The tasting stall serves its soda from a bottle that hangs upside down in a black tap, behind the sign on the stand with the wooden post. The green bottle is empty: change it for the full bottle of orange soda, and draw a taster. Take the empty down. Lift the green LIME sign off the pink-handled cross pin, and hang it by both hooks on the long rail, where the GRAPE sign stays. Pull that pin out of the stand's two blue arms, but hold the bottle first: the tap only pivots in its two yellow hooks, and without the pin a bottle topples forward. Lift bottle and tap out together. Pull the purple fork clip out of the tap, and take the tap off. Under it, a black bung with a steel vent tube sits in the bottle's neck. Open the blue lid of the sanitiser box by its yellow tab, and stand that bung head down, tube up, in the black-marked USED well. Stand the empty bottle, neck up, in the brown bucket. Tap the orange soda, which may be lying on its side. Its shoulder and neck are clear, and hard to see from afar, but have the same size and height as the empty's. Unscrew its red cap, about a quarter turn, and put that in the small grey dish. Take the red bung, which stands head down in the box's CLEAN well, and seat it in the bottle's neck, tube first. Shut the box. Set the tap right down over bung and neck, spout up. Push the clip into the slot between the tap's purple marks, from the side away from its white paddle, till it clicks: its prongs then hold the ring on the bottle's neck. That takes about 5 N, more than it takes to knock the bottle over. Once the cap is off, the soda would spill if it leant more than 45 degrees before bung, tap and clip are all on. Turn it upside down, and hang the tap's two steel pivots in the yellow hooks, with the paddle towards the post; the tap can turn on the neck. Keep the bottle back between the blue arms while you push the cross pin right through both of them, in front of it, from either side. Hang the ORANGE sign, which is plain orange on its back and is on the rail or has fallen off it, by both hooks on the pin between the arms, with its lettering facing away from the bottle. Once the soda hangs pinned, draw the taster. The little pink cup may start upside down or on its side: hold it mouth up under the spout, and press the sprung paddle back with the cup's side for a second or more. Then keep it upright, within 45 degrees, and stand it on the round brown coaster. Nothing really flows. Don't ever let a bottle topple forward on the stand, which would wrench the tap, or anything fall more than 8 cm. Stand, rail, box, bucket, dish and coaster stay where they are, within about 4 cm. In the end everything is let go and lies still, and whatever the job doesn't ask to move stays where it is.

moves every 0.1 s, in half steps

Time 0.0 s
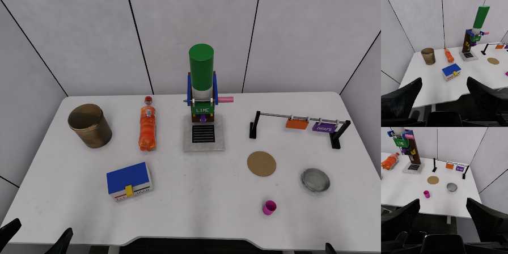C553 R569625274499553585599491507100 L422611280512543589599506484100

R480502523500490506500 L512502519505498490490
R460504546501482510500 L522504537510498481490
R445504564502474514500 L531504553516498473494
R437502571499472517500 L535502558515500468490
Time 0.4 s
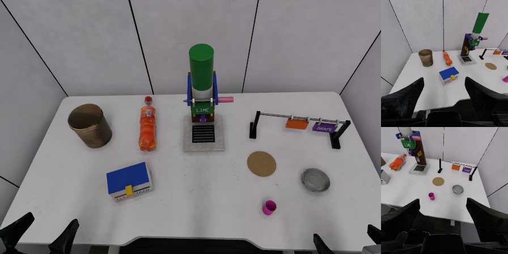C553 R564626280488554584599497516100 L425613285515538591599497485089

R436500572497472518500 L535500558512504468490
R436498572497474518500 L535498558511506467495
R439498573499478520493 L532500555508506466490
R439500573499480517493 L531502553502506466491
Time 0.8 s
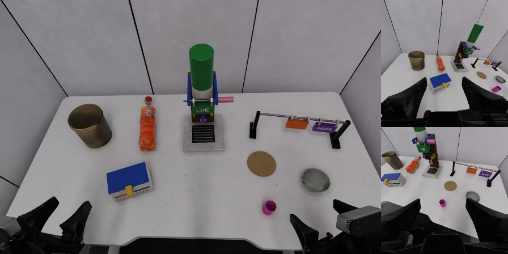C553 R554627292470554579595507531095 L431614293524531592596481481075

R439502573499482517500 L529502552499506466495
R457500554499490511500 L519500537500504476500
R460498554501494510500 L519506537497504476490
R454496559502494509500 L523512538493504474490
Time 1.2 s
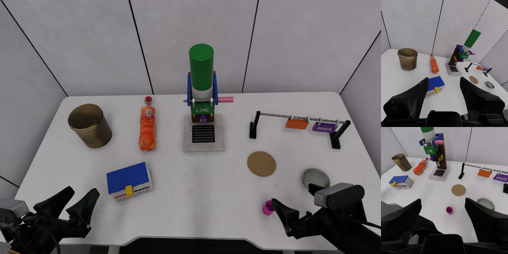C553 R547628299462554575592513537093 L434615299531529591593469479068

R446494572504494510500 L527520546491504471495
R461490556505496509500 L519514534494502478500
R459490557507500505500 L518524532490498480488
R453492562507502502500 L519538534484494479488
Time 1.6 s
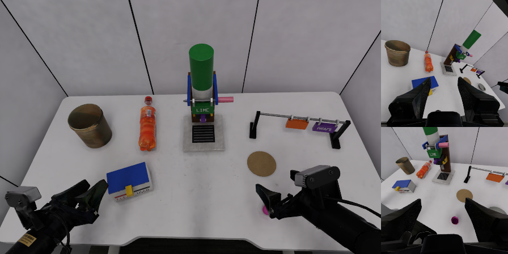C553 R539629308457552574590518540093 L438618304537529588587456478058

R444492573507504502500 L525550537479494476493
R461490556507504502500 L517538528486492481500
R461490556510506502493 L512548519485490483485
R455494561511506501493 L511564512482486486485
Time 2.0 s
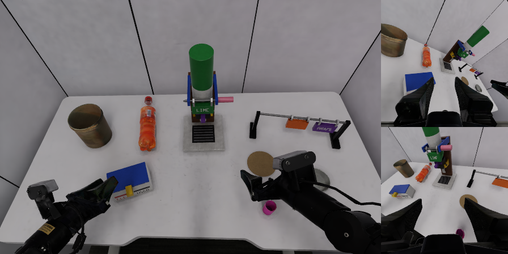C553 R531630318458551575590517539089 L443626309539534585582445485042

R446494572514508501500 L512584511480486486492
R461492556511508501500 L507564508485486489500
R461490558514510501500 L502560506486486499486
R456492562516512500500 L504564505487486509486
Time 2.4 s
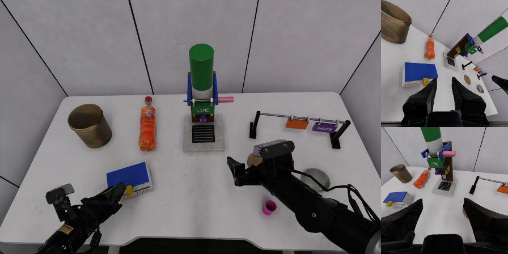C553 R523631328461547579592515536087 L445638309536542584580441495028

R447494573519514497500 L503578503482486516492
R462492554514512498500 L496558501488488513500
R464492556516516497495 L496548501490490516491
R458494561517518495495 L497546500492490521491
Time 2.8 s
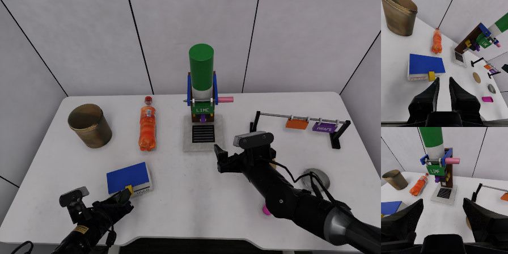C553 R516631337468542585595511531084 L446648309528551581585448503018

R449494572520522493500 L497552500493490528495
R464494553516518494500 L497534503496492522500
R465494552516522494500 L498528504500492524494
R459494557517526495500 L501530504499494530494
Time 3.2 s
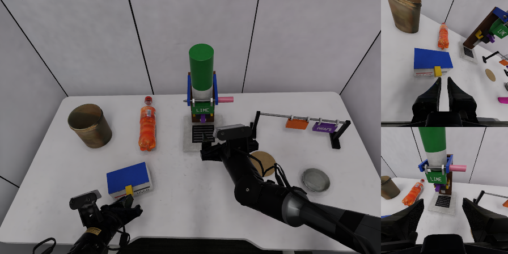C553 R509632347478536591598506521082 L446655309518558580592461508011

R456494560519526494500 L500528506499492530500
R462496554516526494500 L498528504501494531500
R470496545514524495500 L498522504502494527500
R475496538513522497500 L498518504503496524500
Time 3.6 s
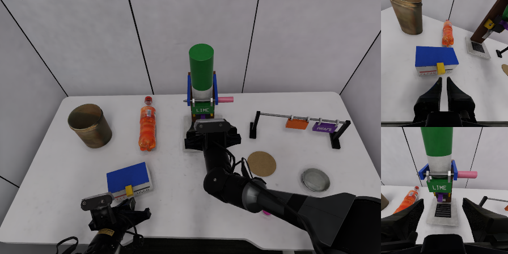C553 R502633355492529595600502508082 L446661309506561579597477511009

R480494531511518498500 L498512504503496519500
R484494524509516498500 L498510504503496516500
R489494518506512498500 L497506503503496513500
R495494510504506499500 L498508501503496516491
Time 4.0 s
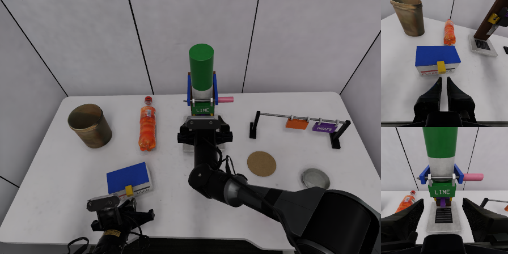C553 R499633359499525597600501500082 L446663309500560580598485512005

R498494504 L500512503503496519491
R500494503 L500514503506496522500
R500494503 L497514503506496522500
R498494501 L497512503504496520500
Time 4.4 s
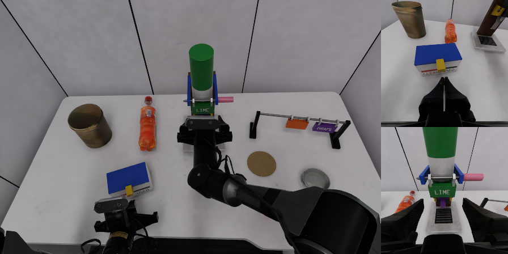C553 R499633359500525597600501500082 L447666309493559580599495512000

R498494501 L497506503503498513500
R498496501 L497500503504498507500
R498496501 L497498503
L497498503
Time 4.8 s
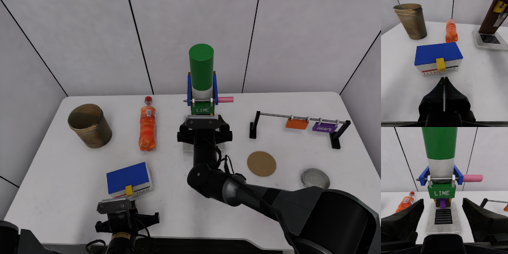C553 R500632360501524597600501499082 L446666309490558581599499513000

hold
L498496501
hold
hold
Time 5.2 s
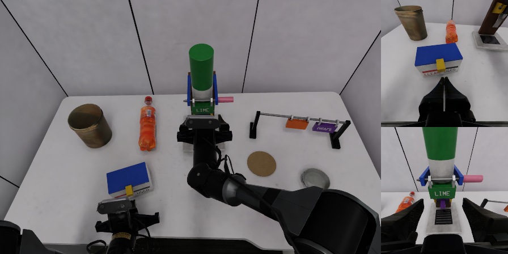C553 R499632360500524597600501499082 L446666309490557581599499513000

hold
hold
hold
R499506523499500498495 L494520511
R499512544499500498495 L486540520501498502500
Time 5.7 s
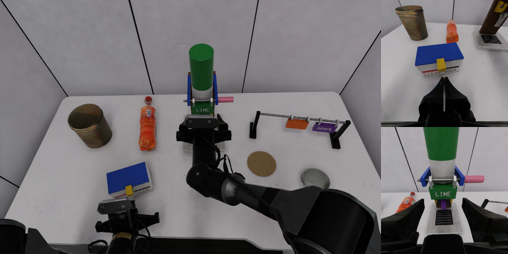C553 R499632361500523597600501500079 L446668310488557581599500514000

R498514549 L482534531
R504518550 L485518537
R500516543 L490480525
R499514538 L494452508
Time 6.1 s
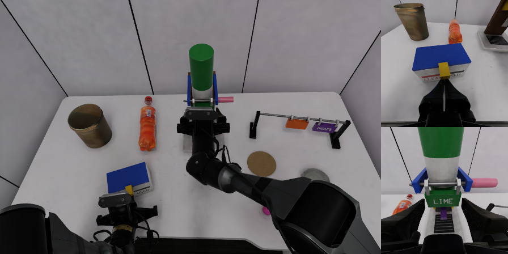C553 R499634369501523597600501499078 L444669315488556582599500515000

R497510524 L497436505
R498506513 L494430508
R500504506 L490432516
R500504503 L489434523
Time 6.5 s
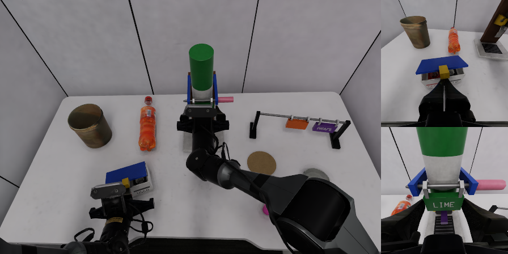C553 R499635371501523597600500499078 L443659316488556582599500515000

R500506503 L487440533
R500504503 L486444542
R500504503 L485450550
L485456556
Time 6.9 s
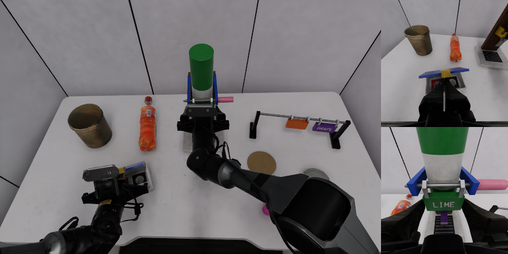C553 R499635371500524597600500500078 L440649324487557581599501516000

R500502500500498500460 L483466563
R500500500500498500460 L485474561500504500500
R500500500500500500460 L493480546
R502502499500500500460 L496490541501506502500
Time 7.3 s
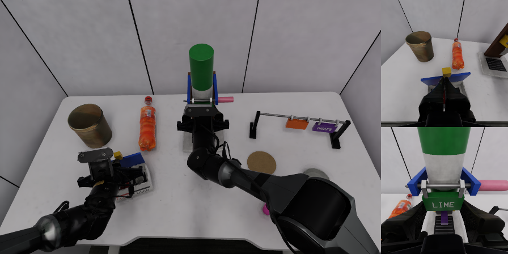C553 R498635371499524597600500501066 L436645332486557581598500517000

R502502499500500500460 L496496535500506500500
L496498535
L498498531500506500500
L501500526
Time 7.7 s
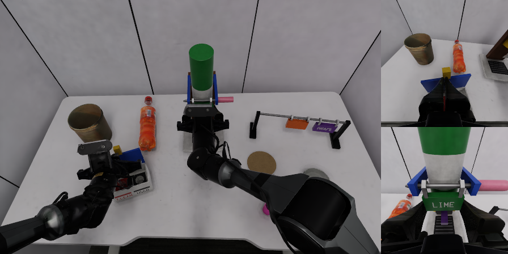C553 R498635371499524597600499501066 L435645337486557581599501517000

R502496499 L503500516
R502490499 L507498508
R502484499 L507498505
R502478499 L507498505
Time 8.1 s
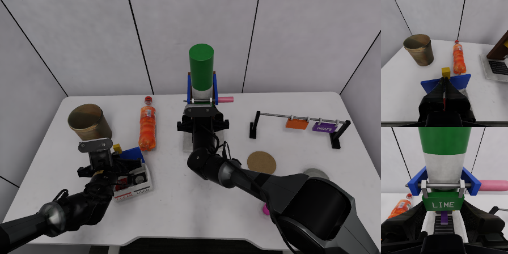C553 R498635371499524597600499501066 L434646339486557581599501516000

R502476499 L507498505
R502478499 L505498503
R500480500 L505498503
R500482500
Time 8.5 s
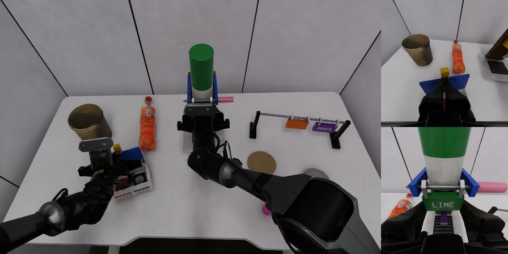C553 R499634371499525597600498501066 L435646339487557581599501515000

R500482500
R500482500
R498484501
R498488501
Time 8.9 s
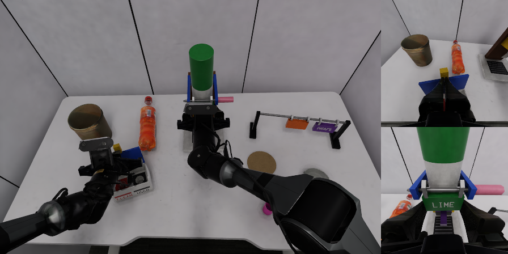C553 R499633371499525597600499501066 L435645339488557581599501514000

R498494501
hold
hold
hold
L501488480
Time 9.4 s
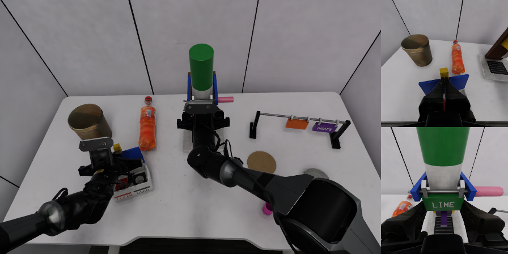C553 R499632371499524597600499501066 L435645339488557581599501514000

L505480466
R500500500 L503474458
R501500502 L498480459
L495488464
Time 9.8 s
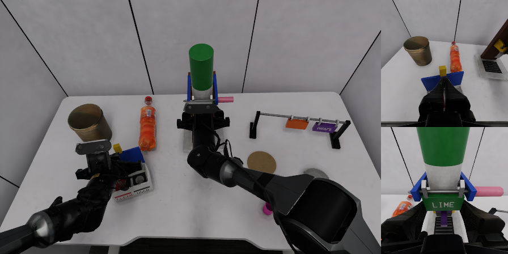C553 R499632371499524597600500501066 L437641334489556582599500513000

L495496476
L492500485
R502502496 L492502491
R501500489 L492502491
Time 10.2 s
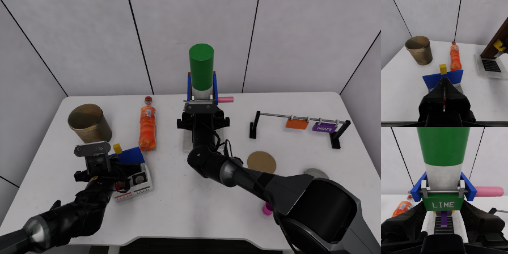C553 R499632371499524597600500501066 L437640333489557582599500514000

R501502483 L493502492
R500502479 L493502492
R501502477 L495504494
R500500476 L498502494
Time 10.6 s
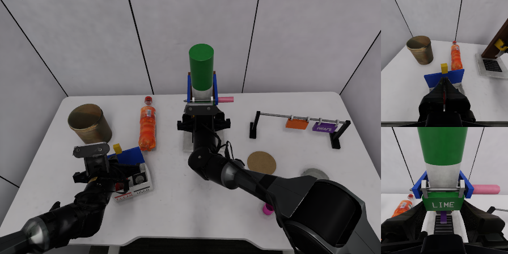C553 R499632369499525597600500501066 L436640332488557581599501514000

R503500479
R504500486
R505502490
R505502493
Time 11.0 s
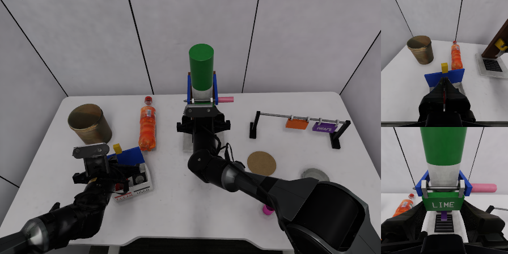C553 R499632368498525597600500502066 L436640332488557581599500515000

R505504493
R505502493
R503502495
hold
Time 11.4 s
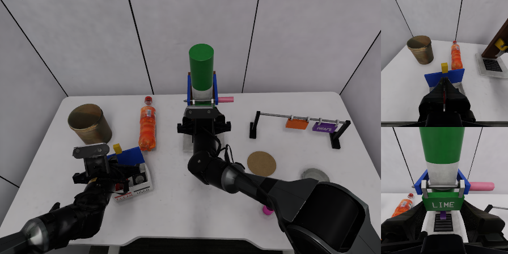C553 R499632367500524597600499501066 L436640332488557581599501515000

hold
hold
hold
R503500479
R507500457
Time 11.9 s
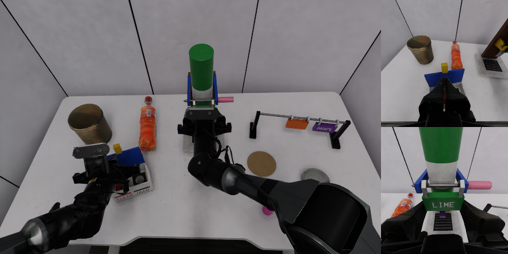C553 R499632366500524597600499500066 L436640332488557581599501515000

R529512448500502500490
R547522451500504500490
R556528461500506500490
R564532473503508500490
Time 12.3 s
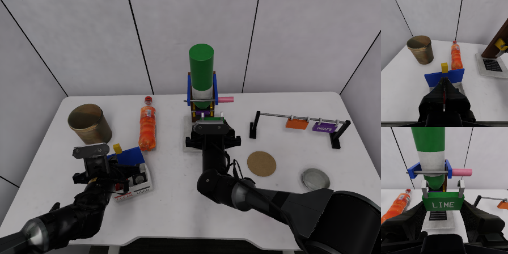C553 R506636356502525597600499499066 L436640332488557581599501515000

R571536483503508500490
R573536492503508500490
R576536508503508500490
R574538520503508500490
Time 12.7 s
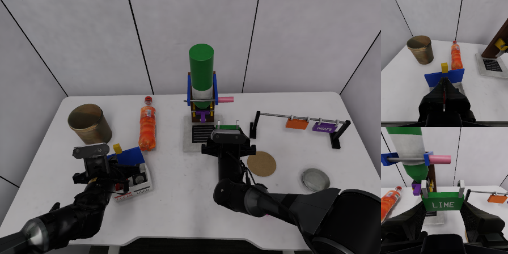C553 R518641355506524597600499494066 L436640332488557581599501515000

R575540528503506500490
R575546530500506500490
R574554533499506498490
R574556533497508497490
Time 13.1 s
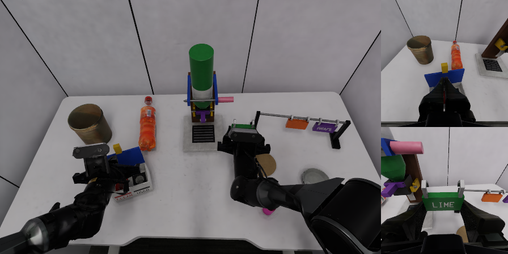C553 R530647359509523597600500491066 L436640332488557581599501515000

R551540522499506496490
R551540522
R559544525500506497490
R569552530499506498490
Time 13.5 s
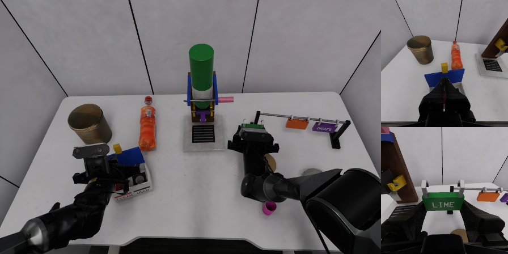C553 R539653363512523597599500488066 L436640332488557581599501515000

R555542521499506498490
R555542521499506498490
R561544524499506498490
R563550527
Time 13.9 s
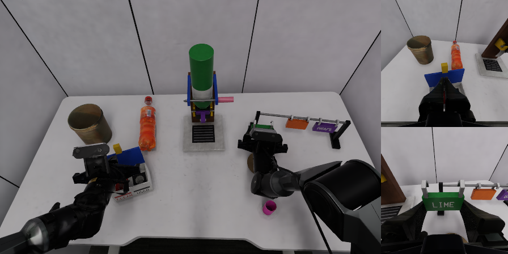C553 R546658366514523596599500485066 L436640332488557581599501515000

R554538522499506498490
R544530526
R536524529
R532522530502502499490
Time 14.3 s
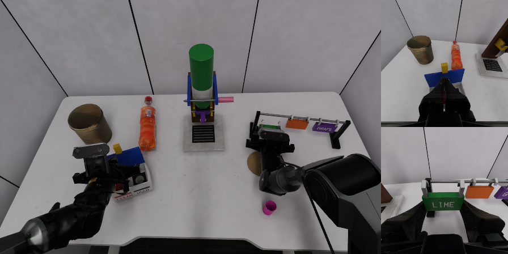C553 R555663370516524596599499483066 L436640332488557581599501515000

R531520526
R524516519
R517510520
R511508522
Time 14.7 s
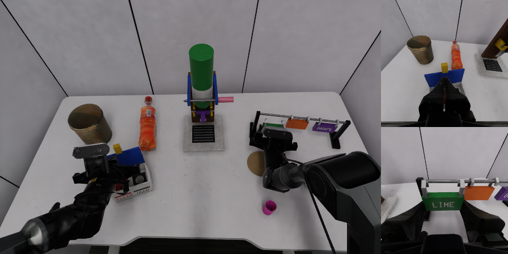C553 R558665373517524596598499483066 L436640332488557581599501515000

R508506525
R507510523
R507514520
R509514519
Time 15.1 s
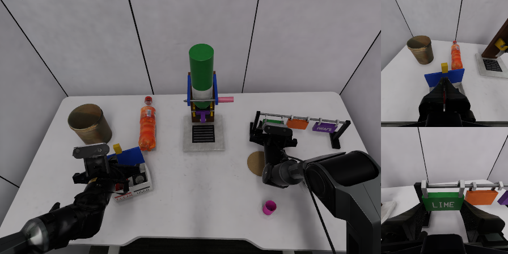C553 R558664376517522596598500482066 L436640332488557581599501515000

R508516515
R506514510
R505516506
R504516505
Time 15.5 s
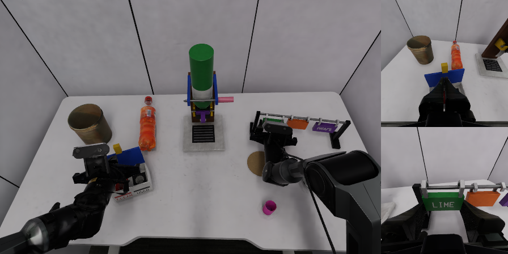C553 R559664377517522596598501482066 L436640332488557581599501515000

R504514505
R505514503
R504512502
R503508500
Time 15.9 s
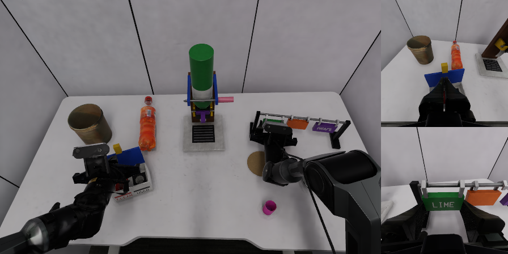C553 R559666377517524596598500482066 L436640332488557581599501515000

hold
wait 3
R504498505500502500490
R505496509
R507496508
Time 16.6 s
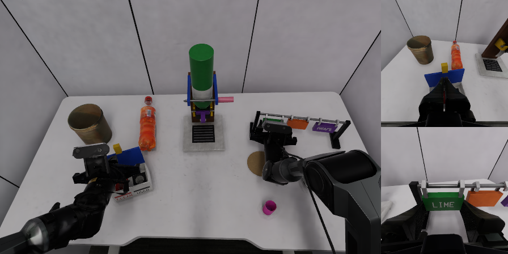C553 R559665378517524596598499482066 L436640332488557581599501515000

R505500503
R505502506
R505500512
R503500513
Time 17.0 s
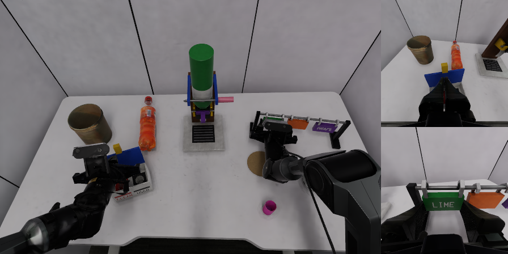C553 R560665380518524595598499482066 L436640332488557581599501515000

R505500514
R505500514
R503502513
R502500509
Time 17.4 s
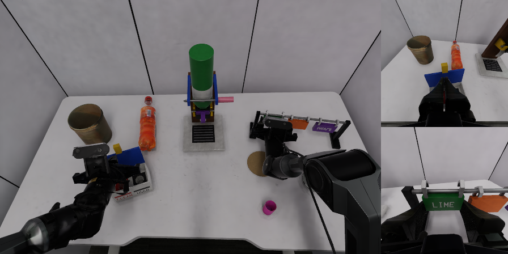C553 R561666382518524595598499481066 L436640332488557581599501515000

hold
hold
hold
R500504500 L522484516504512499514
R500508500 L544468528511524498512
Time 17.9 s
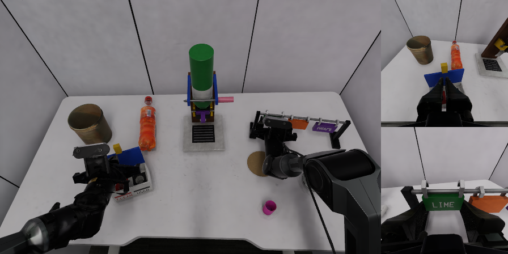C553 R561666382518524595598499481066 L437640332489556582599501512008

R502508499 L550464533513526497508
R502508499 L561454539516530497512
R500508500 L564450542516532494512
R500506500 L557458538514528495507
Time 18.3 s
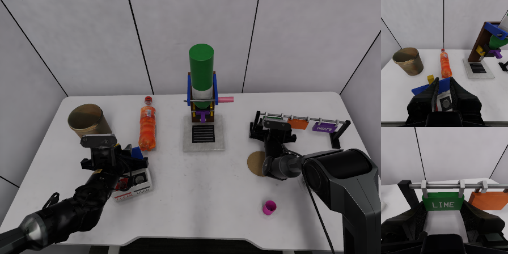C553 R561668382518525595598498482066 L446633338504549587600499496023

L561462537514532495514
L565460541514534495513
L559466536513530497507
L561462537513530497513
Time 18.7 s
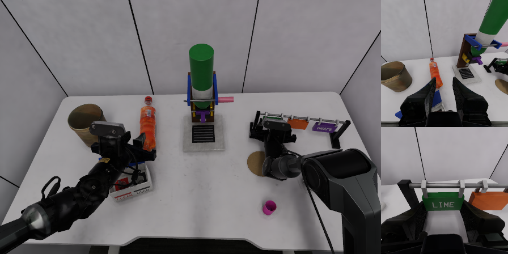C553 R561668382518525595598498482066 L455626343520541589598498479039

L564462540513532497512
L557466535510528496507
R500498500501500502514 L557464535511530498513
R500498500501500502509 L561462537514532498513
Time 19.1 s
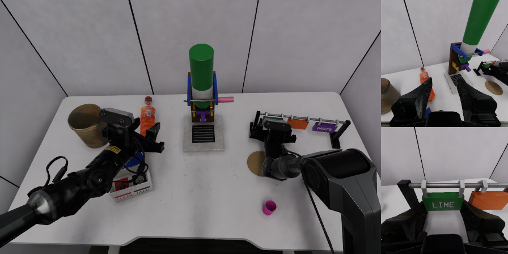C553 R561668382518524595598499482070 L464620349535534587593498464056

R500498500501500502507 L553468533511526498507
L556466536511528498513
L558464539511530498512
L549468534510526496507
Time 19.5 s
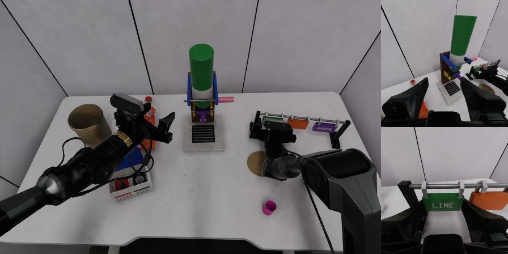C553 R561668382518524595598500482074 L472615354547528584587500451071

R495496476 L553466536511528498513
R490490453 L556458539516530497513
R489488448 L550462536514526495507
R478476453501500510500 L554460535514528495513
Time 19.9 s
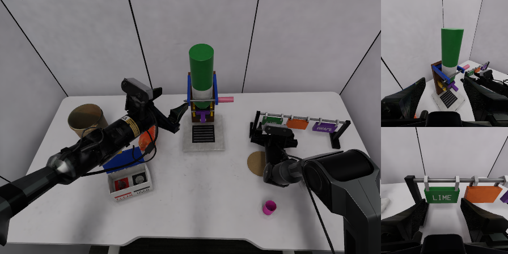C553 R560668376518524595598499482074 L482609360562520576577504436086

R470468457502502520500 L557456538514530495512
R474470464500504521500 L549462534512526495507
R467464465499506533494 L530478522507518496500
R458462465496506541494 L511494512502508499500
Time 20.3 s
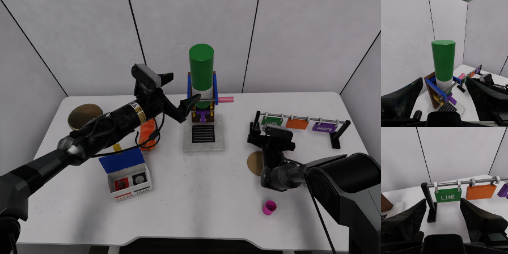C553 R555661372516524596597512481070 L489603364572514568568508427096

R450460461495506549494 L499500508
R444460461492506552500 L497500508
R444462461494506553495 L497498508
R446462460491506553500 L497498508
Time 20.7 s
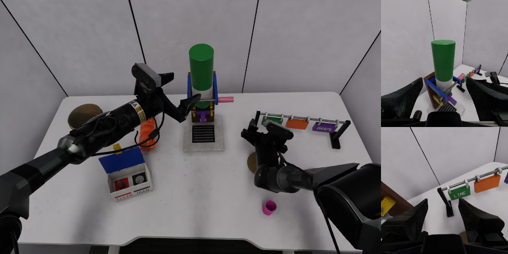C553 R546653367512528595589539477064 L489603364572515568568507427096

R445464458491506553494 L498500507
R445464458491506553500 L500500503
R445464458492506552495
R443464459492506552500
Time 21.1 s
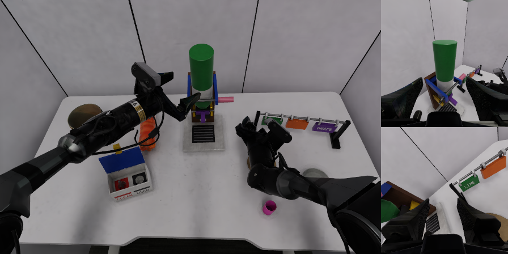C553 R537645362507532594574562473057 L489603365572515568568507427096

R443462459494504553495
R442460461494504553500
R440456465494504553494
R438452466494504553500
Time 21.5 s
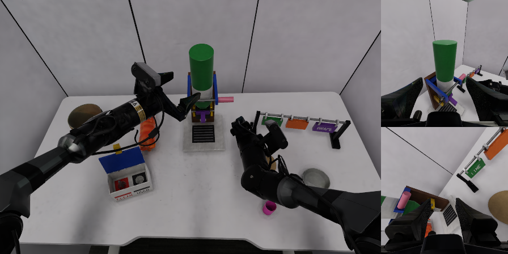C553 R530639357502534594555578470052 L489603365572515568568507427096

R444448475495504555495
R447444485495504555500
R456444499495502552495
R463448506496502546500
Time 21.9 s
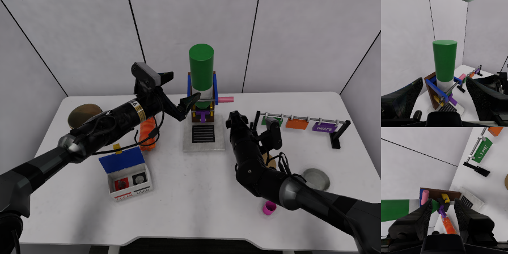C553 R522629355496534594527591468045 L489603365572515568568507427096

R470456508496500538500
R475464508496500532500
R478470506496498525500
R481474506497498521500
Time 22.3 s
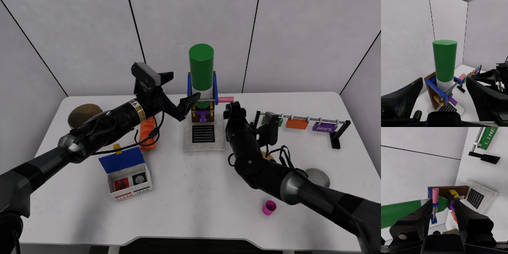C553 R518624357492534594513594467044 L489603365572515568568507427096

R486476505497498518500
R487478503498498515500
R487478503498498515500
R487478503498498515500
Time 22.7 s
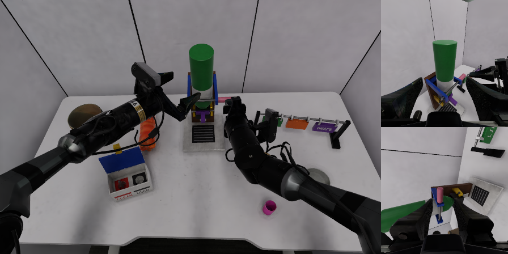C553 R517621359491534594505594467044 L489603365572515568568507427096

R487480503499496514500
R490486501498496510500
R490490498498496507500
R492492497498496504500
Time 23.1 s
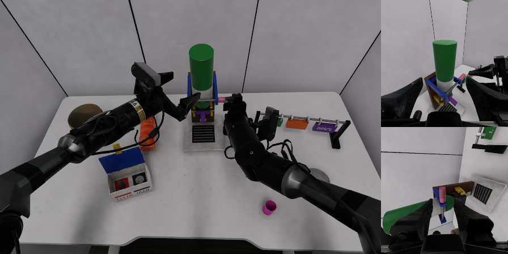C553 R517620359490534594501594466044 L489603365572515568568507427096

R492492497
R492492497
R492492497
R492494497
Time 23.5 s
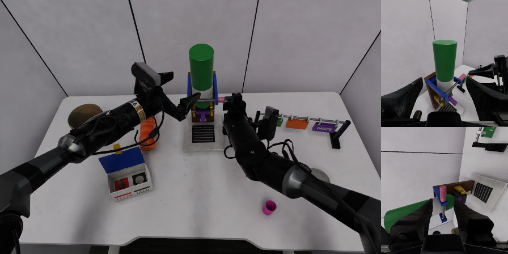C553 R516619359489534593500594466044 L489603365572515568568507427096

R496496498
hold
hold
hold
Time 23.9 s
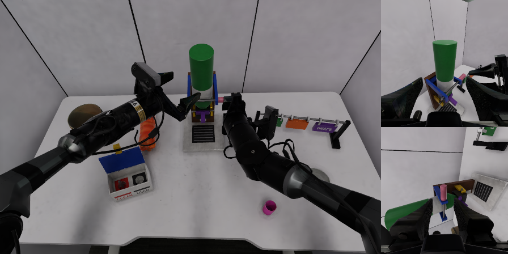C553 R516619359488534593500594466044 L489603365572515568568507427096

hold
L517504517
L535506531
L544510538
L544514535
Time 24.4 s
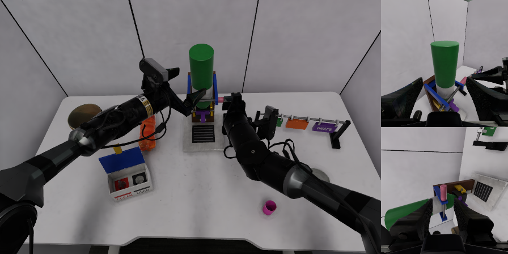C553 R516619359488534593500594466044 L493603369572514568568508427096

L534512526
L525510523
L523508520
L520506520
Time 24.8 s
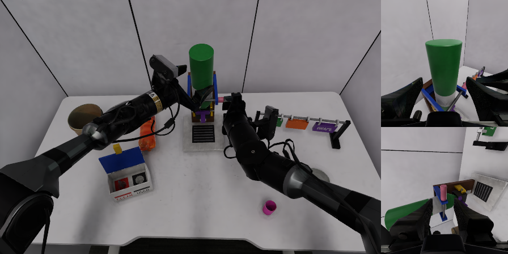C553 R516619359488534593500594466044 L498605373572514568567508427096

L515506514
L514506509
L514508509
L516508510
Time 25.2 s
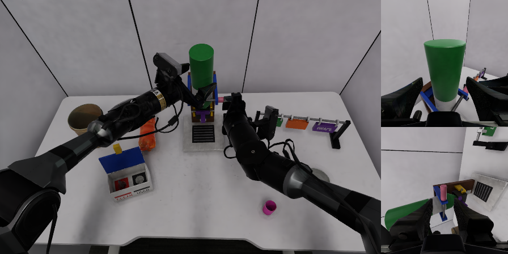C553 R516619359488534593500594466044 L500605375572514568568508427096

L516508512
L515508511
L511508506
L507506502
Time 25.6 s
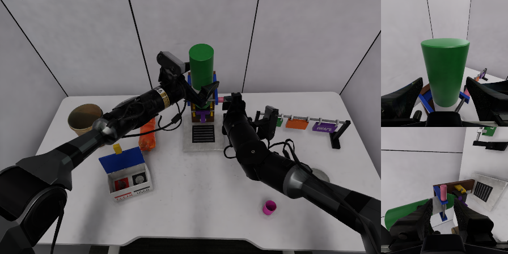C553 R516619359488534593500594466044 L502605377572514568568507427096

L504506499
L503506500
L504506499497500500460
L504506499497500500460
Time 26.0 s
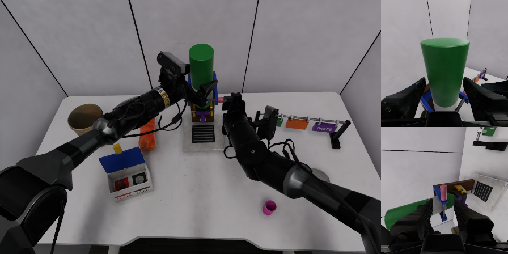C553 R516619359488534593500594466044 L502606377572514568568507427073

L503504500500500500460
L503502500500500500460
L500502500500500500460
L500502500500500500460
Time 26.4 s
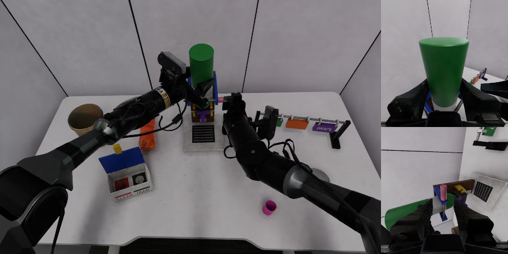C553 R516619359488534593500594466044 L502606377572514568568507427061

L500502500500500500460
hold
hold
hold
hold
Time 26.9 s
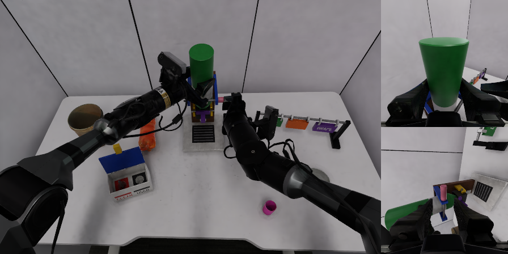C553 R516619359488534593500594466044 L502606377572514568568507427061

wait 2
R498508515
R497512530
R495518537
R493524535502500499500
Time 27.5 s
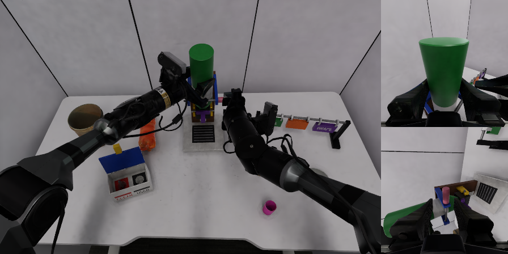C553 R516619363489533594499594467044 L502606377572514568568507427061

R493520522
R493518519
R495516518
R496516520
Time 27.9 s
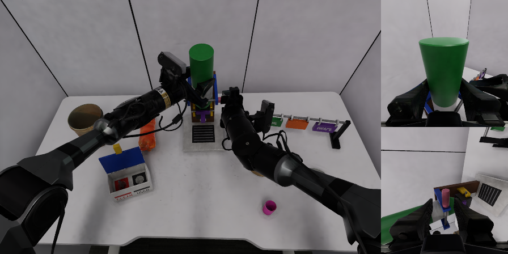C553 R515620366489532594499595468044 L502606377572514568568507427061

R495516518
R495518518
R495518518
R495516512
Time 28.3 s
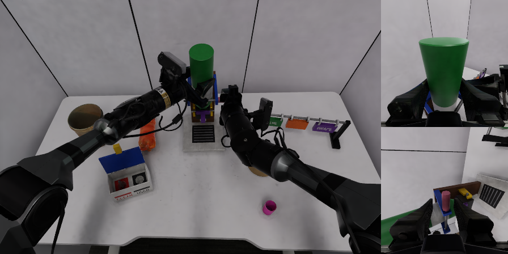C553 R515621368489532594499595468044 L502606377572514568568507427061

R495514507
R495512504
R497512503
R497512503497498497460
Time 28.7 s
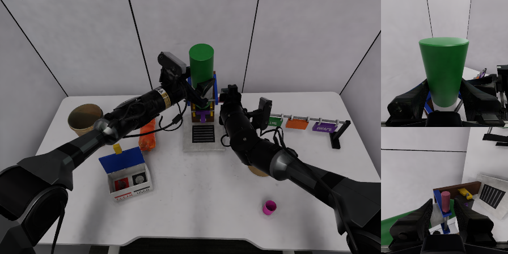C553 R515622369489532594499595468044 L502606377572514568568507427061

R498510501499498498460
R498506501499498498471
R500504500499500498484
R500502500499500498484
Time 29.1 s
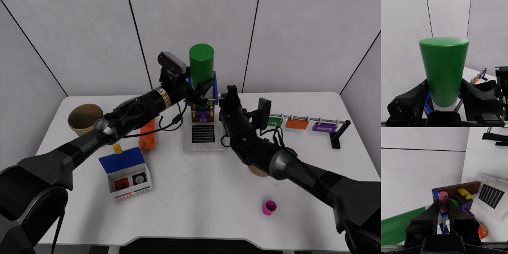C553 R515623369488533594500594467017 L502606377572514568568507427061

R500502500500500500484
hold
hold
hold
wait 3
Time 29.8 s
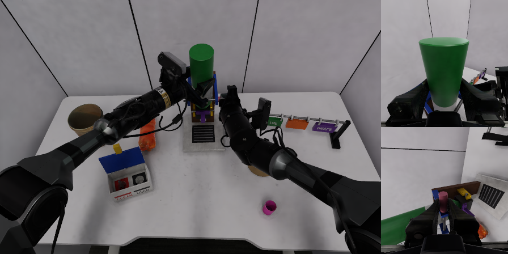C553 R515623369488533594500594467017 L502606377572514568568507427061

R510502499
R521502500
R531502499
R544502499
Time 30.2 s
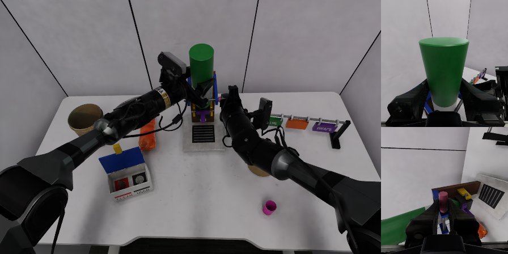C553 R516623369487532594500594467017 L502606377572514568568507427061

R557502498
R562500498
R568500499
R568500499
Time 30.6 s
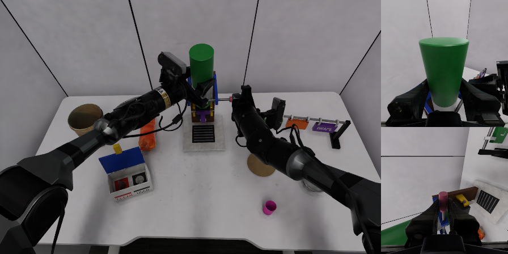C553 R524623369487533594499594467017 L502606377572514568568507427061

R568500499
R567498497
R547496496
R541496496
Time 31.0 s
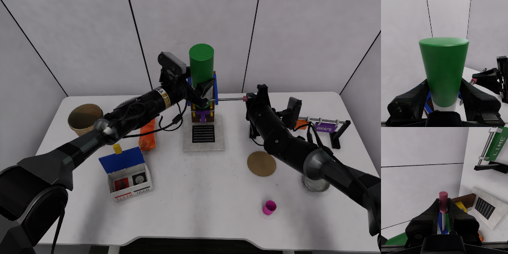C553 R533623370488533594499594466017 L502606377572514568568507427061

R536494495
R537494494
R526494493
R522494494
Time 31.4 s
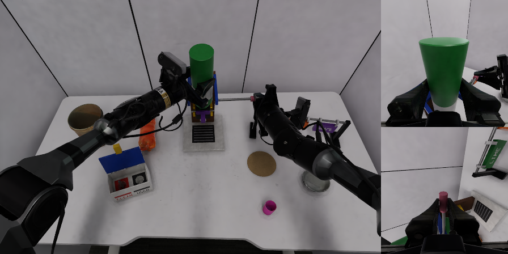C553 R538624370488534593499594466017 L502606377572514568568507427061

R519492494
R520490493
R522490494
R520486496
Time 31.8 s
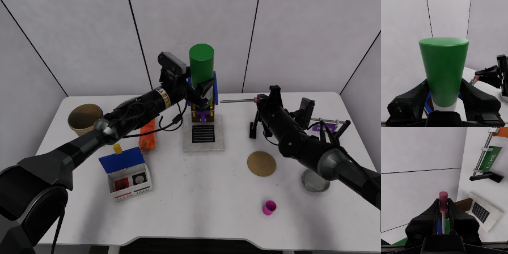C553 R541625370488535593500594465017 L502606377572514568568507427061

R520484496
R514482495
R509482495
R506484495
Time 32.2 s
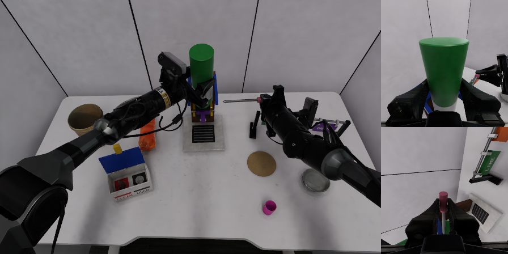C553 R543625370488535593500594465017 L502606377572514568568507427061

R503484495
R503484495
R503482495
R503486497
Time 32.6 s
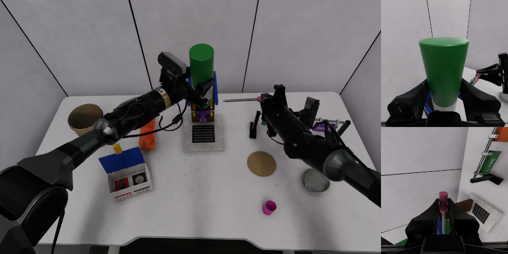C553 R543624369488534593500594466017 L502606377572514568568507427061

R502492499
hold
hold
hold
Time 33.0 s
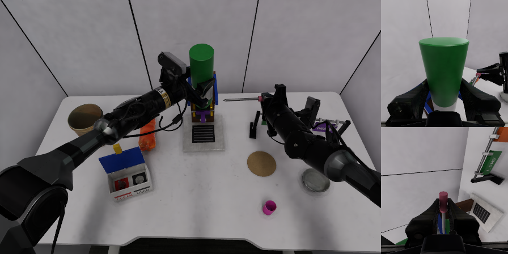C553 R543623369488533593499594466017 L502606377572514568568507427061

R509526486487500501490 L500492500
R516552473473498502490 L500482500
R514552474473498502490 L500482500
R509562465467496505490 L500474500
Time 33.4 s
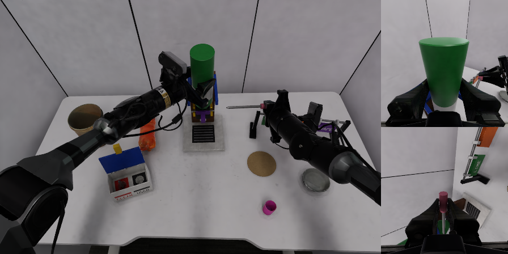C553 R546629366487544589499590456017 L503606377572515567567507426061

R504566459464496508490 L497464500
R502552466471498507490 L497464500
R493556458468494506490 L499458498
R485558452466492506490 L497448497
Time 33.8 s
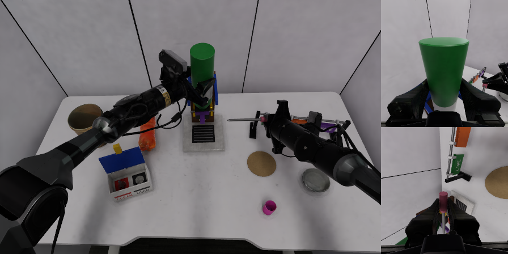C553 R546638359483557580497581442017 L502606377572517568568507427061

R486548459471494504490 L497448497503498495490
R480550456468494506490 L499450496506500495490
R475554450464492505490 L499452496506500495490
R479544458471492504490 L499452496508500493490
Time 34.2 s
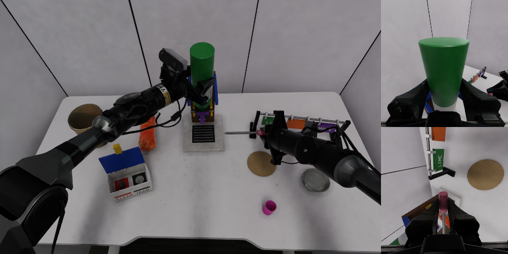C553 R543645353479569569497570429017 L502606377571519567568506427061

R473548451467490502490 L499452496508500493490
R467554447464488502490 L499452496508500493490
R470546454470492502490 L499454496508500493490
R468552451466490498490 L498458483506500495490
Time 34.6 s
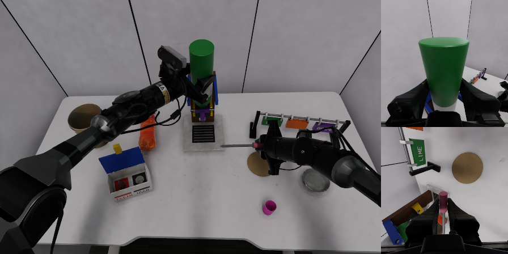C553 R539651345475578557500559419017 L502602377571516568568507427061

R467556447461488495490 L501470470
R462566438454486493490 L502488453
R460566436452488491490 L504504441
R463564437454488487490 L502512426
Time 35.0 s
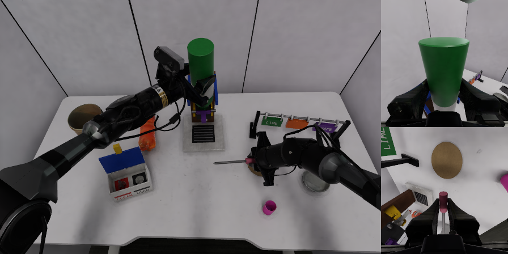C553 R534660336474590536507539408017 L502598369572514568568506427061

R464560438456488483490 L501510416
R476544455468492485490 L500506439
R477542456470492484490 L501504438
R477544456469492482490 L500506433
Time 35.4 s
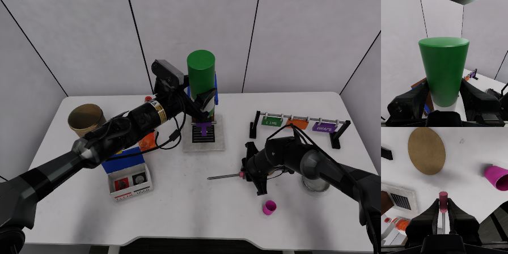C553 R529666329479596519515522404017 L502598358571515568568506427061

R481538461473492484490 L502508442
R483540459473492481490 L502506466
R484540461474492480490 L502504487
R484540464477492480490 L502506496
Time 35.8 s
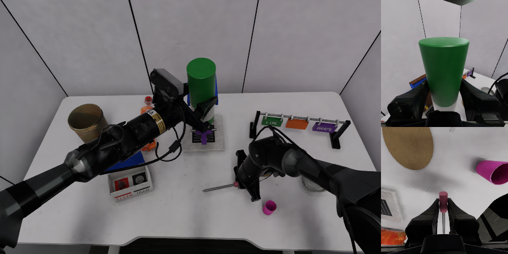C553 R525672323487599506521509403017 L502598352571515569569506427061

R492540473482496486490 L503506497
R498536483489498491490 L503506497
R502534490492500494490 L503506497
R502530493495500494490 L503504497
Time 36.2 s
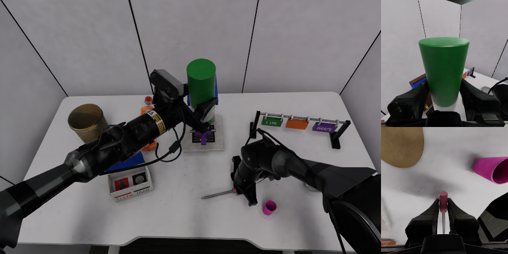C553 R525676321491600500523502403017 L502599352571515569569506427061

R500526494496500495490 L503502497
R500526494 L503500497
R500526494
R502530493
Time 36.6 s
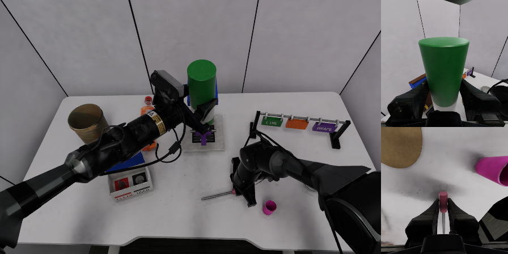C553 R525679321491600500523502403017 L502599352572515568568507427061

R502526493496500495490
R502522493496498495490
R502516493
R502512493
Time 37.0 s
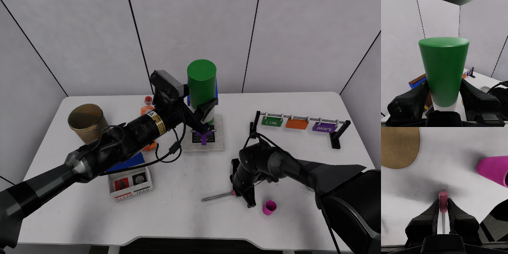C553 R525680321492600500523502403017 L502599352572515568568507427061

R502512493
R502512493
R500510494
R502506496499502498518
R500504497499502498518
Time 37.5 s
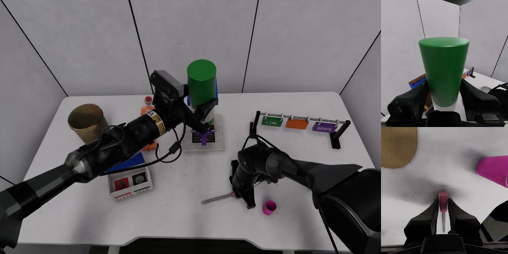C553 R525681320493600499523501403019 L502599352572515568568507427061

R502502499500502500514
hold
hold
hold
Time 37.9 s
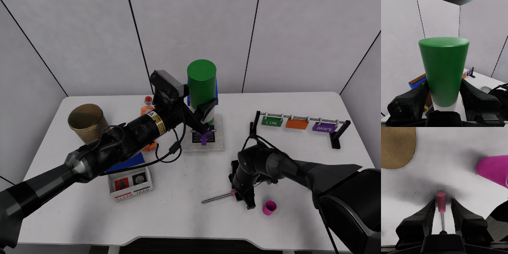C553 R525682320493600499523501403033 L502599352572515568568507427061

hold
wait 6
R503470500 L509500508489498488490
R505440503 L517500517482496476490
R505440503 L517498517482496476490
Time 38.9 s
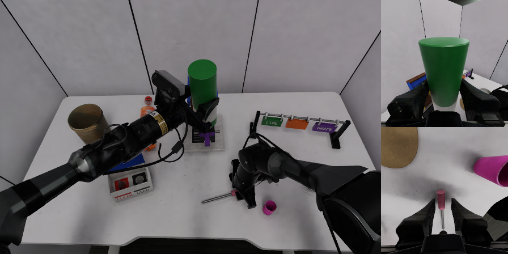C553 R525678320493600499523501403033 L503600353572515568569499428061

R511434504510494505500 L521494521479496470490
R521434503519492507500 L524490524475494466490
R530432501530486510509 L531488526472494458490
R534438502537482512509 L532488525469494455490
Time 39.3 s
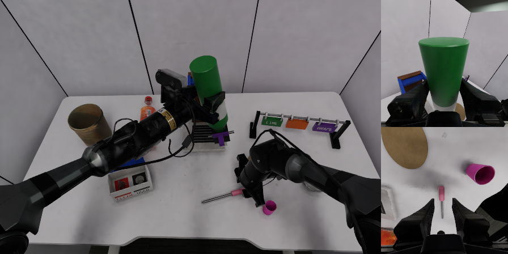C553 R527669319489599506525509404037 L507601356571513569570481431061

R532442506543480513510 L534488523469496455490
R532442509546480510506 L534488521469496455490
R529440509548480509507 L536486517469496455490
R529440509549482507505 L536486511470498454490
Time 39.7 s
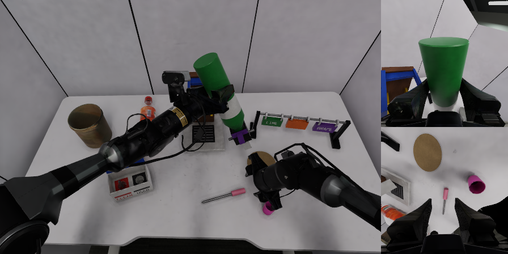C553 R534659319481593530535535413049 L513601359571509570565452440061

R529440509549482505507 L538486504469498453490
R528440507551484503505 L538486498468500454490
R528440507551486500507 L539484493468500454490
R529440509551486500505 L536484490468500454490
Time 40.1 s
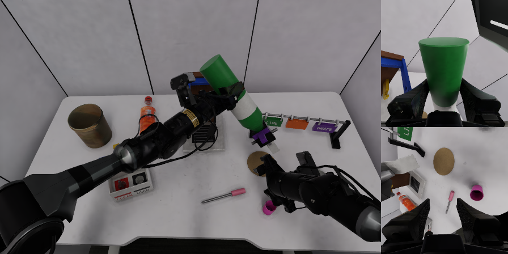C553 R539651319476582551541557428058 L520602358572506570553430451061

R529438509551488498507 L535482485468500454490
R529438509553488494505 L534482484465500454490
R525436507552490492507 L532484482465500454490
R525434507552490489505 L531484481465500454490
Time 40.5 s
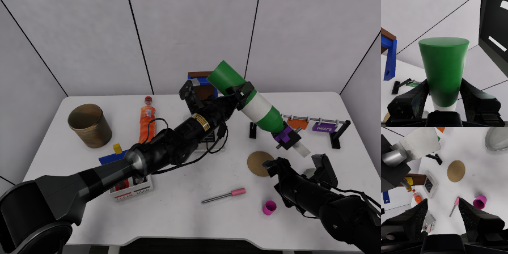C553 R543643319474567570546572448066 L526602355572503569536413467061

R522432507553490488507 L530484479466500455490
R518430505553490488505 L528486478465500457490
R511428504553488485507 L527488476465500457490
R507428505552488484505 L526490475462500456490
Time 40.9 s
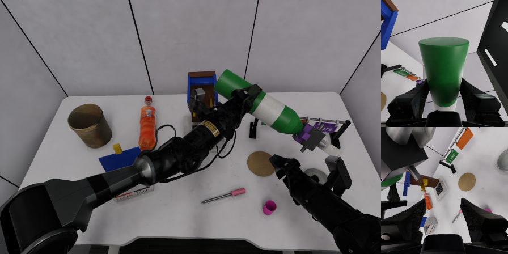C553 R546634319473548583554579471075 L531602350572502569518403485061

R500426503552488484507 L523494475462498456490
R494426502551490485505 L519498473460498458490
R484426500549488483508 L512504474460496461490
R477428499549486483506 L506512473459496462490
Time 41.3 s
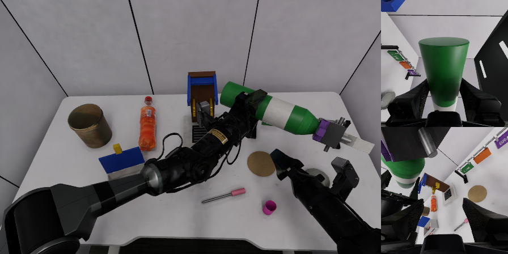C553 R545624319470529591562579495084 L534604346571503570498400506061

R472428498548484482508 L499520474457494463490
R468428496549484481505 L495520476457494463490
R462428496551484479508 L487516477458492465490
R461428495551486479506 L482512479458490465490
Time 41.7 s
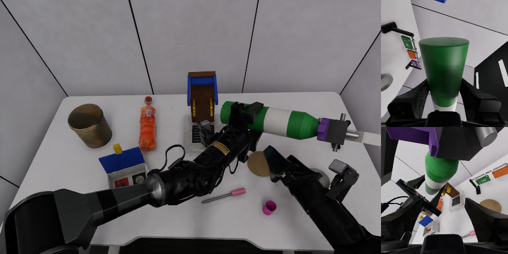C553 R540614319464509593568570520094 L534610341569509572483406528061

R473448497535492485500 L480510480458488465490
R486470499519496491500 L477510483458486465490
R497488503507500496500 L476514484458484465490
R500492503 L474516483460484466490
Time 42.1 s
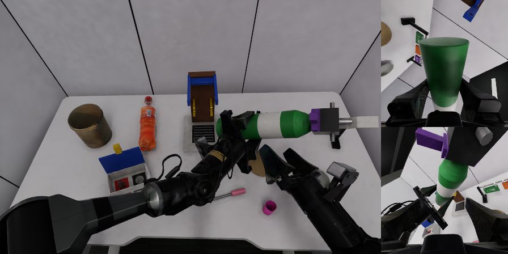C553 R537610318461501592570565529096 L531615338564515575465418546061

R500492503 L477514483463486466490
R500492503 L480510486468486470490
R500494503 L484506488475488474490
R498494501 L489496491484492482490
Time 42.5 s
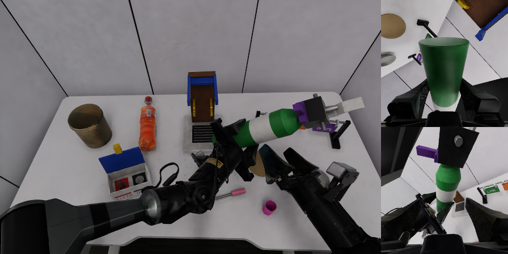C553 R537610318461500592571564530096 L528619336560521578451432555061

R498494501 L491496492487494485490
R498496501 L491496492487494485490
R498496501 L491498492485494483490
R498496501 L491500492484494482490
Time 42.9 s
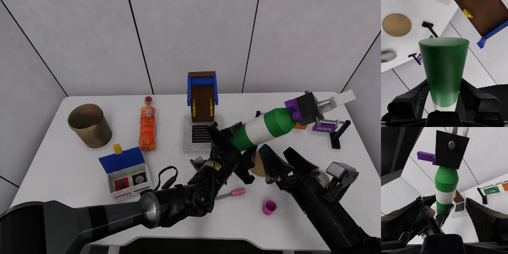C553 R537609318461500592571564530096 L526621335558523578445440558061

L492498491485494483490
L495494494489496488490
L498488494495498491490
L499486496
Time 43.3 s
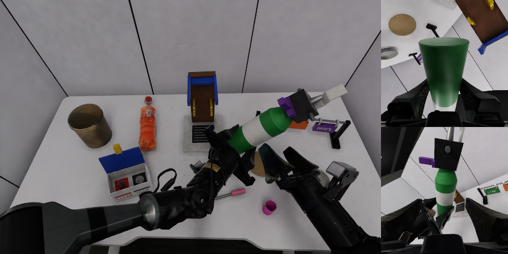C553 R537609318461500592571564530096 L525622334556525579441445559061

L500486497
L500486497
L500486497
L502488499
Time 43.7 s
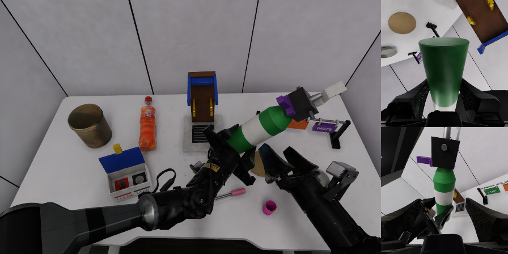C553 R537609318461500592571564530096 L525621334556525579440447559061

L502492499
L502496499
hold
hold
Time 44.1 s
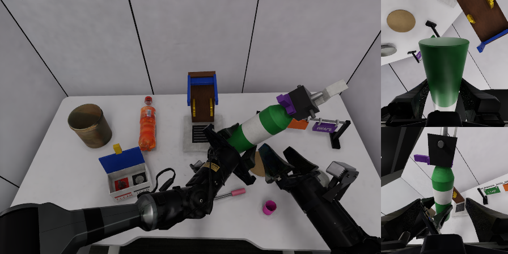C553 R537609318461500592571564530096 L525620334557524579439447559061

hold
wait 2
R490500522
R480500544
R482500537
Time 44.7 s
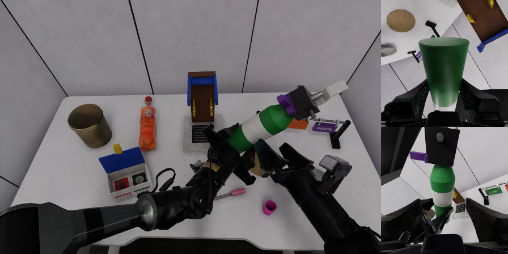C553 R535610323461501592571564529096 L525620334557523579440447559061

R482498534501496502500
R485498534
R487498527
R487498525
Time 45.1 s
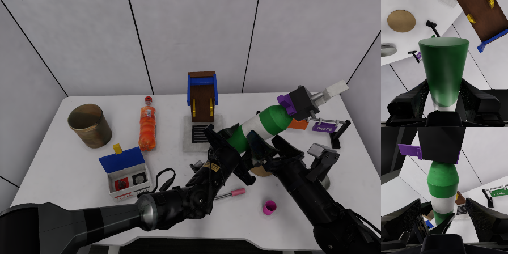C553 R532610328460501592571564530096 L525620334557524579440447560061

R491498524
R491498524
R495498518
R496498514
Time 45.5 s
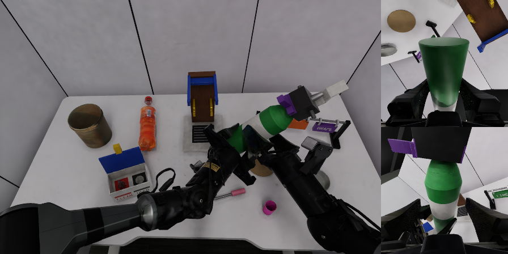C553 R531610331460501592571564530096 L525620334557524579440447560061

R496498514
R495498515
R493498517
R495500515
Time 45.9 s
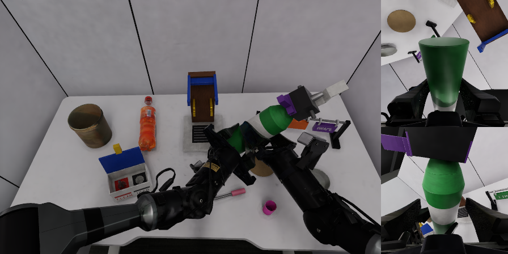C553 R530610334460501592571564530096 L525620334557524579440447560061

R496500511
R500500506
hold
hold
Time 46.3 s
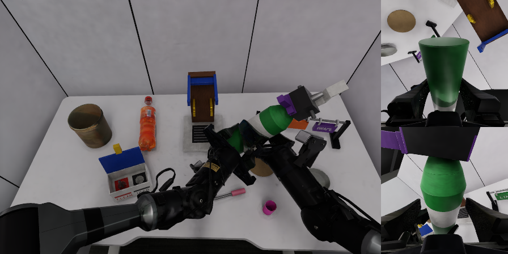C553 R529610335460501592571564530096 L525620334557524579440447560061

hold
R501498502500500500460
R501498502500500500460
R500498500500500500460
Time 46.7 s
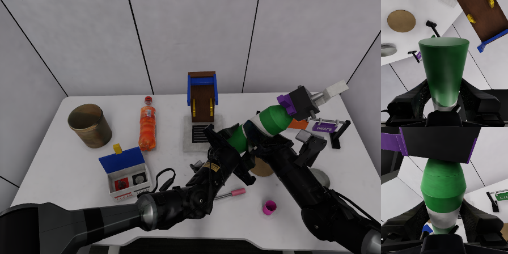C553 R529610335460500592571564531062 L525620334557524579440447560061

R502500499500500500460
R500500500500500500460
R500502500500500500460
R500500500500500500460
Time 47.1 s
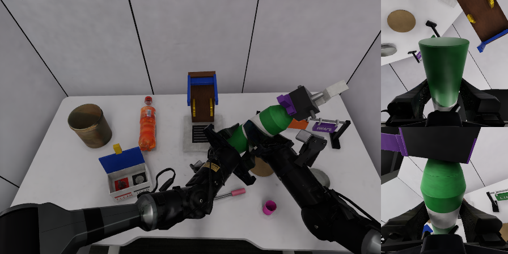C553 R529610335460500592571564531061 L525620334557524579440447560061

hold
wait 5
L500500500500500500533
L500500500500500500533
L500500500500500500527
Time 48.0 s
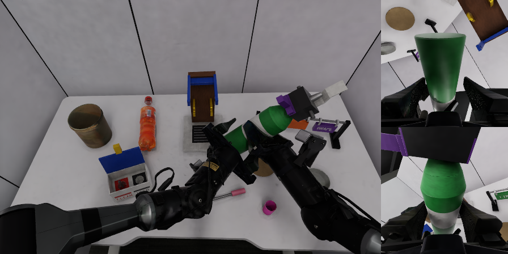C553 R529611335460501592571564530061 L525618334557522579439447559088

R502496499 L503510500500500503508
R502494499 L503514500
R500494497 L503512500
R500496497 L503512500
R500496497 L485506476
R500494497 L466498452
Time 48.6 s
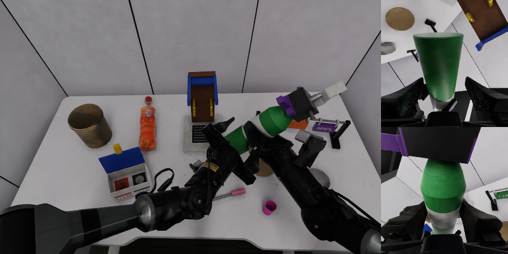C553 R529611335460502592571564530061 L524618332557523579439447559092

R499494498 L465496451
R499494498 L459488448501504504500
R500494500 L454486447502506506500
R500494500 L452490460512514516500
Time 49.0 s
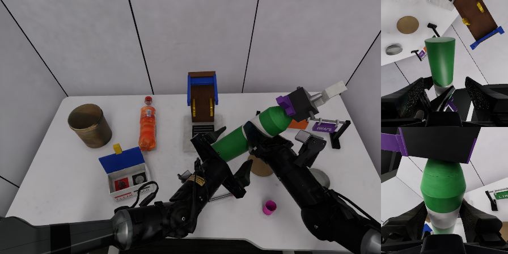C553 R529611335460502592571564530061 L518616324558523578442445560092

R500494500 L455494479518522524500
R480516504505492488490 L458498492522528531500
R461538510509484474490 L459500496525530534500
R444560515511476461490 L461502495526530539500
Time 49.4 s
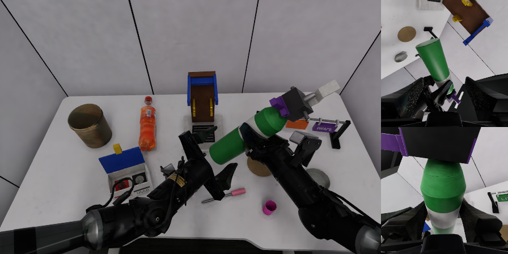C553 R527612336458501591573560534061 L511615323564522573456433559092

R435570517511472455490 L461504495526528539500
R436568519511472455490 L463504495526526541500
R438562520513472457490 L462506496524524543500
R439562522514474458490 L462506496524522543500
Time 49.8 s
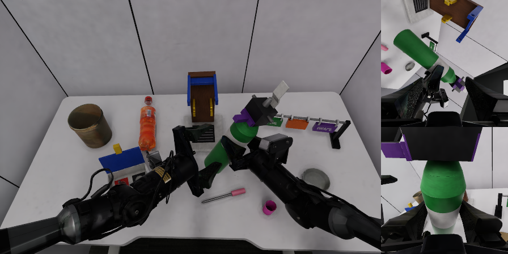C553 R516625338443510582579535551061 L504614324570526567482416552092

R439564522513474460490 L459508496525520544500
R438564520513474460490 L459508496524518545500
R436564519511474458490 L459508496525518547500
R441566517510474460490 L459508496525516547500
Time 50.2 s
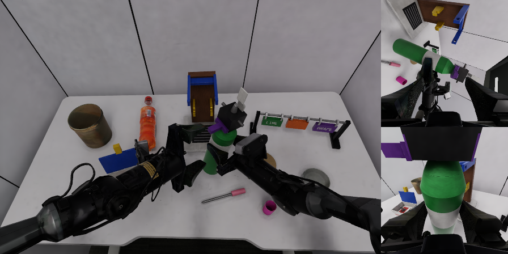C553 R507635341435517574576513564061 L498614324569534564507409540092

R444572515508476461490 L460504497527516546500
R464576510503484473490 L460502500525516544500
R481574506500492484490 L460500500524516545500
R493562504498498494490 L460498500524518545500
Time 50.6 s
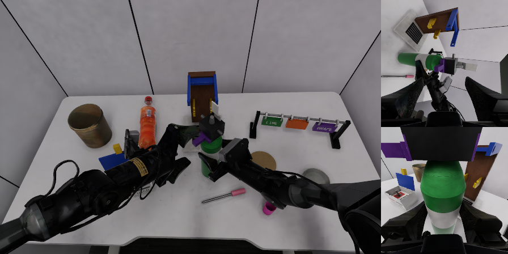C553 R501647342431526568570499572061 L492614325566541563532409526092

R497544505 L460498500524518545500
R500524506 L460498500524520545500
R501512504 L460498500523520544500
R503508503 L462498499523520544500
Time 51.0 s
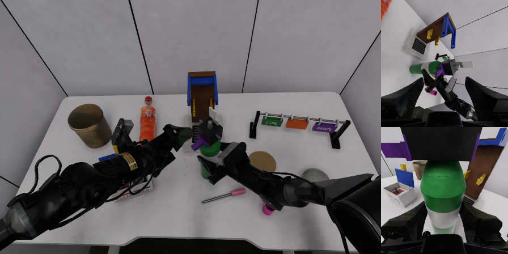C553 R501650342430525567569498572061 L486614326562549562556417509092

R503508503496504501490 L462498499521518542500
R503506503 L462498499520516544500
R501506502 L460498500520516547500
R500506500 L462496502520514547500
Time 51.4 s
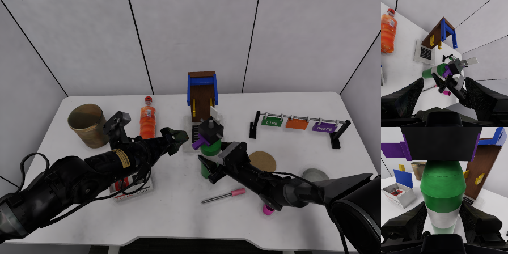C553 R501650342431525568570499571061 L480614326556556562573432495092

R500506500 L462496502520512547500
R500506500 L459498502520512547500
R499506498 L459498502518510548500
R499506498 L462496499518510548500
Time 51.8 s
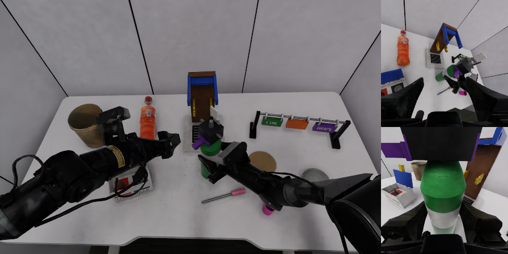C553 R501650343431525568570499571061 L474614327545562565587455483092

R499506498 L465496499518510548500
R500506500 L475496498512506532500
R500504500 L475496498512504529500
R500504500 L477496499511504528500
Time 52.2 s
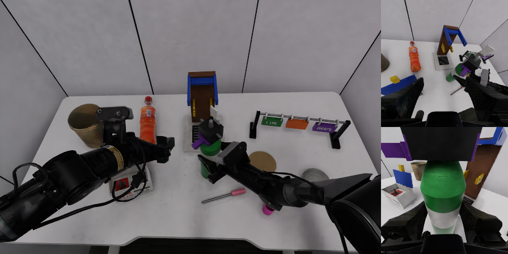C553 R501650343431525568570499571061 L470613328535564568594475475092

R502504499 L475496498512504529500
R500504497 L476496500511504528500
R500504497 L476496500511502528500
R502504499 L476496500511502528500
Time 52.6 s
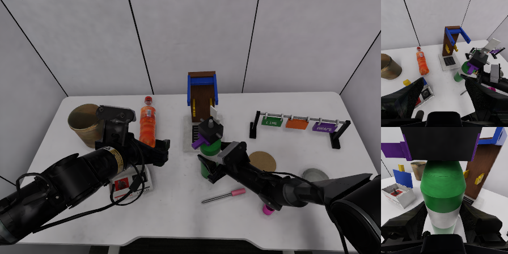C553 R501650343431525568570499571061 L467613328528564571595489472092

R502504499 L479494497508502522500
L485496498503500513500
L492498497501500507500
L495496497
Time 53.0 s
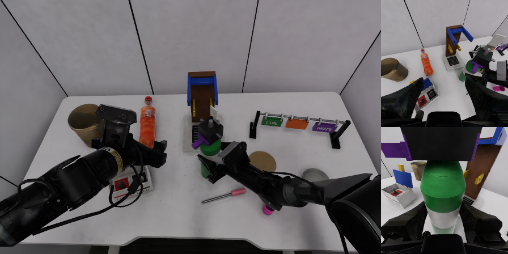C553 R501650343431525568570499571061 L465613329523564573595499470092

L496498495
L495498497
L497498497
L497498497
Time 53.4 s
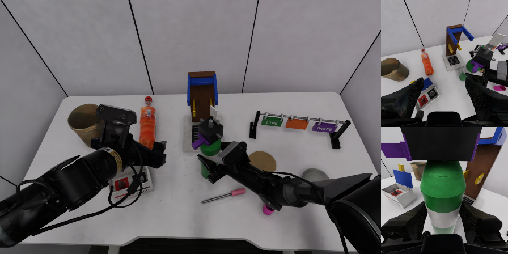C553 R501650343431525568570499571061 L465613328523565573595500470092

hold
hold
hold
hold
L518504503502514499489
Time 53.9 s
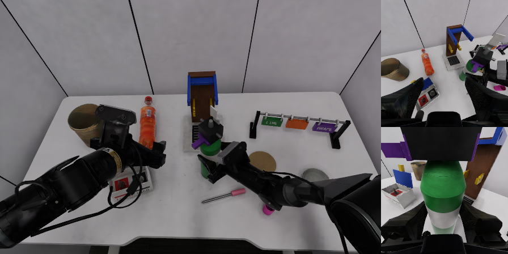C553 R501650343431525568570499571061 L465612328523565573595500470092

L537508502502530499489
L554510503502542499483
L559518504500546500488
L562522504500548500483
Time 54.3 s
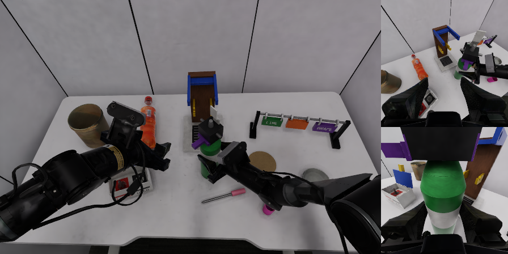C553 R501650343431525568570499571061 L472613328538564567586502449069

L563520506500548500488
L559514507500544497483
L552510508502538496489
L542508508502530496494
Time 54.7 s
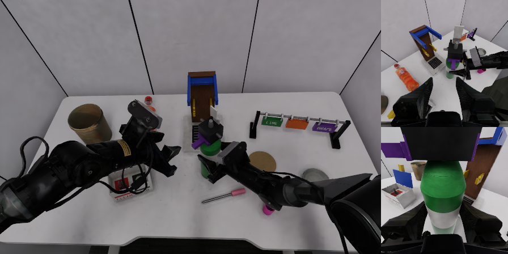C553 R501650343431525568570499571061 L480616327553565554570502429050

L528506510502518496500
L522504510500514497488
L519504510500512497489
L521506508499512498494
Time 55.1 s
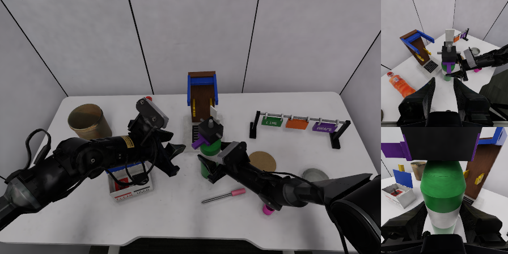C553 R501650343431525568570499571061 L484616328559563550563503422039

L519510507496514498500
L519512507496514498500
L518512505496512498500
L512510505496506498500
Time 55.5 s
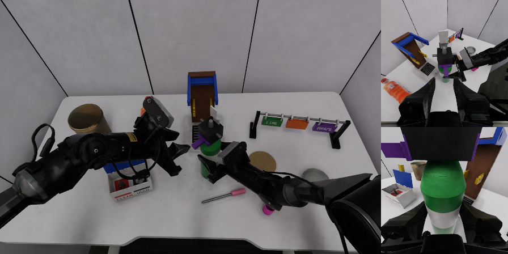C553 R501650343431525568570499571061 L487616328563564545556503417039

L507508505
L502508506
L501508504
L501508504
L501508504
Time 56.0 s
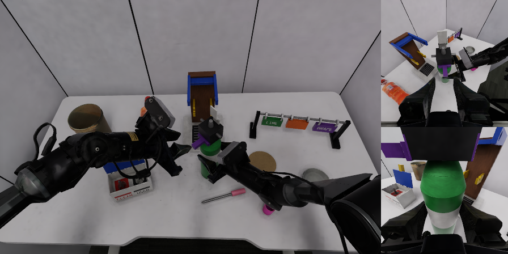C553 R501650343431525568570499571061 L488617328563564544555502417039

L501506504
L500504503
hold
hold
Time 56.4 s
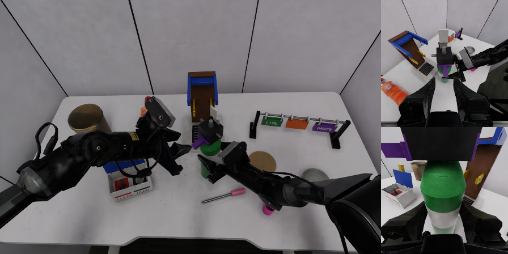C553 R501650343431525568570499571061 L488617329563564544556501417039

hold
L515510508500494500500
L529520515500490500500
L530520516502490499500
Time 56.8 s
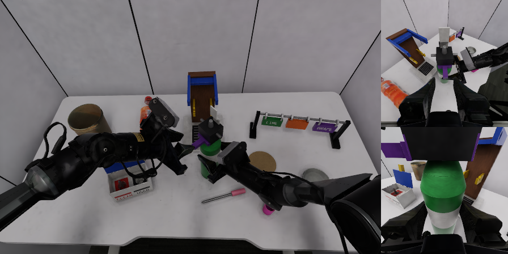C553 R501650343431525568570499571061 L490620330562565545559499419039

L527518516502492499500
L523512514503494497500
L522510513503494500500
L518506511
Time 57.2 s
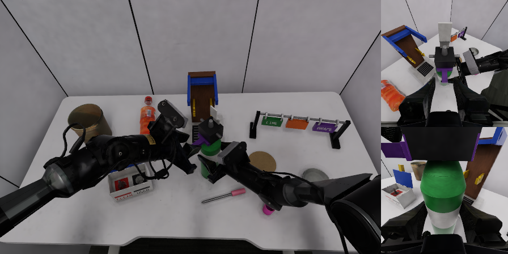C553 R501650343431525568570499571061 L493623332560565546562499421039

L515504511
L515504511
L515504511
L515506511
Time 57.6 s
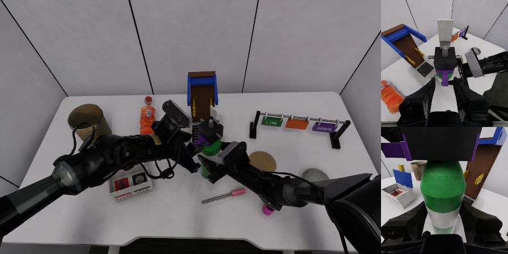C553 R501650343431525568570499571061 L495625333559565547562499422039

L514502509
L510498505
L507494502
L506494500
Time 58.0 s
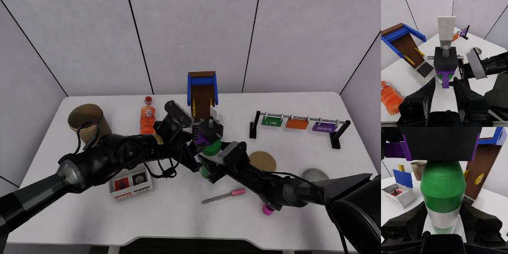C553 R501650343431525568570499571061 L496626334559565547563499422039

L506494500
L506494500503500497462
L506494500503500497462
L503496500502500499476
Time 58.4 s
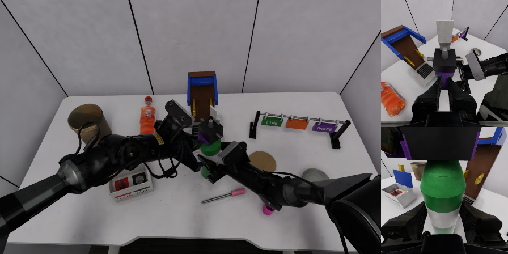C553 R501650343431525568570499571061 L496625334560564548563500422013

L500498500502500499488
L500498500502500499488
L500500500500500500488
hold
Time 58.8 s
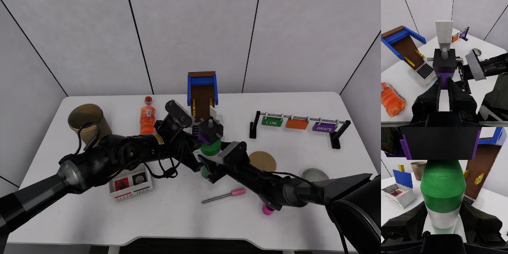C553 R501650343431525568570500571061 L496625334560564548562500422013

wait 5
L492500494
L485500489
L478500484
L474500483
L470502478
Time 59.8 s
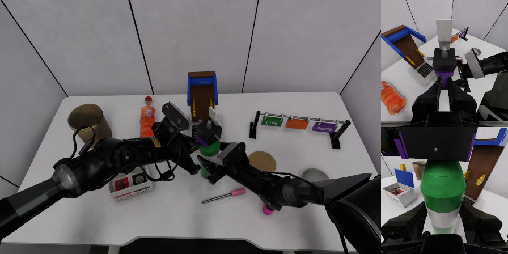C553 R500650342430525567569498572061 L495625332560564548562500422013

L468502475
R504500505 L463502474
R504500505 L463502474
R503500503 L468502475
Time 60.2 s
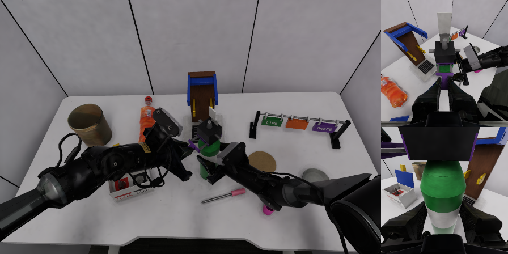C553 R500650342430525567570500572061 L490625329560564548562500422013

L473502478
L476502481
L478502484
L480502483
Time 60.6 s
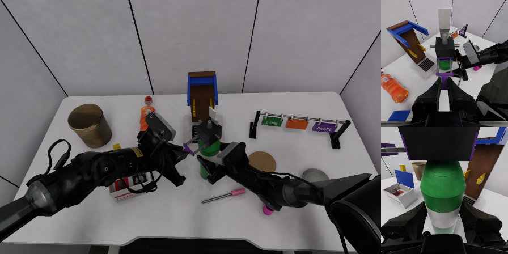C553 R500650342431525567570500572061 L487625326560563548562500422013

L480502483
L481502485
L487502488
L491502492
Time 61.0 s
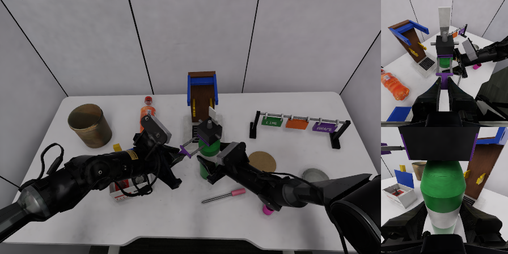C553 R500650342431525568570500572061 L485625325560563549562500422013

L493502492
L495502494
L495502494
L495504494
L496502495
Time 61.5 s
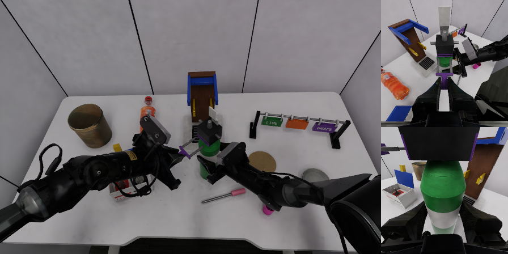C553 R500650342431525568570500572061 L484625325560564548562500422013

L497502497
hold
hold
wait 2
L476518494498488501490
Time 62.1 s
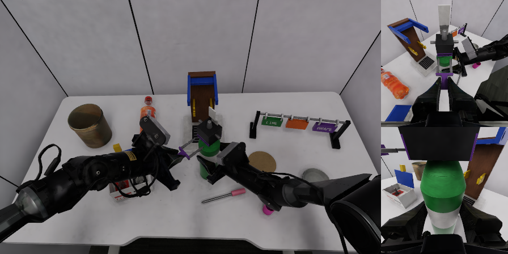C553 R500650342431525568570500572061 L484626324560564548563500422013

L452536491497476500490
L442544492497470500490
L456556499496468493490
L473566502492466485490
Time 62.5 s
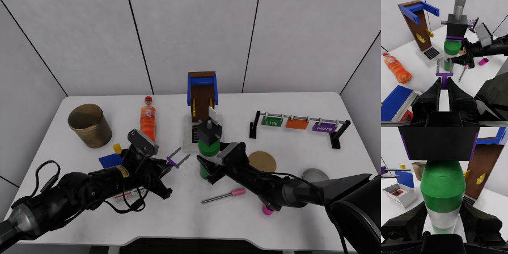C553 R500650342431525568570500572061 L475635322552566554574497433013

L487546506495474486490
L498554507492474485490
L505566509490470482490
L504562507490474485490
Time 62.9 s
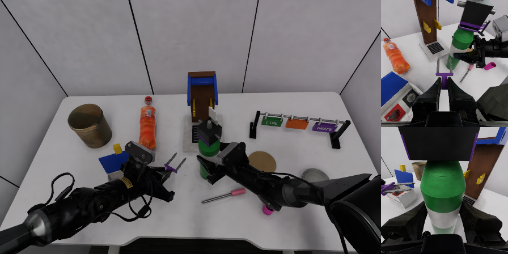C553 R500650342431525568570500572061 L474643322549565558581489443013

L504568507492472488490
L504574507494472490490
L504574507495474494490
L500578506497470503490
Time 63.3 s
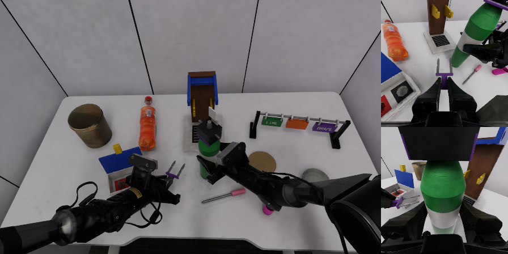C553 R500650342431525568570500572061 L474656322542566562589482459013

L500580506501468513490
L498564507503474516490
L495560507506476522490
L498550507508480525490
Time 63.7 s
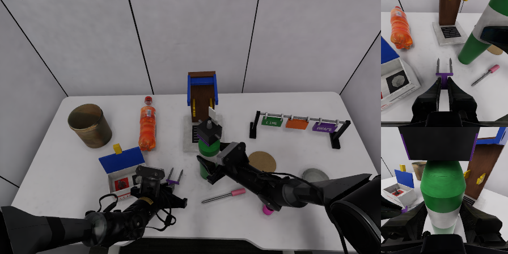C553 R500650342431525568570500572061 L473668322527570567596490473013

L502542509510484523490
L499536508506488516490
L501530507505494509490
L504526507505498506490
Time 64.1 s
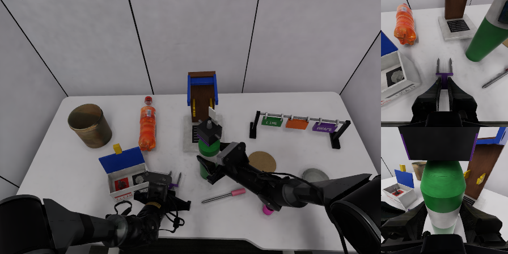C553 R500650342431525568570500572061 L472674322515571569598499479013

L507522505
L510516505
L511514506
L511514506
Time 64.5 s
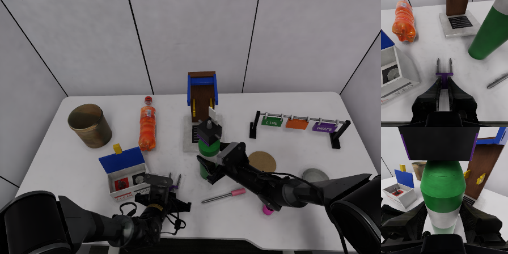C553 R500650342431525568570500572061 L472677322514570570598500480013

L510516505
L510512505
L508508506
L508502506
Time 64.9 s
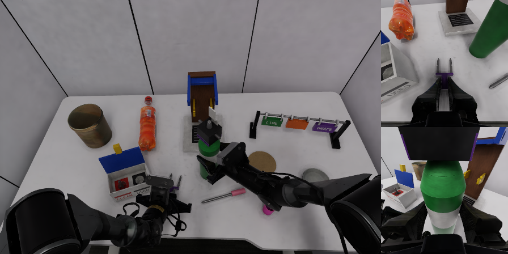C553 R500650342431525568570500572061 L472679322514570570598500480013

L508500506
L507500505
L507500505
L505500503
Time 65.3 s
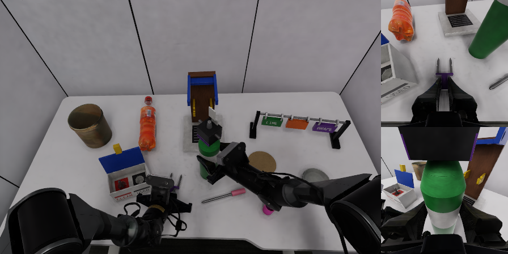C553 R500650342431525568570500572061 L472679323514570570598500479013

L504500502502500499518
L503500500500500500518
L503500500500500500514
hold
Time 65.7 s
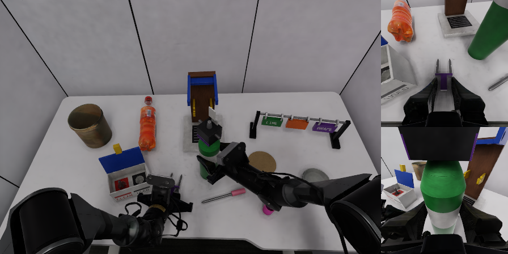C553 R500650342431525568570500572061 L473679323515569571598500479029

hold
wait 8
L496482477
L492462454
L496440459498504491500
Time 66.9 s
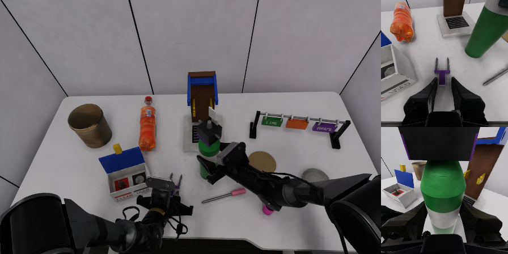C553 R500650342431525568570500572061 L473676319516569571598500479030

L500430473497508484500
L516420497496516474509
L528414510496524469509
L535404522499532472512
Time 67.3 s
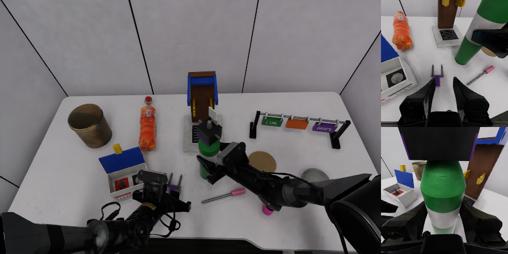C553 R500650342431525568570500572061 L476664319528567569596488473038

L544394526504538475508
L550384530508540485511
L550380530510542494508
L546382531514542504511
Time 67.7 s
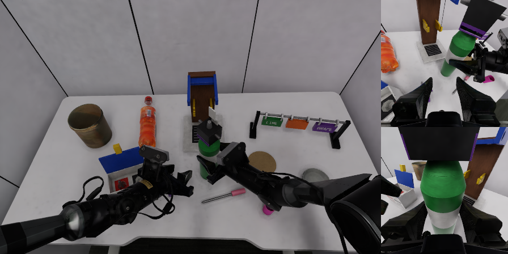C553 R500650342431525568570500572061 L485644325551560562585478452053

L541386528518542508507
L538394525520542514509
L535396525522542516507
L532402525521540518509
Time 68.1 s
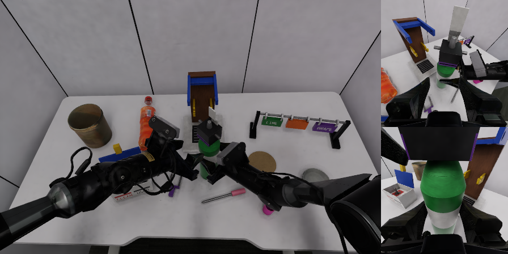C553 R500650342431525568570500572061 L493626331561556556572489432065

L531406523521538521506
L518444514515524517500
L504480505506512513500
L496504501501504507500
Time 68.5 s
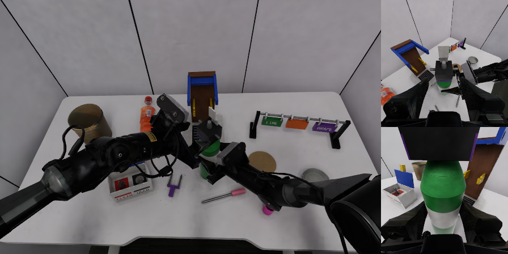C553 R500650342431525568570500572061 L496616333565556552563500422069

L494508500
L496504501
L496502501
L496502501
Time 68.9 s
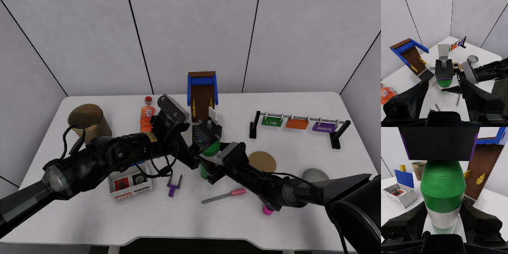C553 R500650342431525568570500572061 L496617333564557552562500422069

hold
hold
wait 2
L514510509500498500500
L524520516499496498500
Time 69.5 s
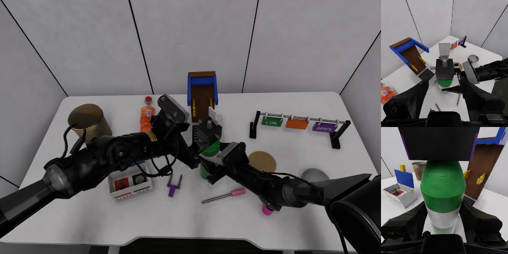C553 R500650342431525568570500572061 L496618334564557551563500422069

L524522519499494498500
L526518517
L523512517
L522508516
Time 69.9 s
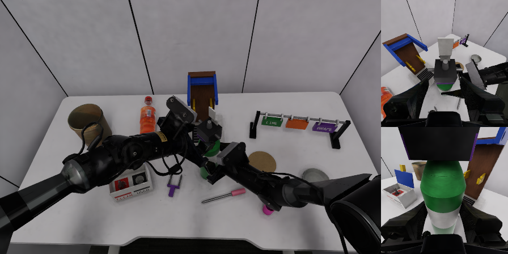C553 R500650342431525568570500572061 L500623337562559552564499423069

L518504511
L515500508
L515500508
L516502510
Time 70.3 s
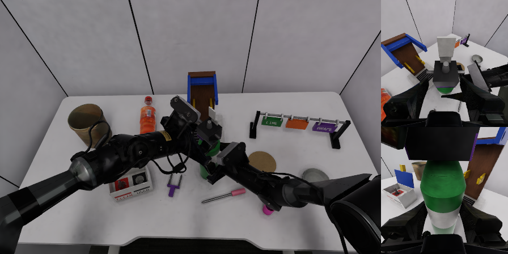C553 R500650342431525568570500572061 L501624338562559552564500424069

L518504511
L516502510
L514498507
L510494502
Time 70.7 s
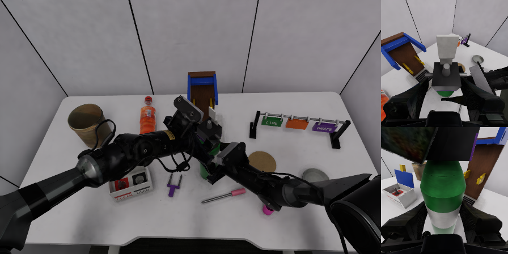C553 R500650342431525568570500572061 L503626340562559552565499424069

L507494502
L506494500
L506494500503500497460
L506494500503500497460
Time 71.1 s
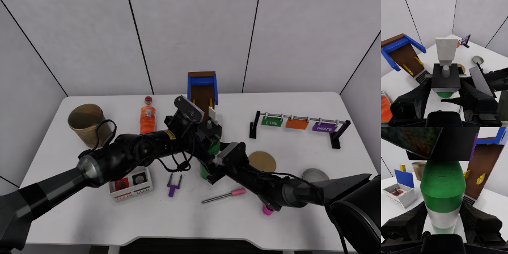C553 R500650342431525568570500572061 L503625340563558552564499424051

L504498499502500499460
L498498501502498499460
L498498501502498499460
L500498500501500502460
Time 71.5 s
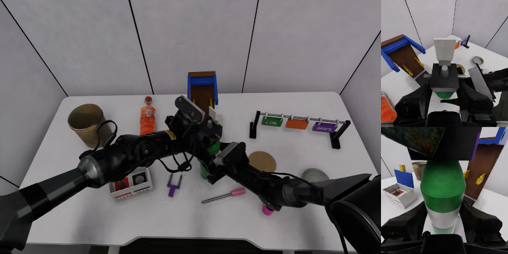C553 R500650342431525568570500572061 L504625340563557553565500424046

hold
hold
hold
hold
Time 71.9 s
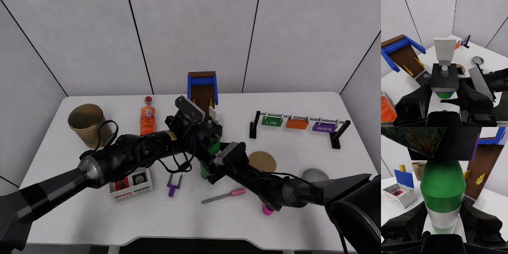C553 R500650342431525568570500572061 L504625340562557553565500424046

hold
hold
L499486498
L499472498
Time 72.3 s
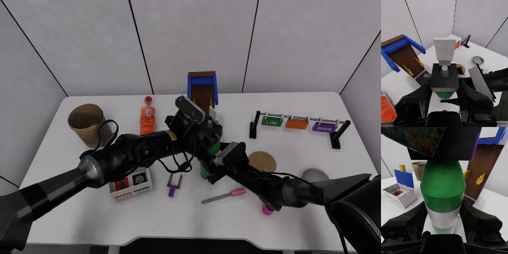C553 R500650342431525568570500572061 L504625340562558553565500424046

L499460498
L500450497
L499434496
L499422496
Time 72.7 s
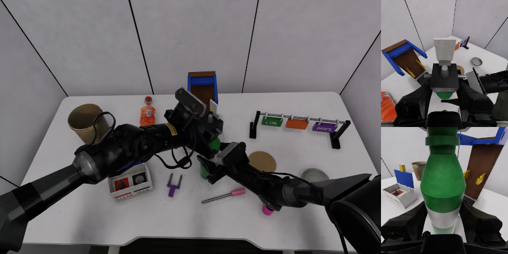C553 R500650342431525568570500572061 L504618340562559552565500424046

L486428472500502497490
L474438449
L474456443500504497490
L469470434500506500490
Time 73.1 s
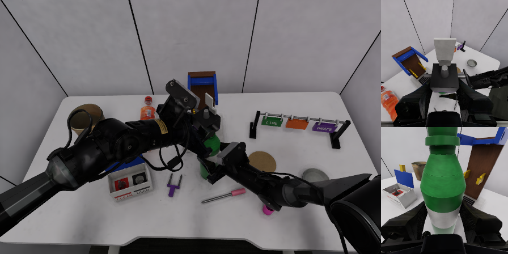C553 R500650342431525568570500572061 L501609335563557552564500423046

L464480428500506500490
L463482421498506501490
L470514439504504502490
L477548456508502503490
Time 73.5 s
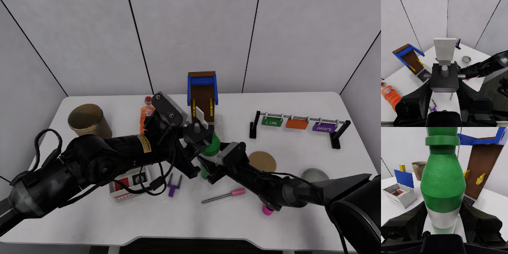C553 R500650342431525568570500572061 L496606323565557550561500421046

L484574469512500505490
L487580477514502504490
L490574480516504500490
L493570483516506497490
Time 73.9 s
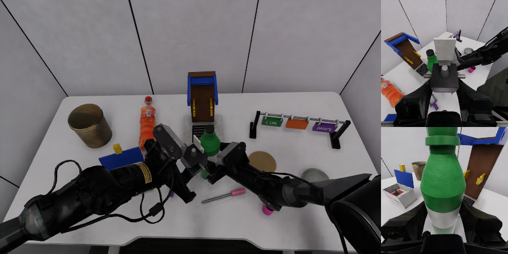C553 R500650342431525568570500572061 L493623318563558552560507420046

L495544488513504497490
L495544488513506499490
L494556487511506498490
L493574483511506501490
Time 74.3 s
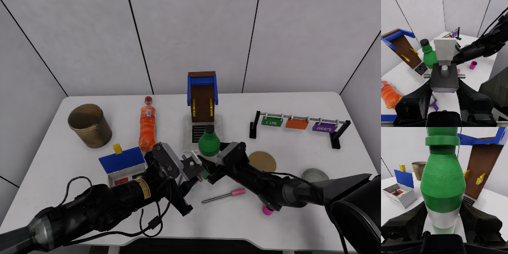C553 R500650342431525568570500572061 L492632315564554554557512419046

L497560487508506501490
L497560487506506500490
L495564486506508500490
L493578483504508502490
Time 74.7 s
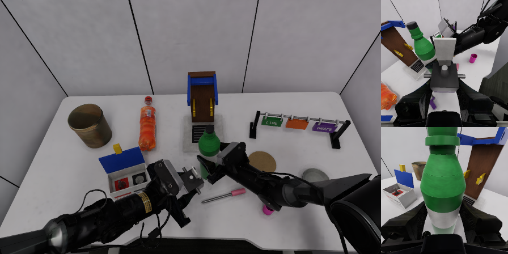C553 R500650342431525568570500572061 L491643312566554552553515417046

L494560487501506502490
L492560488499506498490
L491566487495506497490
L488580481492508497490
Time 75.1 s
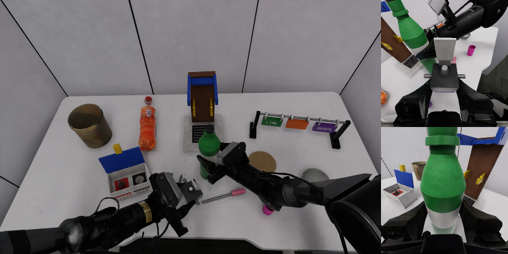C553 R500650342431525568570500572061 L490652310567555550550515415046

L491562484495504497490
L491560484490504495490
L491562487488502492490
L490568485483502493490
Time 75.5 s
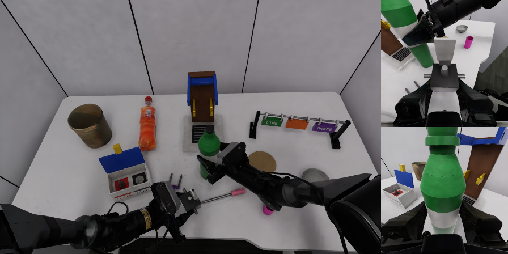C553 R500650342431525568570500572061 L489665307570557544548508413046

L491560484483504493490
L492550488489502494490
L493540492493500495490
L493534495
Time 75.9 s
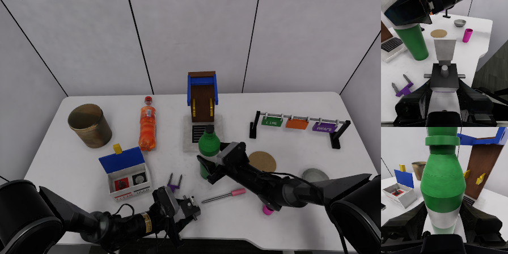C553 R500650342431525568570500572061 L488672305572558539547501412046

L493528498
L493524498
L492516499
L491514502
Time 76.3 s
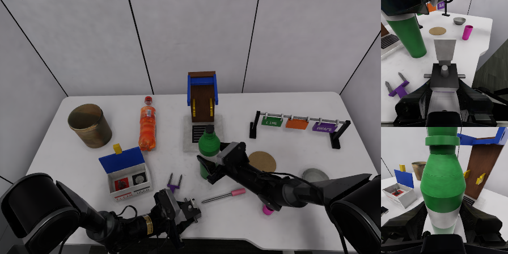C553 R500650342431525568570500572061 L489676304573557538546500411046

L491516502
L491520502
L491518502
L491510502
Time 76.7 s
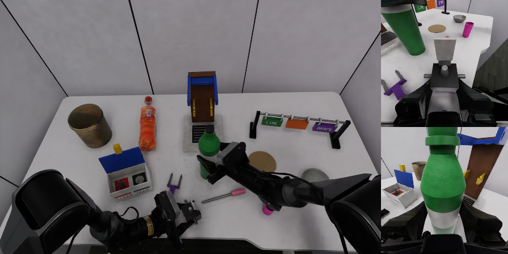C553 R500650342431525568570500572061 L488679304573558538546500411046

L491504505
L491502505
L491502505
L491502502
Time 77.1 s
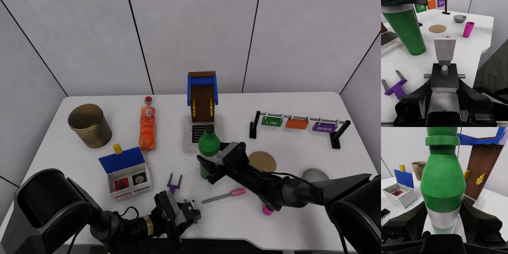C553 R500650342431525568570500572061 L488679304573557538546500411046

L493502501
L494502500500498500518
L497502500500500500518
L497502500499500498515
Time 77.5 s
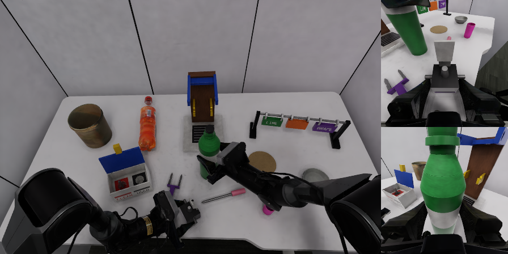C553 R500650342431525568570500572061 L488679305573556539547501412061

L497504497
L499504496
L500504494
L500504494
L500502497
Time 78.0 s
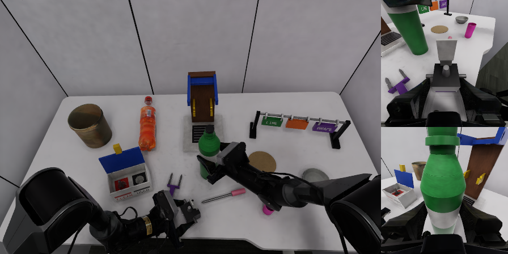C553 R500650342431525568570500572061 L487679305573556540548501412062

hold
hold
hold
hold
hold
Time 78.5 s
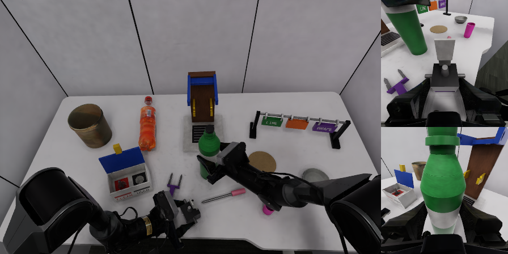C553 R500650342431525568570500572061 L487679305573556539547500412062

R500500500500500500532 L481488490
R500500500500500500532 L463474479
R521492482500500500526 L469458480
R539472463504500505507 L480450483503498497500
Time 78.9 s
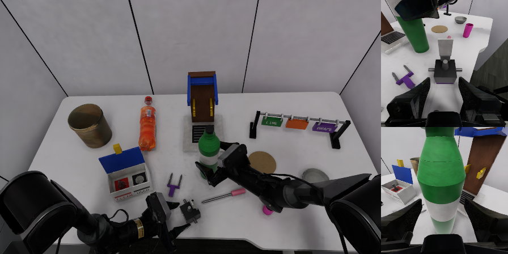C553 R503653340432530567571501571091 L483675302572557539548500412062

R535464467505500506500 L493462492
R532450464509498508500 L520456501505496493508
R534442457509498508500 L542446508505496490508
R529444461509500508500 L543448513505494490500
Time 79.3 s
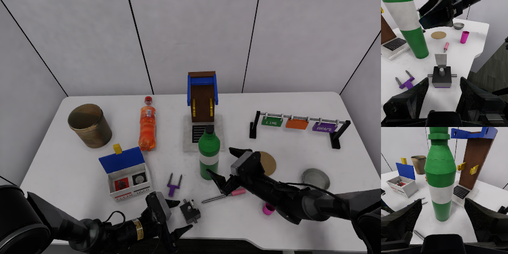C553 R510651333433531568571500570091 L485669301573554540548500412069

R533432447507502508500 L549438526508492488506
R540420436504506505500 L553432533509490486505
R543418431501508504500 L547430541508490485508
R540426433498508501500 L535434543507490486506
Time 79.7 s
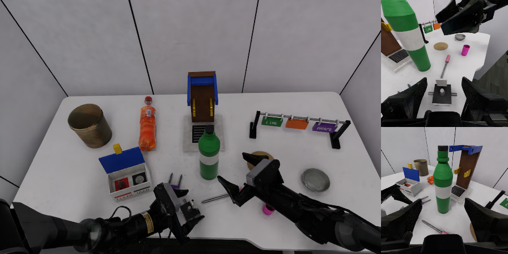C553 R518641323436532570574499567091 L493660306575549545551501414078

R534434436498508501500 L527442543507492486500
R534436436498506501500 L518446548508492488506
R531436435497506500500 L509446556508492488506
R531436435497506500500 L505444560508492488500
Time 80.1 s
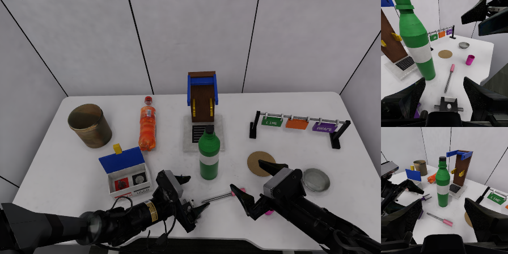C553 R525632313441535573577499563091 L495653314575543550555501417084

R517454456 L503442567509492486507
R507470478 L501444565509494486506
R498480491 L500448561508494488500
R493480495504498507500 L500462540506498492500
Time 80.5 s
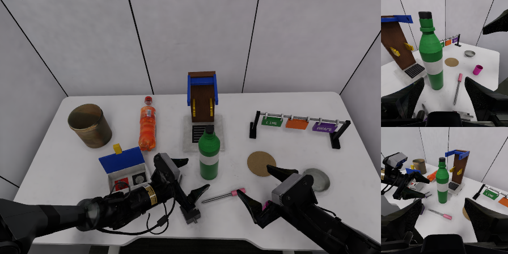C553 R527630309443537573579499561091 L495647323575537554559500419090

R492480497505498506500 L501468534505498493506
R492480497505496506500 L501470531506498495506
R493482498504498505500 L502470533506496495500
R494486500 L501474528506498495500
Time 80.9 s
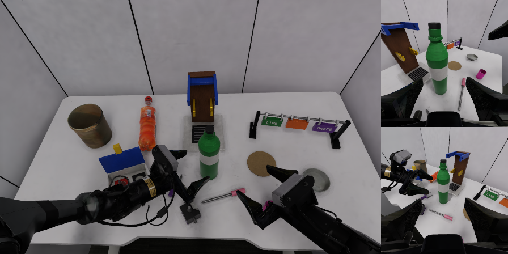C553 R527629308442536573579500562091 L494643328575534556559500420095

R494488500 L503478524503498495500
R497490503 L501480523503498495500
R497492503 L503480521
R497492503 L503482521
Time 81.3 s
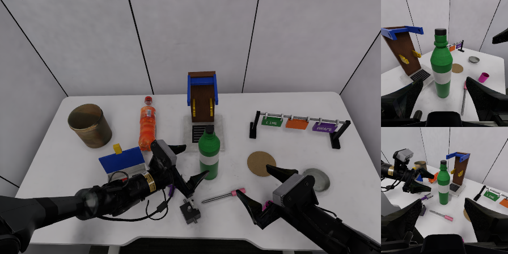C553 R526628308442536573579500562091 L494642330575533557560500420095

R498494501 L503482519505498496500
L503488513
L504490510
L502490509
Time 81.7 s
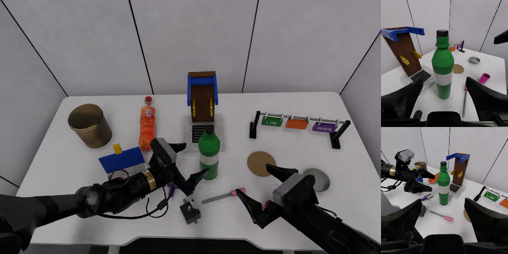C553 R526627309442535574579500562091 L494641332576532557560500420095

L502488509
L502488509
L502488509
L502488509
L502490506
L503494503
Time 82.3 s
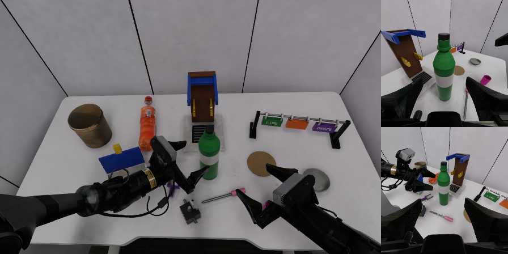C553 R526627309442535574578500562091 L495640333576531558561500421095

hold
hold
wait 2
L519508513
L534516523
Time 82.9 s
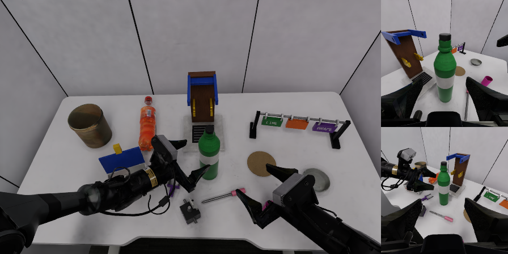C553 R526627309442535573578500562091 L496640334575531558561500421095

L535516525
L536514519
L530510516
L529510515
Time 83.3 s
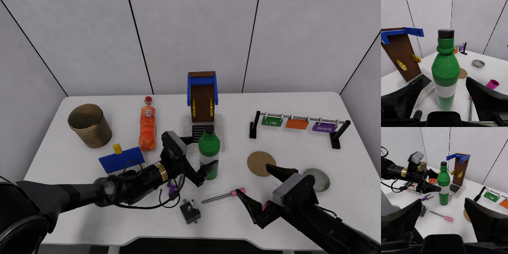C553 R526627309442535573578500562091 L501643339575530559561500421095

L521508508
L518508505
L515508505
L515510505
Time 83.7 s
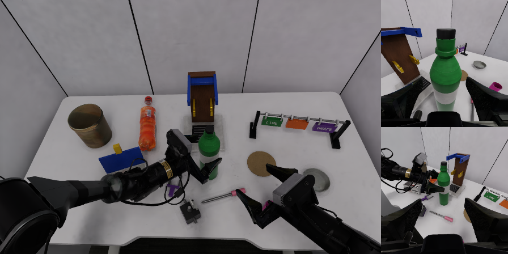C553 R526627309442535573578500562091 L504643341576529559561500421095

L515512505
L515512505
L514510504
L508508501
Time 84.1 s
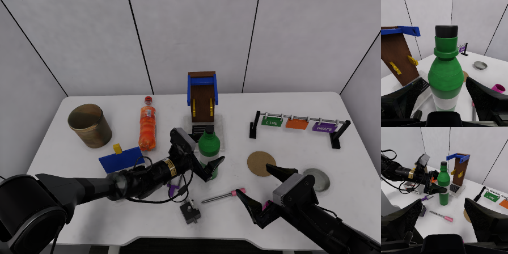C553 R526627309442535573578500562091 L505644342576529559561500421095

L506508498
L505508496
L503506495
L503506495497502503460
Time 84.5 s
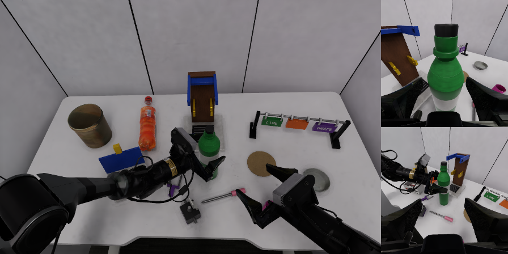C553 R526627309442535573578500562091 L506644342576529559561500421095

L502506496497502503460
L502504496498502501460
L502502496498502501460
L502502496498500501460
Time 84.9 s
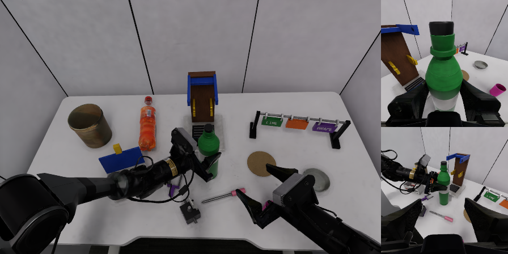C553 R526627309442535573578500562091 L506645342575530558561501421060

L502502496498500501460
L500502497498500501460
hold
hold
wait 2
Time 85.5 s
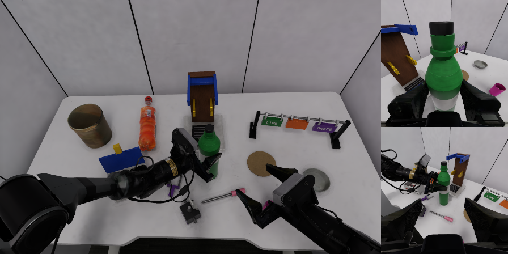C553 R526627309442535573578500562091 L506645342575531558561501421060

hold
hold
R486490520503502492492
R473480539507506483492
R464474559501506477485
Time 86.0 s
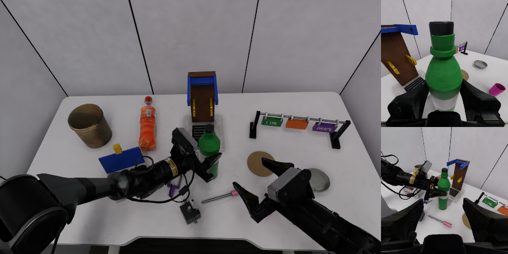C553 R524623311442532575578496562084 L506645342575531558561501421060

R462482566490506477489
R471496546485504483494
R469498543484500485488
R466496546482498486489
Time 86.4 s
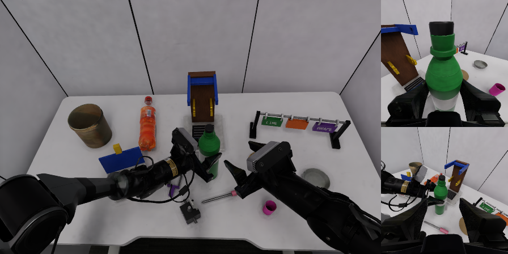C553 R518618322448540575579491560066 L506645342575531558561501421060

R471498539484498488494
R472500535485496492489
R474504531483494493489
R475504530485492495494
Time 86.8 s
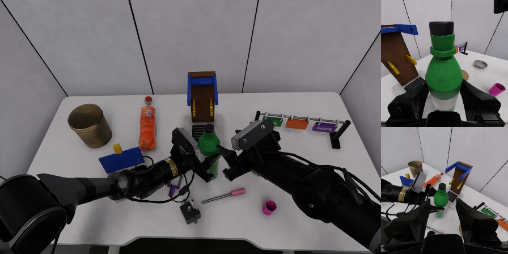C553 R512615328447546572578492562053 L506645342575531558561501421060

R480504526486492496500
R486508518489494496500
R488510513492492499493
R488510511491492502493
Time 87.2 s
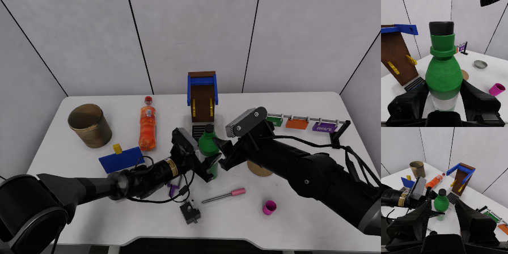C553 R510613332445548569576494565048 L506645342575531558561501421060

R488510511493490504500
R488508511494490505500
R488508511494490505500
R485506510494490505500
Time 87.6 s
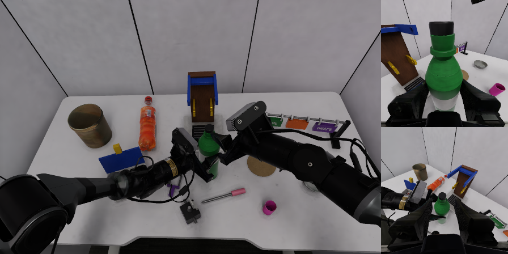C553 R509612334441546566574497567046 L506645342575531558561501421060

R488508505494492502500
R492512499496494501500
R495514497494494500500
R495514497494496500500
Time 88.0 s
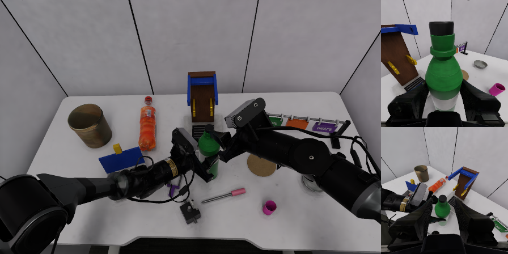C553 R508612335439545565573499569046 L506645342575531558561501421060

R496516495494496500500
R496514495494496500500
R497512497
R497510497
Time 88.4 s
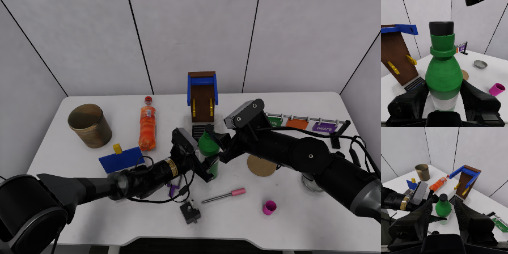C553 R507613335438547563572500570046 L506645342575531558561501421060

R499506498
hold
hold
hold
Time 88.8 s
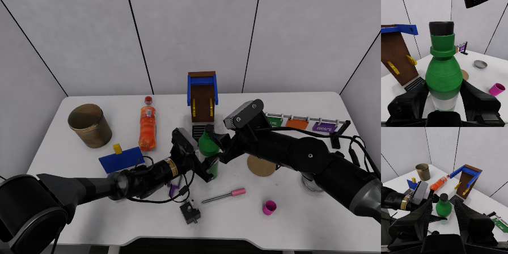C553 R507613335438547563571500570046 L506645342575531558561501421060

R489510512
R479516521
R477514523
R481508524
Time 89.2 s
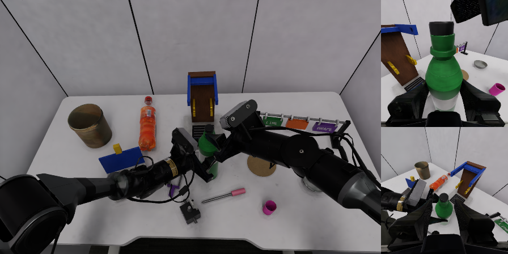C553 R505617337438549562571502570046 L506645342575531558561501421060

R483502523
R483500523
R486498518
R488496516
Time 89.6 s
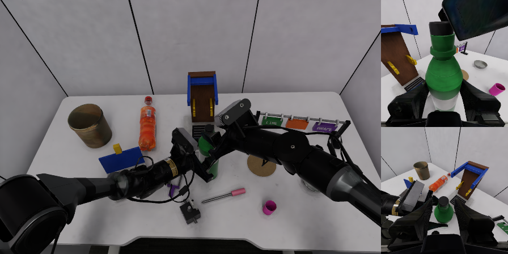C553 R503619340438549562571502570046 L506645342575531558561501421060

R489496515
R488498516
R488498516
R491496514
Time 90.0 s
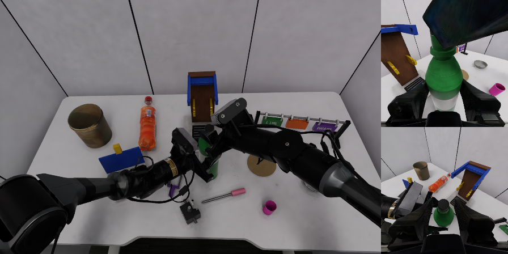C553 R501620341438548562571501570046 L506645342575531558561501421060

R494494508
R497492505
R498490504
R498490504
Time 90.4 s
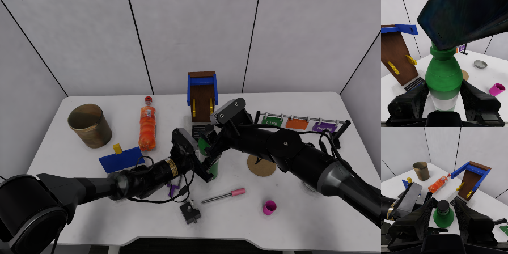C553 R501620342438548562571501570046 L506645342575531558561501421060

R498490504504502499460
R498492504503502500460
R500496503503502500468
R501498502502502499477
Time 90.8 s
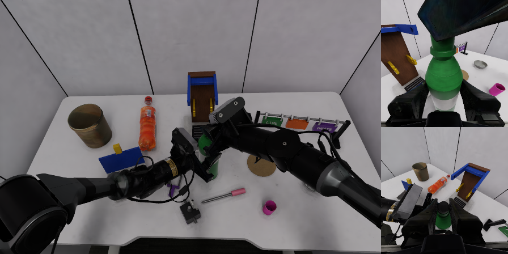C553 R500619342439547563572500570023 L506645342575531558561500421060

R501498502500500500477
R501500502500500500477
R500498500
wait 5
R500490500
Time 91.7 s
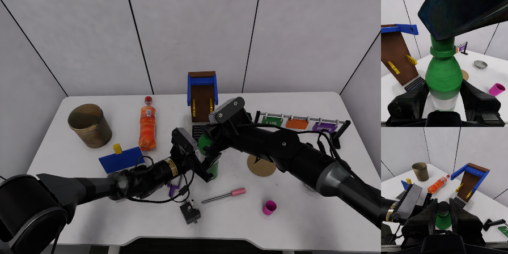C553 R500619342439547563572500570023 L506645342575531558561500421060

R499480498
R499468498
R500456497
R502442496
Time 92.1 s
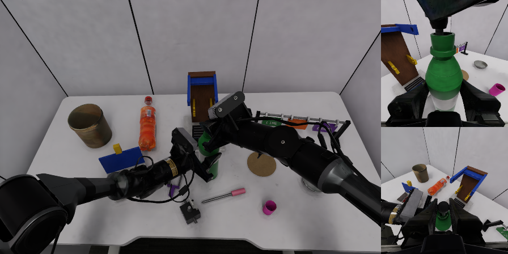C553 R500615343439547563572500569023 L506645342575531558561500421060

R502436493
R502432493
R503432492
R503454492
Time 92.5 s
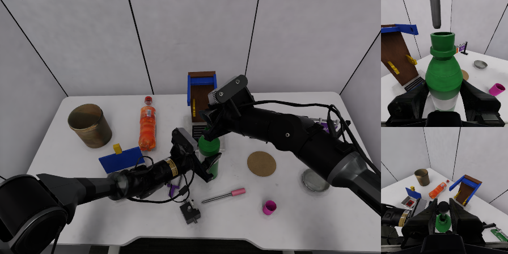C553 R500604343439547563572500570023 L506645342575531558561501421060

R505476493
R502494493
R502498493
R502498496
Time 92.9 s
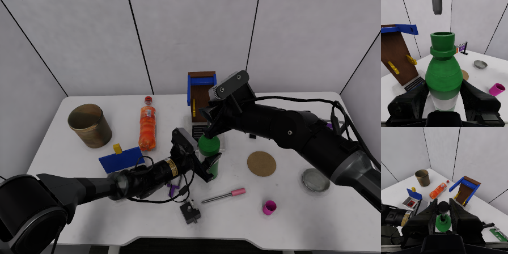C553 R500603343439547563572500570023 L506645342575531558561501421060

R502498496
R502498496
R502496496
hold
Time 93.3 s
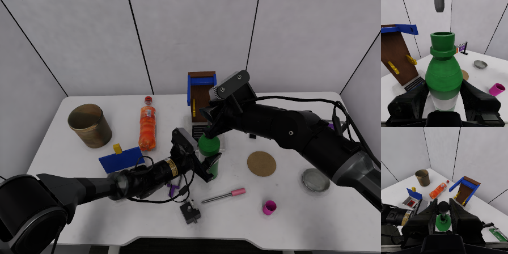C553 R500602343439547563572500570023 L506645342575531558561501421060

hold
hold
hold
R521504479
R542504457
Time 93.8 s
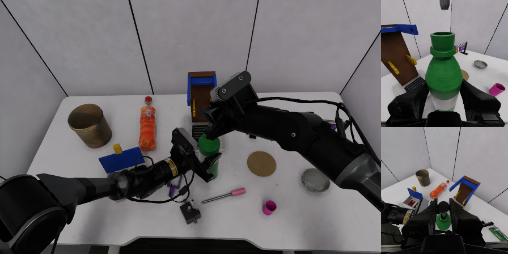C553 R501602342439547563572500570023 L506645342575531558561501421060

R544506456
R551506455 L500488500
R556508451 L498478501
R550510456 L498476501
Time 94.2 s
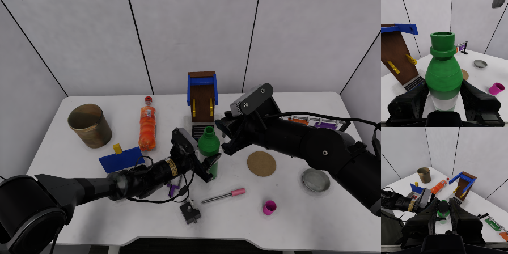C553 R510602332438547563571500570023 L506645342575532558561501421060

R529508475 L478460514500494497490
R513508491 L458442528502488496490
R506508500 L445428538505482493490
R504508502 L436418545506480492490
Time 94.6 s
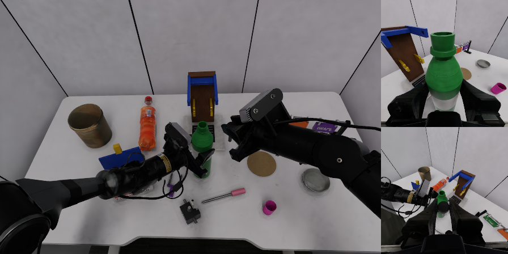C553 R512602330438547563571499570023 L500641344571535561565501424060

R503508500 L436416545506480492490
R503508500 L433416545506480492490
R503508500 L452428537506486492490
R503504500 L454424538508484493490
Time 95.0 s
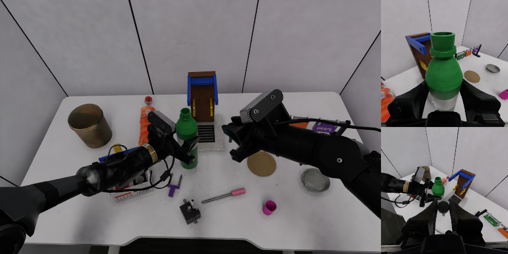C553 R512602330438547563571500570023 L490635349565536567572500431060

L448418541508484493490
L439410546509482492490
L451420538509486492490
L449424536509484492490
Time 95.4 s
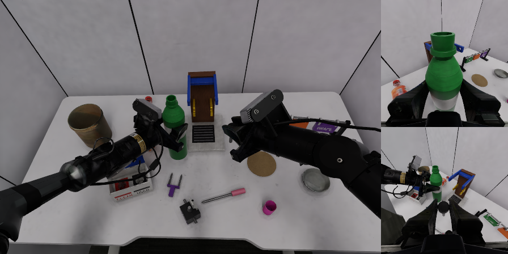C553 R513603330438547563571500570023 L481627355558536573578500438060

L442426537509482492490
L432420541510480494490
L447428533510486494490
L444434530510486494490
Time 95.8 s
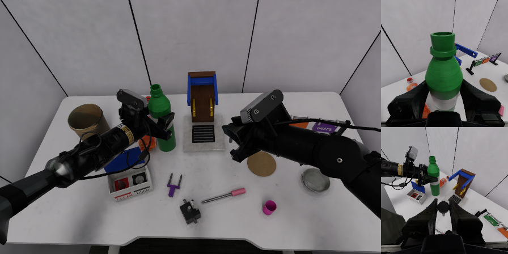C553 R513603330438547563571500570023 L471622360551536579584500446060

L436436533509484495490
L424434535509482495490
L440440529510486494490
L440444526510488494490
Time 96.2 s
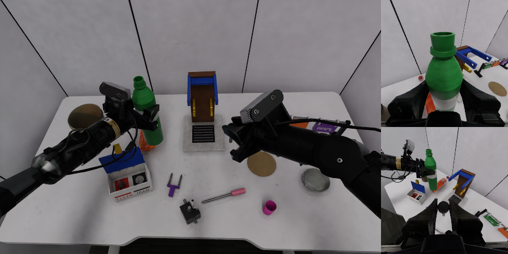C553 R513603330438547563571500570023 L460619364543536583589500454060

L432448525509486495490
L422446529509482495490
L438446523512486495490
L436448524512486495490
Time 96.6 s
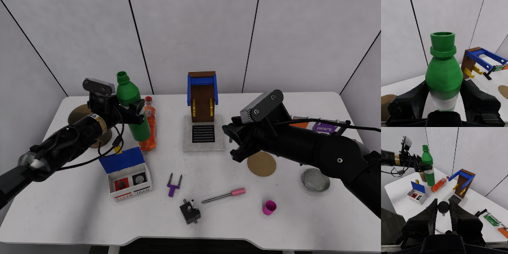C553 R513603330438547563571500570023 L449617367536536586592500462060

L429450525510486496490
L417448527510484496490
L436450521510488496490
L438452523510488496490
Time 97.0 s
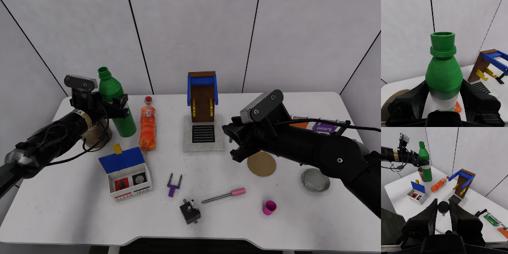C553 R513603330438547563571500570023 L438615371528536589595501470060

L432452525510486496490
L422452529510484496490
L438460523510488496490
L438464523507488496490
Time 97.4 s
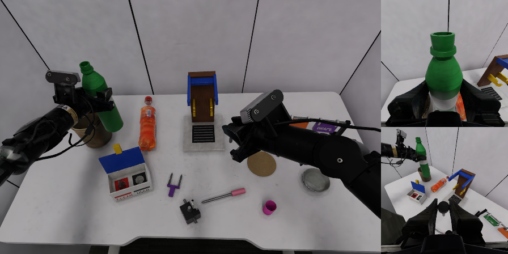C553 R513603330438547563571500570023 L426613374520534592598501479060

L432464525507488496490
L422460529507486496490
L438464523509488498490
L438464523509488498490
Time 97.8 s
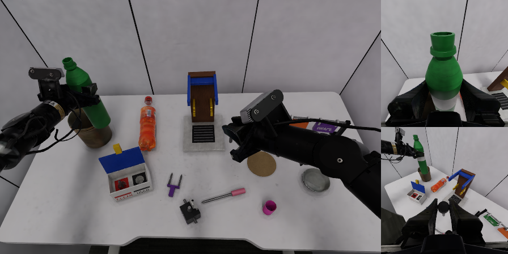C553 R513603330438547563571500570023 L414611377511534593599500488060

L430464527507486499490
L419462529507484499490
L436466521507488499490
L439468519507488499490
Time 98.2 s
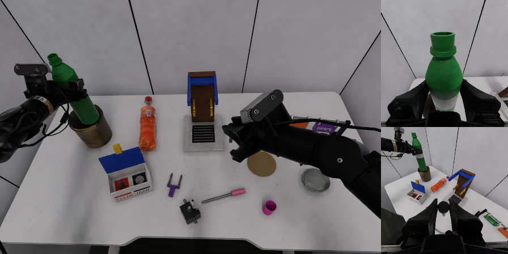C553 R513603330438547563571500570023 L403610381504534594600500495060

L436468521507488499490
L451468517506490500490
L470470511506494500490
L488494505507498499490
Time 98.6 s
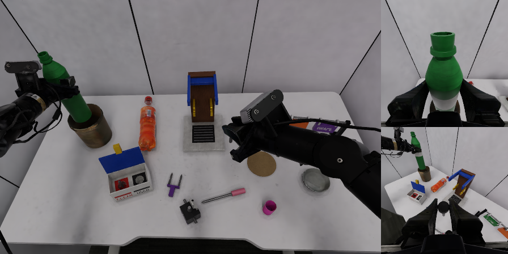C553 R513603330438547563571500570023 L397610382500534594600500500060

L494518505507500499490
L497542505507500499490
L498554507507500499490
L499558508507500499490
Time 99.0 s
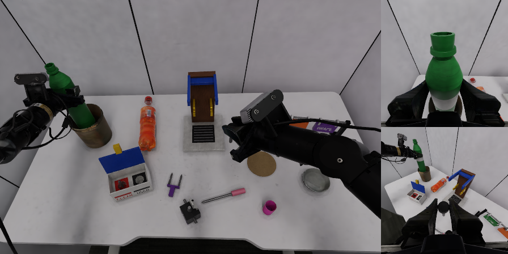C553 R513603330438547563571500570023 L396619382499535594600500501060

L499556508510502499490
L499530508511502501490
L499528508513502499490
L499524511513500499490
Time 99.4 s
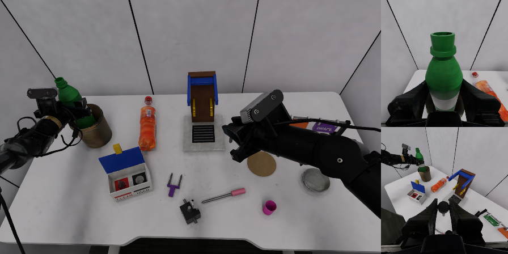C553 R513603330438547563571500570023 L396633382500536593600500500060

L499524511513500499490
L496520511511500501490
L498510510513500499490
L499502511514500501490
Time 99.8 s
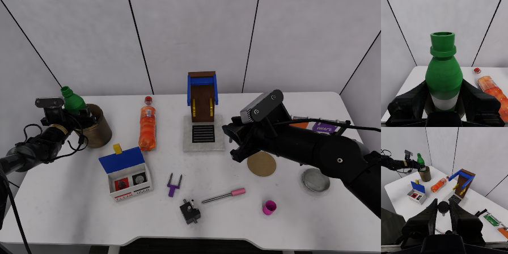C553 R513603330438547563571500570023 L396641382499537593600500501060

L499496511514500501490
L499490511513500499490
L499482511513500499490
L498484510511500501490
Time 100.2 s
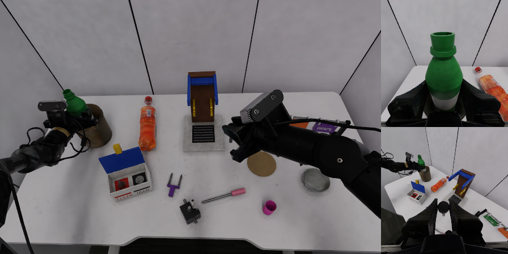C553 R513603330438547563571500570023 L396643382499535594600500501060

L499490508510500499490
L499496508510500499490
L499500508507500499490
L498500507507500499490
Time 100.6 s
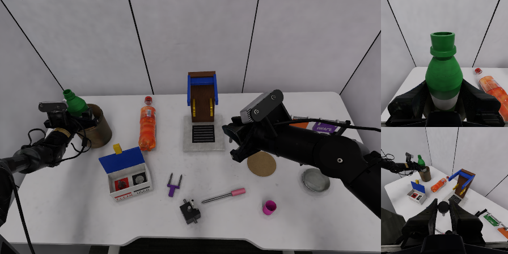C553 R513603330438547563571500570023 L396644382500532595600500500060

L497498505
L497498505
L495498504
L495498504
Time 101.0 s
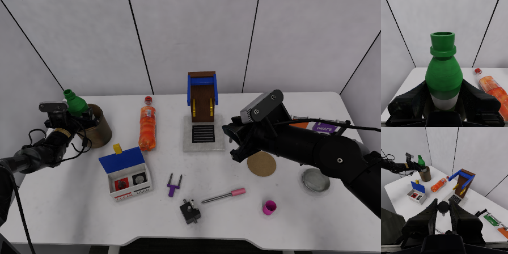C553 R513603330438547563571500570023 L396644383500531595600501500060

L495498504
L497498503502498499519
L497498503502500499519
L497498503500500500516
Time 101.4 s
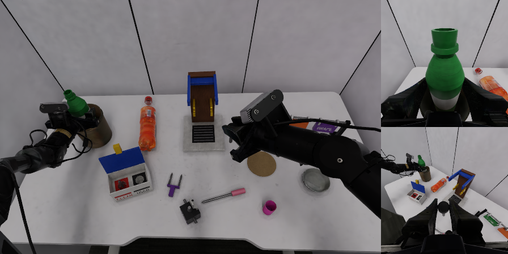C553 R513603330438547563571500570023 L396645383500532595600500500077

L498492501
L501488502
L501488502
L501488502
L501490502
L500490503
L498492501
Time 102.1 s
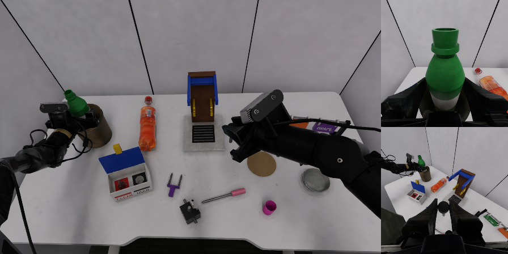C553 R513603330438547563571500570023 L396644383500531595600500500078

L500494500
hold
hold
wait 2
R493508504488506508490 L499488474
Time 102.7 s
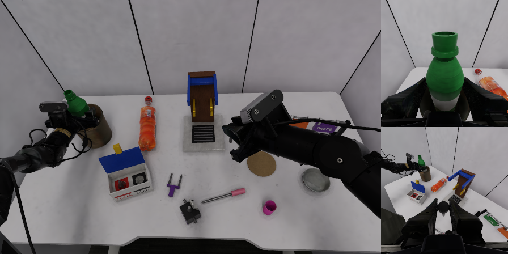C553 R513603330438547563572501570023 L396643383500531595600500500078

R488518508476510515490 L499474448
R488518508478508514490 L498476449
R484522509473508515490 L500476442499500498500
R480520510470510521490 L506474434497500497500
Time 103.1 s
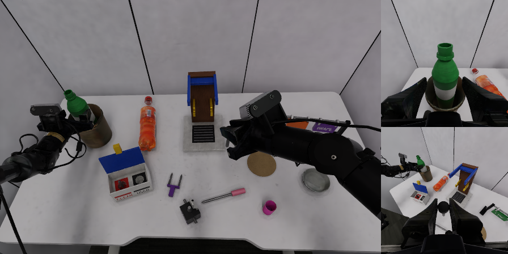C553 R511606330438550560574514565023 L396638375500530595600500500078

R484514509476508518490 L505482448
R484516512473510518490 L523486453494500484500
R482520513470510521490 L540488454492500473500
R479524516463514525490 L560488450487500461493
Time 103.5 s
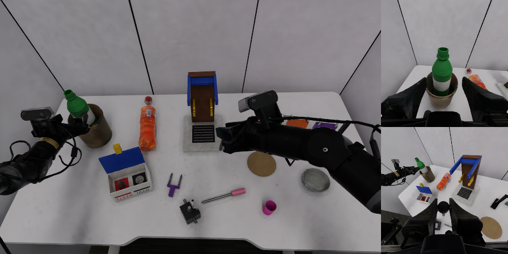C553 R509608331436552557576529559023 L398633368501531595600494501078

R478526514461514526490 L574488451486500457493
R477526513460514527490 L581488453485500452492
R477526513460514527490 L582490454485500452500
R477526513461514526490 L580490454485500452494
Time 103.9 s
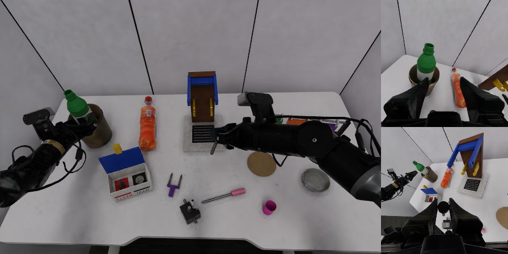C553 R506614333433555550574554541023 L412628360510536593594466503067

R478526514461514526490 L580490454485502452500
R478526514461514526490 L580492454485502452494
R477526513460514527490 L581492453485502452495
R477524513460514527490 L581494453485500452494
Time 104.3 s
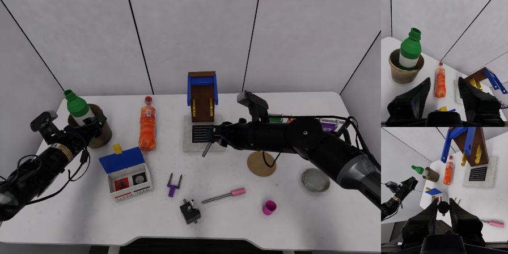C553 R503618334429555544568570521023 L425624353520537591582443505060

R477524513460514527490 L578496453485500452500
R477526513463512527490 L577500454483500454494
R477526513463512527490 L577504454483500454495
R475526511460512527490 L577508454483500454493
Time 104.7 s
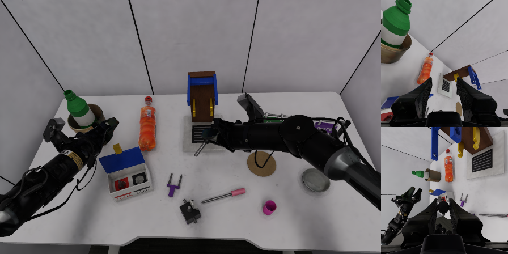C553 R500623336425553539558582500023 L438622346530537588564424510052

R475526511460512527490 L577510454485500452495
R475524511460512527490 L577514454485498452494
R475524511461512529490 L575516455485498452500
R475524511461512529490 L575518455486498454494
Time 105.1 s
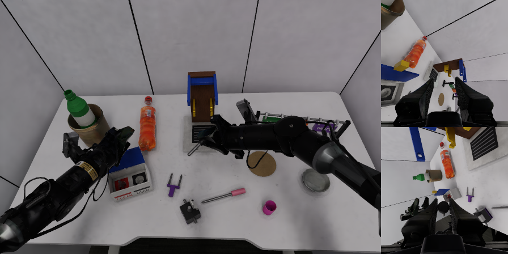C553 R497627338421550534545586477023 L452623338540534585541410517045

R475524511460514527490 L574518457488498452495
R475524511460512527490 L575514458490498453494
R475524511460512527490 L574512459490498453500
R483514507475508520490 L568516462490498458494
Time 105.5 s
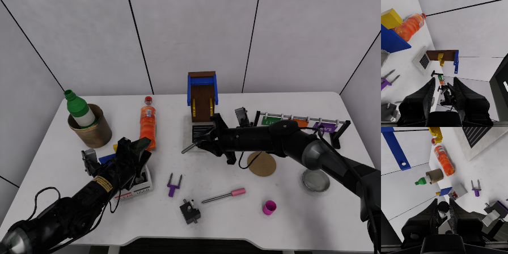C553 R494632340417546531530584456023 L465624330548527583515404523038

R487504503486504512490 L557518468491496465495
R493498501495500507490 L547518475492496473500
R494500500 L527516485495496486500
R493502498 L521516487495498488500
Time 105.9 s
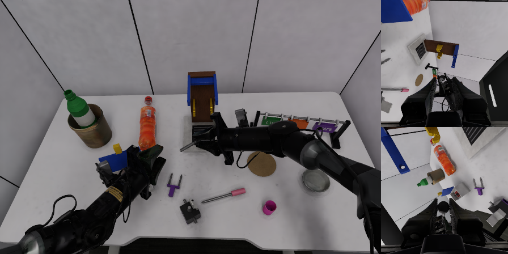C553 R494632340416544532527584453023 L473625326551522583499404527034

R495502497 L519516488495498488500
R496502498 L522518489495500488500
L518518490496498490500
L515518490496498493500
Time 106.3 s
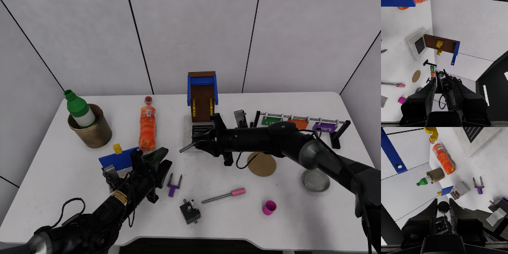C553 R493632340416544530526583452023 L476625325553520582492404528034

L513516491498498494500
L512516492496498493500
L513518491496498493500
L508516493
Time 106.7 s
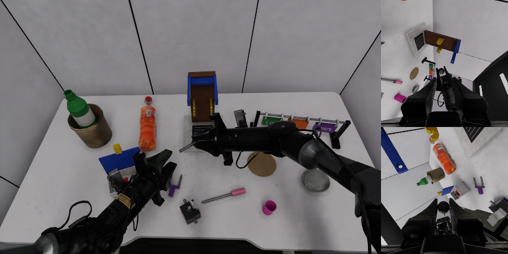C553 R493632340415544530526584452023 L479625323554518583486405529034

L503516497
L499516498
L499516498
L499516498
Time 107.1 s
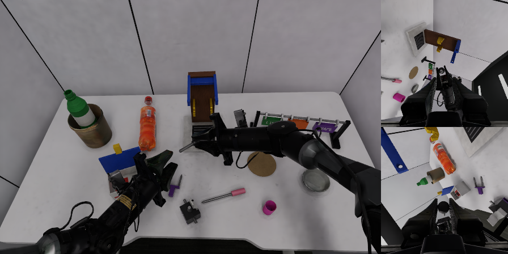C553 R493632340415544530526584452023 L479625323554517583485406530034

L497516500
L497512500
L499506498
hold
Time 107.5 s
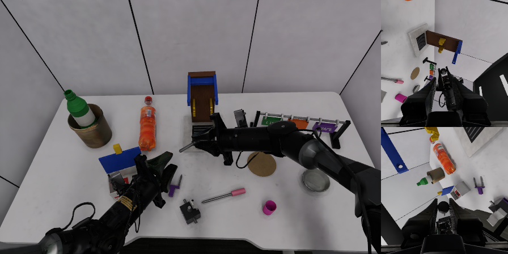C553 R493632340415544530526584452023 L479627323553519583486406530034

hold
hold
hold
L510504515500502503500
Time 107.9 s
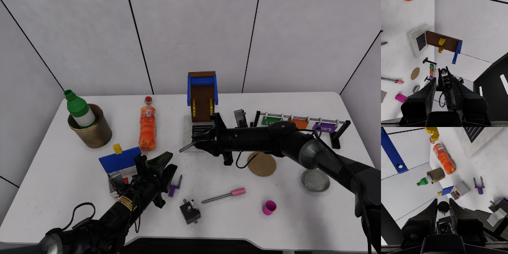C553 R493632340415544530526584452023 L479627323553519583486406530034

L517508528
L523506536500504503500
L523500533
L517498522
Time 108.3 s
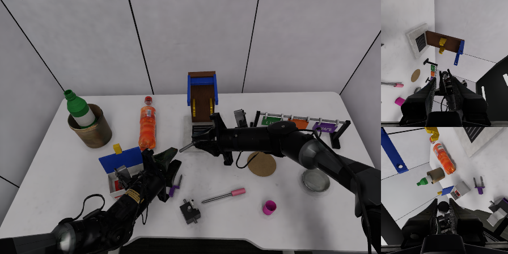C553 R493632340415544530526584452023 L482629327553520582489405530034

L515498517
L512498516
L513498518
L513498518
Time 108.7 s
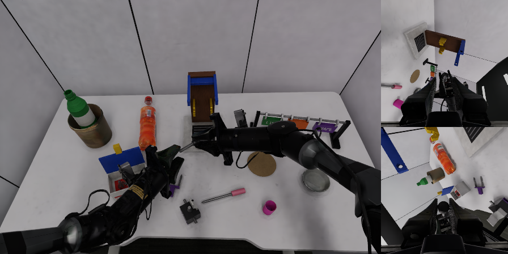C553 R493632340415544530526584452023 L483630329554520582489405530034

L513498518
L513498518
L510498515
L508498509
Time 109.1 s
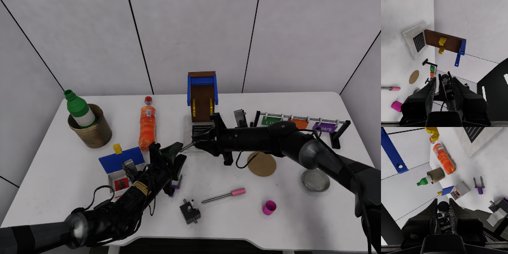C553 R493632340415544530526584452023 L485630331554520582489405530034

L504496505
L503496503
L503494503499502498466
L503494503499502498466
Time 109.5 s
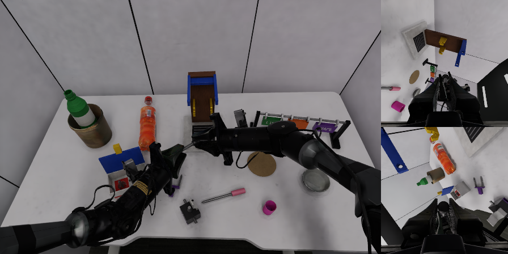C553 R493632340415544530526584452023 L485630332554520582489405531014

L503494503499502498481
L501498502500502500493
L502498499500500500494
L502498499500500500494
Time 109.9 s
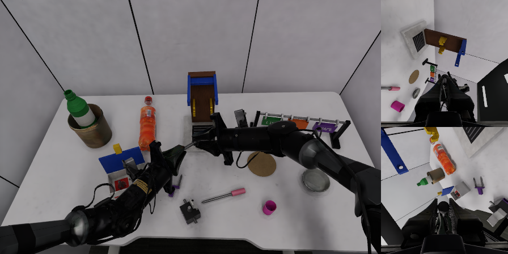C553 R493632340416544531526584452023 L485630332554520581489405531008

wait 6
R500500500502500499522
R500500500500500500522
R500500500500500500518
hold
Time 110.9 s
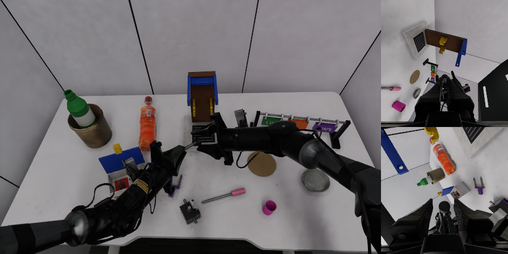C553 R493632340416544531526584452044 L485630332554521581490405531008

L498496501
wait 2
R514492495
R530486489
R541480483
R548482479
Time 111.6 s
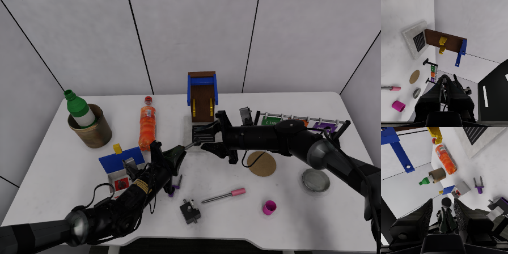C553 R496629340415543531526585453044 L485630332554521581490405531008

R532492482 L485506498496506511494
R518500487 L471516491493512525494
R508506491 L461526486489516539494
R505508490 L459538480488520547494
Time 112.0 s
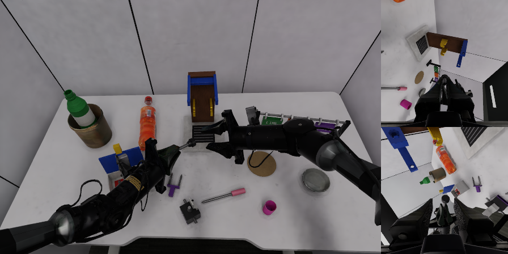C553 R500627338415543531526585453044 L481630332555529578501406534008

R505508493 L460542479490520552494
R505506493 L460540479491518553494
R503504495 L460536482492518552494
R502502496 L461530486494518551494
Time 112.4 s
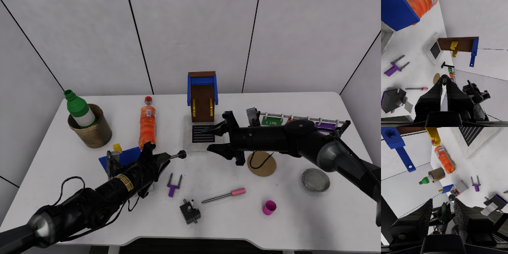C553 R500628337415544530526584452044 L474635329553547571529412537008

L461528486494518551494
L461526486493516549494
L460526487491518550494
L460526487490518549494
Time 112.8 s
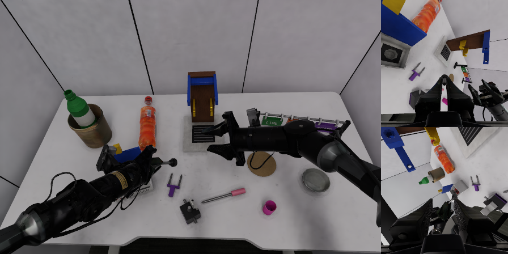C553 R500628337415544530526584452044 L468639327545562564554424536008

L460526487490520549494
L461526486487520546494
L463524485486520544494
L463524485486520547494
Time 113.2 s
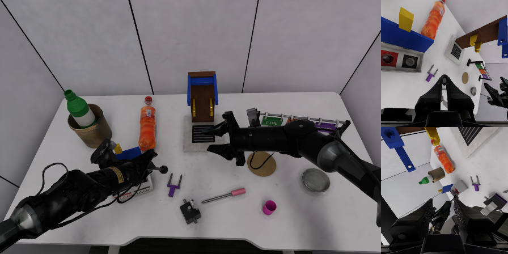C553 R500628337415544530526584452044 L462641325535575556573440533008

L461524486487520549494
L460526487485518550494
L463530488484518551494
L464530486484518549494
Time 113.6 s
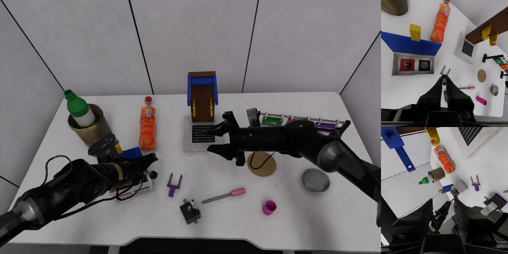C553 R500628337415544530526584452044 L457643324521585549588462529008

L474524488486514536494
L475520490488512532494
L479520492488512532494
L478520490489512533494
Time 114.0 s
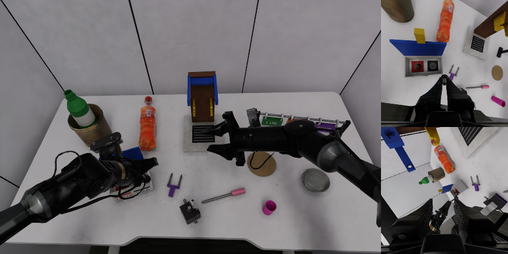C553 R500628337415544530526584452044 L453645323510589543594477525008

L482518492491510526494
L482516492490510525494
L482516492490510528494
L479516492488510532494
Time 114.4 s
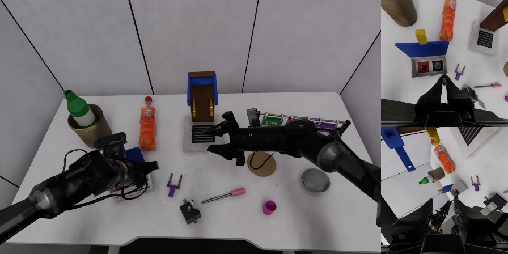C553 R500628337415544530526584452044 L451646322502592540597489521008

L481516493490508528494
L485512495493506519494
L489510494495504512494
L493508495497502508494
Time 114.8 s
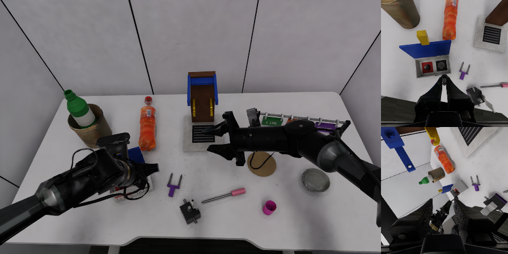C553 R500628337415544530526584452044 L450647322496592538598496518008

L493510495495502507494
L493510495495502507494
L495508497497500505494
L496504498
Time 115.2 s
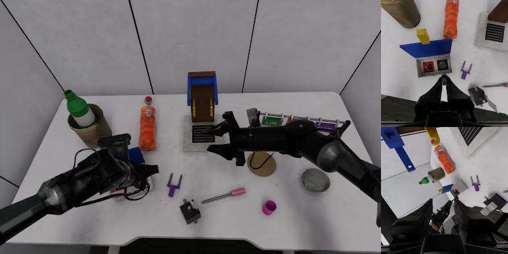C553 R500628337415544530526584452044 L449648321494593537598499517008

hold
hold
hold
hold
L494502521
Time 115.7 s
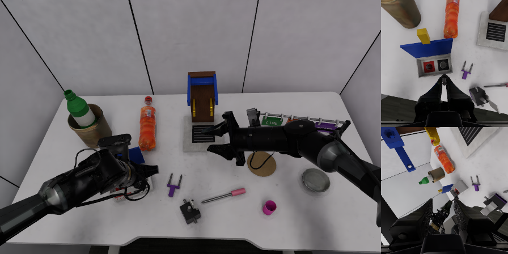C553 R500628337415544530526584452044 L449648321494593537598500517008

L487502540501500502494
L481502557
L482502564506502500494
L490516546
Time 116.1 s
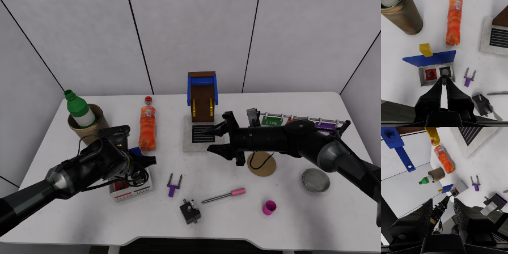C553 R500628337415544530526584452044 L446649329492592537598502518008

L497530524
L501540510
L500548503
L498534501
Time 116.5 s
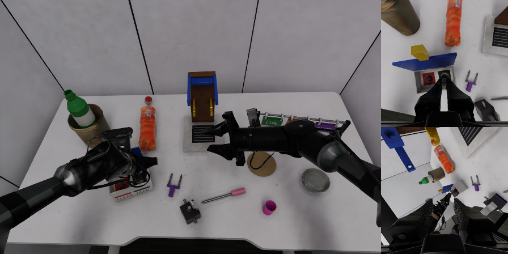C553 R500628337415544530526584452044 L446654331492592538599502516008

L498530501
L498528501
L498530501
L498524501
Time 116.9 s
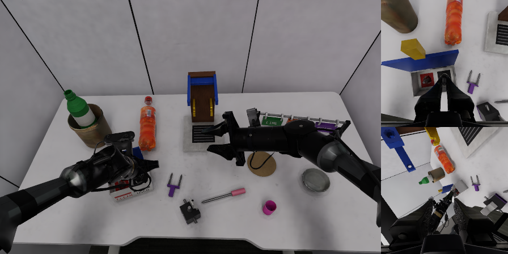C553 R500628337415544530526584452044 L446659331492592539599502516008

L498514501
L497506500
L497510500
L497516500
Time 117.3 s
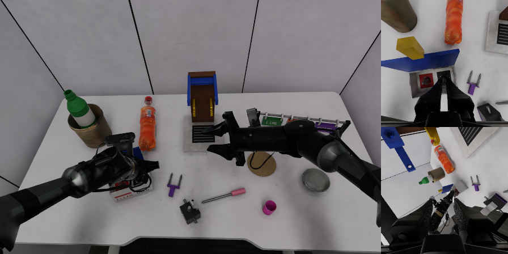C553 R500628337415544530526584452044 L446660331493592539599501516008

L497518500
L497518500
L497518500
L497516500
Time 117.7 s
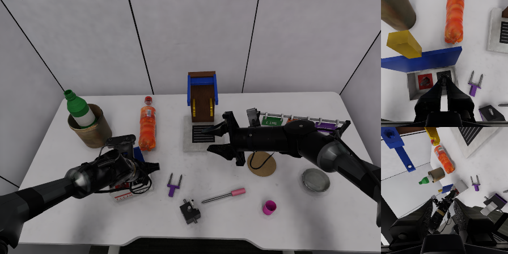C553 R500628337415544530526584452044 L446662331493592539599501516008

L499512498
L499508498
L499504498
hold
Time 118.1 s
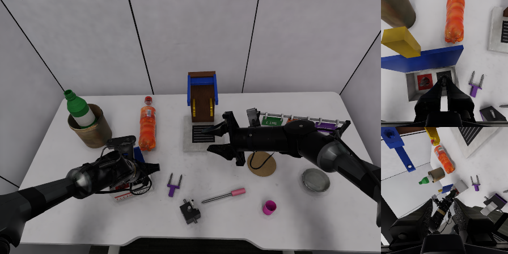C553 R500628337415544530526584452044 L446663331493592539599501516008

hold
hold
hold
hold
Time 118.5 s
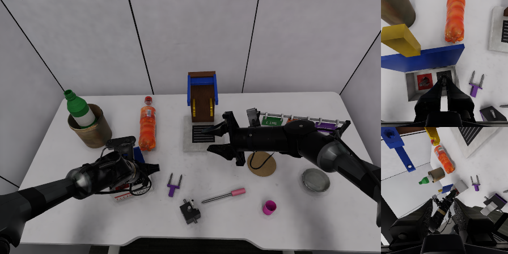C553 R500628337415544530526584452044 L446664331493592539599501517008

hold
L500510500
L501522502499498498494
L501526502
L500526500
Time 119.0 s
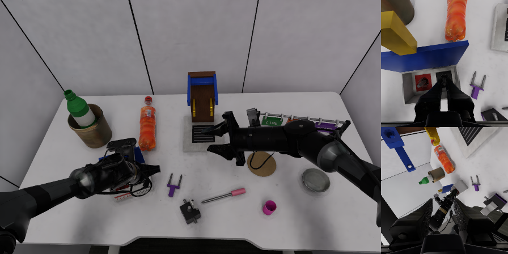C553 R500628337415544530526584452044 L446667331493592538598500518008

L500516500
L500508500
hold
hold
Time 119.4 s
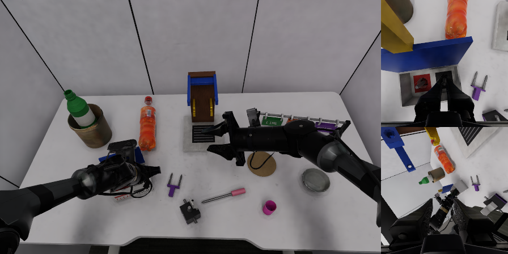C553 R500628337415544530526584452044 L446668331493592538598500518008

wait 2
L500500500498500501517
L500500500498500501517
L500500500500502500513
hold
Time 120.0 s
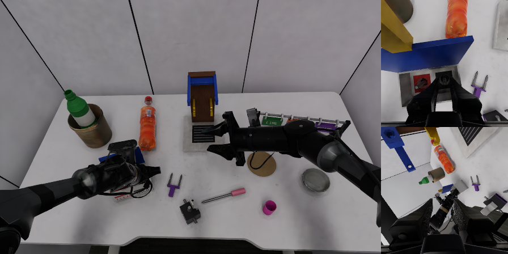C553 R500628337415544530526584452044 L446668331493592538598500518023

hold
hold
hold
L500472500
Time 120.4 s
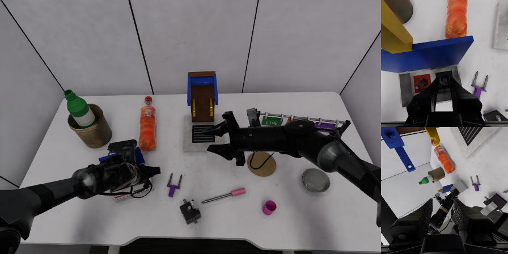C553 R500628337415544530526584452044 L446668331493592538599500517023

L500444500
L500424500
L500418500
L494400511498500501510
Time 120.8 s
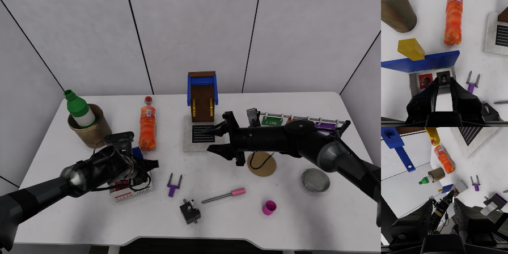C553 R500628337415544530526584452044 L446657332494592539599500516026

L489382523498500501510
L484370533498502501515
L481368533497502500510
L483390539497504500515
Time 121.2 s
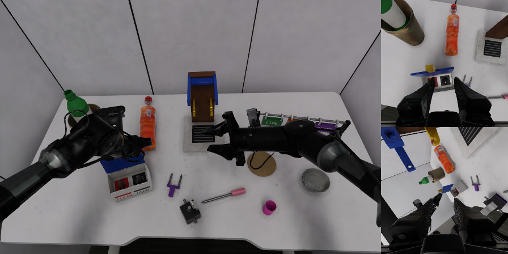C553 R500628337415544530526584452044 L444638338494592538599500516044

L487410543496504498511
L494454553494504500515
L499492562493504501510
L503528564494504500515
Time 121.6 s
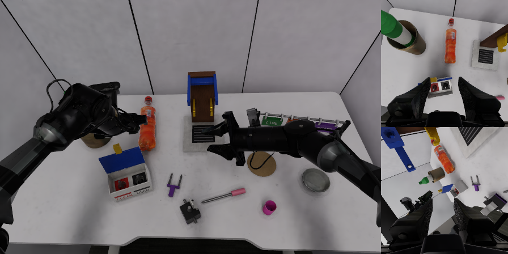C553 R500628337415544530526584452044 L443630348495593537599500514063

L506548564496504501511
L507550563499504498505
L510552566500502497510
L513552569502502496510
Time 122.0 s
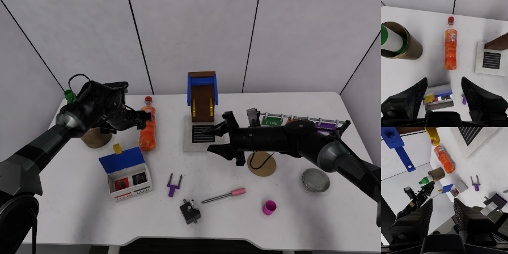C553 R500628337415544530526584452044 L443640358494594534599501512077

L513556569503502497506
L511538549
L509538550503502497510
L510540557503502497510
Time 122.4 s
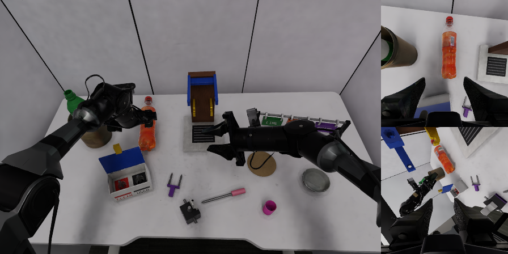C553 R500628337415544530526584452044 L444648366495594534599501511087

L510546563503502497506
L509538550
L510532542500502497510
L509524537502502499510
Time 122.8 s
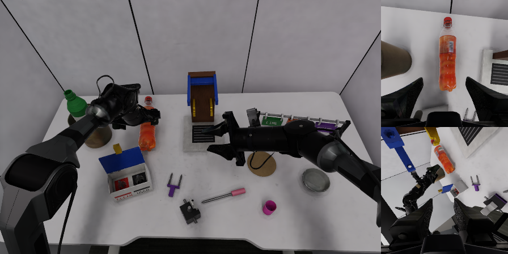C553 R500628337415544530526584452044 L445655373495594534599501510094

L508522536503502497505
L507520529
L505514527
L505510524
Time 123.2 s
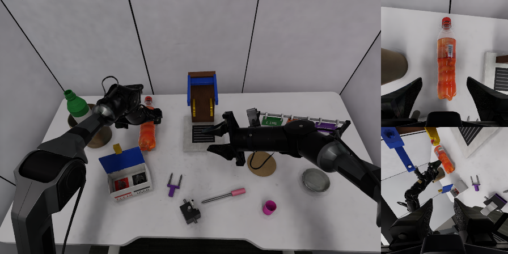C553 R500628337415544530526584452044 L446660377496594533600501509099

L506506522
L506506519
L506506519
L506506519502502499500
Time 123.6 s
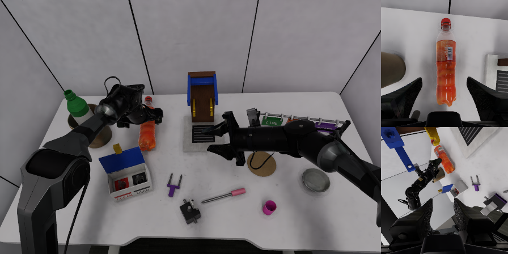C553 R500628337415544530526584452044 L446662380496594534600501509099

L506502516
L505498509
L503496503
L503496500
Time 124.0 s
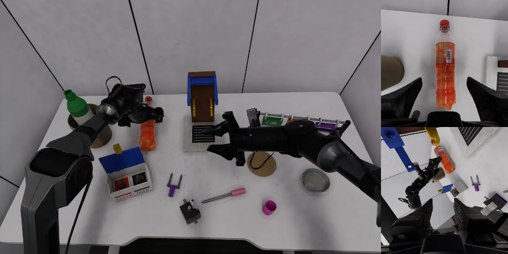C553 R500628337415544530526584452044 L446663381496594534600501508099

L503496500
L503496500
L501496502
hold
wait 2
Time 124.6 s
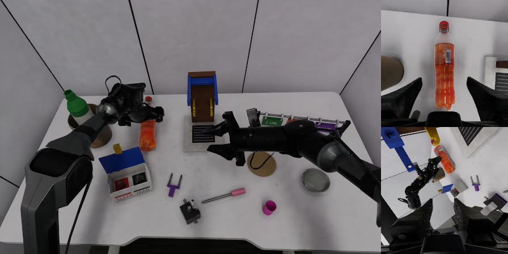C553 R500628337415544530526584452044 L447663381497594534600500508099

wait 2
L500522503
L500544506499498498500
L501540507
L499544508
L501540510
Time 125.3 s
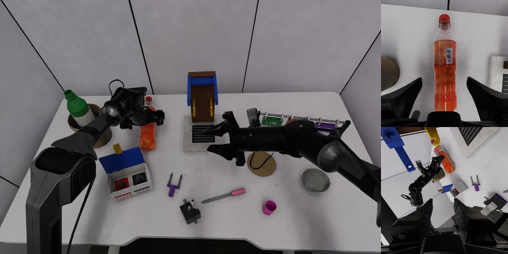C553 R500628337415544530526584452044 L446669382497594533600501508099

L501530510
L501528510
L501526513
L502524514
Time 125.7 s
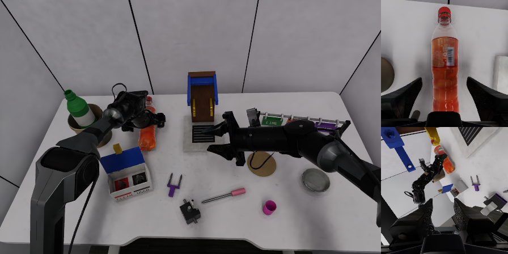C553 R500628337415544530526584452044 L446674383497595532600501508099

L501516513
L502512511
L501510513
L502512514
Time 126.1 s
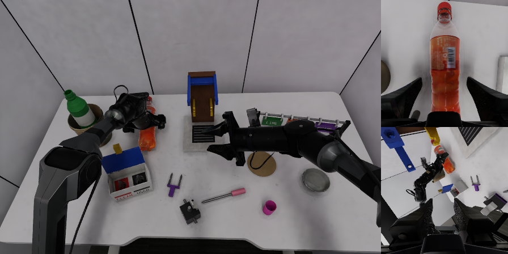C553 R500628337415544530526584452044 L446676384497595532600501508099

L502514514
L501512513
L501508510
L502502509
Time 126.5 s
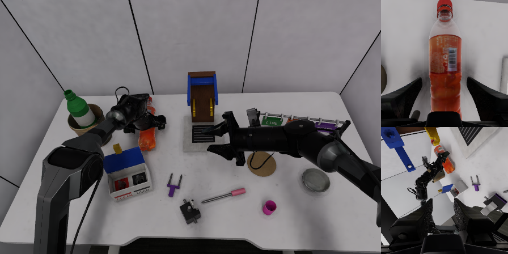C553 R500628337415544530526584452044 L446678384497595532600501508099

L502500509
L504498507
L502498506504498499460
L502498506504498499460
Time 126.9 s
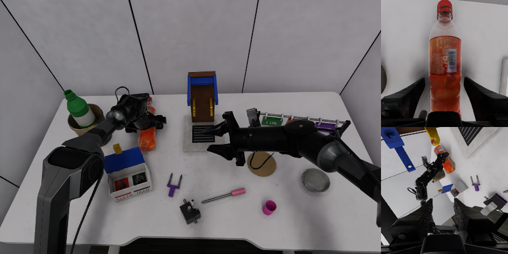C553 R500628337415544530526584452044 L446678385497595532600500509086

L501500504504498499460
L501502502503500500460
L499502498501500502460
L499502498500500500460
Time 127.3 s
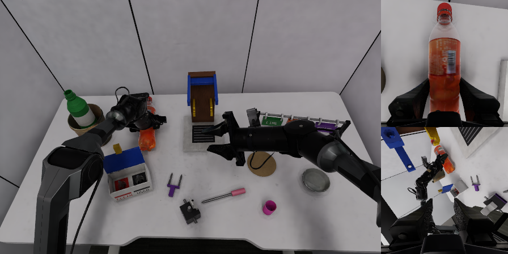C553 R500628337415544530526584452044 L446678386497594534600499510059

L497502500500500500460
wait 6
L502476499
L500450497
L500430497
L500408500
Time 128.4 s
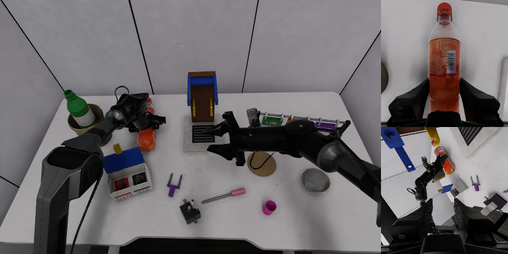C553 R500628337415544530526584452044 L446678384496595532600501510059

L500384503507508499490
L502362509516514497490
L501344510523528496490
L495338507526538496490
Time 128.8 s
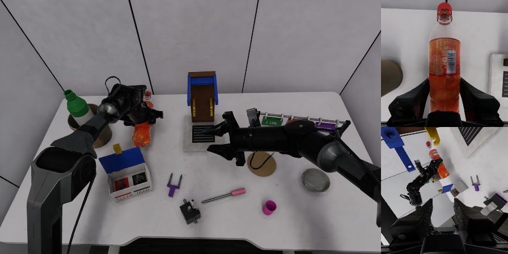C553 R500628337415544530526584452044 L445664382498595532600502501059

L487340501528544499490
L485346495530546501490
L477350486532546504490
L470352481534548505490
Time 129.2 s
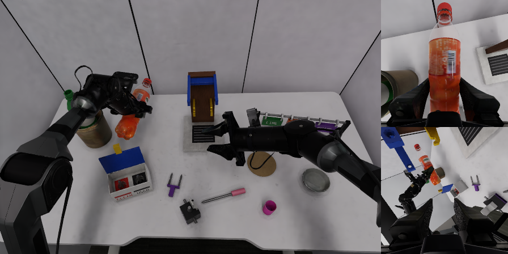C553 R500628337415544530526584452044 L441647379506592539597504476059

L458386470527542506490
L447418464519536507490
L443446459514532507490
L446472460511528506490
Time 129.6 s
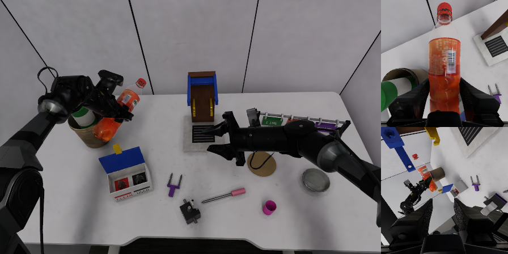C553 R500628337415544530526584452044 L433641372510591540591508459059

L449486463508528506490
L453492467508526506490
L469480482510520502490
L467482484511518501490
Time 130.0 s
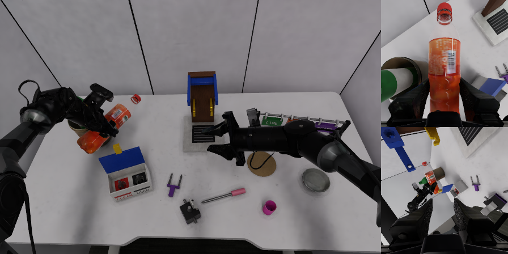C553 R500628337415544530526584452044 L423647363512594533583508445059

L463488482511518501490
L456496474510522502490
L466488485510516502490
L466490485511516501490
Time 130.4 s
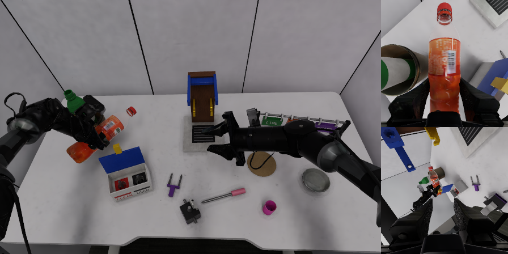C553 R500628337415544530526584452044 L416652357514595529577508437059

L462494480511514501490
L456502474510518499490
L466494485510514499490
L464496486510512499490
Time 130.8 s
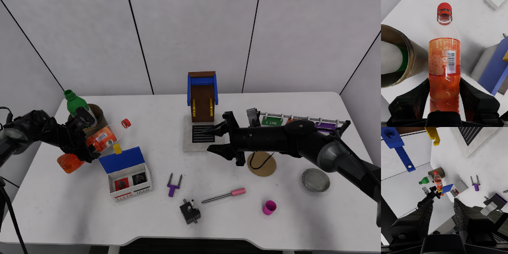C553 R500628337415544530526584452044 L408658350517595526571507430059

L459500483511512501490
L453508474510514499490
L463500485510512499490
L463500485510510499490
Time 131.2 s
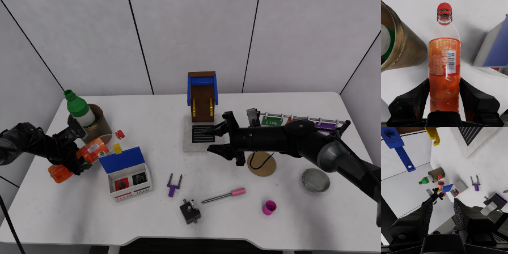C553 R500628337415544530526584452044 L401663344519595525566506425059

L459506483510510499490
L453518474509512498490
L463510482507508499490
L478520496507506499490
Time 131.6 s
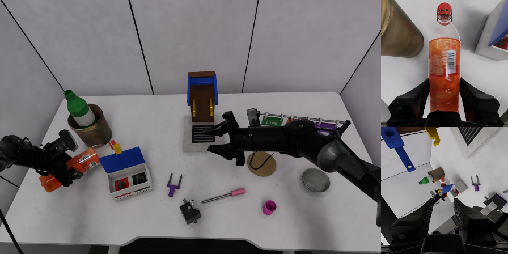C553 R500628337415544530526584452044 L394668338520595525562507422059

L490526504507502499490
L498518510507502496490
L499518511506500498490
L499516514506498498490
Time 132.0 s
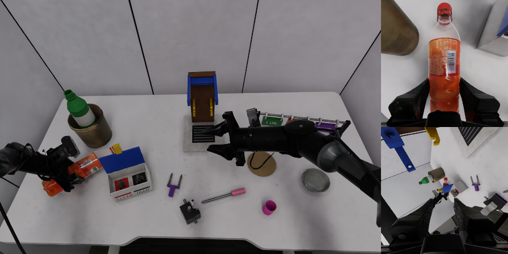C553 R500628337415544530526584452044 L393674337521595525561507421059

L500514516506498498490
L502512514506500498490
L503506516506500498490
L502502514506500498490
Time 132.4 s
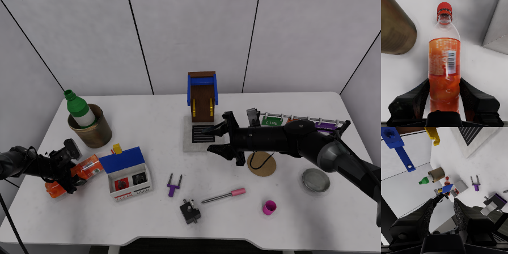C553 R500628337415544530526584452044 L393678337521594525561508421059

L503498513506498498490
L504496510
L504496507
L504496507
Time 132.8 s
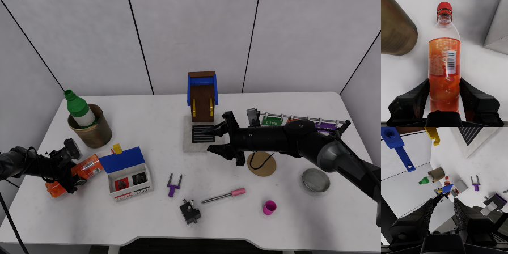C553 R500628337415544530526584452044 L393678338521594527561509421059

L504496507
L504496507
L504496507502500499531
L502496506502500499531
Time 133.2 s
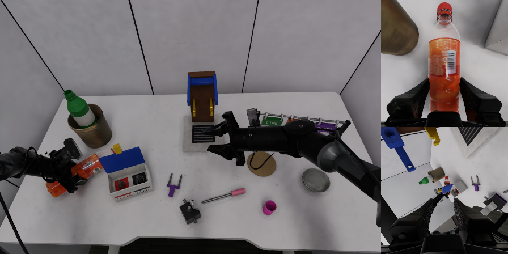C553 R500628337415544530526584452044 L393678338521594528562509422072

L503496503500500497525
L501498502500502500506
hold
hold
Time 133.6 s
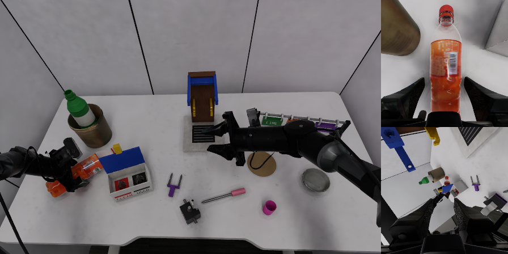C553 R500628337415544530526584452044 L393678339521593529562510423087

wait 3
L497500497491500511500
L497498497483498520500
L496496495477496528500
L496494495474494531500
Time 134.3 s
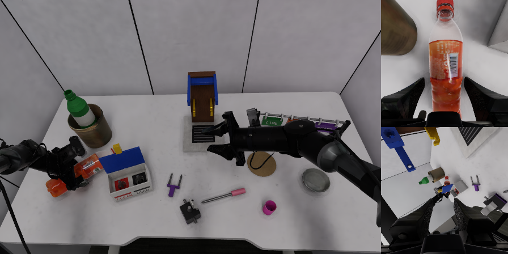C553 R500628337415544530526584452044 L393678339510597520560510421087

L496492493474492531500
L496492490472492532500
L495494488472492532500
L494498487471492534500
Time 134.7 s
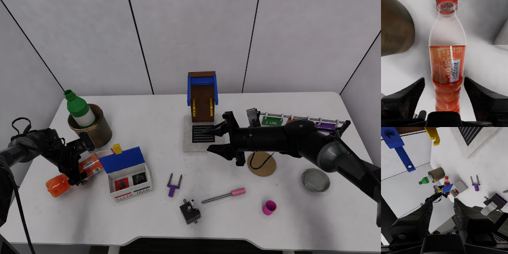C553 R500628337415544530526584452044 L392676339492599507560511421087

L494500484471492534500
L494498484471492534500
L494500487479494521500
L495500488488494511500
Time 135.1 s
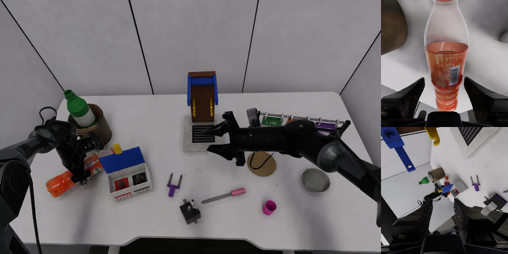C553 R500628337415544530526584452044 L392675338477597495560510420087

L498502491494496505500
L498502491
L498504494
L499504493
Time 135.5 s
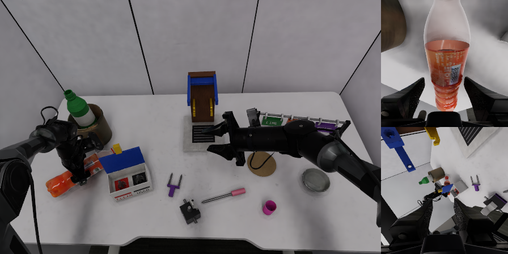C553 R500628337415544530526584452044 L392675338476597493561510421087

L500504494
hold
hold
hold
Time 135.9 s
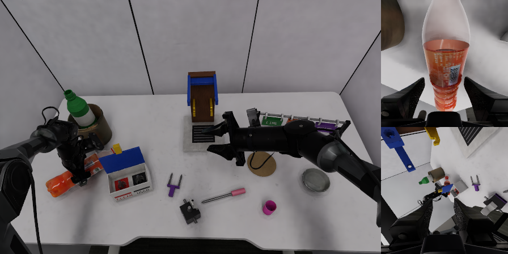C553 R500628337415544530526584452044 L392675337475597493561510421087

hold
L497504497
L496510495
L493516492
L492518491499498498500
L495516494
L494510500
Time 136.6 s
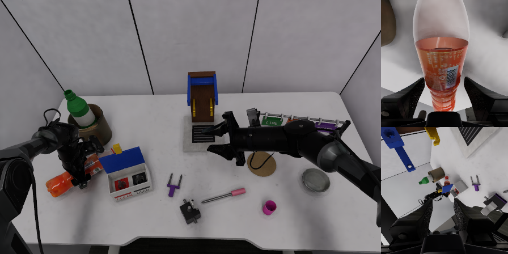C553 R500628337415544530526584452044 L391677336475596490561508421087

L496506501
L497504500
L497504500
L496504501504498499460
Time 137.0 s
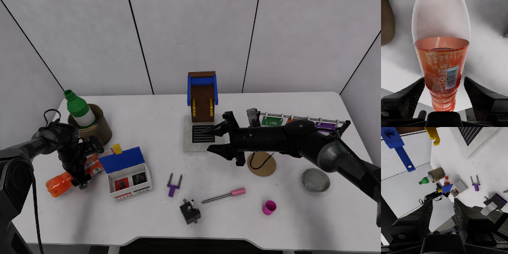C553 R500628337415544530526584452044 L391678336475596491561508421080

L497502500502498499460
L498500501502500499460
L500500500500500500460
L501500502502500499460
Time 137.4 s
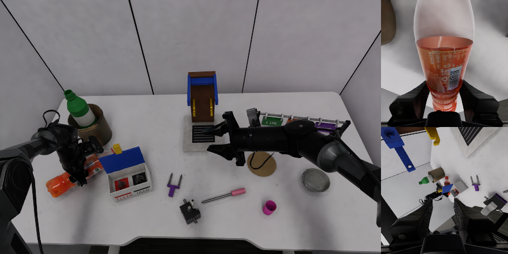C553 R500628337415544530526584452044 L391678336475597491561509422057

L500500500500500500460
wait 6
R510496496511496485500 L500474500
R520492493519494473500 L500448500
R527486492526494463500 L502424499504500502490
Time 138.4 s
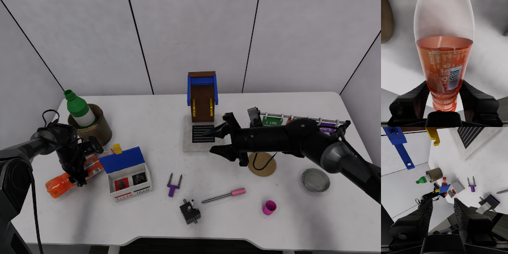C553 R502628336418549530534584457044 L391677335476596490562507422057

R533482495531494460500 L501404502508500501490
R530480498534494460500 L507392502527498500490
R530480498532494461500 L513390497541498501490
R521486503523498472500 L513418497535498501490
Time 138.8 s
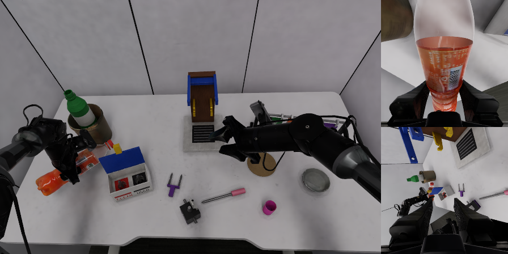C553 R507626333428561534554580472044 L392663332476597499562515423057

R522484504524498473500 L516422497538498501490
R524482503528496468500 L518416500547496502490
R527478500534494463500 L521404497555496499490
R530474501535494461500 L523398499561496500490
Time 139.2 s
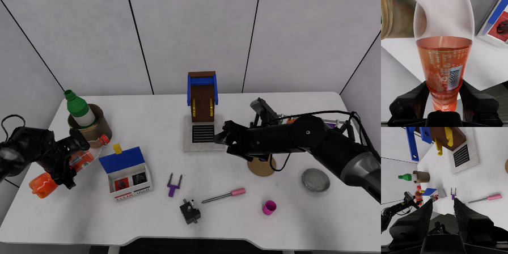C553 R511624331438568539569571485044 L394653329476595518564530429057

R531474502535496461500 L523398501562498498490
R531472502535496461500 L524398503564498497490
R531472502536494463500 L525396504563498496490
R531472502536494463500 L528396505563500496490
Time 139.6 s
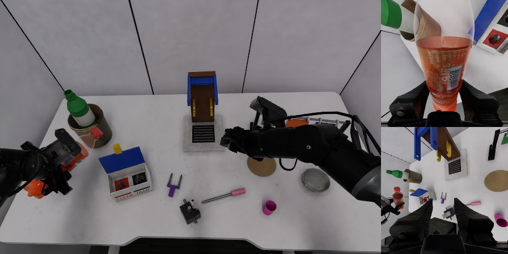C553 R516621329451573548583555500044 L397641325476587542566547441057

R531474502536494463500 L538396507564504494490
R530476501535494461500 L545396509564506491490
R530478501535494461500 L560400511565512489490
R528476499535492461500 L570402513563516487490
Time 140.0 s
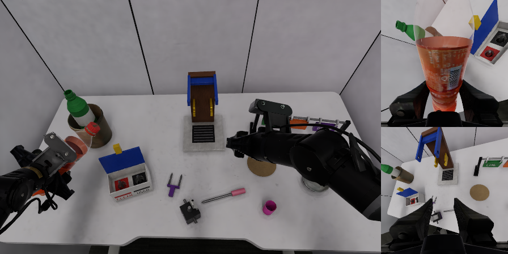C553 R521618328465573558593534512044 L404631323481574564566558453057

R527478498534492463500 L582414518558522484490
R526478499533492465500 L591422522552526481490
R518482500524494473500 L574432523542522484490
R517484498521496476500 L578438522539524481490
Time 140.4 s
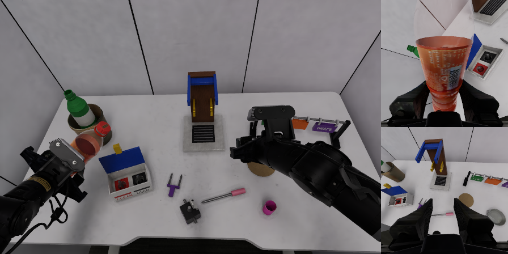C553 R524616327475569568597515520044 L414627323493564577565561455057

R517484495521494476500 L586442523537526478490
R519486494521494476500 L586444523534526478490
R511490498515496484500 L592444523533526474490
R504494502508500493500 L596444525532526472490
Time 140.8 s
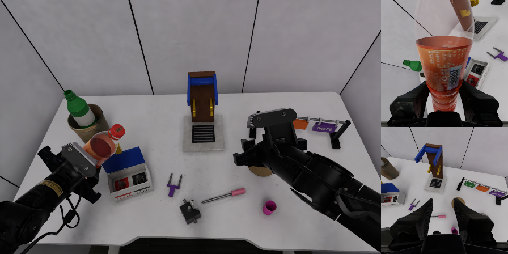C553 R527614326481565574597501524044 L426627324508557582564560452057

L596446525530526471490
L599448525526524469490
L602448522523524469490
L605448522522524467490
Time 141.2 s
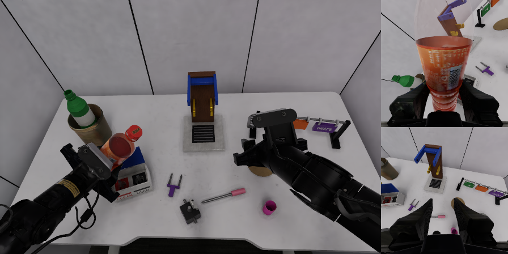C553 R527613326482565574597500523044 L442626326527550582564555446057

L605446522521524466490
L606446521519524464490
L606446521518524463490
L581442519518518469490
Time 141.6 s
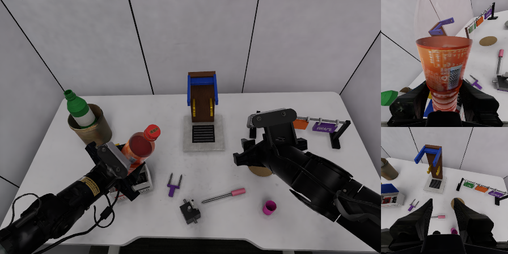C553 R527613326482564574597500523044 L456628328541546579564547439057

L582438518518518469490
L594436519516520467490
L608436520517522464490
L587436517518518469490
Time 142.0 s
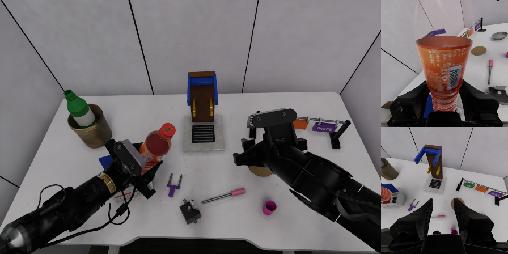C553 R527613326482564574597500523044 L466629329551543575562541434057

L585444518515516468490
L589452523509516465490
L602458525507516462490
L582452521509514465490
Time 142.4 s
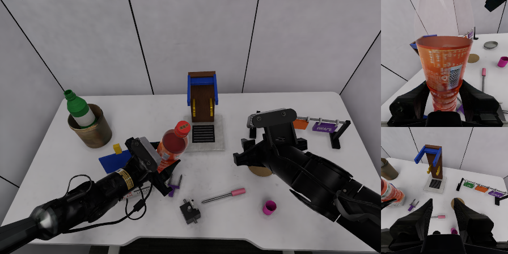C553 R527613326482564574597500523044 L478632331560540570561533428057

L577460521509512468490
L576472526505510466490
L586484528502512466490
L571474523505508469490
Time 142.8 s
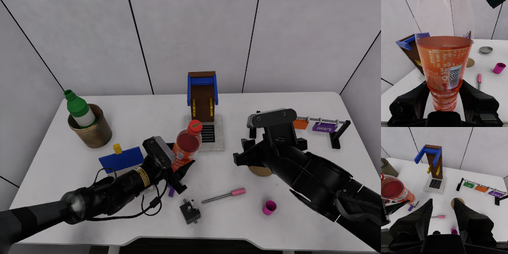C553 R527613326482564574597500523044 L488639334566538564561523424057

L566478524505508469490
L565486528505506466490
L566494533502506463490
L558482526505504469490
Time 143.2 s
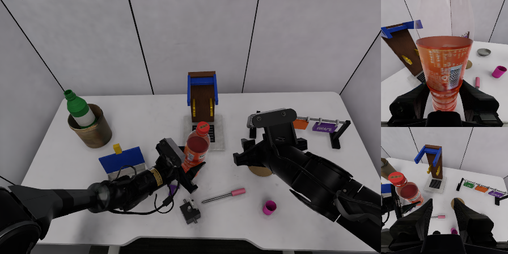C553 R527613326482564574597500523044 L495647336570537561561514422057

L552476526506504471490
L550468523509504471490
L548464524510504470490
L544460520510504472490
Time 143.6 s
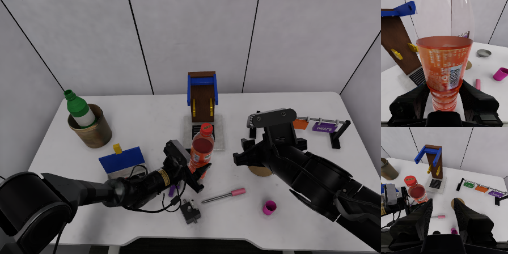C553 R527613326482564574597500523044 L499655339572536559561506421057

L540456518512504474490
L536452517512502474490
L534448515513504475490
L534446515511504477490
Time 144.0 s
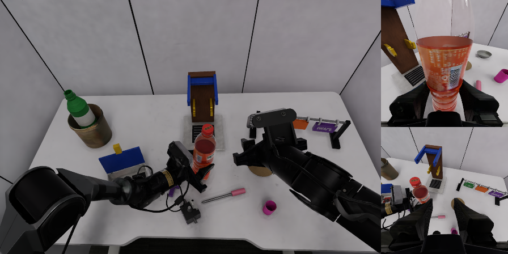C553 R527613326482564574597500523044 L501658340573535559562503421057

L534446515513502478490
L534448515513504478490
L532444512514504480490
L527440513514502480490
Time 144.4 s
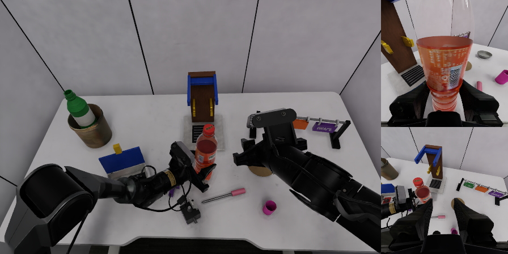C553 R527613326482564574597500523044 L503660341574534558562500421057

L525436510515502481490
L525434510515504481490
L525434510515502481490
L524434509515502481490
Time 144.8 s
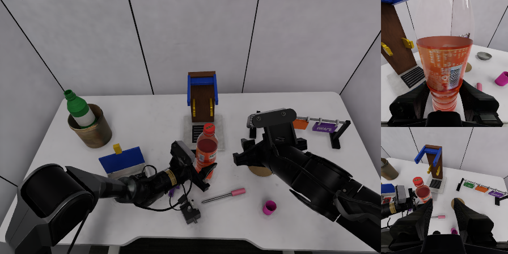C553 R527613326482564574597500523044 L504658341575532558562500421057

L519442507514502482490
L512458505509502489490
L504474505505500493490
L500486503
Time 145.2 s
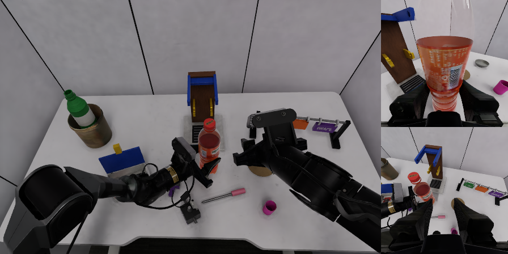C553 R527613326482564574597500523044 L506652342577524559561500421057

hold
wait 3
L498516501
L498526501
L498532501
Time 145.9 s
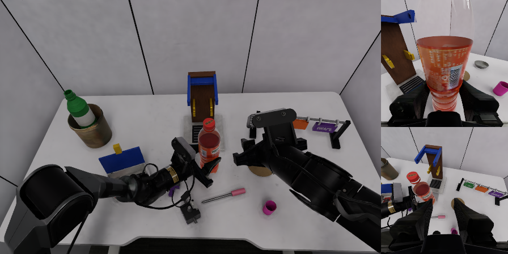C553 R527613326482564574597500523044 L507652342578523559561499420057

L497538503
L497536503
L495532504
L495526504
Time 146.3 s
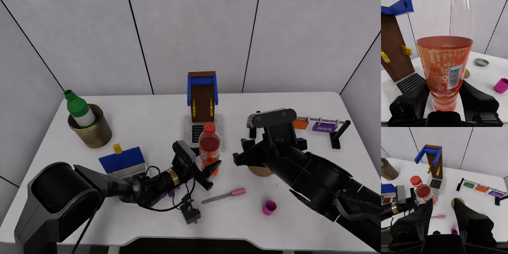C553 R527613326482564574597500523044 L507656342578523558560499420057

L495524504
L495526507
L495524507
L495520504
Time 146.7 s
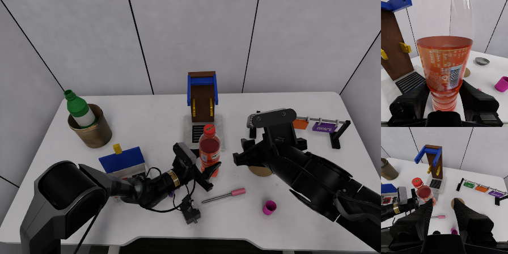C553 R527613326482564574597500523044 L507658342578523558560499420057

L495514504
L495510504
L495512504
L495512504
L495510504
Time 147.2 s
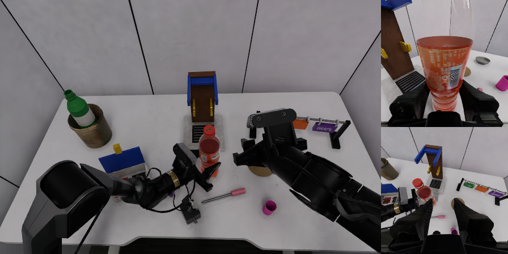C553 R527613326482564574597500523044 L507660342578524559560499420057

L497506503
hold
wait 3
R473500508503510500500 L502506499
R445498516506520500500 L499510498498500501490
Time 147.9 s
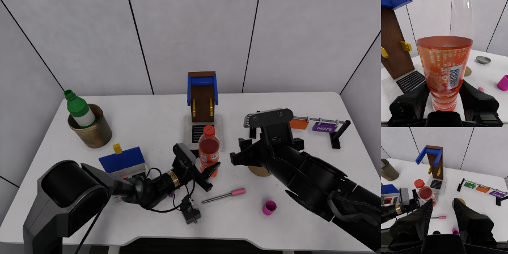C553 R524613327483564575598501522044 L507660342577523559561500421057

R441498520507526499500 L499510498
R443498523507532499506 L499510498
R448498522507532499506 L500510497
R452496518507530499500 L499510498
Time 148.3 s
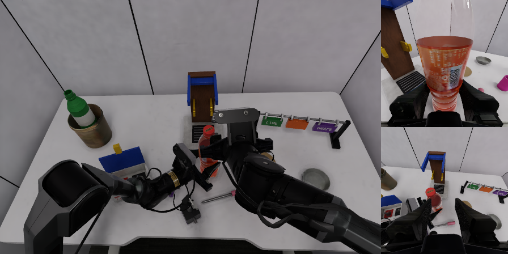C553 R512613331493560579600500509050 L507660342577523559561499421057

R471498512506524500500 L497510497
R481502512504522499500 L499510498
R487506509504520499500 L499510498
R488508508503518497500 L499510498
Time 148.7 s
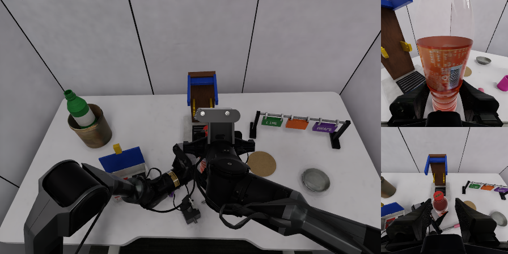C553 R506614333499558581600501501050 L507660342577523559561499421057

R490506506503516497500 L499508498
R494504505503516497500 L499508498
R497502505503514497500 L499508498
R498502504503514497500 L499508498
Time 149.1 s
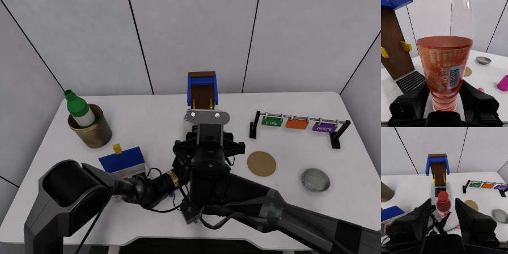C553 R502616334504557582600501494050 L507660342577523559561499421057

R498502504503512497500 L499508498
R500502503503512497500 L499508498
R505500503503510497500 L499506498
R510498502503508497500 L499506498
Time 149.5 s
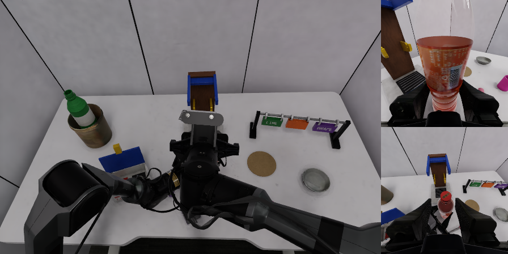C553 R500617334507556582600501491050 L507660342577523559561499421057

R513496499502506496500 L499506498
R513496499 L499506498
R513496499 L499506498
R513496499 L499506498
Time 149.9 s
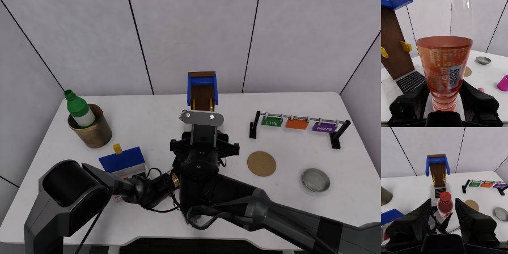C553 R500616334508556582600501490050 L507660342577523559561499421057

R510496499 L499504498
R506498500 L499504498
L499504498
L499504498
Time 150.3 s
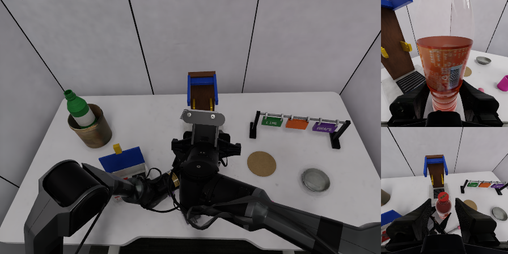C553 R502616335510556582599500488050 L507660342577523559561499421057

L499504498
L499504498
L499504498
R503510513 L499504498
R504516523
R504522529
R502522530
R500516521
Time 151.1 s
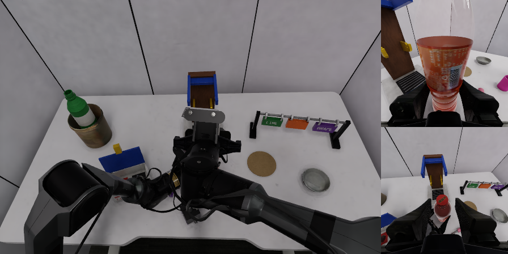C553 R503618338511556582599498488050 L507660342577523559561499421057

R499514517
R499514517
R499516517
R500516518
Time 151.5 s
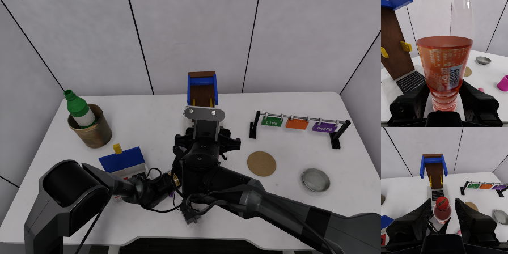C553 R503620340511556582599498488050 L507660342577523559561499421057

R500516518
R499514517
R499510511
R497508505
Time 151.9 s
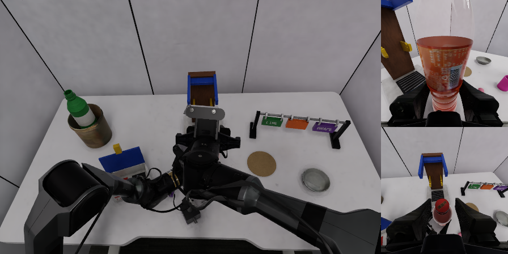C553 R503621342511556582599498488050 L507660342577523559561499421057

R497504505
R498504504
R497504503500500503460
R497504503500500503460
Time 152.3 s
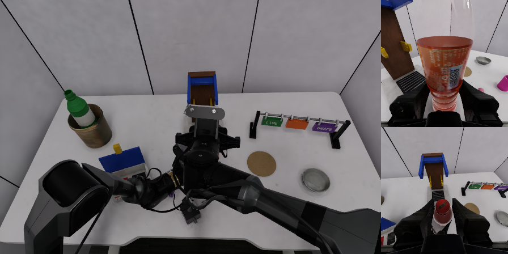C553 R503621342511556582599499488033 L507660342577523559561500421057

R498504501498500501464
R501502502498500501472
R501502502498500501472
R501502502500500500472
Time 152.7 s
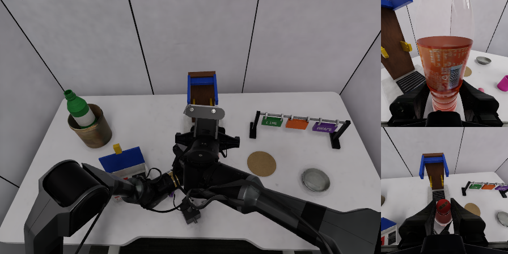C553 R503621342510556582599499488029 L507660342577523559561499421057

hold
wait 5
R499502498500486500490 L502502499498504501490
R499502498500470500490 L502500499498508501490
R496502498499458498490 L502500499498510501490
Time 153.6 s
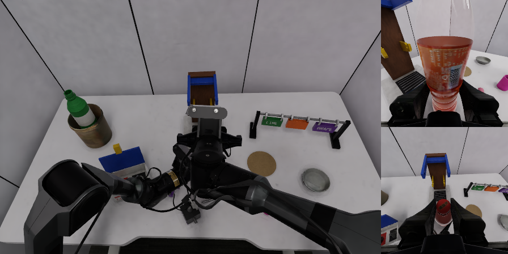C553 R503621343502556583600500497029 L507660342578523558560499420057

R493502498499452498490 L500502497498512501490
R492502497500452497490 L500500497498512501490
R493502495500452497490 L503500497500512500490
R495502494500452497490 L503500497500512500490
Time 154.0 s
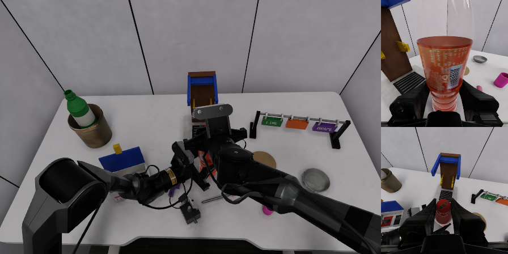C553 R502621343483556581598500520029 L506660342581523554556499417057

R495502494500452497490 L505500496501512502490
R495500494502452499490 L505500496501512502490
R496500493502452499490 L506500498500514500490
R498502491500456497490 L507500496500514500490
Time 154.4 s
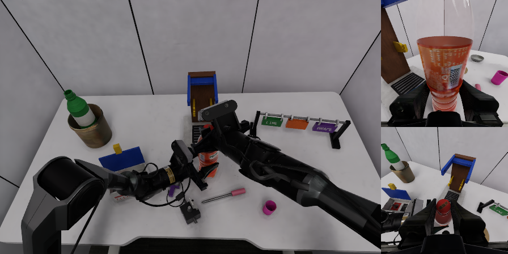C553 R501621343460555573588501548029 L506660342584523549551499414057

R499500493500468497490 L507500496500510500490
R499502493500472497490 L506500498500510500490
R499500493500476497490 L504500499500508500490
R499502493500466497490 L506500498500510500490
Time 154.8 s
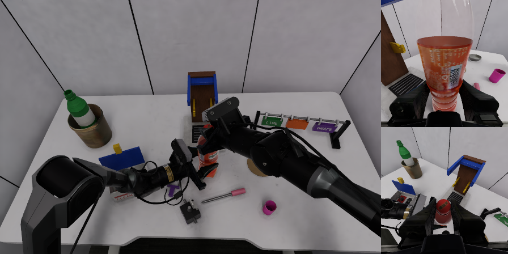C553 R501621342449556566579500561029 L506660342586524546547499412057

R498502491500458497490 L507500496500510500490
R496502490500450497490 L506498495500512500490
R494502490502446499490 L506498495499512498490
R489500491502446499490 L505500496499514498490
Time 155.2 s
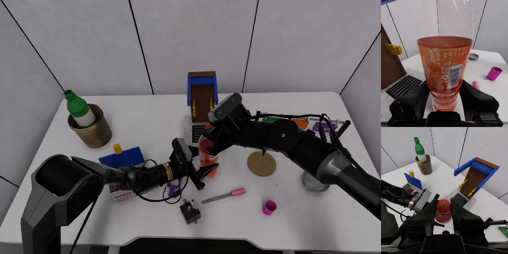C553 R501621342435556552563500578029 L507660342588524542543501410057

R489500491502446499490 L505500496499514498490
R491500489500448500490 L505498496499514498490
R492500488500446500490 L503498495499514498490
R491500487501446502490 L503500495499512498490
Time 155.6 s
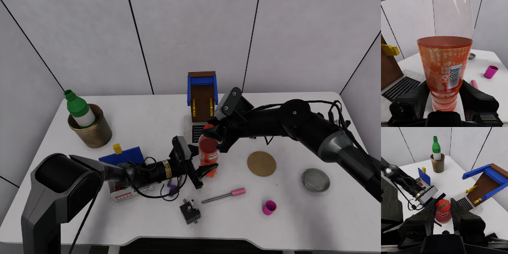C553 R501621342425556536543501590029 L507660342590524537538500408057

R492502485502446499490 L505500493499514498490
R492502485502448499490 L505498493499514498490
R494504484502448499490 L505498493499514498490
R495504486502462499490 L505498493500512497490
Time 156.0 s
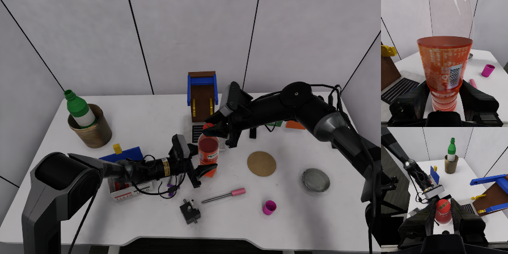C553 R500620341418555514517500599029 L506660342592524532533500406057

R497506487502476499490 L505498493500508497490
R496498490500488500490 L505498493
R496490490499492498490 L506498495
R496486490499492498490 L506498495
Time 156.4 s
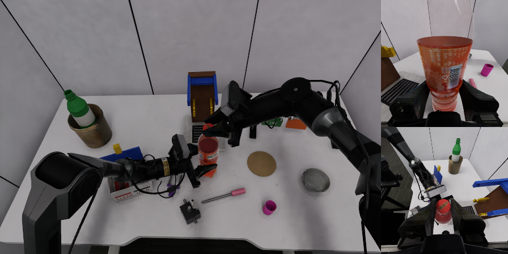C553 R500620341417556509511500599029 L506660342592524531531500405057

R496486490500494500490 L505498496
R496480493 L503498497
R496476493
R496470493
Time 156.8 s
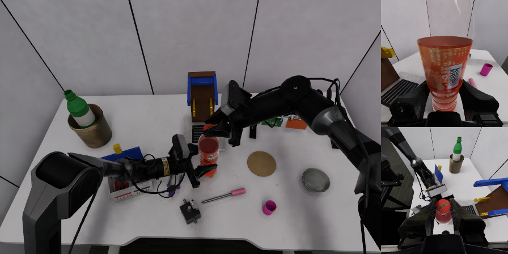C553 R500620340418556508510501599029 L507660342593523530530500405057

R495466494
R496470493
R495478491
R492480488501494502490
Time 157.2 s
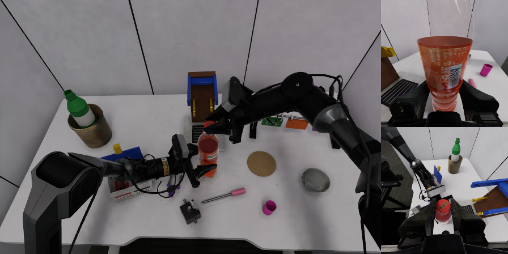C553 R501618341418557509511501599029 L506660342593523530531500405057

R491480487503494503490
R491482487503494503490
R491482487503494503490
R491484487503494503490
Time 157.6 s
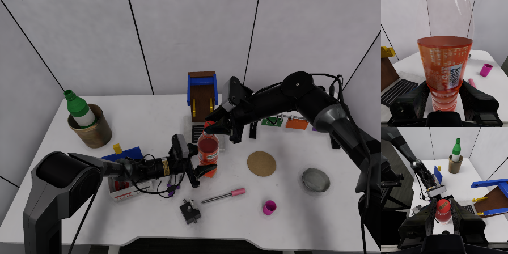C553 R501618341418557508511501599029 L506660342593523530531499405057

R492484491
R495488494
R495492497
R496496498
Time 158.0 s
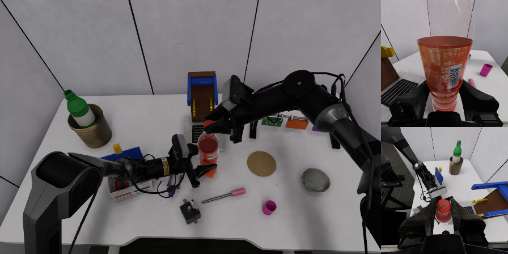C553 R501616340417556508510500600029 L506660342593523530531499405057

hold
hold
hold
hold
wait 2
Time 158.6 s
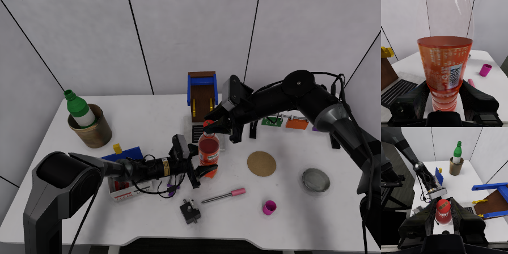C553 R500616340417556508509500600029 L507660341593523529530499405057

hold
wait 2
R521502497498514494490 L498500501500500500539
R543504497495528488490 L498500501500500500539
R558508497494538484490 L471494494501500502533
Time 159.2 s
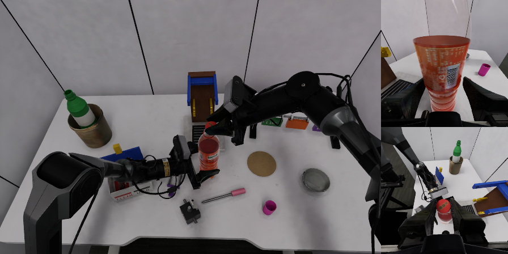C553 R502615338418557509512501599029 L507660340593523528529499404082

R565514504495544483490 L441486488501498502513
R555516508497536487490 L440482492
R559516510498538489490 L434466491505494496500
R566516506498542489490 L428456488505492496500
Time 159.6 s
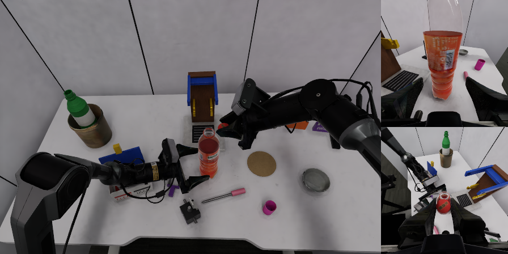C553 R510615337426563525532501595029 L498660337592527529531496405094

R576516505499548487490 L433448481498482501494
R582516505501550486490 L442444482493470504494
R585516506504550489490 L451444484487462506491
R587518506505552490490 L454448487483454507494
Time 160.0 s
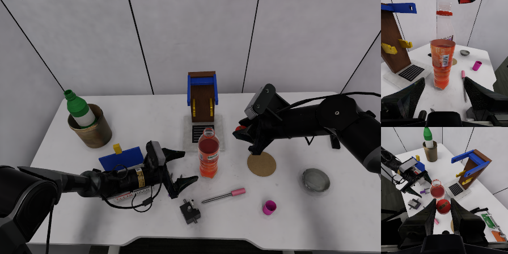C553 R521616336438567541554497584029 L489653331586532539544493410085

R589520504506552492490 L452456491480454510491
R590520506506552492490 L448464492477454510494
R592526505506552492490 L438482499472456511491
R593530506508550493490 L430498503471458512493
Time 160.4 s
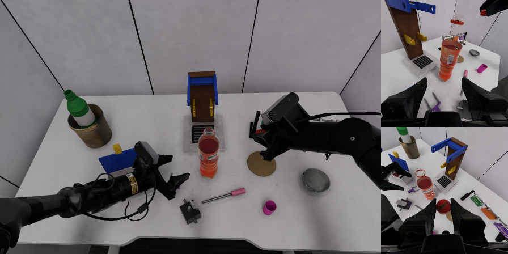C553 R534619335454568557573493568029 L481649329572545552564486424074

R595538505508550493490 L426506504471458512490
R593544503509550495490 L428508502471458512493
R568532504507536496490 L449504502481470506500
R563536506506534498490 L453502504484472506493
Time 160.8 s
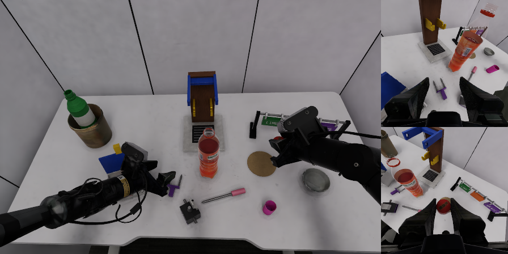C553 R545625334468568566586490551029 L471651328559557557578480441067

R568544504506534498490 L453502501485472508494
R565544504506534498490 L454500503487472506500
R566550503506532498490 L453500501487472506493
R566554503506532500490 L453500501487472506493
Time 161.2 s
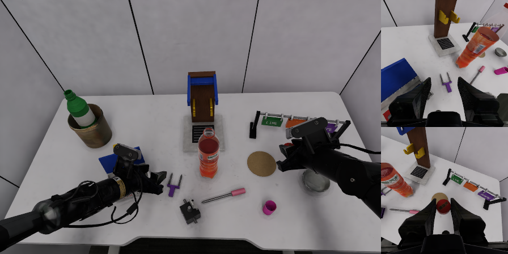C553 R555633334481567572593490535029 L464653328546566560587479455057

R566558503506532500490 L453500501487470506500
R568562502504532502490 L453502501488470508494
R569568503503534503490 L452500503488470508494
R568570502501532502490 L453498504490468506500
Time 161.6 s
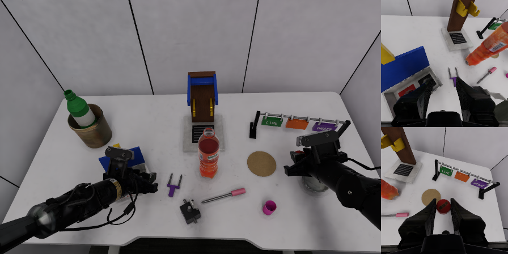C553 R564643333492566574598490519029 L456655326533573559594482471050

R567570500501532502490 L454496506488466505494
R568570499503532503490 L456494507491466505494
R568568499503532503490 L457492506491468505500
R565570499502530506490 L456492507492468507494
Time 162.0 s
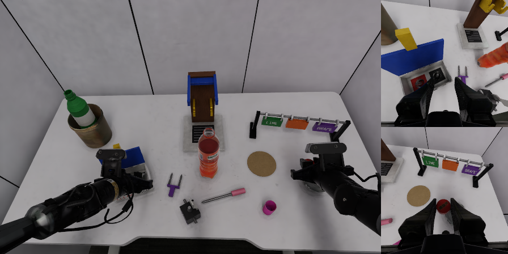C553 R573652333503567574600493503029 L449657325520579558598484488044

R564570497502528506490 L456492507494468508494
R561568497502528509490 L457492506492468507500
R553564496502524509490 L456494504494466508494
R543558497502518509490 L457494506495468510494
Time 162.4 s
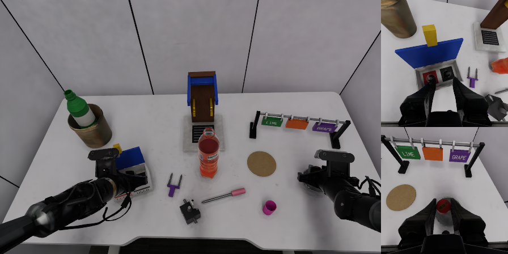C553 R584664332512568573599497486029 L442658325505583556599490507035

R534552497504514507490 L461496505494468508500
R521536497504508505490 L471496507497478508500
R510530496 L473498505497480508495
R503528497 L473500505497478508495
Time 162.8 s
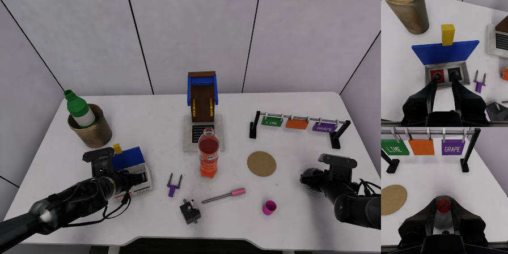C553 R587670332515567573598500481029 L437658324494585553598494520030

R500530497 L473498505497478508500
R499526496 L473498505498480510500
R499522496 L478498506498484507500
R499522496 L485496508500490506500
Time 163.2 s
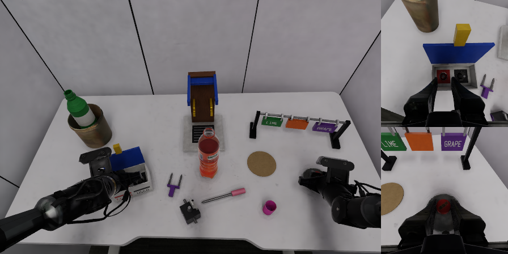C553 R587674332515567573598499480029 L434659324485585550596499530029

R499522496 L492494509
R499522496 L497494508
R499518493 L498492507
R499512493 L498492507
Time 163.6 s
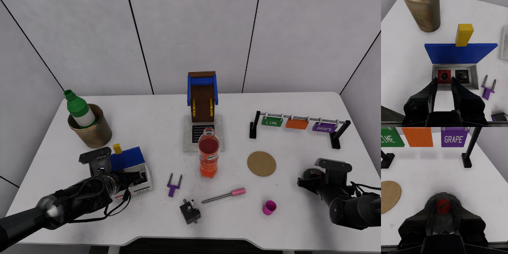C553 R587676333515567573598499481029 L433659324484585550595500531029

R499508493 L497492508
R498506494 L498494507
R498506494 L498496504
R498506494501500502517
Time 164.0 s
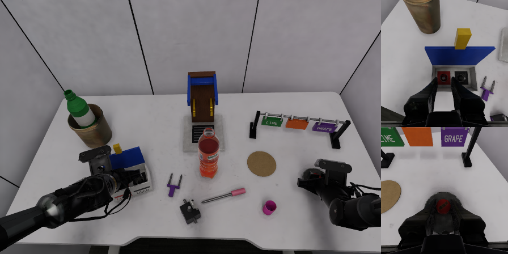C553 R587676332515567573598500481029 L433658325484585550595500531029

R499504496500500500517
R500502497500500500514
hold
hold
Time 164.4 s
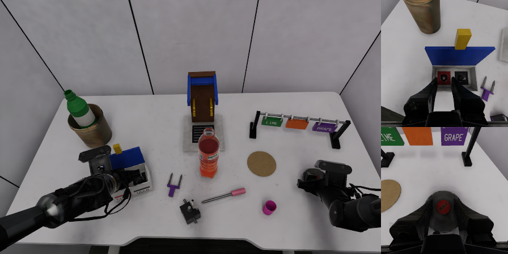C553 R587677332515567573598500481044 L433658325484585550595500531029

hold
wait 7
R500480500 L497514503
R500462500 L497526505
R500464500 L497526505
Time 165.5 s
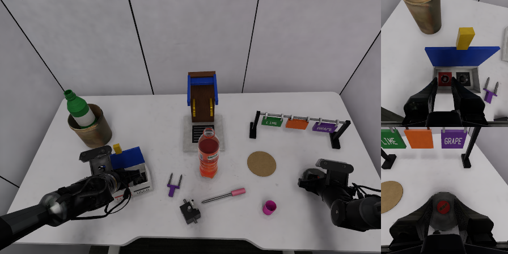C553 R587674332514567573598500481044 L432660326482585550595502531029

R500464500 L498528501
R500464503 L498526501
R500462506 L499526498
R501464507 L499524498
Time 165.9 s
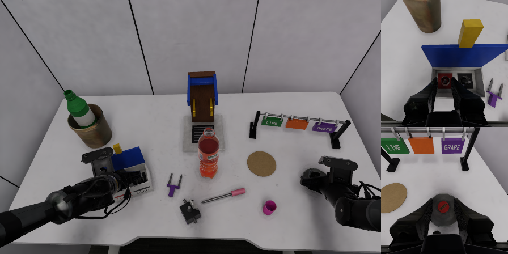C553 R587670331514567573598500481044 L432663326482584550595502531029

R501474507 L500516497
R501482507 L500516497
R500488506 L500520497
R501488507 L497524497
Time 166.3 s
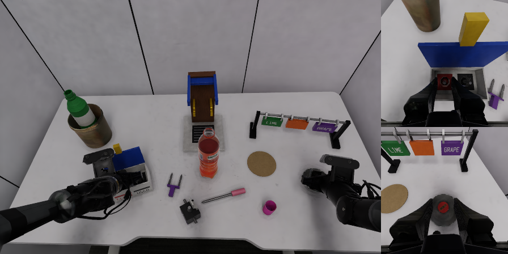C553 R587668331514568572598500480044 L432665327483584551595501531029

R501488507 L499524498
R501488507 L499522498
R500490506 L500516497
R501494504 L500510494
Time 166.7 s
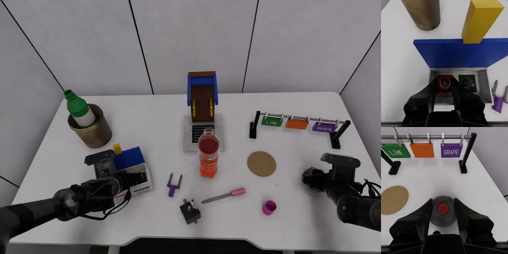C553 R588667332515567573598500480044 L432667328483584551595501530029

L502508493
L501506492
L501506492497498497471
L501506492497498497471
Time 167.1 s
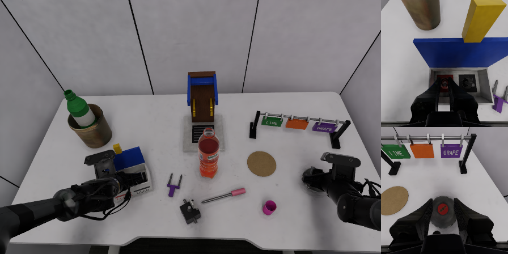C553 R588667332515567573598500480044 L432668327483584551595501531011

L500506494499500498485
L500504494499500498494
L500504494499498498494
L499504496499498498494
L499504496
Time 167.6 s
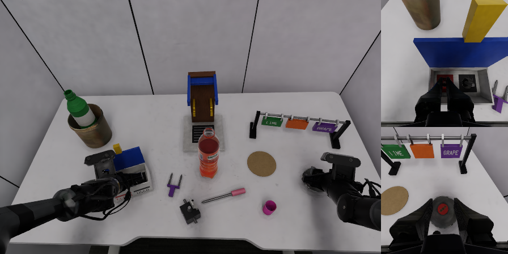C553 R588667332515567573598500480044 L432668327483584551595501531007

L499504496
L499504496
L499502496
L499502496
L500502497
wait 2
R475482496505500509500 L500498500
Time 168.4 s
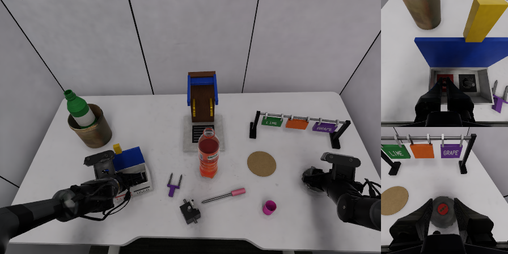C553 R587666332515567573598500480044 L432668327483585551595500531007

R450466491512502516500 L498492501
R431456486515506524500 L500488503
R447474482509506519500 L501488504
R450474480508506522500 L501484504
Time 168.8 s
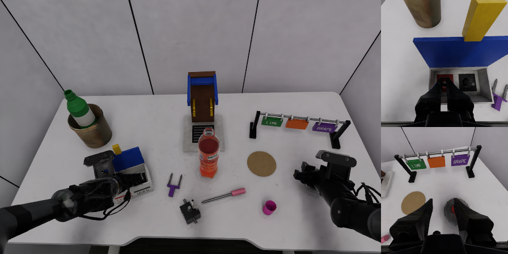C553 R578659332509561579597511480044 L432668326484586549595500532007

R445470479510506526500 L501478507
R435464480512504529500 L499474508
R432462480512504532500 L499470511
R431462478511504533500 L499466514505500503494
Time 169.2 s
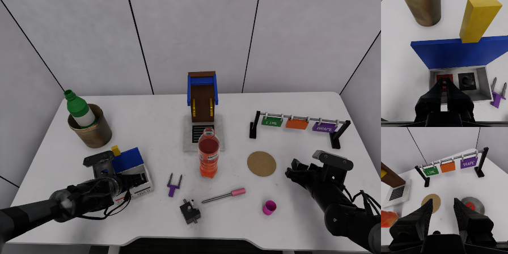C553 R567651330501555584594527481044 L432667325484586548595500532007

R439468479508504533500 L498464515505500503494
R439468479506502534500 L498460515505500503494
R436466479505500536500 L499458517508502503494
R444472482504500531500 L499462517508500503494
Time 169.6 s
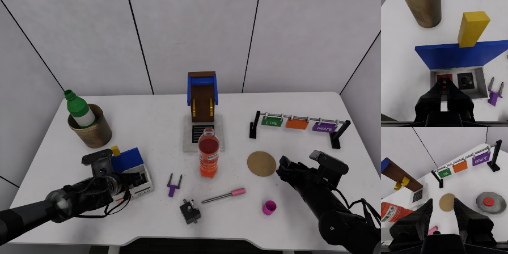C553 R556644328492549587588545483044 L432665325484587548595500532007

R444470482503500534500 L499460517507500502494
R439464485503500537500 L500458516507502502494
R447466488504500531500 L500458516507502502494
R445462489501500534500 L499454517507500502494
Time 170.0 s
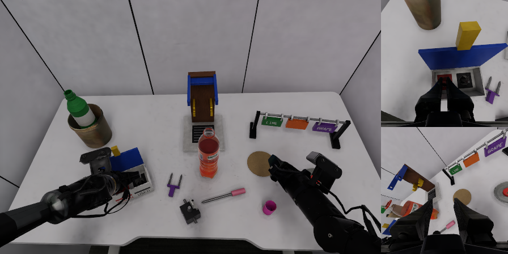C553 R546638326483544588578561485044 L432662325485586548595499531007

R440458489500500537500 L499450517507500502494
R450466491501498531500 L499452517507500502494
R444464491498498537500 L500438516507500502494
R434456489496498541500 L502422517507502502494
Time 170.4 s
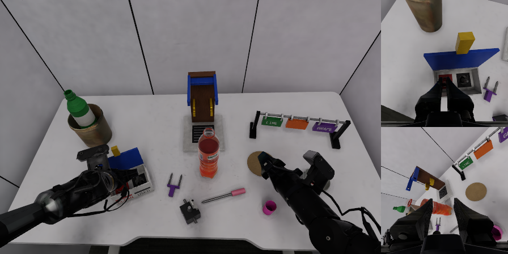C553 R537631324474540588565574486044 L431658325484587547595500532007

R424448487494496548500 L503408519507502502494
R422446486491496548500 L503404516507502502494
R423450485488496547500 L503426513507502502494
R423450485487496546500 L502450511507502502494
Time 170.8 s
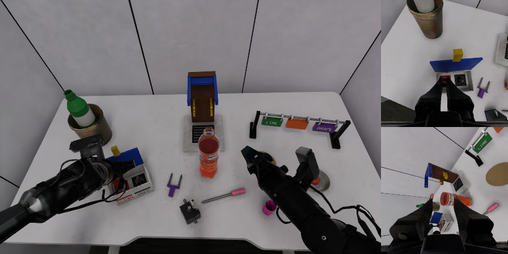C553 R524622322462534586543589484044 L431648326483586547595501532007

R448468490489498533500 L503468513506502500494
R448470490487498533500 L522458513505498485494
R441468488485498534500 L540446513505494469494
R450476491487498527500 L537448512505494472494
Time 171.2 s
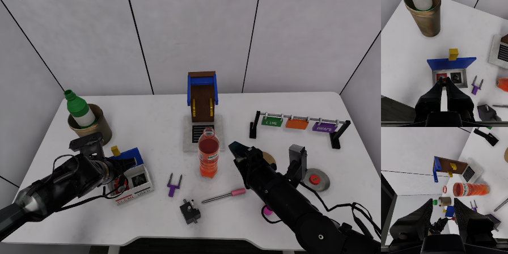C553 R515614320454530584525595480044 L435646325490588546594493534007

R447476491483498529500 L539444511504494468494
R440474492481498533500 L542442508502492463494
R451482493484498524500 L533446511503494470494
R447478491483496526500 L539444508502494466494
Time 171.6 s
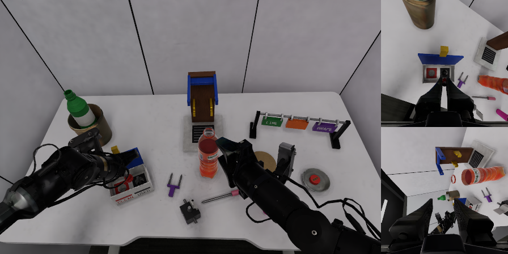C553 R507609319449528581509596473044 L441642325503590543589478539007

R438474490481496530500 L543440510502492463494
R450482491484496524500 L535446509503494470494
R470496497488498513500 L539442508504494468494
R489510499494498502500 L543440507502494463494
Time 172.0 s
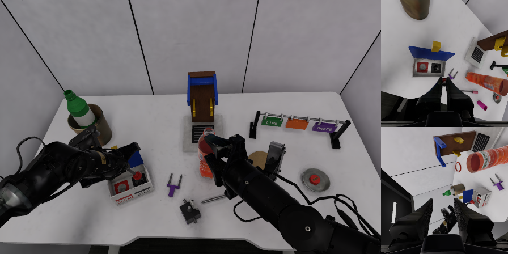C553 R501604318445526579497594467044 L447638325517590541582464545007

R493512501 L552432508501492456494
R493512501 L558428508502490451494
R493512501 L559426507502490451494
R496510501 L559426507502490451494
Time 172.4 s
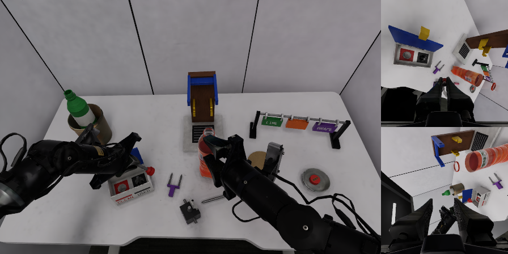C553 R500605318444527579497594465044 L456632324536585539566447553007

R497506500 L559424507502490451494
L559424507503490449494
L558422508505490451494
L558422508506490449494
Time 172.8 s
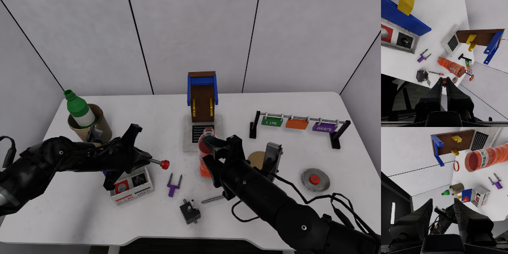C553 R500606318444527578497594465044 L464626323553576538548436559007

L555424508505490451494
L556426507505488451494
L551430506504488454494
L545434506506490458494
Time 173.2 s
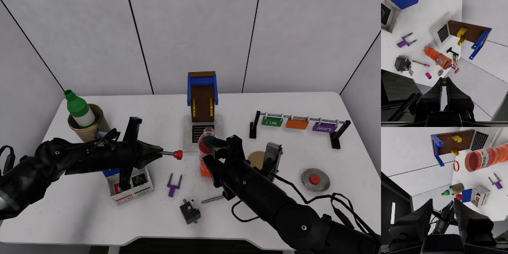C553 R500606318444527578497594465044 L474619324569559542522428566007

L540440503507494465494
L527450503509498476494
L523454501508498482494
L520454501510498484494
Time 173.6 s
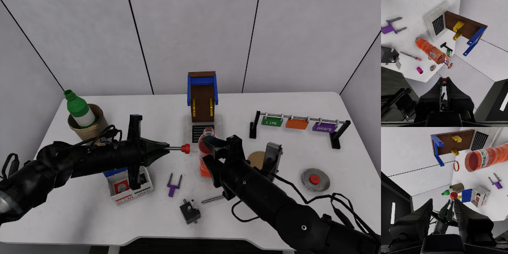C553 R500606318444527578497594465044 L478615324574550544510427567007

L521456500510498484494
L520456501510500484494
L518456500508500485494
L518456500508500485494
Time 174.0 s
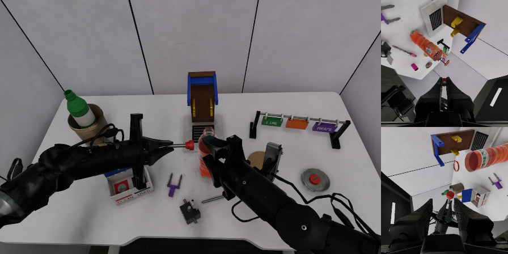C553 R500606318444527578497594465044 L481613324577544545502427568007

L518460500508500488494
L513464499511500491494
L508468501512502495494
L506470500510502496494
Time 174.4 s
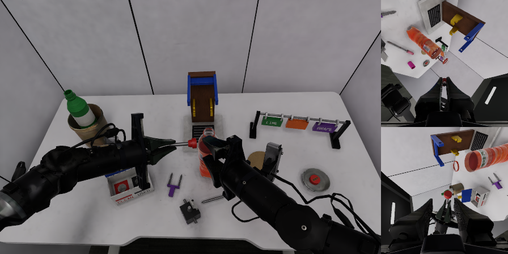C553 R500606318444527578497594465044 L482612324578541546498427568007

L504468499510502499494
L504470499510502499494
L504470499509502498494
L503472500509504498494
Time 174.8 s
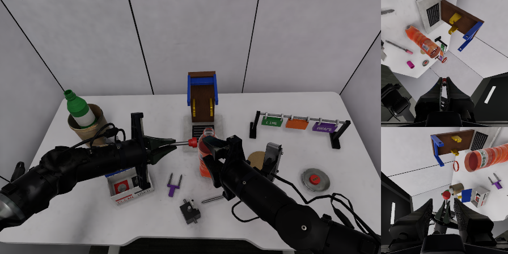C553 R500606318444527578497594465044 L482611324578540547498426567007

L503478500507502499494
L503486500
L500494500
hold
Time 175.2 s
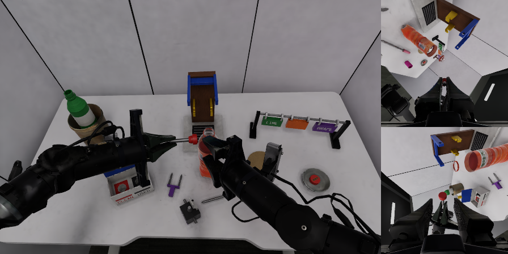C553 R500606318444527578497594465044 L482608324579539548498424565007

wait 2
R492504518
R482506531500496500500
R480504531
R480496528
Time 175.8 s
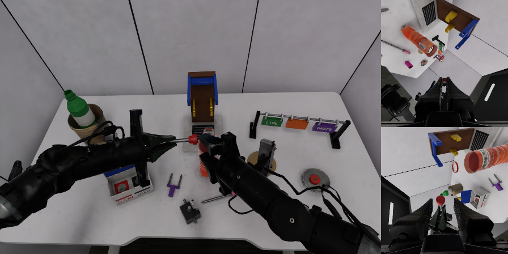C553 R498608321443529577499594465044 L482608324579539548498424565007

R481494524
R484494524
R486494520
R487492519
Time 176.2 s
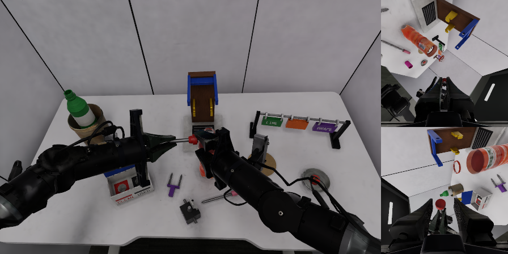C553 R495610325443529577499594465044 L482608324579539548498424565007

R488492516501498504500
R488492516
R488492516
R491490514
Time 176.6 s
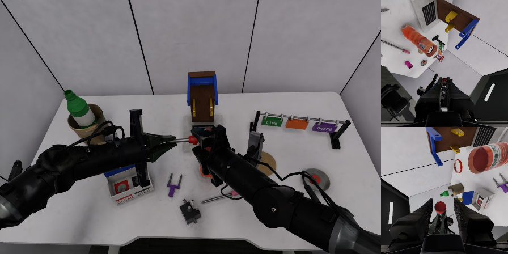C553 R494610327442528576499593464044 L482608324579539548498424565007

R495488510
R497488505
R498488504
R498488504
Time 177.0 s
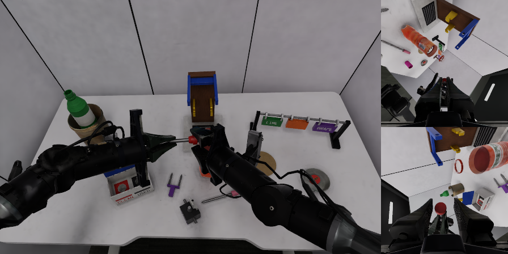C553 R493610327442528576499593464044 L482608324579539548498424565007

R498488504501500502460
R498492504501500502460
R500496503501500502470
R501500502500500500478
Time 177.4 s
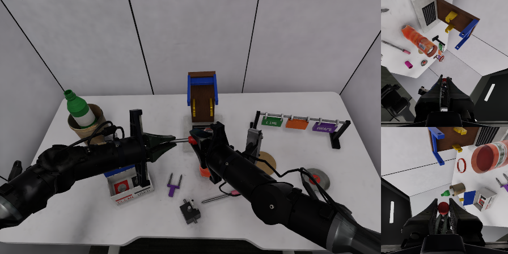C553 R493609328442527576498594465023 L482608324579539548498424565007

R500500500500500500478
R501500502500500500478
hold
hold
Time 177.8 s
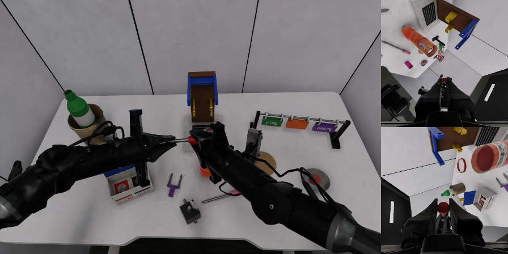C553 R493609328441527576498594465023 L482608324579539548498424565007

hold
hold
hold
hold
L501500502500500500522
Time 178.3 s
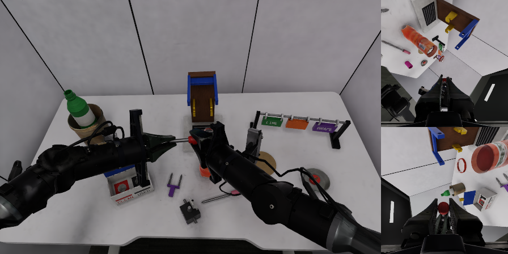C553 R493609328441527576498594465023 L482608324579539548498424565010

L501500502500500500522
L500500500500500500516
hold
R497498497
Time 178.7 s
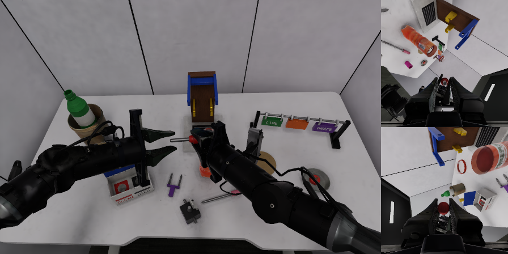C553 R493609328442527577498594465023 L482608324579539548498424565027

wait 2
L475490487500502503500
L449480475
L436486484500508516500
L438500499498512525500
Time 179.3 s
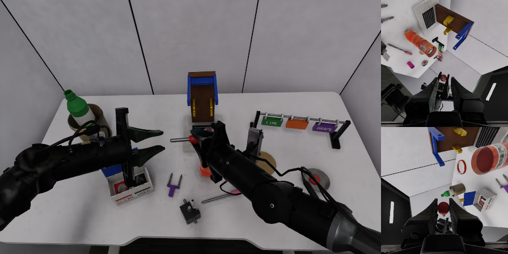C553 R493609328442528577498594465023 L475605323578541547502423564027

R503498503509494489490 L442516516499518535495
R507494508517488477490 L442524527499520541495
R508494509522482467490 L441532533497522545495
R511492512525482462490 L441534536498522547500
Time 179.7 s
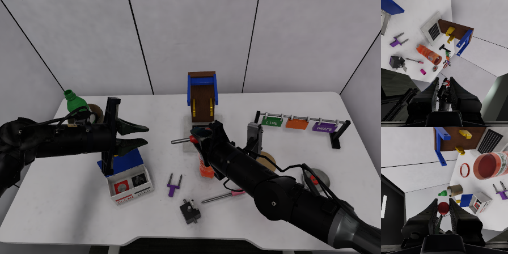C553 R494609329440529575509595471023 L467606327573554541522424562023

R511490512527482461490 L441534536498522547500
R509488511527482461490 L439534537498522547500
R511488512527484461490 L438536536500520548494
R511488512525484459490 L440540534500520548494
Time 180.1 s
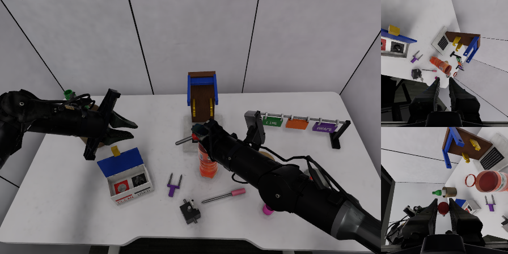C553 R495608331439532572534593487023 L457610334560573533550434555018

R512490511525484459490 L443550532501518547494
R512490511525482459490 L445558532501516547500
R512492511525482459490 L447564531503516548495
R512492514527482461490 L450564531503516548500
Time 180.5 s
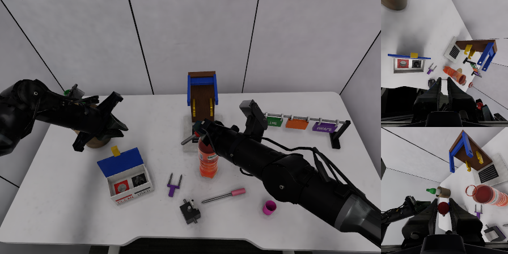C553 R497607332439536571554584503023 L448618339543585529570448549011

R512492514527482461490 L453562531503518548500
R512494514527480461490 L454560532503520546500
R512496514522482462490 L454558535503520546500
R510496515522482462490 L454556535503520546500
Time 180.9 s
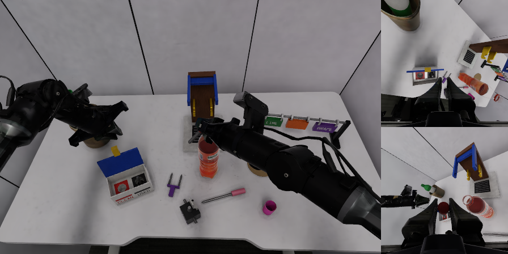C553 R498605334439539569569570521023 L440627343524594526586467539010

R512498514521484460490 L454556535501522547500
R512498514523484456490 L452554537501522547500
R512498514523486456490 L454554535500524545490
R513498515523488456490 L454552535499524544490
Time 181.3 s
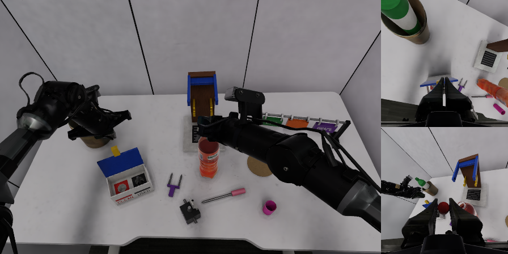C553 R499605336442544568580549536023 L433635348503597524596490528001

R513498515521492457490 L469552525498516531500
R512498514521496457490 L483550515499508517500
R512496514523500459490 L497552505501504507500
R511496512524500460490 L500556500
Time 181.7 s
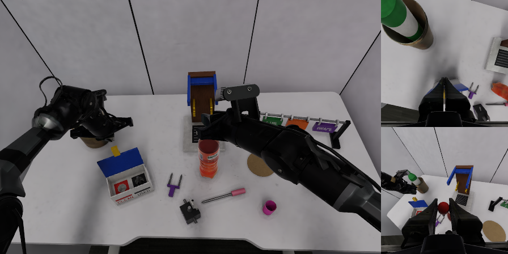C553 R502604338451549572587524543023 L430642350496597524598499522000

R511494512527502461490 L510534478
R511494512527502461490 L518510457
R506496510519504473490 L525494441
R504496507509502486490 L525484435
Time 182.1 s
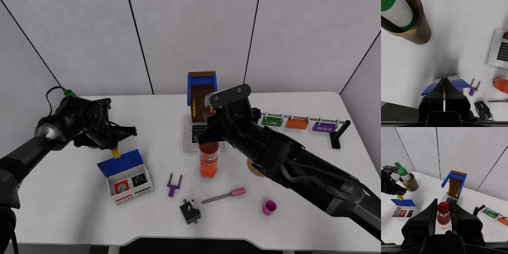C553 R503604340461548579590501544023 L434644343495597524598500520000

R503498503 L527494431
L526502429
L527514431
L524522434500496500500
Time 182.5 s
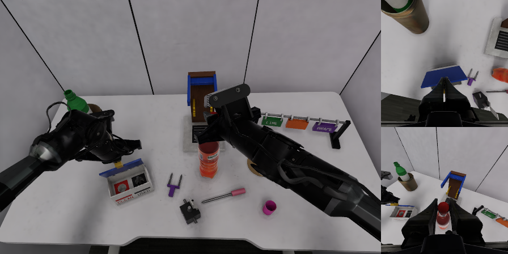C553 R503604340461548579590500544023 L438644331495597523598500520000

L524532439
L522540443
L520548453
L517548461
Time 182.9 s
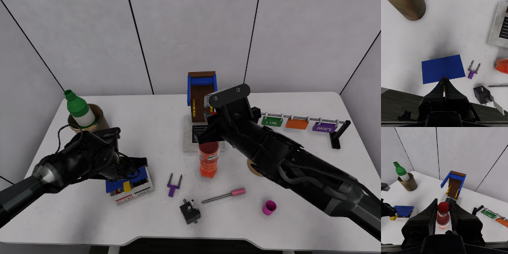C553 R503604340461548579590500544023 L442650322495597523598500521000

L512540474
L507534481
L505530488
L504528489500500500500
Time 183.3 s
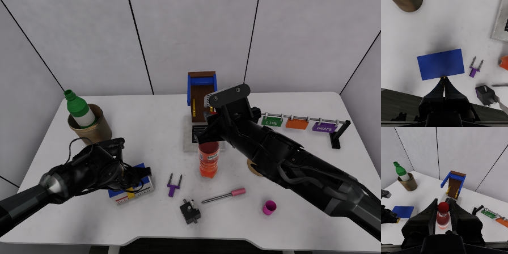C553 R503604340461548579590500544023 L444655319495597523598500522000

L503526492
L502522493
L499524493
L499526493
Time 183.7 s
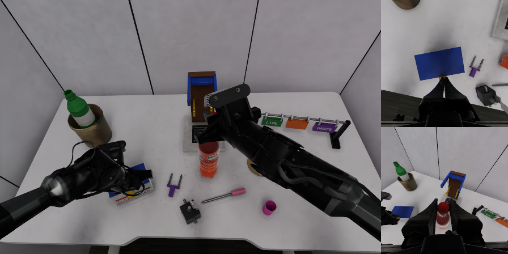C553 R503604340461548579590500544023 L444657318496597524598499521000

L499528493
L499528493
L499522493
L498516494
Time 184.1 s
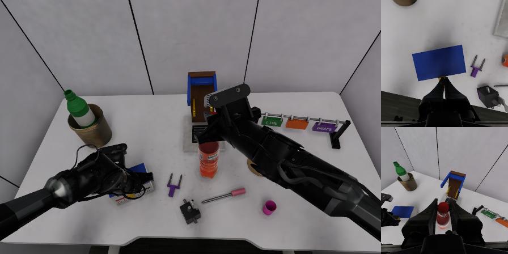C553 R503604340461548579590500544023 L445659317496597524598499521000

L499514496
L497512497
L497512497
L496512495
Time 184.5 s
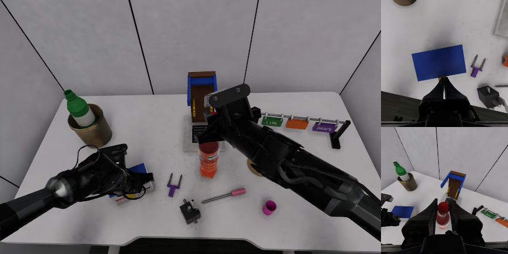C553 R503604340461548579590500544023 L445659318495597524598499521000

L497510497
L497506497
hold
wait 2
R494504508 L500480500
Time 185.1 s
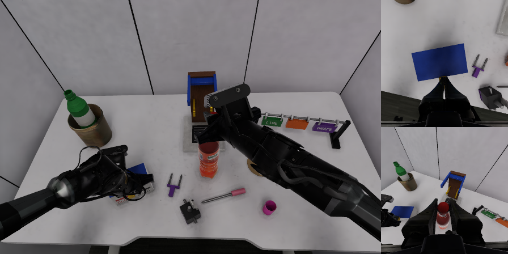C553 R503604340461548579590500544023 L444660317495597523598500522000

R489508512503500500490 L500464500
R486512515 L499452498
R485512513 L502448499
R484508509 L503454497
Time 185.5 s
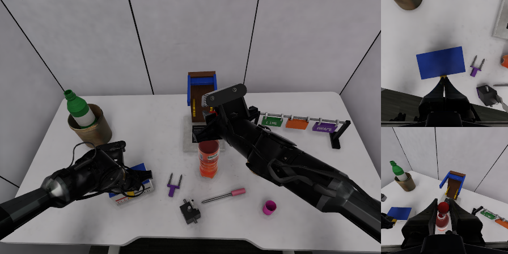C553 R503606342463548580590498543023 L444655318494597524598501522000

R487504506 L503466497
R487500503 L503478497
R490500501 L503484497
R490506501 L503486497
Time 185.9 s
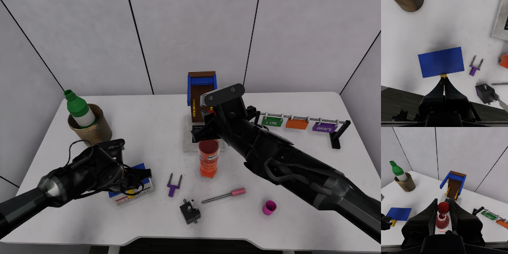C553 R502606343463547580590498543023 L444654317494597524598501522000

R492512499 L503486500
R492516499 L503486500
R493522498 L503490500
R493528498 L502494499
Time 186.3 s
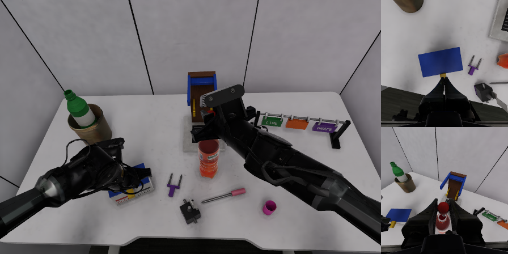C553 R502606343462546580590499543023 L444652317494597524598500521000

R495528497
R495522497
R495516497
R495512497
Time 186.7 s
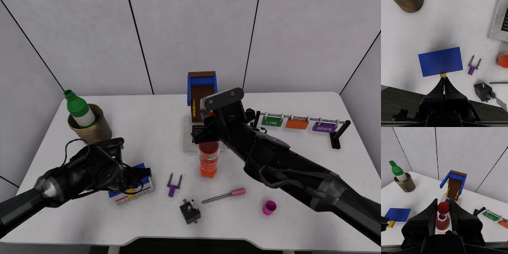C553 R502608343462546580590499543023 L444652317495597524598500522000

R495512497
R495512497
R495514497
R496512498
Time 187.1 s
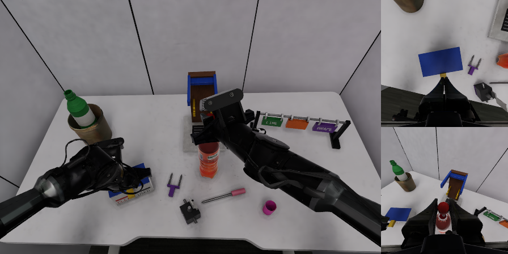C553 R501609343462546580590499544023 L444652317495597524598500522000

R497508500
hold
hold
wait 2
R500510500
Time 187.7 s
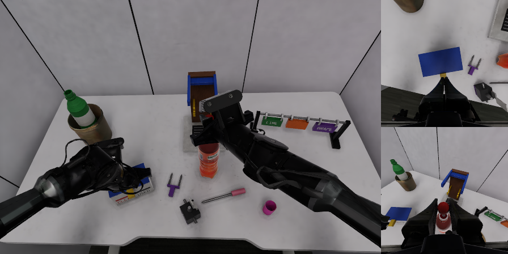C553 R501610343461546580590499544023 L444652317495597524598500522000

R500522500
R501530502
R501532502
R501532502
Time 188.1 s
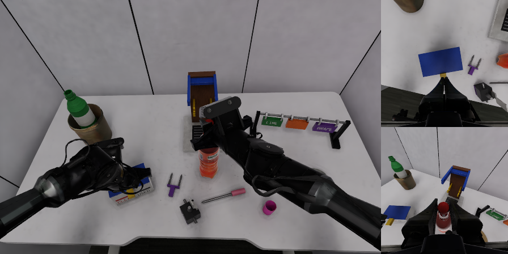C553 R501615343461547579589499545023 L444652317495597524598500522000

R501530502
R501526502
R503524503
R503514503
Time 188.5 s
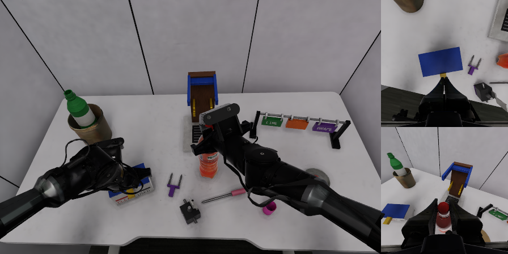C553 R500619342460546579589499545023 L444652317495597524598500522000

R504508502
R504502502
R504502502
R504500502
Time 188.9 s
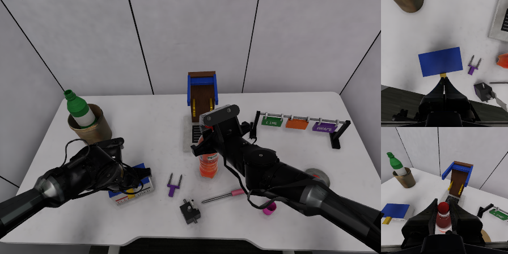C553 R500619342460546579589499545023 L444652317495597524598500522000

R504500502
R504500502499502498522
R504500502499502498522
R504500502499502498518
R503498503
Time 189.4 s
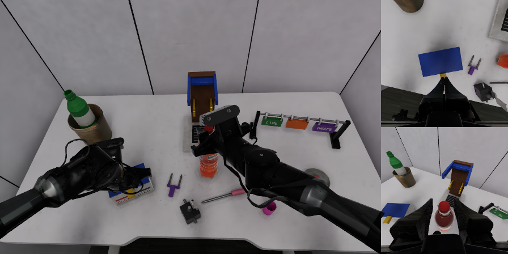C553 R501620342460547579589500545043 L444652317495597524598500522000

R503496503
R503496503
R500496503
R506490489
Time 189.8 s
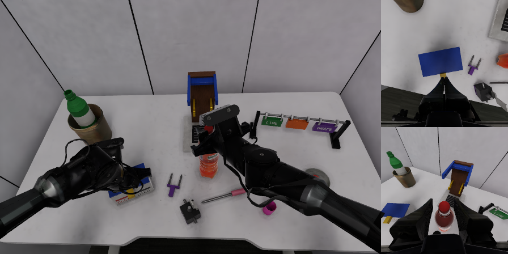C553 R501620342460547579589500545044 L444652317495597524598500522000

R511484479
R515482471
R512486474
R507492475
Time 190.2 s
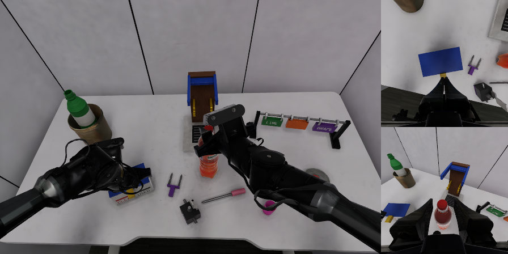C553 R503617340461547579590500544044 L444652317495597524598500522000

R507494475
R507494475
R509492476
R507492478
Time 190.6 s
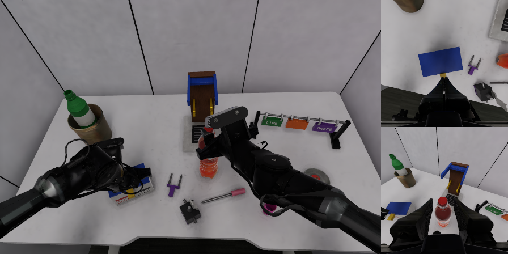C553 R504616338461547579590500544044 L444652317495597524598500522000

R507492478
R506496479
R504498483
R502500487
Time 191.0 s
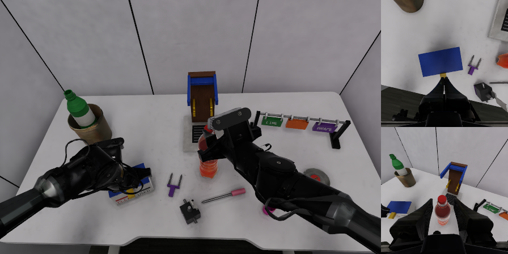C553 R505615336462547580590499543044 L444652317495597524598500522000

R499502490
R499502490
R501502492
R501502492
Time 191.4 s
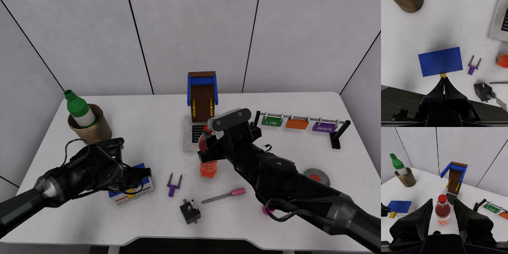C553 R505615335462547580590499544044 L444652317495597524598500522000

R500500494
R499500496
hold
hold
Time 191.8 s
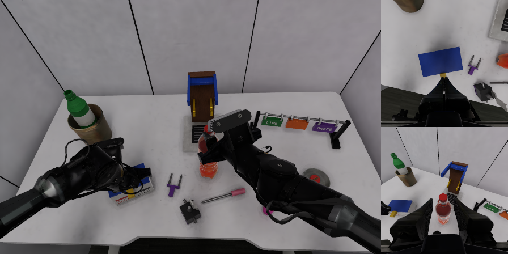C553 R505615335461547579590499544044 L444652317495597524598500522000

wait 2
R514518485500486500508 L509500495507512496514
R526536472497474503508 L519502491515524492507
R534550460501464507515 L523506487519530491505
R535552456503464513512 L528508489520532493500
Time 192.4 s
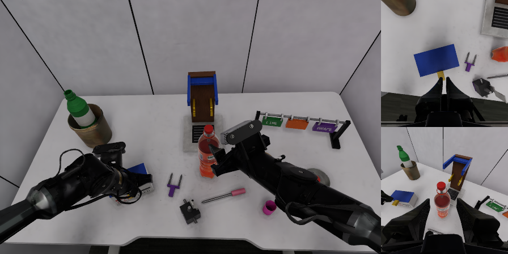C553 R509620331454549574585500553056 L446652315500596529599496513006

R524538463506470513506 L522506494517526495500
R522538465516476515512 L522504494517528495505
R523540466523480517512 L523504493519532494505
R521530476523488514506 L520504496517526495500
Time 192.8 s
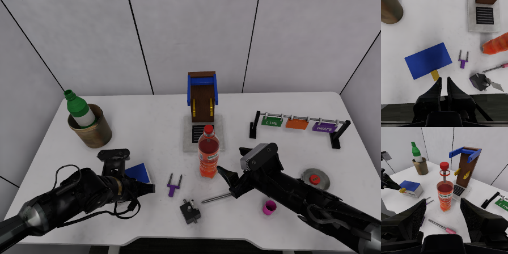C553 R515631323440542568575502566073 L450652313509592537600491496011

R505530509520486514513 L520504496517526495505
R486536539518480514513 L522504494519526494505
R479542545515478514507 L520504493517526495500
R476548545515472511513 L523504493517528495505
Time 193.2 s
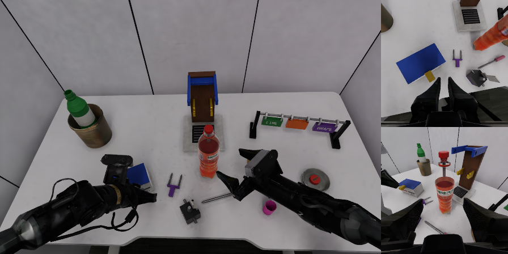C553 R515640326431534564569502573088 L454653312518589543598489483016

R473546551516470512512 L525502492520530496500
R475540551516472512507 L523502493519528494500
R484520533514482509500 L528502489522530494505
R490502516509492508500 L532502488523534493505
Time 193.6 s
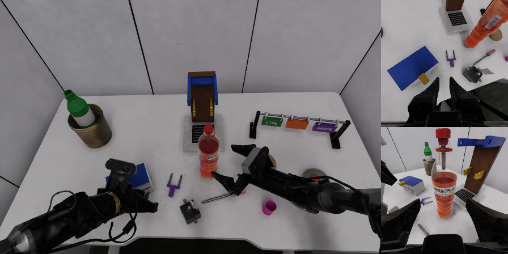C553 R512647332422529556559501581098 L457653310527584548594488467022

R495490510507498505500 L538504485525538492507
R497490508505498506500 L539504484525540492505
R499492508504500505500 L542504481526540490508
R499492508504500505500 L544504480526538490506
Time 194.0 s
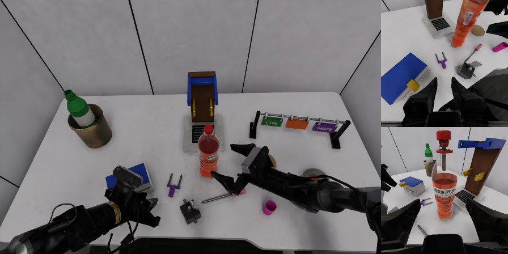C553 R511647332422527556558501581098 L463654307541576550584490447031

R499494508 L545504479526538490509
R500496506 L545508479525538492506
L545516476524540495509
L546522473524542495507
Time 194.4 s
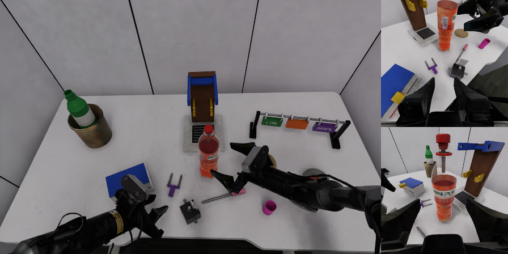C553 R511646333421526556558500582098 L470656304554567550572494430042

L547534472522542494512
L546540473520542493509
L531532481514530495505
L518532487509522495515
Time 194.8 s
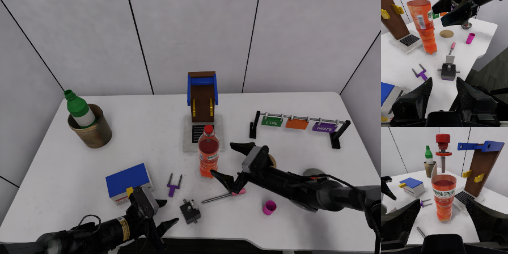C553 R511646333421526556558500582098 L476661301566561544556500417056

L509536492505514496515
L505540493503512495508
L503534492505510496500
L502526493503508497500
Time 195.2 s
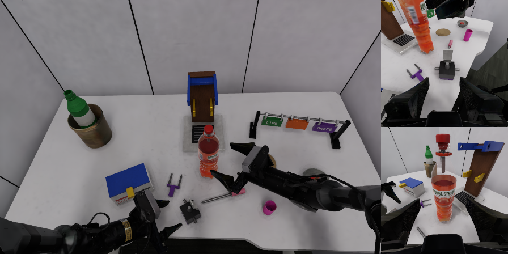C553 R511646333421526556558500581098 L477666300569559541551500414067

L500522494503508497500
L500522494500506497500
L499522493500506497500
L499522490500506497500
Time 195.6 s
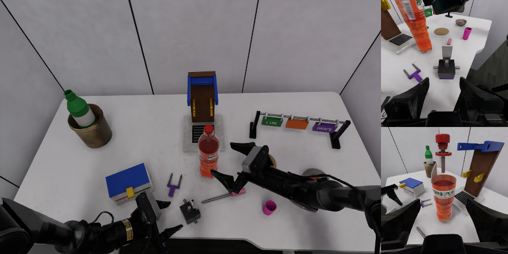C553 R511646333421526556558500581098 L478669301571558540549501413067

L498518491500506497500
L498510491
L499506493
L499504493
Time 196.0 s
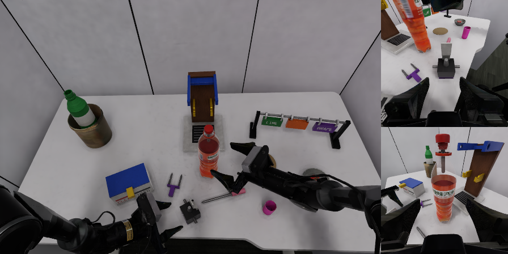C553 R511646333421526556558500581098 L478671300572557539548501412067

L498504491
L498504491
L498504494
L499502496
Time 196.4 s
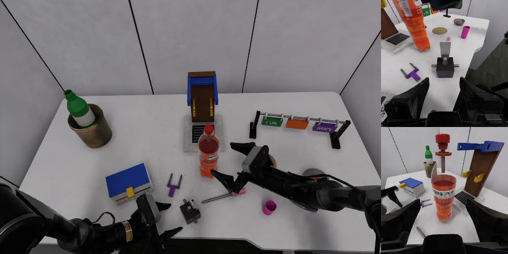C553 R511646333421526556558500581098 L477671300572557539547500412067

hold
hold
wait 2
R479504513 L519512510
R463510525 L533520516
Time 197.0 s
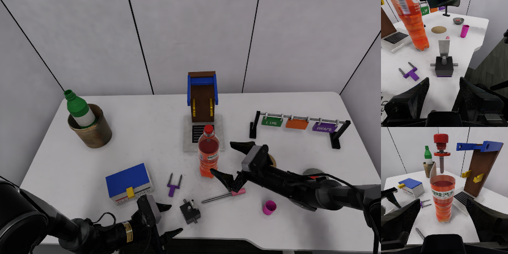C553 R510646335421525557559500581098 L478673299572558537546499411067

R460512524 L537518521
R463514522 L535514525
R469514516 L531512523
R472514517 L528512520
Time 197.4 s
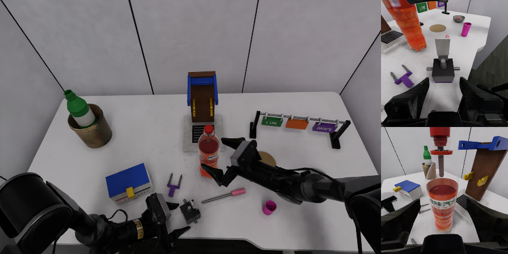C553 R504647339421524557559500581098 L483676301572558537546499411067

R480512510 L522506516
R483512507 L518506514
R484510506 L516504515
R483510507 L519504515
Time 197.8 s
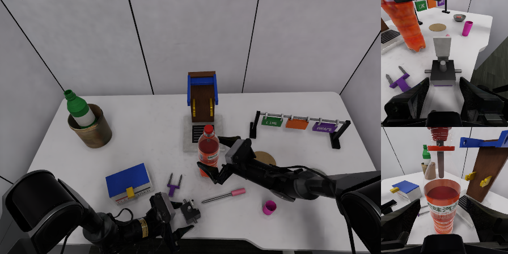C553 R502648340422525557559501581098 L485678302572558537546499411067

R483510507 L519504515
R483510507 L518504514
R486510505 L515502514
R491508502 L512500511
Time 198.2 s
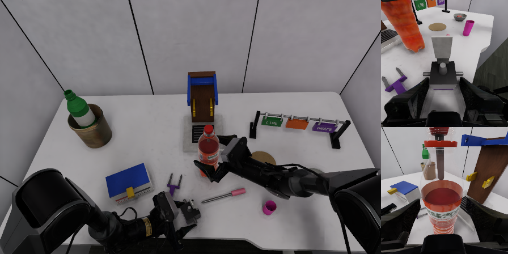C553 R500649342422525557559500581098 L487679304572558537546499411067

R494506500 L509498511
R496506498 L508496509
R497506497 L507496508
R496506495499498498460 L507496508503498497460
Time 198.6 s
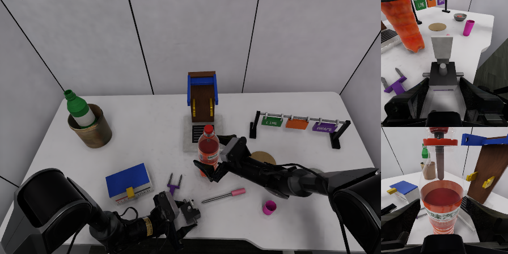C553 R499650342422525557559500581091 L488680304572558537546500411060

R497506497499498498460 L507496508503498497460
R499504498500498500460 L504496507503498497460
R499500498500498500460 L504496505502500499460
R499500498502500499460 L503496503502500499460
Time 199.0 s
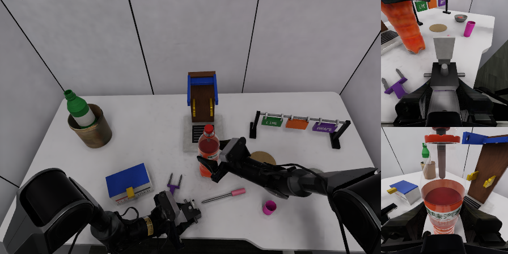C553 R499650342422525557559501581060 L488679304572557538547500412046

R499500498500500500460 L501498502502500499460
R499500498500500500460
hold
hold
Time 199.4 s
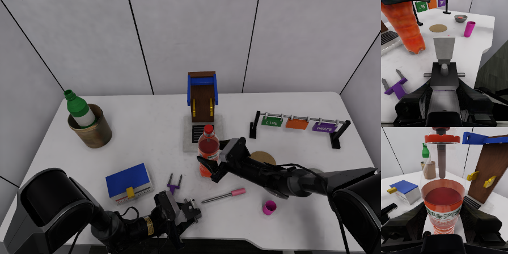C553 R499650342422525557559500581060 L488679305572557539547500412046

hold
hold
hold
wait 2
L499478498
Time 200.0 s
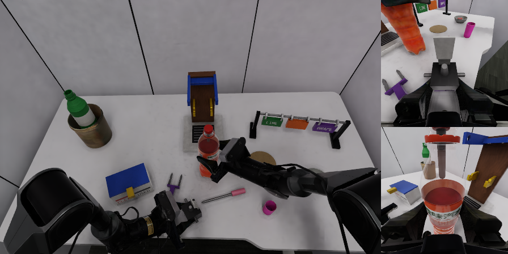C553 R499650342422525557559500581060 L488679305573557539547500412046

L499454498
L497434505504498505490
L494430511508496509490
L490424528519490515490
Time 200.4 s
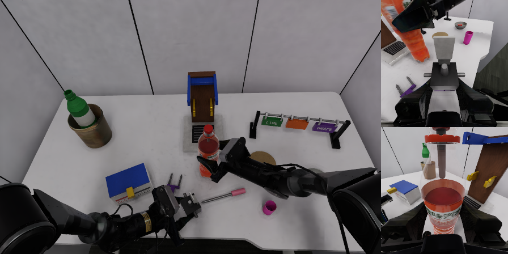C553 R499650342422525557559500581060 L488669306571556542548506412046

L487416546527484519490
L486400566526478517490
L484392573519474515490
L484386573505474506490
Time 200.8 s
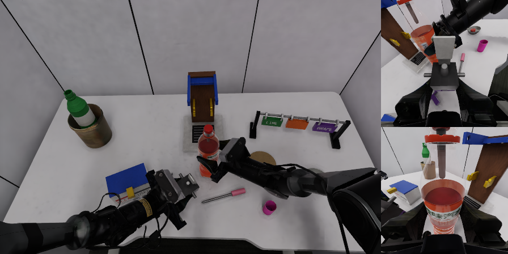C553 R499650342422525557559500581060 L486655315561555556555521419046

L484386567496476501490
L484386567486480493490
L483386568484482490490
L483384565481486487490
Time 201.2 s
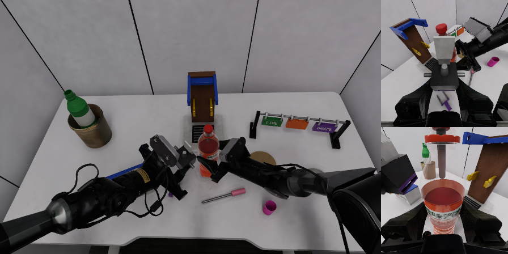C553 R499650342422525557559500581060 L485635329555557561565517426046

L482384564481488487490
L485382561480496483490
L485380561482502479490
L492420539487506485490
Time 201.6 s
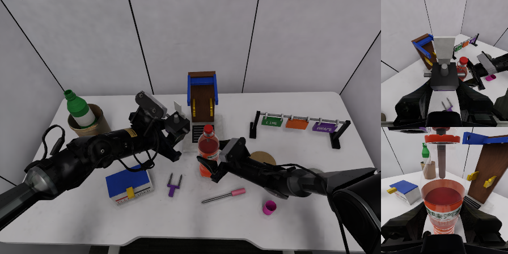C553 R499650342422525557559500581060 L482616341557557559570504428046

L499464514491506492490
L503494497493504498490
L502502493
L500498497
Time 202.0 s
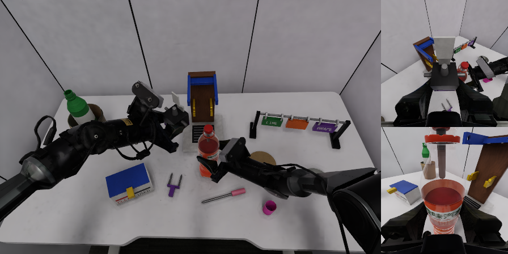C553 R499650342422525557559500581060 L482614342559557557569501427046

L500494497
L500494497
L500494497
L500496500
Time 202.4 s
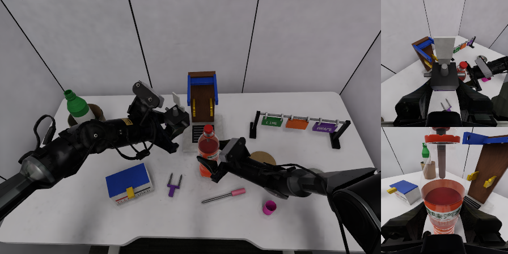C553 R499650342422525557559500581060 L483614341560558555568500427046

hold
hold
hold
hold
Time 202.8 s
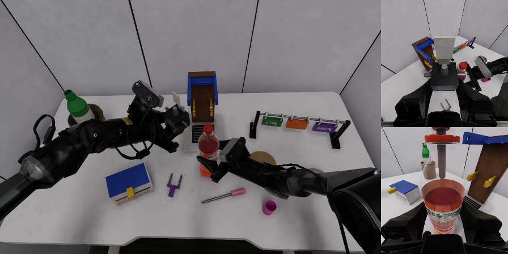C553 R499650342422525557559500581060 L483614341560558556568500427046

L520500498
L540500497
L557500495
L564500497
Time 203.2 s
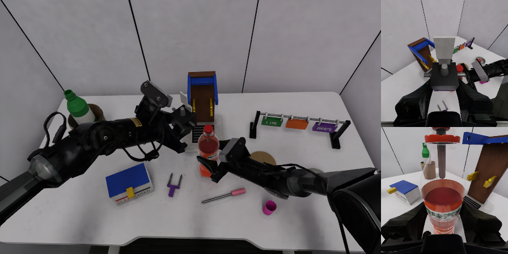C553 R499650342422525557559500581060 L488614340560558555568499427046

L564500497501500502490
L564498500
L564498500502502499490
L565496499
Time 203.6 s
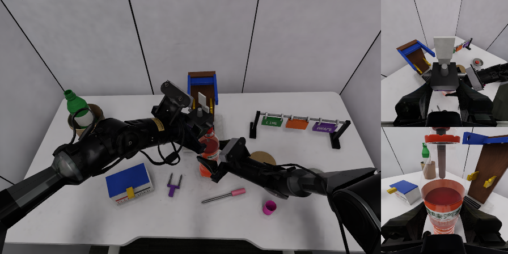C553 R499650342422525557559500581060 L498614340560560554568498427046

L545496500
L525496502
L510510502
L507524502
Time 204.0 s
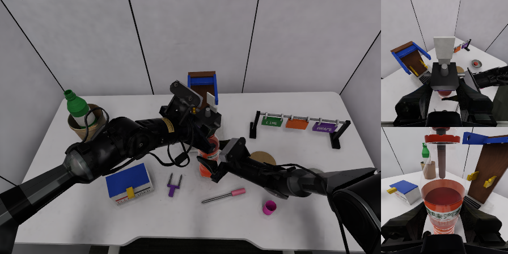C553 R499650342422525557559500581060 L502615340560559554568498427046

L507534502
L506542500
L506532500
L504526502
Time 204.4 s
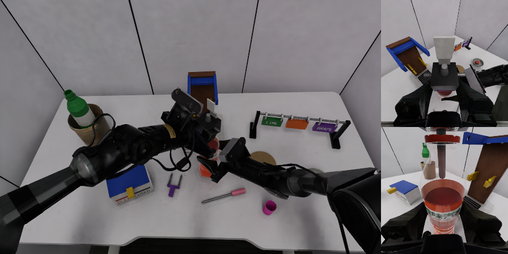C553 R499650342422525557559500581060 L502620340560559554568498427046

L504522502
L503520500
L501522502
L501522502
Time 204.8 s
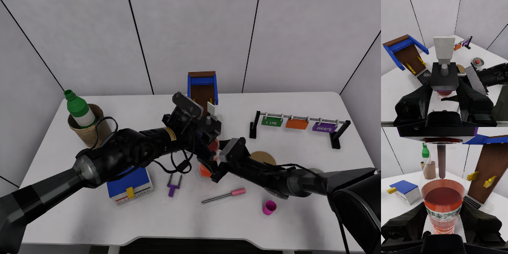C553 R499650342422525557559500581060 L502622340560559554568498427046

L501518502
L500520503
L500520503
L500518503
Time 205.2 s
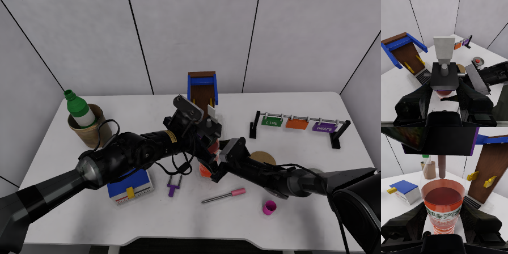C553 R499650342422525557559500581060 L503624340560559554568498426046

L501514502
L501510502
L500510500
L498512501
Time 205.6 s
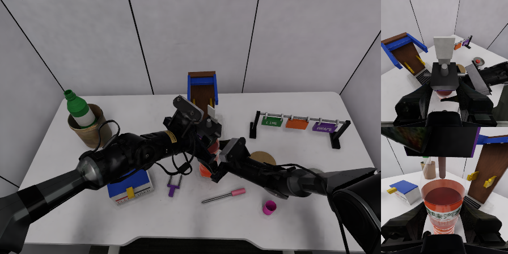C553 R499650342422525557559500581060 L503625340561558554568498426046

L498510501
L498510501
L500510500
L500510500
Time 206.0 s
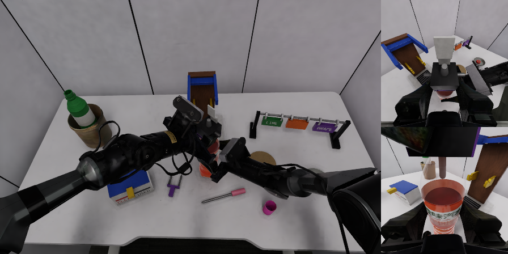C553 R499650342422525557559500581060 L503625340561557555568499426046

L500510500
L500508500
L499508498
L499508498
L500508497
L500508497
L499506498
L499506498
L499506498
L500506500
L500506500
L500506497
L500504497
L500506500
L500506500
L500504500
L500504500
L500504500
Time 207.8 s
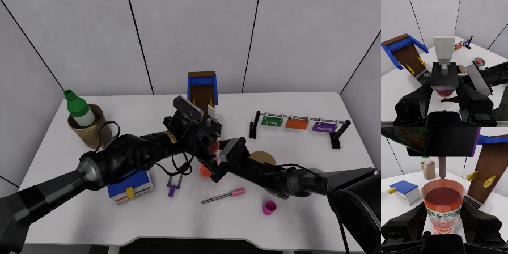C553 R499650342422525557559501581060 L503625340561557555568499426046

L500504500498498501523
L502504499498500501523
L500504500498500501520
L502480499
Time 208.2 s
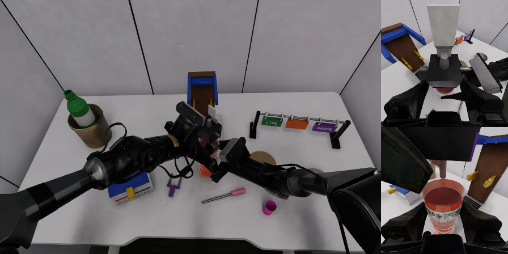C553 R499650342422525557559500581060 L502631340558562553568499426068

L501462502508498493500
L503464503508498493500
L503468503506498495500
L484458485505500496500
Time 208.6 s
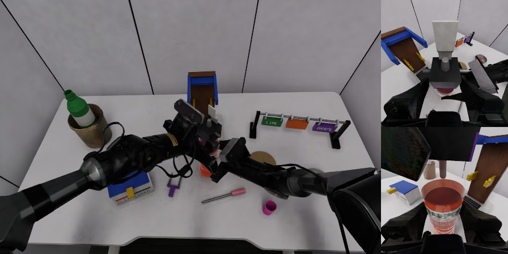C553 R499650342422525557559500581060 L502628340559560554568499427068

L465448467
L452466452499498496500
L445498450492494494500
L449544457484486490493
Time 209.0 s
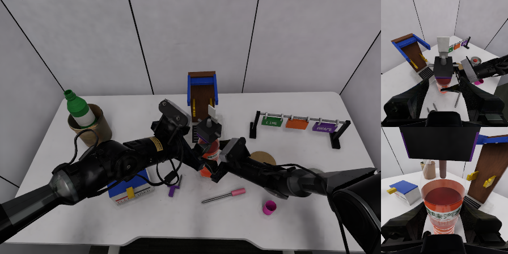C553 R499650342422525557559500581060 L496621332561557555569496428067

L457570466480478486493
L467568478484478485500
L467570481485474483494
L467570478485474483494
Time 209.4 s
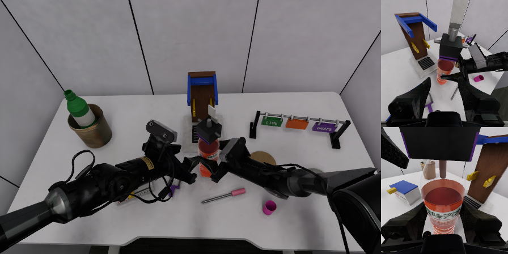C553 R499650342422525557559500581060 L489632328558558557577485438058

L469570477485474483500
L469574474485474486493
L468576475487472488493
L466580474486472491500
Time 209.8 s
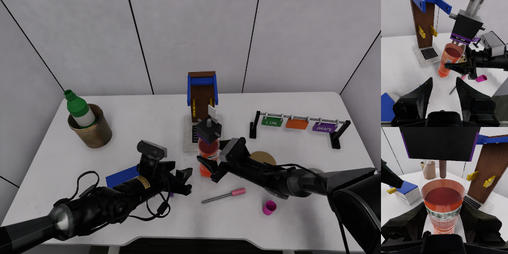C553 R499650342422525557559500581060 L484643324553558561583475451050

L474560483490480495500
L473564481493480504494
L470572478492478509494
L465584475492476515500
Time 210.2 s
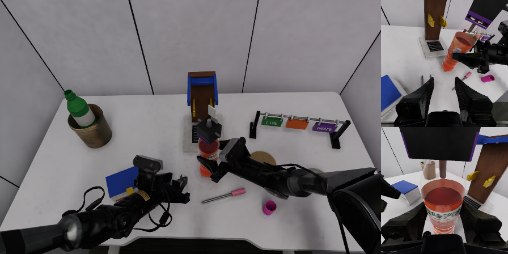C553 R499650342422525557559500581060 L480652320546560565589474462045

L460584476496476522495
L465574478498480525495
L467564481500484527500
L471552485499486523500
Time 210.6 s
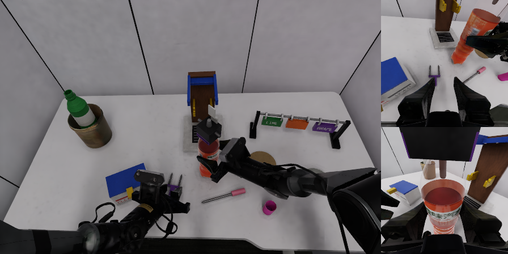C553 R499650342422525557559500581060 L477661317533565569594482471041

L475544487497490521500
L478540487499492520500
L479536489499494520500
L484530490499494517500
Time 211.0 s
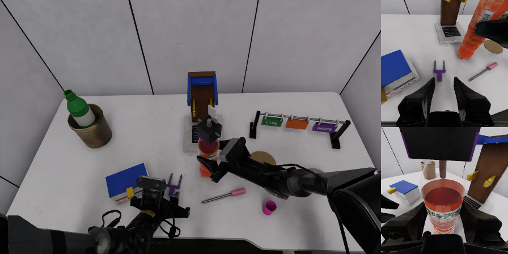C553 R499650342422525557559500581060 L473666316523568570597492476040

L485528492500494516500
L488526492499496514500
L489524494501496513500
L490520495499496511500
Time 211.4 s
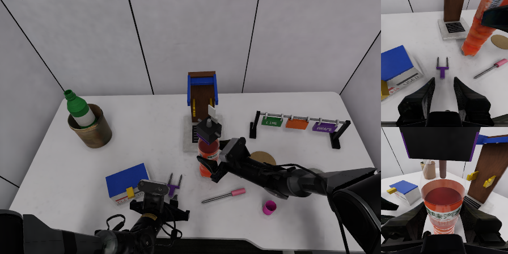C553 R499650342422525557559500581060 L472669314517569571598497479040

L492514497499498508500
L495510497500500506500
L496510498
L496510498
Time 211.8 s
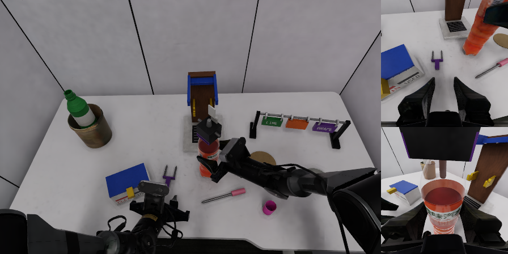C553 R499650342422525557559500581060 L471670314515569571598499480040

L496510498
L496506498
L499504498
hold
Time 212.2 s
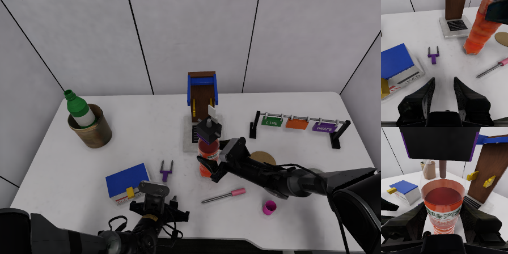C553 R499650342422525557559500581060 L471670314515569571598500480040

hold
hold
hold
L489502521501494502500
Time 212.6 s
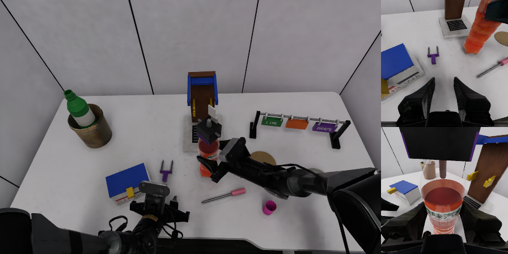C553 R499650342422525557559500581060 L471671314515569571598500479040

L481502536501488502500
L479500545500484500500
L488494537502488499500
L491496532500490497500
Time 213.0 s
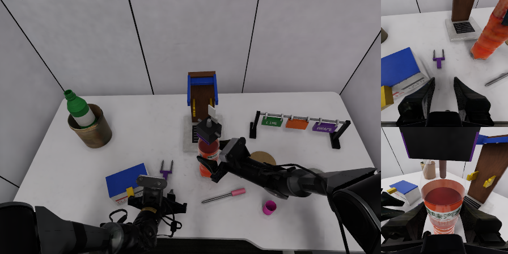C553 R499650342422525557559500581060 L468671320510569572599501486040

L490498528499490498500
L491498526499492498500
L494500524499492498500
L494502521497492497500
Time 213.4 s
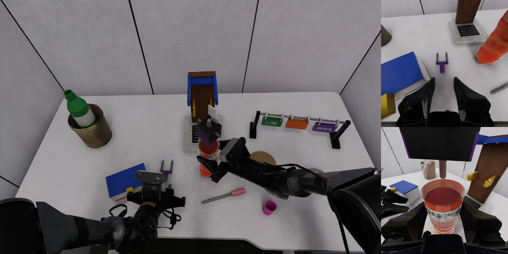C553 R499650342422525557559500581060 L466671324507568573599502489040

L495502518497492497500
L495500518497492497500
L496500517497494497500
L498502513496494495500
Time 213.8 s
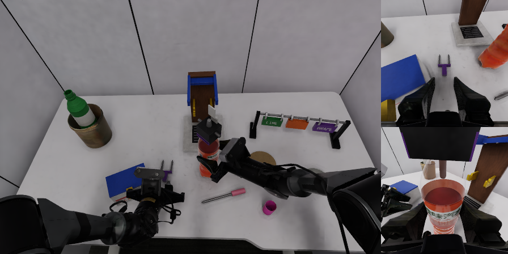C553 R499650342422525557559500581060 L465671326505568573600502492040

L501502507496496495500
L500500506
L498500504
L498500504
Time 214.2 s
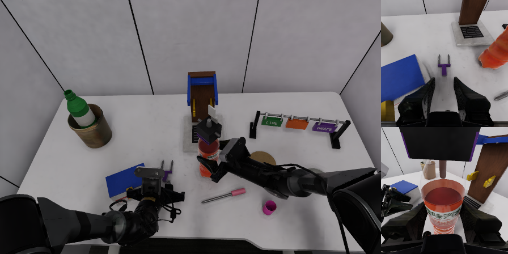C553 R499650342422525557559500581060 L466671326505569572600501492040

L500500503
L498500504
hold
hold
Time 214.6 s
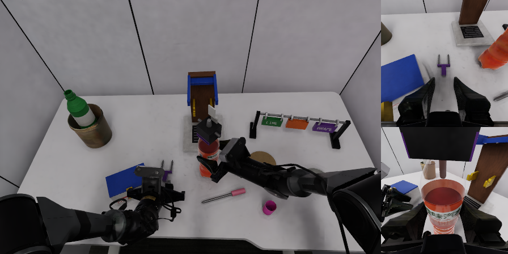C553 R499650342422525557559500581060 L466671326505569572600500492040

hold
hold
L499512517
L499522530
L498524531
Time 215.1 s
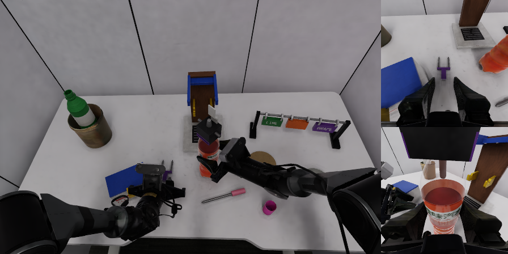C553 R499650342422525557559500581060 L466671330505568573600501493040

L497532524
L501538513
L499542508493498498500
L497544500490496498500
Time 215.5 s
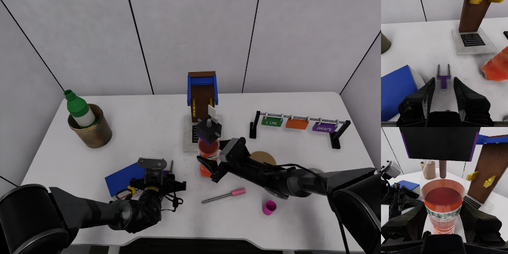C553 R499650342422525557559500581060 L467671336505564576600502492040

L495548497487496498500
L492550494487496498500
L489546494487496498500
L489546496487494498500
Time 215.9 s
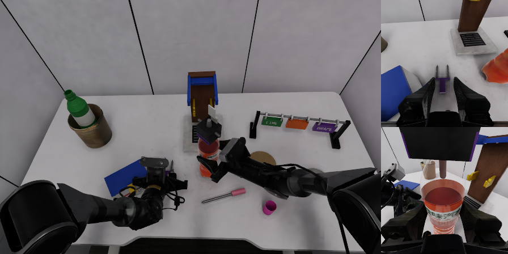C553 R499650342422525557559500581060 L468673337506564576600502491040

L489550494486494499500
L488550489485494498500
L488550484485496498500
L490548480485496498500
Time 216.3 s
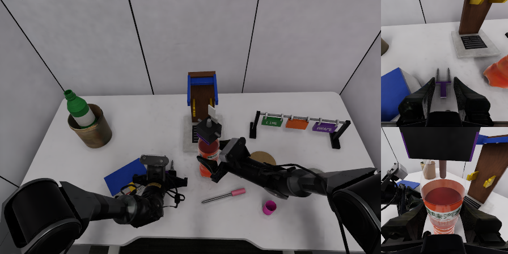C553 R499650342422525557559500581060 L467672339505563578600502491040

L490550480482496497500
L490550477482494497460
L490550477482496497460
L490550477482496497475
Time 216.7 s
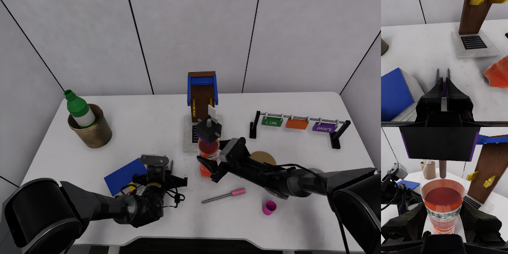C553 R499650342422525557559500581060 L467672340505562578600502491003

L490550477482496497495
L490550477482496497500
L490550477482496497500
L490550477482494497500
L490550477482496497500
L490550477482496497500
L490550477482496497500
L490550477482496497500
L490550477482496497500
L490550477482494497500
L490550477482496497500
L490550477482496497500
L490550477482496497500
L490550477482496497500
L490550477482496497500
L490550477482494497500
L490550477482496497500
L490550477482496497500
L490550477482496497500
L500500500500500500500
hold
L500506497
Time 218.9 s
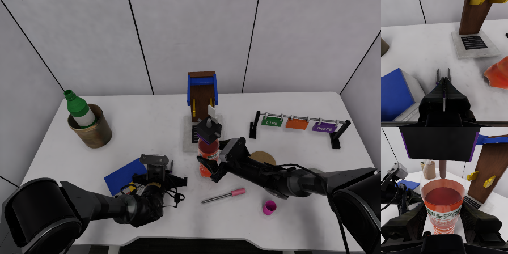C553 R499650342422525557559500581060 L467672340505562578600503492000

L502508496
L502508496
L503508495
L503508495
L503508495
L506494489497502500514
L508480485497500500511
L507476478499492498517
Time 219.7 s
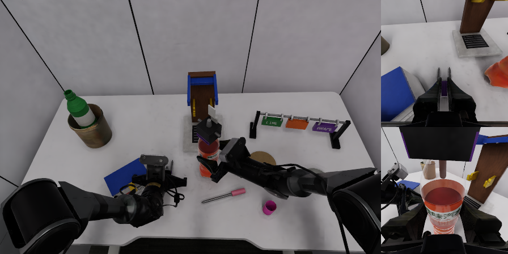C553 R499650342422525557559500581060 L467672339504564577600503493013

L510468475503486500510
L507472475507478499515
L501474480510472499510
L497476484511472501505
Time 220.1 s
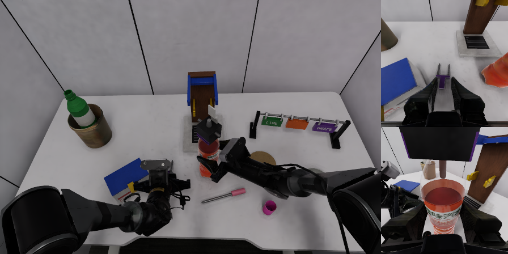C553 R499650342422525557559500581060 L468670334495563577600502505029

L498482491507482502500
L496486490507484502511
L498488489508482503511
L498486486508478503506
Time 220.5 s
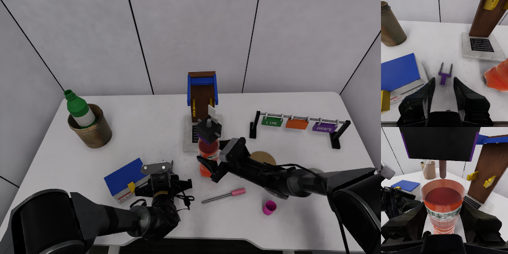C553 R499650342422525557559500581060 L467670332488562577599502514039

L498486486508480503500
L498488491505488503500
L497488497505494503500
L500488500
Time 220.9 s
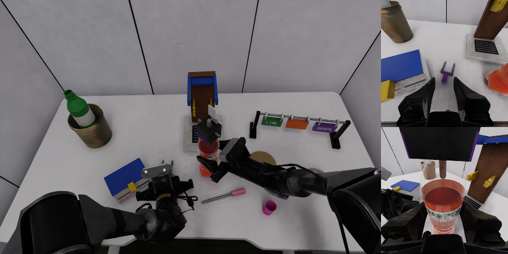C553 R499650342422525557559500581060 L467669331480561577597502523040

L501488502
L503488503
L501488502
L501490502
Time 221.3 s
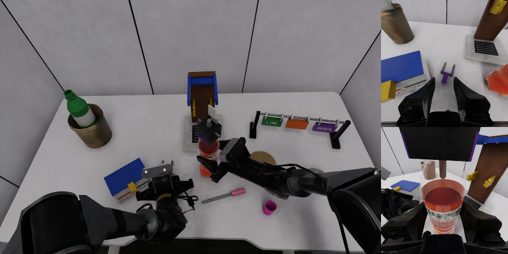C553 R499650342422525557559500581060 L467669331480560578597502523040

L501494502
L501496502
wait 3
L499512508
L499526517502500496500
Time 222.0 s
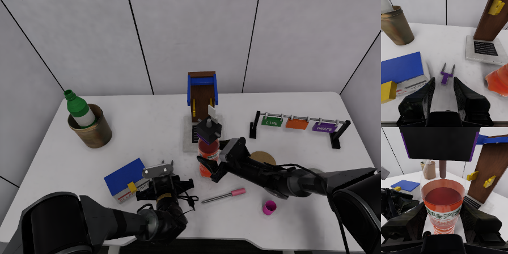C553 R499650342422525557559500581060 L467669331480559578597503523040

L499536523
L499538523
L500530516
L501526513
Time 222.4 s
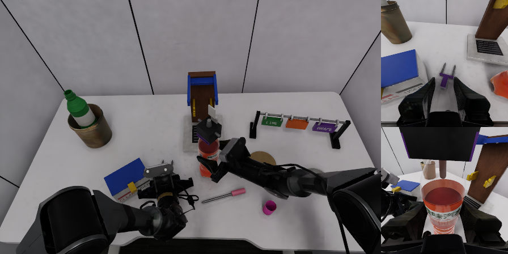C553 R499650342422525557559500581060 L466673334480558579597502523040

L499526511
L501526510499500496500
L500520506
L500520506
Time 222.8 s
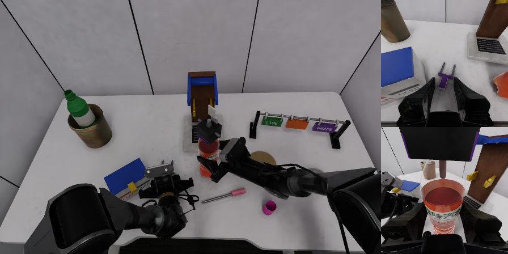C553 R499650342422525557559500581060 L467676335480558579597502523040

L500520506
L498524507
L500520506
L498514504
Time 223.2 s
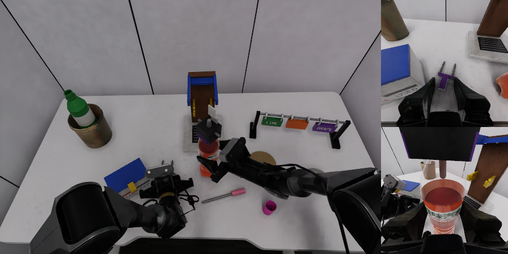C553 R499650342422525557559500581060 L466678336480558579597501523040

L498510501
L498508501
L498508501
L500510500497500497460
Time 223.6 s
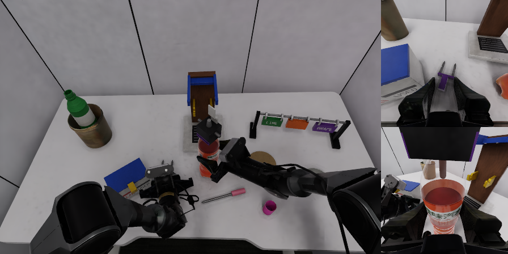C553 R499650342422525557559500581060 L466678336481558579597501523033

L500508500497500497460
L500506500499500498475
L499504498500500500488
L499502498500500500488
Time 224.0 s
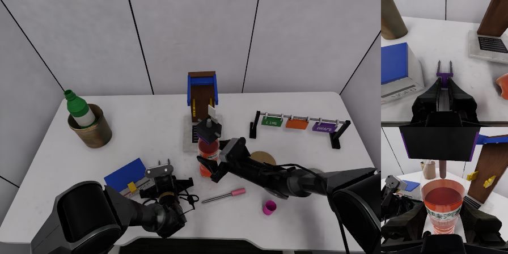C553 R499650342422525557559500581060 L466679337481558579597500523013

L499502498500500500488
hold
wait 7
L506484498
L513468494
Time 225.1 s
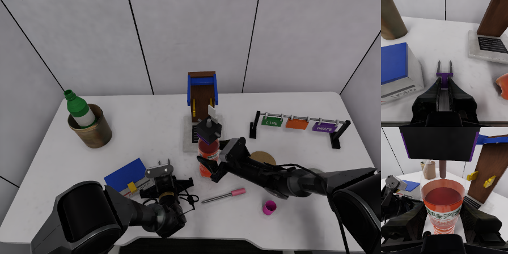C553 R499650342422525557559500581060 L466679336481558579597500523013

L520448496
L529430496
L531416496503504497490
L527410492503508497490
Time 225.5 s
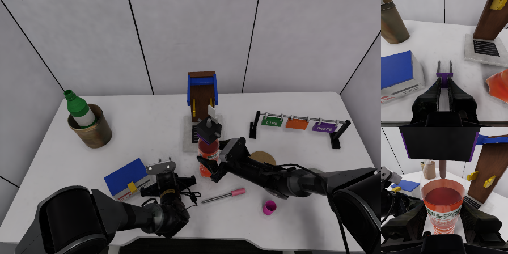C553 R499650342422525557559500581060 L469671335481559578597501522013

L514412477504520499490
L505418463506532498490
L497428452506542498490
L498432446506548498490
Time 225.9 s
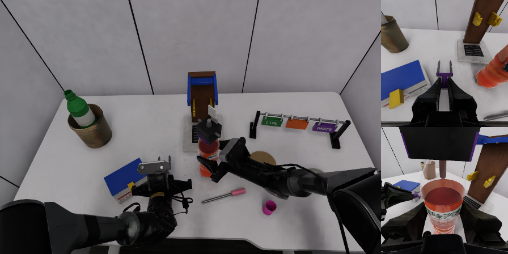C553 R499650342422525557559500581060 L468659329494558581600500507013

L501432446506550498490
L499432445509552498490
L501432443509552498490
L501434443509552498490
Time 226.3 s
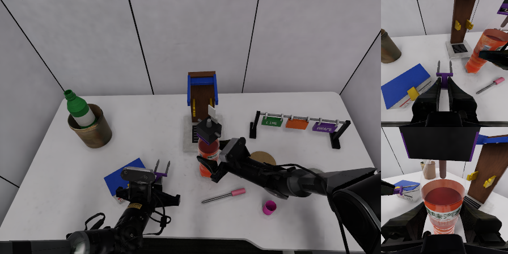C553 R499650342422525557559500581060 L466650320517557581598499481013

L517432461509550492490
L530428482508548485490
L541422498508548485490
L548418506511550488490
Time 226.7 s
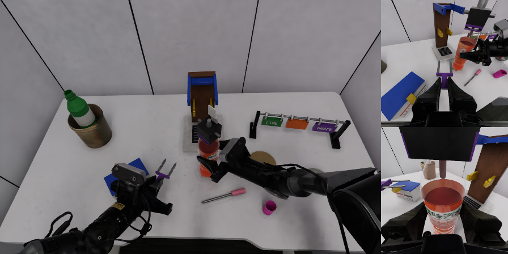C553 R499650342422525557559500581060 L470641316541554574589493456013

L553414509510550496490
L555408511511548504490
L550414512512544508490
L546422513514540509490
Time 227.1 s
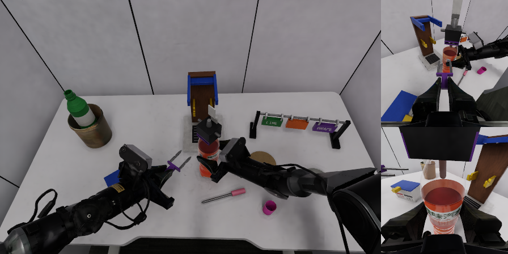C553 R499650342422525557559500581060 L478631318557553563576495435013

L537442515511528506490
L530464516508516503490
L523478514506508500490
L519482515
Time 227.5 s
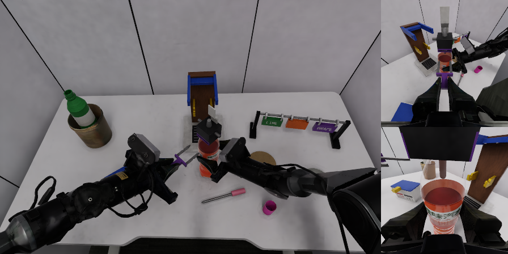C553 R499650342422525557559500581060 L481627320561553559570499428013

L519480515505502496490
L520478517505500496490
L518478514505500496490
L512476511506500495490
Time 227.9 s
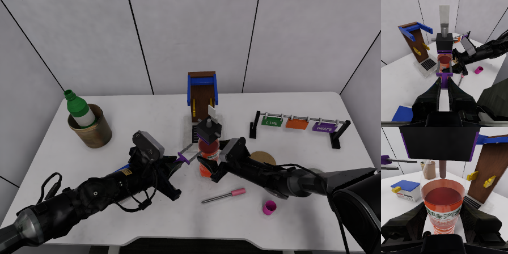C553 R499650342422525557559500581060 L483628322561554558569499428013

L509476508506500495490
L507476508506500495490
L507476508506500495490
L507476508506500495490
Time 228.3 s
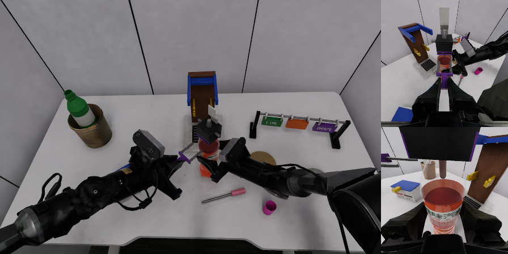C553 R499650342422525557559500581060 L484627322562553558569499428013

L505480506506500498490
L503486503
L501492502
L500496500
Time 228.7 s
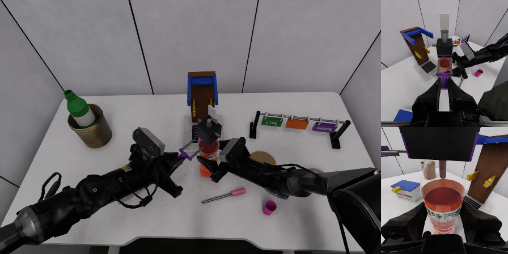C553 R499650342422525557559500581060 L484625323562551559569500428013

hold
hold
hold
L503496503
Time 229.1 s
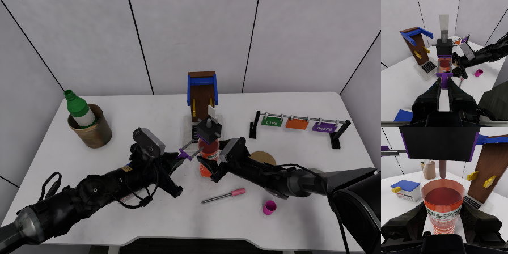C553 R499650342422525557559500581060 L484625323562551559569500428013

L504494507497500500490
L506494510
L506498510496502501490
L504506505494502502490
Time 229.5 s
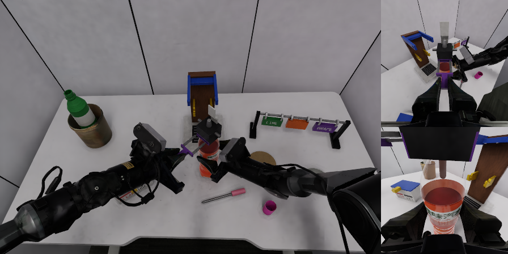C553 R499650342422525557559500581060 L486623324563550560569500428013

L501510502494502502490
L504512502494502502490
L508512506
L509512508
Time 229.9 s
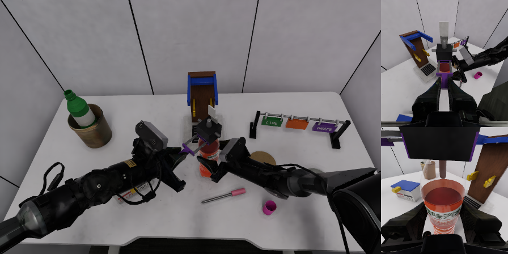C553 R499650342422525557559500581060 L487623325563551559568499427013

L511510509
L511510509
L511512512
L513512512
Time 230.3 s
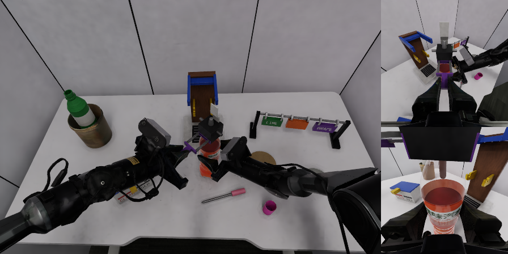C553 R500650343422525558560503580060 L488622326563551558568499427013

R496502495505496496490 L515512514
R496502495506496495490 L513512512
R493502492506494495490 L509512511
R491502492508492493490 L507514508
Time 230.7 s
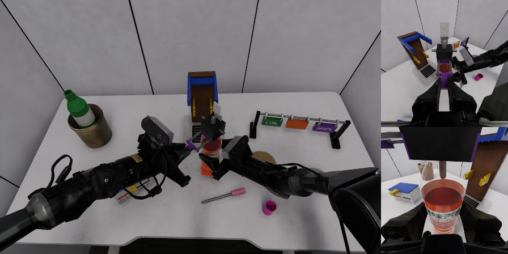C553 R501650344423525559562505579060 L489622327563551558568499427013

R489502491506492495490 L505514506
R489502491506494495490 L505512506
R489500491505494496490 L504512507
R489500491505494496490 L504512507
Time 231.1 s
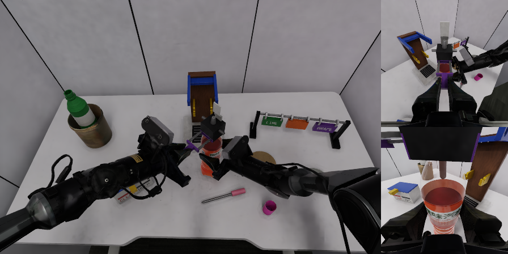C553 R501650344423525559562503579060 L489622327563552558568499427013

R489502491505494496490 L505512506
R491502492505494496490 L504512507
R491500492505494496490 L504512507
R491500492505494496490 L504512507
R491500492505494496490 L504512507
R491500492503494497490 L504512507
R491500492503494497490 L504512507
R491500492503494497490 L500512503
R491500492503494497490 L493512498
R489500491503494497490 L490514495
R491500492503494497490 L485514492
R492500494 L486512493
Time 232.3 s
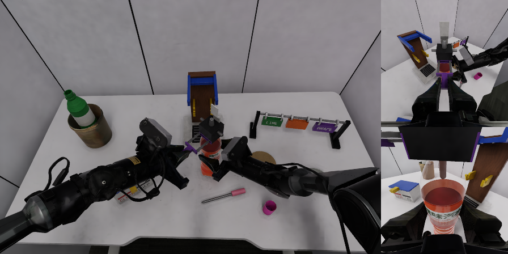C553 R500650343422525558560500580060 L488623326563552558568499427013

R495500497 L486512493
L486512493
L486512493
R500500500495504504490 L490510495
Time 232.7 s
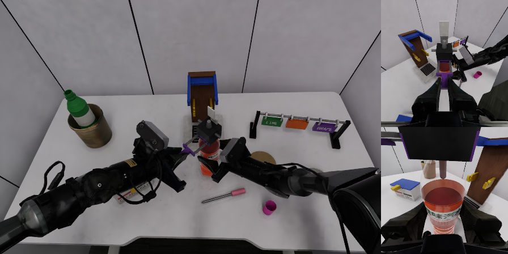C553 R500650342421525556558497582060 L487623325563552558568499427013

R503500503494504505490 L493510498
R503500503492504507490 L494510500
R503500503492506507490 L496510501
R503500503492506507490 L496510501
R503500503494504505490 L497510500
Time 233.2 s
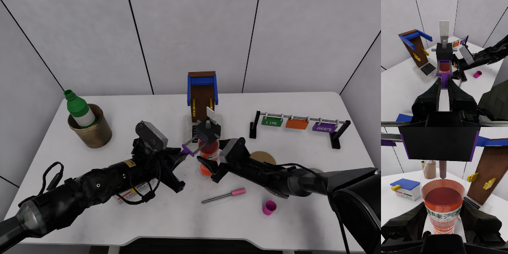C553 R499650342421525556558497582060 L486623324563552558568499427013

R504502505494504505490 L497508500
R505502503494504505490 L499506498
R505502503493504504490 L500504500
R507500505495504504490
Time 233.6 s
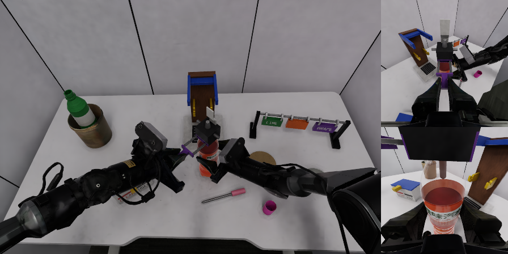C553 R499650342421525556557498582060 L486624324563552558568499427013

R507500505
R508500506
R507500505
R507500505 L499504498
R507500505 L496504495
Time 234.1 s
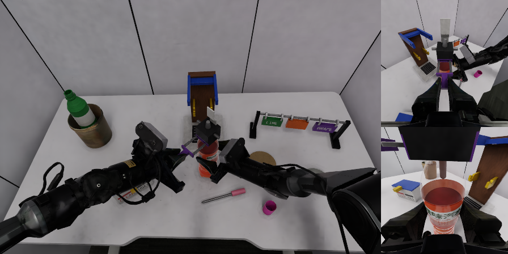C553 R499650342421525556558499582060 L486624324563553558568499427013

R505500506 L496502495
R505500506 L497502497
R505500506
R505500506 L499496498
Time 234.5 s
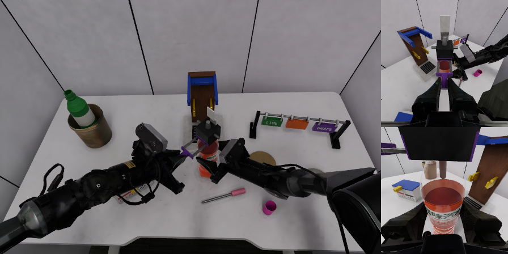C553 R499650342421525556558499582060 L486625324563553557568499427013

R504500505 L499496498
R504500505 L497496500
R504500505 L499496498
R504500505 L499496498
L499496498
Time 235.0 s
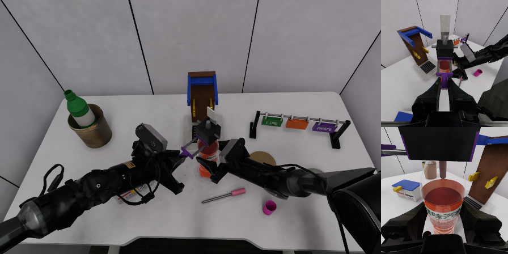C553 R499650342421525556558500582060 L486625324562553557568499427013

L500496500
L500496500
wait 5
L503498503
L504498505
L508498506
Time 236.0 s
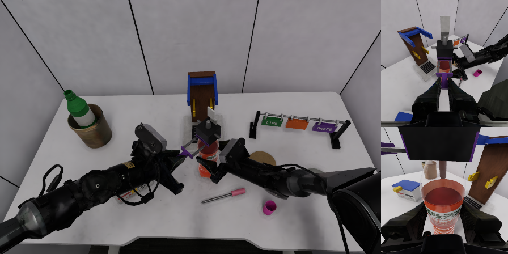C553 R499650342421525556558500582060 L485625324563553557568498427013

L509498508
L512498511
L515500511
L518502511
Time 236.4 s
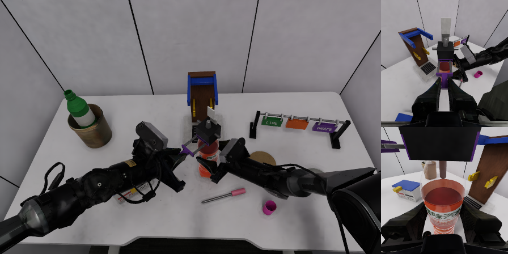C553 R499650342421525556558500582060 L486624325562553558569498427013

L520502514
L520500514
L515500511
L511500506
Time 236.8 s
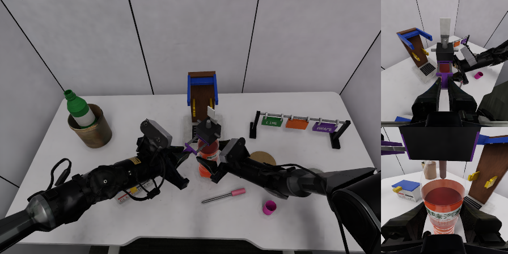C553 R499650342421525556558500581060 L488625326562553558569498427013

L507500505
L507500505
L507500505
L507500505
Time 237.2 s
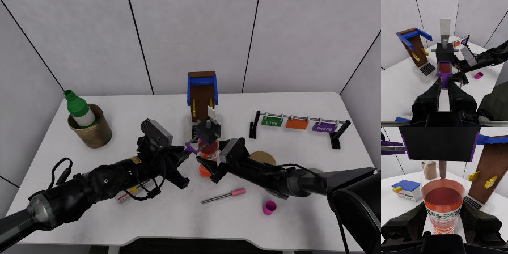C553 R499650342421525556558500581060 L488625327562553558568498427013

L505500503
hold
hold
hold
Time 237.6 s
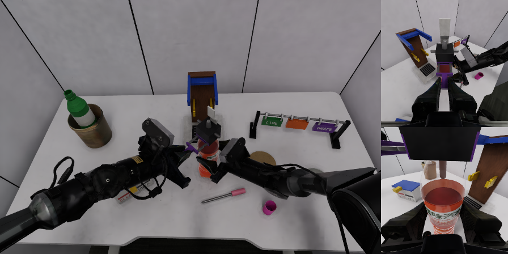C553 R499650342421525556558500581060 L489625327562553558568499427013

hold
R499500498 L507500505
L512498511
L516498515
R499500498 L516498515
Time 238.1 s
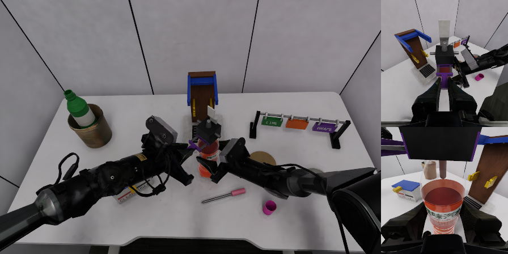C553 R499650342421525556558500581060 L491624328562553557568499427013

L516500515
R499500498 L517500517
R497500497 L517498517
R498500494 L516498515
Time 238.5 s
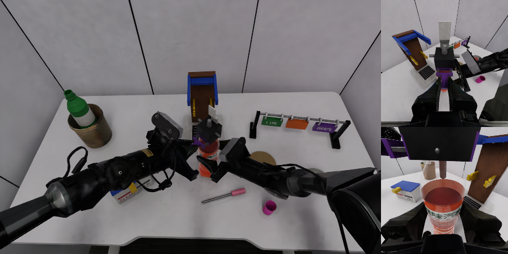C553 R499650342422525557559501581060 L494625331562553557568499427013

R496500493 L513498512
R498500494 L512498511
R498500494 L512498511
R498500494 L512498511
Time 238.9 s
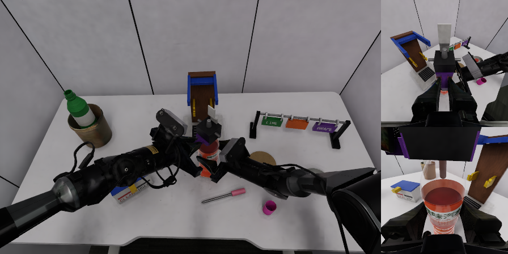C553 R499650342422525557559501581060 L495625333562553557568499427013

R498500494 L508498506
R496500493 L505498503
R496500493 L504498502
R496500493
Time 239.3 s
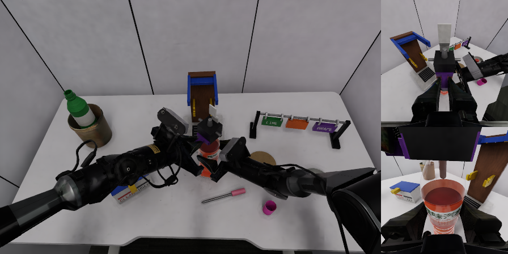C553 R499650343422525558560502580060 L496625334562553558568499427013

R496500493
R496500493
R495500494
R496500495
R495500494
R496500495
R496500495
R496500495
R496500495
R495500497
R495500497
R496500495 L498500501502500499524
R496500495 L498500501502500499524
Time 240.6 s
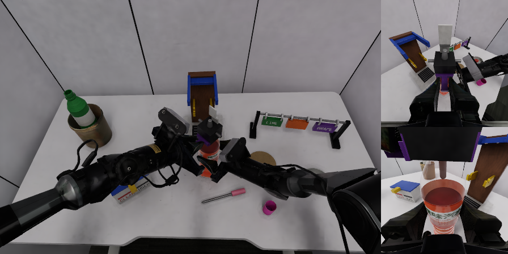C553 R499650342422525557559499581060 L497624334562553557568498427026

L498500501503500500518
R504500507494504505490 L496502498
R504500507494504505490 L496502498
R504500507494504505490 L496502498
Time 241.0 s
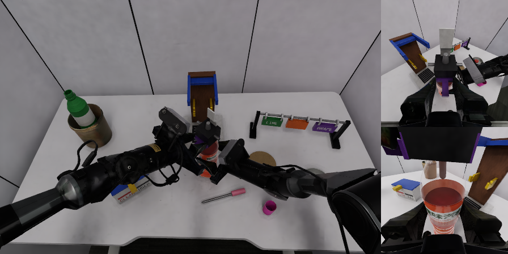C553 R498650341421525556558497582060 L497624334563552558568499427035

R502500506494504505490 L496502498
R502500506494504505490 L477488480
R504500505495504504490 L457472463
R504500505495504504490 L461474468
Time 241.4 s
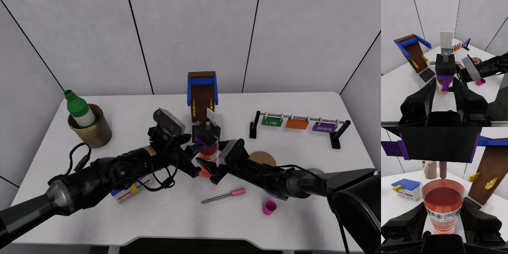C553 R498650341421525556558497582060 L494621331563551559569500427036

R504500505495502504490 L464480468493496495500
R504500505 L464488468488490492500
R501478504 L465494469480482483506
R504456505 L469498477477478477506
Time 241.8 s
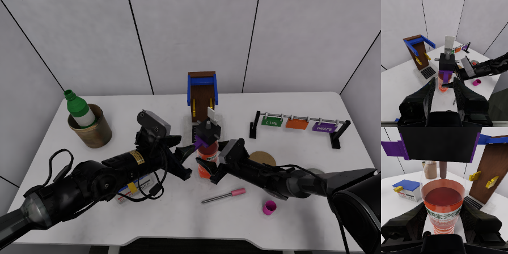C553 R498650341421526556558501582060 L489618328562549561573491432039

R502436506500504506490 L474502483478476472506
R501418510502506511490 L478500484478476469500
R496400520504510526490 L480496486478476466505
R494382527508514536490 L480494486480476465500
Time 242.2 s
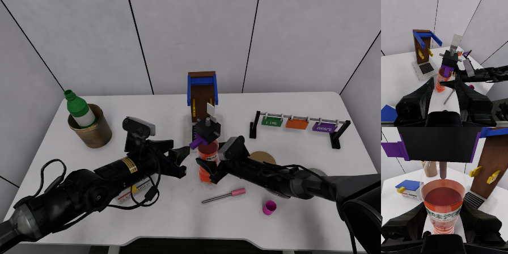C553 R498649340423532555560509579060 L485618326561546564579471445046

R489368533508518546490 L480494486478478463506
R490358538508522552490 L481496485478478463500
R490352540508524557490 L482496486478478460506
R490348540509524559490 L482496486478478460500
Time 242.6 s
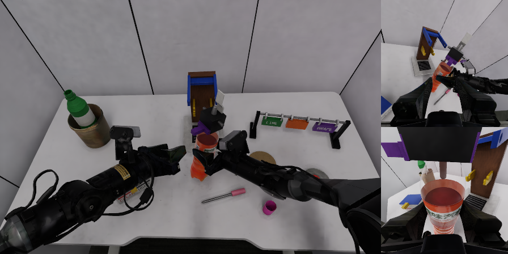C553 R497643342425525561566524571060 L483617325561541567578453458052

R492344539512524559490 L481494487478480460505
R493340538512524559490 L480494486478482460500
R498358531517516546490 L485496489485488473505
R499358530517516546490 L487498488485490473500
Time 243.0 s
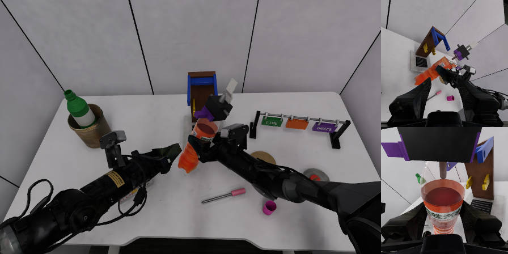C553 R495633346429515569567545559060 L480616323561536571569432475058

R499354530515518548490 L485498489485490471500
R498344531513522555490 L481498487481488463500
R502356527517518544490 L486498491486492475500
R507356526517520544490 L486498491486494475500
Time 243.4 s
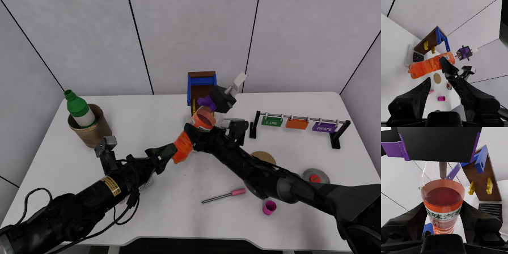C553 R492626349435506575563559550060 L478615321563531571557419485059

R507356526514522546490 L486498493485492473507
R505350527511524552490 L483498493480492465507
R508362522516520542490 L489498502478488463507
R515376517521514530490 L495498510478484463500
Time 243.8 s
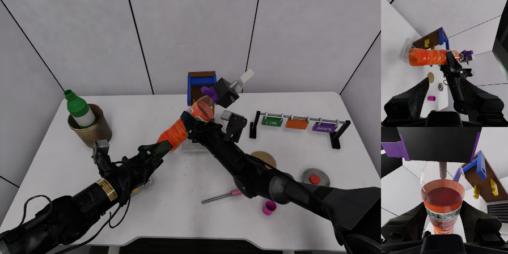C553 R491619352442501582557572540060 L477614321564526572541409497068

R518392511524508519490 L499498514478480466505
R517400507525506513490 L500502518475478466500
R517400507526506512490 L503506519475480469506
R515398505527506513490 L504504520477480467500
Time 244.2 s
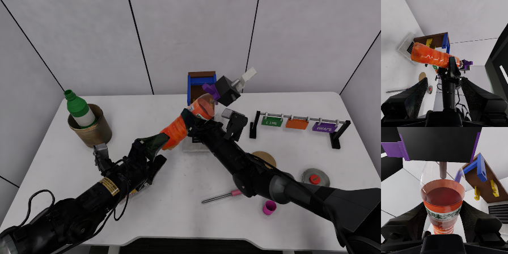C553 R491616352443499582556573540060 L477613324560523577521403513074

R514408507525504513490 L507500520477480467506
R511436504518504508490 L507498520477480467500
R507470502510502505490 L506498522477480467505
R504498502 L507498520478482466500
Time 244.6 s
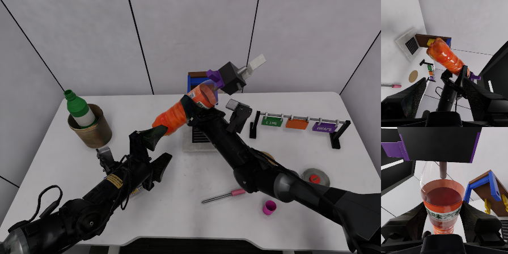C553 R492605352445487582553571547060 L478613327554521581499403526081

R501510502 L507500520478482466505
R500512503 L509500519477480464500
R498512501 L507500517475480466506
R498510501 L507500517474480464500
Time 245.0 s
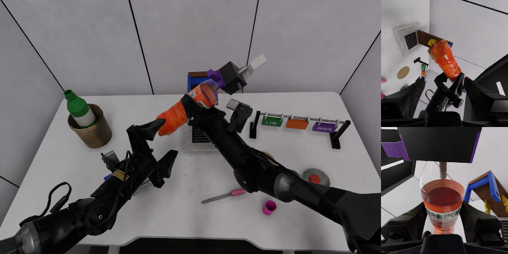C553 R492605353445487582553571547060 L479612330549521585477410536087

R498510501 L507502517474482464505
R500508500 L509502519475482463500
R500506500 L510502518477482464505
R500504500 L510502518477482467500
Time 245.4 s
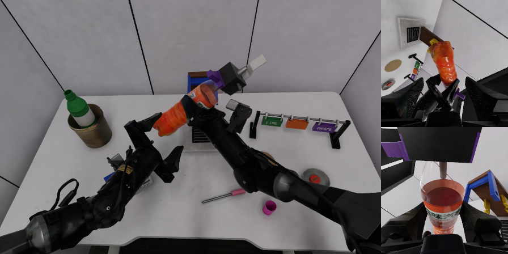C553 R492605353445488582553571546060 L479611334543522588455421542093

L509502511482488476500
L508502512482488476500
L509502511482488473500
L511502509484490479500
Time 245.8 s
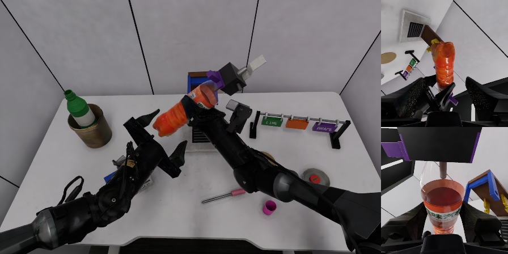C553 R492606353445488582553571546060 L480611336538524589440433544094

L508504503491496487500
L508506501495500494500
L507506499
L507504499
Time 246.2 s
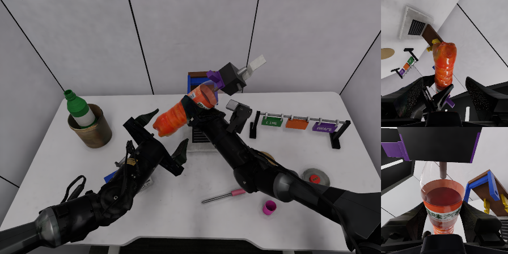C553 R492606353445488582553571546060 L480611336537525589436437544094

L507504499
L507504499
L506502498
L506502498
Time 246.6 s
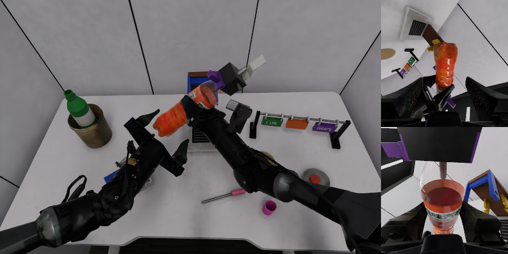C553 R492606353445488582553571546060 L480611336538526589436437545094

hold
hold
hold
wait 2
L508500522501502504500
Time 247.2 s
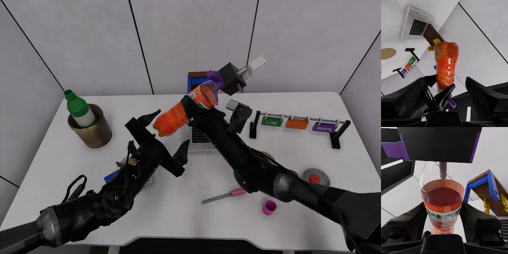C553 R492606353445488582553571546060 L481611336538526589437437545094

L517498544501506507500
L513500539501506507500
L513504536500504506500
L513506536
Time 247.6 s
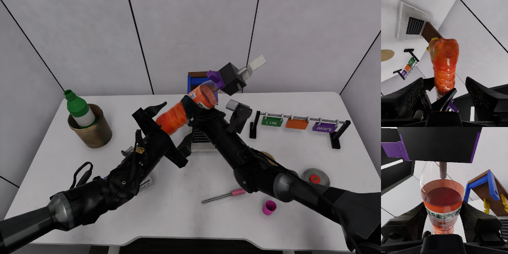C553 R492606353445488582553571546060 L484612343540527587441435547094

L511506528
L507506526
L505506524
L507506526
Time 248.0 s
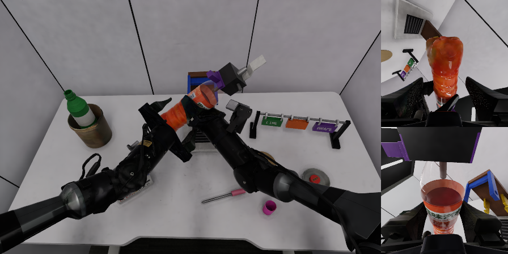C553 R492606353445488582553571546060 L486613347541528587441435548094

L503504519
L503502516
L502500514
L502502517
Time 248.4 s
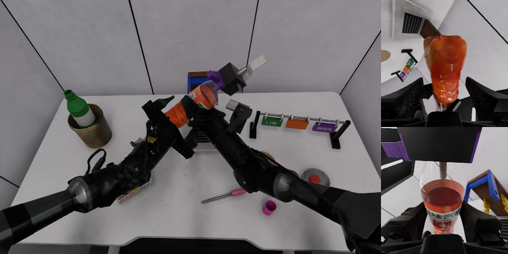C553 R492606353445488582553571546060 L487614349541528587441435548094

L503502519
L503504519
L501502513
L498500507
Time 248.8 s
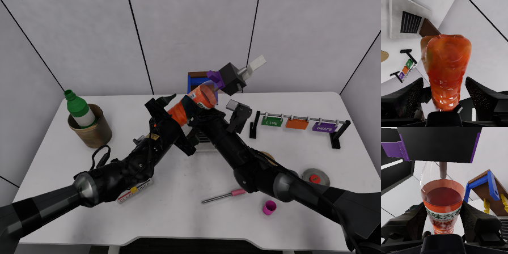C553 R492606353445488582553571546060 L489615352541528587441435548094

L495498504
L495498504
L495498504
L494498502502498499460
L496498501502498499460
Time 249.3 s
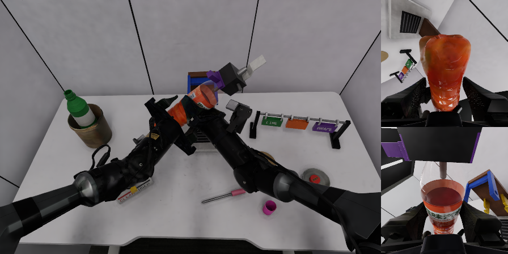C553 R492606353445488582553571546060 L489615352541528587441435548071

L497498500500500500460
L497500500500500500460
L497500500501500502460
L499500498501500502460
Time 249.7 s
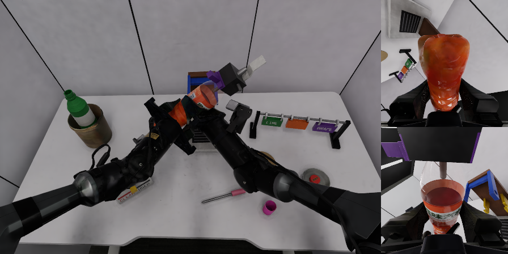C553 R492606353445488582553571546060 L488614352541527587441435548057

L499500498500500500460
hold
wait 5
R500500500500500500533
R500500500502500499533
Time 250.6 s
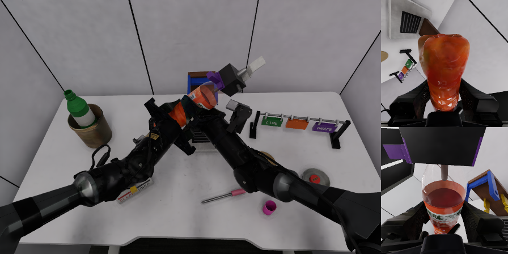C553 R492605353445487582553571547074 L488616352541529587442435549057

R500500500502500499527
R497514500496500495508 L502482506
R497516500496500495500 L501472507506498495490
R497516500496500495500 L501474507506498495490
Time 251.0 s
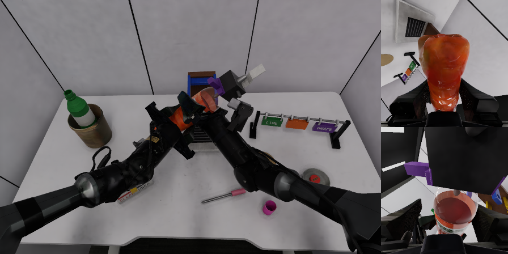C553 R493603353445485582552571548092 L488618351541531586443435550057

R498516501496500495500 L501476507506498498490
R513522481495500497500 L500478506506498498490
R522524465495500497500 L497480505505498496490
R527528455495500497500 L495484504503496495490
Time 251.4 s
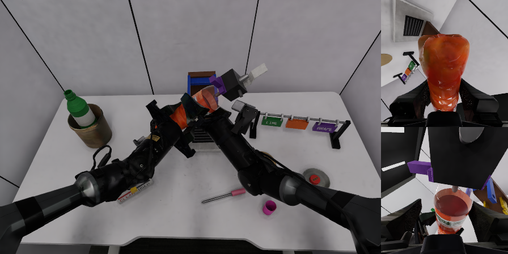C553 R495603351446485583553570548092 L489617351541530586444434550057

R518526469495498497500 L497488503
R513526473495498497500 L497490503
R513526475495498497500 L497492503
R512528474495498497500 L497494503
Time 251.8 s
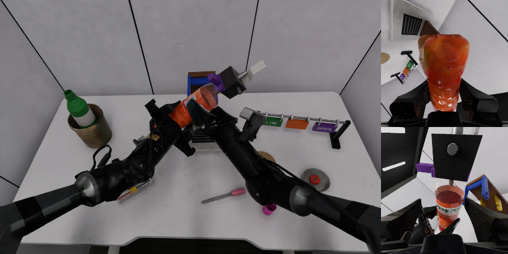C553 R498603346446485583553570548092 L488616352540529587442435548057

R510528478495498497500 L498496501
R508528479495498497500
R506528479493498498500
R506528479493498498500
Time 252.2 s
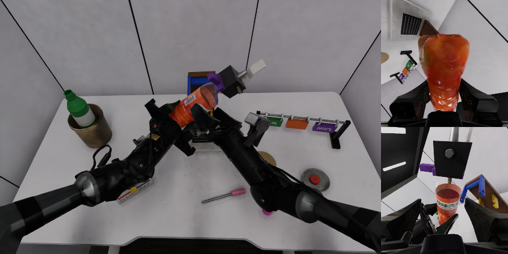C553 R500604343446484583553570548092 L488616352540528587442435548057

R506528479493498498500
R504526486493498498500
R503526492493500498500
R499526496493500498500
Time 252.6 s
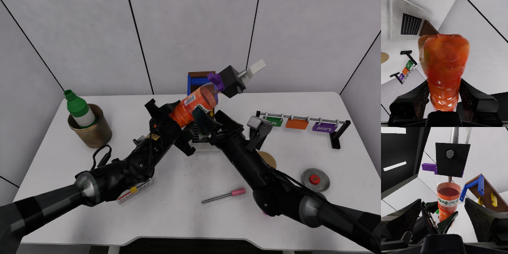C553 R501604341445484582553570548092 L488616352540528587442435548057

R499526496493500498500
R500526497493500495500
R500526497493500495500
R499522498495500497500
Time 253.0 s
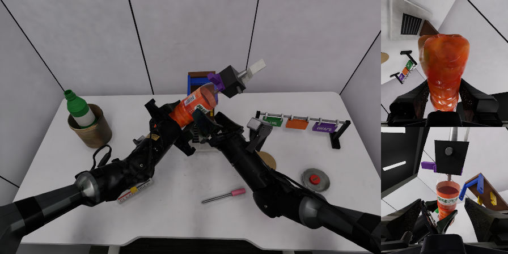C553 R501605341445485582553570548092 L488616352540528587442435548057

R500518500
R498512501
R498510501
R498508501
R498508501
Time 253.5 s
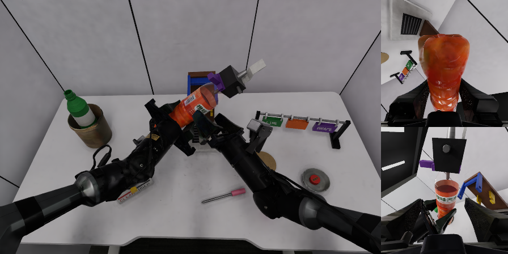C553 R501606341445486583553571547092 L488616352540528587442435548057

R498506501
R498504501
hold
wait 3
R508520493482498500495 L498486504509504513490
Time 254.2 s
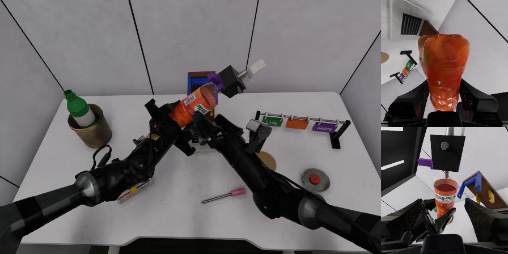C553 R501607341445488583554571546091 L488616352540528587442434548057

R515540490466498501495 L498474510518508527490
R521554484453498501493 L498464513526512536490
R524554482450500504495 L498460513530514540490
R527552482450502504493 L499460511530514540490
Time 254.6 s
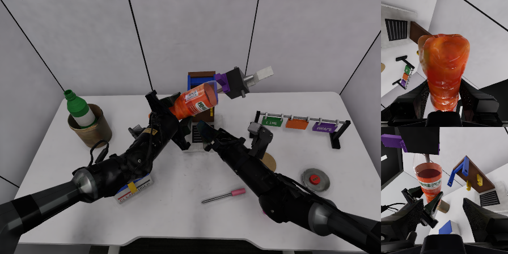C553 R503617338444509582553580528083 L487610355540523589457419541057

R530552482450504504495 L501462510528514542490
R530552482450508504493 L502462511528514542490
R530552482452508503495 L502462511528514542490
R528552483452510503493 L499462511527514540490
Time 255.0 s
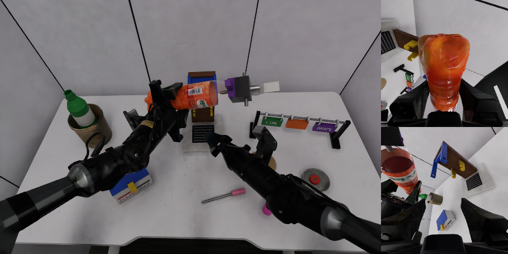C553 R507627335447532579553585502074 L487604357543518588480406529057

R529552485450514504495 L499462511527514540490
R527546485452514503493 L499460511527514540490
R525540486454516503495 L499460511529512539490
R526538488454518503493 L501462510529512539490
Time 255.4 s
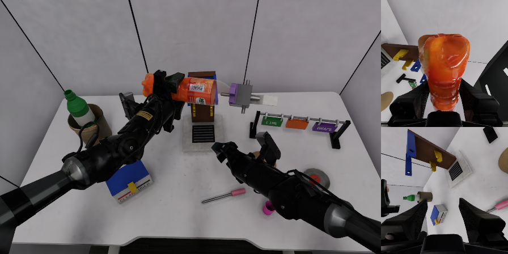C553 R511637331453554570554580474066 L487599360547514587503401514057

R523538487456518501495 L499464508529512539490
R523538487456520501493 L501466507529512539490
R523542487455522500495 L501468507529512539490
R525548489454522496493 L504472505530512537490
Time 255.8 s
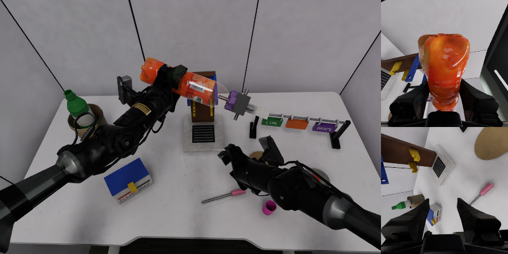C553 R515645328460571558549570448057 L487594362551511585526404497057

R526548490454522493495 L505476503529510536490
R525548489455522491494 L507480499528510534490
R525546489457522490500 L507484499528510534490
R525546489457524490494 L511488498529512536490
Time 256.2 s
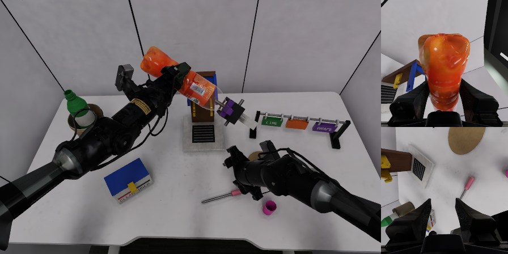C553 R517652325468584544545554429051 L488592362555510583544412482057

R525546489458524489495 L513492497530512535490
R526544488457526487494 L515496492529512533490
R526544488457526484500 L516498491529512533490
R526542488457526484494 L521504487529512533490
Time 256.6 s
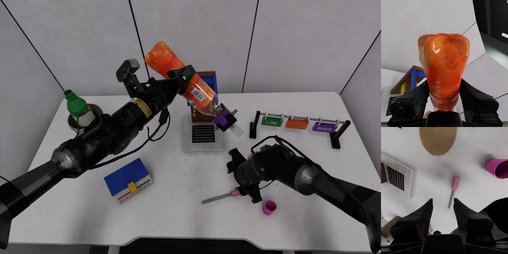C553 R521661322480595523537529411042 L490591360559509580561430463057

R526544488459526483500 L522510486530512535490
R526542488459526483494 L525516483530512535490
R526542488459526480500 L528522481530512535490
R522526492471518485500 L533528477529514536490
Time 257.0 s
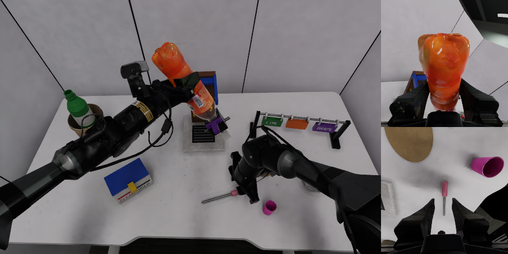C553 R524669320490600502527505404036 L492592358563508577570451448057

R514510495485510492500 L534530475529514536490
R511500501495506497500 L534532472530514537490
R507496505 L534532472530514537490
R507496505 L533530474528512534490
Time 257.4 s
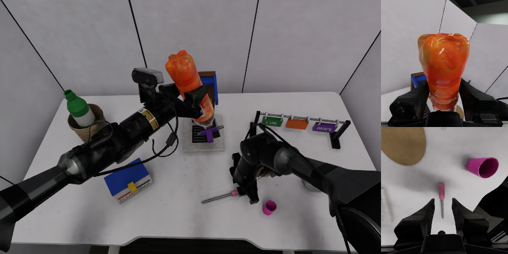C553 R525670320492600499524500403036 L496595355566510574574473438057

R507496505 L528528478524512530490
R505498503 L525524480520510525490
R504498502 L518518487513506515490
L518516487512506514490
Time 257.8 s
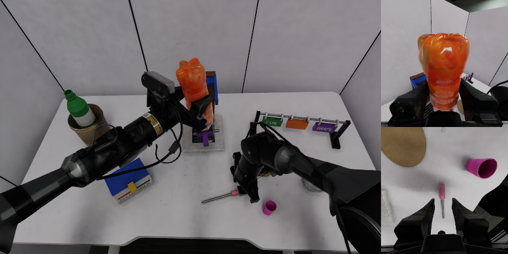C553 R525670320492600498523500403036 L499598352569512571572493431057

L516518488510506515490
L518520487510506515490
L518522487512506516490
L518522487510506515490
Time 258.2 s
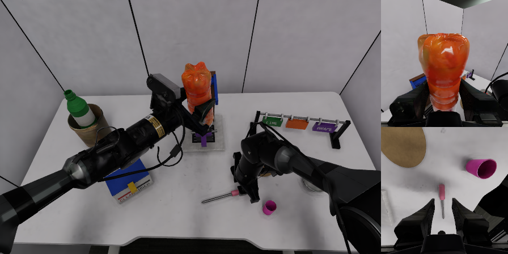C553 R525669320493600498523500403036 L501599350570513570570503429057

L515520492506504510490
L510516496
L506514498
L506512498
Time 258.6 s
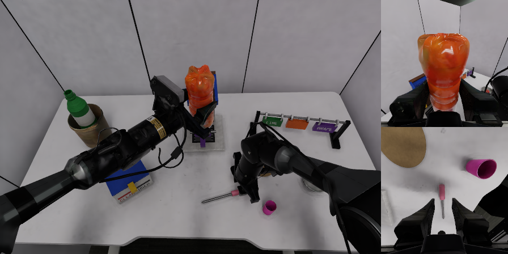C553 R525669320493600498523500403036 L502600350570514570569507428057

L506512498
L506512498
L504510499
L504506499
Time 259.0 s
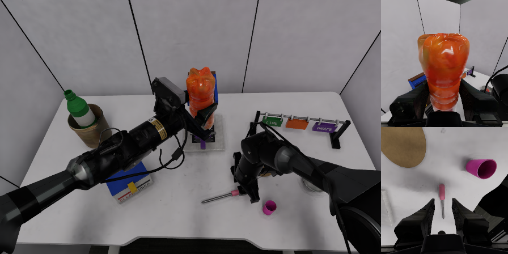C553 R525669320493600498523500403036 L502601350570515569569507428057

hold
hold
hold
hold
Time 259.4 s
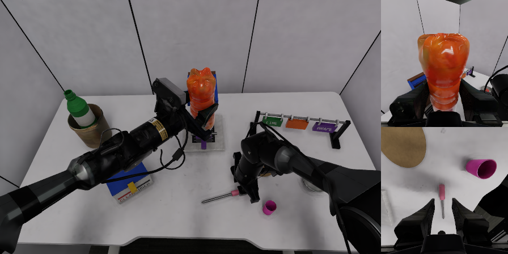C553 R525669320493600498523500403036 L503601350571514569569507428057

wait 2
R497520503502498499500
R495536504502496499500
R494540505
R494540502
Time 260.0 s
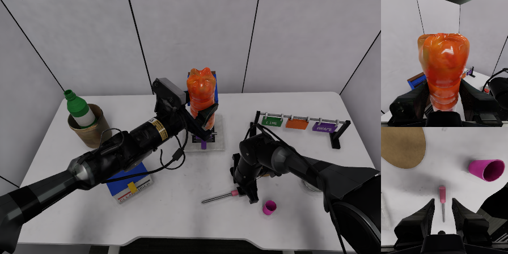C553 R525673321494600498523499403036 L503601350571514569569507428057

R494538500
R496536498501496502500
R496528498
R495524497
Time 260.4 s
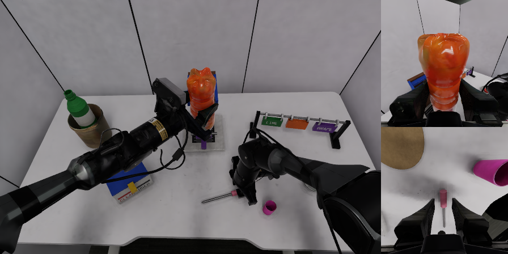C553 R525677321494600498524500403036 L503601350571514569569507428057

R495524497
R496526495
R495526494
R495522494
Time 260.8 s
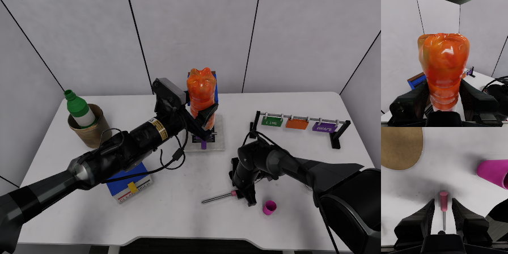C553 R525680321494600498524500403036 L503601350571514569569507428057

R493516495
R495512494
R495510494
R495508494
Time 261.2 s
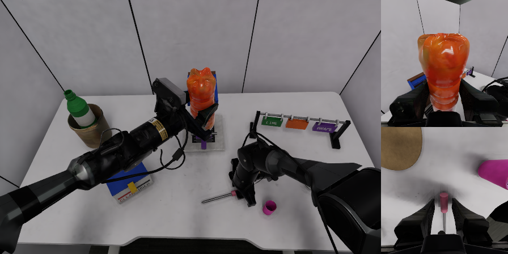C553 R525681321494600499524500403036 L503601350571514569569507428057

R495508494498498501464
R495508494498498501464
R495506494498498501479
R496506495500500500485
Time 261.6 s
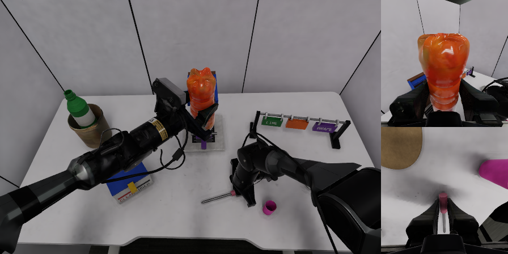C553 R525681321493600499525500403016 L503601350571514569569507428057

R496506495500500500485
R499504496500500500485
R499504496
R500504494
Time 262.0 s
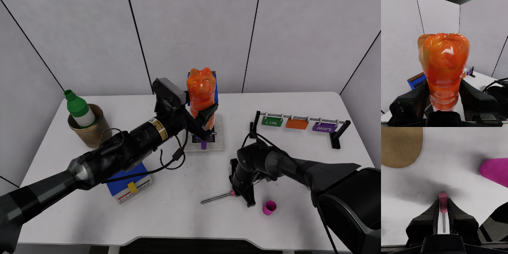C553 R525681321493600499525501403016 L503601350571514569569507428057

R502504496
R502504496
R502504496
R502504496
R500504497
R500504497
R500504497
R500504497
R500504497
R500504497
R500504497
R500504497
R500504497
R502480496
R502458496
R500444500503498500490
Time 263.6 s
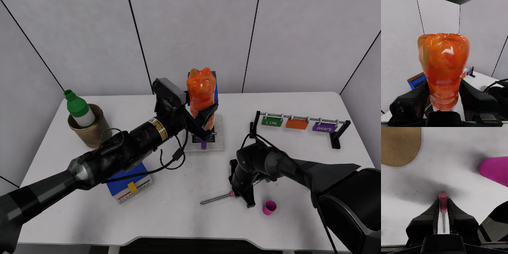C553 R524681321493600499526500403016 L503601350571514569569507428057

R500430506511498501490
R496432520528494505490
R493440525538490507490
R492448531545486509490
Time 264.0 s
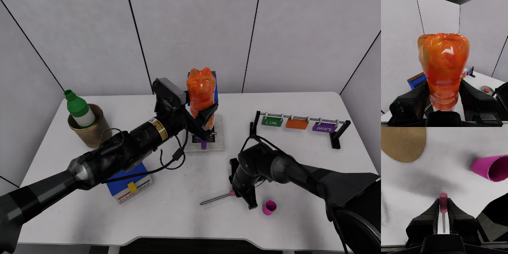C553 R524674319492599507530509405015 L503601350571514569569507428057

R489448539549486510490
R487446540550486512490
R486444542552486513490
R486442542551484516490
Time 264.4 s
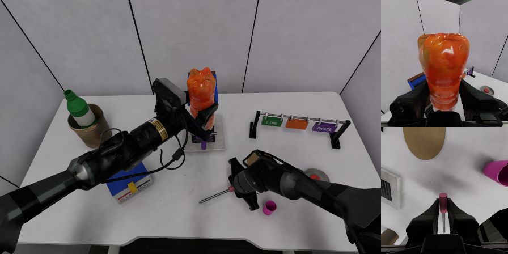C553 R522671322486595528536531412015 L503601350571514569569507428057

R483438541550484520490
R482436543548484522490
R480434541548484524490
R482432543548484524490
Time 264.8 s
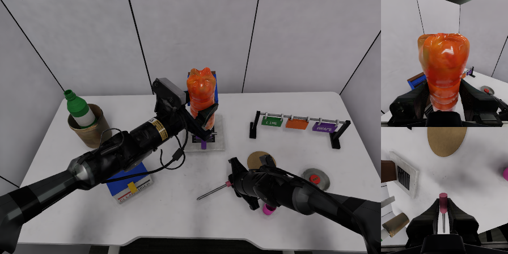C553 R520667325474585545539552424015 L503601350571514569569507428057

R482430543548484524490
R483428544550484523490
R480426544550484523490
R482424543549484526490
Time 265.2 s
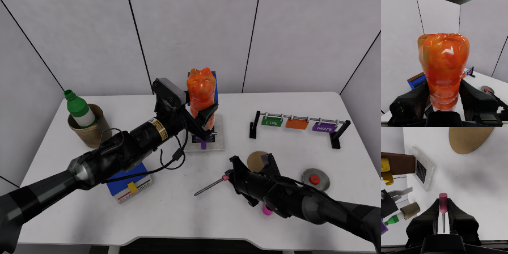C553 R517662328460571558537570439015 L503601350571514569569507428057

R482422543548484527490
R480422541548482530490
R479422540545482533490
R479426537540484534490
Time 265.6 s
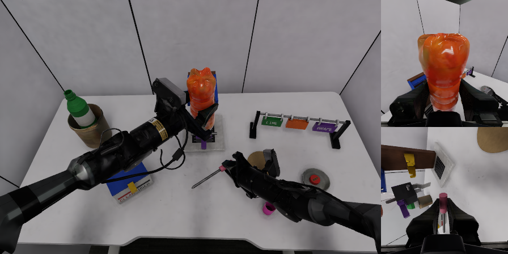C553 R514655333446551567530586458015 L503601350571514569569507428057

R481430536536484535490
R487442527528488526490
R493454519519492515490
R496464514512496508490
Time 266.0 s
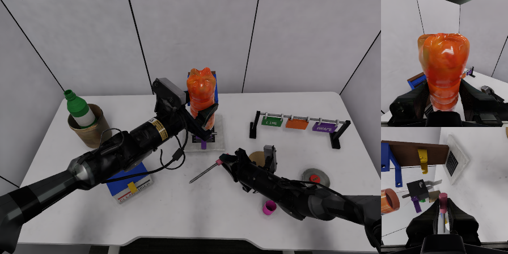C553 R512650335437538568521593469015 L503601350571514569569507428057

R501468513510498505490
R502470514508500503490
R502470514510500502490
R501470513508500503490
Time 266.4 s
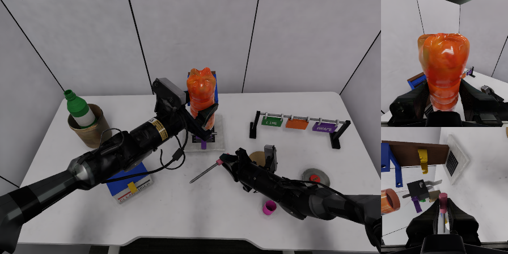C553 R512650335436537567521593469015 L503601350571514569569507428057

R499472511508500503490
R498478510507500502490
R497486505
R500494503
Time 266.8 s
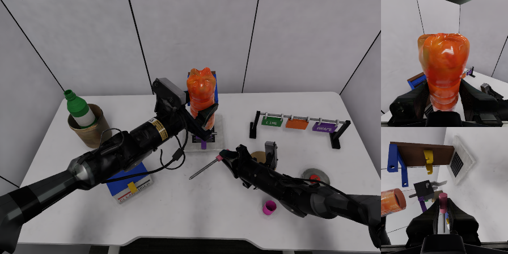C553 R512647337436534569520594472015 L503601350571514569569507428057

hold
hold
hold
L500496518
L500492537501498502490
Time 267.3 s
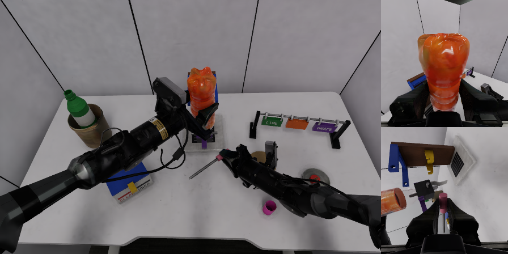C553 R512647337436534569520594472015 L503601350571514569569507428057

L501490550501498504490
L498494558502496506490
L496500559500496506490
L495504558
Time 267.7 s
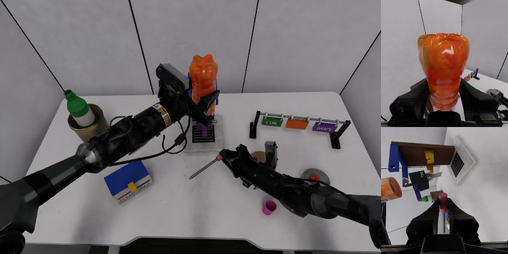C553 R512647337436534569520594472016 L504599358570513570569510428057

L495506558
L493508556
L495506539
L493506535
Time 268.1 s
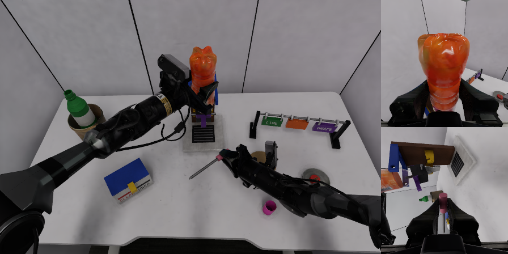C553 R512647337436534569520594472016 L504600367570514570569510429057

L493504535
L495502534
L494502527
L493500522
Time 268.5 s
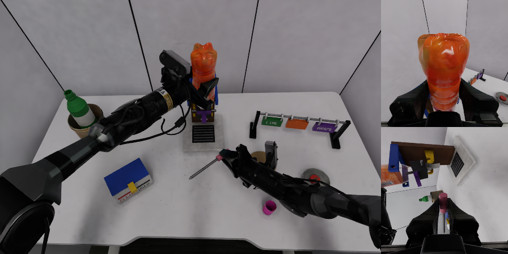C553 R512647337436534569520594472016 L504600371570514570569510428057

L493500522
L491500524
L491500526
L491500526
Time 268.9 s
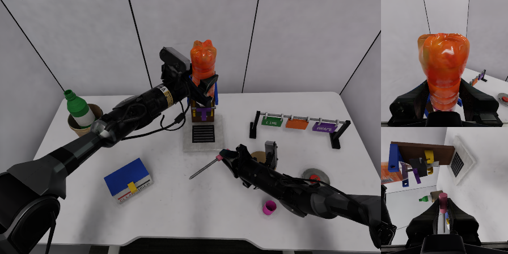C553 R512647337436534569520594472016 L504600374570514570569510428057

L490500522
L490500516
L489500512
L489500509
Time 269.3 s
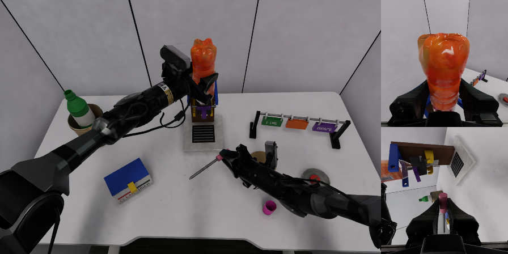C553 R512647337436534569520594472016 L504600375571514569569510428057

L489500509
L489500509
L489500509
L491502508
L492502507
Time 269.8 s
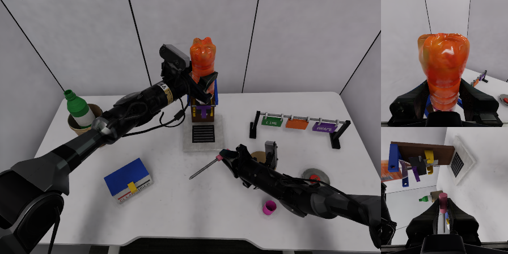C553 R512647337436534569520594472016 L504600375570514570569509429057

L495504504
hold
hold
hold
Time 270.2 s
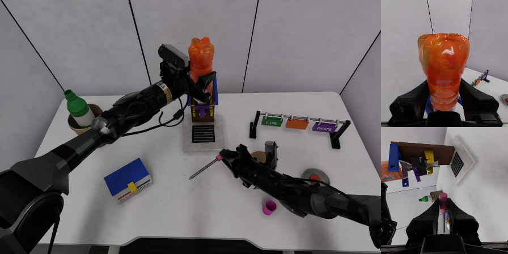C553 R512647337436534569520594472016 L503600376569515571570509429057

hold
L503502497
L506504495502504499490
L506506495
L506504495
L505514496
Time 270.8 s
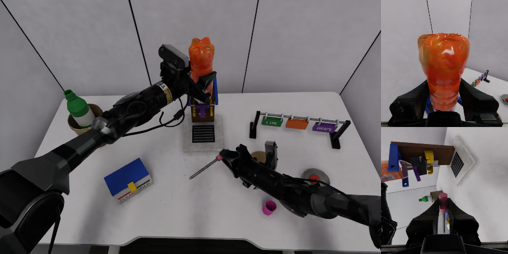C553 R512647337436534569520594472016 L503600376569514571570510429057

L505522496
L503528497
L503532497
L503528500497502500490
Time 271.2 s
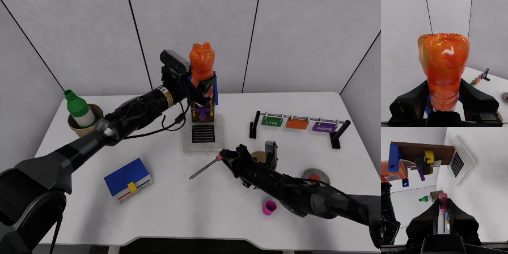C553 R512647337436534569520594472016 L503604376569515570570510429057

L501522502
L503512500
L501508502496502498490
L503508503495502497490
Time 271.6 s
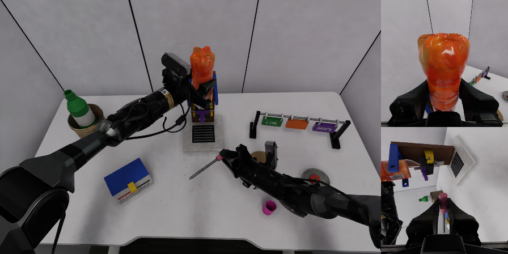C553 R512647337436534569520594472016 L503607377569517570570509429057

L504508507492502497490
L502508511490502498490
L502508509492502499490
L501508504
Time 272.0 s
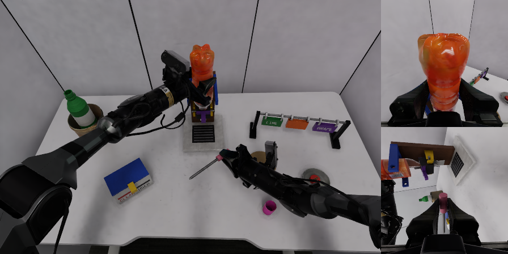C553 R512647337436534569520594472016 L503607378570518569570505429057

L498508501
L498508501
L498508501
L498508501
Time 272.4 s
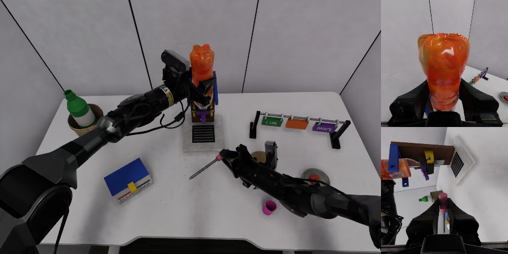C553 R512647337436534569520594472016 L503607378570518569570505428057

L500508500
L500506500
L500506500
L498506501
L498506501
L500506500
L500504500
hold
L500504500
L500504500
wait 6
R520492520503510503490
R540484542505518503490
R558476560508526503490
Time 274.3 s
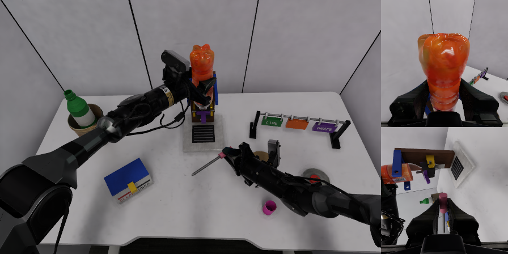C553 R515646340439533572518594473016 L503607378570518569570505428057

R548476551507522502490
R549478553507522502490
R553478557505524503490
R562474565508528503490
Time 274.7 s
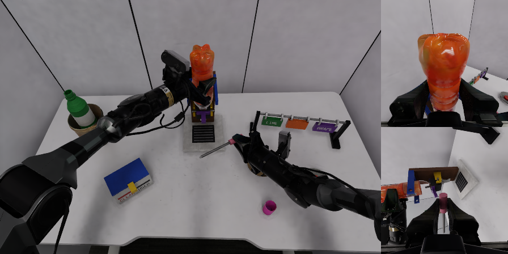C553 R523642348448529580514596475016 L503607378570518569570505428057

R550482551505524503490
R550486551504524502490
R554488556504524502490
R562484565505528503490
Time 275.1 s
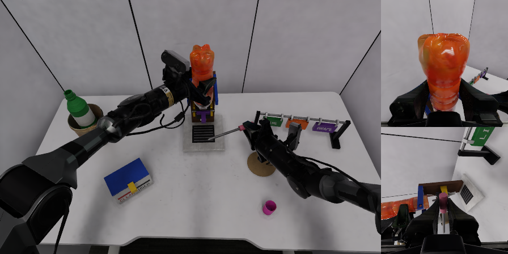C553 R530638356457525587510597477016 L503607378570518569570505428057

R550488551504522502490
R551482549504524502490
R554474549504526502490
R557470553505530503490
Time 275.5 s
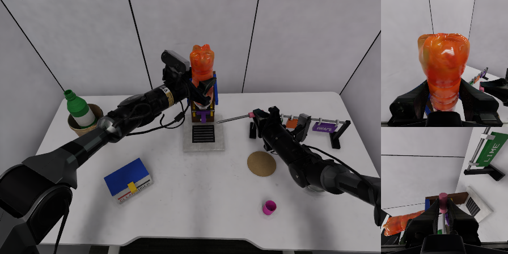C553 R539633365470521593506598480016 L503607378570518569570505428057

R547442538507534505490
R535420522507536505490
R515436511505526503490
R494458505504512502490
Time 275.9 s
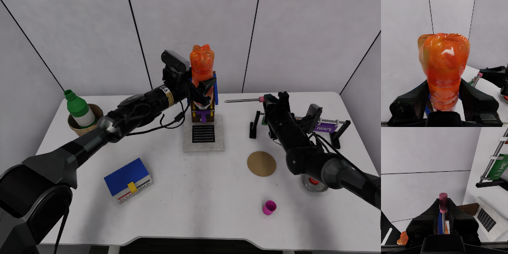C553 R545623369487517598500598483015 L503607378570518569570505428057

R484486503
R482498500
R480496502
R483496502
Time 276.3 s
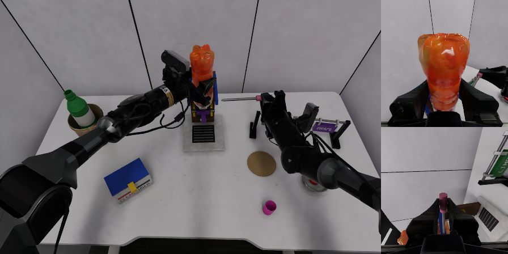C553 R543622369487517598501599483016 L503607378570518569570505428057

R489498502
R494500502
R495500504
R497500503
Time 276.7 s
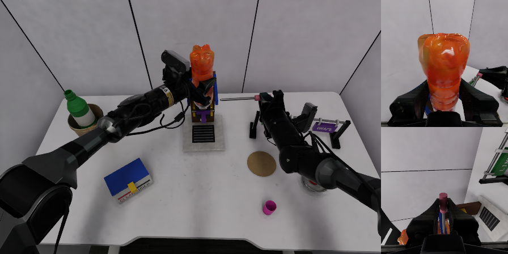C553 R542622369487517598501599483016 L503607378570519569570505428057

R497500503
R497502503
R497502503
hold
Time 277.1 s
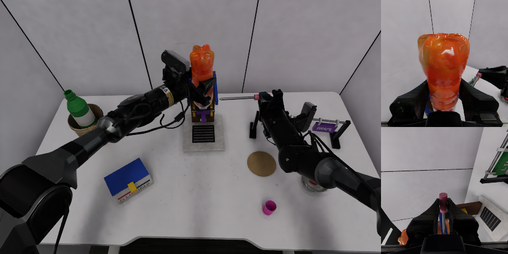C553 R542622369487517598500599483016 L503607378570519569570505428057

hold
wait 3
R499502498501502502490
hold
hold
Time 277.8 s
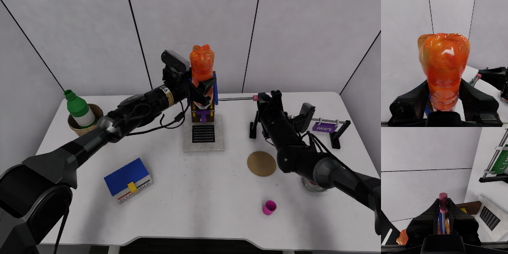C553 R541623369488517598500598483016 L503607378570519569570505428057

hold
R496500498
R490500498
R486502499
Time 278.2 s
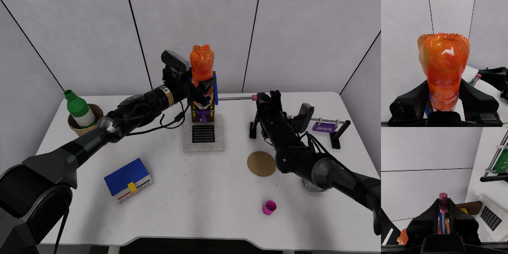C553 R540622369488517598500599483016 L503607378570519569570505428057

R484502500
R484500500
R483496502
R487498501
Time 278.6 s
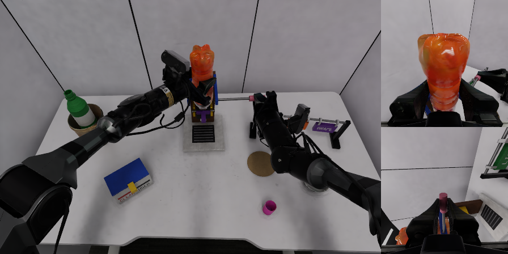C553 R538623369488517598500599483016 L503607378570519569570505428057

R493498501
hold
hold
hold
R480500502
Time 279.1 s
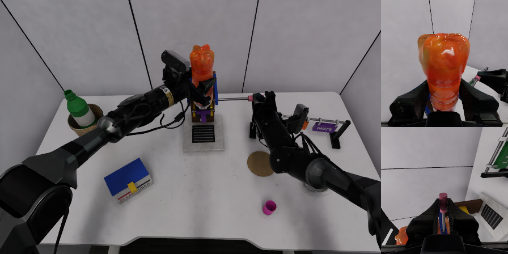C553 R537623369488516598500599483016 L503607378570519569570505428057

R463498500
R449500500
R446500499
R448500501
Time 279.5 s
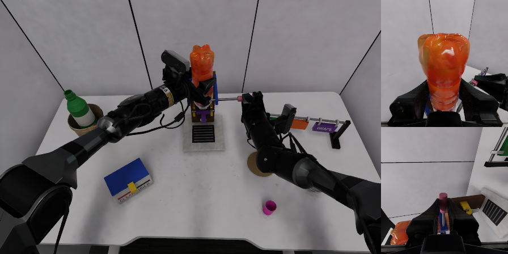C553 R530623369488516598500599483016 L503607378570519569570505428057

R450498501
R469498501
R474500501498502501490
R474500501
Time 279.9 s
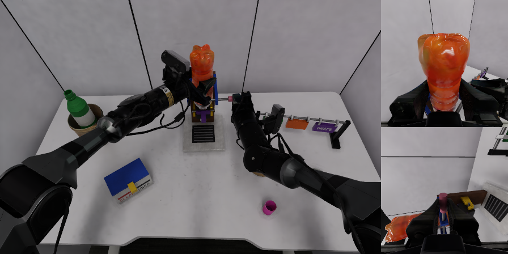C553 R522622369488517598500599483016 L503607378570519569570505428057

R482500500
R483500502
R483500502
R487500501
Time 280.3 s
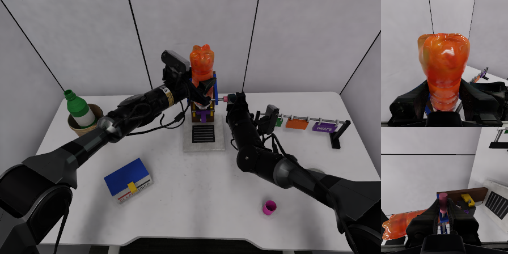C553 R519623369488517598499599483016 L503607378570519569570505428057

R487500501
R486500502
R486500502
R481500503
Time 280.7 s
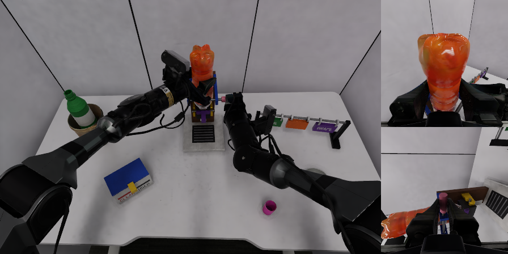C553 R518622369489517598500599483016 L503607378570519569570505428057

R479500503
R480500502
R486500502
R491500502
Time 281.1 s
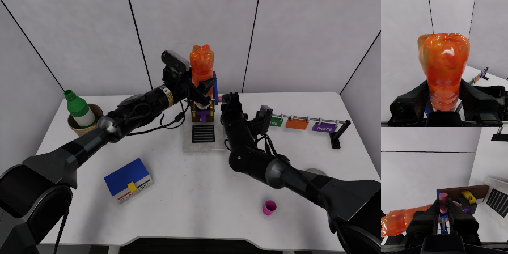C553 R516622369489517598500599483016 L503607378570519569570505428057

R494500502
R494500502
R494500502
R494500502
R496500501
R497500503
R497500503
R497500503
R497500503
R497500503
R497500503
R497500503
R497500503500500500521 L498502501
R497500503500500500521 L500506503498500501490
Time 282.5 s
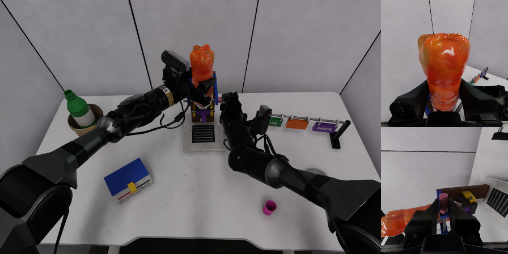C553 R515622369489516598499599483026 L503607378570519569570505428057

R497500503500498500516 L500504503498500501540
R500504497 L500504503498500501540
R502504496 L500504503498500501533
R502504496 L498508501500500503513
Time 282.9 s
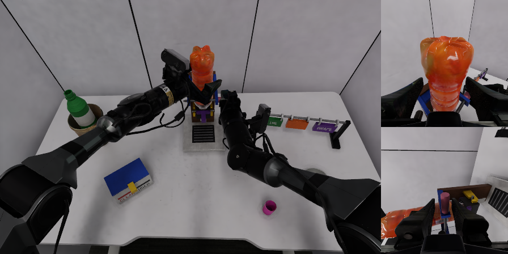C553 R515622370489516598499599484035 L503606378570518569570504428094

R502504496 L498510501
R502504496 L497510503
R500502497 L498510501
L498510501
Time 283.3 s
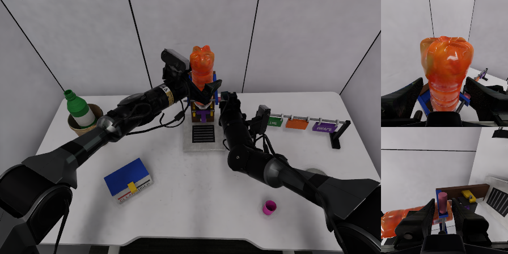C553 R515623369488517598500599483035 L504606378570518569569504428095

R503492476 L498510501
R506490455 L498508501
R508486440 L498508501
R510484435 L498508501
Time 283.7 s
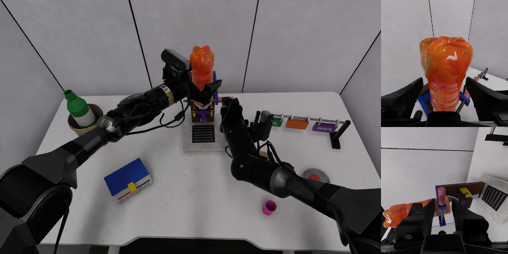C553 R515622362487518597501598482035 L504606378570518569569505428095

R511486458 L480504483
R510488481503506500500 L467500468
R507492496 L460490461
R506494500 L473478473
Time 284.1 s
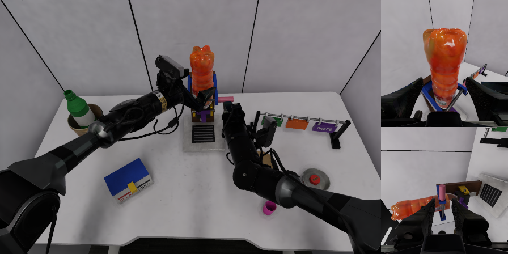C553 R516621358487518598500598482035 L499608374569521569569506428095

R506492500 L479476476
R506492500 L482482476
R504494502 L482484476
R501496502 L483484480
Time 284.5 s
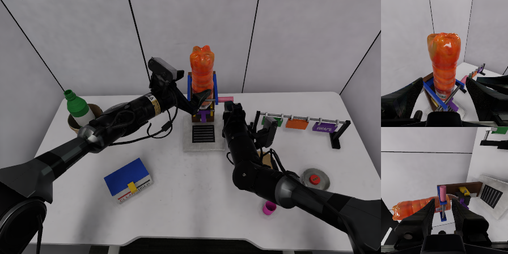C553 R516621358489517598500599483035 L496607371570521569569506428095

L485484483
L488484484
L488484484
L488484484
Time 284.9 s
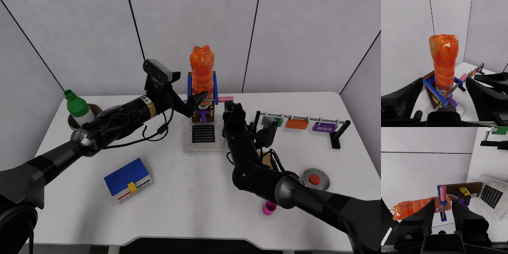C553 R516621358489517598500599483035 L493606368570520569569506428095

L489486488
L493486492
L499488496
L500488497
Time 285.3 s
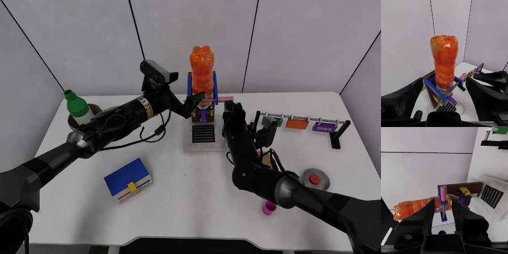C553 R516620358489517598500599483035 L492606367570520569569506428095

L500490497
L500490497
L500490497
L502492499
hold
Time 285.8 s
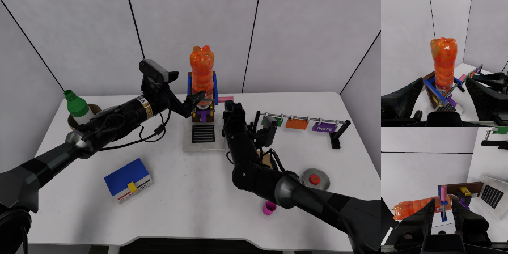C553 R516620358489517598500599483035 L492605367570519569569505428095

hold
hold
R516512488502492487500
R531522475505484472500
R543532465505478461505
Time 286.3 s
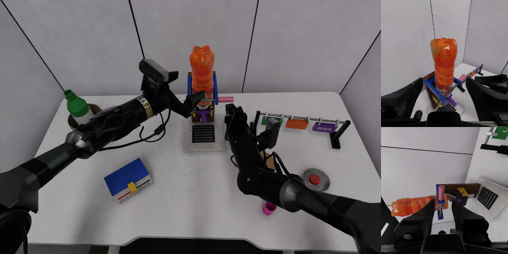C553 R517622357486517598506599484035 L492605367570519569569505428095

R549534462507476457505
R549534462507476457505
R548534461508476458500
R548532461510476457500
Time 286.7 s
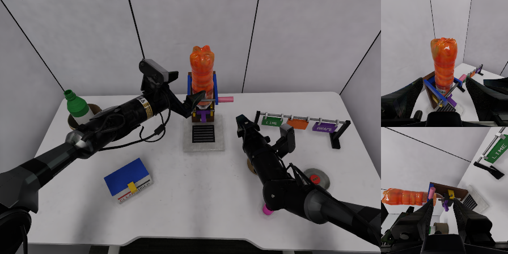C553 R527628350477518596535593491041 L492605367570519569569505428095

R548530461510476457500
R547530459508474458505
R547532459508474458505
R545534458507474457505
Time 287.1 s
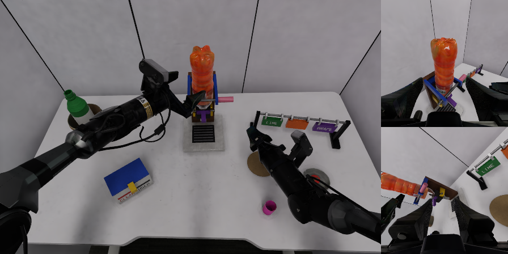C553 R535633344468520593557582501046 L492604367570519569569505428095

R544534456507474457500
R544534456509474455500
R544534456509474455500
R545534455509474455505
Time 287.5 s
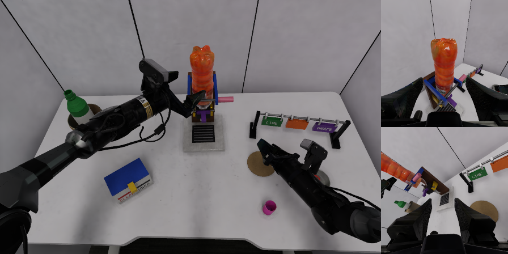C553 R543639338461525589574566513049 L492604367570519569569505428095

R545536455509474455505
R544538453509474455505
R543538455509474455500
R541538453509474455500
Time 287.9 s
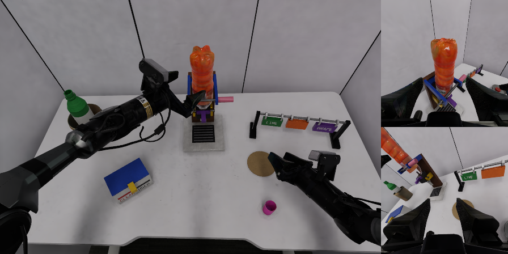C553 R551644332456531585585546527055 L492604367570519569569505428095

R541538453507474457500
R541540453506474455505
R541542453504474456505
R539542460504480459505
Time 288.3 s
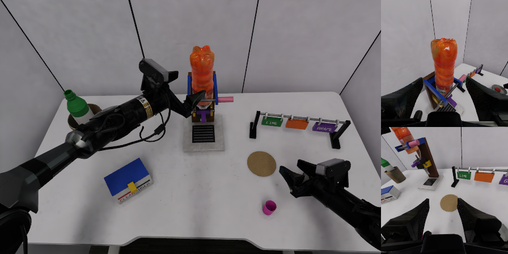C553 R559649327454538580589521541060 L492604367570519569569505428095

R539542469502484463500
R538540485502494469500
R537538502502500475500
R537534526501512480505
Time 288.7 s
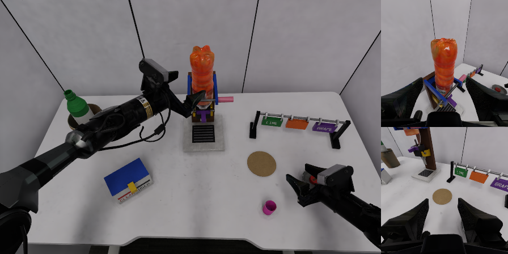C553 R563653325456542579588505547061 L492604367570519569569505428095

R541530544500524484505
R541526565499536490505
R539524578499540496500
R530520561497534500500
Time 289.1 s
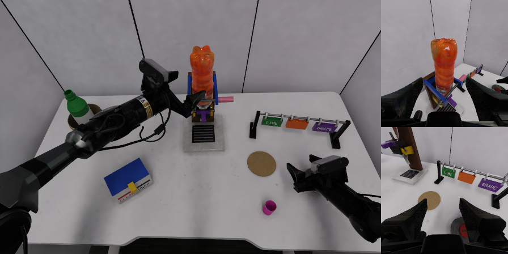C553 R569656334470543585594498534068 L492604367570519569569505428095

R530518561498536501500
R528520566497538503500
R526520560497534503500
R529520563498538504506
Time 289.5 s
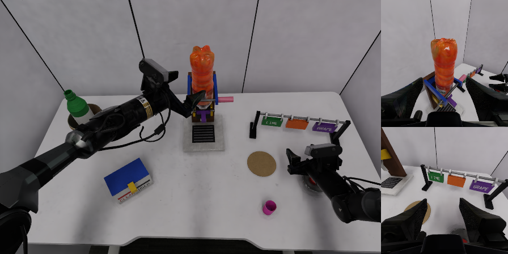C553 R572657346486541590599498516068 L492604367570519569569505428095

R526520563498536504506
R524520561497534503500
R520516538497524503500
R517516528497520503500
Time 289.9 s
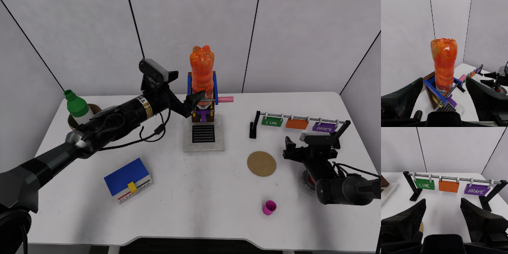C553 R576659357502540592600499498074 L492604367570519569569505428095

R513516523497518503500
R511516525497518503500
R511516522494516502500
R510516518494514502500
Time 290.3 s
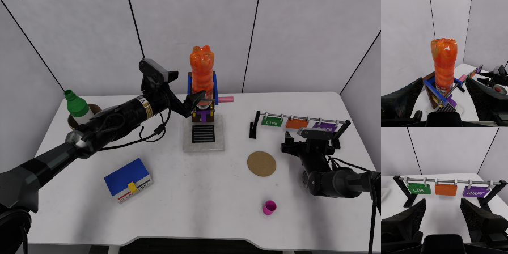C553 R577659361509539592600499490074 L492604367570519569569505428095

R508516515494510502500
R508516512497510503500
R506516510497510503500
R505514512497510503500
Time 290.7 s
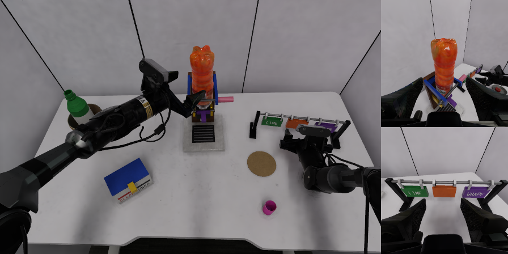C553 R578660364514539591599499485074 L492604367570519569569505428095

R505510506497508503500
R504510502
R503510497
R500512497
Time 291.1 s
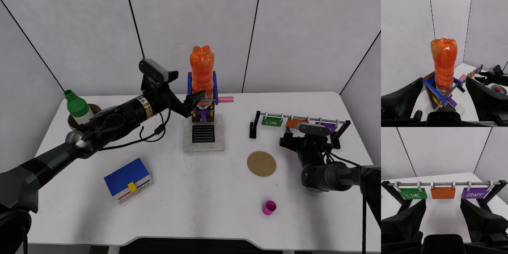C553 R579660365517539591598500482074 L492604367570519569569505428095

R500512497
R500512497
R500510497
R500506497
hold
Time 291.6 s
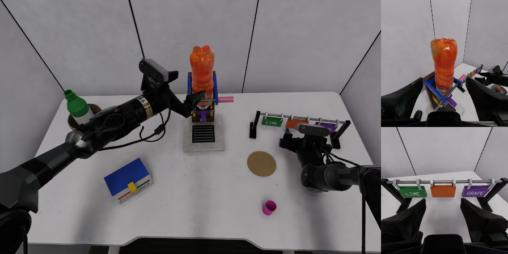C553 R578661365516540590598500482074 L492604367570519569569505428095

hold
hold
R503506513 L503520476498502501496
R505510524497500500500 L503538452498506501500
R509512535 L506554434497508503500
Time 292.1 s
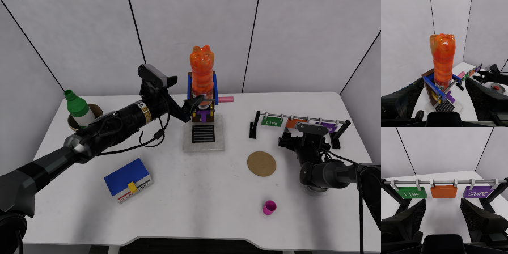C553 R578663367516541590598500482074 L491608364570520568569504428092

R510508526 L511542443498508501500
R511508522 L514538440501510502495
R510508520 L513540436501510502495
R508510522 L513548424501512502500
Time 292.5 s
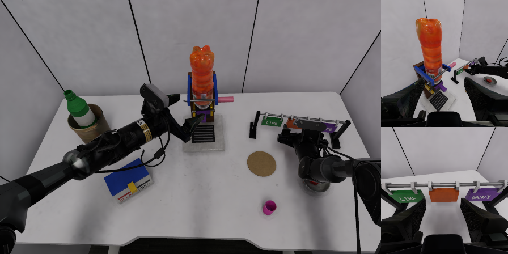C553 R579664371516542589598501482074 L492615354572522565566504425087

R506506516 L512538441500508500500
R506506516 L515538441500508500495
R506504519 L520542438500510500495
R507506520 L523550429501512502500
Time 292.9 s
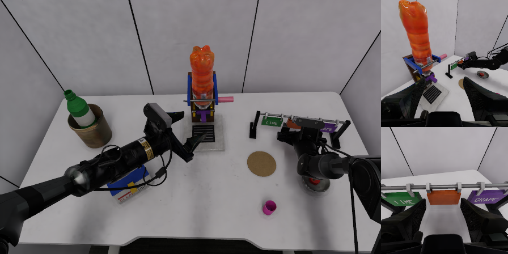C553 R580666374517542589598501481074 L494622344575524562563503423083

R506504516 L518536447503508500500
R504502507 L523536450503508500495
R503498503 L532540448502508499495
R504498502 L539554439500510500500
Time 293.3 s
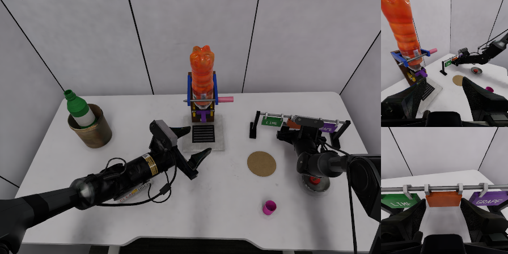C553 R580667375517542589598501481074 L498628336577523559560503420079

R504498502 L528546456498508501500
R504496502 L532550461498508501495
L541552459498508501495
L551562450498510504500
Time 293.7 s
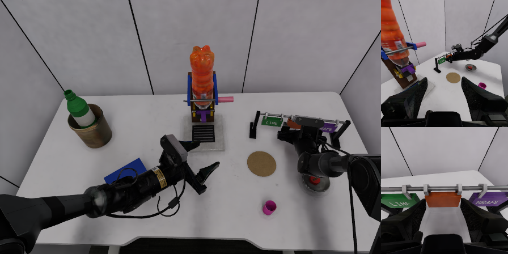C553 R580667375516542589598500482074 L504635330579524556557502418074

L539550460498508504500
L539550463500508503495
L545554460498508501495
L554562453498508501500
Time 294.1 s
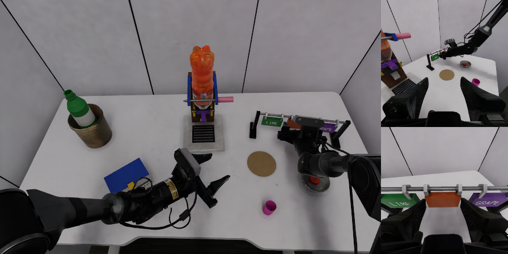C553 R580666375516542589598500482074 L510642325581526553554502416070

L541550462500506503500
R500500500500500500460 L541546464500506503495
R500500500500500500460 L546548465501508502495
R500498500500500500460 L555554457500510500500
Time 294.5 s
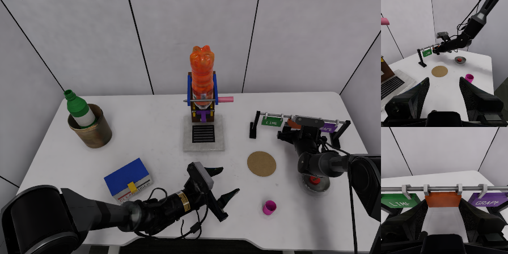C553 R580667375516542589598500482066 L518651318583529549550501414066

R500498500500500500460 L543542465500508500500
R500500500500500500460 L543542465500508500495
L548546463501508502495
L555554457501508502500
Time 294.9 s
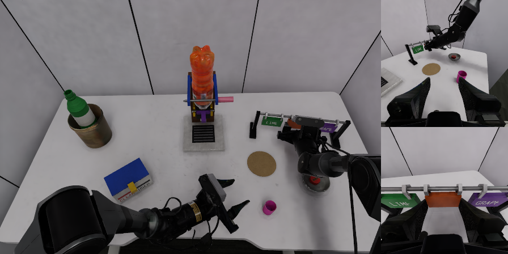C553 R580667375516542589598500482065 L526659312584530545547500412061

L543542465501506502500
R500496500 L536538468503506500495
R500496500 L533534474502506499500
R500494500 L533532474502506499500
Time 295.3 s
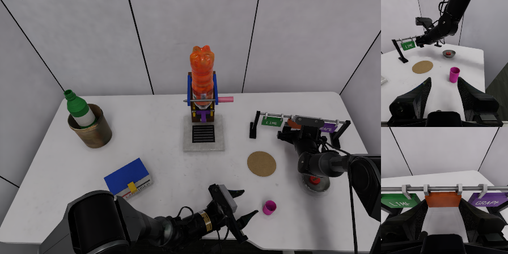C553 R580667375516542589598500482065 L532665307585530542544500410057

R500492500 L529528475
R500492500 L523524477501504502500
R500492500 L520520480
R498492501 L515518484
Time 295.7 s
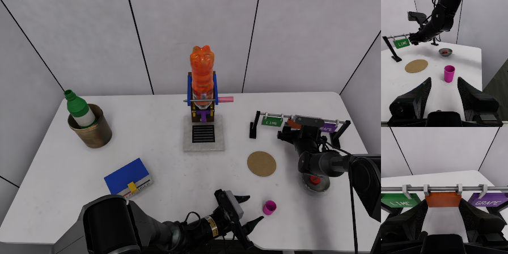C553 R580666375516543589598500483065 L535668305586531541543500410057

R500490500 L514518485501504502500
R500492500 L512516487
R500486500 L506512489
R500486500 L505510490
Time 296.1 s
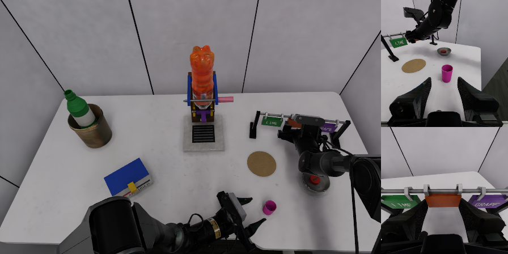C553 R580665375516542589598500483065 L537670304586531540543500410057

R500488500 L502508490
R500494500 L501508492
L502506493
L502506493
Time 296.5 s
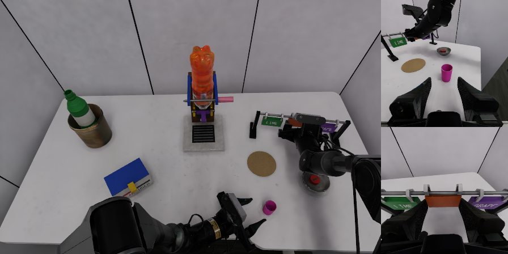C553 R580664375516542589598499483065 L537670303586531540542500409057

L502506493
L500502494
hold
hold
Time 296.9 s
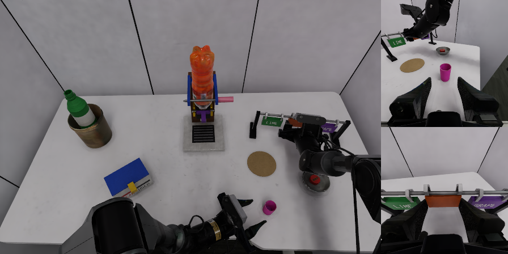C553 R581664375516542589598500482065 L537670303586531540542500409057

hold
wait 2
R499500498 L517508507
L535514512
L532514512
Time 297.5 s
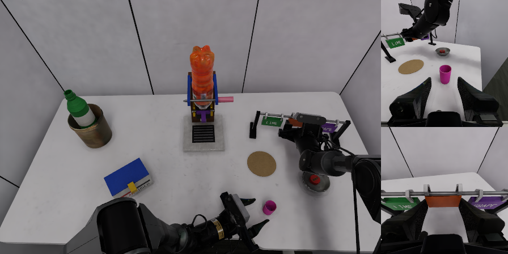C553 R581664375516542589598500482065 L540671304587530540542500409057

L532514512
L529516512
L526514512
R500502503 L521512511
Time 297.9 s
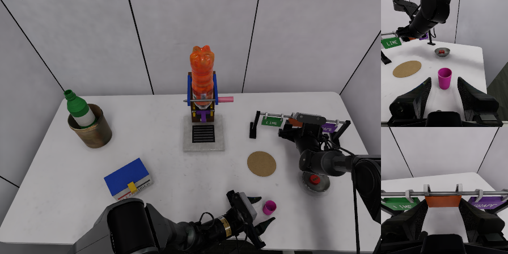C553 R581664375516542589598500482065 L544673305587530540542500409057

R502502506 L518510511
R502500509 L518510511
R502500511 L516510510
R503502516 L511508506
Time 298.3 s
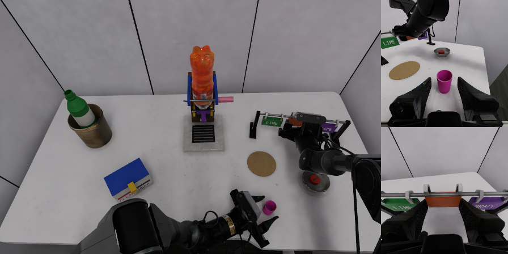C553 R581664376516543589598500482065 L547674307587530540541500409057

R503502519 L505506506
R503502519 L501504504
R503504513 L501504504
R502510506 L501504504
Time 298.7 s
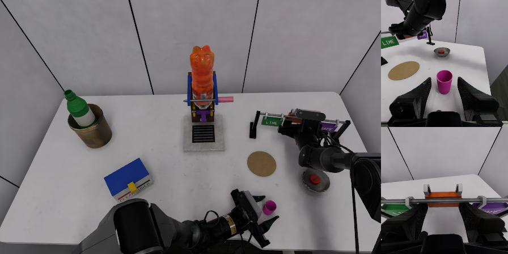C553 R581662378516541590598500482065 L547674307587530540541500409057

R501510502 L501504504498500501460
R503510500 L500502503498500501460
R503510500 L500502503500500500460
R503510500 L500500503500500500472
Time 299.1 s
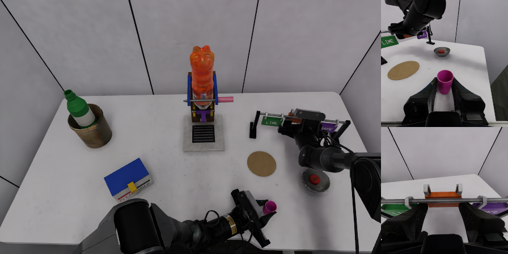C553 R581663378516541590598500482065 L548675307587531540541500409030

R501508502 L500500503500500500472
R501506502 L498500501500500500472
hold
hold
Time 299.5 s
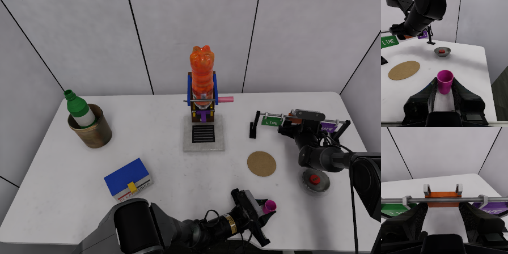C553 R581663379516542589598500482065 L548675307586531540542500409030

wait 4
L499476498
L500452497
L483442517500494500490
L469442538502488499490
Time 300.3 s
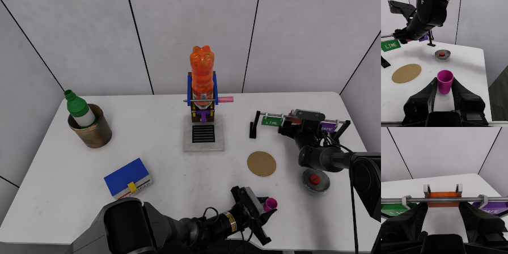C553 R581664379516542589598500482065 L547669308586531540542500409030

L452460558502482499490
L443478571500478500490
L440488577499476498490
L457490554499484498490
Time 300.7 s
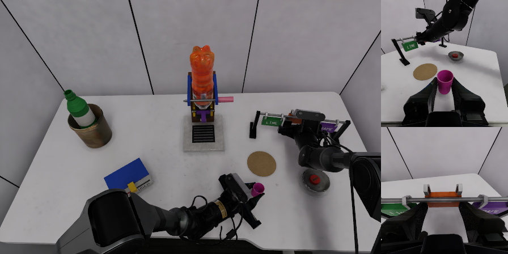C553 R581664379516542589598500482065 L539667318582532548551501414030

L458486553500484497490
L457482557500482497490
L449480569502478496490
L460482554502482496490
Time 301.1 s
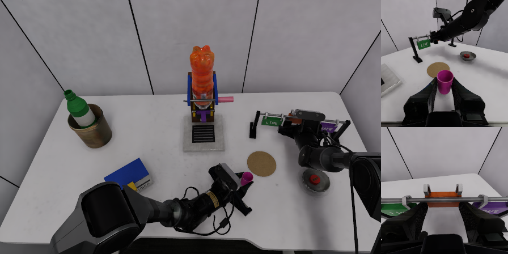C553 R581664379516542589598500482065 L532667326577532555558500419030

L457484554502482496490
L455482558503482497490
L447480567503480497490
L460480554503484497490
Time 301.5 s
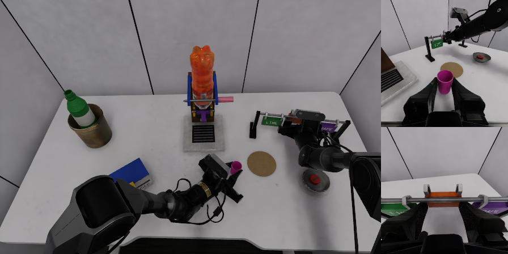C553 R581664379516542589598500482065 L525666336571533562565501424030

L458482555502482496490
L455482558502482496490
L449482569503480497490
L461482556503484497490
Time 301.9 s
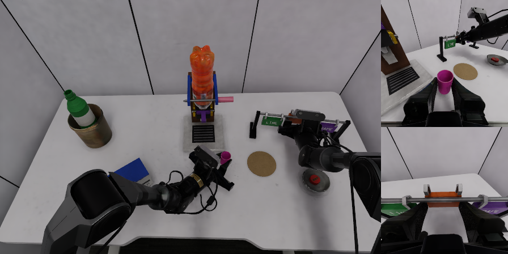C553 R581664379516542589598500482065 L516666346564532569573501432030

L459480557503482497490
L458482561502480496490
L453482565500480497490
L461484556500484497490
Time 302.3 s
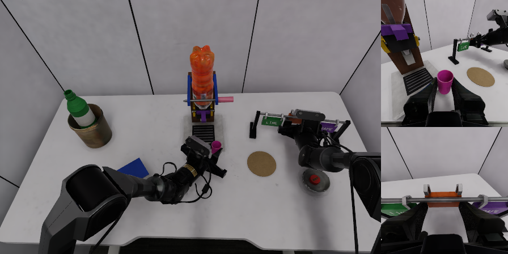C553 R581664379516542589598500482065 L511665354559531575579500438030

L464488547502486499490
L470490542502488499490
L476490537502488499490
L478494533500490500490
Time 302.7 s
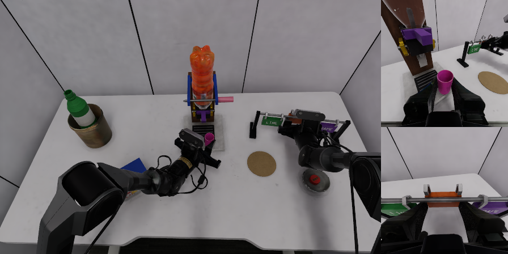C553 R581664379516542589598500482065 L505663362553531579583500444030

L481498527500490500490
L484498522500492500490
L487498519500494500490
L487498519499494498490
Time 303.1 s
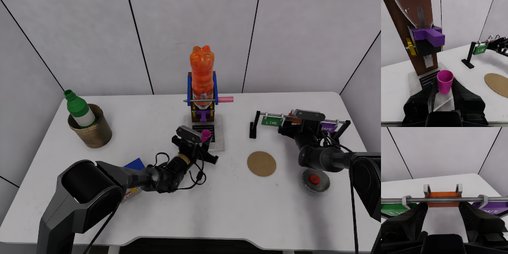C553 R581664379516542589598500482065 L502663365550531581585501447030

L489496518499494498490
L489496518502494499490
L491498514
L495498510
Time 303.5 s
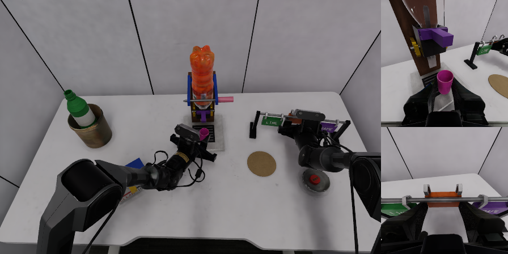C553 R581664379516542589598500482065 L501664367549531582586501449030

L498496507
L500492506
L500492506
L500492506
L500494503
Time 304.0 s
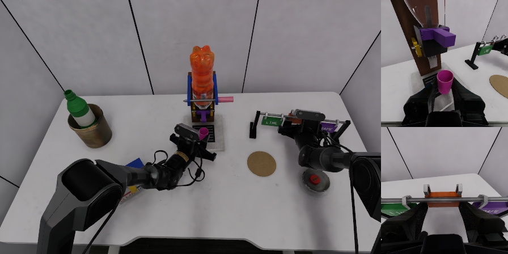C553 R581664379516542589598500482065 L500664367548531582586501449030

L500496503
hold
hold
hold
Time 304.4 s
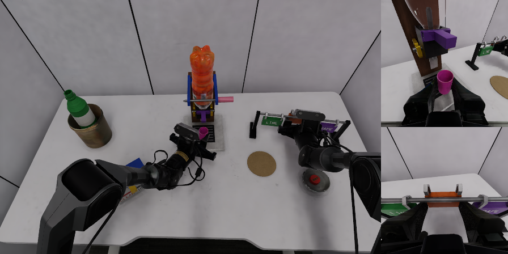C553 R581664379516542589598500482065 L500663368548531582586501450030

hold
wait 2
L500498521496500498490
L500498540
L499500535
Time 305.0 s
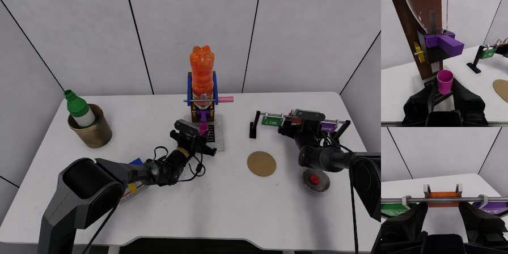C553 R581664379516542589598500482065 L501662371547530583587500450030

L499504533493500498490
L502508530492502499490
L505508527493502498490
L506508516494502500490
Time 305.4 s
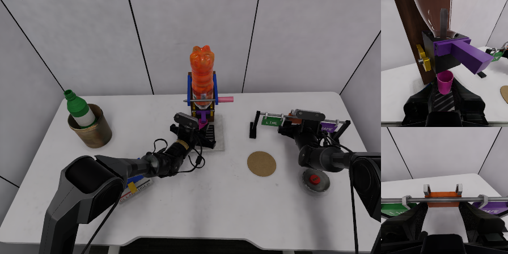C553 R581664379516542589598500482065 L500662377547530583587498451030

L503508513
L503508513
L503506513
L504504510
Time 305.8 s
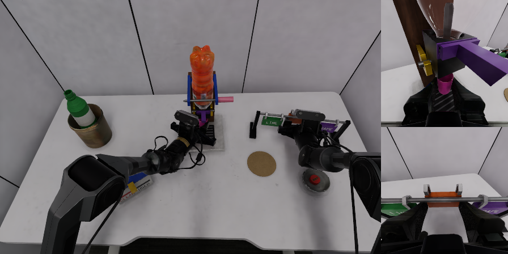C553 R581664379516542589598500482065 L501662380547531583587497451030

L501504510
L501502513
L500504516
L501504510
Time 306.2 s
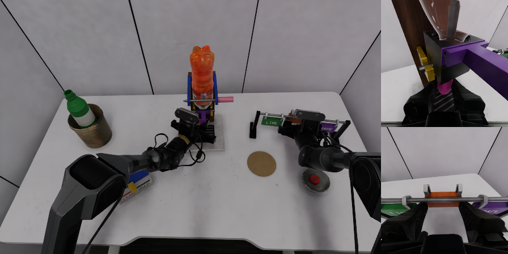C553 R581664379516542589598500482065 L501662382547531582587497451030

L500504506
L500504500
L500504500
L499506498
L499506498
L499504498
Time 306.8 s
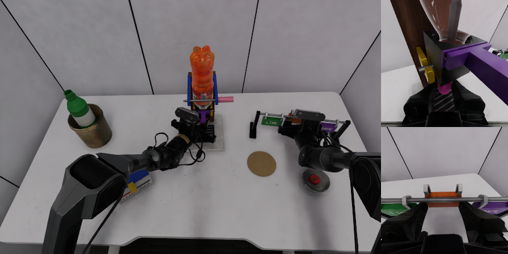C553 R581664379516542589598500482065 L501662382548531582587497451030

L498504501
hold
hold
hold
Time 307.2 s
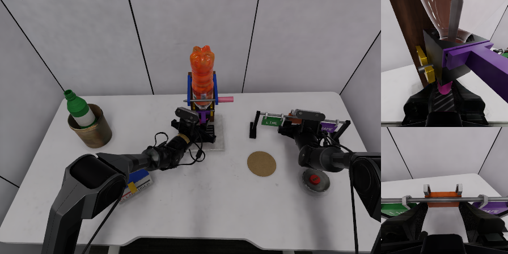C553 R581664379516542589598500482065 L501663382548532582587497450030

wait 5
L500500476
L500502452
L502500429
L508486424
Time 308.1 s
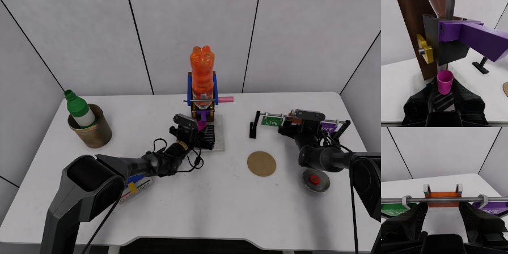C553 R581664379516542589598500482065 L499666376547535581587496451030

L525480422506506498490
L538482424506510498490
L561486436504514499490
L579488447504518499490
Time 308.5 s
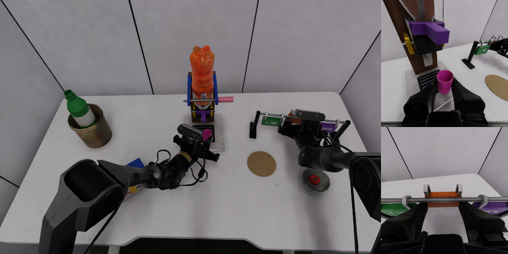C553 R581664379516542589598500482065 L503665366550534580585496448030

L589490456504520499490
L566492469503516500490
L567502468501516502490
L575506464500520503490
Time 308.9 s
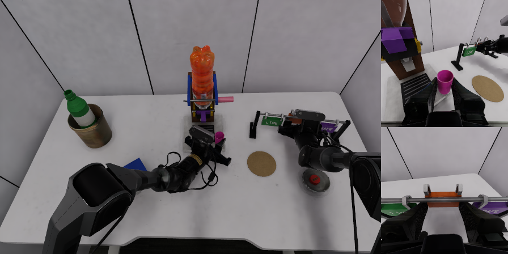C553 R581664379516542589598500482065 L515664362557532576581495441030

L592506459500524503490
L572504464500520503490
L573504462501518502490
L578506461501520502490
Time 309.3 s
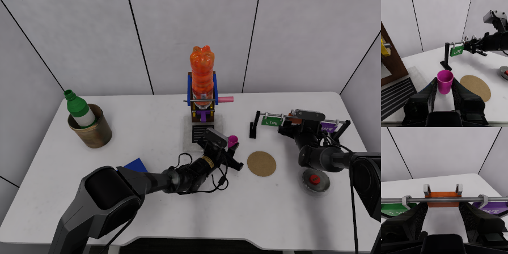C553 R581664379516542589598500482065 L526664358564532570575496434030

L592506456500522503490
L572504461500518503490
L571504459500518503490
L570506462500518500490
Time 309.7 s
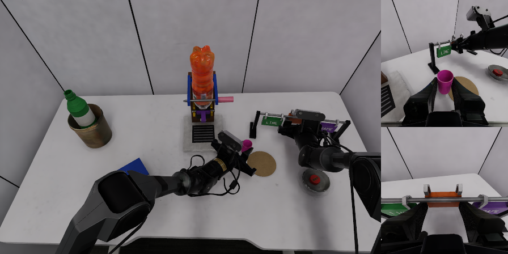C553 R581664379516542589598500482066 L537665354570533564569496427030

L572506464500520500490
L566506463500518500490
L547504469500514503490
L533512474500510503490
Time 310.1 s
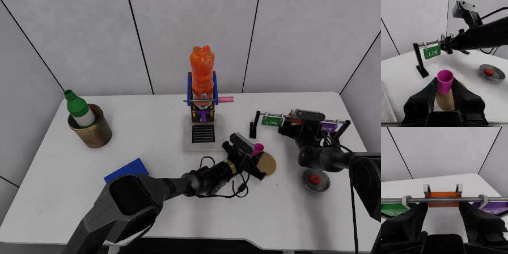C553 R581664379516542589598500482066 L545667351574533559563496423030

L524518479501508502490
L521522482500506500490
L520520483
L520510483
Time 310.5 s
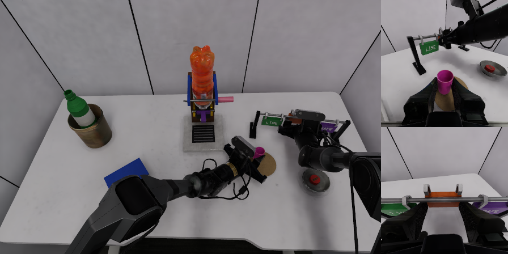C553 R581664379516542589598500482066 L546671350574535557562495422030

L518506484503504497490
L515504484504504499490
L514506485503504497490
L512504487503504497490
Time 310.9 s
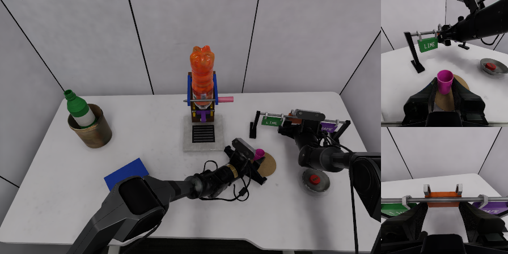C553 R581664379516542589598500482066 L547673350574535557562495422030

L514500488503504497490
L512496487504504499490
L512496487
L512496487
L512496487
L511496485
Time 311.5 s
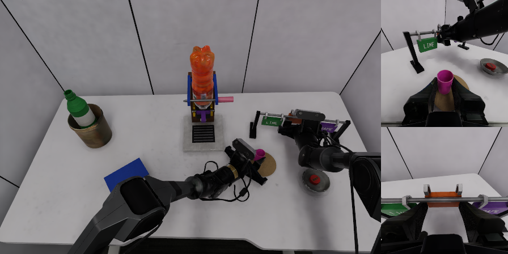C553 R581664379516542589598500482066 L547674350575534557562495421030

L509496486502504499524
L506496492502502499524
L502498496502502499520
hold
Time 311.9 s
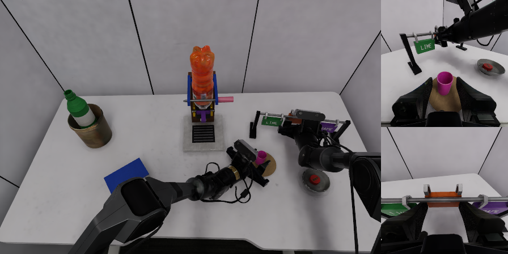C553 R581664379516542589598500482066 L549673349576533556561496421052

hold
L497504500
L497504500
hold
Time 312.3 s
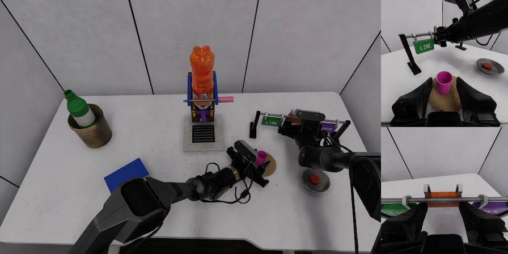C553 R581664379516542589598500482066 L549673348576533556560496420052

hold
hold
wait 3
R500506503 L476492484
R498512507 L453482467
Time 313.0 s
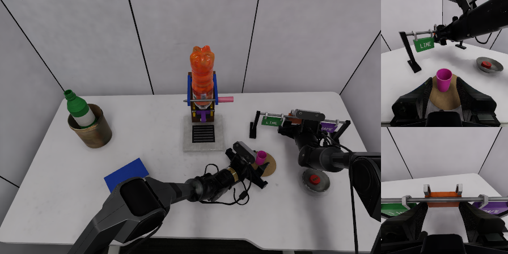C553 R581664379516542589598500482066 L548674347576533556560496420052

R498512507 L458478473
R498520507 L462472475503512497500
R501526507 L462474475504522499500
R501536507 L458486470504536502509
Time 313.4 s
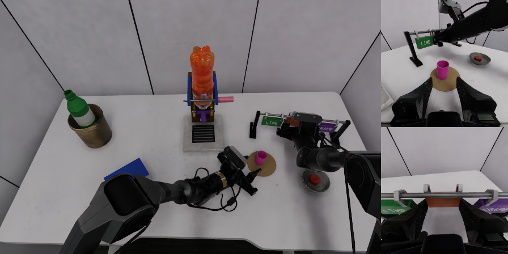C553 R581669379516544589598499483066 L539672341580534550554497416054

R500542506 L458494470504544502509
R501526504 L460496469504548502509
R501508504 L461496465504550502505
R497492479 L461496465504550502508
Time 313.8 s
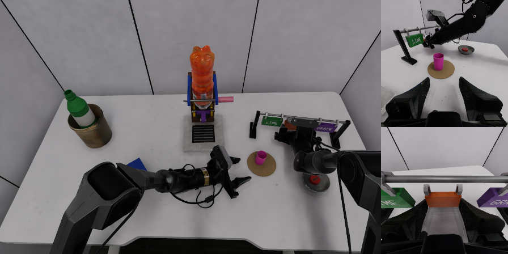C553 R581674379516544588598499483066 L532674337589535528531498405066

R493488450 L461496462504550502506
R489488427506498500490 L460500463504550502508
R487484418 L458500465504550502505
R487466421506484500490 L462502469504548502508
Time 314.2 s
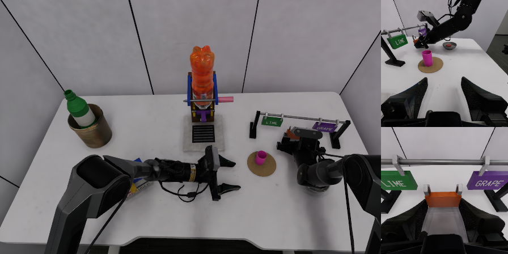C553 R580674368515544588599499483066 L525673331594535503503499400075

R491452423506472500490 L462506469503546503506
R492454443506472500490 L472508477503534503500
R497454442506470500490 L473508478503534503505
R494452436506464500490 L470508478503536503505
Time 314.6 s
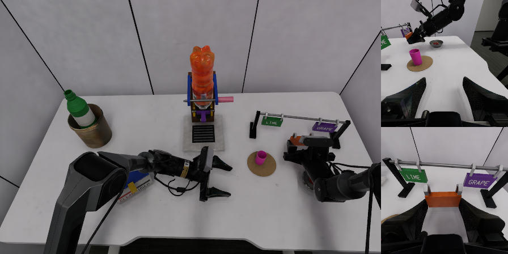C553 R579668358501543590600499499066 L520674326592536482481500402082

R492458443504468502490 L474506483501530502500
R484460437504462502490 L484504490501518502500
R478462429504458502490 L493502498500506500500
R478472445504466502490
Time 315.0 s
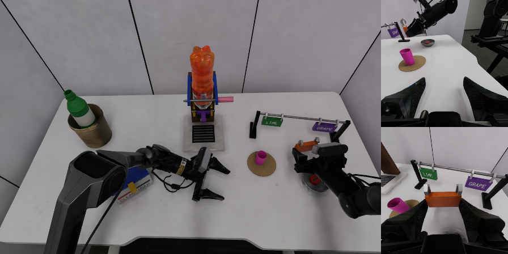C553 R578662348482542589598500520066 L517675324589537473471500404084

R465480442503464503490 L504500505
R455484436503460503490 L502500506
R439492428503454503490 L502500506
R428500427503452503490 L502500506
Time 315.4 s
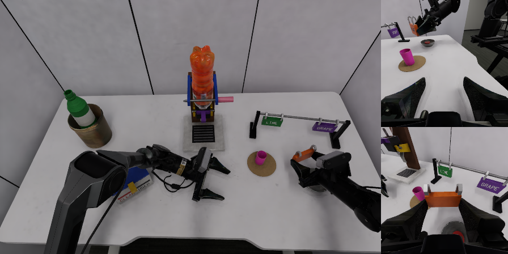C553 R572660338463541583591500541066 L517675324589537473471500404084

R441502445504464505490 L503500503
R438504451504466505490
R432510450503462503490
R443512457501468504490
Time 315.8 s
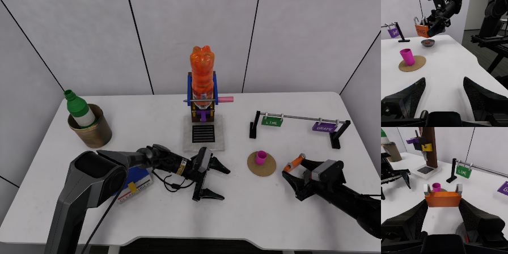C553 R564661332449540576583500556066 L517675324589537473471500404084

R433516457500464503490
R423520458501460504490
R437516468501468504490
R428516473501466504490
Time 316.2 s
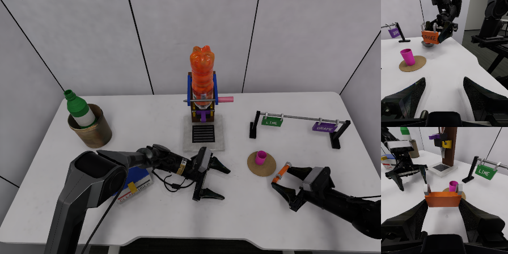C553 R554664326434540563569501572066 L517675325589536473471500404084

R422518478503462503490
R432516483503468503490
R429516485504466505490
R421518489504464505490
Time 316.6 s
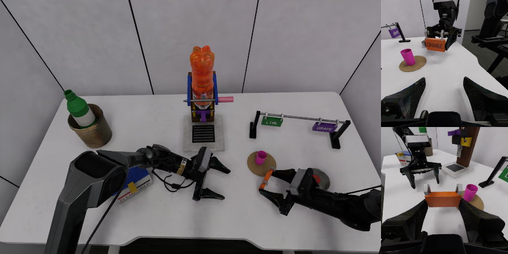C553 R544667324424539552557501582066 L517675325589536473471500404084

R428516491504466505490
R424518489503464503490
R421522489503462503490
R430518490501468504490
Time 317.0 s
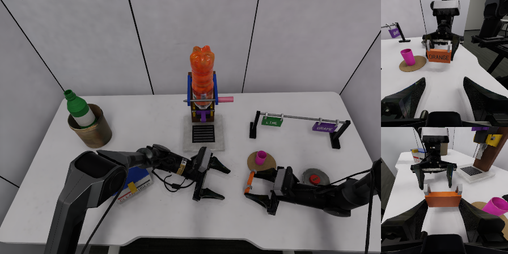C553 R531672323414538535537499593066 L517675325589536473471500404084

R450528491500478506490
R466538492498486504490
R481540493498492504490
R488534495
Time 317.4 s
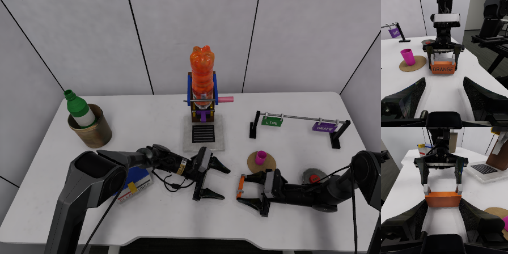C553 R527679322412538527529500596066 L517675325589536473471500404084

R492516497
R493504498
R496502498
R496502498
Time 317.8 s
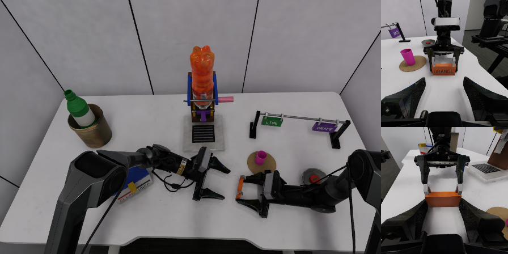C553 R526679322411537526528500596066 L517675325589536473471500404084

R496502498
R496502498
R496502498501500502517
R499502498500500500517
R499502498500500500514
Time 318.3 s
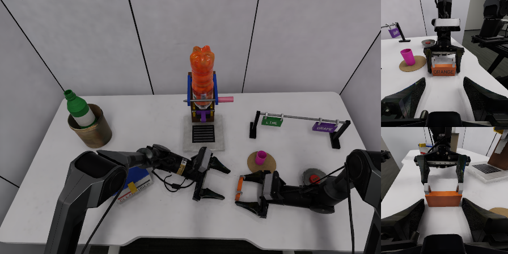C553 R526680322411537526528500596080 L517675325589536473471500404084

hold
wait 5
R512494495
R522490492
R526486490
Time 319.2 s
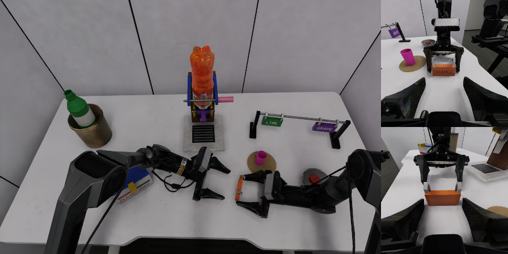C553 R527680322411537527529499596081 L517675325589536473471500404084

R520486493
R517486493
R515486492
R517486493
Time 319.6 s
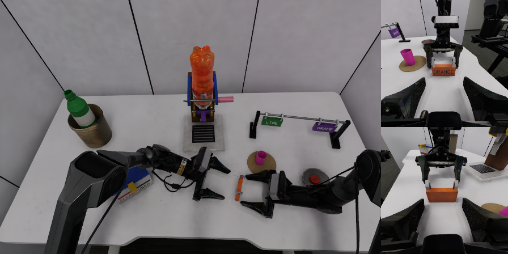C553 R530678322411537527529498596081 L517675325589536473471500404084

R518486490
R518486490
R516486491
R510488494
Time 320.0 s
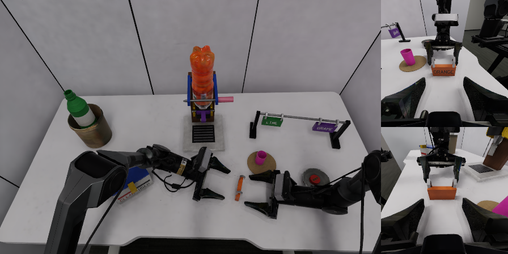C553 R532677321411537527529498596081 L517675325589536473471500404084

R505490496
R502492496
R502492496
R502492496
R502492496
R500494497
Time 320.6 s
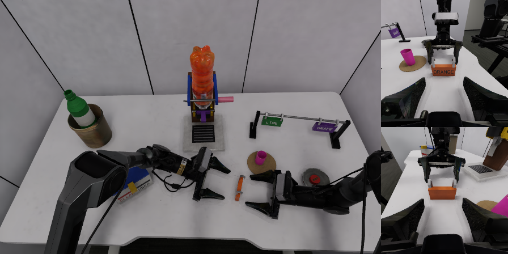C553 R533676321411537527528499596081 L517675325589536473471500404084

R500496497
hold
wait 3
R509472495 L517506495
R517442493500502500500 L536512492500498500500
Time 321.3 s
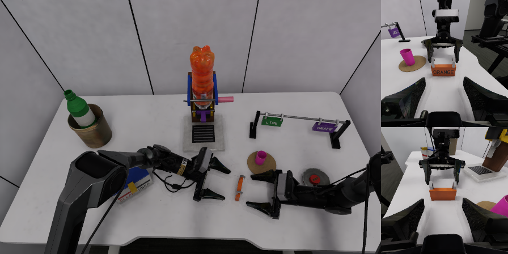C553 R534674320411536527528499596081 L518675324589536473471500404084

R515450492 L532512494
R520446493497508500500 L533510495
R525440492496514498500 L533508498
R522454494496512498500 L525504502
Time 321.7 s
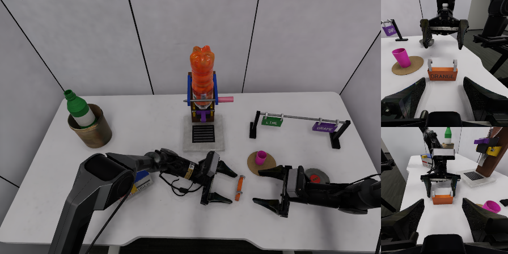C553 R537663319412536531533499594081 L523678322589537473472499404084

R527452498497520497500 L526506499
R534446499497530497500 L526506499
R530458501497526497500 L521504500
R534456505496532495500 L514500501
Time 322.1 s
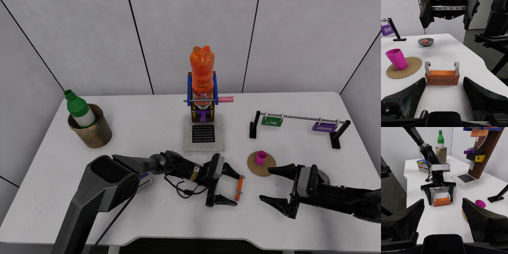C553 R540655317415536539542500591081 L526679321589537473472500404084

R542448508495538494500 L507498505
R535460509496534495500 L504496507
R536460508495534497500 L502496506
R536462508496532495500 L501498504
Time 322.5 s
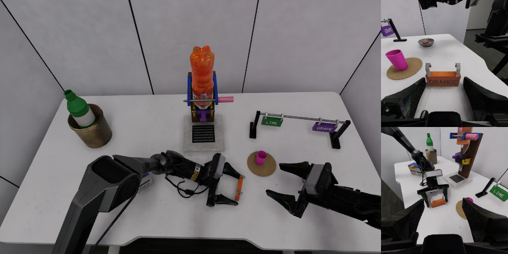C553 R545646317424539553557500582081 L527679322589537474472500404084

R536458508495532497500
R528474507496524498500
R524482506495520497500 L501500502500498500460
R522484504496518495500 L500500500500498500460
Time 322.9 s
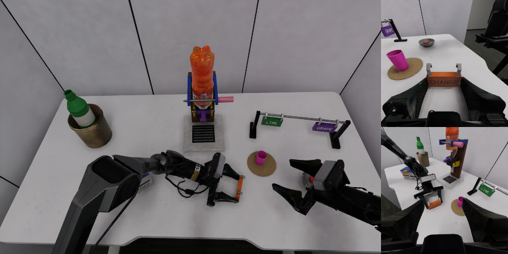C553 R549640317431539561567501575081 L527679322589537474472500404068

R522484504496518495500 L500500500500498500460
R521486506497516497500 L499500498500500500460
R521490506497516497500 L499500496500500500460
R519490507497514497500 L499500496500500500460
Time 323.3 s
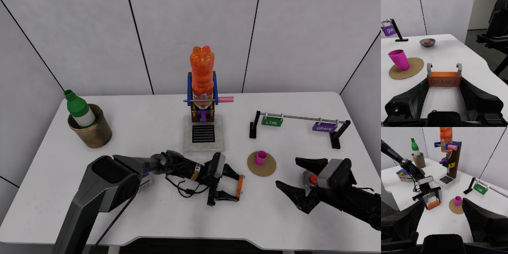C553 R550637317435540565571501571081 L527679322590537475473500404065

R519490507497514497500
R518490505499514496500
R517492507499512496500
R515498508499508496500
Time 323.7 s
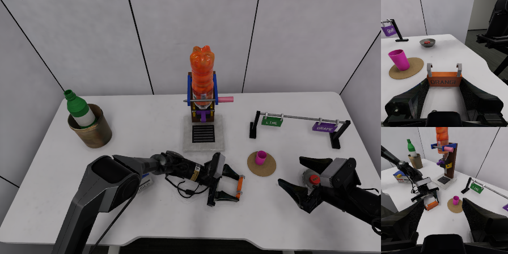C553 R552634317439541568574501567081 L527679322590536475473500404065

R512502508499506496500
R512502508499506496500
R511502509500506497500
R511502509
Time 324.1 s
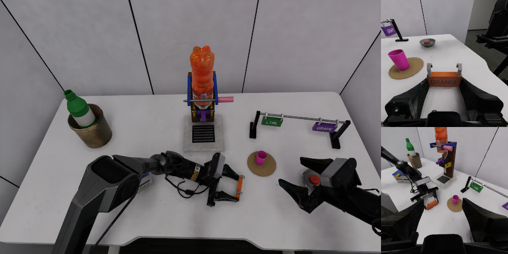C553 R552635317440542568575501566081 L527679322590536475473500404065

R509500508
R507498508
R505498506
R502498506
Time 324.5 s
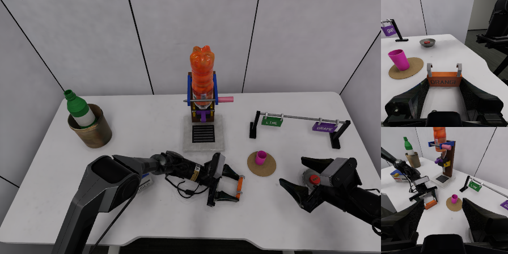C553 R553635317441542569576501565081 L527679322590536475473500404065

R501498504
hold
hold
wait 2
L498476501
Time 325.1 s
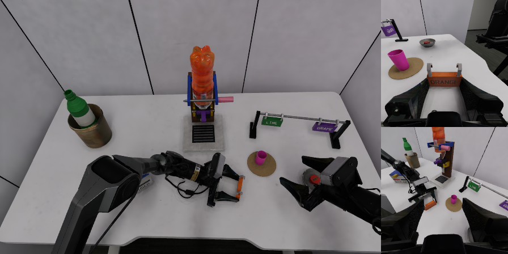C553 R553635318441542569576501564081 L527679322590536475473500404065

L497452500
L494440508502488499490
L490436519500476497490
L485444529500462494490
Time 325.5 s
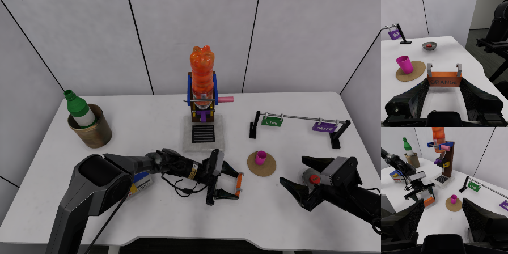C553 R553635318441542569576500564081 L526672322590538481479500402066

L483448539500454494490
L480450544502450493490
L480450547502448493490
L480450547502448493490
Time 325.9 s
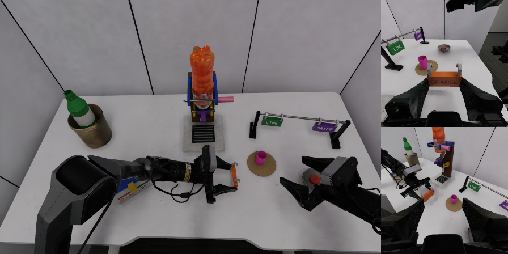C553 R553635318441542569576500564081 L522665327593537505505500400066

L480450547503448495490
L477448547503448495490
L477448547503448495490
L474448547502448493490
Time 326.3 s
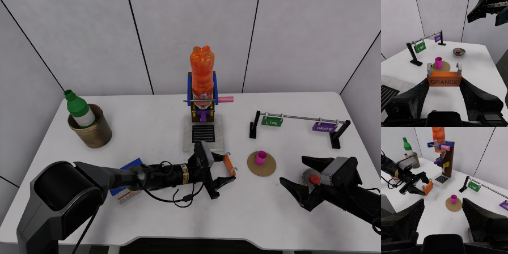C553 R553635318441542569576500564081 L518659333588537530532501405066

L474450547502448493490
L473450545502448493490
L473450545503448495490
L472450544503446495490
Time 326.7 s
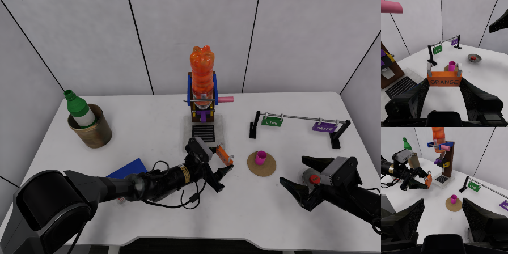C553 R553635318441542569576500564081 L515653338577536553557502418066

L470450545503446495490
L469450543500446494490
L469450543500448494490
L469446543503448495490
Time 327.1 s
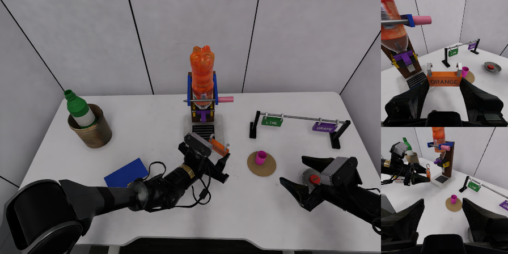C553 R553635318441542569576500564081 L510647343559536572577502436066

L470442545505448493490
L469442543505446493490
L467438545505446493490
L465438544506446495490
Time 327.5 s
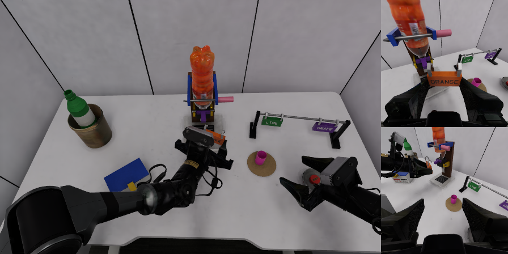C553 R553635318441542569576500564081 L507640348538534586591501459066

L463444543505446496490
L463450543505444496490
L463458540502444499490
L468468539502454499490
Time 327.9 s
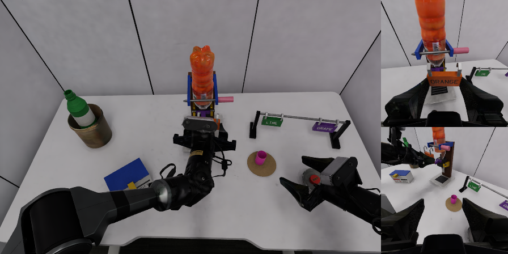C553 R553635318441542569576500564081 L503632355514532594599499486066

L472476538500464500490
L478484533500476500490
L484492530501484502490
L487496530501490502490
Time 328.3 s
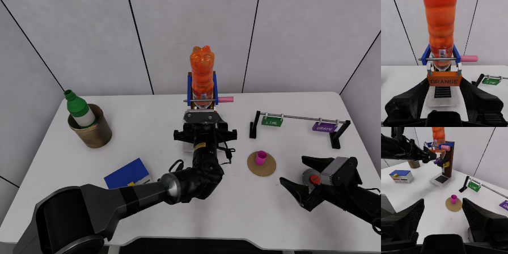C553 R553635318441542569576500564081 L501630358504532595600499496066

L488496529501492502490
L488496529501494502490
L491496529
L493498528
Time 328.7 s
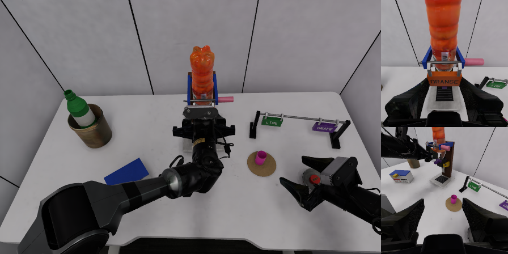C553 R553635318441542569576500564081 L500630362501531595600500499066

L496498522
L498498515
L498498513
L496498511
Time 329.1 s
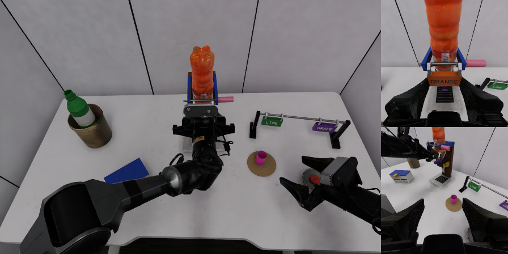C553 R553635318441542569576500564081 L500630363501531595600501499066

L496498511
L498498507
L498500504
hold
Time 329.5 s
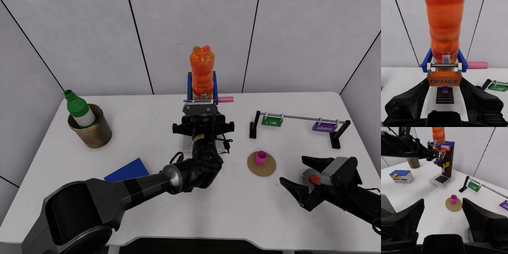C553 R553635318441542569576500564081 L499630364500531595600500500066

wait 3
L500500503
L501500504
hold
hold
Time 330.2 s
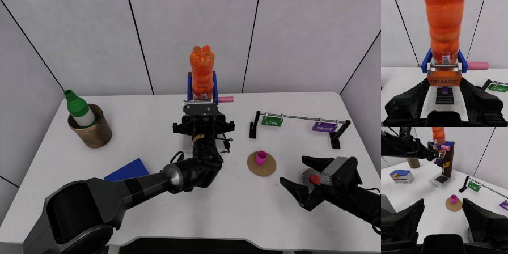C553 R553635318441542569576500564081 L500630364500531595600500500066

L501502507
L501502513
L501500513
L499500514
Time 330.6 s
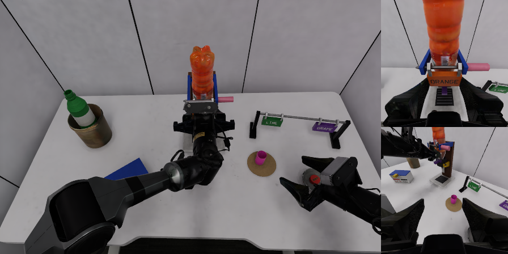C553 R553635318441542569576500564081 L500630366500531595600500500066

L499500517
L500500516
L501500510
L501500504
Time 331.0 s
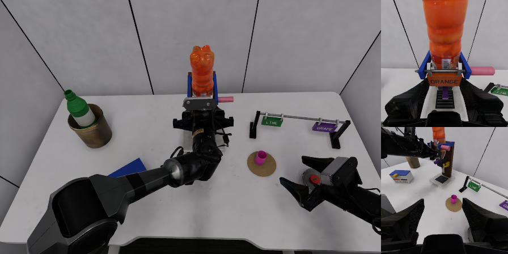C553 R553635318441542569576500564081 L500630368500531595600500500066

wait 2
L500506500
L500510500
L500516500
L500520500
L500516500
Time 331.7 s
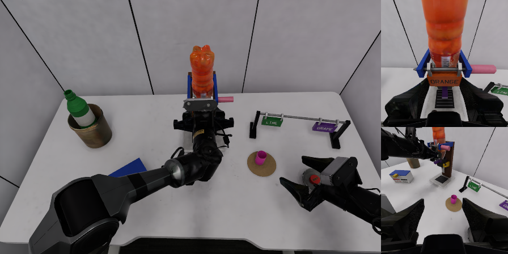C553 R553635318441542569576500564081 L500631368500532595600500500066

L500512500
L499506498
L499504498
L499504498500500500514
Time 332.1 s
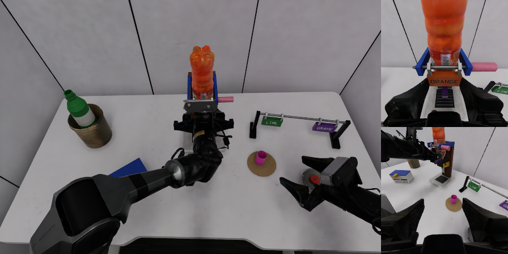C553 R553635318441542569576500564081 L500632368500532595600500500066

L500502500500500500513
L500500500500498500511
hold
hold
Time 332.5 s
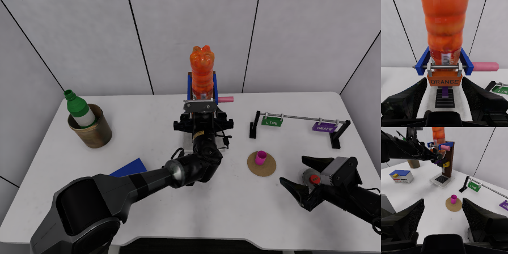C553 R553635318441542569576500564081 L500633368500532595600500500077

hold
hold
hold
L500490473
L501484446
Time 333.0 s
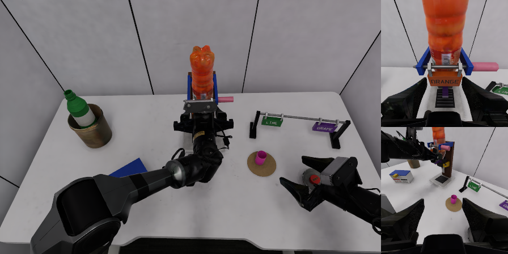C553 R553635318441542569576500564081 L500632368499531595600500501077

L498482425
L492480422
L487482434
L487488445
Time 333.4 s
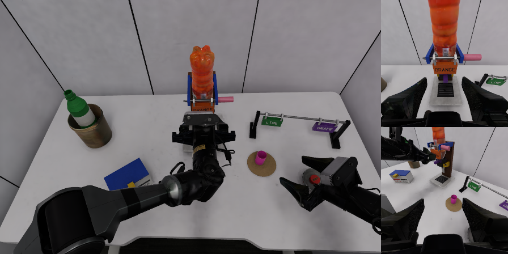C553 R553635318441542569576500564081 L499630356499531595600502500077

L486492454
L487494461
L488494468
L489494472
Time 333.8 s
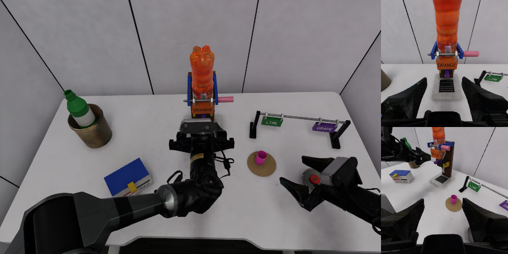C553 R553635318441542569576500564081 L498629350499531595600502501077

L492494475
L490496477
L492496478
L492496478
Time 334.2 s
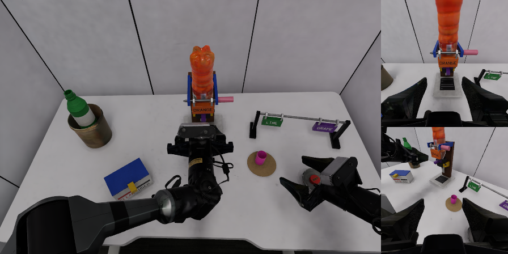C553 R553635318441542569576500564081 L497629347499531595600501501077

L493496483
L495496488
L496496493
L495496494
L495496494
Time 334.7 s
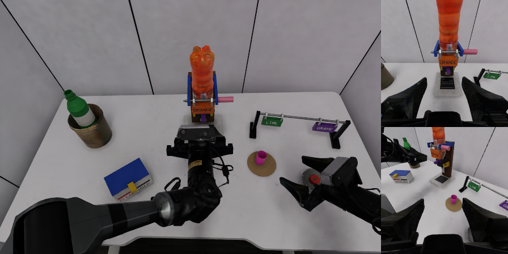C553 R553635318441542569576500564081 L496629346499531595600501501077

L496496495
L496496495
L497498497
hold
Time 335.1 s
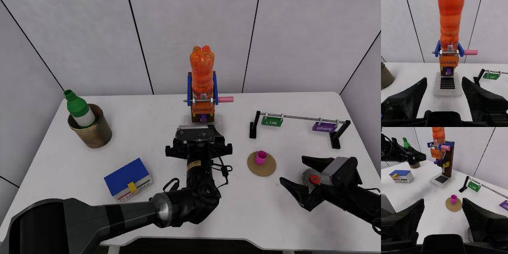C553 R553635318441542569576500564081 L496628346499531595600501501077

hold
hold
hold
hold
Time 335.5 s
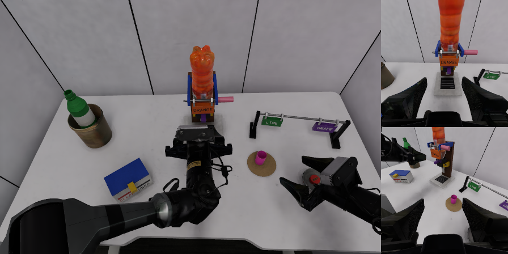C553 R553635318441542569576500564081 L496628345499531595600500501077

hold
hold
hold
hold
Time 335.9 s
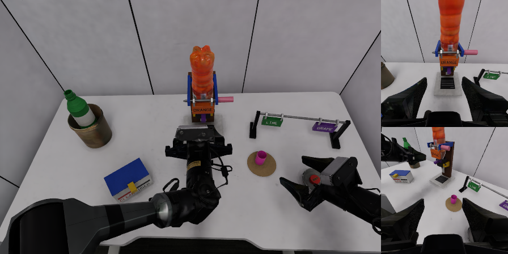C553 R553635318441542569576500564081 L496628345499531595600500501077

hold
hold
hold
hold
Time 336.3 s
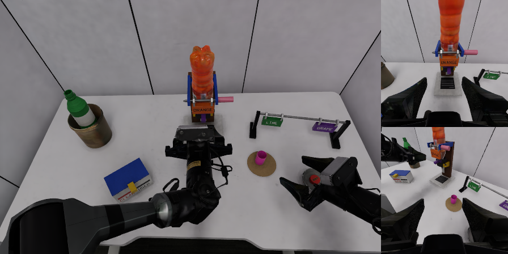C553 R553635318441542569576500564081 L496628345499531595600500501077

done
